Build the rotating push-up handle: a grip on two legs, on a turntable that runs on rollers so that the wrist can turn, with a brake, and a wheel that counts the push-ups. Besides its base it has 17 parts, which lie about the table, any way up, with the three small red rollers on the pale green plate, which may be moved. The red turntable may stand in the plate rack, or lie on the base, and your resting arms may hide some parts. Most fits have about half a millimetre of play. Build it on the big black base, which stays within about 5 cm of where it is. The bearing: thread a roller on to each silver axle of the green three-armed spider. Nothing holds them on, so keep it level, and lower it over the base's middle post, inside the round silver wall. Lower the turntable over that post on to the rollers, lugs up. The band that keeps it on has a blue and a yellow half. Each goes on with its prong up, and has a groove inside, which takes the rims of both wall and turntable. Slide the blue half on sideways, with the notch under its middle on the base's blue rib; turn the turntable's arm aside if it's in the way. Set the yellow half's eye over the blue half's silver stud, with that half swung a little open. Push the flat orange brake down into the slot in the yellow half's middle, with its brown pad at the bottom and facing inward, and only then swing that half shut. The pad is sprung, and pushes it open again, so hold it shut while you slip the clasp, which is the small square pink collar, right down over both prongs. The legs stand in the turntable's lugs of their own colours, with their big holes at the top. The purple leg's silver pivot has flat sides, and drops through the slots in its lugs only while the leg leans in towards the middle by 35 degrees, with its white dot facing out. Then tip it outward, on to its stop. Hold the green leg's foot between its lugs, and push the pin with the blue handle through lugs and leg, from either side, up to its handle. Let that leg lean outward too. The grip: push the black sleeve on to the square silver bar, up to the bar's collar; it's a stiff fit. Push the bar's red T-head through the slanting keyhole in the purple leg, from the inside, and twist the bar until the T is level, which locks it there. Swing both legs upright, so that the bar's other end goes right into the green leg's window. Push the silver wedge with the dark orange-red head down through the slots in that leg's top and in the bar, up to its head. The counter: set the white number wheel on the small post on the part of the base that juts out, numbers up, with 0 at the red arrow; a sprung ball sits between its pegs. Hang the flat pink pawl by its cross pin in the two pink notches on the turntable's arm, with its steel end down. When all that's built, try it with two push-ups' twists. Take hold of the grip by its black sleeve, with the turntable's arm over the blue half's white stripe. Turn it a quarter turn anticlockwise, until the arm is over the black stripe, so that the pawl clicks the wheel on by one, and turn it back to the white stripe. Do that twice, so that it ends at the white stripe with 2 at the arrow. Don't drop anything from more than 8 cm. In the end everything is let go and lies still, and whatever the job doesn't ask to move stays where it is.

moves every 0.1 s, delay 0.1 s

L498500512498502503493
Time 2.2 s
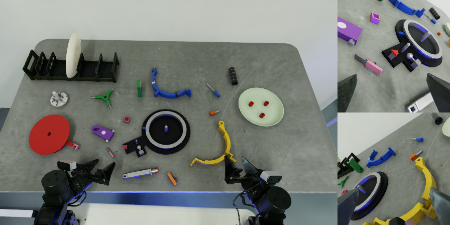C561 R562680310468523592580558513088 L451694311555542573579447470088

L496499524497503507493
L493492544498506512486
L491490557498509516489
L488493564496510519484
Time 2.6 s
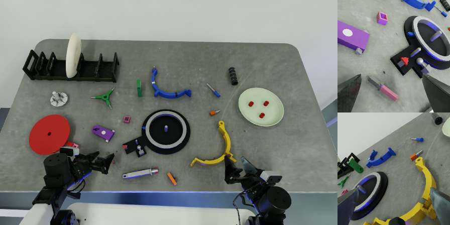C561 R562680310468523592580558513088 L449694321553553566583453472074

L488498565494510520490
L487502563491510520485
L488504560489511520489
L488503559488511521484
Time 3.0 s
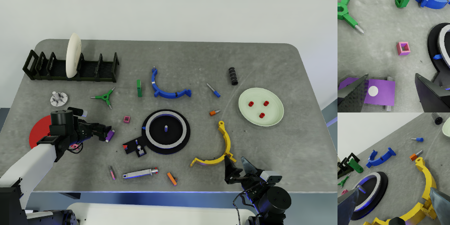C561 R562680310468523592580558513088 L445692349545570555589471464055

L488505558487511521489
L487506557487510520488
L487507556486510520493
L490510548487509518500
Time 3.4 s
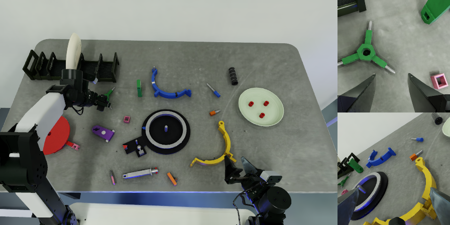C561 R562680310468523592580558513088 L441691376530586542589490456038

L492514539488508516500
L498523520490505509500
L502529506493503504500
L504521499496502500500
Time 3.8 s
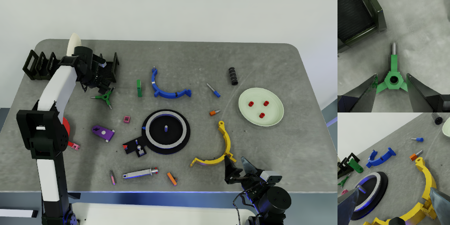C561 R562680310468523592580558513088 L439693391518593533587501450036

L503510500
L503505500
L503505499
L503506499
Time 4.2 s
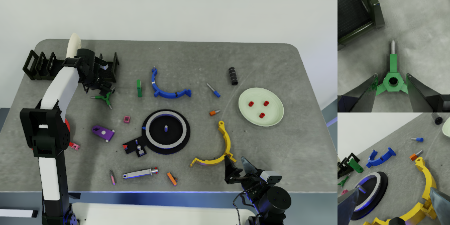C561 R562680310468523592580558513088 L439697391517594530586501449036

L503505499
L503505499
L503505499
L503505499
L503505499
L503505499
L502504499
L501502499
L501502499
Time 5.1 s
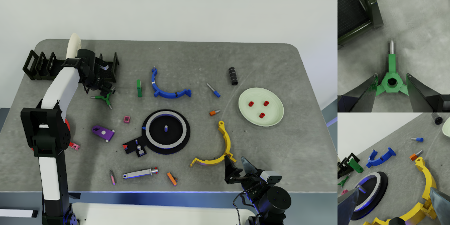C561 R562680310468523592580558513088 L439698390518594530586500449036

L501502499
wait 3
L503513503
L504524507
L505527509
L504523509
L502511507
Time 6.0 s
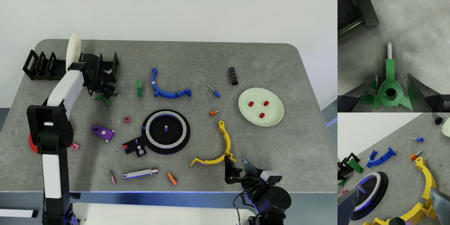C561 R562680310468523592580558513088 L441707392518594528585499448036

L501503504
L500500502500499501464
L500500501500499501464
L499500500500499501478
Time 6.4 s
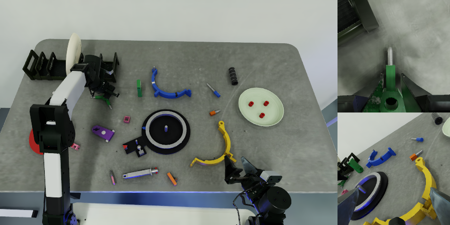C561 R562680310468523592580558513088 L441708393518594529585500448016

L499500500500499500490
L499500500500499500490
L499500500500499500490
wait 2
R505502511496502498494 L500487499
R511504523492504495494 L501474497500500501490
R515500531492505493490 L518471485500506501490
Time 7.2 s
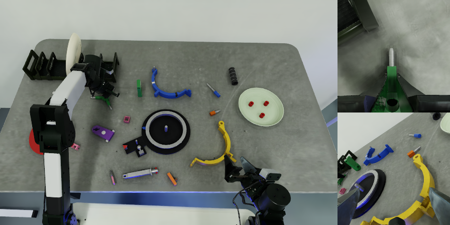C561 R563683312469529590580559509084 L442707393518594528586499448011

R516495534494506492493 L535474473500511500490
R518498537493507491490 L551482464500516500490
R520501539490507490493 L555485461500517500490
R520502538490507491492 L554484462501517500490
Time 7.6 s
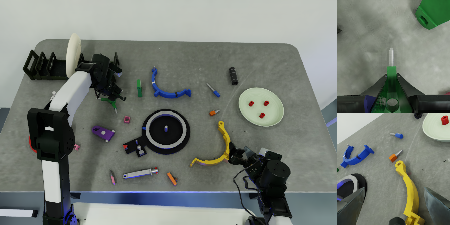C561 R569684324479544587585552494072 L455699381521595524578499437011

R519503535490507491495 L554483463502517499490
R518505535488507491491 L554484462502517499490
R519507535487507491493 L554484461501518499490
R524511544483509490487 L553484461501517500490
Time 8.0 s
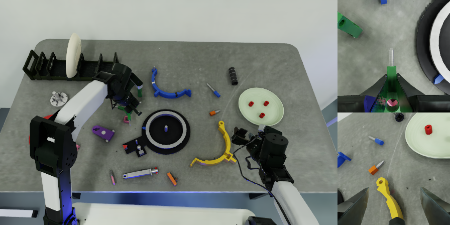C561 R576685338491559580589541480062 L475694365526594520562499421011

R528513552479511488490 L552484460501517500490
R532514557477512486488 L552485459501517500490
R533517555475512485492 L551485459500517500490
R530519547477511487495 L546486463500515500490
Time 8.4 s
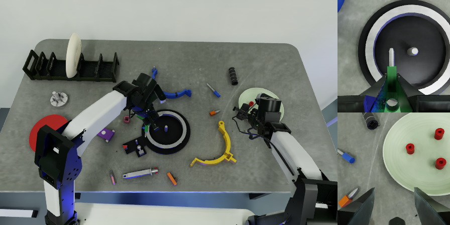C561 R587688360510577563590520461046 L495689349531594514542499409011

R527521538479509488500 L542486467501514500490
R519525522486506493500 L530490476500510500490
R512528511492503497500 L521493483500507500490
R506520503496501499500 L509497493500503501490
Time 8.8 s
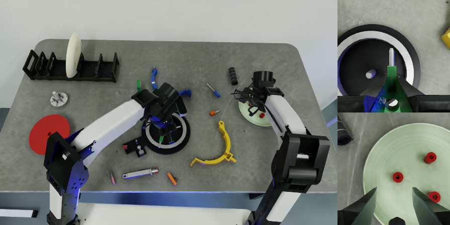C561 R595695374523586545587502451043 L510685337533594509527499404011

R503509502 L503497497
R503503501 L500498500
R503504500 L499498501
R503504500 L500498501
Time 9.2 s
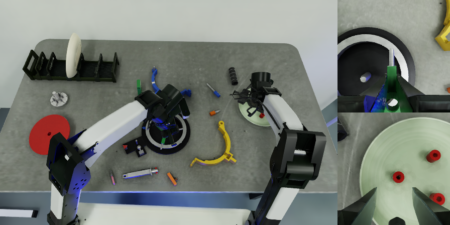C561 R596698375523587543587501451043 L511684336533594508525499403011

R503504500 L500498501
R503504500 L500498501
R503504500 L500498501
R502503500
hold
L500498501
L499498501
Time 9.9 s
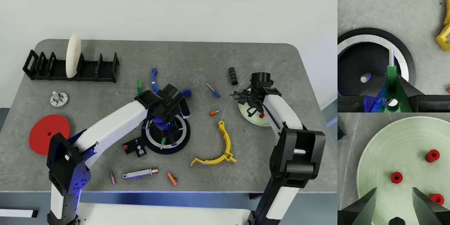C561 R596698375524587543587500451043 L511684336533594508525499403011

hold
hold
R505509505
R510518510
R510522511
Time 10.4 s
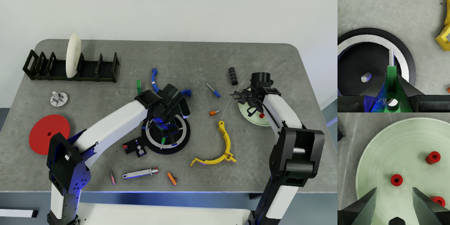C561 R597699375524587543587500451043 L511684336533594508525499403011

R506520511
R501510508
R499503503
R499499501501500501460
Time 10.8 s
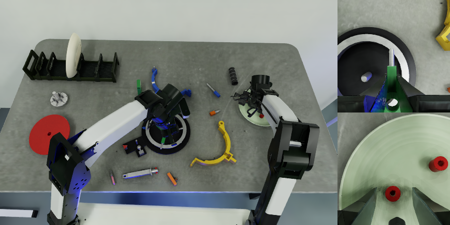C561 R600707379525587542587499450043 L511684336532594508525500403011

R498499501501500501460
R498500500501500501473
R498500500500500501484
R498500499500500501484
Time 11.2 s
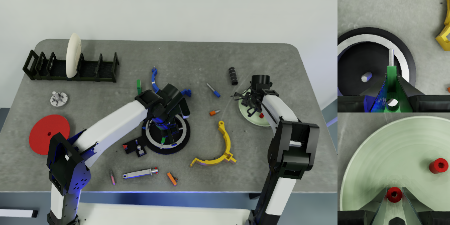C561 R600707379525587543587499450017 L511684336532594508525500403011

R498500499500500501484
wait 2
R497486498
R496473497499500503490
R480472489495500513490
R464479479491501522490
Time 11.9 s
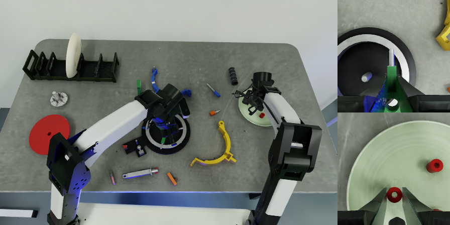C561 R599701379522588542587502450017 L511684336532594508525500403011

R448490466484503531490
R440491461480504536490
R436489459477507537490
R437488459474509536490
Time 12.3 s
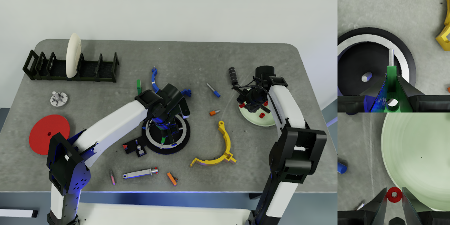C561 R582695369488596527579525444017 L511684336532594508525500403011

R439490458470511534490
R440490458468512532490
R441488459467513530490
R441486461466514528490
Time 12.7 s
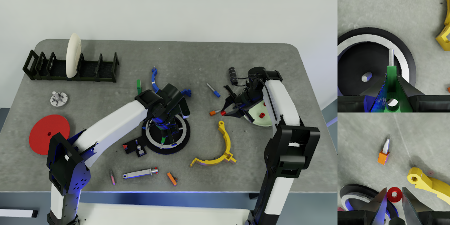C561 R559691357450587501556533424017 L511684336532594508525500403011

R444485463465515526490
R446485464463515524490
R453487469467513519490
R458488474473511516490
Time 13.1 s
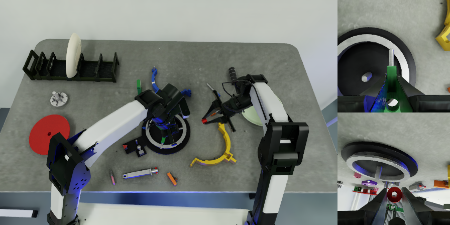C561 R538686345424562482533514407017 L511684336532594508525500403011

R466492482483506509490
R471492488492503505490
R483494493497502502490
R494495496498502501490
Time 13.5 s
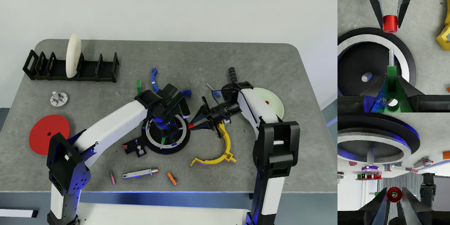C561 R525685340417550478527501404017 L511684336532594508525500403011

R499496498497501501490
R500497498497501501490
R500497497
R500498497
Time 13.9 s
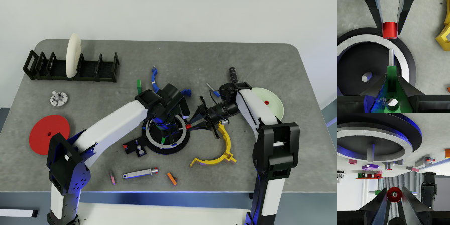C561 R524684340416550478526501403017 L511684336532594508525500403011

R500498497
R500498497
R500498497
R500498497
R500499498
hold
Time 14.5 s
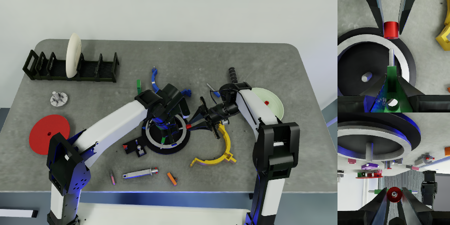C561 R524684339416549478526500403017 L511684336532594508525500403011

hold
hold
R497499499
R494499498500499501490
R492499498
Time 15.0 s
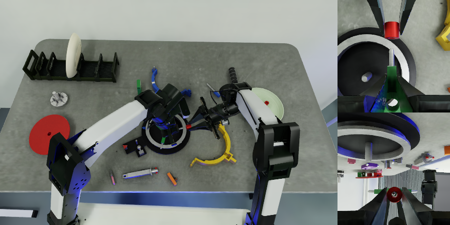C561 R524684339416549478525499403017 L511684336532594508525500403011

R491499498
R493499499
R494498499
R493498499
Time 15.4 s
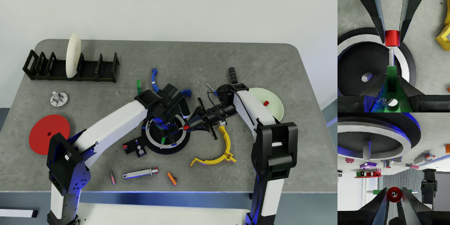C561 R522684338416548477526499403017 L511684336532594508525500403011

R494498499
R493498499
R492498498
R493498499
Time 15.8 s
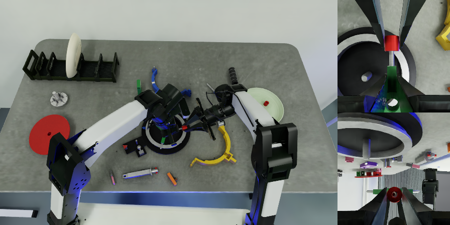C561 R520684338415548477525499403017 L511684336532594508525500403011

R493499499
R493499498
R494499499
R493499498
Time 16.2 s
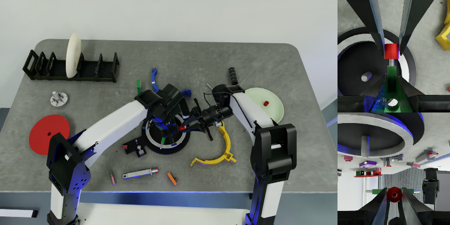C561 R518684337415548477525499403017 L511684336532594508525500403011

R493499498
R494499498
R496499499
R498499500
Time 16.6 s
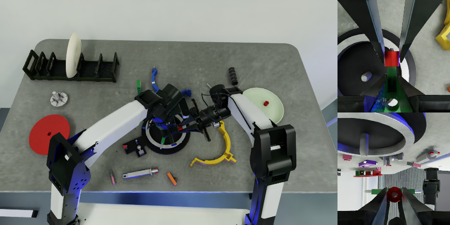C561 R516684337415548477525499403017 L511684336532594508525500403011

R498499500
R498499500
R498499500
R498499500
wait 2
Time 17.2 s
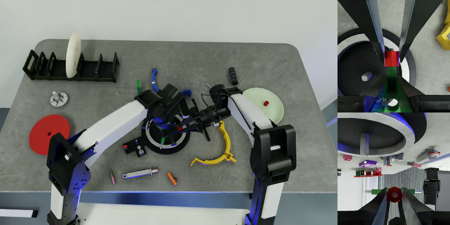C561 R516684337415548478525499403017 L511684336532594508525500403011

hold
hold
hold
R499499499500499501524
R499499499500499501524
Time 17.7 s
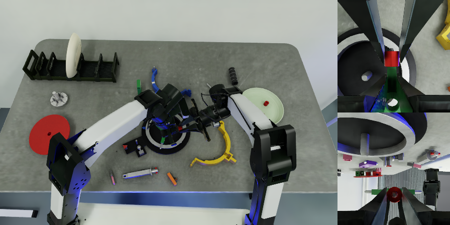C561 R516684337416549478526500403019 L511684336532594508525500403011

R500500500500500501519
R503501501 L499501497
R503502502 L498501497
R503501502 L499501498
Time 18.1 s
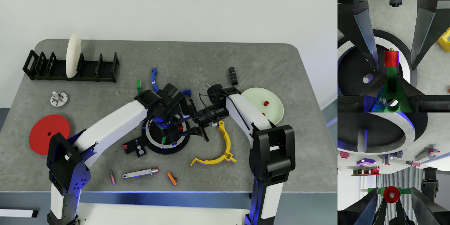C561 R514683336416548476527500404040 L512684336533594509525500403011

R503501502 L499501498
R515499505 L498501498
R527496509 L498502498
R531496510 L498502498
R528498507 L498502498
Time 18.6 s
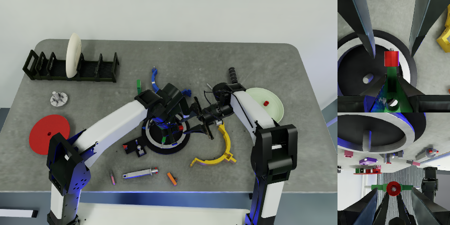C561 R520681338415548478526501403040 L512684336533594509525500403011

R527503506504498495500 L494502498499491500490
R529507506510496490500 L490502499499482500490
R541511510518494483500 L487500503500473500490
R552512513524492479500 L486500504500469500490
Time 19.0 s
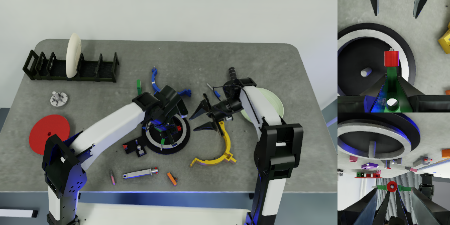C561 R529682341419555479529506405040 L509684336532594512538499407011

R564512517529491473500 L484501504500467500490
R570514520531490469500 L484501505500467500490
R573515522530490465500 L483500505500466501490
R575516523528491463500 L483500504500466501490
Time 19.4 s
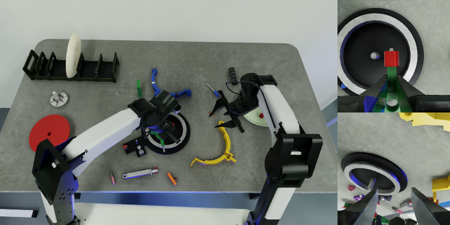C561 R551685346445583496545525414040 L504684337525594523571499429011

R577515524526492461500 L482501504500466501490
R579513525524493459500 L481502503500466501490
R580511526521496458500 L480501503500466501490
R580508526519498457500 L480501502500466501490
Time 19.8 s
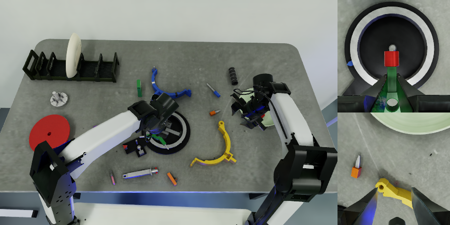C561 R577690351489598519565521427040 L499684338514594531593498463011

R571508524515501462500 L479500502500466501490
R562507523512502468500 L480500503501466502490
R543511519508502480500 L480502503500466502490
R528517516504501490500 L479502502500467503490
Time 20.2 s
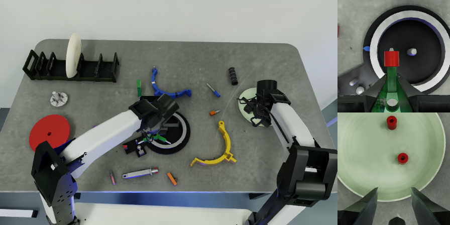C561 R599695358529590533572503430040 L494684338501594533600498504011

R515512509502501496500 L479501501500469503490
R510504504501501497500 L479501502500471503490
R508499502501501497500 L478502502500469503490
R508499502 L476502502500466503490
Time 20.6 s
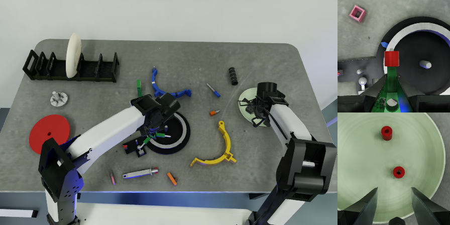C561 R603699360532588534572501430040 L489684339489595530592498540011

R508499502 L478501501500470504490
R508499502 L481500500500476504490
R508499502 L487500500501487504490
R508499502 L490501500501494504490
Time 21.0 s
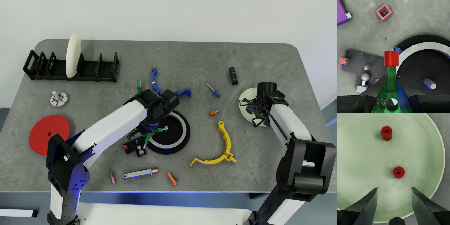C561 R603698360533588534572501430040 L485684340481595525574497567011

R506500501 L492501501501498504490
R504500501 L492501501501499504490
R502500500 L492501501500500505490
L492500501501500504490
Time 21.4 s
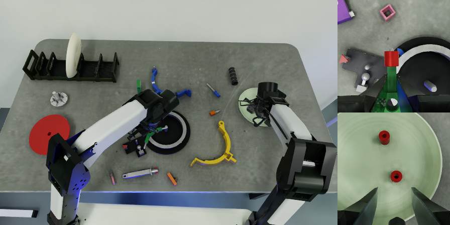C561 R604698361534587535571500430040 L484684340480595525572497570011

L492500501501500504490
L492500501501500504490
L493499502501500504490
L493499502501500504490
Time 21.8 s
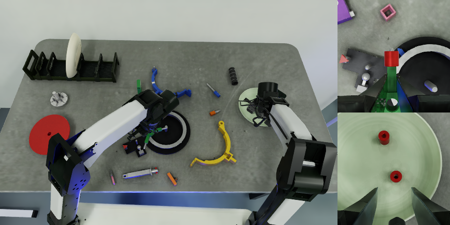C561 R605698361535587535571500430040 L484684339480595524572497570011

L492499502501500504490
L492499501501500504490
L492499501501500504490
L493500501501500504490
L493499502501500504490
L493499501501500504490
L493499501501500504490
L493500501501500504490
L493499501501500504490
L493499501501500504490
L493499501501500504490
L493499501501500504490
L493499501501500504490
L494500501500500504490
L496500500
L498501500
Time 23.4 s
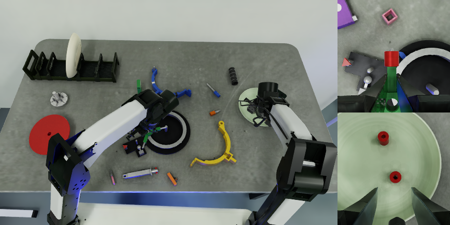C561 R605698361535587535571500430040 L483684340477594525572499570011

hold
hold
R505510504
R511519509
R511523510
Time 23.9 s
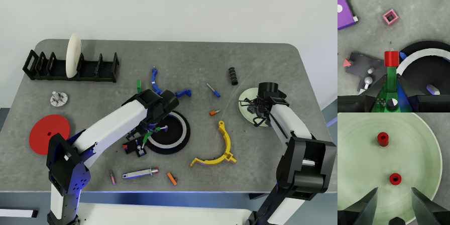C561 R606700361535587535571499430040 L483684340477594525572499570011

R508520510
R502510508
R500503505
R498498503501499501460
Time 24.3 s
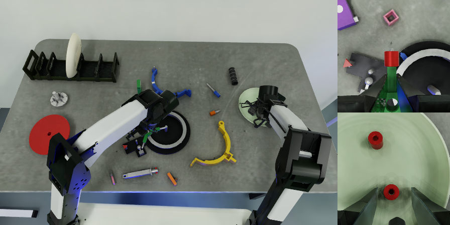C561 R609707363536587534571498429040 L482684340476594525572500570011

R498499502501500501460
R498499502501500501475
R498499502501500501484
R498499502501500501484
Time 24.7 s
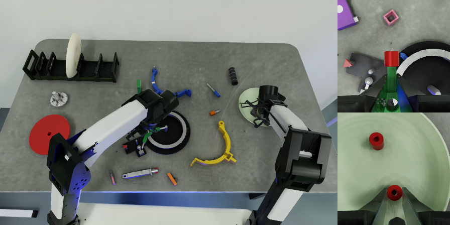C561 R609707363536587534571499429017 L482684340476594525572500570011

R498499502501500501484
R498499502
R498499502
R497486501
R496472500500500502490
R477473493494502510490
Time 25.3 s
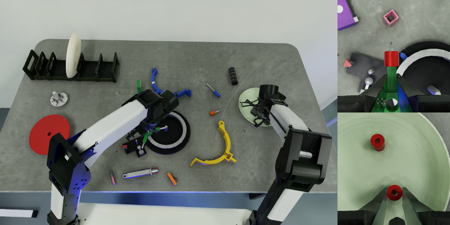C561 R609705364535587534571500429017 L482684340476594525572500570011

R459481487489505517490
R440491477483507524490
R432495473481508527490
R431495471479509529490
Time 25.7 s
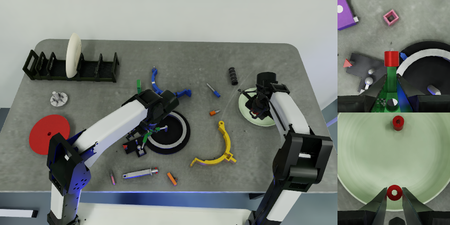C561 R594696362516596523566507425017 L482684340476594525572500570011

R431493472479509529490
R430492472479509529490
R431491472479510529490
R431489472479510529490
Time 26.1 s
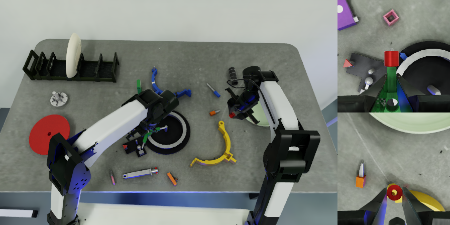C561 R567693355481598502554513416017 L482684340476594525572500570011

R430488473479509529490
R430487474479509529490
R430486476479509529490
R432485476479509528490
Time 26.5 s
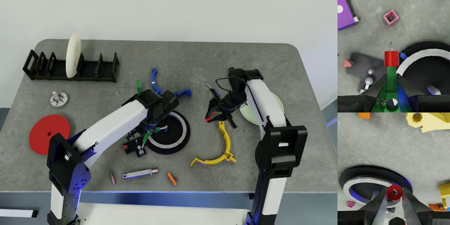C561 R541688348446583486539511409017 L482684340476594525572500570011

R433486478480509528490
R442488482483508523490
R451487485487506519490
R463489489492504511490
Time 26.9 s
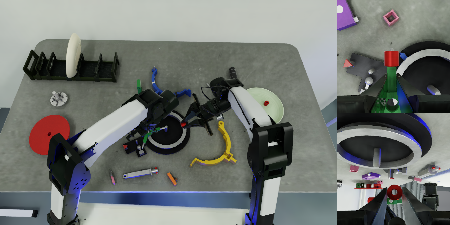C561 R517685342421558478528502404017 L482684340476594525572500570011

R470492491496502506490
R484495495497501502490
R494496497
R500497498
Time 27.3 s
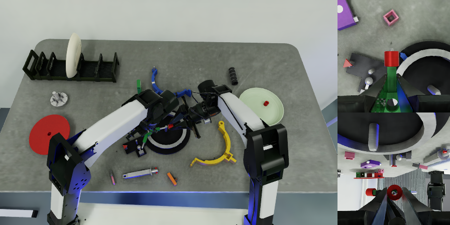C561 R507684339417552478527501404017 L482684340476594525572500570011

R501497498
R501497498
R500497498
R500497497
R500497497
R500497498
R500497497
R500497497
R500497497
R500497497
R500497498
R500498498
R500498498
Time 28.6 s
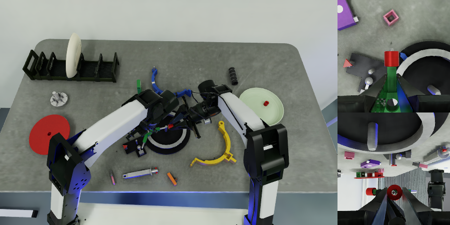C561 R507683339417551477526500404017 L482684340476594525572500570011

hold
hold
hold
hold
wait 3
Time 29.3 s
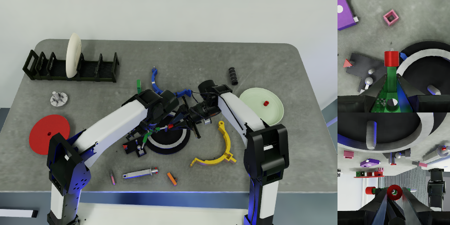C561 R507683339417551477526499404017 L482684340476594525572500570011

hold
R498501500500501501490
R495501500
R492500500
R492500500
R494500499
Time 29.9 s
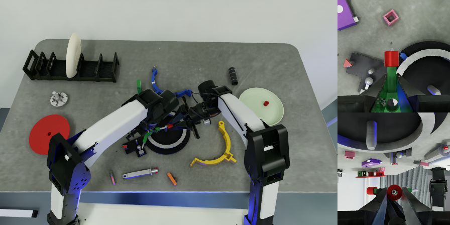C561 R506683339416550478525499403017 L482684340476594525572500570011

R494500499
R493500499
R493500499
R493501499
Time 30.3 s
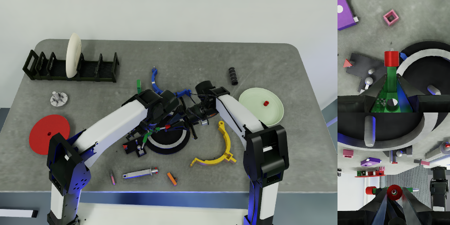C561 R504683338416550478525498403017 L482684340476594525572500570011

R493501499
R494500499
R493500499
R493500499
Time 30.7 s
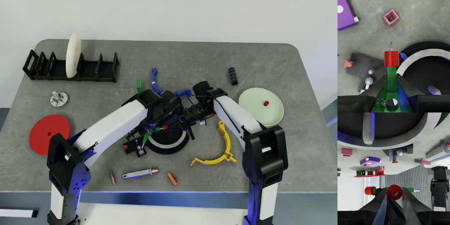C561 R502683338416550478525498403017 L482684340476594525572500570011

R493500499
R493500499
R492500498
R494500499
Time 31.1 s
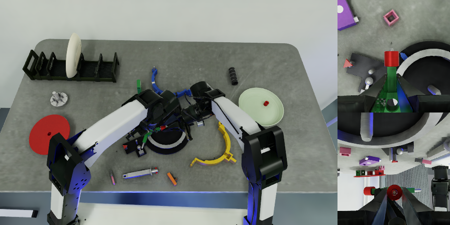C561 R500683337416550478525498403017 L482684340476594525572500570011

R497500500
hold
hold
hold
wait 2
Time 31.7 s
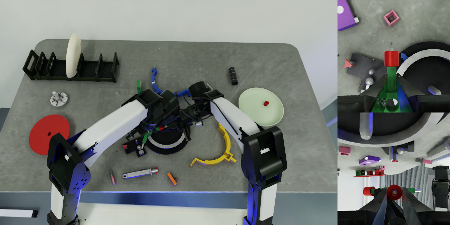C561 R499683337416550478525498403017 L482684340476594525572500570011

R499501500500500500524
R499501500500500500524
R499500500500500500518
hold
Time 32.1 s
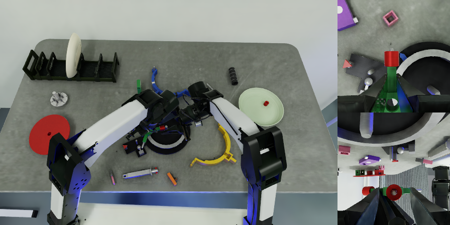C561 R498683337416550478525499403038 L482684340476594526572499570011

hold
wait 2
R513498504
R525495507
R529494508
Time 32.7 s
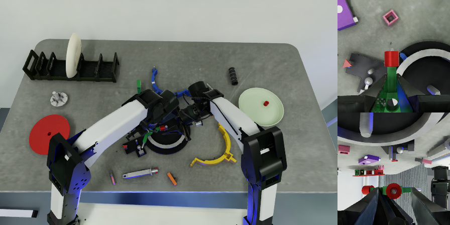C561 R500682338416550478525499403039 L482684340476594525572499570011

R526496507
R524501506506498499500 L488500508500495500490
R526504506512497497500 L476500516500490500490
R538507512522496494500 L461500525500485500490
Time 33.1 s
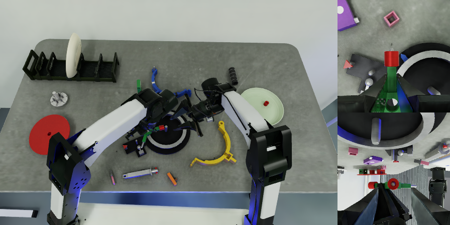C561 R510681341416551480525503403039 L480684341475594524570500572011

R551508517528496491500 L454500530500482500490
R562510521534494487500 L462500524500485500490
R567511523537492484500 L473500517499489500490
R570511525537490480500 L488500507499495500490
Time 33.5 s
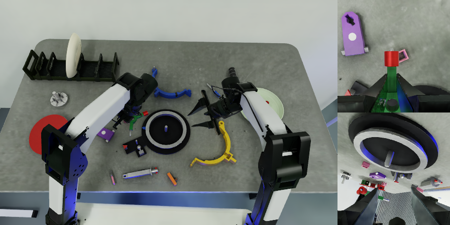C561 R530683346424565497532532411039 L465684352471594519553500585011

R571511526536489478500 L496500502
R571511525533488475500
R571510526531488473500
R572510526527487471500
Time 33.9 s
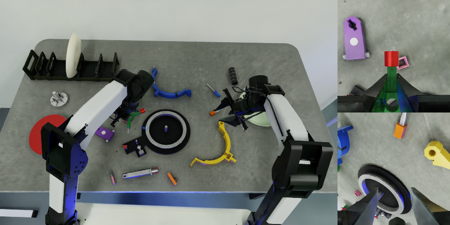C561 R556686354444581520553553433039 L463684353470594517551500586011

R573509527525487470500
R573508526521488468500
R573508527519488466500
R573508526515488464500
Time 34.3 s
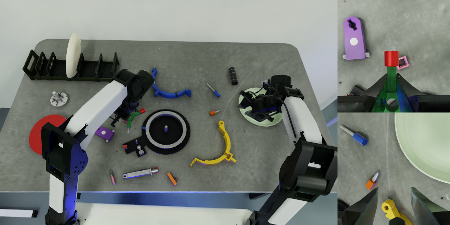C561 R583689362472589537579543457039 L463684353470594517551500586011

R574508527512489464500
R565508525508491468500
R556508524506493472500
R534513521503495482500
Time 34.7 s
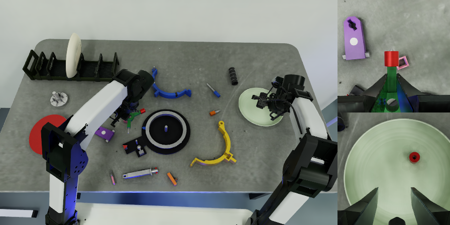C561 R608693369503589546595511471039 L464684353470594517551500586011

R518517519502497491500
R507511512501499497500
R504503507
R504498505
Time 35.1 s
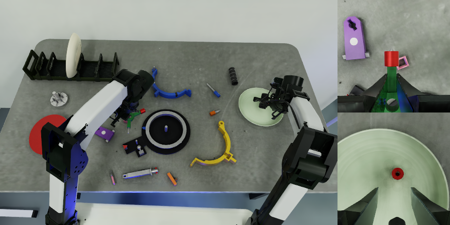C561 R614699373511588546597502474039 L464684353470594517551500586011

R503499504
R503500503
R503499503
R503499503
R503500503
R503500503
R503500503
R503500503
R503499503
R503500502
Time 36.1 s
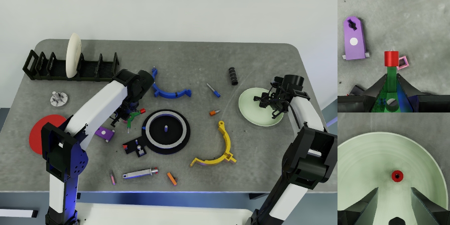C561 R614698374511588547597502474039 L464684353470594517551500586011

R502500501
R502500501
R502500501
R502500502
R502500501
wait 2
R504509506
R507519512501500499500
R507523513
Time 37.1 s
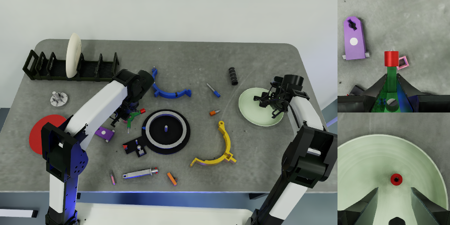C561 R615700376511587548597501474039 L464684353470594517551500586011

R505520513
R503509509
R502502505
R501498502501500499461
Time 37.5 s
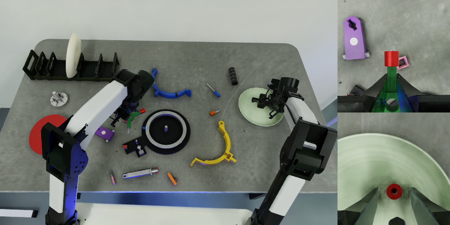C561 R617707379512587548597501474039 L464684353470594517551500586011

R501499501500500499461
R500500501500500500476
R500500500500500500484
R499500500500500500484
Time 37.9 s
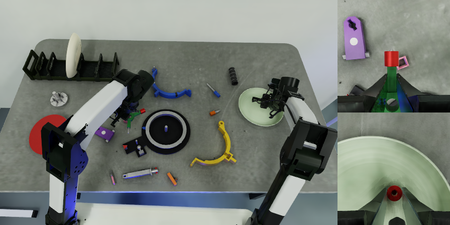C561 R617707379513587548597500474017 L464684353470594517551500586011

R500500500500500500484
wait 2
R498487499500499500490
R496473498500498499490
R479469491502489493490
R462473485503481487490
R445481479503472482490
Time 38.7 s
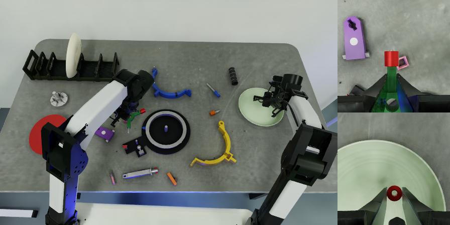C561 R616700378514586549597497477017 L464684353470594517551500586011

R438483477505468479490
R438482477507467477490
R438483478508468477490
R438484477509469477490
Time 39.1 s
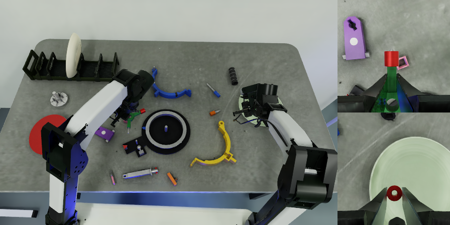C561 R588693368512580559593471521017 L464684353470594517551500586011

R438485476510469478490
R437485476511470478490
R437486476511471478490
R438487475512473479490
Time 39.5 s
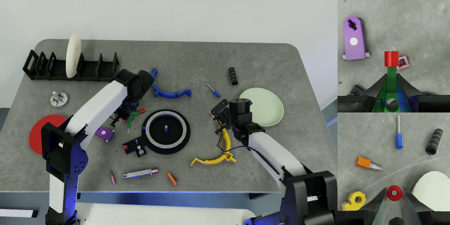C561 R564689358507570571566444550017 L464684353470594517551500586011

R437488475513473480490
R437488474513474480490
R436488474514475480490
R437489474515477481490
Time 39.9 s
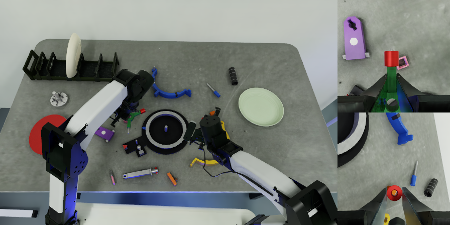C561 R538686349496560580527423558017 L464684353470594517551500586011

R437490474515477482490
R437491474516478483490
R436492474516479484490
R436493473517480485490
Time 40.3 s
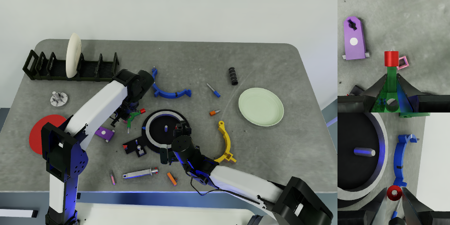C561 R512684339482547586489412546017 L464684353470594517551500586011

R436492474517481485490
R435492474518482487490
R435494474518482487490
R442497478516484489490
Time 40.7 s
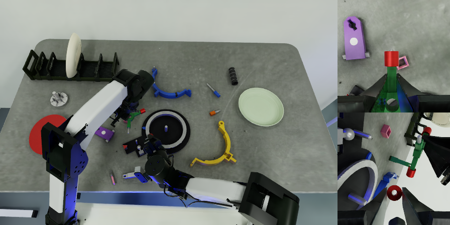C561 R487684329467535588461410522017 L464684353470594517551500586011

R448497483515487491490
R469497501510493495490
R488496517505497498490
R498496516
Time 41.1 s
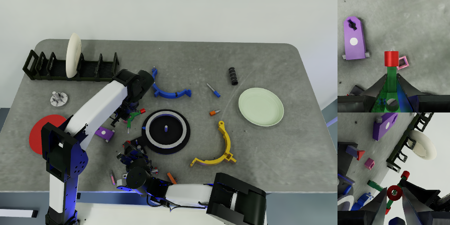C561 R470685324457527586450414502017 L464684353470594517551500586011

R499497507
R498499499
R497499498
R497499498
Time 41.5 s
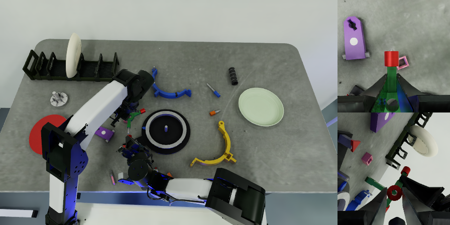C561 R470684329458526587449414501017 L464684353470594517551500586011

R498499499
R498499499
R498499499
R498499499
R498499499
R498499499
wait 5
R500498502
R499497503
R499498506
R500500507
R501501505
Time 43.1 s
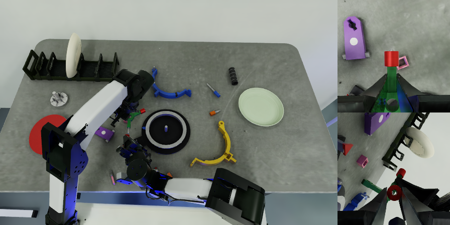C561 R469682330456525586451413500017 L464684353470594517551500586011

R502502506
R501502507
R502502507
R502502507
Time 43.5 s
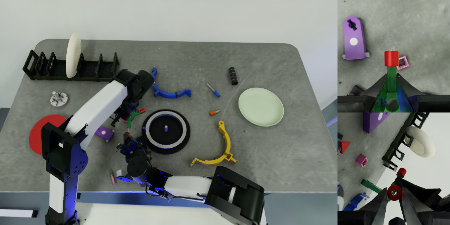C561 R469682332456525586451413500017 L464684354470594517550500586011

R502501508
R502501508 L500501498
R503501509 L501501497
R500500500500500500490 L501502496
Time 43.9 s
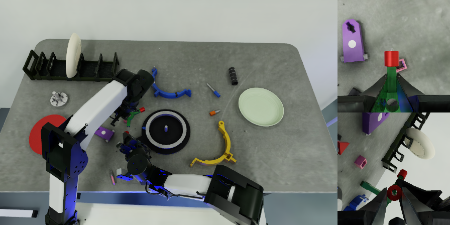C561 R468683332455526586451413500017 L463684355469593519550499586011

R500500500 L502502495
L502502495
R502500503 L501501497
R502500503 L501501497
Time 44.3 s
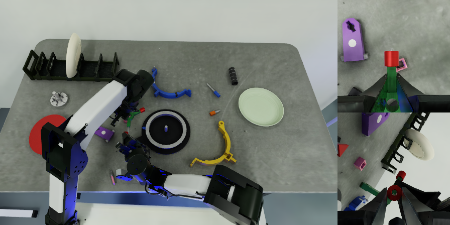C561 R467683332454526585451413500017 L463684354470594518550499587011

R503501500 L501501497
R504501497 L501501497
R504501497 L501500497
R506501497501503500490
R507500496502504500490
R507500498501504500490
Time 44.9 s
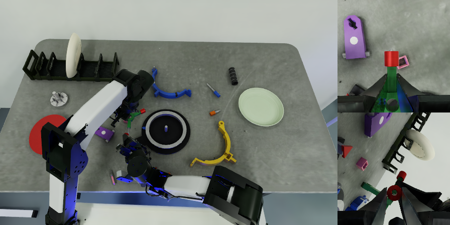C561 R468683331455525586451413500017 L464684353471594516550501586011

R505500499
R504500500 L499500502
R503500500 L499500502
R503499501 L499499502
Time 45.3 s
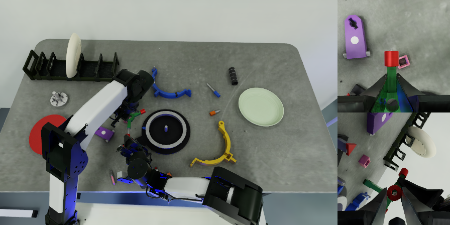C561 R469684330457525587450413500017 L464684353471594516550501586011

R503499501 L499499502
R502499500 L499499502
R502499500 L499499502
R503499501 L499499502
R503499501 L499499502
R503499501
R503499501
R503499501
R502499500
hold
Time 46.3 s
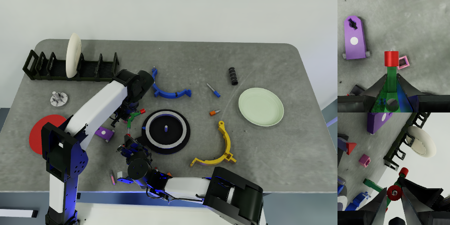C561 R469684330457525587450413500017 L463684353470594517550501586011

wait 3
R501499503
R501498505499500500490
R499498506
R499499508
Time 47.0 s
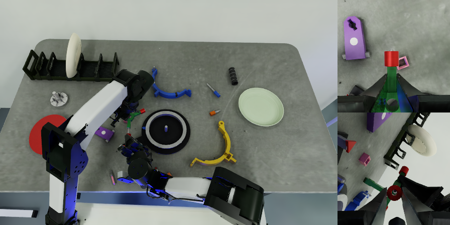C561 R470683331458525587451413501017 L463684353470594517550500586011

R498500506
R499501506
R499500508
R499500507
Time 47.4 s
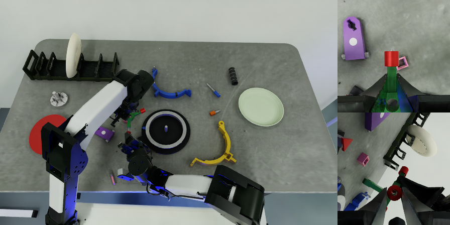C561 R470683333457526586451413501017 L463684354470594517550500586011

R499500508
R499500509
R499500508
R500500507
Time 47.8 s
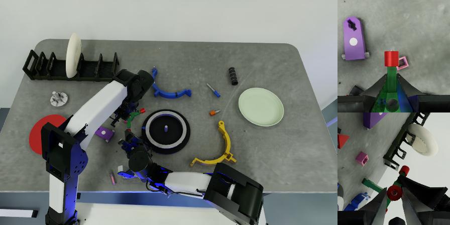C561 R469683335457526586451413501017 L463684354470594517550500586011

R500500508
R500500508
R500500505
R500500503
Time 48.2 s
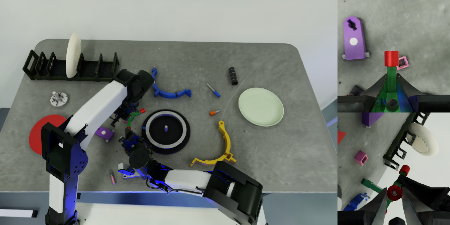C561 R469683337456526586451413501017 L463684353470594517550500586011

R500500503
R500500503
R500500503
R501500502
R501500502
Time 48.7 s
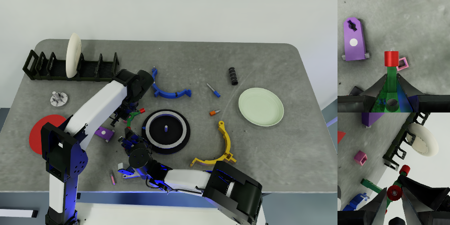C561 R469683337456526586451413501017 L463684354470594517550500586011

R501500502
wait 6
L501500498
R500500500
hold
hold
hold
R500500500500500500524
R500500500500500500524
R500500499500500500519
R497502495 L498499507503500500490
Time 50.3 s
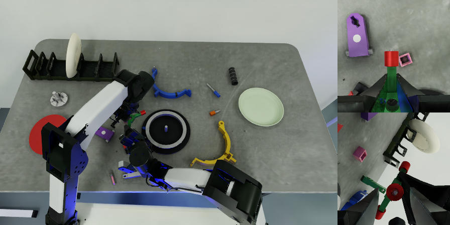C561 R470683339458525587451413502039 L464684352471595515551502586011

R496502494 L498499507504500500490
R496502494 L498499505
R496502494 L498498505
R499501482 L498498505
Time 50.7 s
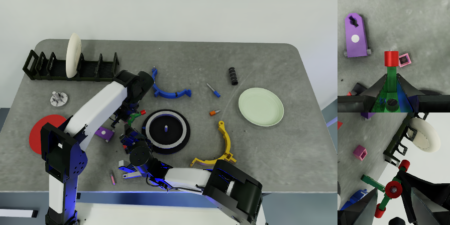C561 R471682339459525588451413502040 L464685352472595516551501586011

R503500471 L498498505
R504497469 L498498505
R504494474 L498498505
R517492484498502503500 L507499505502507501490
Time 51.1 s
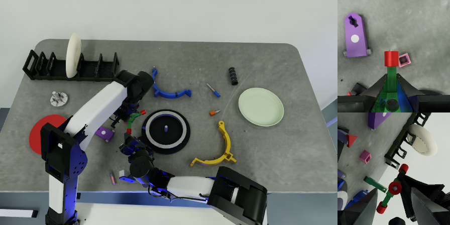C561 R471683330457526587450414501040 L464685352472595516551501586011

R530491492496504504500 L516501506502514501490
R547486495494506506500 L529503505502522501490
R560484496493507508500 L535505505502527501490
R567483496491510510500 L538506506501530501490
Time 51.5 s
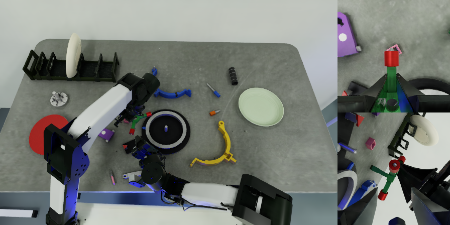C561 R485677326461527588455411507040 L471685353475594522567500575011

R567483495490511512500 L539506507501531501490
R568485495487514514500 L540506506501531500490
R569486496484516516500 L541505506502531499490
R569488497480520520500 L542505506502531499490
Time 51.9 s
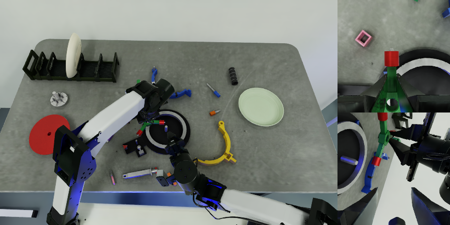C561 R511668325471531591474406523040 L485687353484594529590502544011

R568490498477523524500 L542505507502532499490
R558495500476525526500 L542506506501531500490
R549498502475526527500 L541506506501530500490
R535503503478522524500 L527514504501520499490
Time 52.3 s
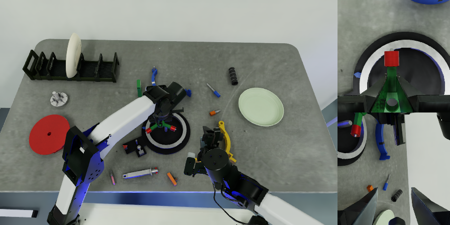C561 R536662325488546588515413547040 L500690353496594533600501507011

R526506503482518521500 L514520503501510499490
R520507506484516519500 L506514505502504499490
R519507508485516518500 L505505505502501498490
R518512515485516519500 L504500505
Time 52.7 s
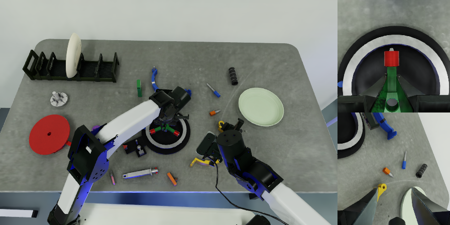C561 R548663329497562578549433555040 L504695353500594533600502493011

R518519520484517520500 L503500504
R512516518488513517500 L503500503
R506512513491509513500 L503500503
R500505505496504508500 L503499503
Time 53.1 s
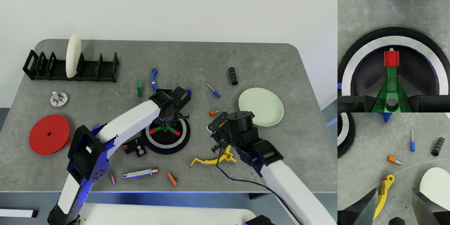C561 R555670336498574567573455552040 L504695353501594533600502493011

R498501500498501504500 L503499503
R497499498 L503500503
R497499498 L503499503
R498498498 L503499503
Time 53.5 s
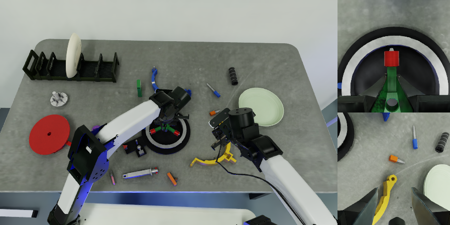C561 R556671337497576565576459551040 L504695353501594533600502493011

R498498498 L503499503
R498498498 L503499503
R497498498 L503499503
R497498498 L503500503
R498499499 L502500502
R498499499
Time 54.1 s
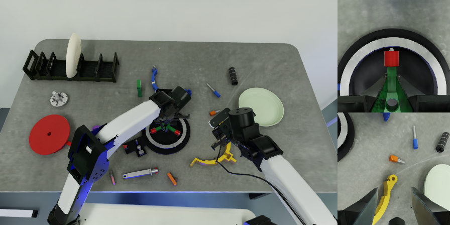C561 R556671337497576565576460551040 L505695354502594534600501493011

R498499499
R498499499
R498499499
R498499499
R498499499
R499499499
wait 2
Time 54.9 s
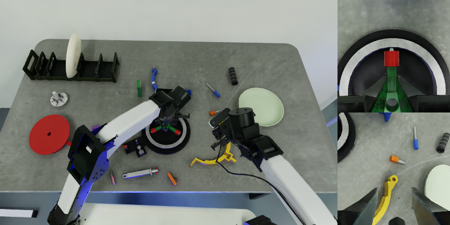C561 R555671337496576565576460551040 L505695354502594534600500493011

hold
L501503500
L501506501
L500505500
L499507499
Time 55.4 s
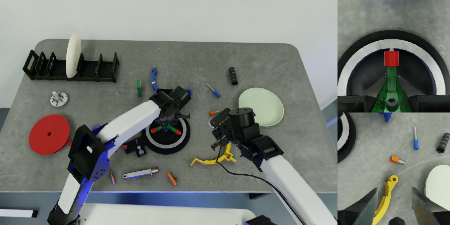C561 R555671337496576565576460551040 L505696354502594535600500493011

L500507499
L500506500
L500507500
L499509499
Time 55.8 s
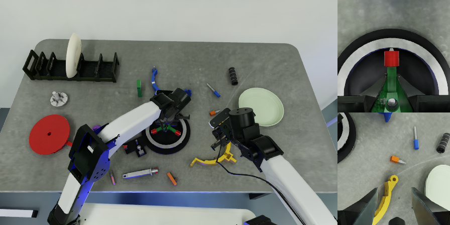C561 R555671337496576565576460551040 L505698354502594535600500493011

L499508499
L500508500
L500508500
L500508499
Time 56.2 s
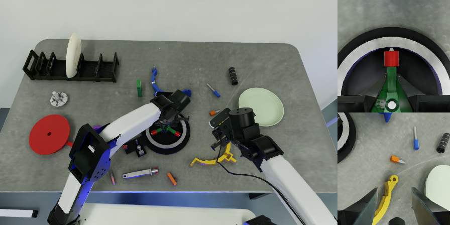C561 R555671337496576565576460551040 L505700354502594535600500493011

L500508499
L500508499
L500507499
L500507500
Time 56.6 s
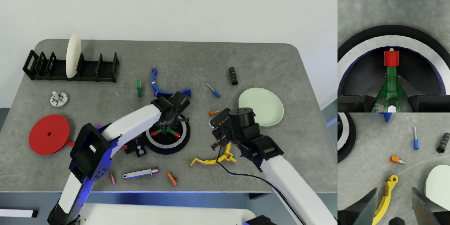C561 R555671337496576565576460551040 L505704354502594535600500493011

L500508500
L500508499
L500508498498500500490
L499508496
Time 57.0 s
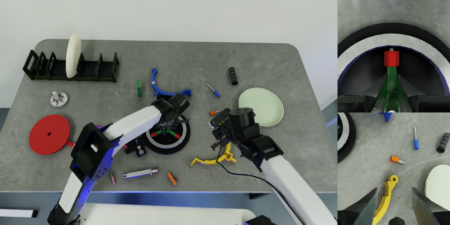C561 R555671337496576565576460551040 L505706354502594534600500493011

L499507496
L498509495497501501490
L500500500500500500490
hold
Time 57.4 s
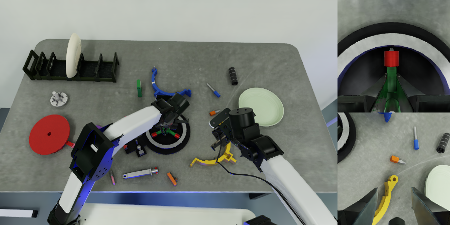C561 R555671337496576565576460551040 L505706354503594534600500493011

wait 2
L500501500500500500519
L500502500500500500519
L500501499500500500515
L499501499
L499502499
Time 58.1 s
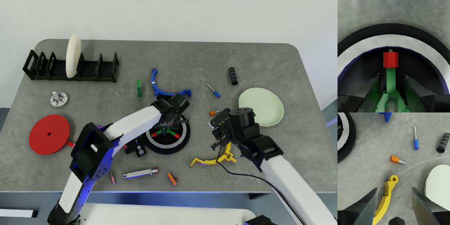C561 R555671337496576565576460551040 L506706355503594535600499493029

L499501499
L499501499
L498488494
L497476489
L480475488501492503500
L464482491503484504500
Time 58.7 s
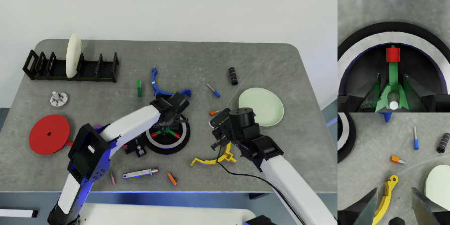C561 R555671337496576565576460551040 L504701353502594535600499495029

L440494493506475507500
L428498493508469508500
L426496492512467508505
L427495489513468507505
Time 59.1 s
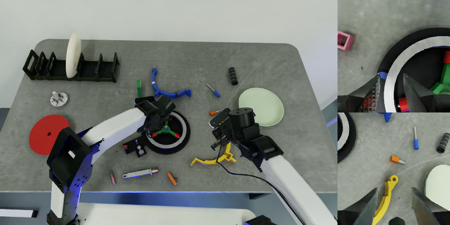C561 R555671337496576565576460551040 L482699350483590539596507526030

L428495483515469507500
L428495480516470507500
L430495476517471507500
L430494473518472507500
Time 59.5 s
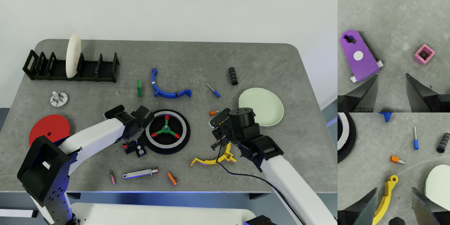C561 R555671337496576565576460551040 L455698343460581543579507561033

L433494468519473508500
L434494465520474509500
L442496467519478508500
L448497471517481507500
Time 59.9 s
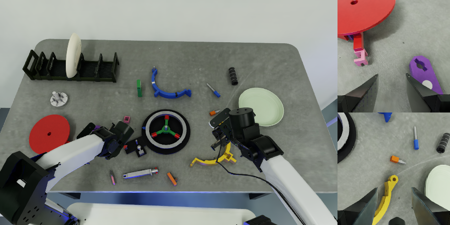C561 R555671337496576565576460551040 L429698331439566543554496584033

L462502488511489505500
L472507502506496503500
L486505506503500502500
L495499503
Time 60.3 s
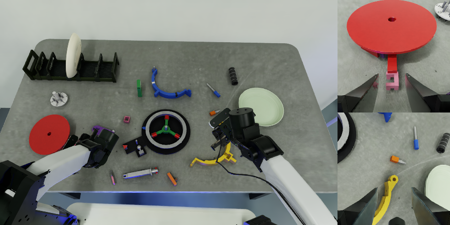C561 R555671337496576565576460551040 L416700328431559542542485589033

L498497500
L497498498
L497498498
L497498497
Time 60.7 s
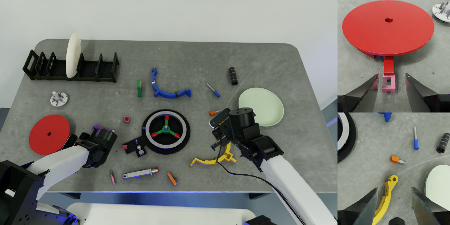C561 R555671337496576565576460551040 L416700329431558543543484589033

L497498497
L497498497
L497498497
L497498497
L498498498
hold
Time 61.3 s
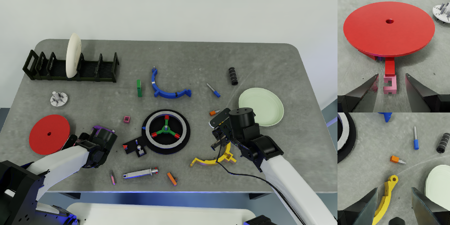C561 R555671337496576565576460551040 L415700329430557543543485589033

hold
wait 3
L492507504
L484514508499500500500
L483515511
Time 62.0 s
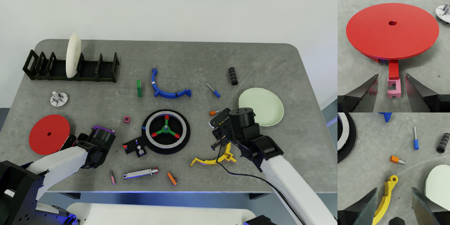C561 R555671337496576565576460551040 L413701328429557542543488590033

L486514513
L494509509
L500504506
L502502503500501499466
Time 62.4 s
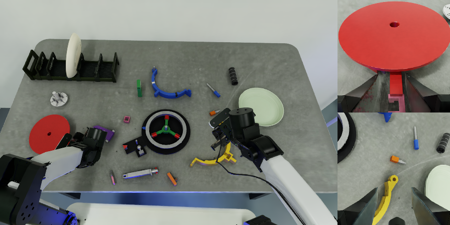C561 R555671337496576565576460551040 L408705331429557541543488590033

L502502502500500498466
L502502502500500498480
L502502501500500498484
L502502501500500498484
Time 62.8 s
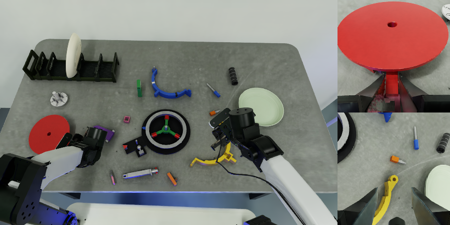C561 R555671337496576565576460551040 L408705332429557542543488590016

L502502501500500498484
L502502501
L502502501
L502491501
L502480501
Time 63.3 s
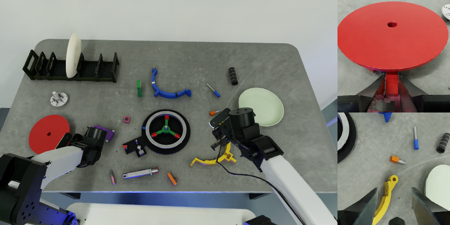C561 R555671337496576565576460551040 L408705332429557541543488590016

L506471500500502496490
L508466500501503495490
L509472499500504494490
L508479499499504494490
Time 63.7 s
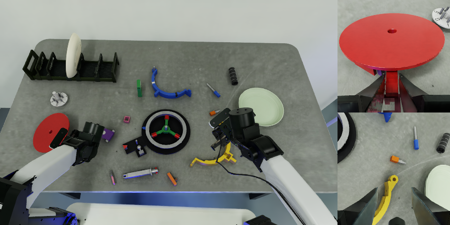C561 R555671337496576565576460551040 L411695332436563543545485588016

L504489500499503497490
L501494501
L499496502
L499497502
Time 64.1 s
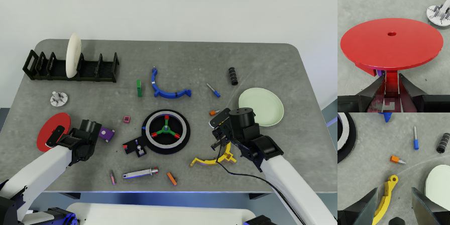C561 R555671337496576565576460551040 L413692331440567544547485587016

L499497502
L499496502
L499497502
L499497502
L499497502
L499497502
L499497502
L499497502
L499497502
L499497502
L499497502
L499497502
L499497502
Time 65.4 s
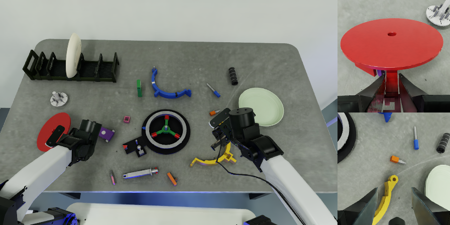C561 R555671337496576565576460551040 L413692331440567544547485587016

L499497501
L499498501
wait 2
L503509499501500504490
L506519497502501506490
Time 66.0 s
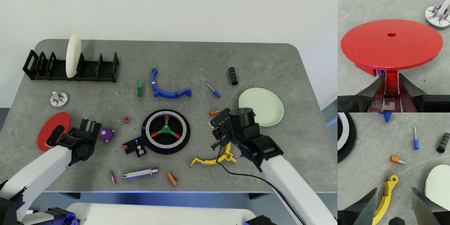C561 R555671337496576565576460551040 L413692331440566545547484587016

L509526496502502507490
L511529496501503505490
L510525496500503502490
L508519497500502500490
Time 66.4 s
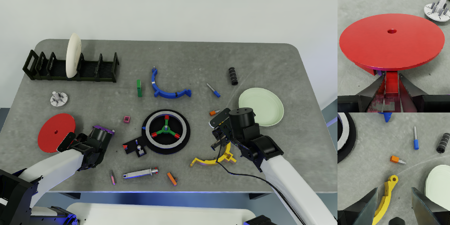C561 R555671337496576565576460551040 L415699331434557548551487585016

L507516498
L505516498
L504512497498501497490
L503509497498501497490
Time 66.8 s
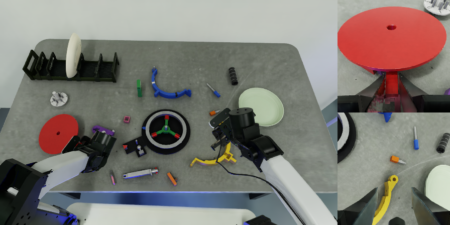C561 R555671337496576565576460551040 L416703331433555550552486585016

L503507497498501498516
L503507497498501498516
L503507497498501498513
L503506496497501498500
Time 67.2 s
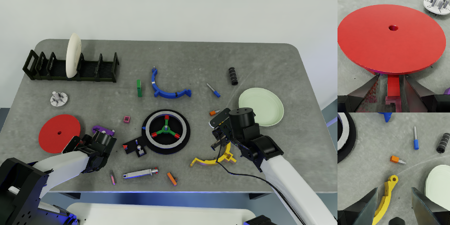C561 R555671337496576565576460551040 L416704331433555550552486584030

L502506496497501498500
L502506496497501498500
L502506496498501498500
L505504494493502490500
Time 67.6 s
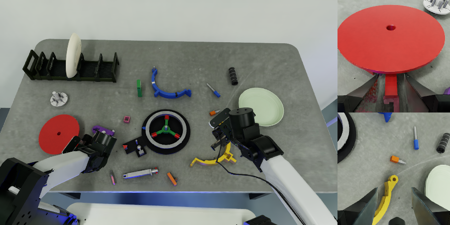C561 R555671337496576565576460551040 L416704331434555550552486584031

L508501493489504483500
L509501492487505481500
L509504490487505483500
L507506491490503489500
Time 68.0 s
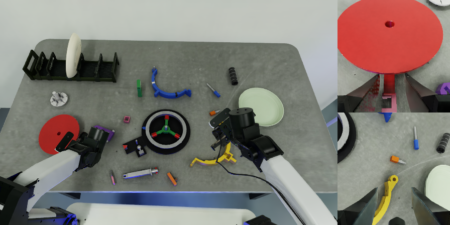C561 R555671337496576565576460551040 L418701330445570546551484584031

L505507493493502494500
L504507494496502497500
L503506495497501498500
L503506496497501498500
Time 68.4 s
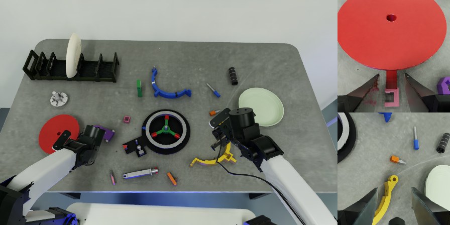C561 R555671337496576565576460551040 L418702329449575543552486584031

L504505496497501498500
L504505496497501498500
L504505497498501497500
L503505497498501497500
L503505497498501497500
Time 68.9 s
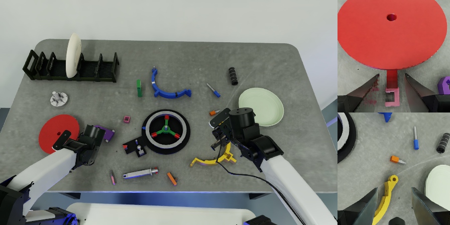C561 R555671337496576565576460551040 L418702329450575543552486584031

L503506496497501498500
L504506496497501498500
L504506496498501498500
L504505496498501498500
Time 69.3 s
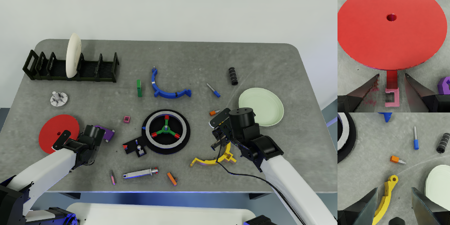C561 R555671337496576565576460551040 L418702329450575543552486584031

L503505496498501498500
L503505496498501498500
L503505497498501498500
L503505497498501498500
L503505497498501498500
L503505496497501498500
L503505496497500498500
L503505496497501498500
L503505496498501498500
L503505496498501498500
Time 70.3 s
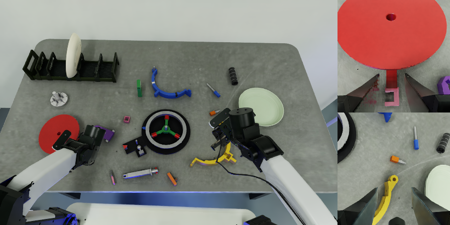C561 R555671337496576565576460551040 L418702329450575543552486584031

L503506496498501498500
L503505497498501498500
L503505497498501498500
L503505497498501498500
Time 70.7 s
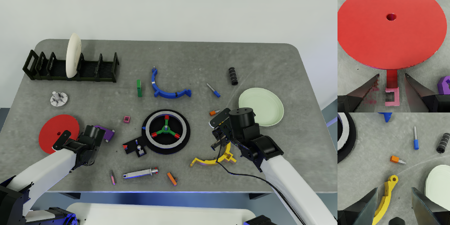C561 R555671337496576565576460551040 L418702329450575543552486584031

L502507498498500498500
L500510499497500498500
L499511500498501498500
L500511500498501497500
L501511500498501497500
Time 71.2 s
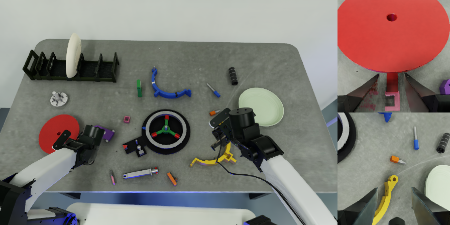C561 R555671337496576565576460551040 L417703330449575543551486585031

L502509499498501497500
L503507497498501498500
L504506496497501498469
L504506496497501498469
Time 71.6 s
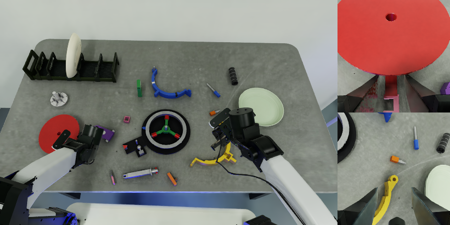C561 R555671337496576565576460551040 L417704331449575543551486585024

L504506496497501498483
L504505496498501497487
L504505496498501497487
L504506497498501497487
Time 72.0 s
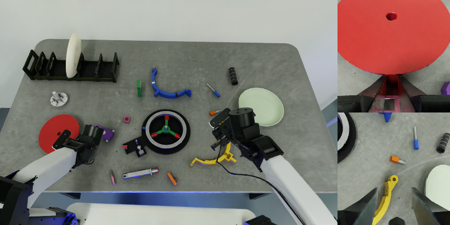C561 R555671337496576565576460551040 L417705330449575543551486585014

L503506497498501498490
L503506497498501498490
L504505497498501498490
L504505497498501498490
L503505496498501498490
L503506496498501498490
L503506497498501498490
L503505497498501498490
L504505497498501498490
L503505497498501498490
L503506496498501498490
L503505497498501498490
L504505497498501498490
L504505496498501498490
L503505497498501498490
L503505497498501498490
L503505496498501498490
L503506496498501498490
L503506497498501498490
L503505497498501497490
L503505497498501497490
L504506497498501498490
L504506496498501498490
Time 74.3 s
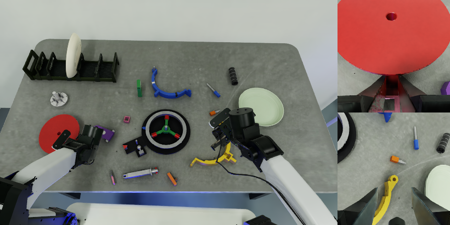C561 R555671337496576565576460551040 L417705330450575543552486584014

L504505496498500498490
L503505496498500497490
L503506496497501498490
L504495497497501498490
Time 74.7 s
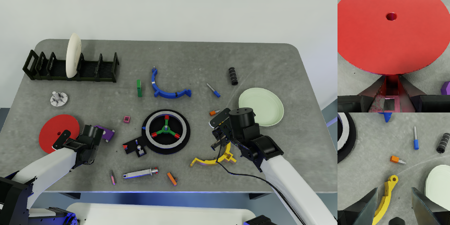C561 R555671337496576565576460551040 L417705330450575543552486584014

L504485496498501497490
L508476497499503496490
L512473498500505496490
L520474499500508495490
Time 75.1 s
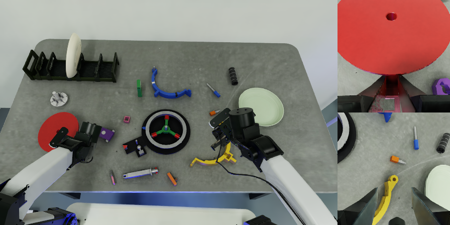C561 R555671337496576565576460551040 L419698330453577544553485583014

L524475499500510494490
L521480499500509494490
L517484499500508495490
L510493498499505497490
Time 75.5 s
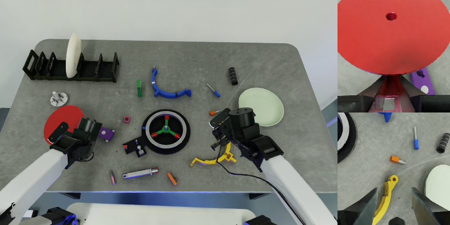C561 R555671337496576565576460551040 L426688331463579550560479577014

L505498499
L502501499
L502500500
L502500500
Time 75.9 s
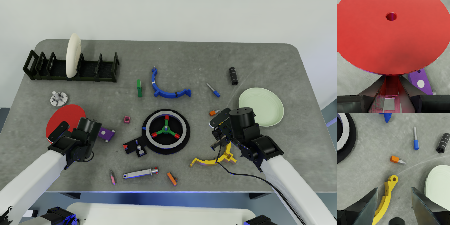C561 R555671337496576565576460551040 L427687330466579550562479575014

L502500500
L502500500
L502500500
L502500500
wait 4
R489497501504496505500 L510493501501504498490
R478494503508492510500 L520487502502508495490
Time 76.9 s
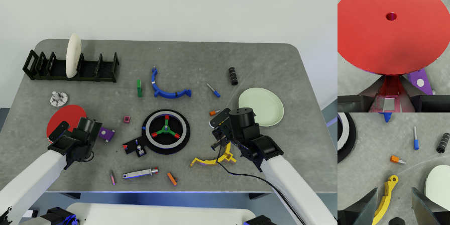C561 R555671337495575565576460552040 L428687330467580551563479575014

R461489505513485518500 L535477504504514490490
R450485507517480524500 L543471503504519488490
R440480508521476529500 L545470503504520488490
R436476509524475531500 L543473503504519488490
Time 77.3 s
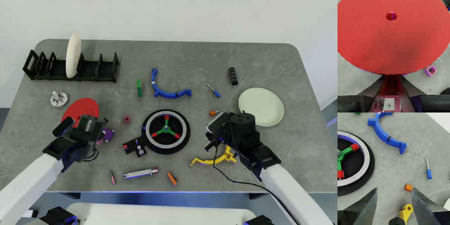C561 R541668339466559573574468559040 L441677331487580559572466561014

R435473508524475532500 L536479502503516490490
R437471507524476532500 L530481502503513492490
R448473505521479529500 L535477503504515491490
R458475502518482525500 L542472504505518488490
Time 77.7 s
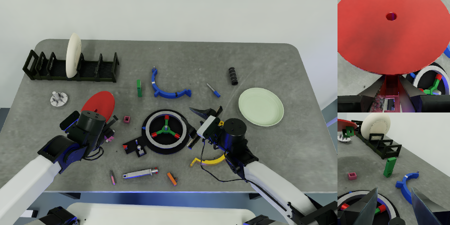C561 R518663343429519568564476573040 L454669331509578562577456545014

R466479501515486520500 L553465505506523485490
R471482501513488517500 L559460505507525483490
R467482504511489516500 L556461504507524484490
R462483507510490515500 L549465503506522486490
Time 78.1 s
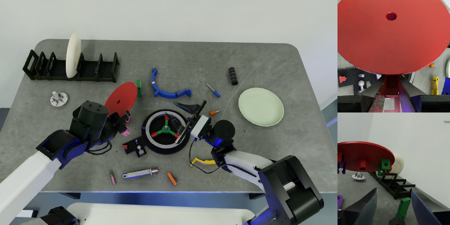C561 R504657346417488555556475579040 L472657332538571559577440522014

R466487509505494509500 L536474503505516489490
R474492510501498504500 L528480502504512491490
R487497507 L516487501503507495490
R495506505 L509491501503505497490
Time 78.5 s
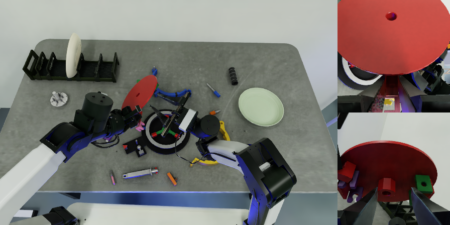C561 R493650349415474546552474581040 L484650332555564553572431508014

R499507503 L505494501502503497490
R500506503 L505495501502502497490
R500506503 L505495501502502498490
R500506503 L505495501502502498490
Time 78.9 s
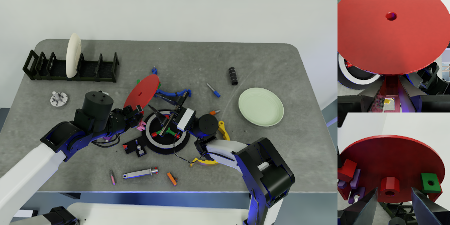C561 R492651349415475546552474581040 L484649332557563553572431506014

R500506502 L504496501502502498490
R500506502 L504496502502502498490
R500506503 L504495502502502498490
R500506503 L504495501502502498490
R500506502 L504495501502502498490
R500506502 L504495501502502498490
R500506502 L504495501502502498490
R500506503 L504495501502502498490
R500506503 L503496501
R500505502 L502497501
R500504501
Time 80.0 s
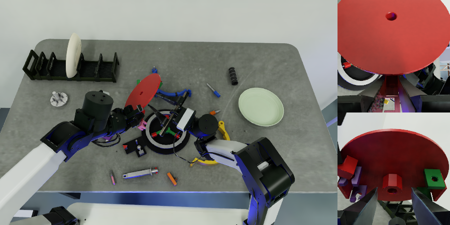C561 R492651349415475547552474581040 L485648332558562553571430504014

R500504502
R500504502
R500504501
R500504501
R500504502
R501504501
R500504501
R500504501
R494503505
R489503507
R488504507
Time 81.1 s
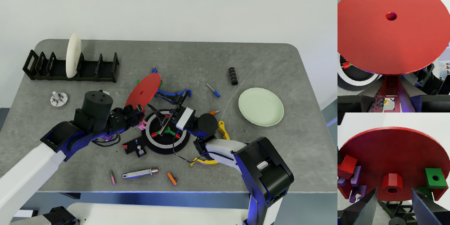C561 R491651350415475547552475581040 L485648333558562553571429504014

R490505506497500499500
R492504506
R493503505
R493503505
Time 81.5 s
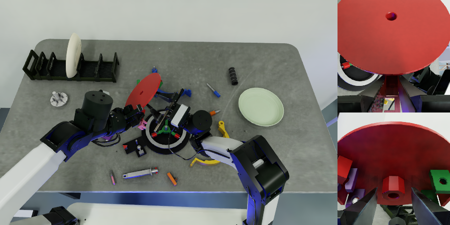C561 R487651352415476547552475582040 L485648333558562553571429504014

R493503505
R493503505
R495503503
R498504502
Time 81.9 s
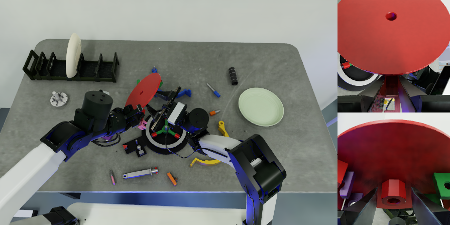C561 R485650354415476547552476582040 L485648333558562553571429504014

R499504502499501500460
R500504502500501500460
R500504502500501500474
R500504502499501499473
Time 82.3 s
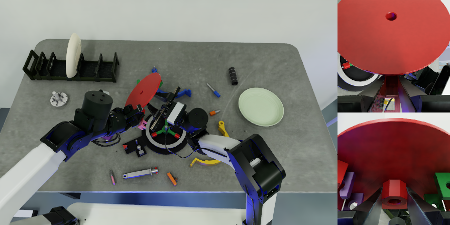C561 R485650354415475547552476582028 L485648333558561553571430504014

R500504502499501499473
R500504502
R500504502
R500504502
R500504502
R500504502
R500504502
R500503502
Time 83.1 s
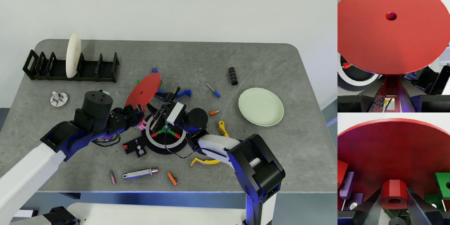C561 R484650354415476547552476582028 L485648333558562553571430504014

R500503502
R501503502
R501503502
R500503502
R500503501
R501503502
R501503502
R500503502
R500503501
R500503502
R501503502
R501503502
R500503502
R500503501
R501503502
R501503502
R500503502
R500503501
R500503501 L501500500500500500519
R501503502 L501500500500500500519
R501502501 L500501500499500500515
L498505498
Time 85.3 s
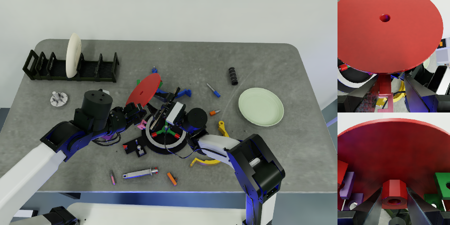C561 R484651354415477548553477582028 L486647333559560554570428503031

L498505498
L498505498
L498505498
L492499492
L486493486
R500498499 L485491485
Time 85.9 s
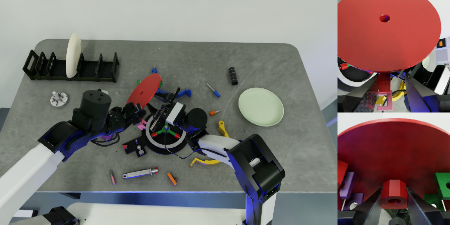C561 R485652354415477548553477582028 L485645332560560554569428503032

R499498499 L486495486498500502500
R501502499492498501490 L477512492498499509500
R503506499483498501490 L469522497499498515500
R506511499470497501490 L459532500500498521500
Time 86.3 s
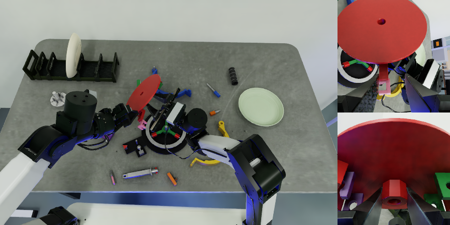C561 R485653354415480549552482583028 L479640329559559555570429501032

R508512499463498501490 L451537500501498525500
R508515498458499502490 L457532499500499522500
R509518499456501502490 L467525498500499518500
R509519499455503502490 L482517498498500511500
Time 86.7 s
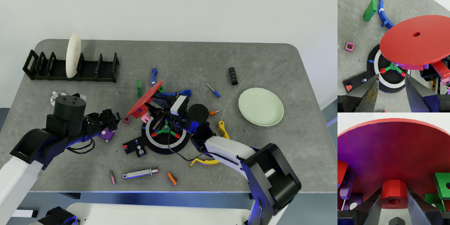C561 R487658352414501551550522584028 L465649330544568559585447499032

R509517499455505502490 L490512497497499506500
R509514499457507502490 L494510496497499504500
R509513498457508502490 L495509496497499503500
R509514498458510502490 L495510497497499503500
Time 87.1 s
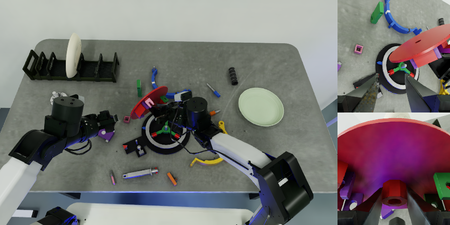C561 R490665351417525549554560560028 L463650331541569560587451498032

R509514497458512502490 L495510497497499503500
R509513497459514501490 L495509497497499503500
R509513498459515501490 L495509497497499503500
R510516498459517500490 L496509497497499503500
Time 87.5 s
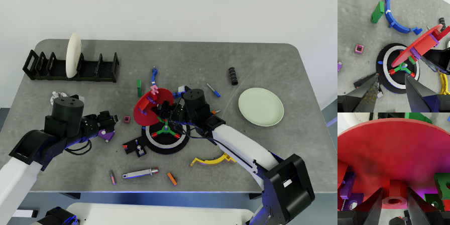C561 R494672350424551541558582506028 L462650330540569560587451498032

R510517496459517499490 L496509497497499503500
R509516495460519498490 L495509497497499503500
R509515495461520497490 L495509497497499503500
R509516494461521496490 L495509497497499503500
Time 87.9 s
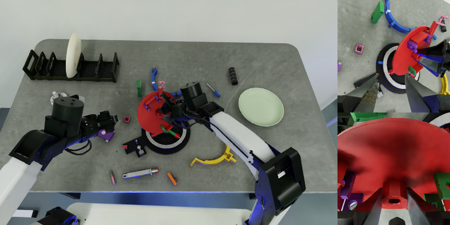C561 R497677350432567529555573459028 L462650330540569560587451498032

R510516494461522495490 L495509497497498503500
R510516493462523494490 L496509497496498503500
R510516492463524492490 L497507497497499502500
R510516492465523492490 L497505497
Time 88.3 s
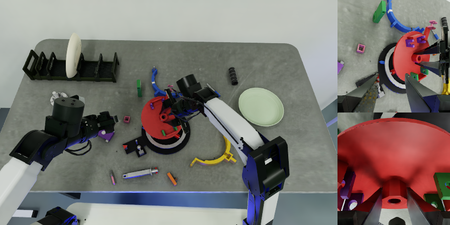C561 R500684349443582509537536414028 L462651330539570560588452498032

R510516491467523491490 L497505498
R507519492477515494490 L497506498
R504522493487508497490 L498506498
R501514495494503500490 L498506497
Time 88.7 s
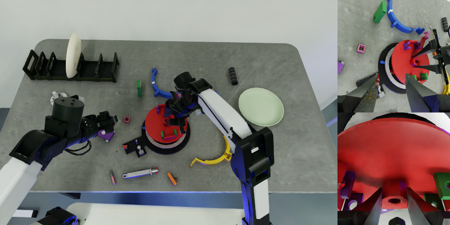C561 R503691347451587494518503402028 L462651330539570560588452499032

R500505497497501500490 L498505497
R499499498 L498506498
R500499497 L498506498
R500499497 L498505497
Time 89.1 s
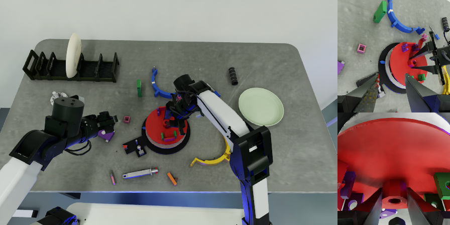C561 R503694347451587493516501401028 L462651330539570560588452499032

R500500497 L498505497
R500500496 L498505498
R500500496 L498506498
R500500496 L498505497
R500499496 L498505497
R500500497 L498505498
R501500497 L498505498
R500499496 L498505497
R500499496 L498505497
R500500496 L498505498
R500499496 L498505498
R500499497 L498505497
R501500497 L498505497
R501500496 L498505498
R500499496 L498505498
R500499496 L498505497
R500500496 L498505497
R500500496 L498505498
R500499497 L498505498
R501499497 L498505497
R501501495 L498505497
R501503493 L498505498
R501505494 L498506498
R500504496 L498505497
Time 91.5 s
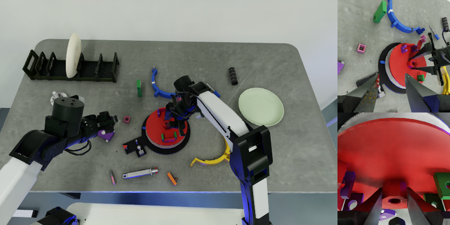C561 R503695346452587492516500401028 L462651330539570560588452499032

R500503497 L498505497
R500504497 L498505498
R501505497 L498506498
R501505497 L498505497
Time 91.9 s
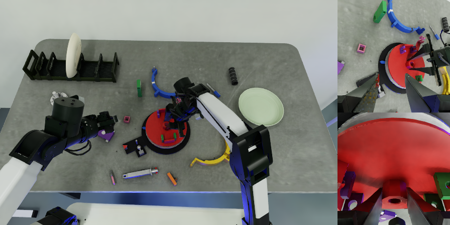C561 R503697346451587493516501401028 L462651330539570560588452499032

R501506497 L498505497
R501507497 L498505498
R501507497 L498505498
R502508497 L498505497
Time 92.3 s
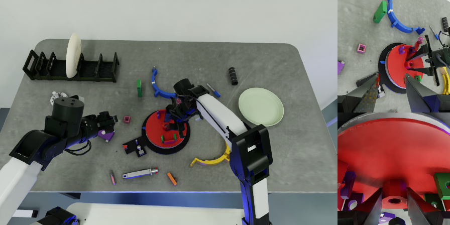C561 R503699346451587493517502401028 L462651330539570560588452499032

R503509497498501498490 L498505497
R503508496 L498505498
R505508496498501497490 L498505498
R506510496498501496490 L498505497
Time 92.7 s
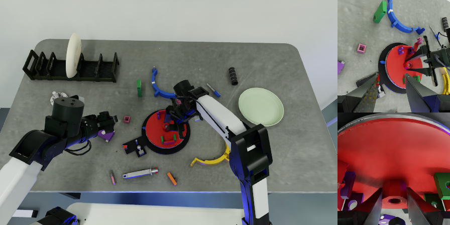C561 R503700346450587493516502401028 L462651330539570560588452499032

R500500500500500500490 L498505497
L498505498
L498506498
L498505497
R501502499500500499521 L498505497
R501502499500500499521 L498505498
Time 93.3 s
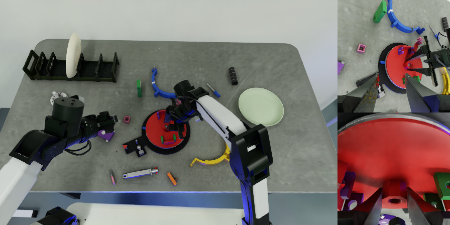C561 R503700346450586494516502401029 L462651330539570560588452499032

R501501499500500499517 L498506498
R502502498 L498505497
R502502497 L498505497
R502502497 L498505498
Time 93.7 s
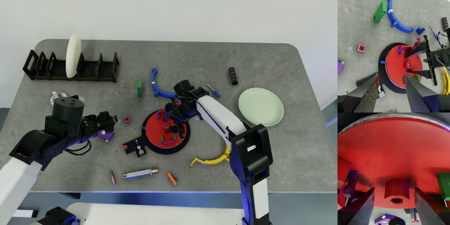C561 R503700347450586495516503401047 L462651330539570560588452499032

R502502497 L498505498
R508493498 L499511505498505504500
R513484499 L499515513498511506500
R514479499 L500522524499521509508
R513480499 L501526531500528511508
R508489497 L503531540503536511510
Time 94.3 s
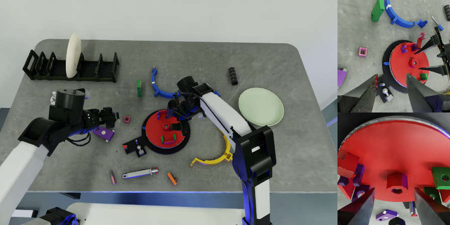C561 R506695348450587495516504401047 L462657338543574552590459485038

R503496496 L504535545505540510506
R501499497 L504537548508543506509
R501499497 L505537548510544503506
R501499497 L505537546512542499509
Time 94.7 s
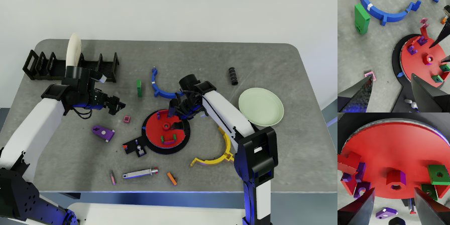C561 R507693348451587495516504401047 L463669358557575533575470441049

R501499497 L505537544514540496506
R501499497 L504533537514533493507
R501499497 L504529530513527492500
R500499498 L505521521510520492500
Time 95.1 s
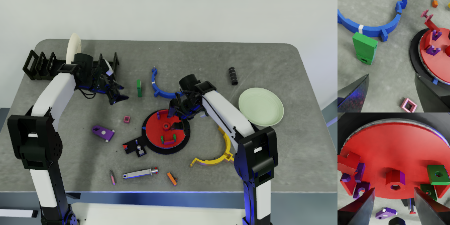C561 R507693347451587495516503401047 L465682377572567518539482410058

L504518515507516493500
L504519516507514492500
L503522519509514491500
L502521515507511492500
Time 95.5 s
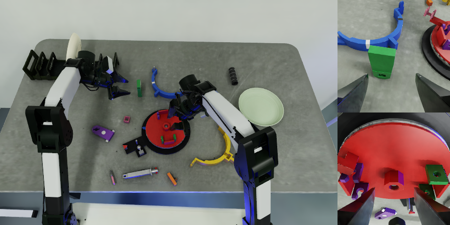C561 R507693347451587494516502401047 L467688388581557512518495402059

L502517509504509493500
L502509501500505495500
L502507494496502497500
L501505494495501498500
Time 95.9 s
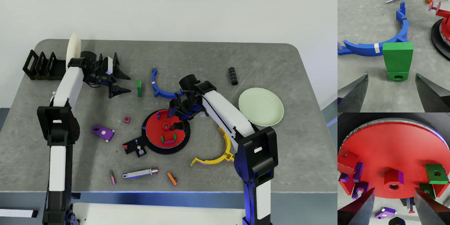C561 R507693347451587494516502401047 L467692393586551510509504401059

L501506494495500498500
L501506493495500498500
L501507494495500499500
L501503495495500499500
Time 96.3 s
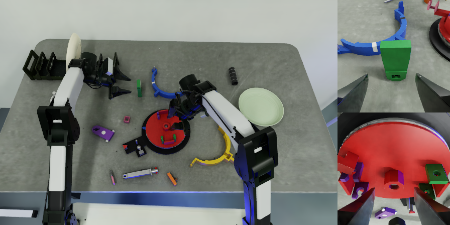C561 R507693347451587494516502401047 L467693393586550509509504400059

L501503495495500499500
L501505494494500499500
L501507494494500499500
L501508494494500499500
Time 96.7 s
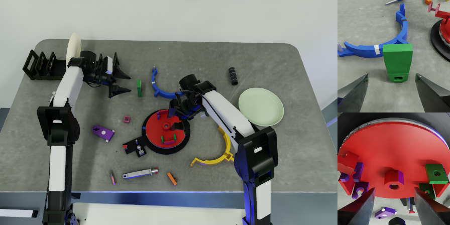C561 R507693347451587494516502401047 L467691394586550510509505401059

L501508494494500499500
L501508494494500499500
L501508493494500499500
L501508493494500499500
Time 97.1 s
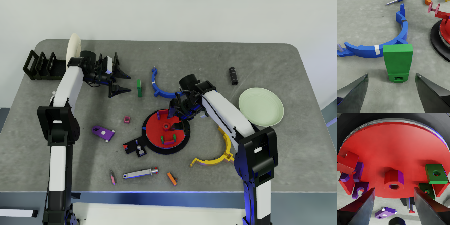C561 R507693347451587494516502401047 L467691394586550510509505400059

L501508494494500499500
L501507494495500499500
L501507494495500499500
L501507494495500499500
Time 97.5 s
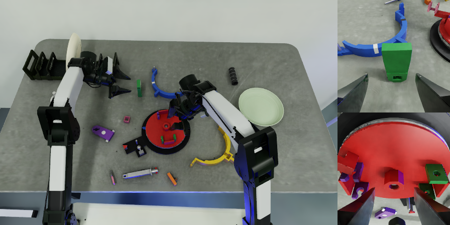C561 R507693347451587494516502401047 L467692393586550509509504400059

L501505495495500499500
L500505494495500499500
L501505494495500499500
L501506494494500499500
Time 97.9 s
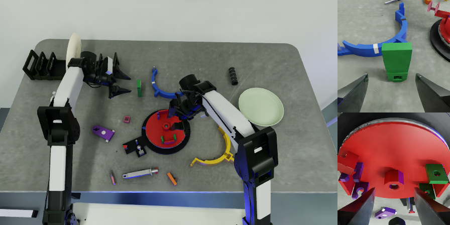C561 R507693347451587494516502401047 L467692393586550509509504400059

L501505494495500499500
L501506494495500499500
L501507494495500499500
L501505495495500499500
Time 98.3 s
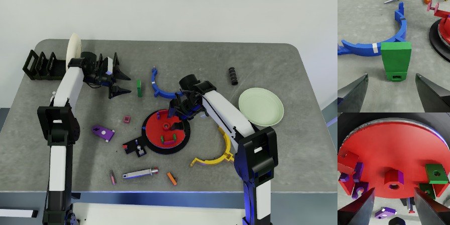C561 R507693347451587494516502401047 L467692393586550509509504400059

L501505494495500499500
L501505494495500499500
L501506494495500499500
L501505494495500499500
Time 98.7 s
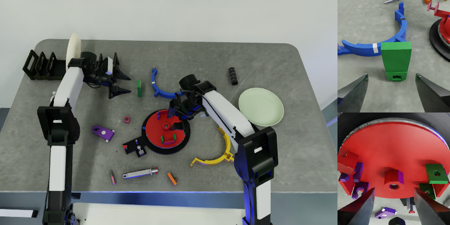C561 R507693347451587494516502401047 L467692393586550509509504400059

L500505494495500499500
L501505494495500499500
L501505494495500499500
L510511494495500499500
L520517493495501498500
L525519495495501498500
L525517497496501499500
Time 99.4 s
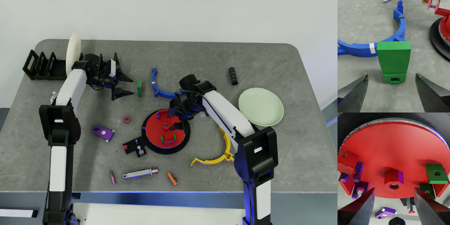C561 R507693347451587494516502401047 L471696392586550508508503400059

L513511498496500499500
L504508496495499500500
L499508495494499500460
L499508495494499500460
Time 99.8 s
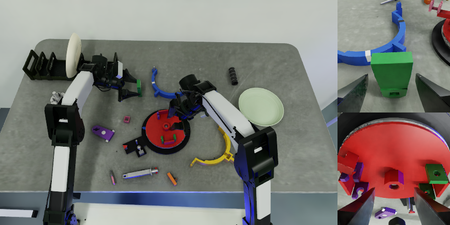C561 R507693347451587494516502401047 L476697393587549508507504400059

L499507495495499500460
L499507495495499500461
L499507495495499500461
L499507495495500500461
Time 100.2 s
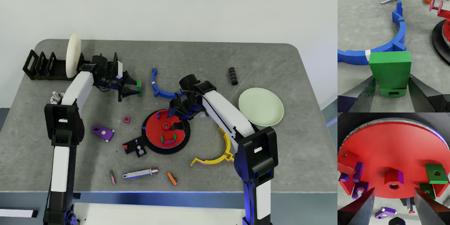C561 R507693347451587494516502401047 L476697393587549508507504400039

L499507495495500500490
L499507495494500500490
L499495494493499500490
L498482492493498500490
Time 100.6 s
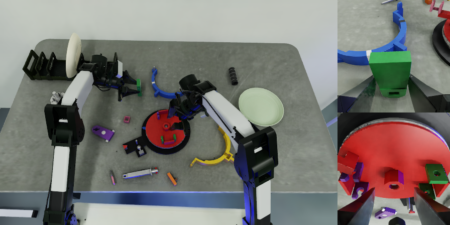C561 R507693347451587494516502401047 L476697393586550508507504400039

L489481486481490500490
L480484482471482500490
L472494479463476501490
L471501477460473501490
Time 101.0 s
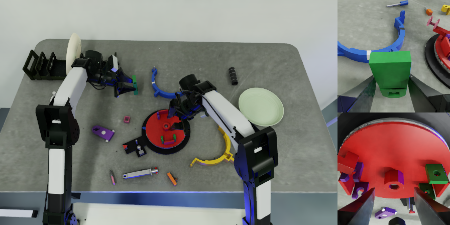C561 R507693347451587494516502401047 L471688390584553511522485404039

L474503478461474501490
L477503479464475500490
L481504481470479499490
L484505484475483499490
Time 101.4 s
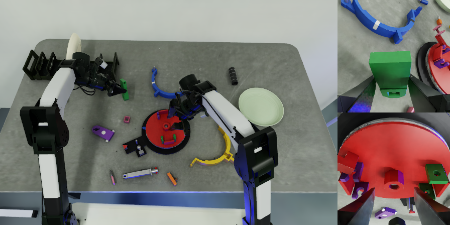C561 R507693347451587494516502401047 L461687384578561513550451429039

L482504483473481499490
L479505480469477500490
L475505478466473500490
L473506477464471499490
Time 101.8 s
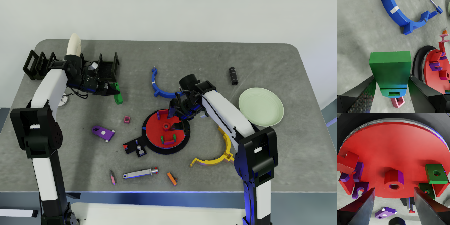C561 R507693347451587494516502401047 L453688379573566514566435461039

L472507476463469499490
L472508475463468499490
L473508474464468499490
L473509475464467499490
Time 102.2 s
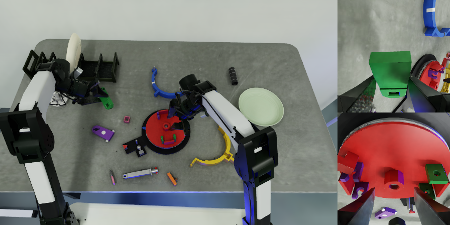C561 R507693347451587494516502401047 L442689373567573513571432516039

L473510475465467499490
L473511474465466500490
L473511474465466500490
L473512473465466500490
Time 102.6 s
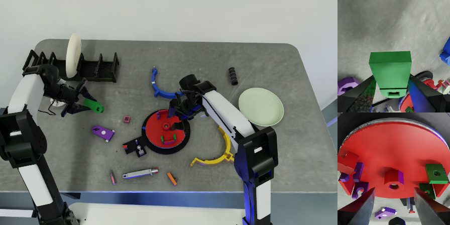C561 R507693347451587494516502401047 L430691367560579511555449566039

L473514472466465500490
L473516472466465500490
L476519475470468500490
L480522476472472500490
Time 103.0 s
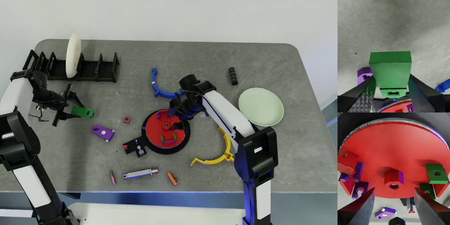C561 R507693347451587494516502401047 L419695360554584507520479596039

L490527482481483500490
L497529488488492499490
L501519492493497499490
L502509492495499499490
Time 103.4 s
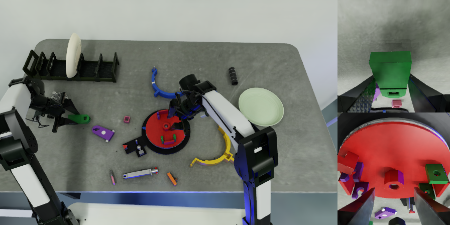C561 R507693347451587494516502401047 L415704357552585503501495600039

L502503492495499499490
L502503491495499499490
L502502491495499499490
L502502491495500499490
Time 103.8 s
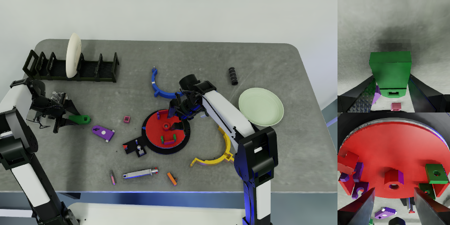C561 R507693347451587494516502401047 L415705357552585503501495600039

L502502491495500499490
L502502491495500499490
L502502491495500499490
L502502491495500499490
L503502491495500499490
L502502493496500499490
L501502495
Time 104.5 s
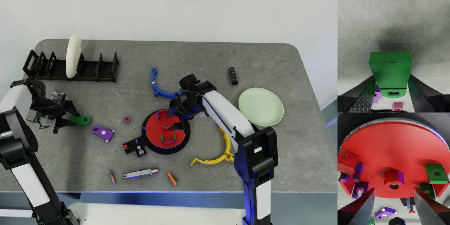C561 R507693347451587494516502401047 L415705356552585502501497600039

L501502496
L501502496
L501502496
L501502496
L501502496
L501502496
L501501497
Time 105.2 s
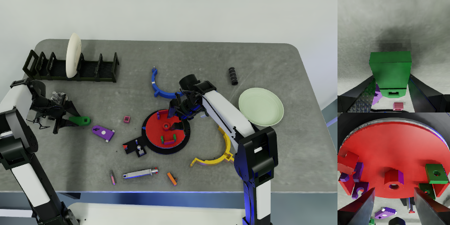C561 R507693347451587494516502401047 L415705356553585501501498600039

L501501498
hold
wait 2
L499503499499501500490
L497506499498503501490
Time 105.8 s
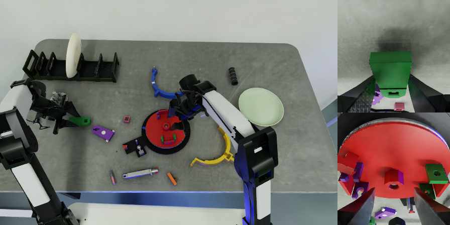C561 R507693347451587494516502401047 L415705355553585500501499600039

L497506499498504501490
L498504499499503501490
L500503500
L500504501
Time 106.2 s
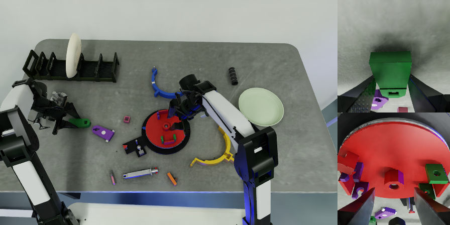C561 R507693347451587494516502401047 L414707355552585496504502600039

L500503501
L500503501
L500503501
L500503501
L499503501
L499503501
L500500500
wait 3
L500500500500500500521
L500500500500500500521
L500500500500500500518
hold
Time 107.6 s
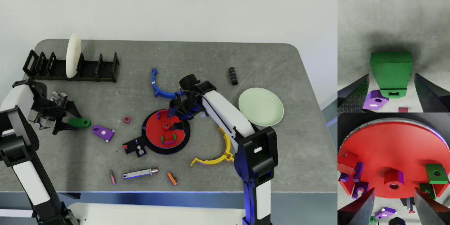C561 R507693347451587494516502401047 L414707355552585496505502600057

hold
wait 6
R507494499503497500500 L493489500
R513489499506495499500 L487477500
R523481499511491497500 L499472504505509503500
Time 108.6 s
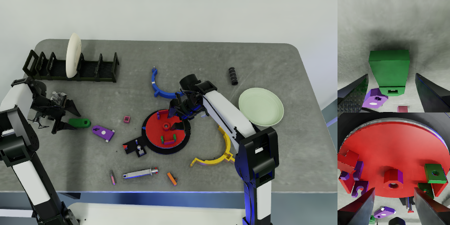C561 R508692347451587495518504402048 L413705355552585497505501600059

R530478498514488496500 L516475506509518505500
R531479498514487495500 L537478513516528507493
R528481498514488495500 L546480518520533509493
R521488498510490495500 L548484521523536510492
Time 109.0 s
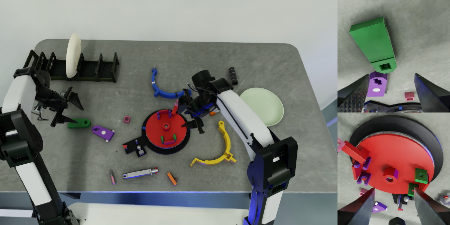C561 R518682346454589503531519407048 L421696358545589496530489595055

R516491499507493496500 L547487522524537511500
R509497500504496497500 L546489522524537511494
R504499500502498498500 L546490523524536511500
R502501500 L547491524524536510494
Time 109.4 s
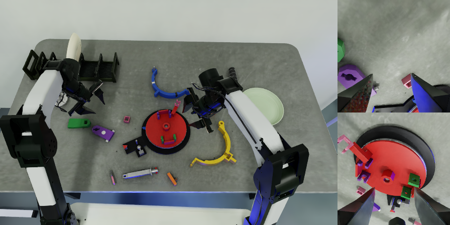C561 R522679345457590507538525411048 L440692365535594503572472564047

R502501500 L547490526525537510500
R501501501 L545491525525535510495
R501501501 L543494524523533510500
L533496521519527508500
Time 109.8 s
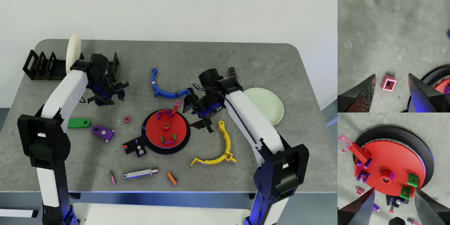C561 R523679345457590506539525411048 L459690371529595515594469516040

R501502501 L526497517515522506500
R501502501 L524497517515520505500
R501501501 L528497518516521505500
R501501501 L539499521519527507495
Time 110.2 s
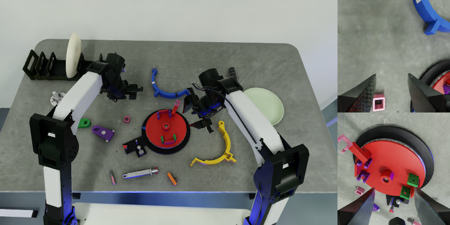C561 R523679345457590506539525411048 L470690376527593524596477482039

R501502501 L546501523522533509495
R501502501 L545505524521531508500
R501501501 L540508523519527506500
R501501501 L525512521513516503500
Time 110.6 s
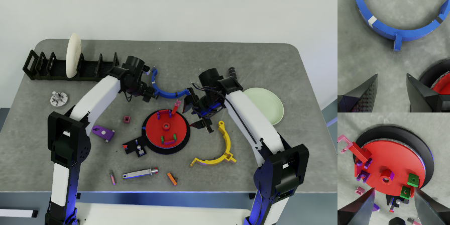C561 R523679345457590506539525411048 L486693382530589534583493444035

R501502501 L515515518507507501500
R501502501 L507508512504502499500
R501501501 L504501507
R501501501 L503496505
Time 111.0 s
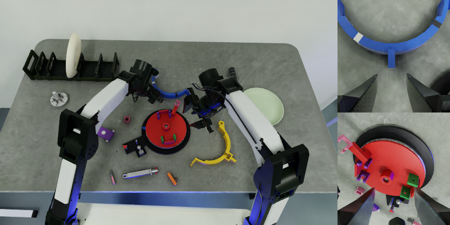C561 R523679345457590506539525411048 L491699386531588536577500436035

R501501501 L503496504
R501501501 L502497503
R501502501 L502496503
R501501501 L503496503
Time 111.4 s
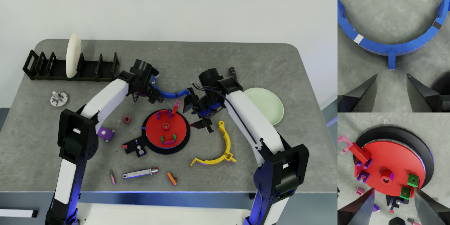C561 R523679345457590506539525411048 L491699386531587537577500436035

L503495504
L502496504
L502496503
L502496503
L502496503
L503496503
L503496503
L502495504
L502496504
L503496503
L503496503
L503496503
L502496503
L502496503
L502496503
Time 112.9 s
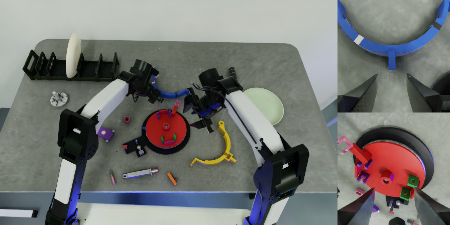C561 R523679345458590507539525412048 L491699386532587538577500436035

L502496502
L502496502
L502497502
L502497502
L507505508
L511512514
L512518514
L510519511
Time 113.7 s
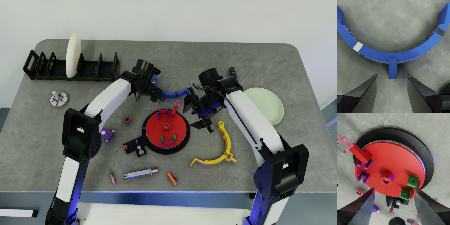C561 R523679345458590507539525412048 L493701389532587538576500435035

L506509507
L503501505
L502497504501499498465
L502498503501499498465
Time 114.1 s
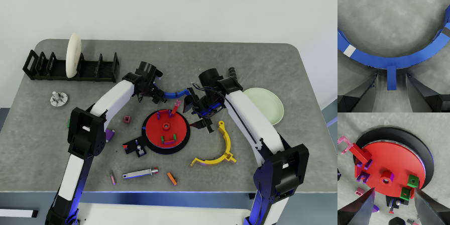C561 R523679345458590507539525412048 L495706391532587538576500435028

L502499502501500498480
L502499502501500499491
L501499502500500499491
L501499501500500499491
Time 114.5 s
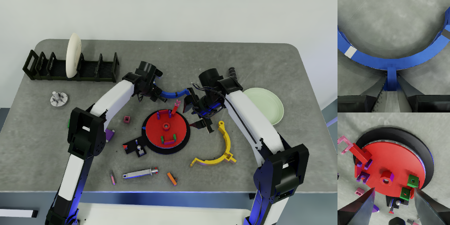C561 R523679345458590507539525412048 L495706391532587538576500435010

L501499501
L501500502
R508497498504497499500 L501486501
R516494496508493497500 L501473500
R526488494512490495500 L497458493501506499491
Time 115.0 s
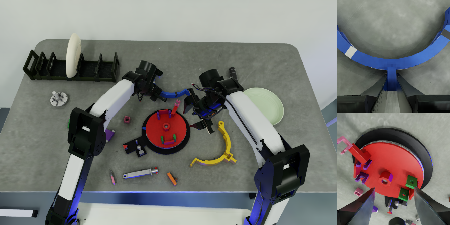C561 R524679344458591507542526413048 L495704390532587537576500435010

R530485494514487493500 L493447485502511498491
R525488495512489494500 L488441474502519498491
R518492495508491495500 L484441468503524498491
R509496497504495498500 L482457460501529499491
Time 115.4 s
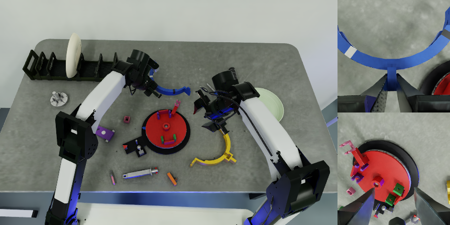C561 R533675342463592515554535423048 L492688385536587534568500427010

R504498498502498499500 L481470457501531499491
R502499498 L485484462501528499491
L489491469501523498491
L491498472501522498491
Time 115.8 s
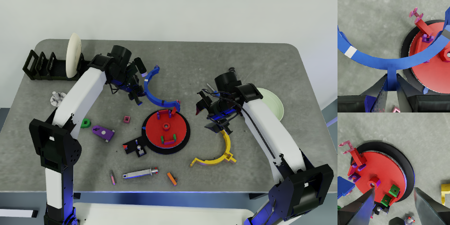C561 R535674341464592516558536426048 L482676370545587518537500407010

L489502471501522498491
L487516467502525497491
L486528464502527497491
L490534472502523496491
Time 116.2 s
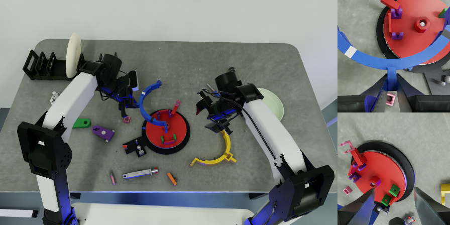C561 R535674341464592517558536427048 L475682358547588503510498401010

L495533481503518496491
L501524492503511495491
L504518499503505495491
L506508502502502495491
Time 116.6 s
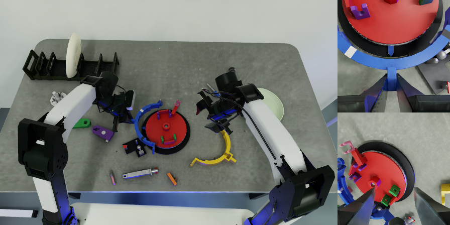C561 R535674341464592517557536427048 L471695350547588494490499400010

L505501501501501496491
L505495501500500496491
L504495500500500496491
L504495499500500496491
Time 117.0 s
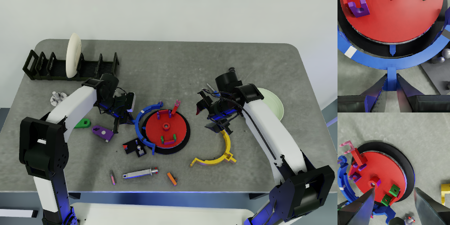C561 R535674341464592517557536427048 L472698351548588495489500401010

L505495499500500496491
L505495499500500496491
L505494500500500496491
L505494500500500496491
L504494499500500496491
L504494499500500496491
L505494500500500496491
L505494500500500496491
L504494500500500496491
L505494500500500496491
L505494500500500496491
L504494500500500496491
L505494500500500496491
L505494500500500496491
L505494500500500496491
L504494500500500496491
L505494500500500496491
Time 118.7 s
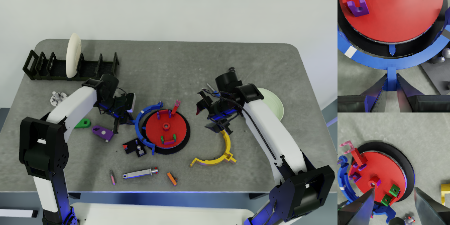C561 R535674341464592517557536427048 L472698351548588495489500401010

L503495500
L503495500
L503495500
L503498500
L503501500
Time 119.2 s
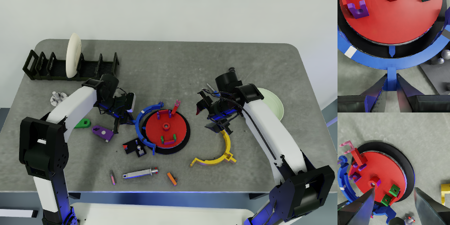C561 R535674341464592517557536427048 L472698351549587495489500401010

L503502500
L503503500
L503505499499500498491
L502505499
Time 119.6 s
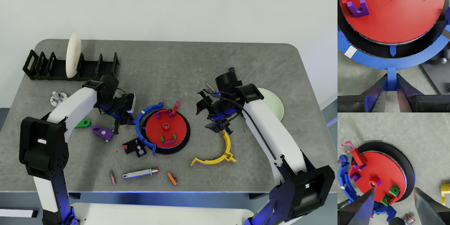C561 R535674341464592517557536427048 L472699351549587495489501401010

L502505499
L503506499500500499491
L502506499
L504505499
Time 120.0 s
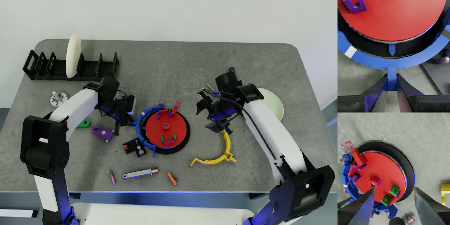C561 R535674341464592517557536427048 L472702350549587495489500401010

L504505500
L507503499
L508501499
L508500499
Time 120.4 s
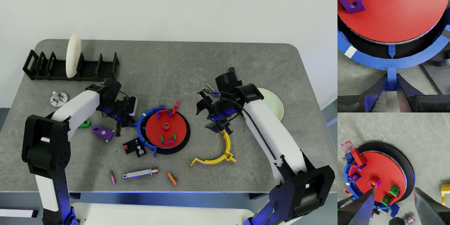C561 R535674341464592517557536427048 L474703350549587495489501401010

L508500499
L508500500
L508499500
L508499500
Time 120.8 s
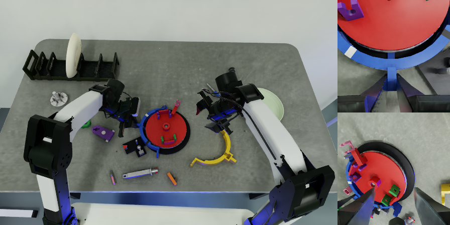C561 R535674341464592517557536427048 L476704350549587495489500401010

L509499500
L509499500
L509498499
L509498499
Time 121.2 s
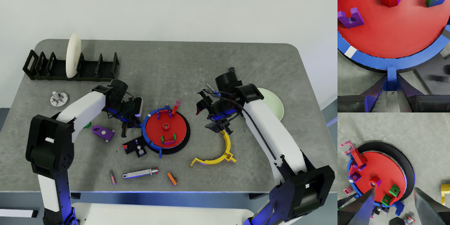C561 R535674341464592517557536427048 L479703350549587495489500401010

L508498499
L509497499499501496491
L512495498499501495491
L513495498499502494491
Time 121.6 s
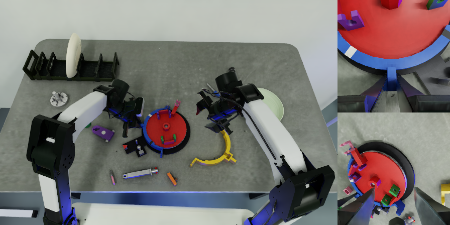C561 R535674341464592517557536427048 L480704349548587495490500401010

L510495498499501495491
L510494498500501495491
L510495498500501495491
L510495498500501495491
L510494498499501495491
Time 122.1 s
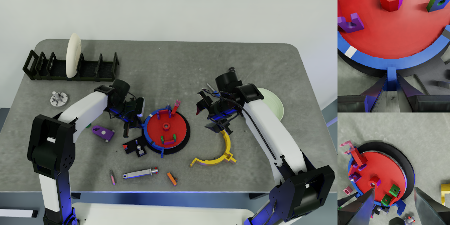C561 R535674341464592517557536427048 L480704349549587495490500401010

L510495498499502495491
L510495498499502495491
L510495498500501495491
L510495498500501495491
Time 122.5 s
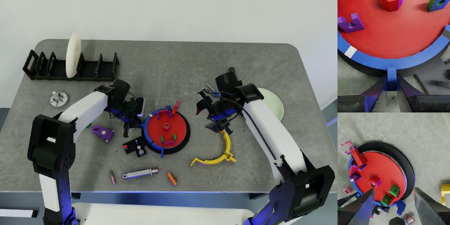C561 R535674341464592517557536427048 L480704349548587495489500401010

L510495498499501495491
L510494498499501495491
L510494498499501495491
L510495498500501495491
L510495498500501495491
L510495498500501495491
L510494498499501495491
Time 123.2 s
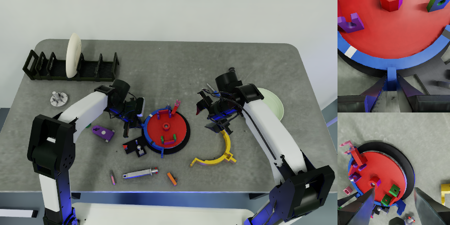C561 R535674341464592517557536427048 L480704349549587495490500401010

L510494498500502495491
L510495498499502495491
L510495498499501495491
L510495498499501495491
L510495498500501495491
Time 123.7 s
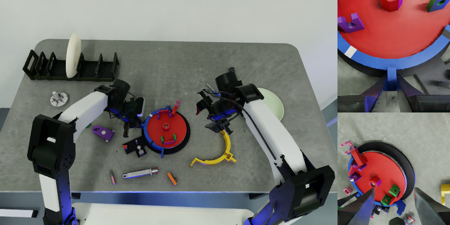C561 R535674341464592517557536427048 L480704349548587495489500401010

L510495498500501495491
L510495498500501495491
L510495498500501495491
L510495498499501495491
L507495499499502495491
L503496500499502495491
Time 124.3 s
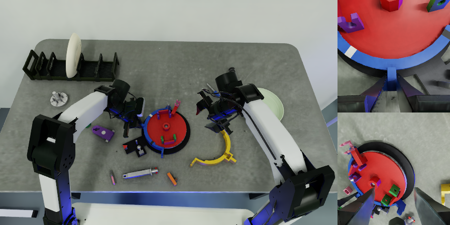C561 R535674341464592517557536427048 L480704349549587495490500401010

L503496500499501495521
L504496500500501495521
L503497500500500497516
L501498500
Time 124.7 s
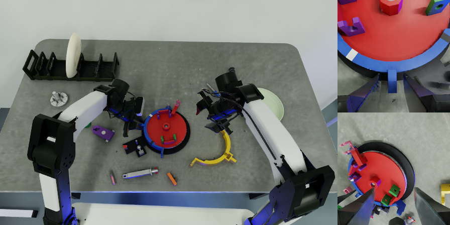C561 R535674341464592517557536427048 L481703350552585494488500401029

hold
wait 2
L494488499
L488478500
L500472498498497505511
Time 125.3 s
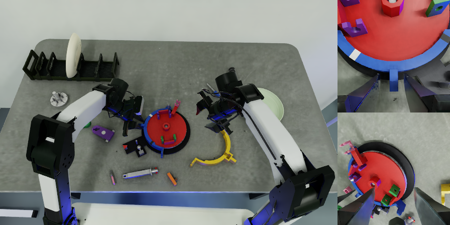C561 R535674341464592517557536427048 L480700350552585495489501401030

L517473495496494510511
L539475491495488515516
L548477491496482518511
L546486492498481517507
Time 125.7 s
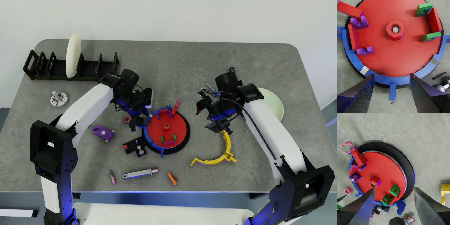C561 R535674341464592517557536427048 L489689349542591497497498400047

L538493494499482514500
L520508499499487509500
L508519501500493505500
L500516504500496503500
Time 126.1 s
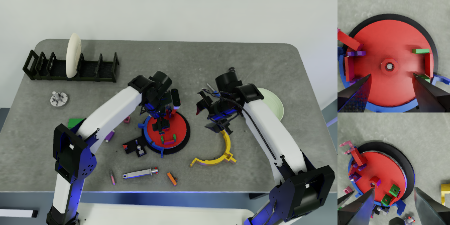C561 R535674341464592517557536427048 L503687346529596503514499401051

L500507505
L500502503
L500501502
L500502502
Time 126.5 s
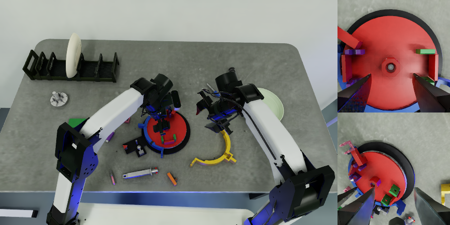C561 R535674341464592517557536427048 L503689346527596503516499401051

L500502502
L500502502
L500502502
L500502502
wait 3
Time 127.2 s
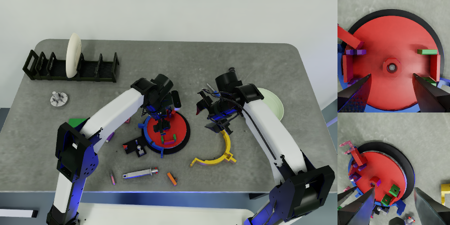C561 R535674341464592517557536427048 L503690347527596504517499401051

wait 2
L502512501
L504523502501501500500
L505527502
L507524503
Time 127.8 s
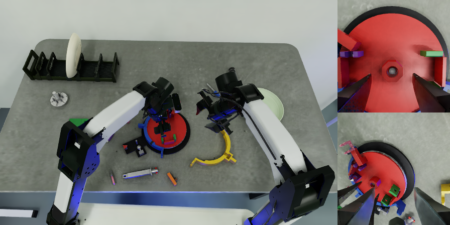C561 R535674341464592517557536427048 L504696347526596504516500401051

L505512503
L502504501
L500500500500500500460
L500499500500500500460
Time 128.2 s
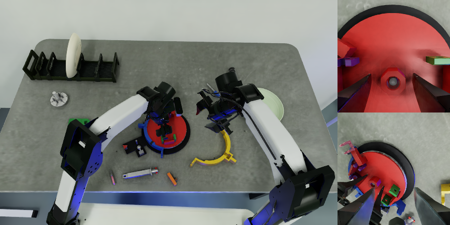C561 R535674341464592517557536427048 L505700347526596504515500401045

L500499500500500500462
L499499501501500500473
L499499501501500500473
L499499501501500500472
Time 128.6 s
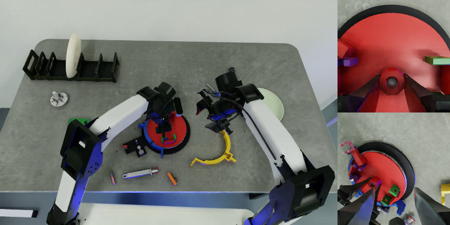C561 R535674341464592517557536427048 L505700347526596504515500401028

hold
hold
R509497496504495497500 L500499501500491500490
R519495491508490493500 L499499501500481500490
R531491486513485489500 L500499501500476500490
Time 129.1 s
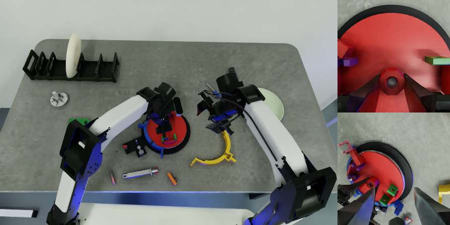C561 R537673340465592518561537430048 L505700347526596506522500402028

R537489483516482487500 L500499502500475500490
R531491487514484489500 L499499502499469499490
R522493492511487491500 L500499501499463499490
R510497497506492495500 L500499501499458499490
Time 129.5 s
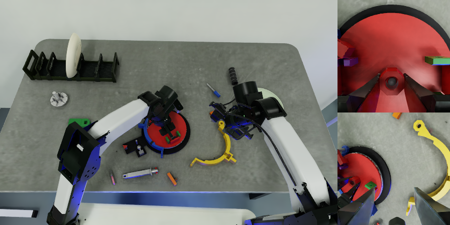C561 R549669334474592528577537449048 L505700347522596514553500415028

R504499499502497498500 L499499502500455499490
L500499502500455498490
L500499501500455498490
L500499501499455498490
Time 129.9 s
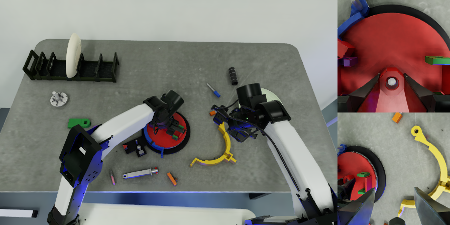C561 R551669333475592530581537454048 L505700347512596524590500455028

L500499501499454498490
L500499501499456498490
L500499501500458498490
L500499501500467498490
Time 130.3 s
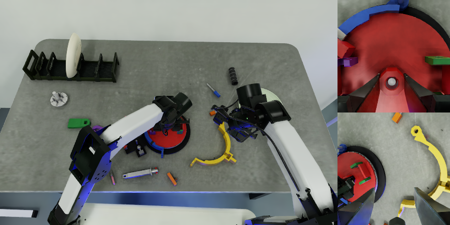C561 R551669333475592530581537454048 L505700347498597526600500508028

L500500501501475499490
L501500501501487499490
L501499501501494499490
hold
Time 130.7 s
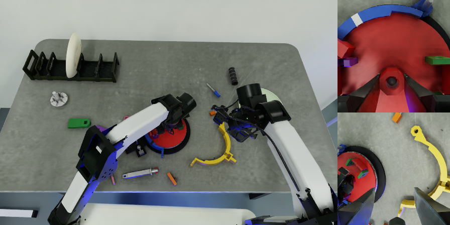C561 R551669333475592530581537454048 L505700347491597525594499534028

hold
hold
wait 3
L501500501500500500521
L501499501500500500521
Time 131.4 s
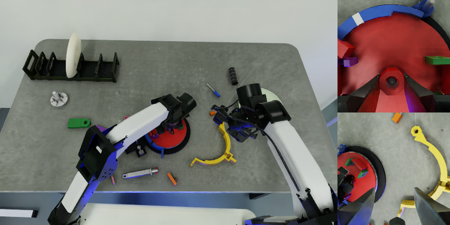C561 R551669333475592530581537454048 L505700347491597525593499536029

L500500501501500500517
L497501499
L496501498
L496500498
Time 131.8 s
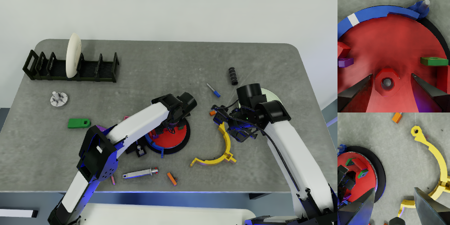C561 R551669333475592530581537454048 L506700348493596525593497536047

L496500498
R502504497500492498500 L497487495
R505508494500484495500 L498474492
R508513491499477492500 L484465494500502501500
R509515488498473491500 L468464497500504502500
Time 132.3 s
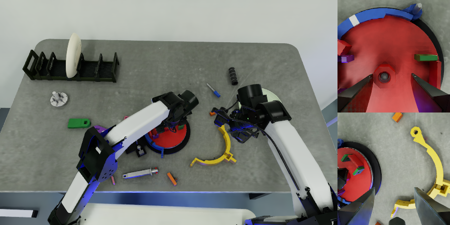C561 R552671332476593527587533464048 L507694347495596526593496536047

R508515488498473492500 L450464501500507502500
R507513488499475493500 L438466503501508502500
R509515487499471491506 L440470499502509501500
R511518485498466489506 L445473496503509501500
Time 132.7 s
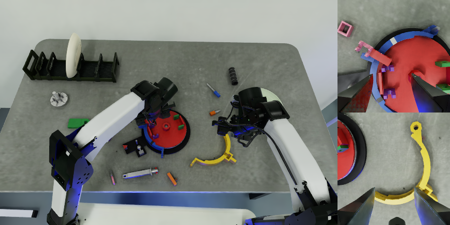C561 R555676328477596518597524494049 L488680348496596528595495530047

R514521484498462487505 L460482494502508501500
R515522482498460487500 L470488495501507501500
R516522482498459487500 L485496496500505501500
R516521483497458487500 L493499497
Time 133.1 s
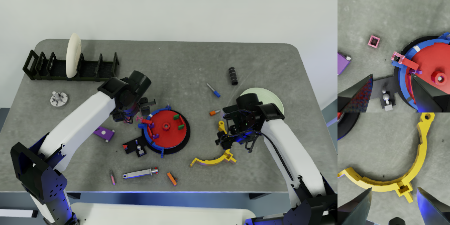C561 R560684322487599507592510539055 L474673348500595530597493522047

R513522485498462488500 L498500498
R511523487498466490500 L498500498
R506523493499479494500 L498500498
R501522499500491498500 L498500498
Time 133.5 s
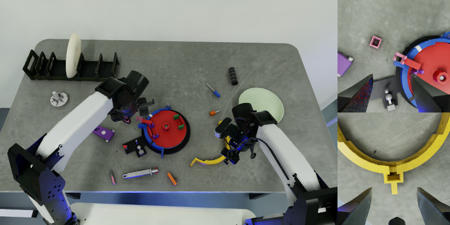C561 R566693317499600500567501574055 L474673348500595530597493521047

R499513501 L498500498
R498504500 L498500498
R498500499 L498500498
R498500498 L498500499
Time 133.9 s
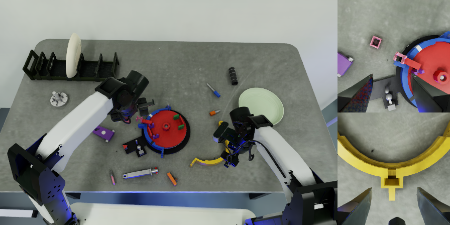C561 R566697317500600500564500577055 L474673347500595530598493521047

R499500498
R499500498
R498500498
R498500498
R499500498
R499500498
R498500497
R498500497
R499500498
R499499498
R498499498
R498499498
R499499498
R499499498
R498499498
R498499498
R498499498
R499499498
R499499498
R498499498
R498499498
R498511497
R498522496
R498526497
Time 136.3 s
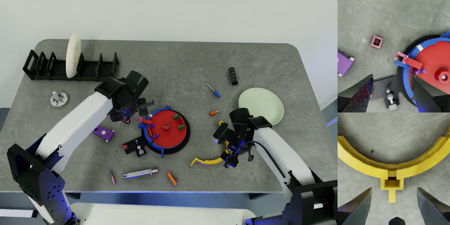C561 R566699317500600501564499577055 L473673347499595530598494521047

R498522500
R498512501
R498504500
R498500499499500500460
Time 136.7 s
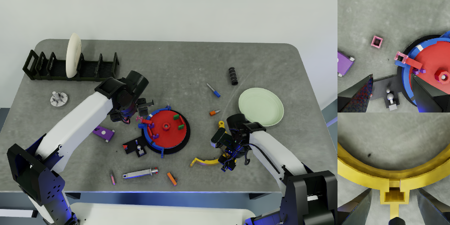C561 R566707316500600500563500577055 L473673347499595530598494521047

R498500498498500500460
R499500498499500500460
R499500499499501500470
R499500499499501500470
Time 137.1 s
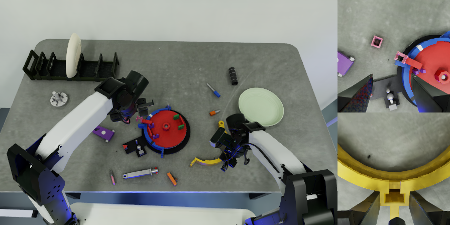C561 R566707317500600500563500578032 L473673347499595530598494521047

R499499498499500500470
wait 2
R498486499
R497473500
R485472514500490501490
R473479525500481501490
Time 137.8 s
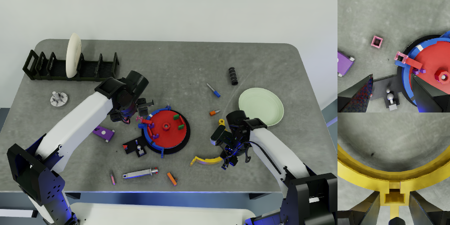C561 R565701318501600499561500579032 L473673347499595530598494521047

R460486535499472501490
R455486540499468500490
R454486542499466500490
R455486541499466500490
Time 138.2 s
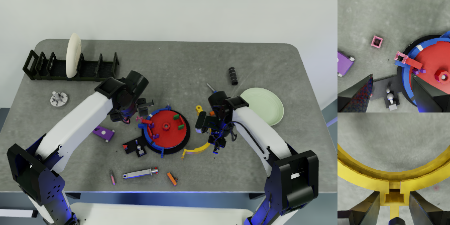C561 R550695334501600501531499595032 L473673347499595530598494521047

R462490534498470500490
R467493528498474500490
R481505514498484500490
R492517503498492500490
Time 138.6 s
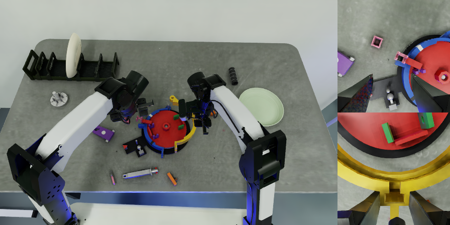C561 R536692349500600502496498600032 L473673347499595530598494521047

R498514498498497500490
R498507500
R498501500
hold
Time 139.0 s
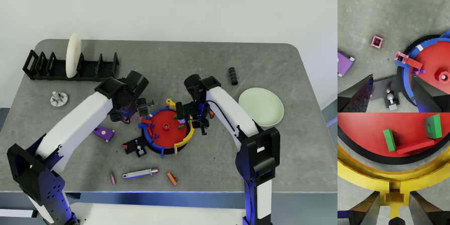C561 R535696349501600500491500600032 L473673347499595530598494521047

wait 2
R499503500
R499506500
R498508499
R499508499500500501490
R499508499
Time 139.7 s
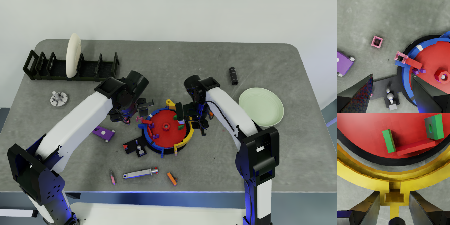C561 R535698349501600500491500600032 L473673347499595530598494521047

R498508500
R498506500
R499506499
R499508499
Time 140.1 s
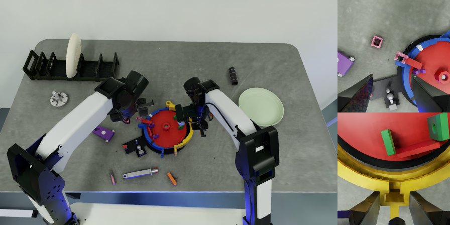C561 R535701349501600501491499600032 L473673347499595530598494521047

R499506499
R499507499
R499508499
R498507499
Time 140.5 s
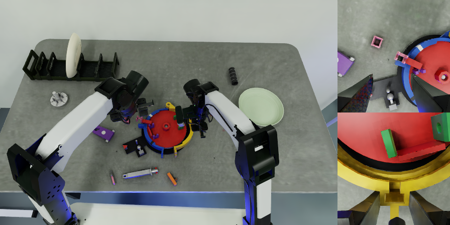C561 R535703349501600501491499600032 L473673347499595530598494521047

R499507499
R499508499
R499507499
R499507497498500501490
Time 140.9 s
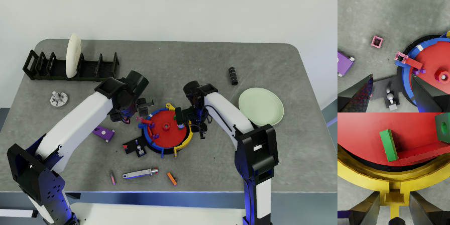C561 R535705349500600501491499600032 L473673347499595530598494521047

R501508496
R501509496498500500490
R500500500500500500490
R500500500
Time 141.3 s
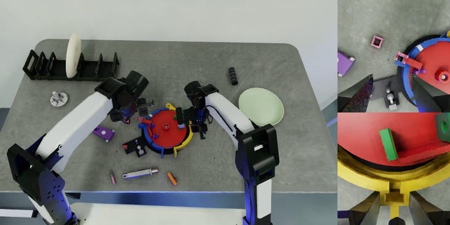C561 R535705349499600501491499600032 L473673347499595530598494521047

hold
hold
R501501500500500500521
R501501500500500500521
R501501500500500500517
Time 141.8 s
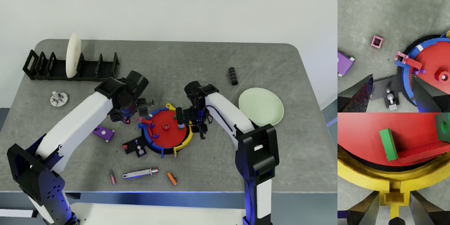C561 R535705349499600501491499600041 L473673347499595530598494521047

R500501499
R500501498
R501501498
hold
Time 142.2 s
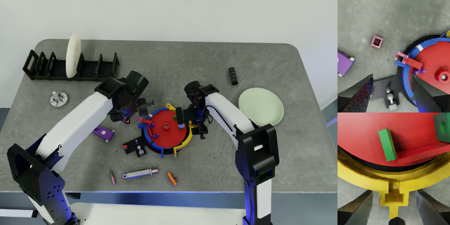C561 R535706349499600501491499600051 L473673347499595530598494521047

R501487499 L508503491498498499500
R502473498 L515507482495496498500
R510468490502511502500 L523511472492495497500
R519470482504521503500 L526514468491493496500
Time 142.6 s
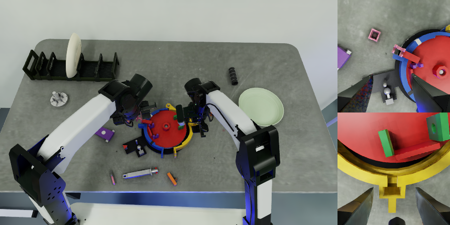C561 R535700349498600502492498600051 L476674343500596527597494523047

R528474475507533505500 L525514469491493497500
R533476474510541507500 L522512473491494497500
R535475473511544509500 L526514468490493497500
R535474475512545511500 L532517461488491496500
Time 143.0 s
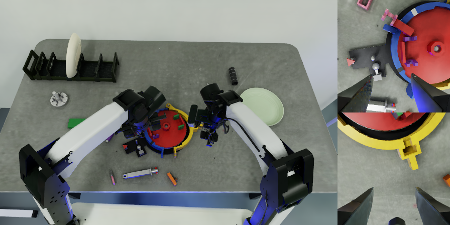C561 R545690338495599512532490594051 L485679332501598518595494531047

R535474474512545512500 L538520453486490495500
R535474474512545512500 L539520451485489495500
R536474473512544514500 L541520450485489495500
R537475473512544515500 L541520450485488495500
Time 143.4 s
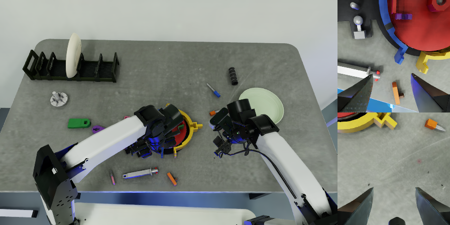C561 R557681327494596528573485566051 L497685317505600504591494540047

R532477476511539514500 L536521457487489496500
R528480478509534513500 L531522464488491496500
R522486483507526510500 L519523478493494498500
R516490488505519508500 L509523489496497499500
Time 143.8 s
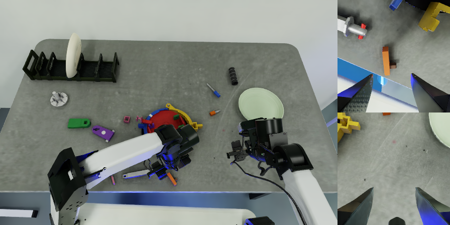C561 R570671316497589546598494517051 L511693299510599488586497552047

R508494494503510504500 L503514497
R503498498501504502500 L502506498
L501502498
L500502498
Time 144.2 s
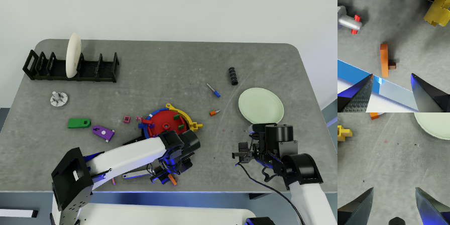C561 R572669314498587549600499506051 L512698298511599487585497553047

R501498501 L500501498
R501498501 L500501498
L500501498
L500501498
L500501498
L500501498
L500501498
L499501498
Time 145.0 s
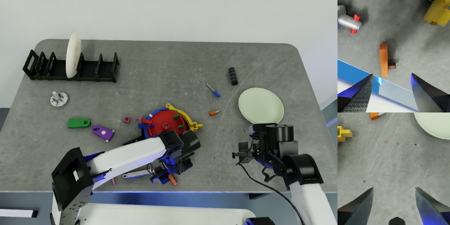C561 R572669313498587549600500505051 L512698298511598487585497553047

L499501498
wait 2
L500512496
L501524494500499501500
L503526495
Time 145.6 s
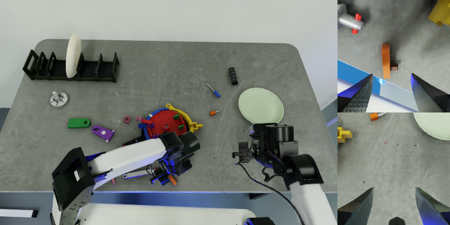C561 R572669314498587549600500505051 L512701296510598486585499553047

L504524497
L503513500
L502505501
L501500502501500499460
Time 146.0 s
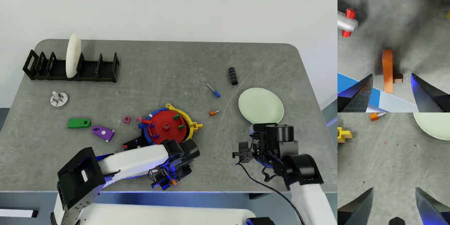C561 R572669314498587549600500505051 L512708295510598486584499554047

L500500501501500500460
L500500501501500500466
L500500501501500500484
L500500501501500500484
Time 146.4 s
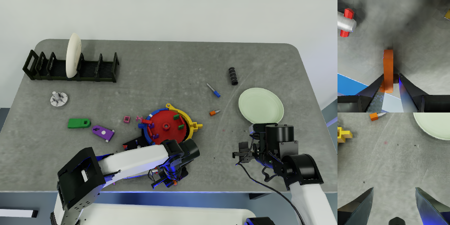C561 R572669314498587549600500505051 L513708295511598486584499554017

L500500501501500500484
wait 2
R493498499501492497500 L498486502
R485496499501484495500 L496472502501502499490
R475493499501472492492 L479469509506510494490
R468490498501464489492 L462475516512518490490
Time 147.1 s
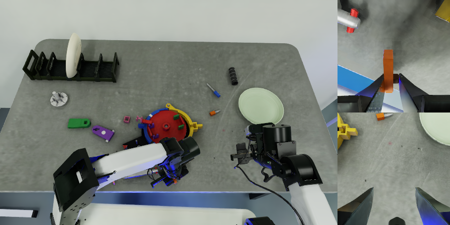C561 R569668314496587550598495517050 L511702295512598488585496552017

R463490496500459488490 L456480523519526486490
R461490495500457487494 L459481526524532483490
R461490495501456487493 L472481524528535483490
R461490495501456487495 L482482521530535484490
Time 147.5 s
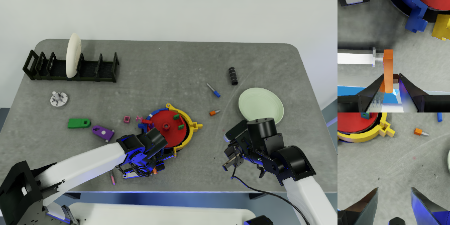C561 R556664314485588546576481562038 L494694303528596503594472521017

R461490494501455487492 L492482518532534486490
R461491494500455487495 L496481517533532488490
R462490493500455487494 L502481513530526490490
R463491493500455486500 L506483510526521492490
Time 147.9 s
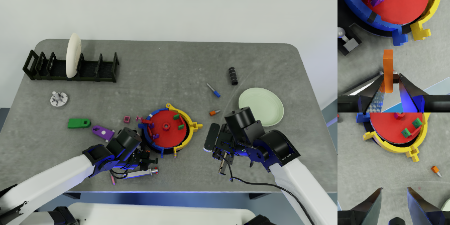C561 R541660315477591536528471592029 L488690309548585522587458473017

R463491492500455486500 L510482510527520493490
R463492491500455487500 L512480510531520493490
R468503493499462489500 L519477511537521493490
R472513495499469490500 L525475511541521493490
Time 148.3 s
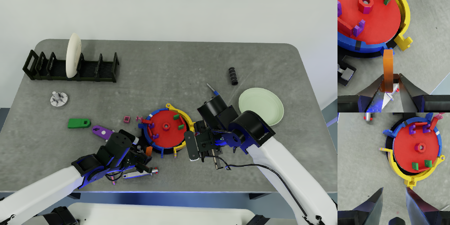C561 R526656315476594524471469591027 L491686312561571534572466440017

R482521497498482494500 L534474511545519495490
R489524499498492498500 L541474511547516496490
R495516500499497500500 L547478509542511496490
R497507499 L548481508536507496490
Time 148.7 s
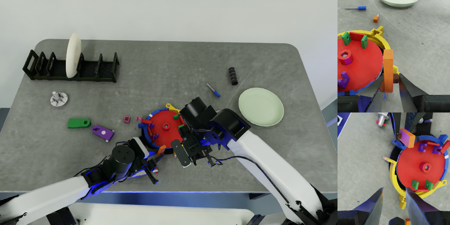C561 R520662315478596519451472583027 L503682314574547548554501416017

R498502497 L538484506527505496490
R499502496 L527485505520503497490
R500502496 L515486503512502497490
R500502497 L507489501506502497490
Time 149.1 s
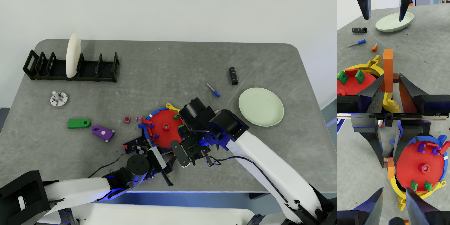C561 R519663315478595520451472582027 L515680315578530555549525417017

R500502496 L503491501503501497490
R499502496 L503493500
R499502496 L503495500
R500502496 L503495500
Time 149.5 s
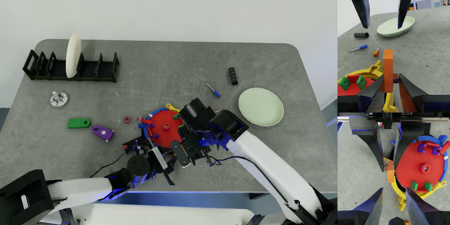C561 R519663315478595520451472582027 L516679316578527556550527417017

R500502497 L503494499
R500502496 L503494499
R499502496 L503494499
R499502496 L503494499
R500502496 L503494500
R500502497 L502494500
R500502496 L502494500
R499502496 L503494499
R499502496 L503494499
R500502496 L502494500
R500502497 L502494500
R500502496 L503494500
R499502496 L503494500
R499502496 L502494499
R500502496 L502494499
R500502497 L503494500
R500502497 L503494500
R499502496 L502494499
R499502496 L502494500
R496510496 L503494500
R494517496 L502494500
R494516496 L502494500
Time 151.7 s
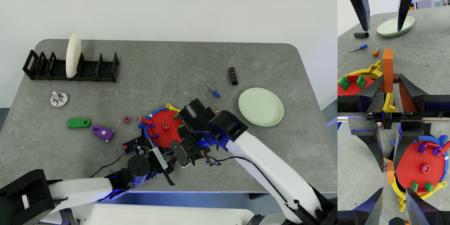C561 R519664315478595520451471582027 L516679316578528556550527417017

R494513497 L503494499
R495512498 L503494499
R496512498 L503494499
R497509498 L502494500
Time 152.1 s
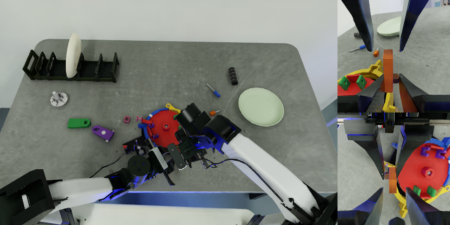C561 R518669315477595520451471582027 L516679316578528556550527417017

R497509498 L502494500
R498510498 L502495500
R498511498 L502496500
R497510498 L502496500
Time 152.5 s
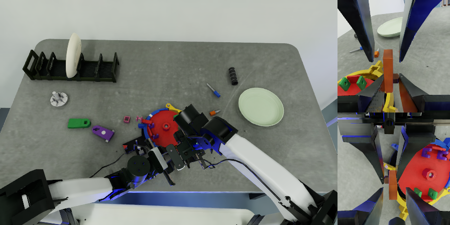C561 R517672316477595520451471582027 L516678316578527556550527418017

R498507498 L501497500
R499504497 L501497500
R500503496498500500474 L501498500
R500503496498500500474 L501498499
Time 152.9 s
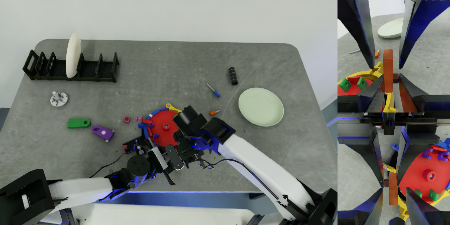C561 R516673316477595520451471582020 L516678316578526556550527418017

R500503496498500500488 L501498499
R499502497498500500492 L502497499
R499502497498500500492 L502498499
R500502497498500500492 L502498499
R500502497 L502497499
R499502497 L502497499
R499502496 L502498499
R499502496 L502498499
R499502497 L502497499
R499502497 L502497499
R500502497 L502497499
R499502497 L502498499
R499502497 L502498499
R499502497 L502498499
R499502497 L502497499
R499502497 L502497499
R499502497 L501498499
R499502497 L501498499
R499502497 L501497499
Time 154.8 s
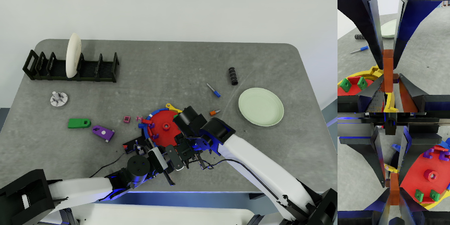C561 R517674316478596519451472583009 L516678316578526556550528418017

R499501498 L501497500
R499501498 L501497500
R499501498 L501497500
R499501498 L501497500
R499501498 L501497500
R499501498 L501497500
R499501498 L501497500
R499501498 L501497500
R499500498 L501497500
R499501498 L501497500
R499501498 L501497500
R499501498 L500498500
R499501498 L500498500500500499521
R499500499 L500498500500500499521
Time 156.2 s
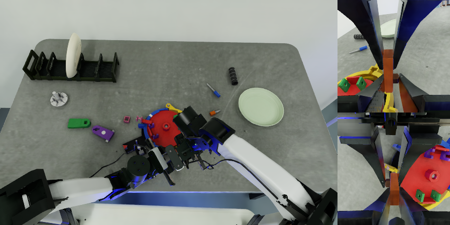C561 R517674315478596519451472583009 L517678316579527555549527417019

R499500499 L500498501500500499516
L498502501
R502500501 L497506501
R502500501 L498506501499499503500
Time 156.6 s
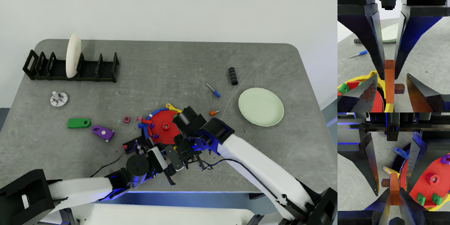C561 R516674315476596517451473583009 L517676316580523555549527417036

R503499502 L498506500499499503500
R503500502 L489504494499499503500
R503500502 L481503487499500503500
R503499502 L480503486499499503500
R503499502 L483505488498499504500
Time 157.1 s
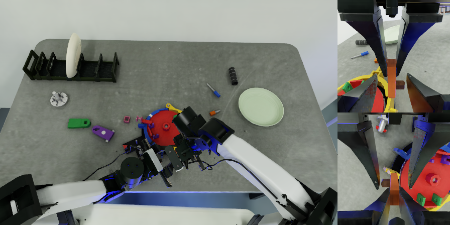C561 R516674315476596517451473583009 L514674313581522555549527417036

R511498505501507500492 L480511500495495504500
R519496508500515501492 L476517511492490504500
R528494512500523503492 L466524522489483504500
R533494513500528504492 L458527528486478503500
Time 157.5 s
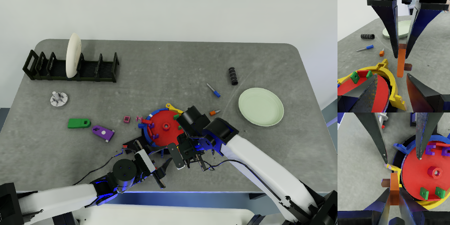C561 R519674315476595518461473588009 L507675314576525560555523420036

R528495512500524503492 L449530534483474503507
R520495510501518502492 L444532536481472503507
R511497506501510500492 L442533536481471502505
R506498504502505499492 L442532536481471502500
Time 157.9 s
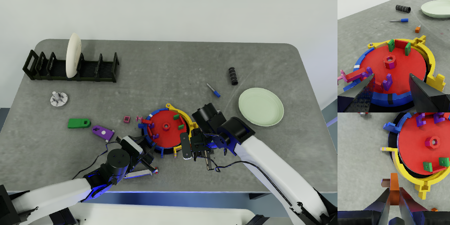C561 R528672318478595523487474596009 L489683329554539575578510439043

R504498503 L443531535481471502500
R504498503 L443531533481472502500
R504498503 L451530528484476502500
R503498503 L460528525486480502500
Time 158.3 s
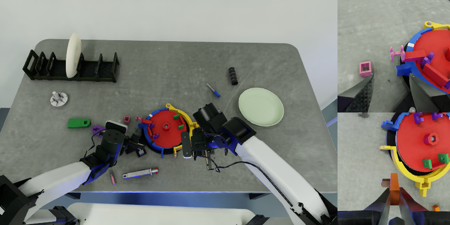C561 R528672318478595523489474596009 L470692344525555580595500470044

R503498503 L478525520491489502500
R503499503 L490522516495495502500
R502499502 L496515507497499502500
R502499502 L497506501
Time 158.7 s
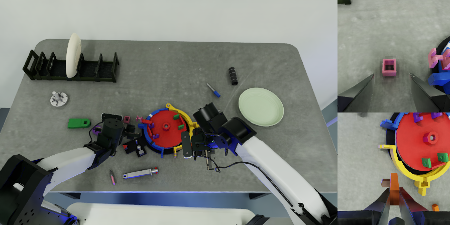C561 R529672318479595524489473596009 L463699352514562577599499483044

R502499502 L497504498
R502499502 L497505497
R502498502 L497505497
R501499502 L497505497
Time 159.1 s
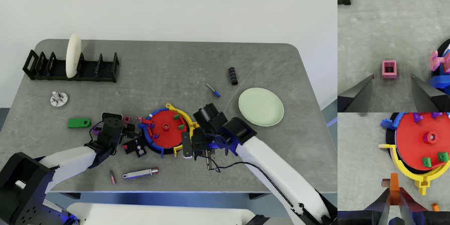C561 R529672318479595524490473596009 L463699353514562577599498483044

L497505497
L497505497
L497505497
L497503498
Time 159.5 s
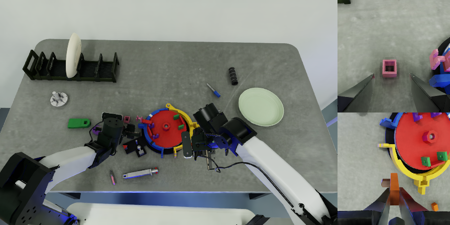C561 R529672318479595525490473596009 L463700353514563577598499483044

L497502499
L498501499
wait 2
L500509508
L500516517
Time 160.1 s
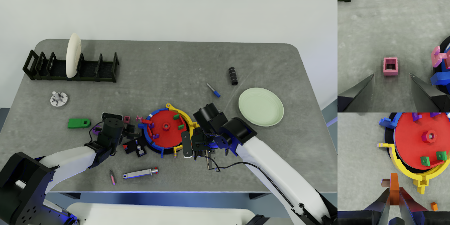C561 R529672319480595525490472596009 L463701353513564576599500483044

L501516520
L503512519
L503506512
L502501505
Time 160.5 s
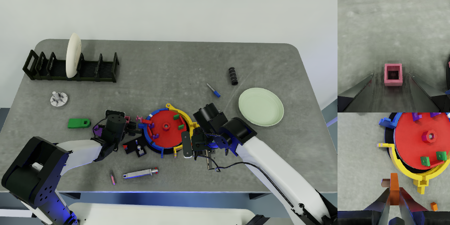C561 R529672319480595525490472596009 L463707359512564576599501484044

L502498502501501499460
L502499501500501499460
L501499501500501499470
L501500500500500500479
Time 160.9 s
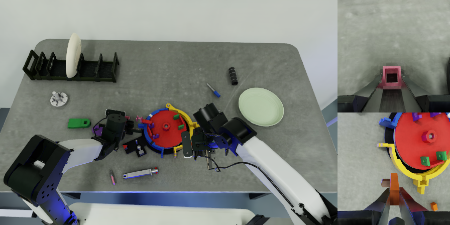C561 R529672319480595525490472596009 L463707360513564576599500483022

L501500500500500500479
L501500500500500500479
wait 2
R501502505498507501492 L500491500
R502504510496515501492 L500482499
R502507517493526501492 L500479500
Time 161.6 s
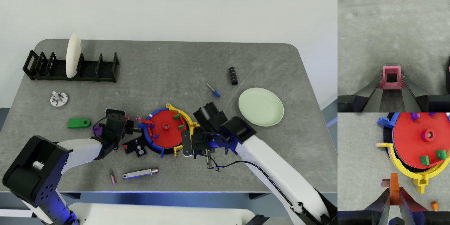C561 R529672320480595525494473596009 L463705360513564576599500483022

R503509520492533501492 L500483499
R505511522491538501492 L500492498
R506511522490541501492 L500497499
R505511523490542502492
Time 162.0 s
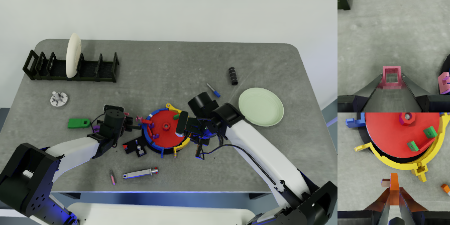C561 R530675329489597522533482593009 L463700360513564576599500483022

R505512522490542502492
R505512521490541501492
R506512521489541501492
R506512521489542501492
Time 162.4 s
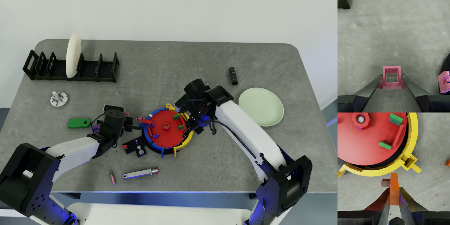C561 R532680339496599515575493566009 L463700360513564576599500483022

R506512520489542501492
R504514516490538501492
R504516513490534500492
R502519506493521500492
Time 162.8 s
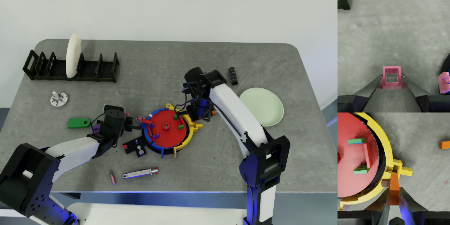C561 R533684348499600504597500522009 L463700360513564576599500483022

R502522500496510499492
R501515498498503499492
R500508500
R500503499
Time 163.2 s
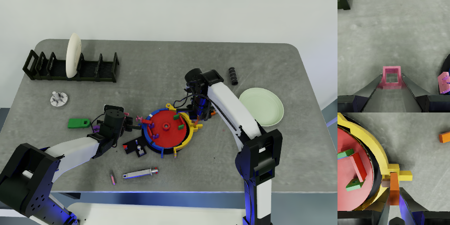C561 R534689349499600500600501509009 L463700360513564576599500483022

R500503498
R500503498
R500503498
R501503498
R501503498
R500503498
R500503498
R501503498
R501503498
R500503498
R500503498
R501503498
R501503498
R500503498
R500503498
R501503498
R501503498
R500503498
R500503498
R501503498
R501503498
R500503498
R500503495
R500503492498500499492
R501502493
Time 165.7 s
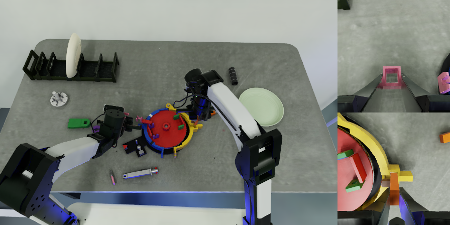C561 R534690349499600500600501509009 L463700360513564576599500483022

R501500496
R501500497
R501501497
R501501497
R501500497
R501501497
R501501497
R501501497
R501501497
R501500497
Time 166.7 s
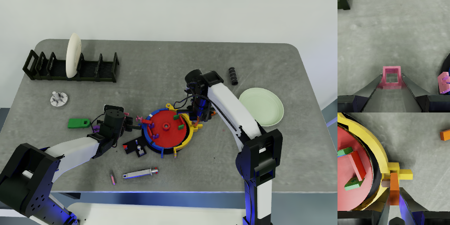C561 R534690348499600499600501509009 L463700360513564576599500483022

R500500498
hold
R500503499
R500505499
R500508498
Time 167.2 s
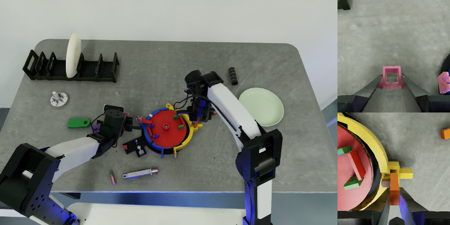C561 R534691348500600499600500509009 L463700360513564576599500483022

R499508500
R499506500
R499506500
R500508500
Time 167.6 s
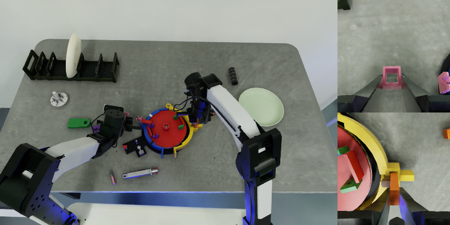C561 R534694347500600499600501509009 L463700360513564576599500483022

R500507499
R500507499
R500508499
R500507500
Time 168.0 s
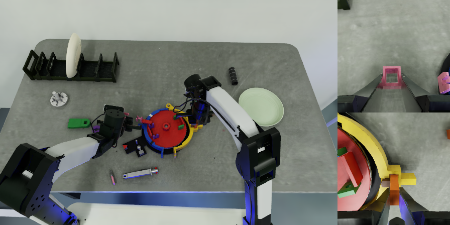C561 R534696347499600499600501509009 L463700360513564576599500483022

R501507499499500499492
R501509499
R501509499
R501509498498500498492
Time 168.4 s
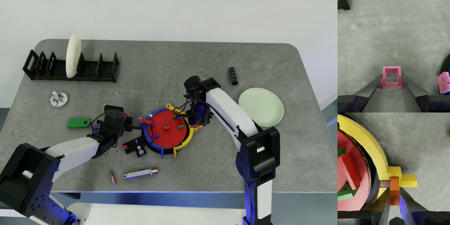C561 R534698347499600499600501509009 L463700360513564576599500483022

R502510497497500498492
R502510496497500498492
R500500500500500500492
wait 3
R496502495500504500492
R492502491500509500492
R489502488499512500492
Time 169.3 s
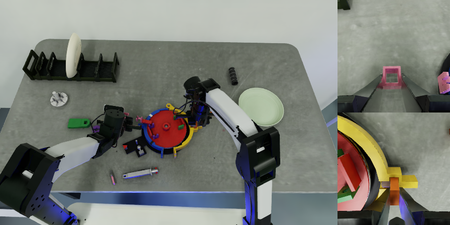C561 R534698347500600500600500505009 L463700360513564576599500483022

R487502488498512500492
R491502491498508500492
R492502492498505501492
R493502492498503502492
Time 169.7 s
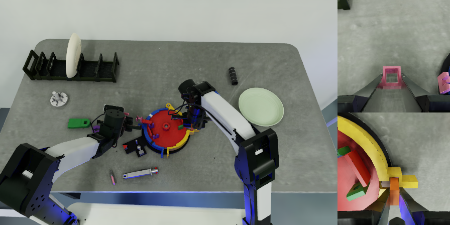C561 R530698344500600500600500493009 L463700360513564576599500483022

R492502491497502503492
R493502492497501503492
R492502492496501503492
R489502490495500504492
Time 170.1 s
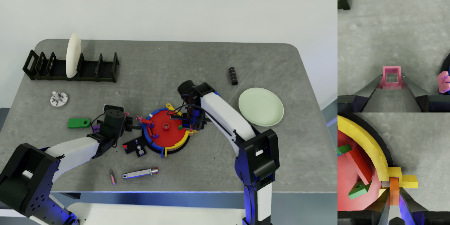C561 R529698343500600499600500491009 L463700360513564576599500483022

R487502489495499506492
R487502490496499505492
R488502491496499505492
R489502491496499505492
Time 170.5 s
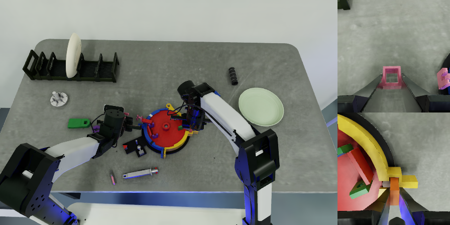C561 R529698343499600499599501490009 L463700360513564576599500483022

R489502491496498505492
R488502491496498505492
R489502491496498505492
R489502491496498505492
R489502491496498505492
R488502491495498505492
R488502491495499505492
R488502491496499505492
R488502492496499505492
R489502492496498505492
R489502491496498504492
R489502491496498504492
R489502491496499505492
R489502492496499505492
R489502491496499504492
R489502491496499504492
R489502492496498505492
R489502492496498505492
R489502491496498504492
R489502491496498504492
R489502492496499505492
R489502492496499505492
R489502492496498504492
R489502491496498504492 L499495489499506501490
R489502492496499505492 L498490479498511502490
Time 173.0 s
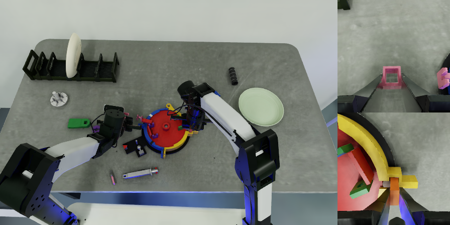C561 R529698343499600499599501490009 L463700360513564576599500483022

R488502492496499505492 L498483465495521505490
R489502492496498505492 L498481454493529508490
R489502491496498504492 L503484453492535508490
R489502491496499504492 L508489455492539508490
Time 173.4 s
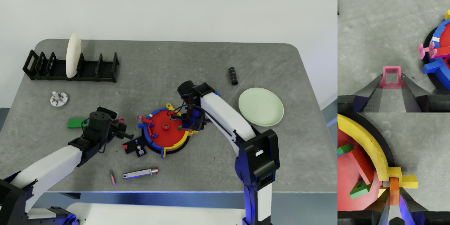C561 R529698343499600499599501490009 L461690347530568567590503457022

R489502492496499505492 L511494465494535506490
R488502492496499505492 L512494474496529503490
R489502492496498505492 L516495477497530502490
R489502491496498504492 L521493476498533500490
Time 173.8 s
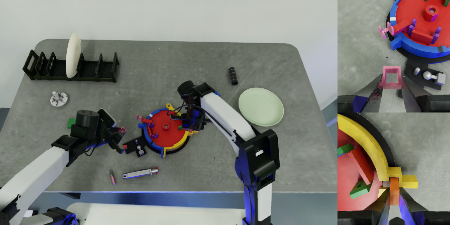C561 R529698343499600499599501490009 L464687336549574547566504425022

R489502491496498504492 L536493473499540497490
R489502491496499505492 L547493471499544495490
R489502492496499505492 L561497472500541492490
R489502491496498504492 L568501475501535491490
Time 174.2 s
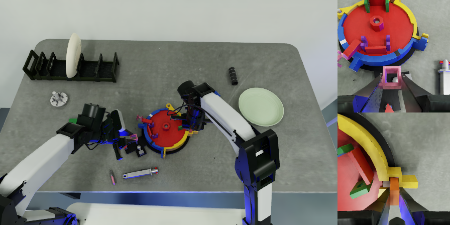C561 R529698343499600499599501490009 L478684328567572517524501403022

R489502491496498504492 L564505480501527491490
R489502492496499504492 L557506486501521491490
R489502492496499505492 L534514492500512494490
R489502492496499505492 L515520496500506497490
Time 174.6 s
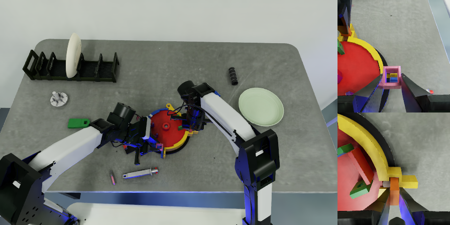C561 R529698343499600499599501490009 L500687320575566494492500400022

R488502492496498505492 L503514498
R489502491496498504492 L502505497
R489502491496498504492 L502500497
R489502492496498505492 L501500497
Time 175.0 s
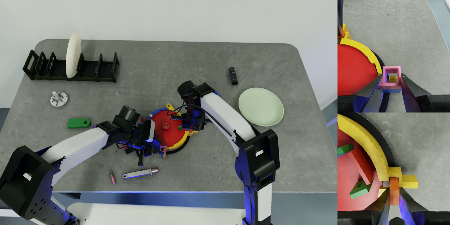C561 R529698343499600499599501490009 L502691320576565493490501401022

R488502492496498505492 L501500497
R488502492496498505492 L501501497
R489502491496499504492 L501501497
R489502492496499504492 L501501497
R489502492496499505492 L501500497
R489502492496498505492 L501500497
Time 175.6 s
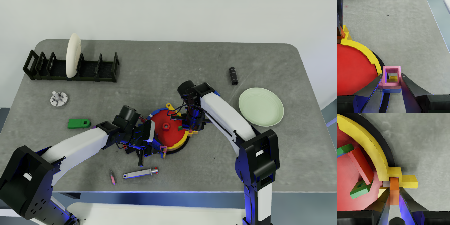C561 R529698343499600499599501490009 L502691320576565493489501401022

R488502492496498505492 L501501497
R489502491496498504492 L501501497
R489502491496498504492 L500500498
R489502492496499505492
R489502492496499505492
R488502492496498505492
R489502491496498504492
R489502491496498504492
R489502492496499505492
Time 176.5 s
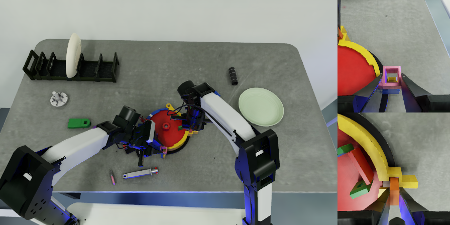C561 R529698343499600499599501490009 L502691320576564491489500401022

R489502492496499505492
R489502492496498504492
R489502491496498504492
R489502492496499505492
R489502492496499505492
R489502492496498505492
R489502491496498504492 L500503500
R489502491496498504492 L500506500500500499490
R489502492496499504492 L500508500
R489502492496499505492 L500508500
R489502492496499505492 L501506501
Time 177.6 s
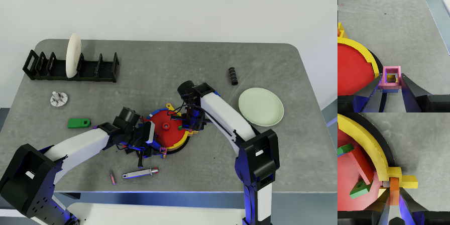C561 R529698343499600499599501490009 L502694319576564491488500401022

R488502492496498505492 L501506501
R489502492496498504492 L500507501
R489502491496499504492 L500507500
R489502492496499505492 L500507500
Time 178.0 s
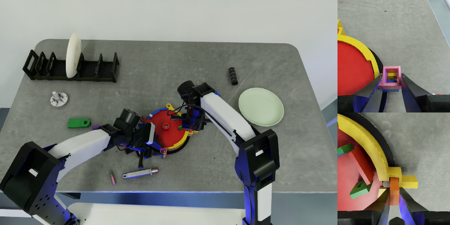C561 R529698343499600498599501490009 L502696320577564491488500401022

R489502492496498505492 L500508500
R489502492496498504492 L500507500
R489502492496498504492 L498507500500500501490
R489502492496499505492 L497507500500499502490
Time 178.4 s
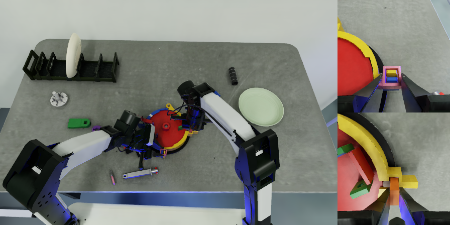C561 R529698343499600498599501490009 L502698320577563491488500401022

R489502492496499505492 L496508500499499503490
R489502492496499505492 L494510500499498505490
R489502491496498504492 L493513500499498506490
R489502491496499504492 L492514500499497506490
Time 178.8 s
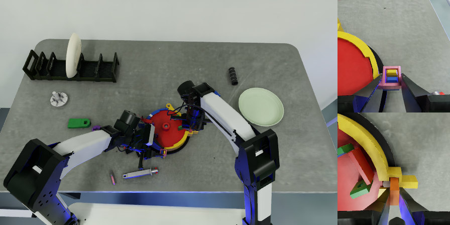C561 R529698343499600498599501490009 L502698320577563490488500401022

R489502492496499504492 L491516500499497507490
R489502492496499505492 L490518500499496509490
R489502492496498505492 L500500500500500500490
R489502493496498504492
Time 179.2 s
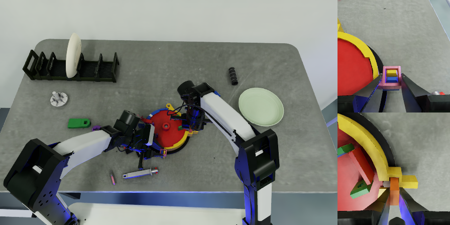C561 R529698343499600498599501490009 L502698320577563490488500401022

R489502492496498504492 L499502499
R490502492497499504492 L499503499
R490502493497499504492 L499503499
R490502492497499504492 L499503499
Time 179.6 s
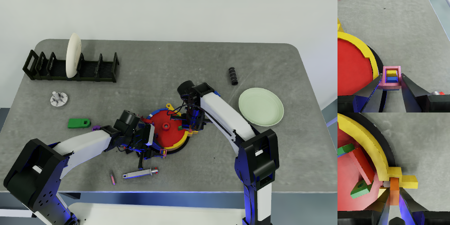C561 R529698343498600498599501490009 L502698320577563490488500401022

R490502492496498504492 L499503499
R494503492496498504492 L499503499
R497503492496498504492 L499503499
R497503492496499504523 L499502499499500501519
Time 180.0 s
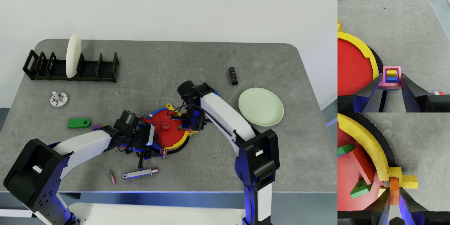C561 R529698343498600498599502490009 L502698320577563490488500401022

R496503492497499503523 L499502499499500501519
R498502494498499501517 L499502499500500501515
R503500501
R505499503
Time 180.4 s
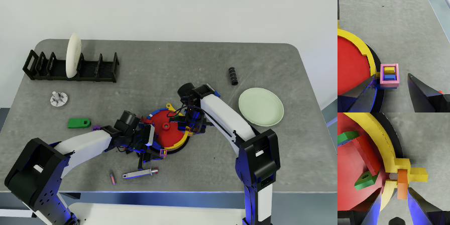C561 R526699340493600494599507491031 L502699319577563489487498401039

R505499503
R504499503
R505487503 L489491502
R506475504 L478482503500499500500
R513469502502500498500 L471479506492490502500
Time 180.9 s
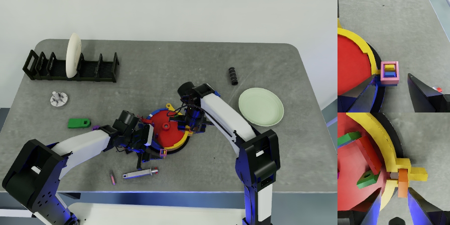C561 R526698340493600494599507491031 L501699319576564490488499401039

R519470500504499498500 L471479506484483503500
R527471499506499499500 L470483509476474504506
R533472500508498499500 L468487511472468506506
R532478500508498498500 L467491512470465506506
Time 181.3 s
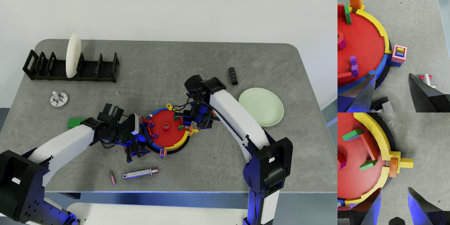C561 R531686339491600499599509492031 L488691324574567496513480403043

R526483501507499497500 L467493512470465506500
R516492502504499497500 L469495512471467506505
R509497503503499497500 L471495511473469506500
R506499503502500497500 L476497508477474505500
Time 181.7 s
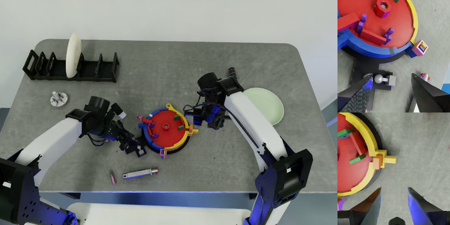C561 R538680338490599504599510494031 L476688329567574502554453430049

R506499503502500497500 L481498506481478504500
R506498504502500498500 L479499508480476504500
R506498504502500498500 L474499510477472505500
R506498503502500497500 L469500511474468506506
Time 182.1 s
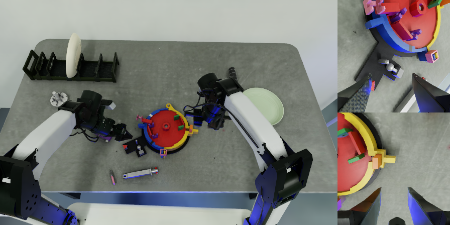C561 R538680338491599503599510494031 L467688333560580502575444464050

R505498503502500498500 L467500511471466506506
R505498503502500498500 L466501511470465506506
R505498503502500498500 L466503510470464507500
R505498503502500498500 L467504509470464507500
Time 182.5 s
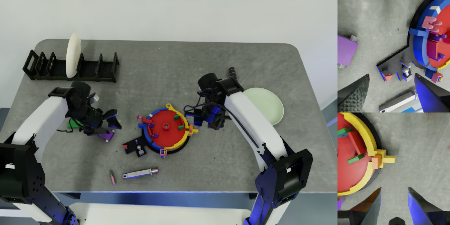C561 R538680338491600503599510495031 L455688339552585498584449518057

R505498503502500498500 L467504509470464507500
R504499503502501498500 L466506509469464507500
R503499502 L466508508469464507500
R502500501 L470512506471467507500
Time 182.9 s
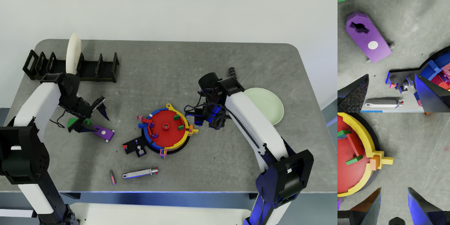C561 R539680339492600505600508495031 L443690345546588489569473567058

L474514504473469506500
L489518499483480504500
L502522494491490502500
L506514496497497501500
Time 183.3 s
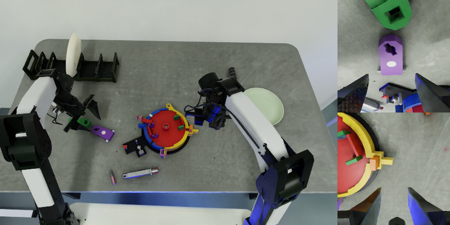C561 R539680339492600505600508495031 L436697346545587480544498590058

L503505500
hold
hold
hold
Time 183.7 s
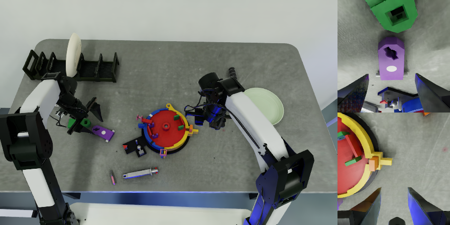C561 R539680339492600505600508494031 L437699346544587479543499590058

hold
L505509497
L510518494
L513521496
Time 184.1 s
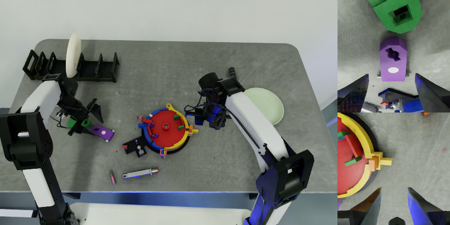C561 R539680339493600505600508494031 L438702344544587478543501590058

L512519499
L507510501
L502503502
L500500502501500499460
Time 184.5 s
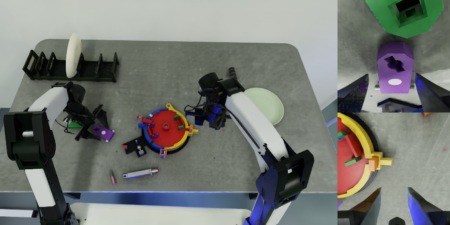C561 R539680339493600505600508494031 L441708343544587478543501590058

L500499501500500499460
L500499501500500500460
L500500501500500500462
L500500500500500500462
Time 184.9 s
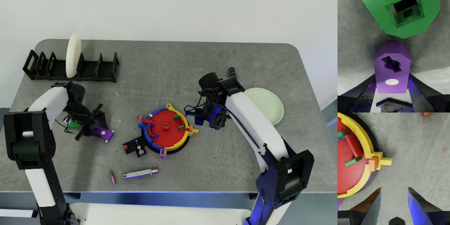C561 R539680339493600505600508494031 L442708343544587479543500590039

L500500500500500500462
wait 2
L501486500501501500490
L502473500501502500490
L512471500508515500490
L522478499513526500490
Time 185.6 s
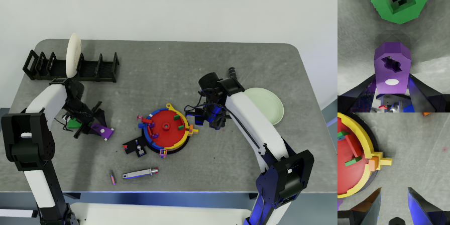C561 R539680339493600505600508494031 L442702344544588479545498589039

L530485499518535500490
L530487501520537499490
L530487503522538499490
L530487504522539499490
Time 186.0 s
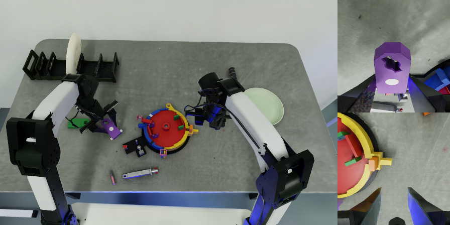C561 R539680339493600505600508494031 L453696342537591481577482561039

L531487504523539500490
L531487505523539499490
L531486506523539499490
L531487506523539499490
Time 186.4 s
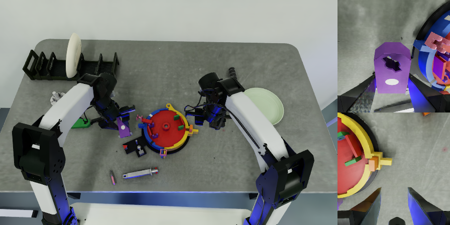C561 R539680339493600505600508494031 L465692342531594488595470511039

L532486506523539499490
L532485507524539499490
L532484507524539499490
L533484507524539498490
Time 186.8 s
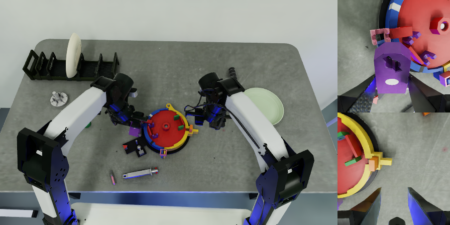C561 R539680339493600505600508494031 L477688342529596498586472458039

L534484507523539498490
L535483507524539498490
L532485507522536498490
L530486506521533498490
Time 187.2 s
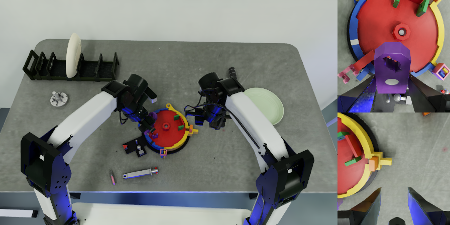C561 R539680339493600505600508494031 L489684342533594507555487417039

L519498506514521498490
L511510505508511498490
L505509505504504498490
L504501505503502498490
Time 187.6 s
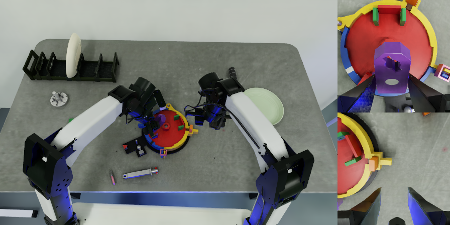C561 R539680339493600505600508494031 L494685342536593511534498406039

L504497505503501498490
L503497504502501498490
L503497503
L503497503
L504497503
L504497503
L503497503
L503497503
L503497503
L504497503
L504497503
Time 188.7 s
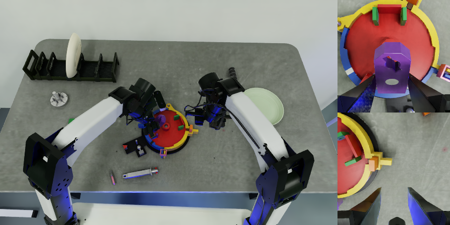C561 R539680339493600505600508494031 L495686343536592511533499406039

L503497502
L503497502
L503497502
L503497502
L503497502
L503497502
L502498501
hold
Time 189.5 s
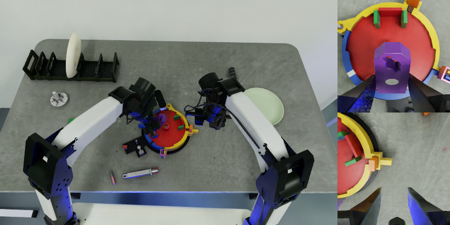C561 R539680339493600505600508494031 L495685343538592512532499405039

hold
hold
L501502500500499499490
L501505501501498498490
L501507501
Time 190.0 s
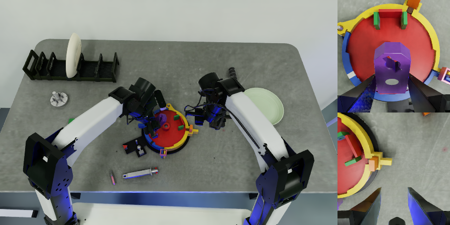C561 R539680339493600505600508494031 L496686343538592512532499405039

L501506501
L500504501
L500504500
L500506500
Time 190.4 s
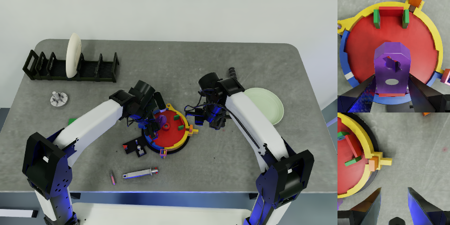C561 R539680339493600505600508494031 L496688344539591513533500406039

L500505500
L500505500
L500507500
L500507500
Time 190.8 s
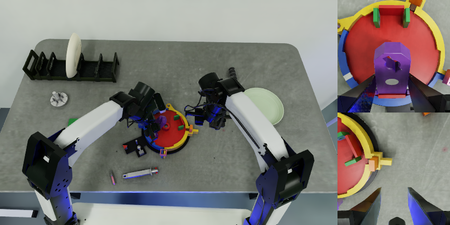C561 R539680339493600505600508494031 L496690344540591514533500406039

L500507500
L500509500
L500507500
L498507499499499502490
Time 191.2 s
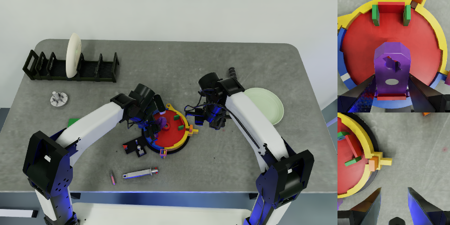C561 R539680339493600505600508494031 L496692344540591514533500406039

L497507498498499503490
L497507498498499503490
L495509497498499504490
L494512496497499504490
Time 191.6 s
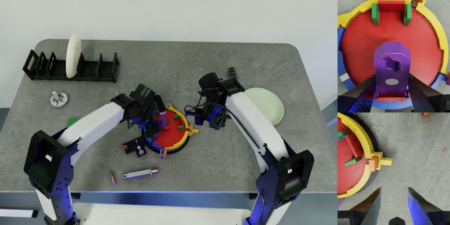C561 R539680339493600505600508494031 L496692344539591513534499406039

L493512496497499504490
L500500500500500500490
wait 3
L498501499503500492490
L496499498506500484490
L495498498508501478490
L495499498510501476490
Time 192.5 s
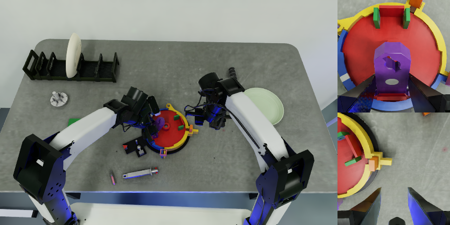C561 R539680339493600505600508494031 L495692343552583518534499406039

L495499498511501475490
L494499498511500474490
L494500498510500474490
L494500498510500474490
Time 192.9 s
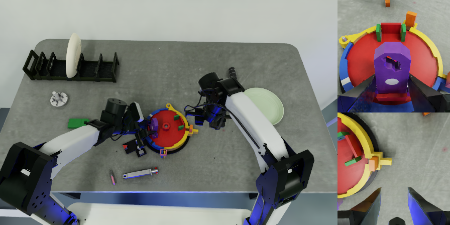C561 R539680339493600505600508494031 L493691343578557526532499405039

L494501497510500474490
L494501498510500474490
L495501498508499478490
L496501498506499483490
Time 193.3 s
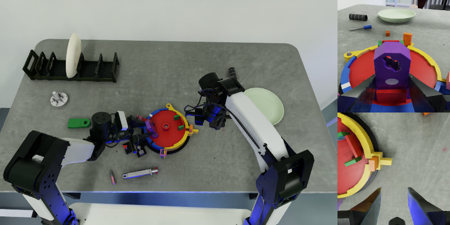C561 R539680339493600505600508494031 L491691342592523530531500405039

L498500499503499491490
L499500499500499497490
hold
hold
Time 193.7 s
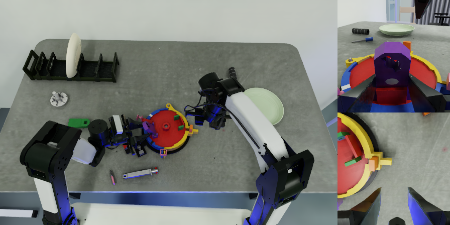C561 R539680339493600505600508494031 L490691342594512531531500405039

hold
L500501500499499500521
L500501500499499500521
L500501500499499500518
hold
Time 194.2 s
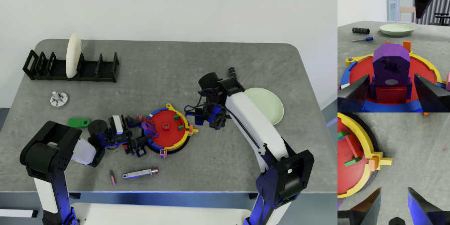C561 R539680339493600505600508494031 L490692341594512532532499405057

hold
hold
hold
R511493497503499500500 L488499496
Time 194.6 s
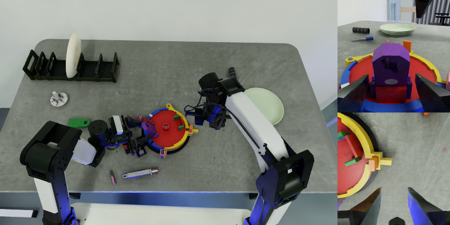C561 R539680339493600505600508494031 L490692342594512532532499405058

R521487493506499500500 L476498491
R525484494507498499500 L466497494500495506500
R522487496507498499500 L464498499500491512500
R512494498504498499500 L458503506497485522500
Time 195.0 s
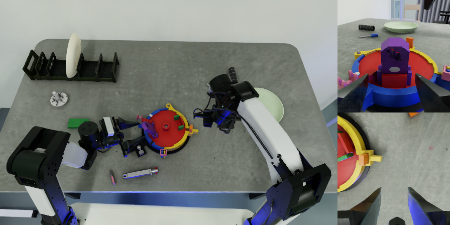C561 R546675336493599512600508495031 L480690340592516537537500407058

R504498500 L452508510494481530500
L449511511491483537500
L448514509488486540500
L448514506486492542500
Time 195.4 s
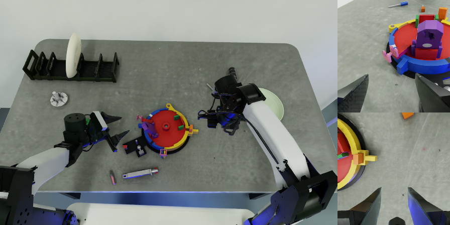C561 R549674335493599514600507496031 L463689346569548554554515417058

L449512504484496542500
L451510502483502541500
L452509500481505540500
L453507500478509538500
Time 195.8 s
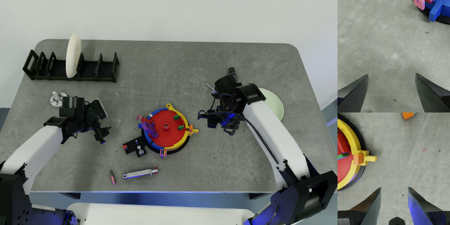C561 R549674336493599514600507496031 L445691351531584545545529416058

L455505500477512536500
L457504498475515534500
L458503497473517532500
L462504497474517527500
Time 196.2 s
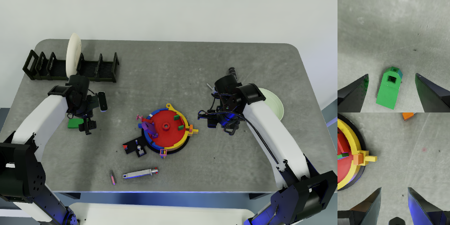C561 R549674336493599514600507496031 L430692354497597524523524406058

L466507496476516522500
L476514495485510513500
L484519494492505505500
L493513497497502501500
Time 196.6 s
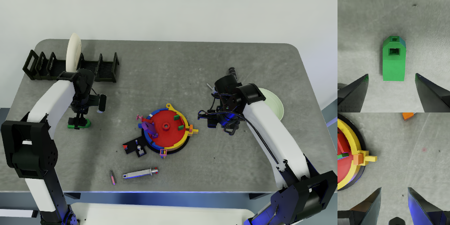C561 R549674336493599515600507496031 L417696355469595502501503400058

L498505499
hold
L501501498
L501501498
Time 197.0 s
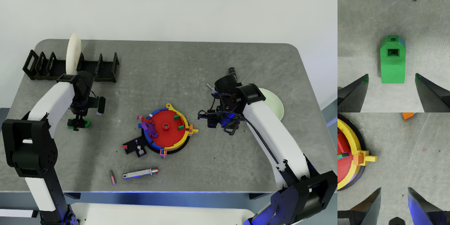C561 R549674336493599514600507496031 L416698355469595502500502400059

L501501498
L501501498
L501501498
L501501498
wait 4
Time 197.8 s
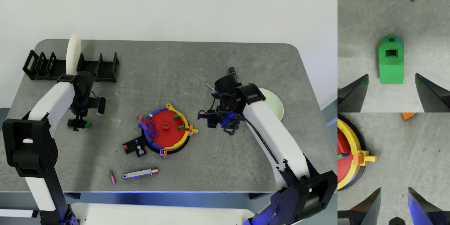C561 R549674336493599514600507496031 L416699355469595501500501400059

L496510500
L493521500
L491526501
L492523502
L495512503
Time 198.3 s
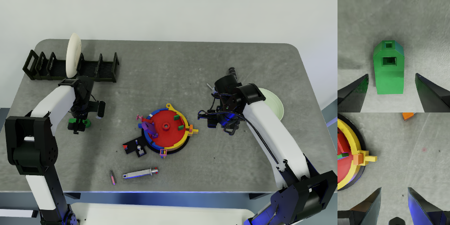C561 R549674336493599514600507496031 L414706354469595500500500400059

L498505502
L499501501500500499460
L499501500500500499460
L499500500500499499460
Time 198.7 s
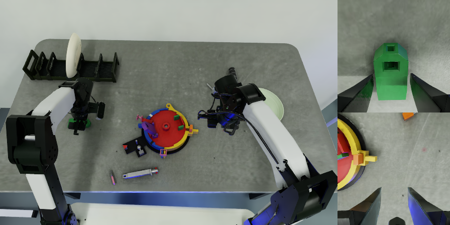C561 R549674336493599514600507496031 L414708355469595500499500400042

L499500500500499499462
L499500500500499499463
L500501500500500500463
hold
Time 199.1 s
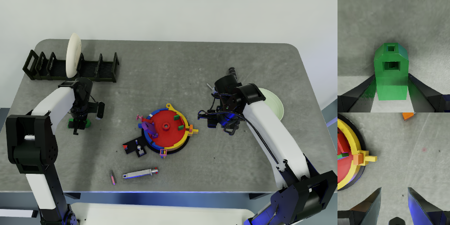C561 R549674336493599514600507496031 L413708355469595500499500400038

hold
R504505510505497501500 L500491500
R509510521510494503500 L500482499
R515516538519488505500 L500479499
R517520550525484506500 L500480499
R519523561531480506506 L500489499
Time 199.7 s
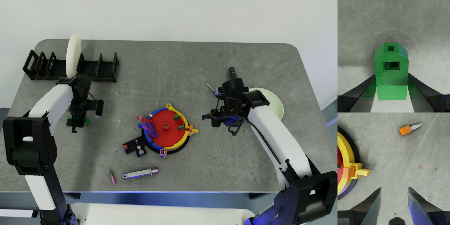C561 R554681344489596527599510507031 L413703355469595500499500400038

R520523567534478507506 L499494499
R521522570536477507505 L499497499
R520521569536476507500 L500497500
R515517561532479506500 L500498500
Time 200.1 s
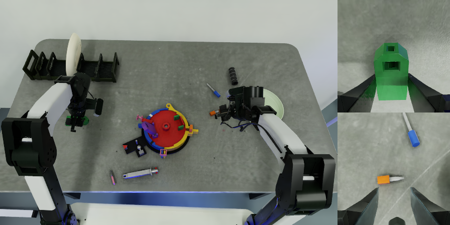C561 R564694366472578556594509534038 L413701355469595500499499400038

R510514553528481505500 L499498500
R498509539518488503500 L499497500
R489505528511493502500 L500497501
R490499515505497501500 L500498500
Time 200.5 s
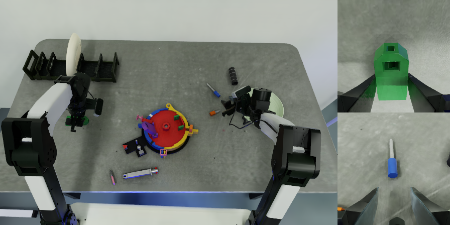C561 R570703383459560569586501551039 L413701355469595500499499400038

R493498506503498502500 L499498500
R497497502 L499498500
R499498502 L500498500
L500498500
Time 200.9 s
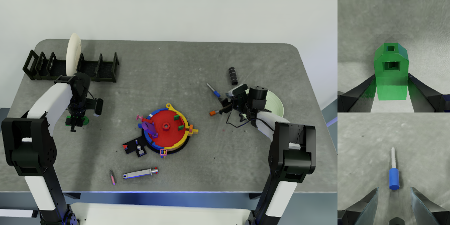C561 R567702386457557570585499552039 L413701355469595500499499400038

L499498500
R498498500 L499498500
R499498500 L499498501
L500498501
L499497500
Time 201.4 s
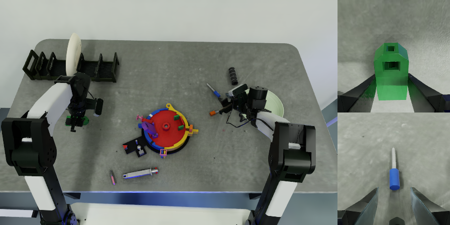C561 R567702386457557570585500553039 L413701355469595500499499400038

L499498500
L499498500
L499498500
L500498501
L500498501
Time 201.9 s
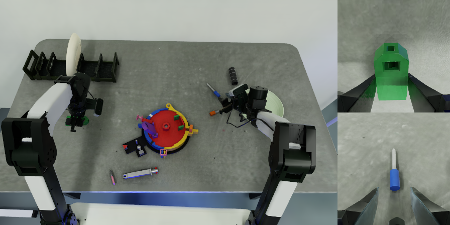C561 R567702386456556570585500553039 L413701355469595500499499400038

L500498500
L499498500
L499498501
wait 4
R495506509500499500500
R489512517
R487514519
R487511517
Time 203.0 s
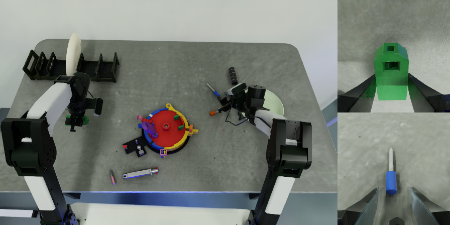C561 R567705389456556570585501553039 L413701355469595500499500400038

R493505511
R498502504
R502499503501501499462
R502499502501500499462
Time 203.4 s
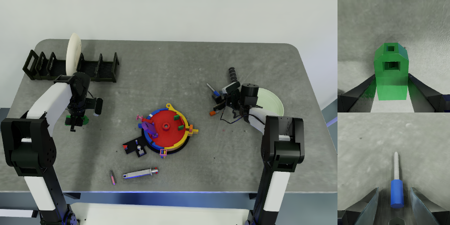C561 R562708393454556569584502554032 L413701355469595500499500400038

R501499502501500499476
R501499502500500499487
R501499502500500499487
R500500501500500499487
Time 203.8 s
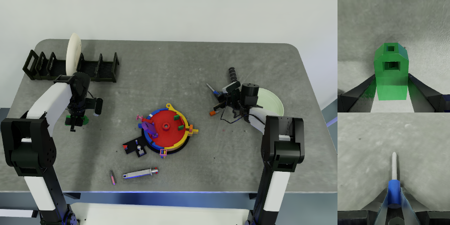C561 R562708393455556569584501554014 L413701355469595500499500400038

hold
hold
R500487499 L511494505504498497490
R500474498 L522488510507497494490
R492461485501502499490 L536483516511495490490
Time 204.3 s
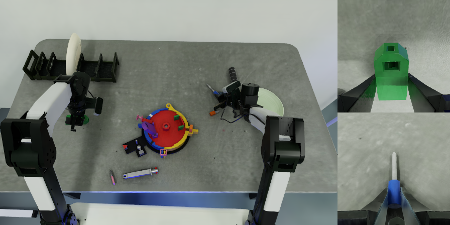C561 R562706392455557568584502554014 L415699356471596502500502400038

R485456472502503499490 L544482518512494488490
R478462457502505500490 L541486516510495489490
R474469450501505501490 L536489514509495490490
R474474447502506501490 L541490515510495487490
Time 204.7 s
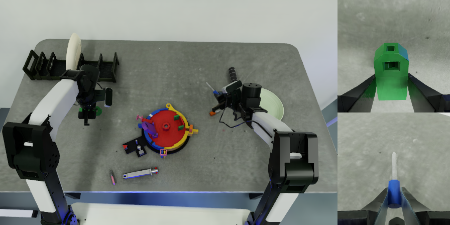C561 R556691380458556571586500551014 L429693361483598513506514401038

R474476446503507501490 L550487517511494484490
R474482447503508502490 L563484518512494480490
R475487449502508502490 L570483517512494477490
R481492459502507501490 L574483513511495475490
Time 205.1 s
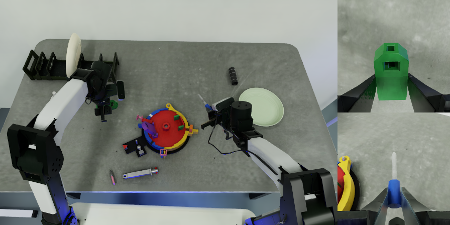C561 R544684359462555575589500545014 L448688365501597524516523404038

R486494468502506501490 L575482511510495474490
R485498466502506501490 L575482505507496474490
R483500461503507501490 L575483501505497473490
R479508455503507502490 L575484495502499472490
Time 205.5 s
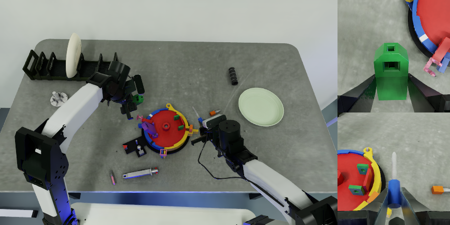C561 R536684343466554577591500541014 L476683366528590533528525407038

R479514453503508502490 L575484491501500472490
R485519464503508502490 L574485485499501472490
R491520478503507502490 L573486481498503472490
R498519492503506502490 L565491479497504474490
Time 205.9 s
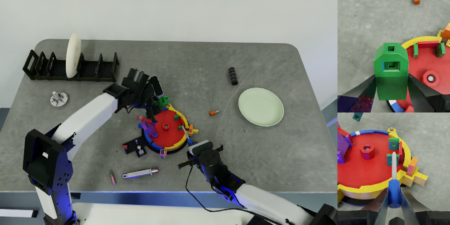C561 R527693326469553579593499537014 L502679360555577531534513407038

R500516499503504502490 L558496479496504477490
R501506503503502503490 L537506488497502485490
R501497503503502502490 L520514496499501491490
R500494503502501502490 L506511502501500496490
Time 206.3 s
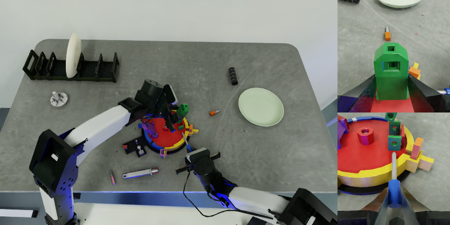C561 R526699325471552580594499534014 L519680352572565524532500405038

R501496502 L504503503501500497490
R500496501 L504497503502500497490
R500496501 L504497502
R500496501 L503498502
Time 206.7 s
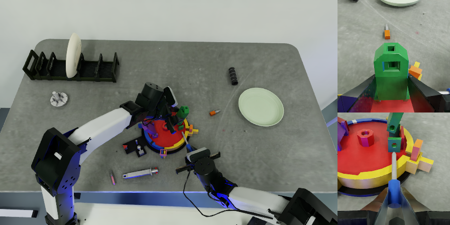C561 R526699325471552581594499534014 L520683352573564525532500405038

R500496501 L503497502
R501496501 L503498501
R501496502 L503498501
R500496501 L503498501
R500496501 L503497502
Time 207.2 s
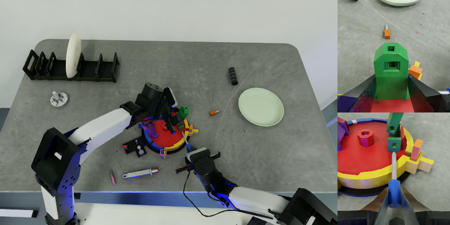C561 R526699325471552581594499534014 L520683352573564525532500405038

R500496501 L504497502
R500496501 L504497502
R500496502 L503497502
R501496502 L503497502
R501497501 L503497502
R501497501 L503497502
R501498501 L503497502
L503498501
L502499500
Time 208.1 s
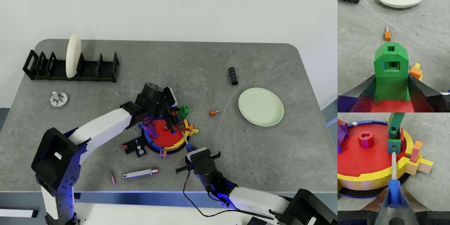C561 R526698325471551581594500534014 L520683352574563525532500405038

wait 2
L501503500500500501490
L501506500
L501508500
L501509500
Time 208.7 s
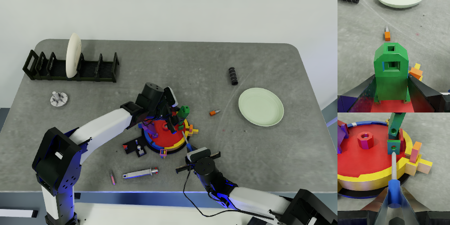C561 R526698325471551581594500533014 L520683352574563525532500405038

L501507500
L501507500
L501507501
L500507500
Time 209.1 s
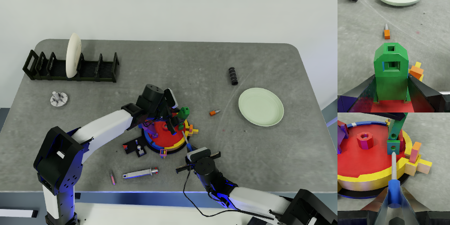C561 R526698325472551581594500533014 L521685352574563525532500405038

L500508500
L500509500
L500507500
L500507500
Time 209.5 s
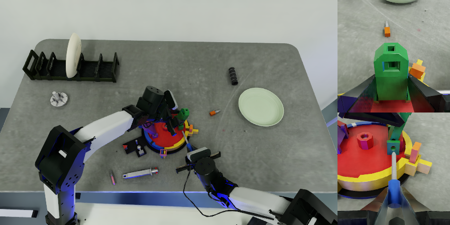C561 R526698325472551581594500533014 L520688352574563525532500405038

L500508500
L500507500
L500504500
hold
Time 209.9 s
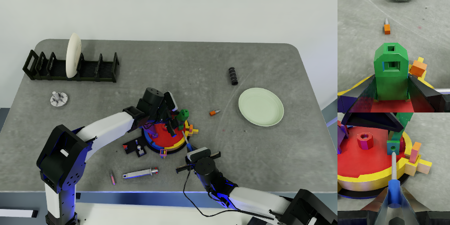C561 R526698325472551581594500533014 L520690352573563525532500405038

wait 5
R498500502
R496500505
R496500507
R496500507
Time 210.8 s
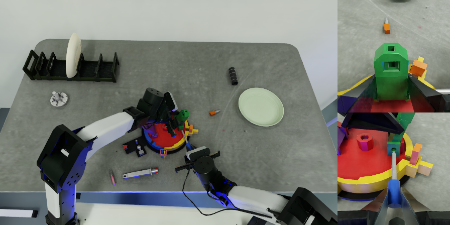C561 R526698326472551582594499533014 L520690352573563525532500405038

R496500505
R496500505
R496500506
R496500506
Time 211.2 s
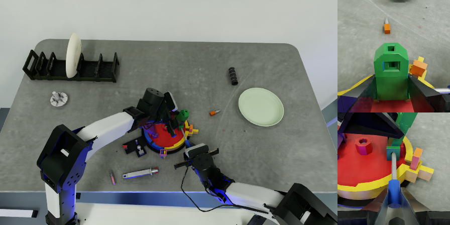C561 R525698329472551582595499533014 L520690352573563525532500405038

R496500506
R496500507
R497500506
R497500506
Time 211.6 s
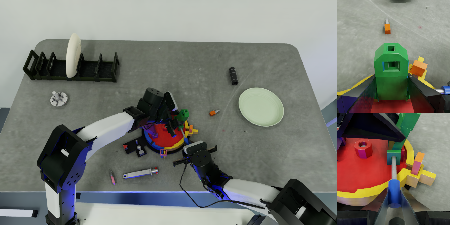C561 R524698331472551581594499533014 L520690352573563525532500405038

R496500507
R496499507
R496499506
R496500507
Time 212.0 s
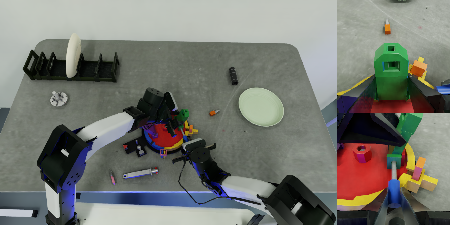C561 R523698333472551581594499533014 L521690352573563525532500405038

R497500507
R496500507
R496499507
R497499506
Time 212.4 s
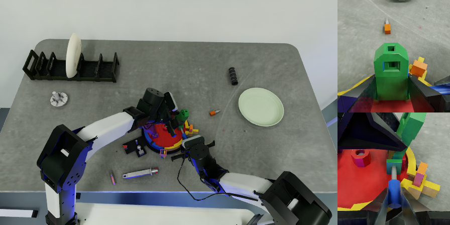C561 R522698336472551581594499533014 L521690352573563525532500405038

R497500506
R496500508
R496499507
R497500507
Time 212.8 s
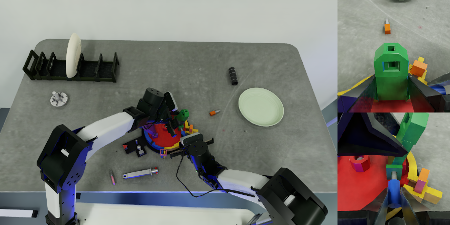C561 R522698338472551581594499533014 L521690352573563525532500405038

R496500507
R497499507
R497498506501501501490
R497496507
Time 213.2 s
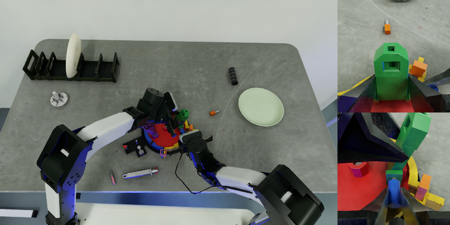C561 R521698341472551581594499533014 L521690352573563525532500405038

R497495506
R497494506502501502490
R497491507503501503490
R497490507504501503490
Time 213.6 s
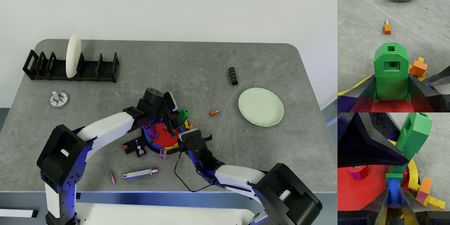C561 R520698342473551581595499532014 L521690352573563525532500405038

R498490507504501503490
R498490507504501503490
R498490506503501503490
R497490506503501503490
R498490506503501503490
R498490506503501503490
R498490506503501503490
R498490506503501503490
R498490506503501503490
R500500500500500500490
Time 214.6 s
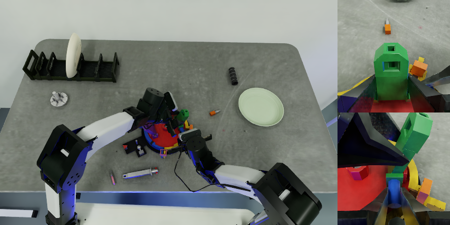C561 R520698342472551581594499533014 L520690352573563526533500405038

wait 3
R500499501500500500514 L500500500500500501521
R500499501500500500515 L500500500500500501521
R500500500500500500511 L501500500500500501518
R501507495 L502497503
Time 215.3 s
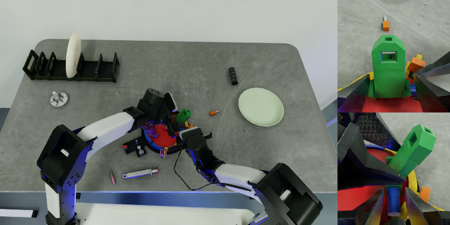C561 R520695343472548583595500532027 L520691351572565524532499405056

R501509494497499498500 L501496504
R501510494497499498500 L501496505
R501510494497499498500 L501496505
R506503483497499498500 L492487501
R510496472497499497500 L483480497
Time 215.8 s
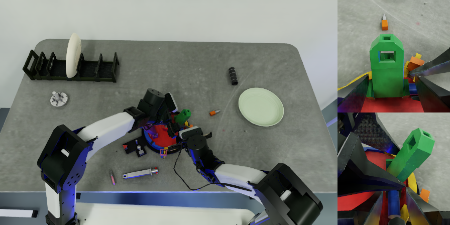C561 R520694343472547584595500532027 L520691351572565523532499405058

R516481481495500497500 L477471487500500503500
R520472493494501496500 L478468479499500507500
R525463509492502495507 L479475472497500511493
R526460516491502493507 L480482470496500514493
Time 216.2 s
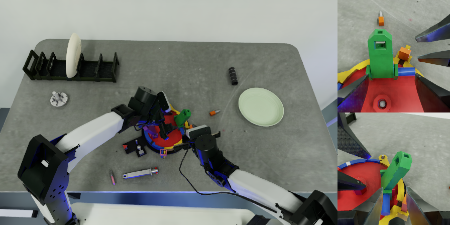C561 R525683340473546585595501530027 L513683345570568522532498405058

R529466525490503493508 L480490471496501514493
R531474530488503493505 L479494473497501514500
R528489529488503494506 L472498467496502516494
R523499524489502495500 L466500459496503519500
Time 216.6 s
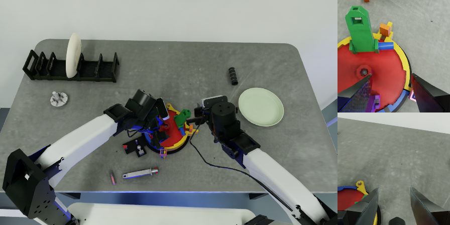C561 R538661354483552584598498521039 L503679332554583515530497405048

R523508525489501496505 L459506453495504522494
R526509529490502497500 L454512452495505524500
R532518537490503498507 L452519455495505523500
R537526543489504498505 L452523458496506522500
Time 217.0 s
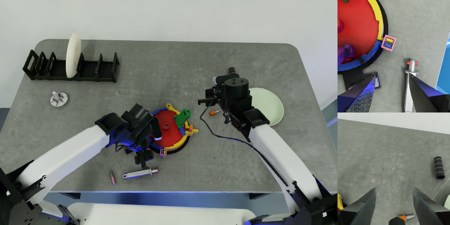C561 R550658368490558581599497515045 L487682313530595505524497403042

R539536544489504499506 L461529468498506518500
R538541542490503500500 L470532477499505514500
R536547540491502501500 L486529492501503506500
R535550539492501501500 L498523502503501501500
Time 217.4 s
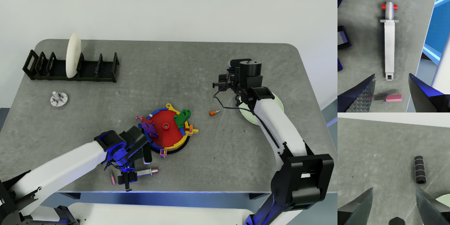C561 R567668386497565576600497506052 L472694300507600497517496402042

R531553538494501501500 L504511507504500498500
R528556537495500502500 L504503507504500499500
R522555535495500502500 L503498506504500499500
R519553533495500502500 L502498505503500499500
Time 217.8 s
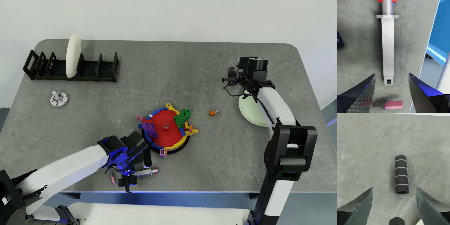C561 R582686402500568574600499502052 L472699300506600498516497401042

R507543525495499501500 L501498505
R498535517496498501500 L501498505
R494523506496497501500 L501497505
R494517499496497501500 L501497505
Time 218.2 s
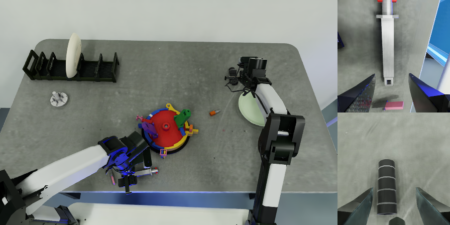C561 R588697412501568573600499500052 L472699300506600498516497401042

R493514496496498502500 L501497505
R493514495495498502500 L501497505
R493515495495498502500 L502497505
R493516494495498502500 L502497505
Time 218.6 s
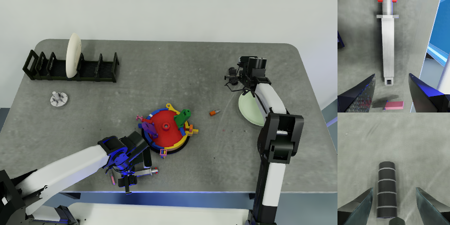C561 R588697413500568574600499501052 L472699300506600498516497401042

R493517493495498501500 L501498504
R493517493495498501500 L501498504
R493517494495498501500 L501498504
R494515494495498501500 L501499504
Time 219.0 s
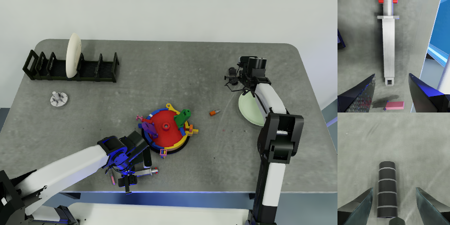C561 R588697413500568574600499501052 L472699300507600499516498401042

R494515494495498501500 L501499504
R494515494495498501500 L501499503
R493515494495498501500 L500499502
R493515494495498501500 L500499502
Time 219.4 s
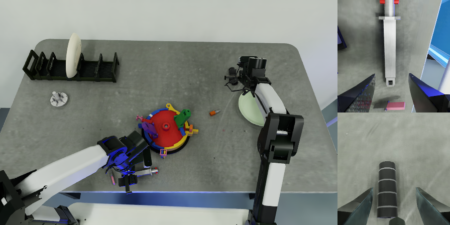C561 R588697413500568573600499501052 L472699301507600500516499401042

R495513495496499501500 L500499502
R496511496497499501500
R496511496497499501500
R496511496497499501500
R496511496497499501500
R496511496497499501500
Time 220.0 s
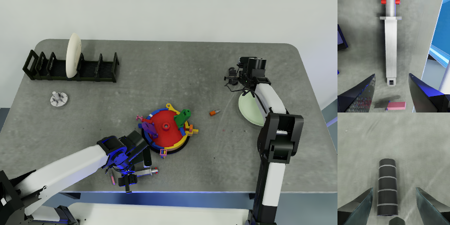C561 R588698413500569573600499501052 L472699301507600500516499401042

R497509497497499501500
R498506498
R499502499
hold
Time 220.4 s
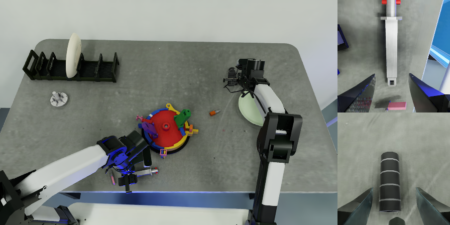C561 R587701412499571571600500502052 L472699301507600500516499401042

hold
hold
hold
hold
hold
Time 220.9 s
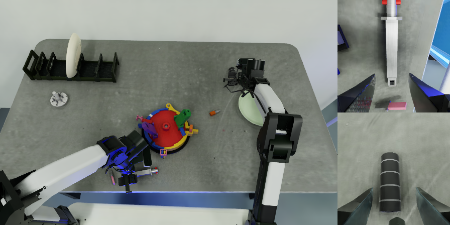C561 R587700412499571571600500502052 L472699301507600500516499401042

hold
R497509507
R494517515500499500500
R495521516
R497518515
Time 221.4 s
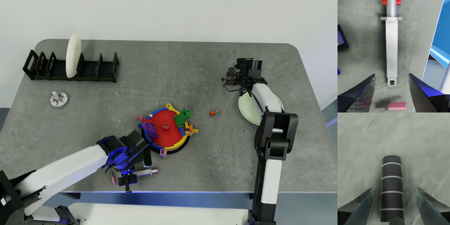C561 R586705415498571571600500503052 L472699301507600500516499401042

R499508509
R500502503
R501499500500500500460
R501499500500500500460
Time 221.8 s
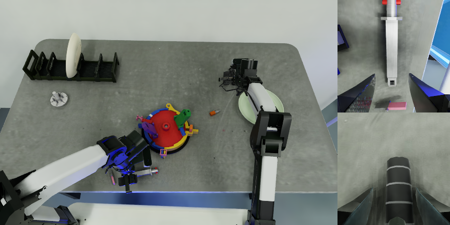C561 R584708418497571570600500504045 L472699301507600500516499401042

R501500500500500500462
R501500500500501500472
R501500500500501500472
R501500500500500500471
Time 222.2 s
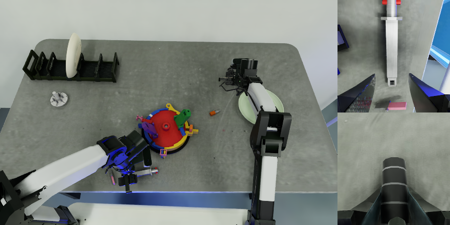C561 R584708418497571570600500504030 L472699301507600500516499401042

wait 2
R500486499
R500471497
R491459481501494500490
R483450467503489499490
R474454455503483499490
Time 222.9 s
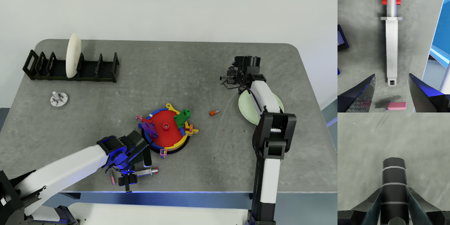C561 R582700413494573569600501507030 L472699301507600501516499401042

R471461449502481499490
R467471443502479500490
R465475440502478500490
R465480439502478499490
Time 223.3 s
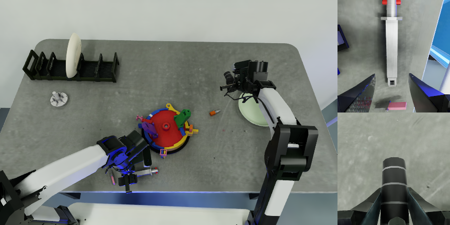C561 R571686392478572566595501530030 L472699301507600501516499401042

R466482439502478499490
R468488443502479500490
R471492447502481500490
R476496457502484500490
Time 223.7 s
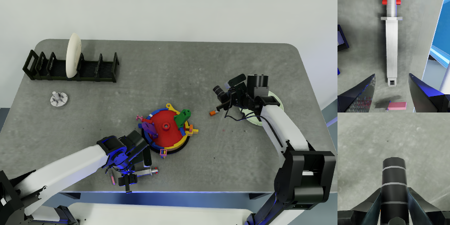C561 R558681370461571559584501554030 L472699301507600501516499401042

R481496465501487500490
R478498459501485500490
R473500448501483500490
R468505439501480500490
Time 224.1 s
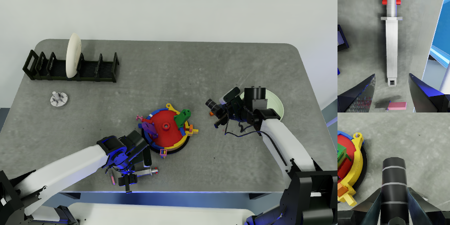C561 R550681355452571551573501568030 L472699301507600501516499401042

R466507436501478500490
R467512436501478501490
R467515436501478501490
R468523439502479501490
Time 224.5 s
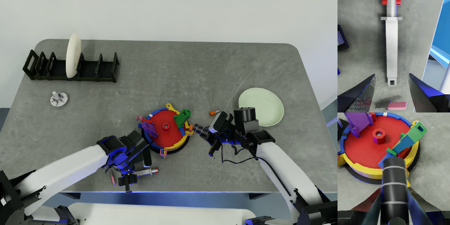C561 R536686331440572536553501585030 L472699301507600501516499401042

R469527443502480501490
R475530454502484501490
R479529464503487502490
R488526482503492502490
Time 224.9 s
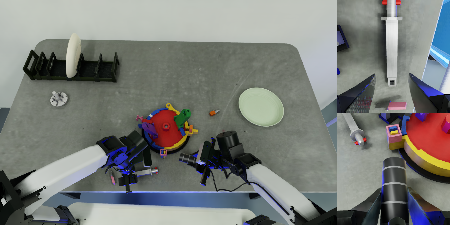C561 R525698310434572520531502595030 L472699301507600501516499401042

R494523496503497502490
R497510502503499502490
R498500501503499502490
R498496501502499502490
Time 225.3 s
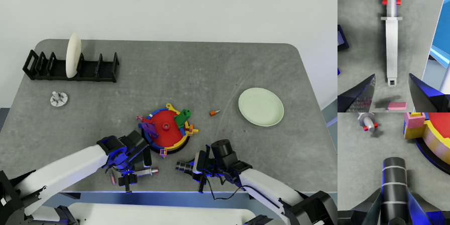C561 R523706307433572518527501596030 L472699301507600501516499401042

R499497499
R499498499
R499497499
R499497499
R499497499
R499497499
R499497499
R499497499
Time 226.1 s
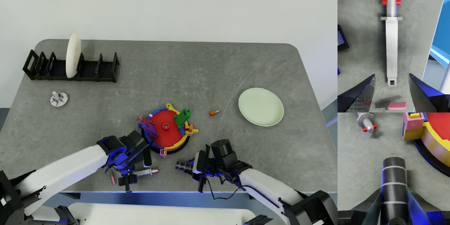C561 R523706307432571518526501596030 L472699301507600501516499401042

R499498499
hold
hold
hold
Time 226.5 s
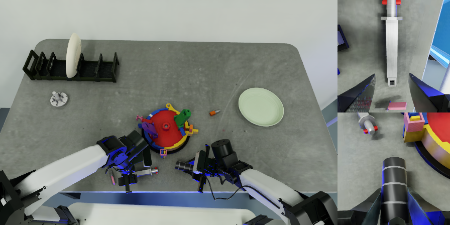C561 R522706307432571518526500597030 L472699301507600501516499401042

R501502499
R501505499500500501490
R501505500
R500505500
R499505501
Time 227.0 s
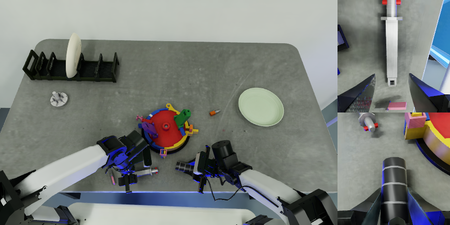C561 R523707307431570518526501597030 L472698301507600501516499401042

R500504500
R500502500
R501502499
R501502499
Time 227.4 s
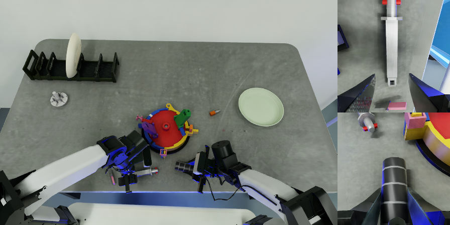C561 R522708307430569518525500597030 L472698301507600501516499401042

R501503499
R501503499
R502502499
R502502499
R502503499
R502503499
R502502499
R502503499
R502503499
R502502499
R502503499
R502503499
R502503499
R502502499
R502503499
R502503499
R502503499
R502503499
R502503499
R502502499
R501502499
R501501499
R501500499
R501501499500501499521
R500501500500501499521
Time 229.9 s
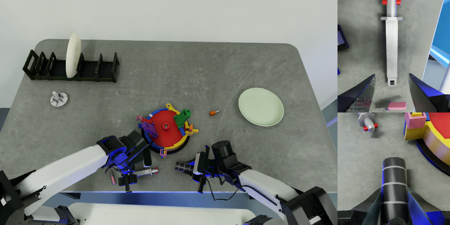C561 R522708307430569518525500597031 L472698301507600501516499401042

R500500501500501500517
R500499502
R499498501
R498498500
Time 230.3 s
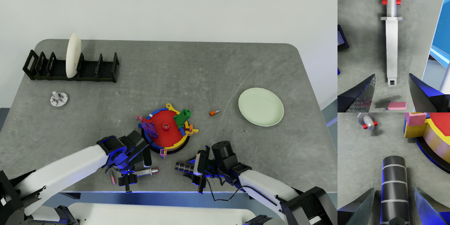C561 R523708307431570519526500597049 L472698301507600501516499401042

R499498501
R499498501
hold
R499498501
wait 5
L502511500
L503522500
L503527500
L503524501
L502514501
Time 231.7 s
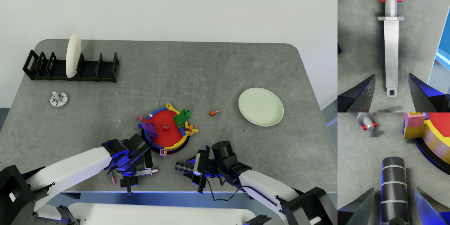C561 R523708307431570519526500596049 L473706301507600500516499401042

L502506500
L501501499500500500460
L500501498500500500460
L499501499500500501473
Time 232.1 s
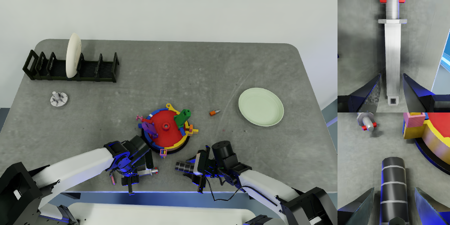C561 R523708307431570519527500596049 L474708302508600501516500401021

L499501499499500501485
L499501499499500501485
L499502499500500500485
L499502499
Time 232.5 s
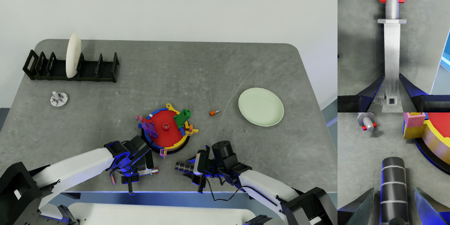C561 R523708307431570519527500596049 L474708302508600501516500401016

L499501499
R509491497 L500489499
R519481495 L500476499
R518468499495507500500 L510468510505502494490
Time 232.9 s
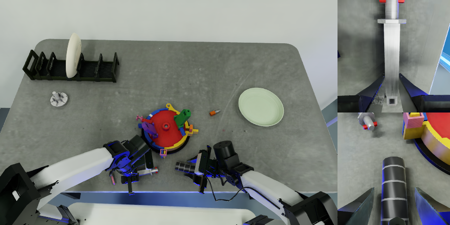C561 R525705307431569520527500596049 L474705302508600501516500401016

R513462502490514500500 L518468519509505489490
R508451508484526502491 L528466530514508483490
R508444512480535503491 L536463537518509479490
R507438515478540506490 L540461540520510476490
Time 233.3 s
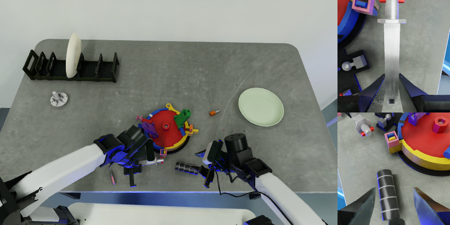C561 R529687310433570527547511587044 L481693310523596513511510401016

R508438516477542509494 L542459541520511476490
R508439517478543512492 L542457542521511476490
R508438517480543514494 L543456542521511475490
R507439517482542516494 L542457541521511475490
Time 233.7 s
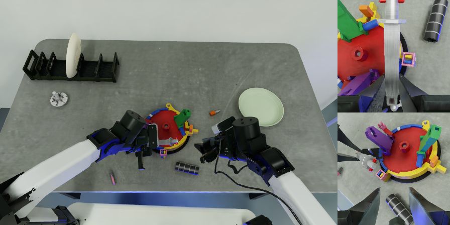C561 R530661317441569542579537548033 L496679324553580529506531405016

R508440517483541518500 L541456540521511475490
R503458520486535517500 L536460534519510478490
R498473522489529514500 L531463529517509481490
R493497521493517507500 L523472521513507486490
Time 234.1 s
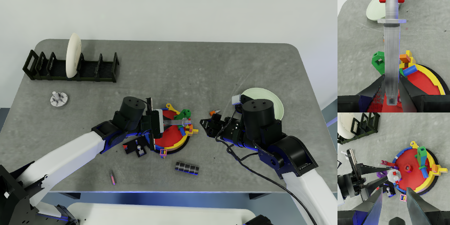C561 R531639323448565556579561503028 L510667338576554537507549413016

R491511520498508503500 L517478515509505489490
R495511513500503500500 L510487507505503494490
R499502508 L505492503503502497490
R501498505 L503495501
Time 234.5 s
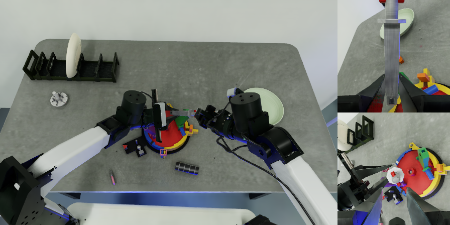C561 R528642328451566556576564491028 L515661343583543537508556417016

R502498505502502499500 L503496501
R502498505502502499500 L502496501
R502498504 L502496501
R502498504 L502496501
R502498504 L502496500
R502498504 L502497500
R502498504 L502497500
R501499503 L502497500
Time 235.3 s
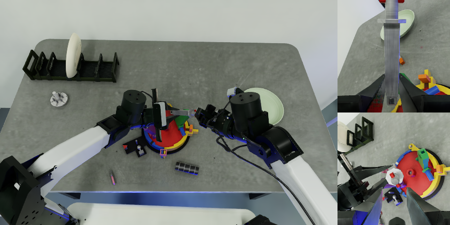C561 R528642329452566557576564491028 L515661343583542537508556418016

R500499502 L502498500
L502498500
L502498500
L502498500
L502498500
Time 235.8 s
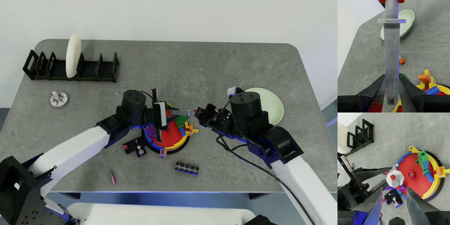C561 R528642329452566558576564491028 L515661343583542537508556418016

L501498500
hold
hold
R497505504501499500500
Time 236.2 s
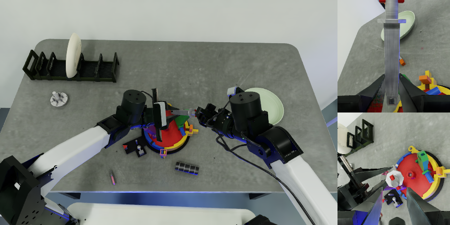C561 R528642329452566558577564491028 L515660343583541537508557418016

R495509507
R494511507
R495509505500499501500
R496506504
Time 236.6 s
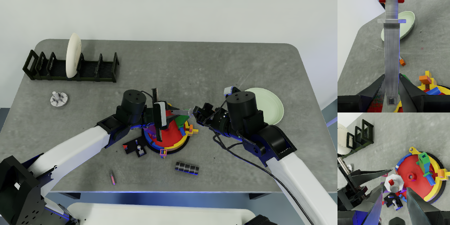C561 R527644332452565559576564492028 L515660343584541537508557418016

R495506504
R495506504
R495507504
R495507503
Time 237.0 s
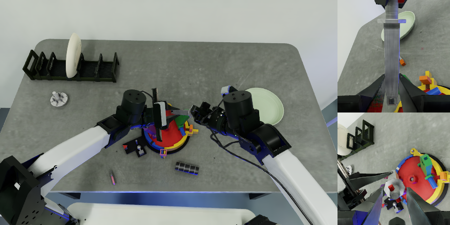C561 R525646334451565559576564492028 L515660343584541537508557418016

R497505501
R499503500
R500502500500500500472
R500503500500500500472
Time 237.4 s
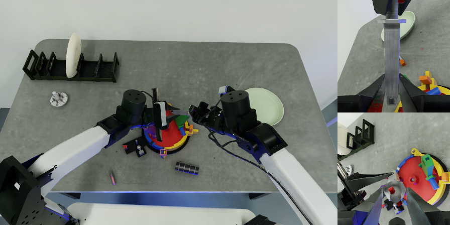C561 R525647334451564559576564493022 L515660343584541537508557418016

R499502499499500500486
R499502499499500501487
R499502499499500501487
hold
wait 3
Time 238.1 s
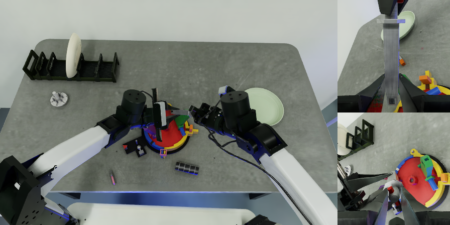C561 R525647335452564559577564493014 L515660343584541537508557418016

L501500500500500499519
L501500500500500499519
L500500500500500500514
L498505499
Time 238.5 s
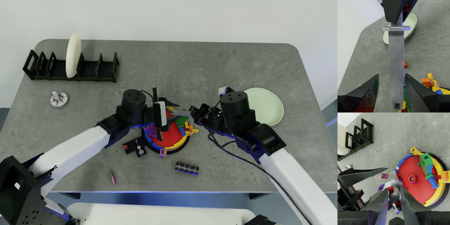C561 R524648334451565558576565491014 L516659343584539537509558419033

R501498500 L498505499
L498505499
L498506499
L489502495
L481498491
L478497490
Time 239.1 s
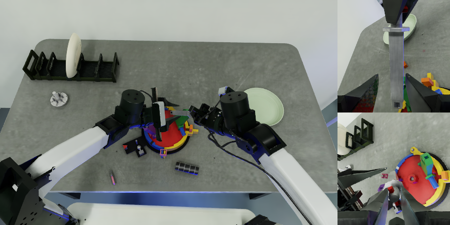C561 R524648334451565558576565492014 L514658342584539537509558419034

L481500490497499502500
R512504499501500495490 L491513487493501505505
R525509497501500490490 L499524484489502508505
R539517496502500484490 L504535478485504511508
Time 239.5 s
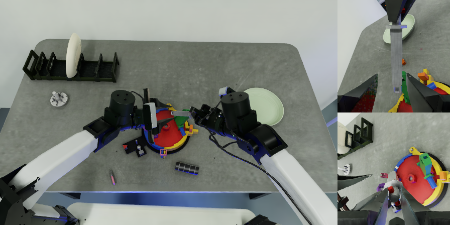C561 R526648333452566558578563493014 L509656339584541536508556418037

R548522495502500480490 L506538475483504512505
R541519495502499483490 L505536476484503512506
R530514496501499487490 L503532479486503512500
R515508498500499493490 L504536476484503515507
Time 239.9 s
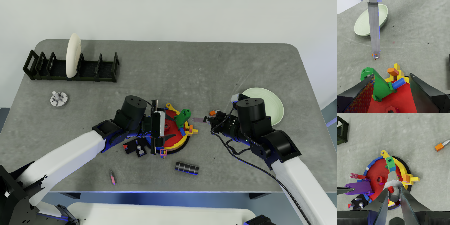C561 R541654331466573560589546494014 L513667330580556522495542409045

R506504500500500496490 L506543470482504518505
R502502500 L507553461479506522505
R502502500 L506556458478506524500
R502502500 L505552463481505522500
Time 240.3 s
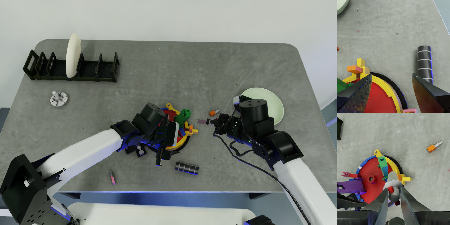C561 R544655331469574560590542495014 L517681318566575503481521404052

R501502500 L505546469484504519500
R501502500 L504535482490502512500
L504528489495500506500
L500516496498499503500
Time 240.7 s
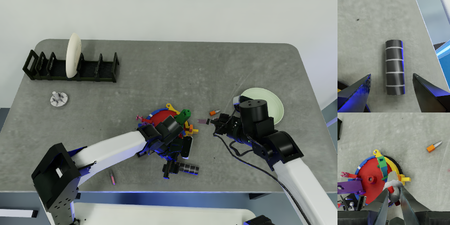C561 R544655331469574560591542495014 L521696309551585487473502404052

L498509498
L495506499499499503500
L495506498499499503500
L495506498498499503500
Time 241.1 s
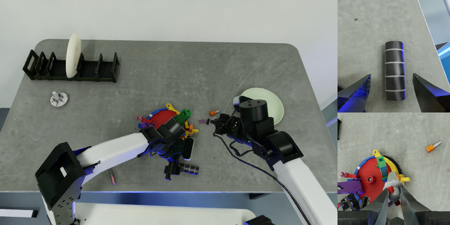C561 R544655331469574560591542495014 L522698308551585488474502404052

L494506498498500503500
L494506497498500503500
L494505497498499503500
L494505497498499503500
L494505498498500503500
L494505498498500503500
L494505497498499503500
L494506497498499503500
L494506497498500503500
L494505498498500503500
L494505498498500503500
L494505497498499503500
L494506497498499503500
L494506497498500503500
L494505498499500503500
L494505497498500503500
L494506497498499503500
L494505497498499503500
L494505497498500503500
L494505498498500503500
L498516495498500503500
L502527493498500504500
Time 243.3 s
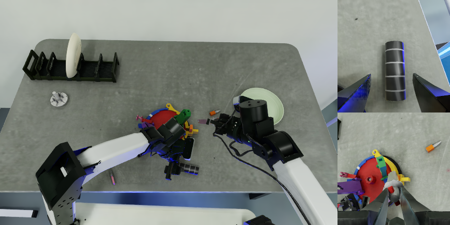C561 R544655331470574560591542495013 L522698308551585488474502403052

L505531493498499504500
L506528495499499503500
L502517498
L497510498
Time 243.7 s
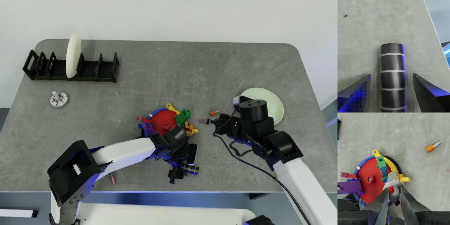C561 R544655331470574560591542495013 L525707307550586487474501404052

L494505498498499503460
L494506498498499503460
L493506497498499503461
L493506498498500503471
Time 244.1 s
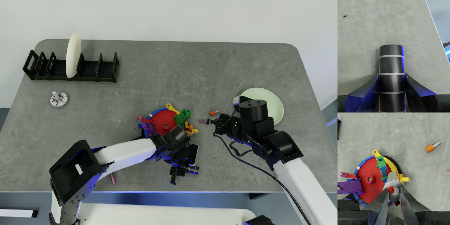C561 R544655331470574560591542495013 L526707307550585488474502404030

L494506498499500503471
L493506498498499503471
L493506498498499503490
L494506498498499503490
L493491498498499503490
L492477499498498503490
L486464510494490504490
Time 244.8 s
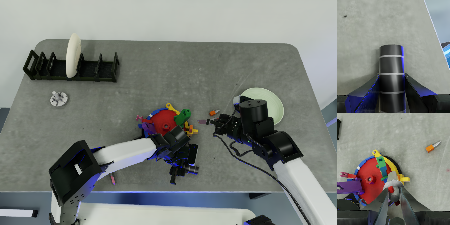C561 R544655331470574560591542495013 L526705307550586487474501403030

L481461520490481504490
L471462530484470505490
L465463535481464506490
L462468537478461505490
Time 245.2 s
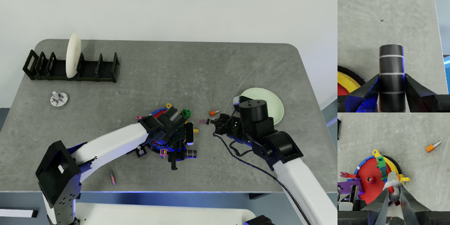C561 R544655331470574560591542495013 L521688318551585493501491400030

L460474536477460504490
R491497499503495496490 L458482533477459503490
R482493498506490492490 L457487532477459502490
R468489497511484486490 L458492529478460501490
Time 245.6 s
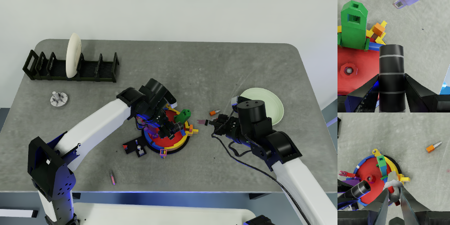C561 R542655330470574560592539498013 L508676334552586500550470419030

R459487497515480482490 L459495527479461500490
R451489497518476478490 L466499520482468500490
R446490498521474475490 L471502515484474500490
R443493498523473474490 L474504511486477500490
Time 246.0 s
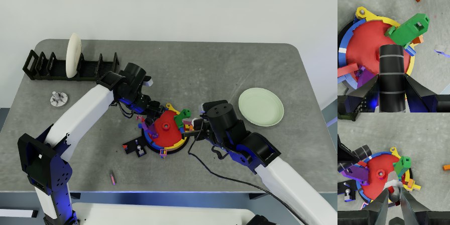C561 R525652329470572563594512531013 L495673346551586506579456456030

R443494499524473475490 L472505511486477499490
R443497499524474476490 L465508516484472498490
R442498498524475476490 L457511520482466498490
R448499498522479479490 L451520520481461497490
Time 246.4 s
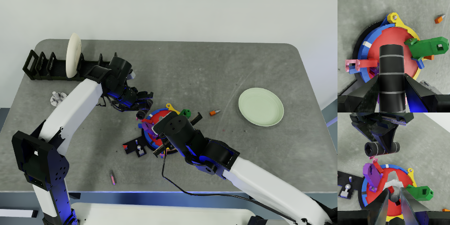C561 R502653327468565569573470561013 L484673354551586509586450492030

R456500499519482483490 L450526518480460496490
R466500501516487487490 L457530515483465496490
R471500502513489490490 L464531512486470496490
R469502501514489490490 L481518497490482497490
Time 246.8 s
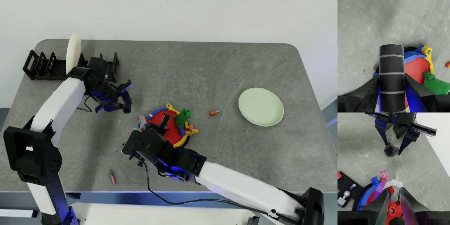C561 R486656326465558574547443567013 L467682362549586516576450541030

R464505499515488489490 L493503485494490499490
R468506498513490491490 L500496485497497500490
R477504500510493493490 L500498492
R488498502506497497490 L497504495497499501490
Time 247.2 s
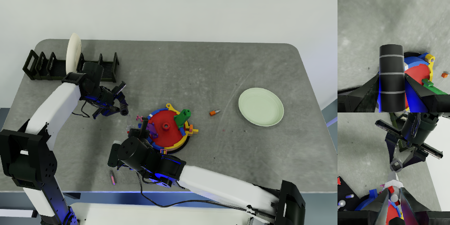C561 R475660326462552576528428563013 L465683360549586517569450552030

R495496502 L497505495497499501490
R498496502 L497505495497499501490
R498497501 L497504496497500501490
R498497501 L497504496497500501490
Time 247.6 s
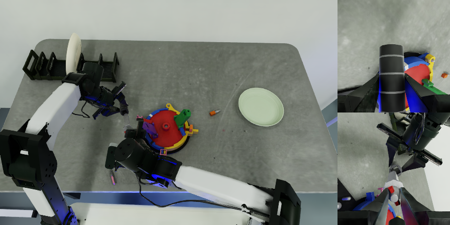C561 R473660326462551577524425561013 L465683360549586517569450553030

R498497501 L497504496497500501490
R498497502 L496505495497500502490
R498497502 L496505495497500502490
R498498501 L496504495497500502490
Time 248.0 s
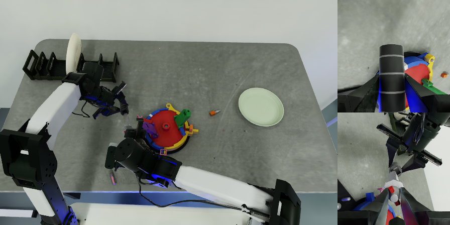C561 R473659326462550577524425561013 L465683360549585517569450553030

L496504496
L496505496
R499499501 L496506495
R499499501 L496505495
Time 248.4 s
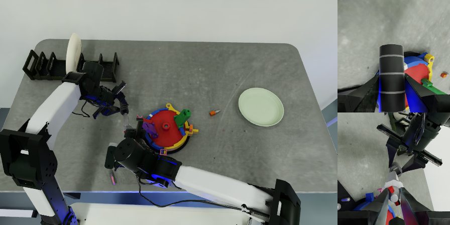C561 R473659326462550578525425561013 L465683360549585517569450553030

L496505495
L496505495
L496505495
L496505495
L497505497
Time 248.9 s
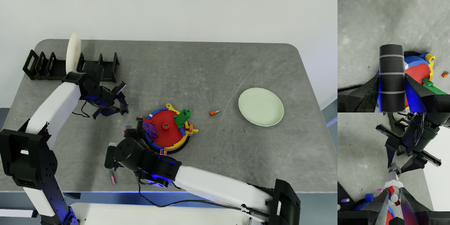C561 R473659326462550578525425561013 L465683359549586516569451553030

L498503498
L498502499
L498502499
L499502499
L499501499
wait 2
L501502499500503504490
L503502499499506509490
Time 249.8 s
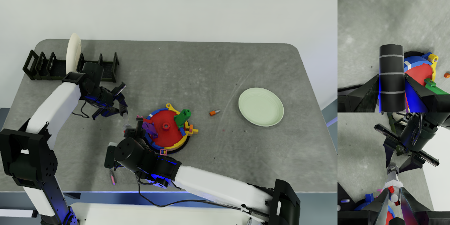C561 R473659326462550578525425561013 L464684359547587515570453554030

L503502499499506507490
L501501498499503503490
L498501499
hold
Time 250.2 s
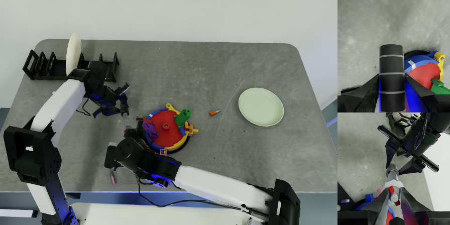C561 R473659326462550578525425561013 L465684359542590512576458550030

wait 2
L501498498
L503497497
L504495495
L504494493
L502494493
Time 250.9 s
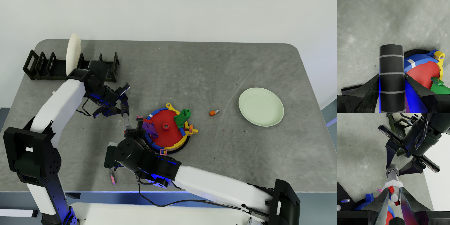C561 R473659326462550578525425561013 L465683358542590512576458549030

L502495493
L503495492
L503496493
L503496493
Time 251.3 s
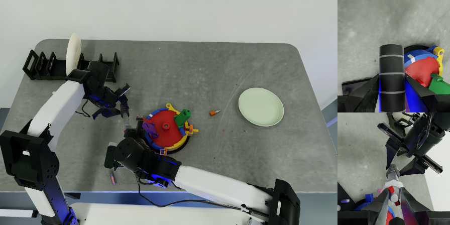C561 R473659326462550578525425561013 L466682356542590512576458549030

L503495493
L503495493
L502495493
L502495492
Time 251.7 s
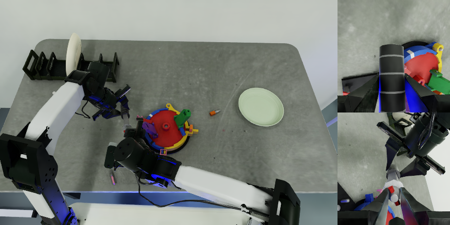C561 R473659326462550578526425561013 L467680354542590512576458549030

L503496492
L503496492
L503496492
L502495493
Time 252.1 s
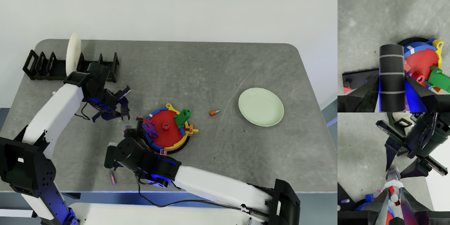C561 R472659326461550578525425561013 L467679351542590512576458549030

L502495493
L503495492
L503496492
L503496493
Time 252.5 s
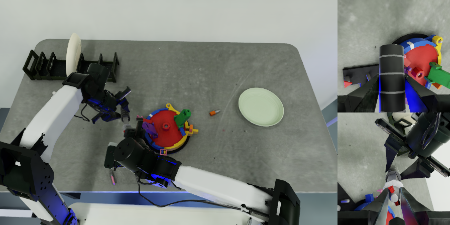C561 R472659326461550578526425561013 L468677349542590512576458549030

L502496493
L502495492
L504494491
L505494491
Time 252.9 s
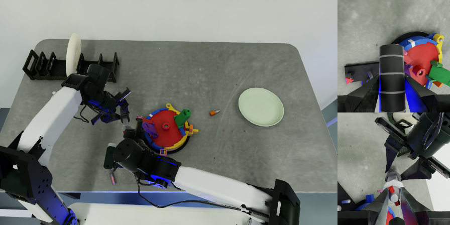C561 R472659326461550578525425561013 L467676348541590513576459549030

L506494491
L507494491
L508495492499501497490
L508495493499501497490
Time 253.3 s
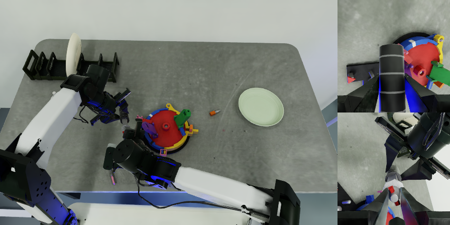C561 R472659325461549578525425561013 L467675347539591514577459549030

L508495494499501497490
L508495494498501496490
L508495494498501496490
L508495494498501496490
L500500500500500500490
hold
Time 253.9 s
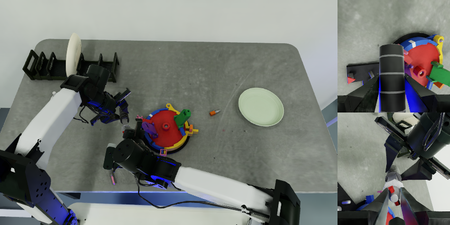C561 R472659326461549578525425561013 L467675347539591515577459550030

hold
L501499498
L501499498
L503496494
R502501501 L505494491499501498490
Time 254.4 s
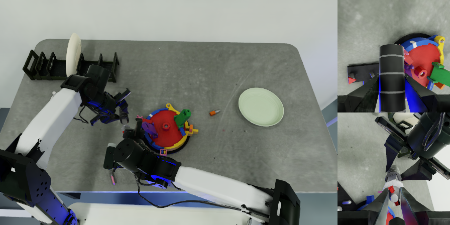C561 R472659326460550577525425561013 L467676347538591515577460550030

R502502501 L507492488499501497490
R502503502 L510491486498502496490
R502502502500501499490 L509492486498501496490
R503503502 L511491483497502496490
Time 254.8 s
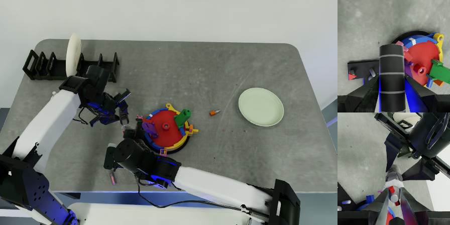C561 R472659326461549577525425561013 L467674346538591516577459550030

R504504503 L513489481496503495490
R504506504499502498490 L516488478495504493490
R505507505499502497490 L518487475494504492490
R506508506499502497490 L519487474494504492490
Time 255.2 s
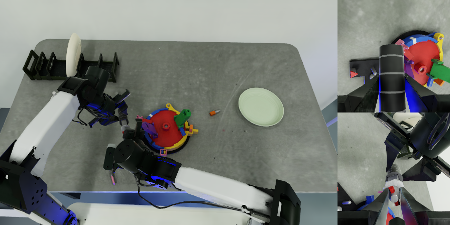C561 R472659325460549577525425561013 L467672344537591516577460550030

R506509506499502497490 L518487475494504491490
R506510506499502497490 L518487475495504491490
R506510506499502497490 L518488475494505491490
R507510507499503497490 L519487474494505491490
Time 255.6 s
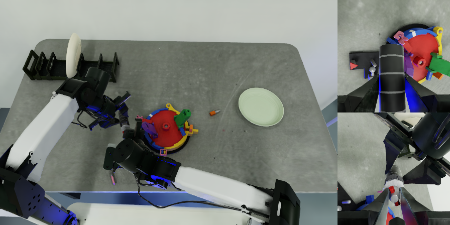C561 R472659325460549577525425561013 L468670341538591516577460550030

R508511507499503497490 L520487474494505490490
R507510506499503498490 L517488478495505491490
R507510506499503498490 L516488479494505491490
R507510506499503497490 L518487477494505491490
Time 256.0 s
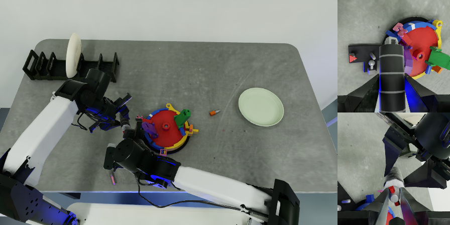C561 R472659326461550578524424561013 L469669338539591514576459550030

R508510506499503497490 L518487476494505491490
R508511507499503497490 L518488477494505491490
R508511507499503497490 L518488478494505490490
R508512507499503497490 L518489478494505490490
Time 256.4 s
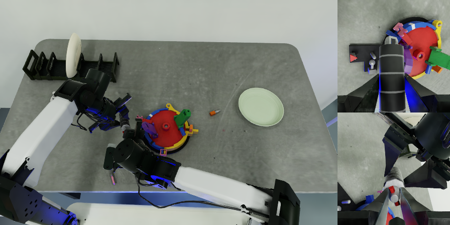C561 R472659326461549578525424561013 L469668338539591515576459550030

R508512507498503497490 L518489478494505490490
R508512507498503496490 L519489478493505490490
R508512507498503496490 L519489478493506490490
R508512507499504497490 L519489478493506490490
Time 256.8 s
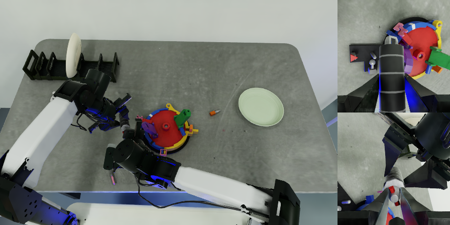C561 R472659326461550577524424561013 L469668337539591514576459550030

R508511507499503497490 L517490481495505491490
R508510507499503497490 L517490481495505491490
R505503504499502499490 L512493487497503494490
R502497501499500501490 L507495493499502497490
R502498501 L504497497500501499490
R502499502 L500499501501500501490
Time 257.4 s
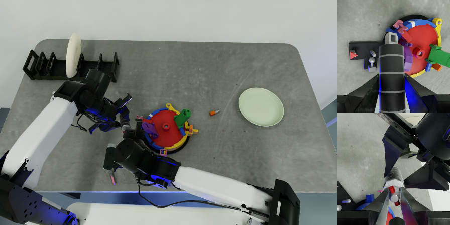C561 R472659326461550577524424561013 L470668336539591514576459550030

R501499502499501501514
R501500502499501501513
R501499501500501501510
R498499498 L501498500
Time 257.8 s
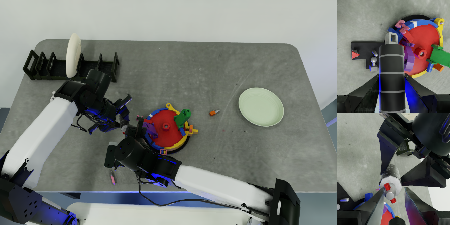C561 R473659327462550578525425561024 L469668336538592513577461551030

R498499497 L501498500
R498499497 L501498500
R498499497 L501498500
R498499497 L501498500
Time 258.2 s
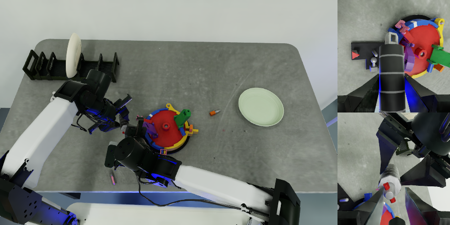C561 R473659327462550578526425560025 L469668336538592514577461550030

R503493487 L501501503
R508487478 L500503506
R510484476 L499504506
R510486477 L498503505
R520495486498500500500 L503498505506505502490
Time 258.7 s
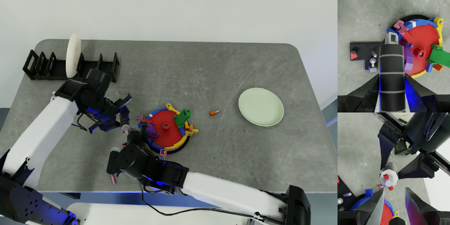C561 R476654321462549578526424560025 L469668337539591513577460550030

R529500494497501500500 L508495506512510505490
R544502498497502501500 L516490509521517509490
R556502499496503501500 L520488511526521511490
R562501498496503502500 L522489513529524513490
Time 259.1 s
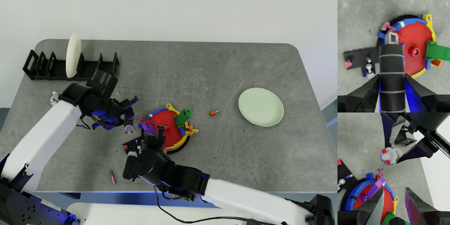C561 R490654318464551578528426561025 L474665338537590523586458529030

R563502497496503502500 L522491514530524514490
R563504497495503502500 L518494514527521512490
R564505498494503501500 L515495513524518510490
R564506499492506502500 L514496513523516509490
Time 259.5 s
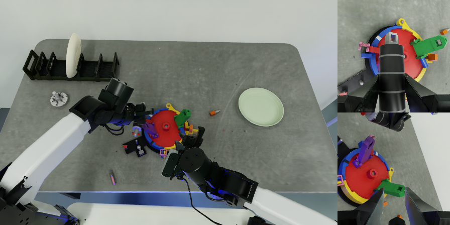C561 R516654317469554579535430562025 L483663340535584540593467487030

R563508499491508503500 L516495513522516509490
R548510503488512505500 L520495514526519510490
R534510507486514506500 L523496515530523511490
R512509514487514507500 L526497515533525512490
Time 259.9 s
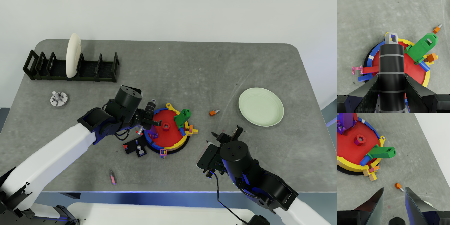C561 R540656319479561577549439562025 L490663342539575553589484457030

R498505517490513508500 L527496516534526512490
R483503525492511508500 L527498516534526512490
R476502532493511508500 L528500515534526512490
R478499528495508507500 L525508512530523510490
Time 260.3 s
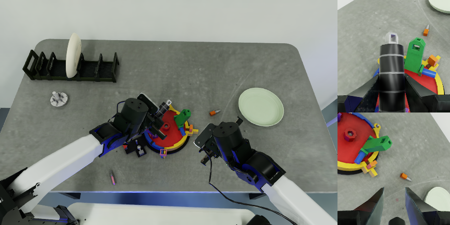C561 R539660327488570570564451560025 L499666345550559563568519429030

R483499521497507506500 L522512510526520508490
R491495511499503504500 L511514507517512504490
R495497503 L503514504509505500490
R498497500 L499506504505500498490
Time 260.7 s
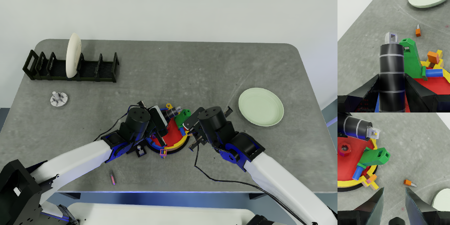C561 R534661335490573568570457556025 L506673346560549564547542423030

R498497499 L500499505503499498490
R497497499 L500495505502499498490
R497497499 L500496504
R497497499 L500497504
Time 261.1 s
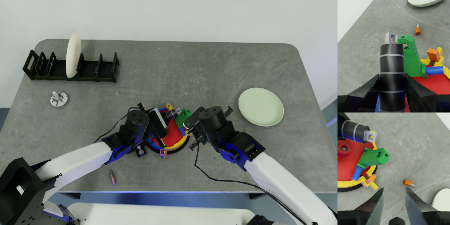C561 R534661335490573568571457556025 L505675346560547564547544423030

R497498499 L500496504
R497498499 L500496504
R497497499 L500497504
R497498499 L499498504
R497498499 L499498504
R497497499 L500497503
R497498499 L500497503
R497498499 L500498503
R497497499 L500498503
R497497499 L500497503
R497498499 L500497503
R497498499 L500498503
R497497499 L500498503
R497498499 L500497503
R497498499 L500497503
R497498499 L500498503
R497498499 L500498503
R497498499 L500497503
R497498499 L500497503
R498498499 L500498503
R499498499 L500498503
L500497503
L500497503
L500498503
L500497503
L499498506
L498498508
L498498507
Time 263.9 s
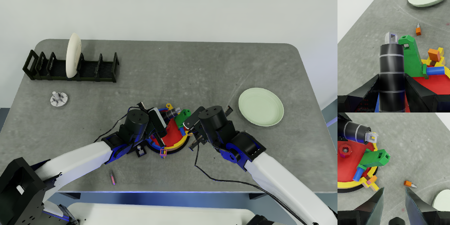C561 R534660335489572568571457556025 L505675347560547564547544423030

L500497505
L501497504
L500497504
L500497504
L500497504
L500497504
L500496504501499497490
L500496504501499497490
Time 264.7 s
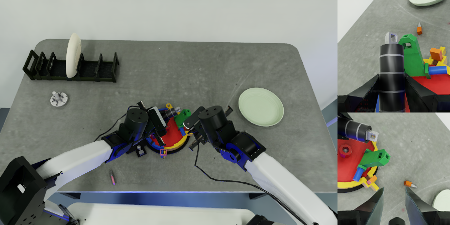C561 R534660335489572568571457556025 L505675348561547564547544423030

L500497503
L500498502
L500498502
L500498502
L500498502
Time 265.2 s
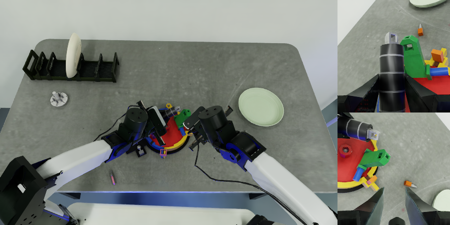C561 R534660335489572568571457556025 L505674348561546564547544424030

hold
hold
L499501500
L498504499
L495505498
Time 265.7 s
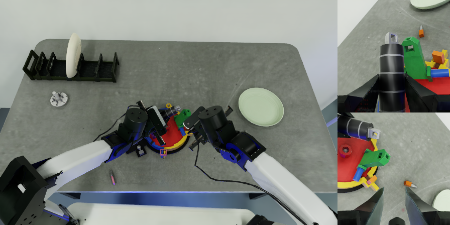C561 R534660335489572568571457556025 L505674348561545565548544424030

L494504498
L494502498
L494501498
L493503498
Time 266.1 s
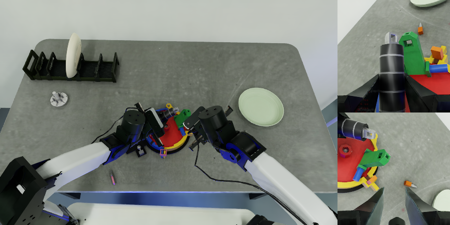C561 R534660335489572568571457556025 L503676347561545565549543424030

L493504498
L492505498
L491507498
L492507498
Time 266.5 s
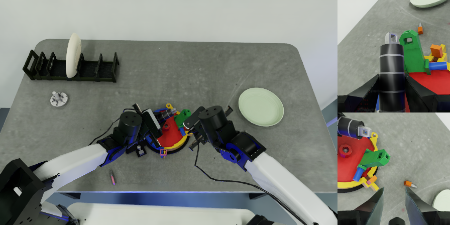C561 R534660335489572568571457556025 L501676347562544565549543424030

L493506498
L492507498499499502490
L493507499
L493509499499499503490
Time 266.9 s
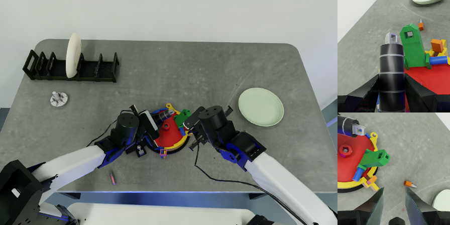C561 R534660335489572568571457556025 L499677346562544565549543424030

L493510499498498504490
L492511499497498504490
L491513499497497504490
L491515499497497505490
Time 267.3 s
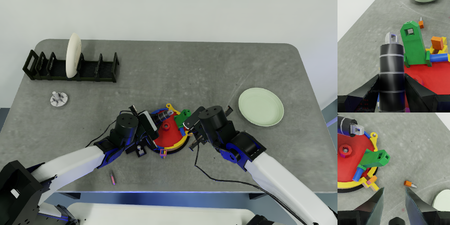C561 R534660335489572568571457556025 L498678346561545565549543424030

L491515499496497505490
L491515499496497505490
L491515499496497505490
L491515499496497505490
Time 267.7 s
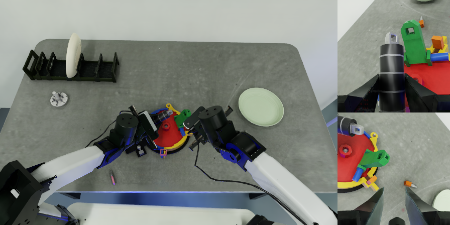C561 R534660335489572568571457556025 L498678346561545565549543424030

L491515499496497505490
L491515499496497504490
L491515499496497504490
L491514499497497505490
L491515499497497505490
L491515499497497505490
L491514499496497504490
L500500500500500500490
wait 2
L499502500
R497508503498503508500 L498502499492505498490
R495515506497506516500 L498503498484510496490
R491526509494510528506 L499504496476515493490
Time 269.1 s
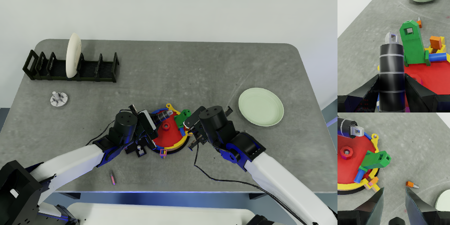C561 R533662335487573567574462555025 L498678346564547560547538420030

R488531512492513536506 L499504495471516491490
R488530511491514541505 L500504494472515491490
R489528509490514543500 L500504493474513492490
R490525507490512541500 L499504493473514492490
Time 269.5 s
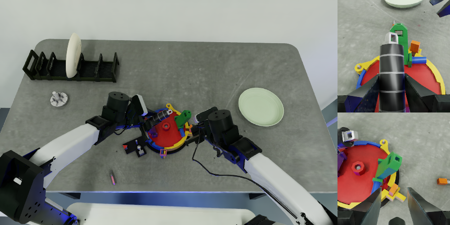C561 R531675338467569564590504543031 L498678346578555530533505406030

R490523507490510538500 L499504493469516491490
R487517512495506524500 L499503492468516490490
R484512517499503511500 L498503492468516490490
R489505512501501504500 L504505495475509502490
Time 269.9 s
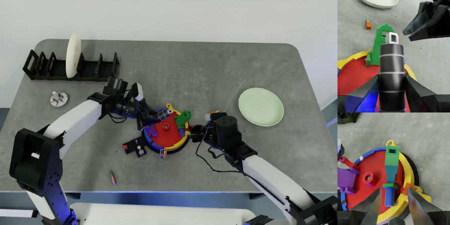C561 R528685341450560563586543529032 L499678346587550494514466407030

R496500506 L511507498482504514490
R500498503 L514511500488501523490
L513513500488500524490
L510512499489500521490
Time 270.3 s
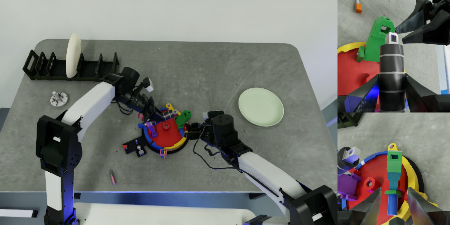C561 R526685343449558563585545528032 L503680347576561479517450415030

L507511498490500518490
L503508497493499510490
L499505496496500504490
L498502497
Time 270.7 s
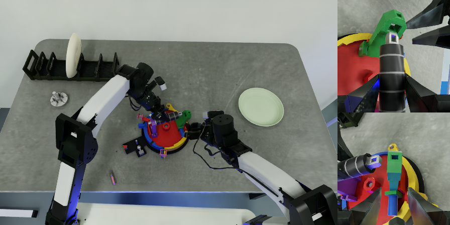C561 R526685343448558563585545528032 L506683347563573475527449418030

L499502496
L499502496
L499502496
L498502496
L499502496
L499502496
L499502496
L499502496
L499502496
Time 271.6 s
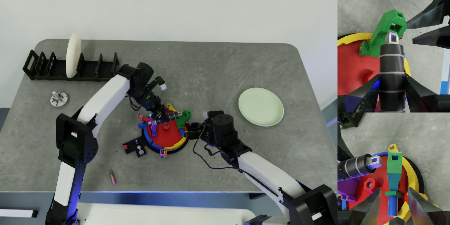C561 R526685343448558563585545528032 L506683347563573474527448419030

L499502497
L499501498
L500501498
hold
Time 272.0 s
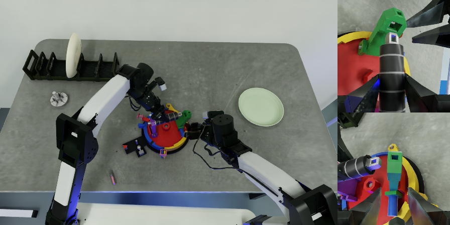C561 R526685343448558563585545528032 L506683347563573474527448419030

hold
L499501498
L499501498
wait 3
R495505504500502500500
R492509507500503500500
R492509508500504500500
R495504508501504500500
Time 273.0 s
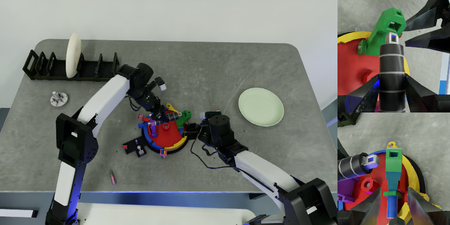C561 R524689344450559563585544527032 L506683347563573473526448419030

R496501508501503500500
R496501508
R496502508
R497502508
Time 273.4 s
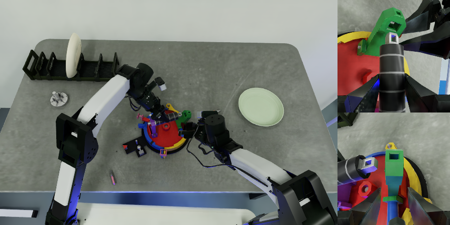C561 R523690346451559564586544525032 L506683347563573473526447419030

R497501508
R497500506
R499500504
R500500503
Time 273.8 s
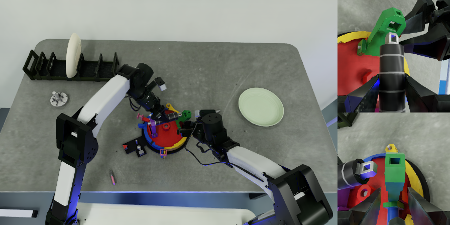C561 R521691348451558565586544526032 L506683347563573473526447419030

R501499502500502500468
R501500502500502500468
R501500501500502500483
R501499501500501500488
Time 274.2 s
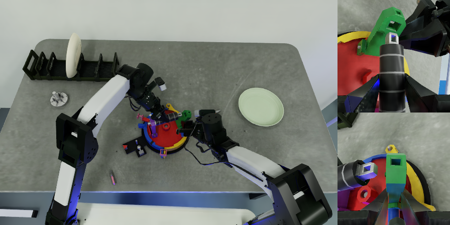C561 R521691349451558565586544525014 L506683347563573473526447419030

R501500501500501500488
R501500501500501500488
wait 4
L500500500501502501490
L501499499503505501490
L501499499502504500490
hold
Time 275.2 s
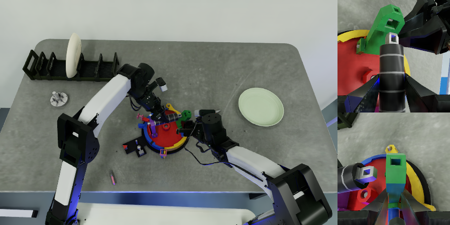C561 R521691349451558565586544525014 L506683346561574472524449417030

hold
hold
hold
hold
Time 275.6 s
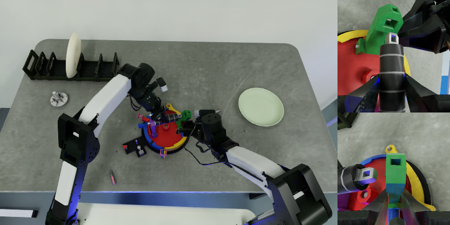C561 R521691349451558565586544525014 L506683346561574472524450417030

L501498501
L501498501
hold
hold
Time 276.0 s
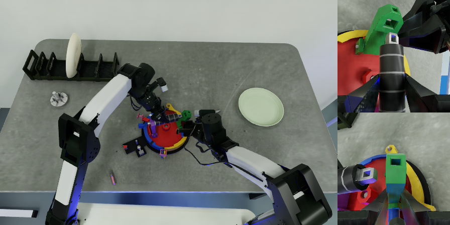C561 R521691349452558565586544525014 L506683346561574472524449417030

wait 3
L500498500501499499490
L500498500
hold
hold
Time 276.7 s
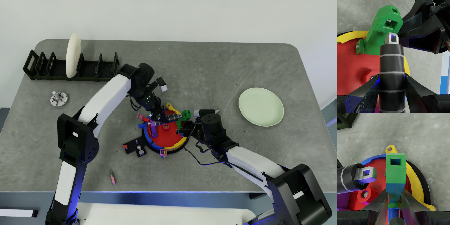C561 R521691349452558565586544525014 L506683346561574472523449417030

hold
hold
R499499500502500493490
R497498499505501487490
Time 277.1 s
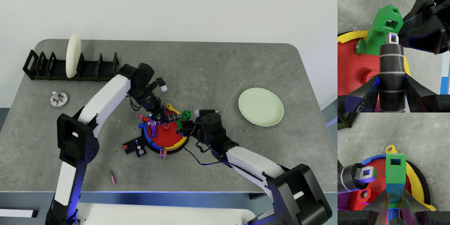C561 R521691349452558566587543525014 L506683346561574473524450417030

R497498499507501479490
R496498499508500476490
R497499500505500483490
R497499499506500483490
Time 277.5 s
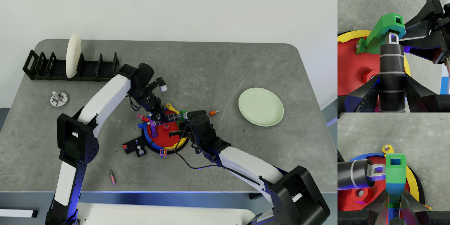C561 R520691348466563570594522526014 L506683346561574473524450417030

R494499498507499480490
R497500499506500480490
R498500500504500484490
R498500499502499492490
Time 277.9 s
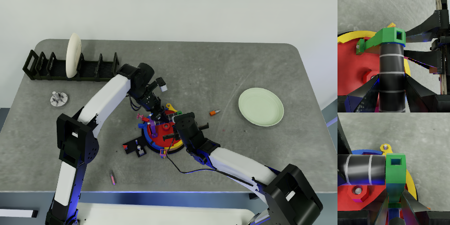C561 R518691348483564575596496526014 L506683346561574473524450417030

R500500501502499496490
R500500501501499497490 L502500500
R500500501501499497490 L502500500
R500500500501499497490 L502500500
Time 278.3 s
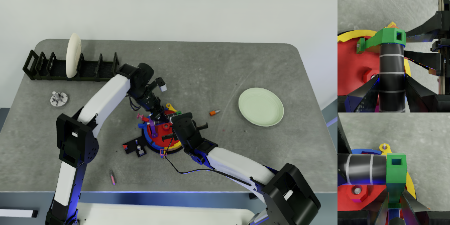C561 R518691348485564575596493525014 L505683346561574473524450417030

R500500500501499497490 L502500500
R500500501501499497490 L502499500
R500500501501498497490
R500500500501498497490
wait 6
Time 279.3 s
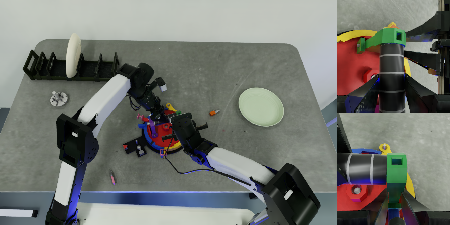C561 R518691348486564575596491526014 L505683346561575473524450417030

hold
hold
hold
hold
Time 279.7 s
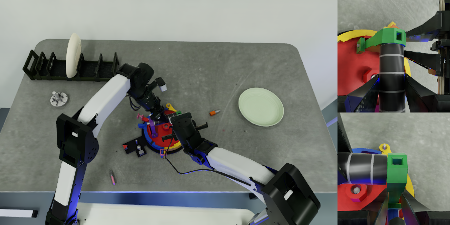C561 R518691348486564576596490527014 L505683346561575473524450417030

L501500500
L500501500
R500500500500500500522 L500501500500500499524
R500500500500500501522 L500501500500500499524
R499500500499501502516 L499501500500500499520
R500501499498501503500 L493503500
R500502499498501503500 L492503501
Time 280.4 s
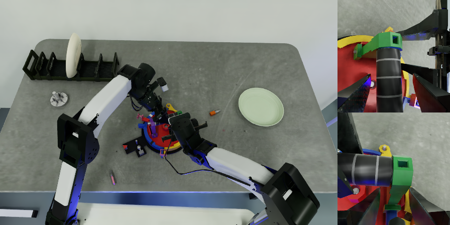C561 R518690348487563577595486528034 L507682346563572473522449417053

R500501499498501503500 L492503501499499503500
R500501498497501503500 L492503501499499503500
R502493489497501504500 L485495503499499503500
R504485479497501504500 L478489505499499503500
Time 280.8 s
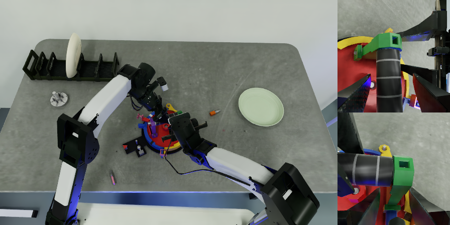C561 R518690348487563576595486528034 L508682346564572473522449417053

R508475483495496499500 L475488505499500503500
R513472491492491493500 L477491503499500503500
R518469502488482485500 L484498500498500503500
R521468508486475479500 L489502499498500503500
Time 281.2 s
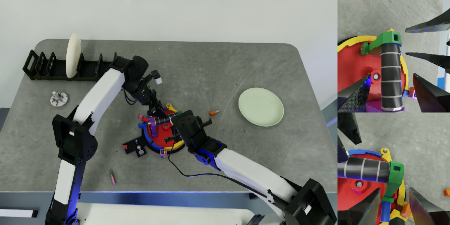C561 R519681344485565574592482534034 L503676349564572474522450416053

R523479509483471476500 L492505498499500503500
R523491507481470474500 L492505499499500503500
R522501504481471475500 L492504499499500503500
R520504503483473478500 L493503499499500503500
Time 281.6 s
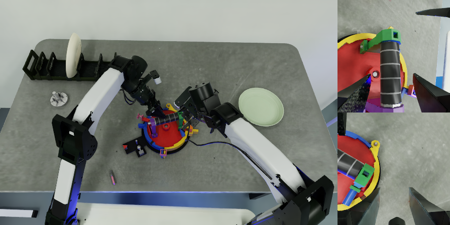C561 R528669351486580558568465565034 L502676349564572473523449417053

R516506501485478483500 L492504499499500503500
R513507500487482486500 L492505499499500503500
R515510501486481485500 L492505499499500503500
R518513505485478482500 L492505499499500503500
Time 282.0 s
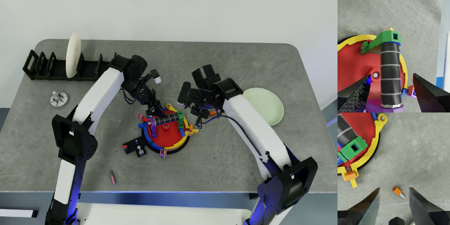C561 R535669356496592539530464588034 L502675349564572474523450417053

R523520507484475478500 L493505499499500503500
R525526508483473476500 L492505499499500503500
R525537508482473476500 L493504500
R525545508483474476500 L493504500
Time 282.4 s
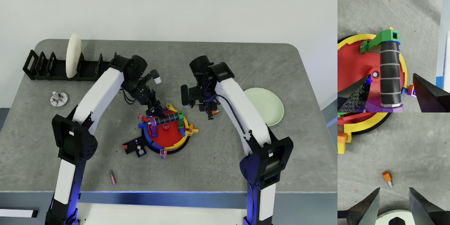C561 R543677362514596525489476597034 L502675349564572473522449417053

R521546506485479481500 L493504500
R517543505488484486500 L494504501
R512533503493493494500 L494504501
R510528500496499499500 L494504501
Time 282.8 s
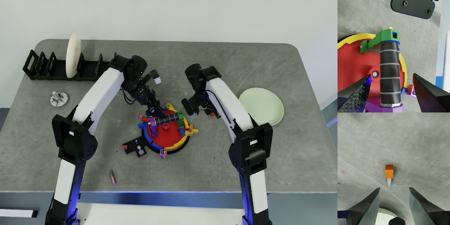C561 R550693366532593517459498591034 L502676349564572473522449417053

R506516497497503502500 L493504500
R503507495498504503500 L493504500
R500503493498504503500 L493504500
R500503493497503503500 L494503501
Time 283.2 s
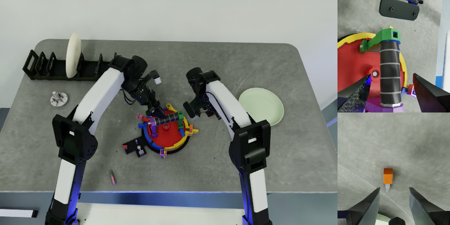C561 R552698368533593517457499590034 L502676349564572473523449417053

R500501493497503503500 L494502501
R500501493497504503500 L494502501
R500501493497504503500 L493503501
R500502492497504503500 L493504500
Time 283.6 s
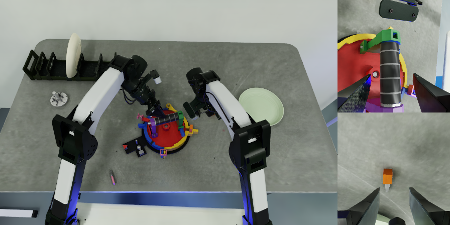C561 R552698368533593518456499590034 L502676349564572473522449417053

R501503491497504503500 L494504500
R501503491497504503500 L494504501
R500502492497504503500 L494503501
R500500493497504503500 L494503501
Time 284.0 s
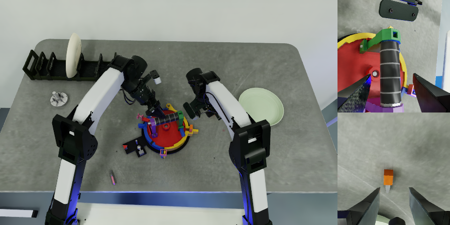C561 R552699368533593517456499590034 L502676349564572473523449417053

R500500493497504503500 L494504500
R500502492497504503500 L494504500
R501503491497504503500 L493504500
R501503491497504503500 L494503500
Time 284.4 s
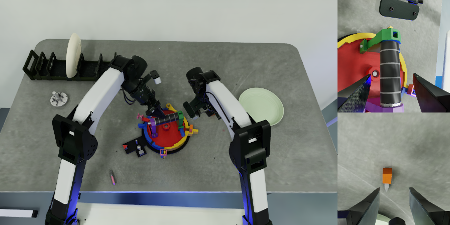C561 R552698368533593518456499590034 L502676349564572473523449417053

R500502492497504503500 L494503501
R500500493497504503500 L494502501
R500500493497504503500 L494502501
R500501492497504503500 L494503500
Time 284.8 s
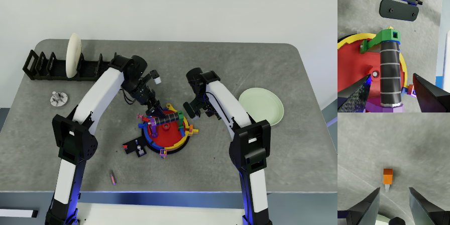C561 R552698368533593518456499590034 L502676349564572473522449417053

R501503491496504503500 L493504500
R501503491496504503500 L494504500
R501503491497504503500 L494503501
R501503492497504503500 L494503501
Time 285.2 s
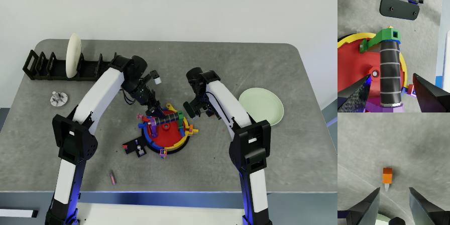C561 R552698368533593518456499590034 L502676349564572473523449417053

R501502492497504503500 L494503501
R500501493497504503500 L494504500
R500501493497504503500 L494504500
R500502492497504503500 L494503500
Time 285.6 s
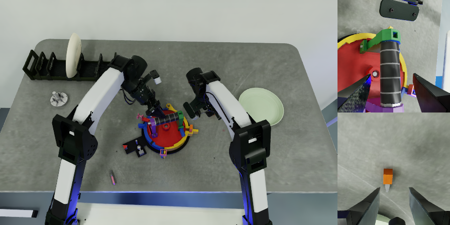C561 R552698368533593518456499590034 L502676349564572473523449417053

R501503491496504503500 L494502500
R501503492496504503500 L494503501
R505514491497505503500 L494502501
R509525491497506503500 L494503501
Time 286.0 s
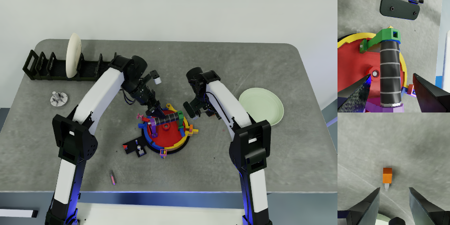C561 R552698368533593518456498590034 L502676349564572473523449417053

R510528493497506503500 L494503501
R508523497498505503500 L494503501
R504515496498504503500 L494503500
R502509494497504503500 L493504500
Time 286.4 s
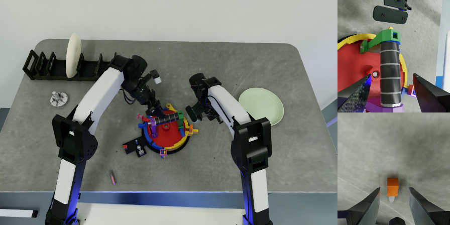C561 R555706368533593517458499591034 L502675349564572473522449417053

R501504493497504503466 L494504500
R501504493497504503466 L494503501
R501504493497504503480 L494503501
R500504492497504503488 L494503501
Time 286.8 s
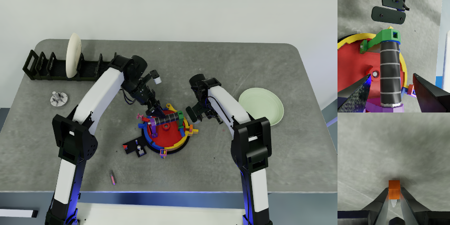C561 R555707368533593517458499591013 L502676349564572473522449417053

R501504492497504503488 L493504500
R501504492497504503488 L493504500
R501504492496504503490 L494504500
R501504492496504503490 L494504500
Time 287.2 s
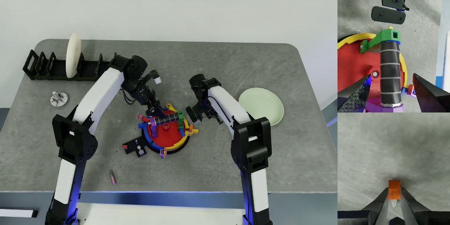C561 R555707368533593517458498591013 L502676349564572473522449417053

R500491491497504504490 L484499500501497505500
R500477490497505504490 L475493499503493508500
R491471487501512514490 L465487499505489511500
R483471483505520524490 L461485498505487512500
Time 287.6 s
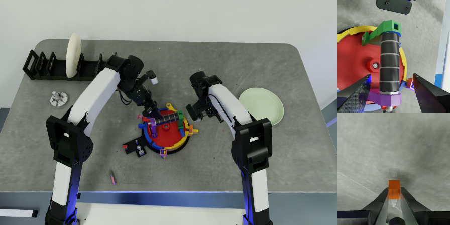C561 R555702368532593518459497591013 L497674348561576477529451418053

R475475481508525532490 L466491498504488511500
R472477482509528536490 L473495499503490509500
R470477484510529537490 L484499500501494506500
R470476486510529537490 L490501501501497504500
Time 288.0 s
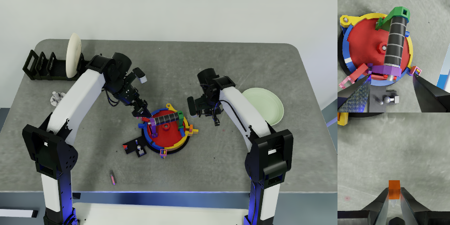C561 R547692363506596527488474596013 L488669347556582488543459420053

R474479488508525532490 L492502501
R477481491506521528490 L493502501
R480483491505519526490 L493501501
R479483491505517525490 L493501501
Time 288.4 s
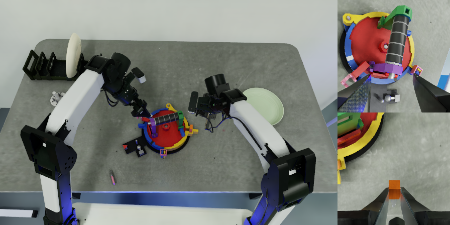C561 R540684360485589542524462589013 L487669347556582489544459420053

R476478490507520530490 L493501501
R473474488509524534490 L493501501
R471470488511526538490 L493501501
R471468490511527539490 L493501501
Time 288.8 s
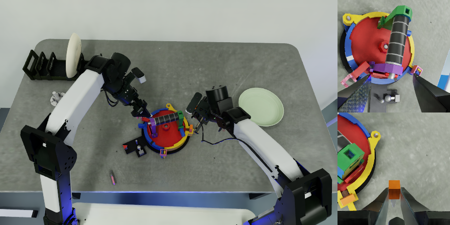C561 R534678357474578557551461577013 L487669347556582489544459420053

R473467491511527539490 L493501501
R475466491512527539490 L495501500
R478470491511525537490 L497501499
R481472493510523535490 L498501499
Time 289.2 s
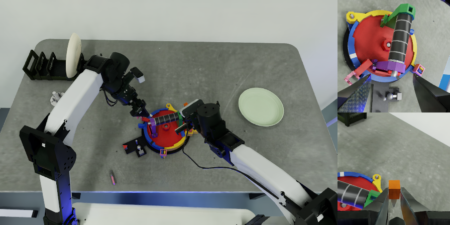C561 R522667352469549582587479545013 L486670347554583490545461420053

R490491496505515524490
R497508499502508515490
R500512500499503508490
R499503500498501506490
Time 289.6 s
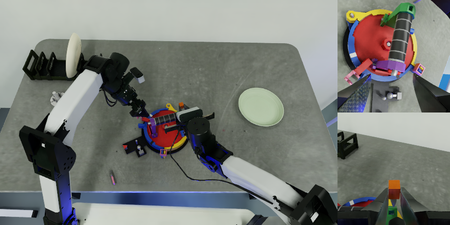C561 R518666351475535590596495529013 L486670347554584490546461420053

R499497500499500506490
R499498499499500505490
R499498499499500505490
R499500499498500504490
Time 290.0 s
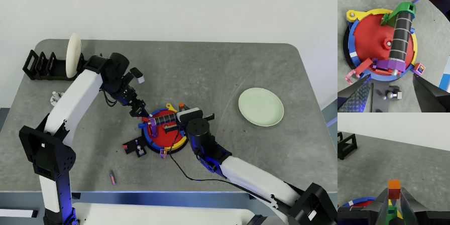C561 R518666351475534591596496528013 L485670347554584490546461420053

R499500499498500504490
R499500499498500504490
R498500497496499504490
R498500496494499503490
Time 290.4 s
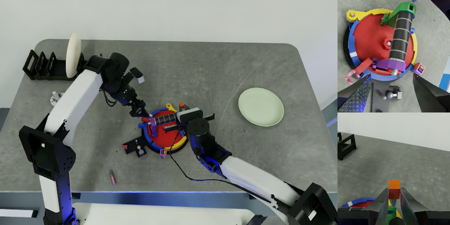C561 R518666351476534591596496527013 L485670347554584490546461420053

R498500496495499503490
R497500497496499504490
R498500498497499504490
R498499498498499504490
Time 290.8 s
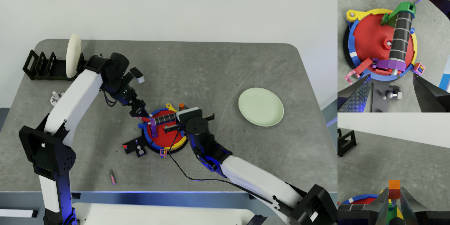C561 R518666350476537590596495527013 L485670347554584490546461420053

R498499498498499504490
R498499498498499504490
R498499498498499504490
R498500498498499504490
R498500499498499504490
R499500499498499504490
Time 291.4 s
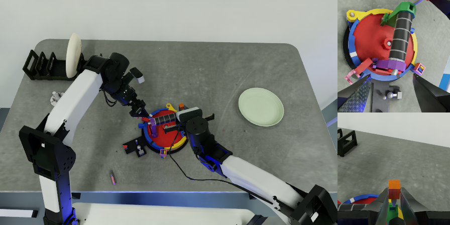C561 R518666350476537590596496528013 L485670347554584490546461420053

R499500499498500503490
R499500499498500503490
R500500499499500503490
R500499500499500503490
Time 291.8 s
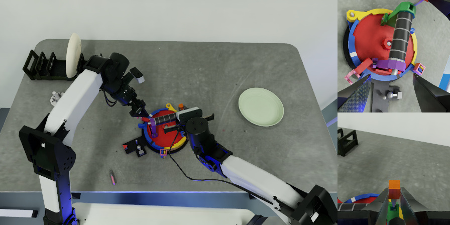C561 R517666350475538589596497528013 L485670347554584490546461420053

R499499500499500503490
R500502499499500503490
R500505499499500503490
R500508500499500503490
R500509500498499503490
R500507500498499503490
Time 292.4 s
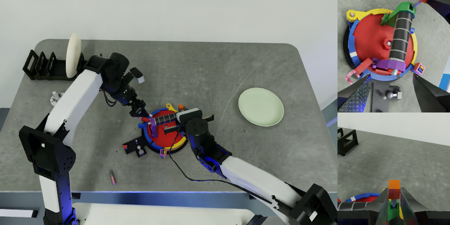C561 R517667350475537589596497528013 L485670347554584490546461420053

R499507499499499503490
R499509500
R499509500
R500508499
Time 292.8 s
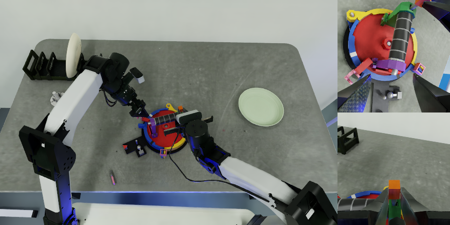C561 R517670350474537589596497529013 L485670347554584490546461420053

R500508499
R500508500
R500509500
R500509499
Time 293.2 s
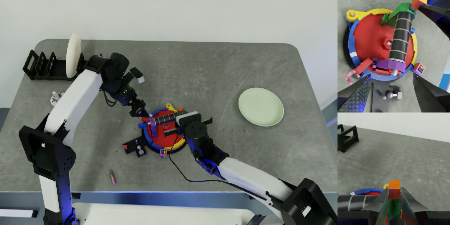C561 R517672350474537589596497529013 L485670347554584490546461420053

R499508499
R500508499498500502490
R500509498497500501490
R500508498497500501490
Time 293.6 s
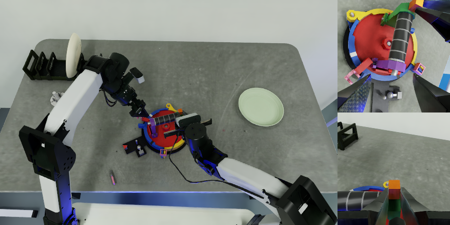C561 R517674350474537589596497529013 L485670347554584490546461420053

R501509497496500501490
R502511496496499500490
R502513496495499500490
R502515495494499499490
R502518494494499498490
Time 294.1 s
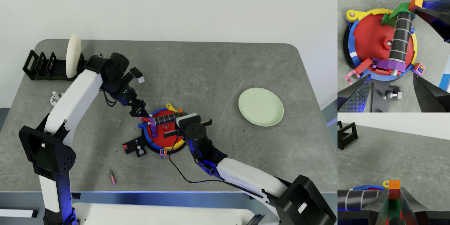C561 R517675350475537589596497528013 L485670347554584490546461420053

R503519493493499498490
R503521493492499498490
R503524492492499497490
R503525492491499497490
R504527491491499496490
R505530490490498495490
R505531490489498495490
R505533489489498495490
R506536488488498494490
R506537487487498494490
R506540486486498493490
R507543486486498492490
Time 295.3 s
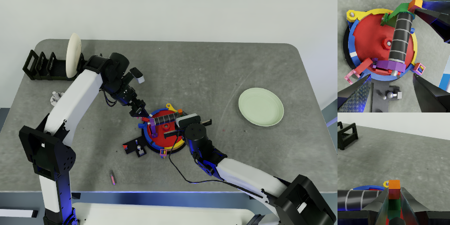C561 R517675350474537589596498529013 L485670347554584490546461420053

R507543485485498492490
R507541485486498493490
R507540485486498493490
R507540485486498493490
R507540485486498493490
R507540485486498493490
R507540485486498493490
R507540485486498493490
R507540485486498493490
R507534485486498493490
R507527485486498493490
R507525485486498492490
R507521486487498493490
R507515488489499494490
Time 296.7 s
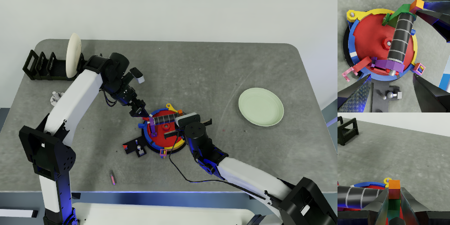C561 R517675349474542587595496530013 L485670347554584490546461420053

R507509490490499495490
R506504491492500497490
R504499492494499498490
R504501495496500499490
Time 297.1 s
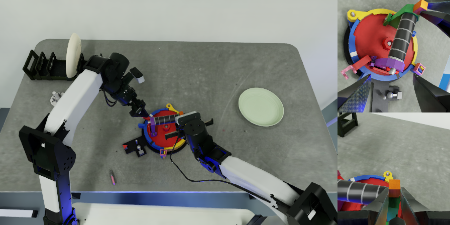C561 R518675347476549584595495531013 L485670347554584490546461420053

R503502497497500499490
R503501498
R503501497
R502501497
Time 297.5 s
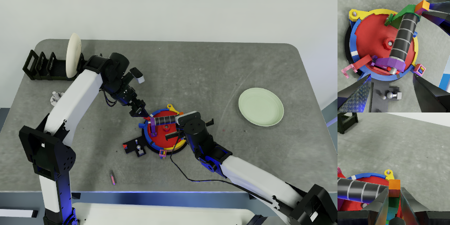C561 R518675346476550583595495531013 L485670347554584490546461420053

R503501498
R503502498
R503501498
R502501501499501502490
R500501503499501504490
R498500505500501506490
R498500507501501507490
R498502506500501506490
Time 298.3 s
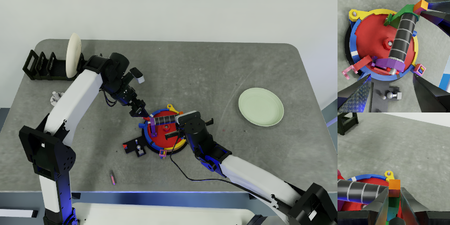C561 R518675347475549583595496531013 L485670347554584490546461420053

R499504505500501505490
R500507501498501504490
R502509499497501502490
R502511497496501501490
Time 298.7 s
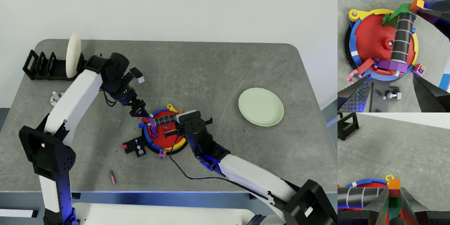C561 R517675349474547584595498530013 L485670347554584490546461420053

R503513496495500500490
R503516495494500500490
R504518495493500499490
R504520494493500498490
R505523493492500498490
R500500500500500500490
R500500500
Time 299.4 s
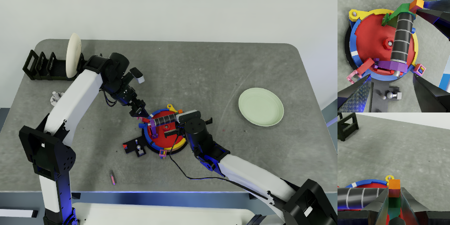C561 R517675349474546585595498530013 L485670347554584490546461420053

R501504499
R501503500
R501503499
R501503499498500501521
R501503499498500501521
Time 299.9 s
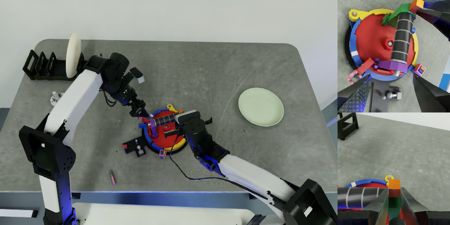C561 R517675349474546585595497530013 L485670347554584490546461420053

R501503499498501501516
R500503499
R500502500
R500502500
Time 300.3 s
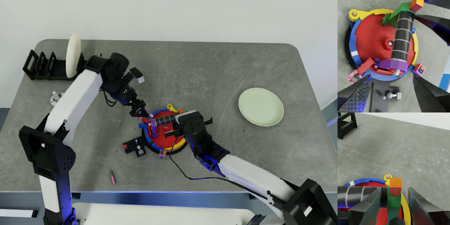C561 R518676349476547585595496530033 L485670347554584490546461420053

hold
R504497491 L490501503499496501500
R507492483 L479503507499491503500
R508491480498501502500 L462505512499484507500
R507494482498501502500 L453506516499480509500
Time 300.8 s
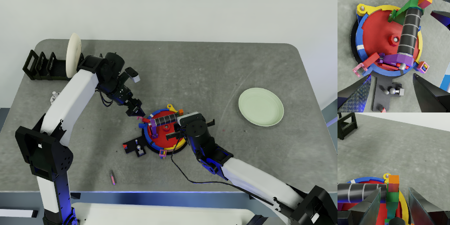C561 R519673346476546585595496530033 L480671349552585493552461424053

R505500489497501502500 L444508519499476510494
R503502495497501502500 L439509520499473510494
R501503498498501502500 L436509520499472510493
R501502499 L436508521499471510500
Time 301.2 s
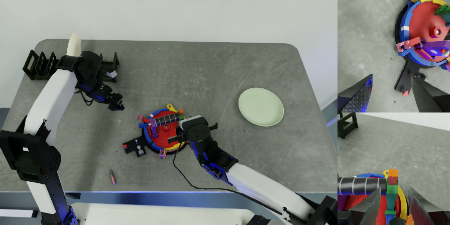C561 R520672342476547585596496529033 L458673356541591506577469445047

L436508521499471510500
L436508520499471510500
L435509520500471510495
L435509521500470509495
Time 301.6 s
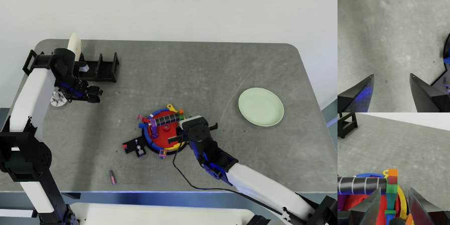C561 R521672342476547585596496529033 L434676364524595517595480477043

L435509521500470509495
L435509521500469509500
L435508520500470509500
L436508519501470509500
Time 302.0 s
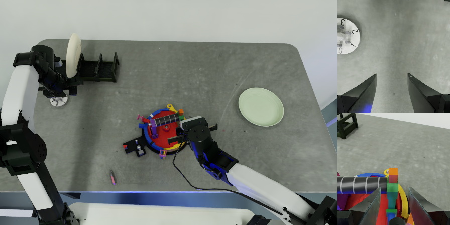C561 R520672342476547585596498529033 L409679372505597523599491514038

L445511516501474508500
L454514514500478507500
L473518511500487504500
L487521507500494502500
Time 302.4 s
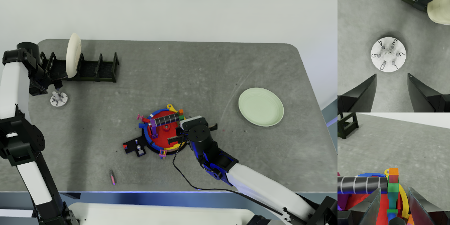C561 R520672342475547585596498529033 L391684379489597523590500543038

L496514505
L497506505
L498502503
L498502502
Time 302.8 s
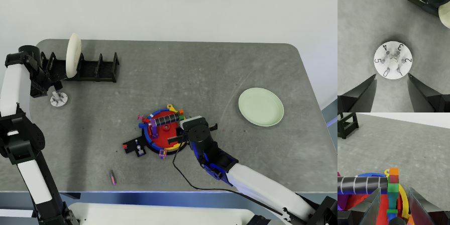C561 R520672342475547585596498529033 L389688380488597523589500545038

L498502502
L498502502
L498502502
L498502502
L498502502
L498502502
L498502502
L499501501
hold
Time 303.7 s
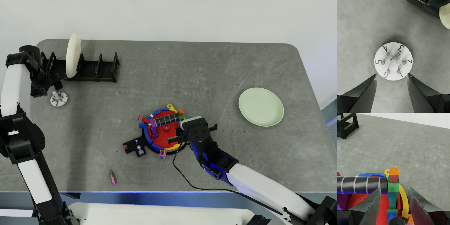C561 R520672342475547585596498529033 L389688380488597523589501545038

hold
hold
L499512504
L499524507500500499500
L498528508
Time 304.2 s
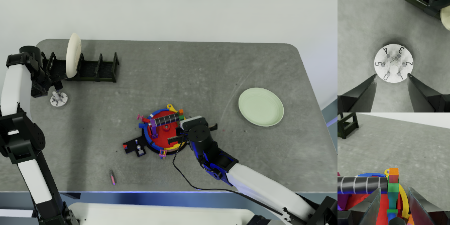C561 R520672342475547585596498529033 L388690381487596523589501546038

L498526507
L499513505
L499505503
L500501501501500499462
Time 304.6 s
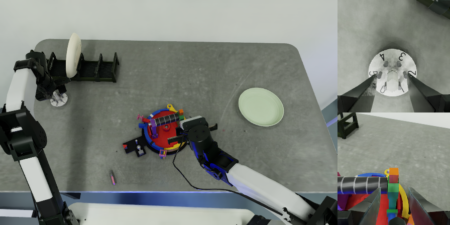C561 R520672342475547585596498529033 L388698383488597523589501546038

L500500500501500499462
L500500500500500499477
L500500500500500500488
L500500499500500500488
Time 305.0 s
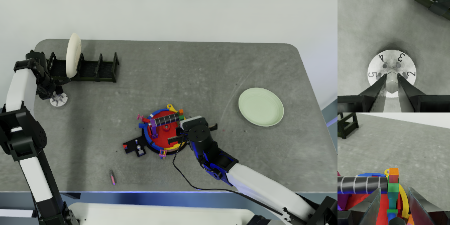C561 R520672342475547585596498529033 L388699383488597523589500546012

L500500499500500500488
hold
hold
L502486499
L504472499500501500490
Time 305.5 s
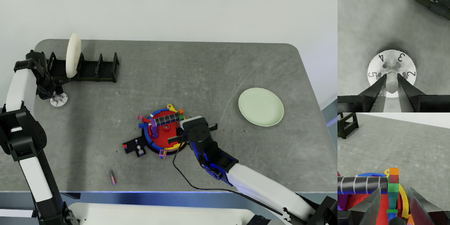C561 R520672342475547585596498529033 L388698383488597523589500546012

L527471499500507500490
L549480497499513499490
L568487494499519499490
L571488492499520499490
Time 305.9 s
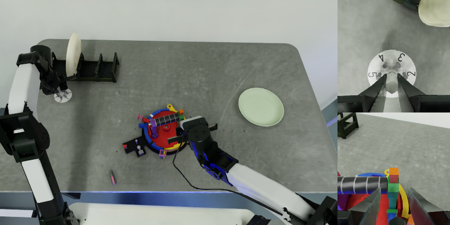C561 R520672342475547585596498529033 L399690382490597524593501536012

L569487488500520500490
L568488485501520500490
L566489479501521500490
L565489476501521499490
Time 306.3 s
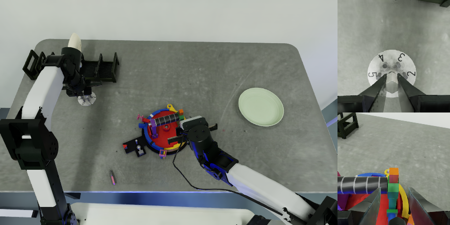C561 R520672342475547585596498529033 L426686375497597524599501511012

L562490471501522499490
L561491467501522499490
L559493462501522499490
L557494458501522499490
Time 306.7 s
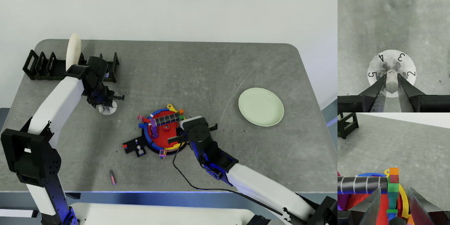C561 R520672342475547585596498529033 L449683362504597525599501483012

L552495453501523499490
L549496450501524499490
L541497452501522499490
L535499455500520499490
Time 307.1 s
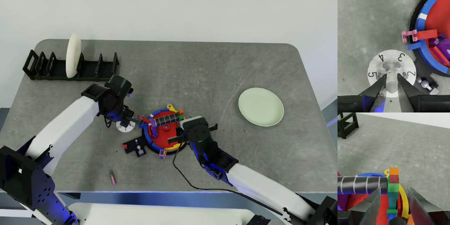C561 R520672342475547585596498529033 L468682343511597523589501455012

L520508473500512499490
L510517488501506499490
L503513499
L503502501
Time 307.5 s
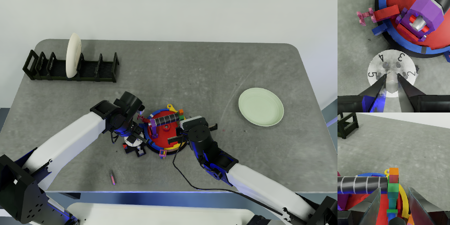C561 R520672342475547585596498529033 L475686333514597520582500443012

L502497502
L501497500
L501497500
L501497500
L501498500
L501498500
L501497500
L501497500
L501498500
L501498500
L501497500
L501497500
L501497500
L501498500
L501498500
L501498500
L501498500
L501498500
hold
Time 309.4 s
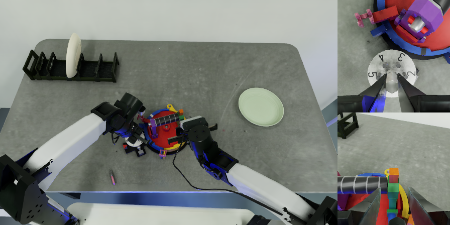C561 R520672342475547585596498529033 L475686333515597521582500442012

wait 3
L500502500
L501505500499501500490
L501507500
L500509500
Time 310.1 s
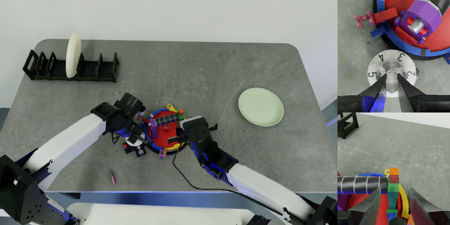C561 R520672342475547585596498529033 L475687333515597521581500442012

L500509499
L500509499
L500509500
L500509500
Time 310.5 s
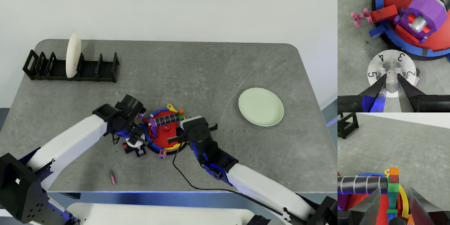C561 R520672342475547585596498529033 L475689333515597521581500441012

L500509500
L499510500
L499509500
L499509500
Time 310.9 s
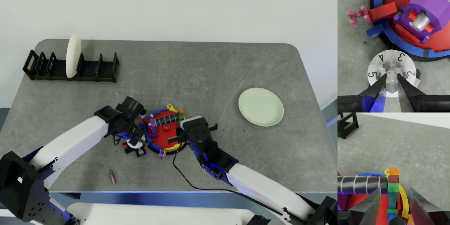C561 R520672342475547585596498529033 L476692333515597521581500441012

L499509500
L499509500
L499509500
L499509500
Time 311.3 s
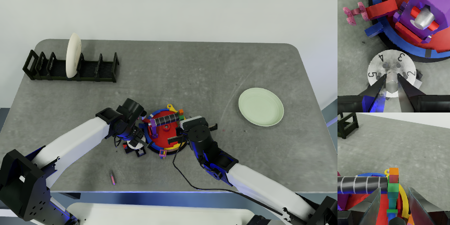C561 R520672342475547585596498529033 L476694333515597521581500441012

L499509500
L498508498498500501490
L497508496
L496508495497499501490
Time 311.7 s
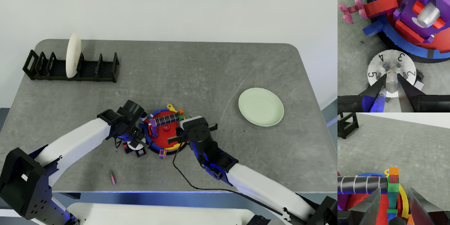C561 R520672342475547585596498529033 L476696333515597521581500441012

L495509494496499502490
L494511492495499503490
L493512492495499503490
L493513490494499503490
L492515489493499504490
L491516488493499504490
L500500500500500500490
hold
L498503498
L498503497
L498503497498500501514
L498503497498500501512
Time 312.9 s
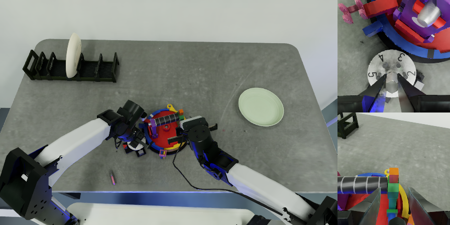C561 R520672342475547585596498529033 L476697333515597521581500441013

L498503497498500501509
L499503498
L499503499
hold
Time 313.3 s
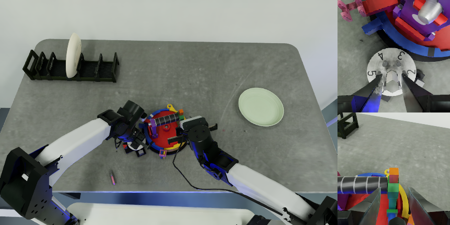C561 R520672342475547585596498529033 L475697333515597520581500441023

R508500500498501498500 L497488496
R517500501496502497500 L495475492
R526499503494503495500 L497479480500510506500
R529499504494503495500 L499492468500520511500
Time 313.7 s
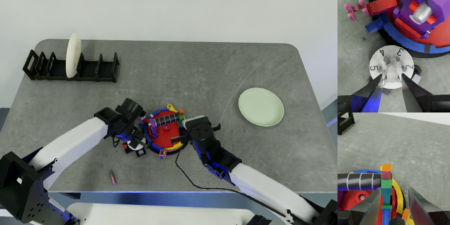C561 R524672342478551583596497527033 L475691331514597520579501439023

R524500503495502495500 L500505457499531517500
R517500501496501496500 L498509454500536521500
R508499501498500498500 L495510455501539522500
R503498501 L491509458502539522500
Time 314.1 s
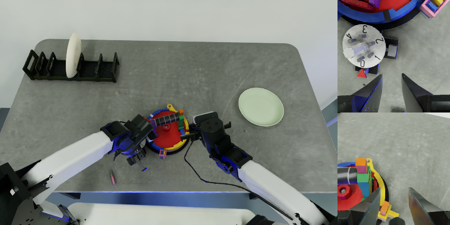C561 R533672342483557580597494524033 L475692315502598518548514413023

L488507463502539521500
R500498501 L487505465501539521500
R500498501 L484503469501539522505
R500498501 L482503471502539522505
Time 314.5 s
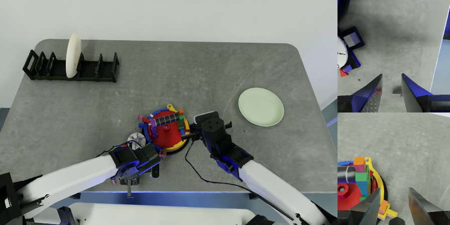C561 R533673342483558580597494525033 L472694301488596524494524403024

R500497501 L480502474502539523500
R500497501 L481500477502539523500
R500498501 L480499481503539523500
R500498501 L480498484503539523500
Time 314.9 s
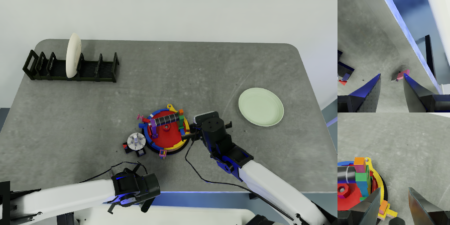C561 R533672342483558580597494525033 L466695292478590538442519421028

R500498501 L480499489503536523500
R500498501 L481500492504534522500
R500498501 L484508502503521514500
L487515510501509507500
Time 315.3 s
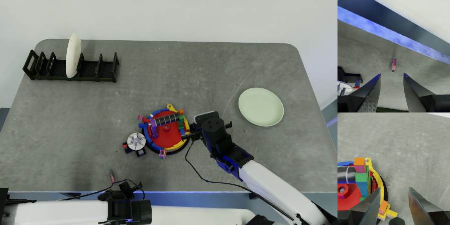C561 R533672342483557580597494525033 L460695288477582553411503455028

L494511509500503503500
L497504504
L497500501
L496500500
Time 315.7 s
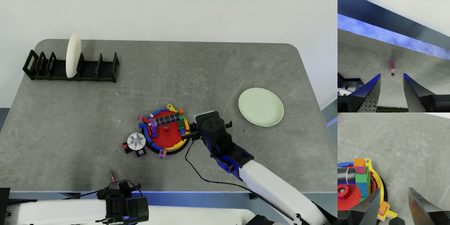C561 R533672342483557580597494525033 L459698290477581554408501460028

L496500500
L496500500
L496500500
L496500500
L496500499
L496500499
L497500500
L498500500
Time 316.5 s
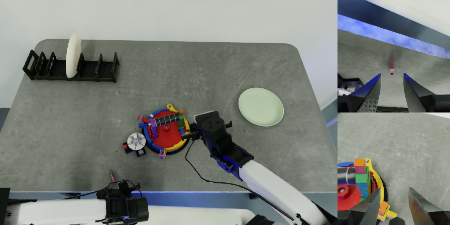C561 R533672342483557580597494525033 L458698290477581554408500461028

L498500500
L498500500
L498500500
L498500500
L498500499
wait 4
L497509508
L494518515501500499500
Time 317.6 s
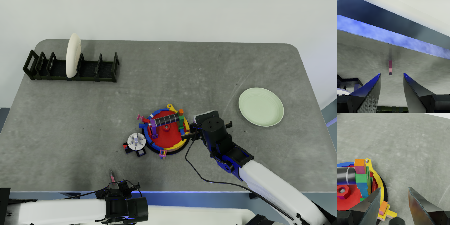C561 R533672342483557580597494525033 L457699291476581554408499460028

L496520517
L499518516
L501510510
L503504504
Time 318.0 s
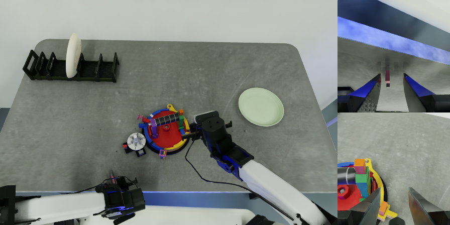C561 R533672342483557580597494525033 L455706296476580554409500460028

L503501501501501499472
L502500501501501500472
L501500501500500500485
hold
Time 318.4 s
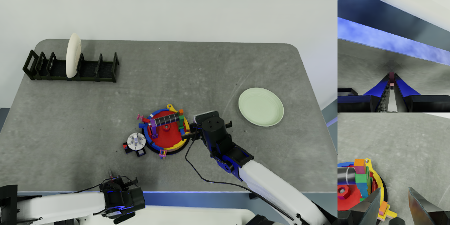C561 R533672342483557580597494525033 L455706296476580555408500461005

hold
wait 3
L501486501
L502472502499500498496
L504465515494495492496
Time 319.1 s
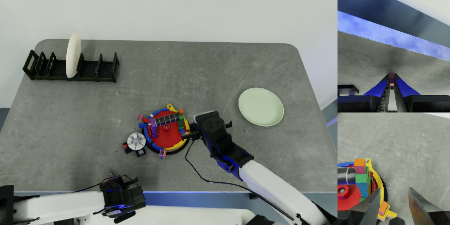C561 R533672342483557580597494525033 L456703297477580555408501460005

L506466527487491487496
L513467541481488480496
L518469547477486475496
L521473550475485472496
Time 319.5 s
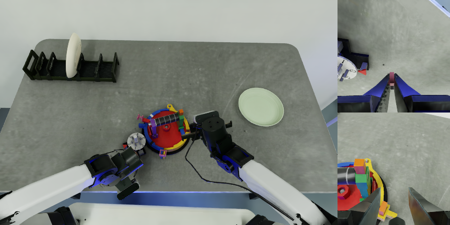C561 R533672342483557580597494525033 L460689310487592537418511444005

L523476549474485470496
L524479548473484469496
L524481548473484468496
L524484546473483468496
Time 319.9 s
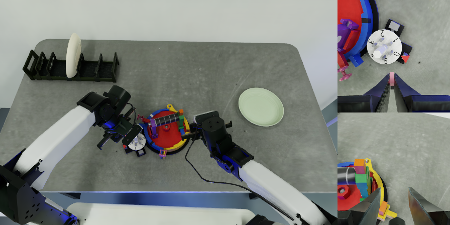C561 R533672342483557580597494525033 L468679333518598506439516422005

L525486546473483469496
L523493539475484472496
L520499532477486476496
L513509517485491485496
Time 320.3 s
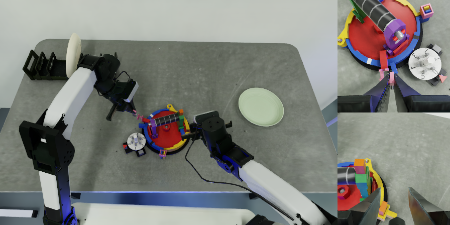C561 R533672342483557580597494525033 L477676352552584485462507408005

L508518505492496492496
L505512500497499496496
L504505502
L503501501
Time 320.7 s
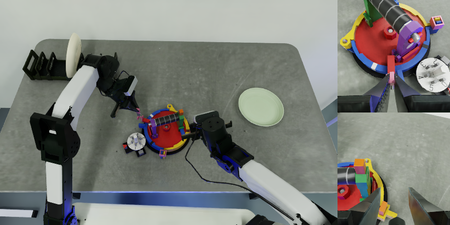C561 R533672342483557580597494525033 L479680355560578480468501405005

L503501500
L503501500
L503501500
L503501500
L502501500
L502501500
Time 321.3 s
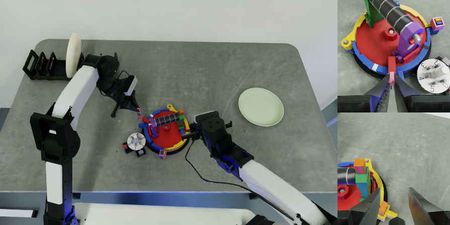C561 R533672342483557580597494525033 L479680355560577480468501405005

hold
hold
hold
hold
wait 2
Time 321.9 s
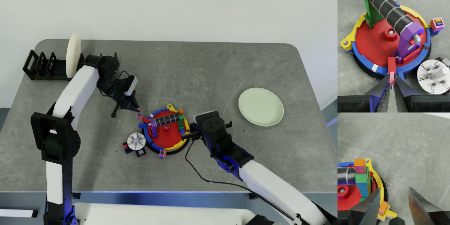C561 R533672342483557580597494525033 L479680355561577480468500405005

hold
hold
L500503499
L500506499499500499496
L500508500
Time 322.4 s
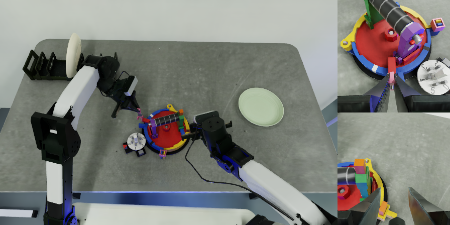C561 R533672342483557580597494525033 L480681355561576479468500405005

L500507500
L499507500
L499507501
L499507501
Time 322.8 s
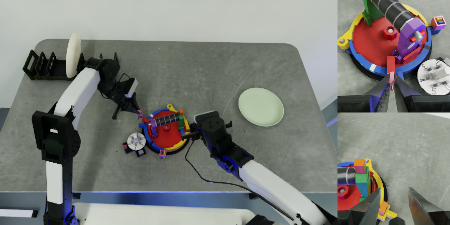C561 R533672342483557580597494525033 L480684354562576479468499405005

L500506500
L500506500
L500507500
L500506500
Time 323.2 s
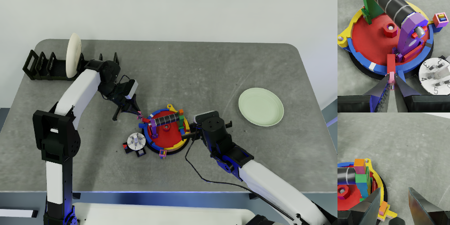C561 R533672342483557580597494525033 L480686354562576479468499405005

L500506501
L499507500
L499507500
L499507500
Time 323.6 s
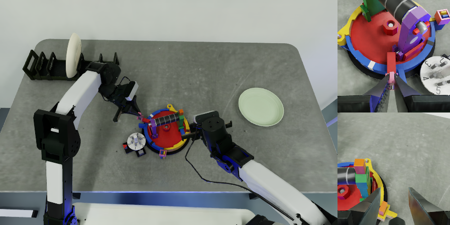C561 R533672342483557580597494525033 L480689354562576479468500405005

L498508500500500502496
L497507500
L496509500500500503496
L494511500500500505496
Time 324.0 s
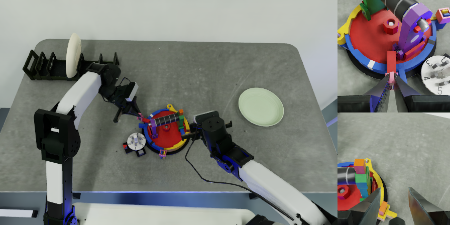C561 R533672342483557580597494525033 L480690355563575479468500405005

L500500500500500500496
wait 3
L500501499500500501521
L500501499500500501521
L499501500500500500515
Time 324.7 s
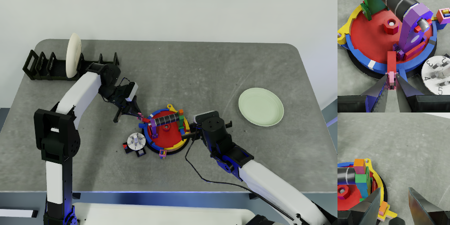C561 R533672342483557580597494525033 L480690355563575479469500405009

hold
hold
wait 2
R511500497497502499500 L492491502
R523500495494503498500 L484481504
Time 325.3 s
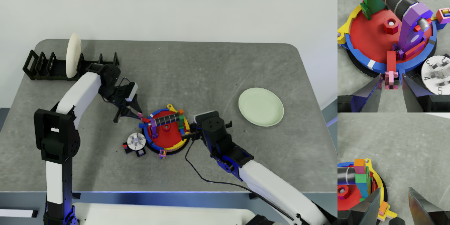C561 R534672342484558580597493524033 L479689355563575479469500405024

R534500492491504497500 L492470500500495505508
R539501490489504496500 L506466494499490510508
R532502490490503496500 L526463488499483516515
R524503491492502496500 L537463485498476520512
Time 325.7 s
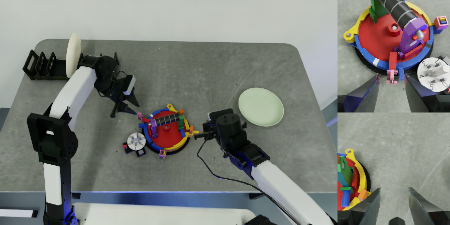C561 R546671340490566575598493519033 L479679355559580484476498403034

R511503494496501498500 L537473487499474520512
R504501497 L531482489499475519507
L522491493499478517506
L518496493499481515500
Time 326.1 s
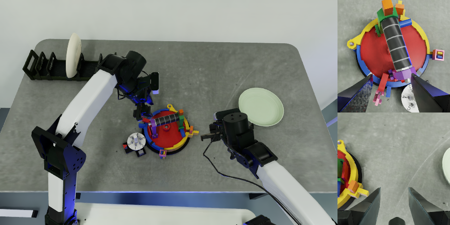C561 R551671338493569572598492518033 L493668348540591498503496400049

L519507493499481515500
L523513493499480515500
L517518497500486510500
L507521501501492505500
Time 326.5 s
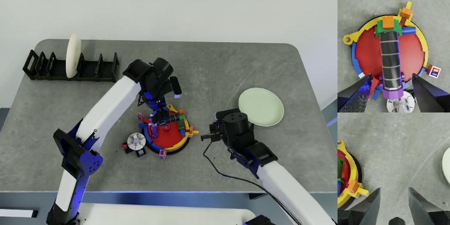C561 R551671338493569572598492518033 L502671344523597503524497403051

L500512506502496502500
L500501508504498500500
L501496505503499500500
L500496504
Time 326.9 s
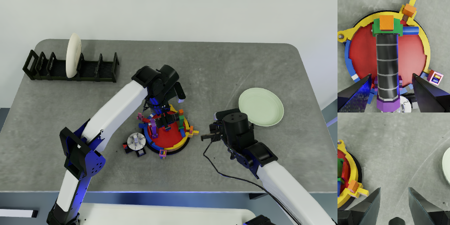C561 R551671338493569572598492518033 L503676344520598503529497404051

L499497503
L499499502
L499499503
L499499503
L499499503
L499499503
L499499503
L499499503
L499499503
L499499503
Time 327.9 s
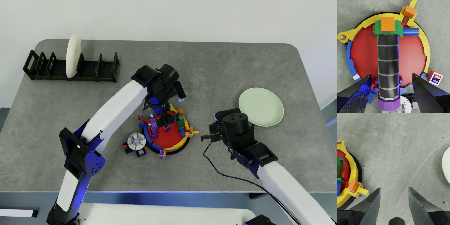C561 R551671338493570571598492518033 L503676344520598504529498404051

L500499502
hold
hold
hold
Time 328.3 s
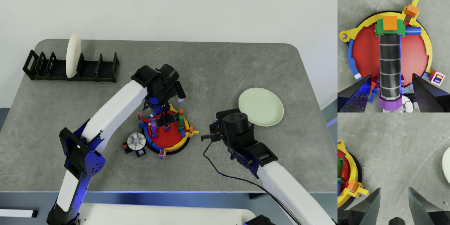C561 R551671338493570571598492518033 L503676345519598505529499404051

L505509503501501499500
L508519505
L509523505502501499500
L508522504
L505512502
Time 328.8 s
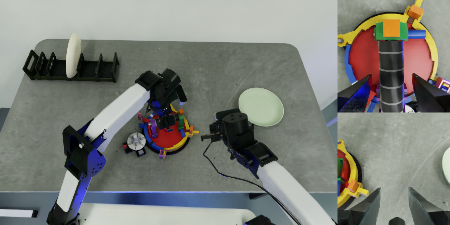C561 R551671338493570571598492518033 L505683346519598505529499404051

L503501502
L501497501501500499460
L500497500500500499460
L501498500500500499463
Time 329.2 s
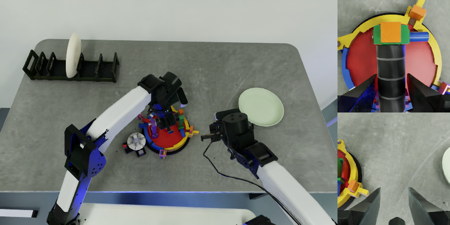C561 R551671338493570571598492518033 L505686346520598506528500404034

L501498500500500499471
L501498500500500499471
L501498500500500499471
L501498500
L500498500
L500498500500509500490
L501498500501517500490
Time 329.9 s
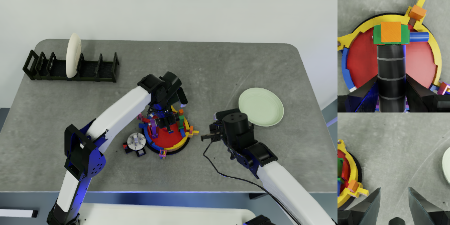C561 R551671338493570571598492518033 L506685346520598506527500404030

L501499499501526500490
L500499499501532500490
L500499499500528500490
L500499499500522500490
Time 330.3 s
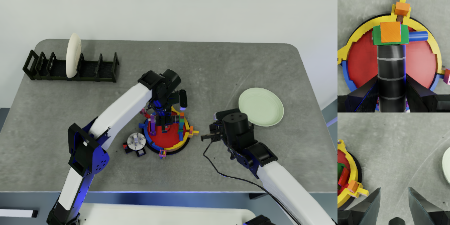C561 R551671338493570571598492518033 L506685346521598500498500400030

L500499499501513500490
L500499499501506499490
hold
hold
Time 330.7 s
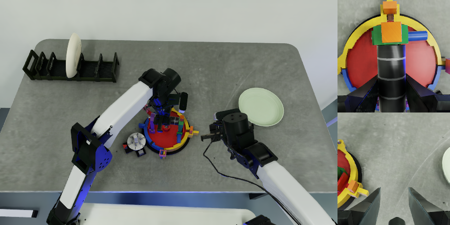C561 R551671338493570571598492518033 L506685346520598497484500401030

hold
hold
L500499500500493499490
L500499500499484499490
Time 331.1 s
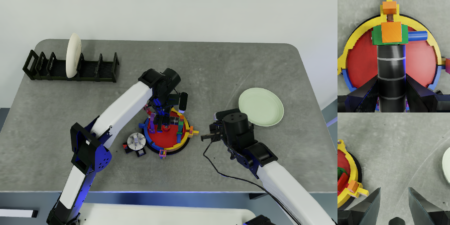C561 R551671338493570571598492518033 L506685346521598497484500401030

L501499501499478499490
L501499501499476500490
L501499501499470500490
L500499501499465500490
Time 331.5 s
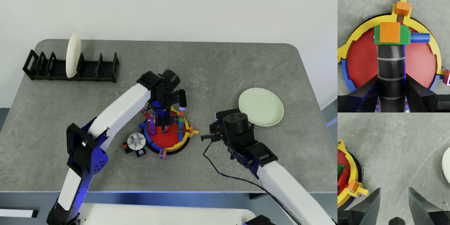C561 R551671338493570571598492518033 L505685346521598502509500400030

L500499501499461499490
L500499501500460499490
L500499501500459500490
L500499501500458500490
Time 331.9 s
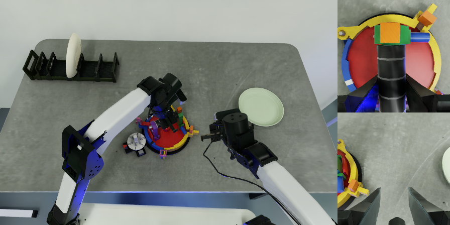C561 R551671338493570571598492518033 L505685346518598511552500415030

L499499501499458499490
L499499501499458499490
L499499501500460500490
L499499501500461500490
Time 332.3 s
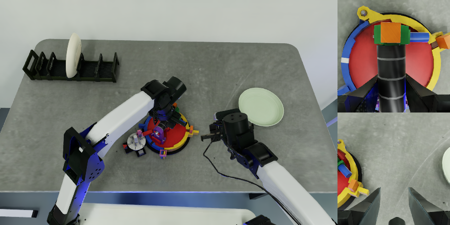C561 R551671338493570571598492518033 L505685346511598517586499449030

L499499501500468500490
L498499501500476500490
L499500500501486501490
L499500500501493501490
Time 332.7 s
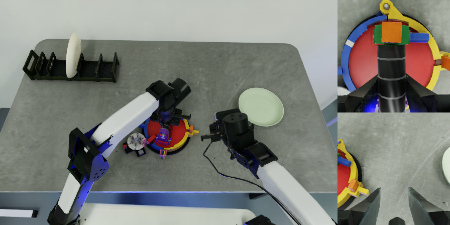C561 R551671338493570571598492518033 L505685346505598520598498482030

L499499500501497501490
hold
hold
hold
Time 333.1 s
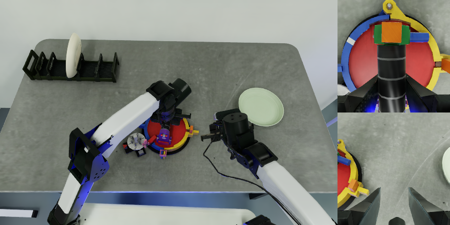C561 R551671338493570571598492518033 L505685346505598520599498485030

L499499500501494501490
L499500500501489501490
L499500501501491501490
L499500501501495501490
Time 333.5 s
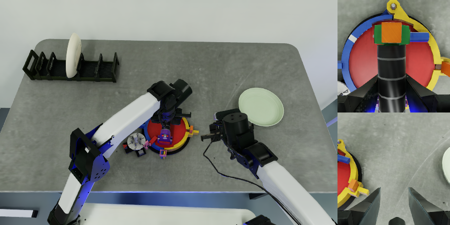C561 R551671338493570571598492518033 L505685346503598520600498491030

hold
hold
hold
hold
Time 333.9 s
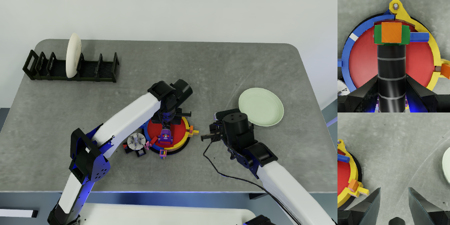C561 R551671338493570571598492518033 L505685346503598521600498495030

hold
hold
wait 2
L499499501500510501490
L499499501501520501490
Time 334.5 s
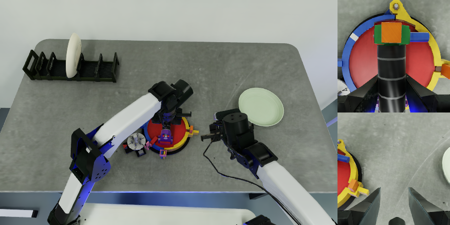C561 R551671338493570571598492518033 L505685346502598521600499494030

L500500501501533501490
L501499501501541500490
L501499501501545501490
L501499501501546501490
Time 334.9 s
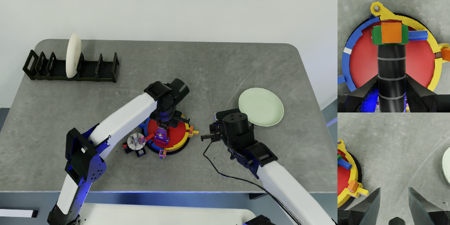C561 R551671338493570571598492518033 L505685346509598519590500457030

L501499500501547500490
L501499500501547500490
L501499499501547500490
L502499499501546500490
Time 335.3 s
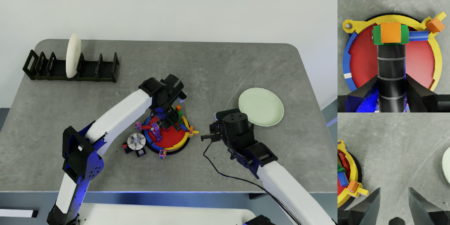C561 R551671338493570571598492518033 L505685346517598512553501415030

L502500498500545500490
L501500498500545500490
L500500498500536499490
L500499498500528499490
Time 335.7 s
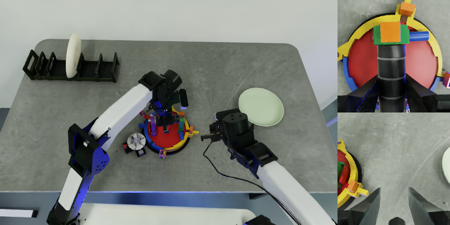C561 R551671338493570571598492518033 L506685346520598501503501400030

L500499499500516499490
L500500499499508498490
L500500499499503498490
hold
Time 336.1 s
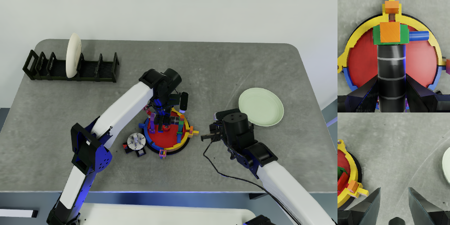C561 R551671338493570571598492518033 L506685346519598498486501401030

hold
hold
hold
hold
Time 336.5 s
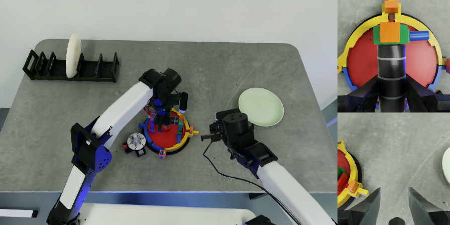C561 R551671338493570571598492518033 L505685346520598498485501401030

hold
hold
hold
hold
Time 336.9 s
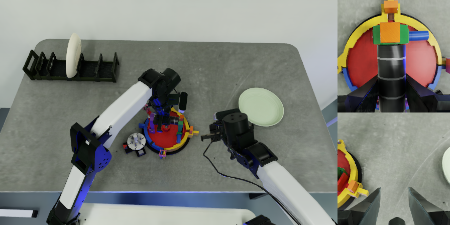C561 R551671338493570571598492518033 L505685346520598497484501401030

L501500500499491499490
L501502500499483499490
L501501501499477499490
L501501501499475500490
L501501501499470500490
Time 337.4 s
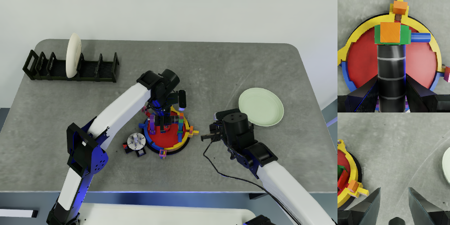C561 R551671338493570571598492518033 L505685346522598501503500400030

L501501501500465500490
L501501501499461500490
L501501501499459499490
L500502501499458499490
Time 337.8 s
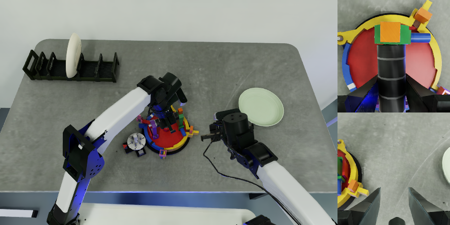C561 R551671338493570571598492518033 L505685346520598508538500407030

L500502501499457499490
L500501502499457500490
L499501501499458500490
L499501501500459500490
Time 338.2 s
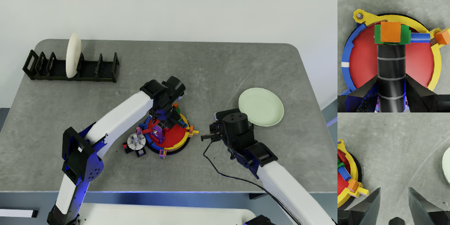C561 R551671338493570571598492518033 L505685346513598517582499442030

L499502501500460500490
L499502501500468500490
L499501500500476501490
L499501500500486501490
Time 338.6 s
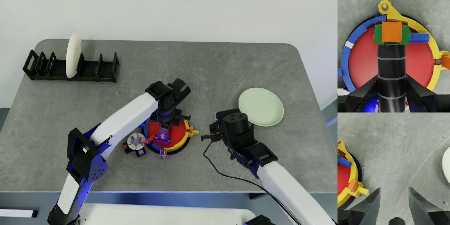C561 R551671338493570571598492518033 L505685346506598520598498481030

L499502500501493501490
L499502501501497501490
hold
hold
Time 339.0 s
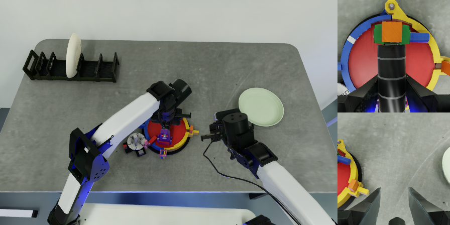C561 R551671338493570571598492518033 L505685346504598520599498488030

hold
L500501501501508502490
L500501501502518502490
L500501501502531502490
L500501501501539502490
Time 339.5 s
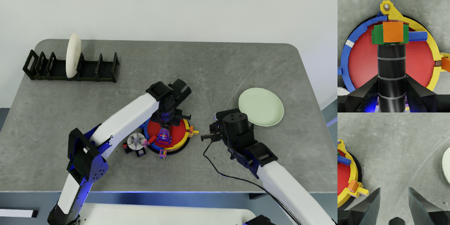C561 R551671338493570571598492518033 L505685346507598521597499476030

L500501501501543502490
L500501500502545502490
L501501500502545502490
L501501500502545502490
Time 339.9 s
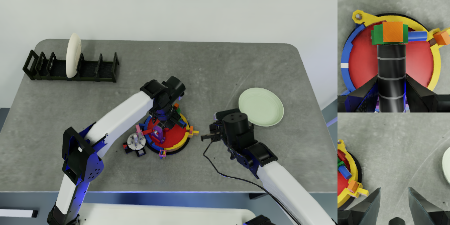C561 R551671338493570571598492518033 L505685346515598515573499431030

L500501500501545501490
L500501500501545501490
L500501499501544501490
L500501499502543501490
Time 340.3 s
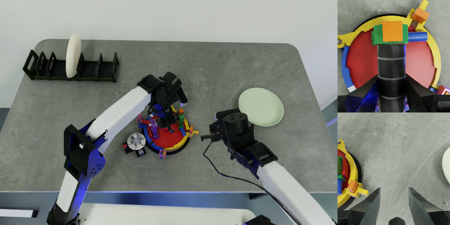C561 R551671338493570571598492518033 L506685346521598505527500404030

L500501499501534501490
L500501499501526500490
L500501500500515500490
L500501500500507500490
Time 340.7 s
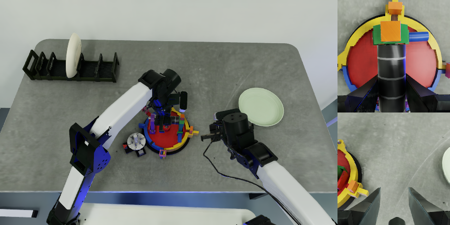C561 R551671338493570571598492518033 L506685346521598498489501401030

hold
hold
hold
L500501500499501499521
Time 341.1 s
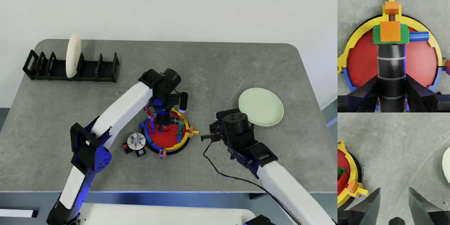C561 R551671338493570571598492518033 L506685346520598498486501401030

L500501500499501499521
L500501499499500499517
L500501498
L501501497
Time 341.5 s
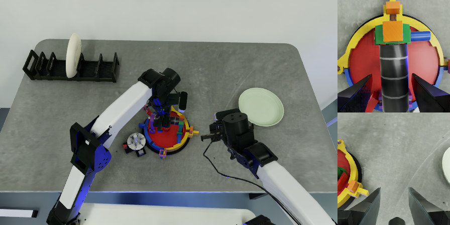C561 R551671338493570571598492518033 L506686347521598498485501401049

L500500498
L500500498
L497486497
L493473497
L485467487
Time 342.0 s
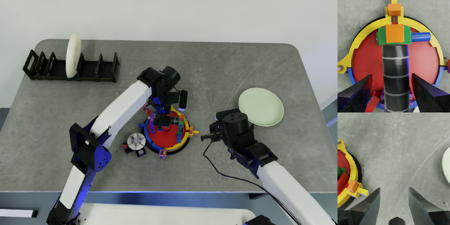C561 R551671338493570571598492518033 L506681348523597500485503401049

L478469476496500502500
L479475474497500502500
L482480477
L490492487
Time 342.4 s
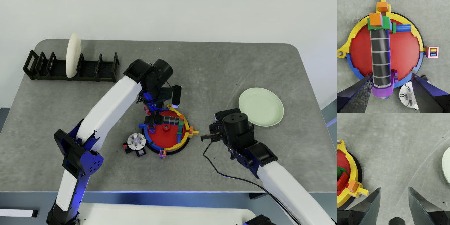C561 R551671338493570571598492518033 L499670341522598499485502401049

L496499494
L498503497
L499502498
L499501498
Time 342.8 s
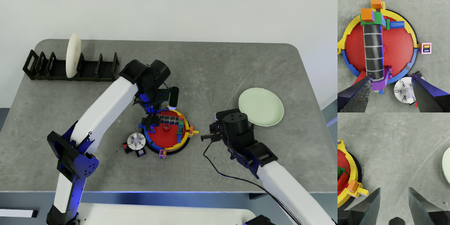C561 R551671338493570571598492518033 L497668339521598498485501401049

L499500498
L499500498
L499500498
L499500498
L499500498
L499501498
L499501498
L499501498
L499501498
L499501498
L499500498
L499501498
L499501498
L499501498
L499501498
L499501498
L499501498
hold
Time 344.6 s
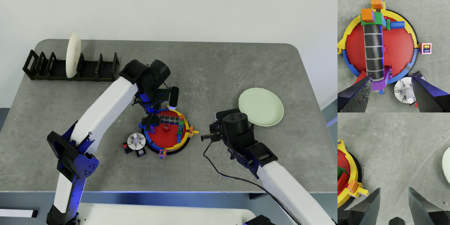C561 R551671338493570571598492518033 L497668339521598498485501401049

hold
hold
hold
hold
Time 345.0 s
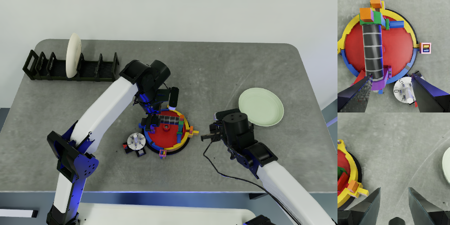C561 R551671338493570571598492518033 L497669339521598498485501401049

hold
hold
hold
hold
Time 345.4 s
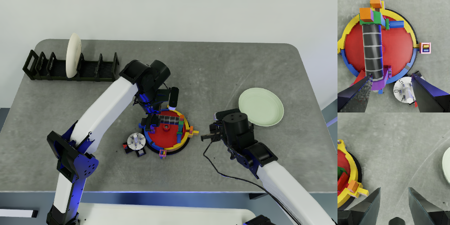C561 R551671338493570571598492518033 L497669339521598498485501401049

hold
hold
hold
hold
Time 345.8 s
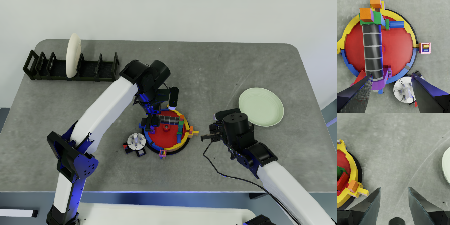C561 R551671338493570571598492518033 L497669339521598498485501401049

hold
hold
hold
hold
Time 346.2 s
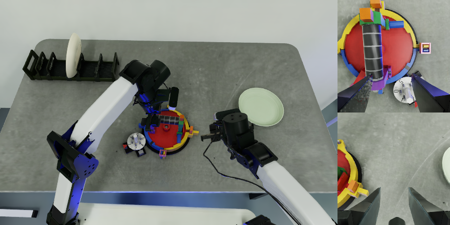C561 R551671338493570571598492518033 L497669339521598498485501401049

done
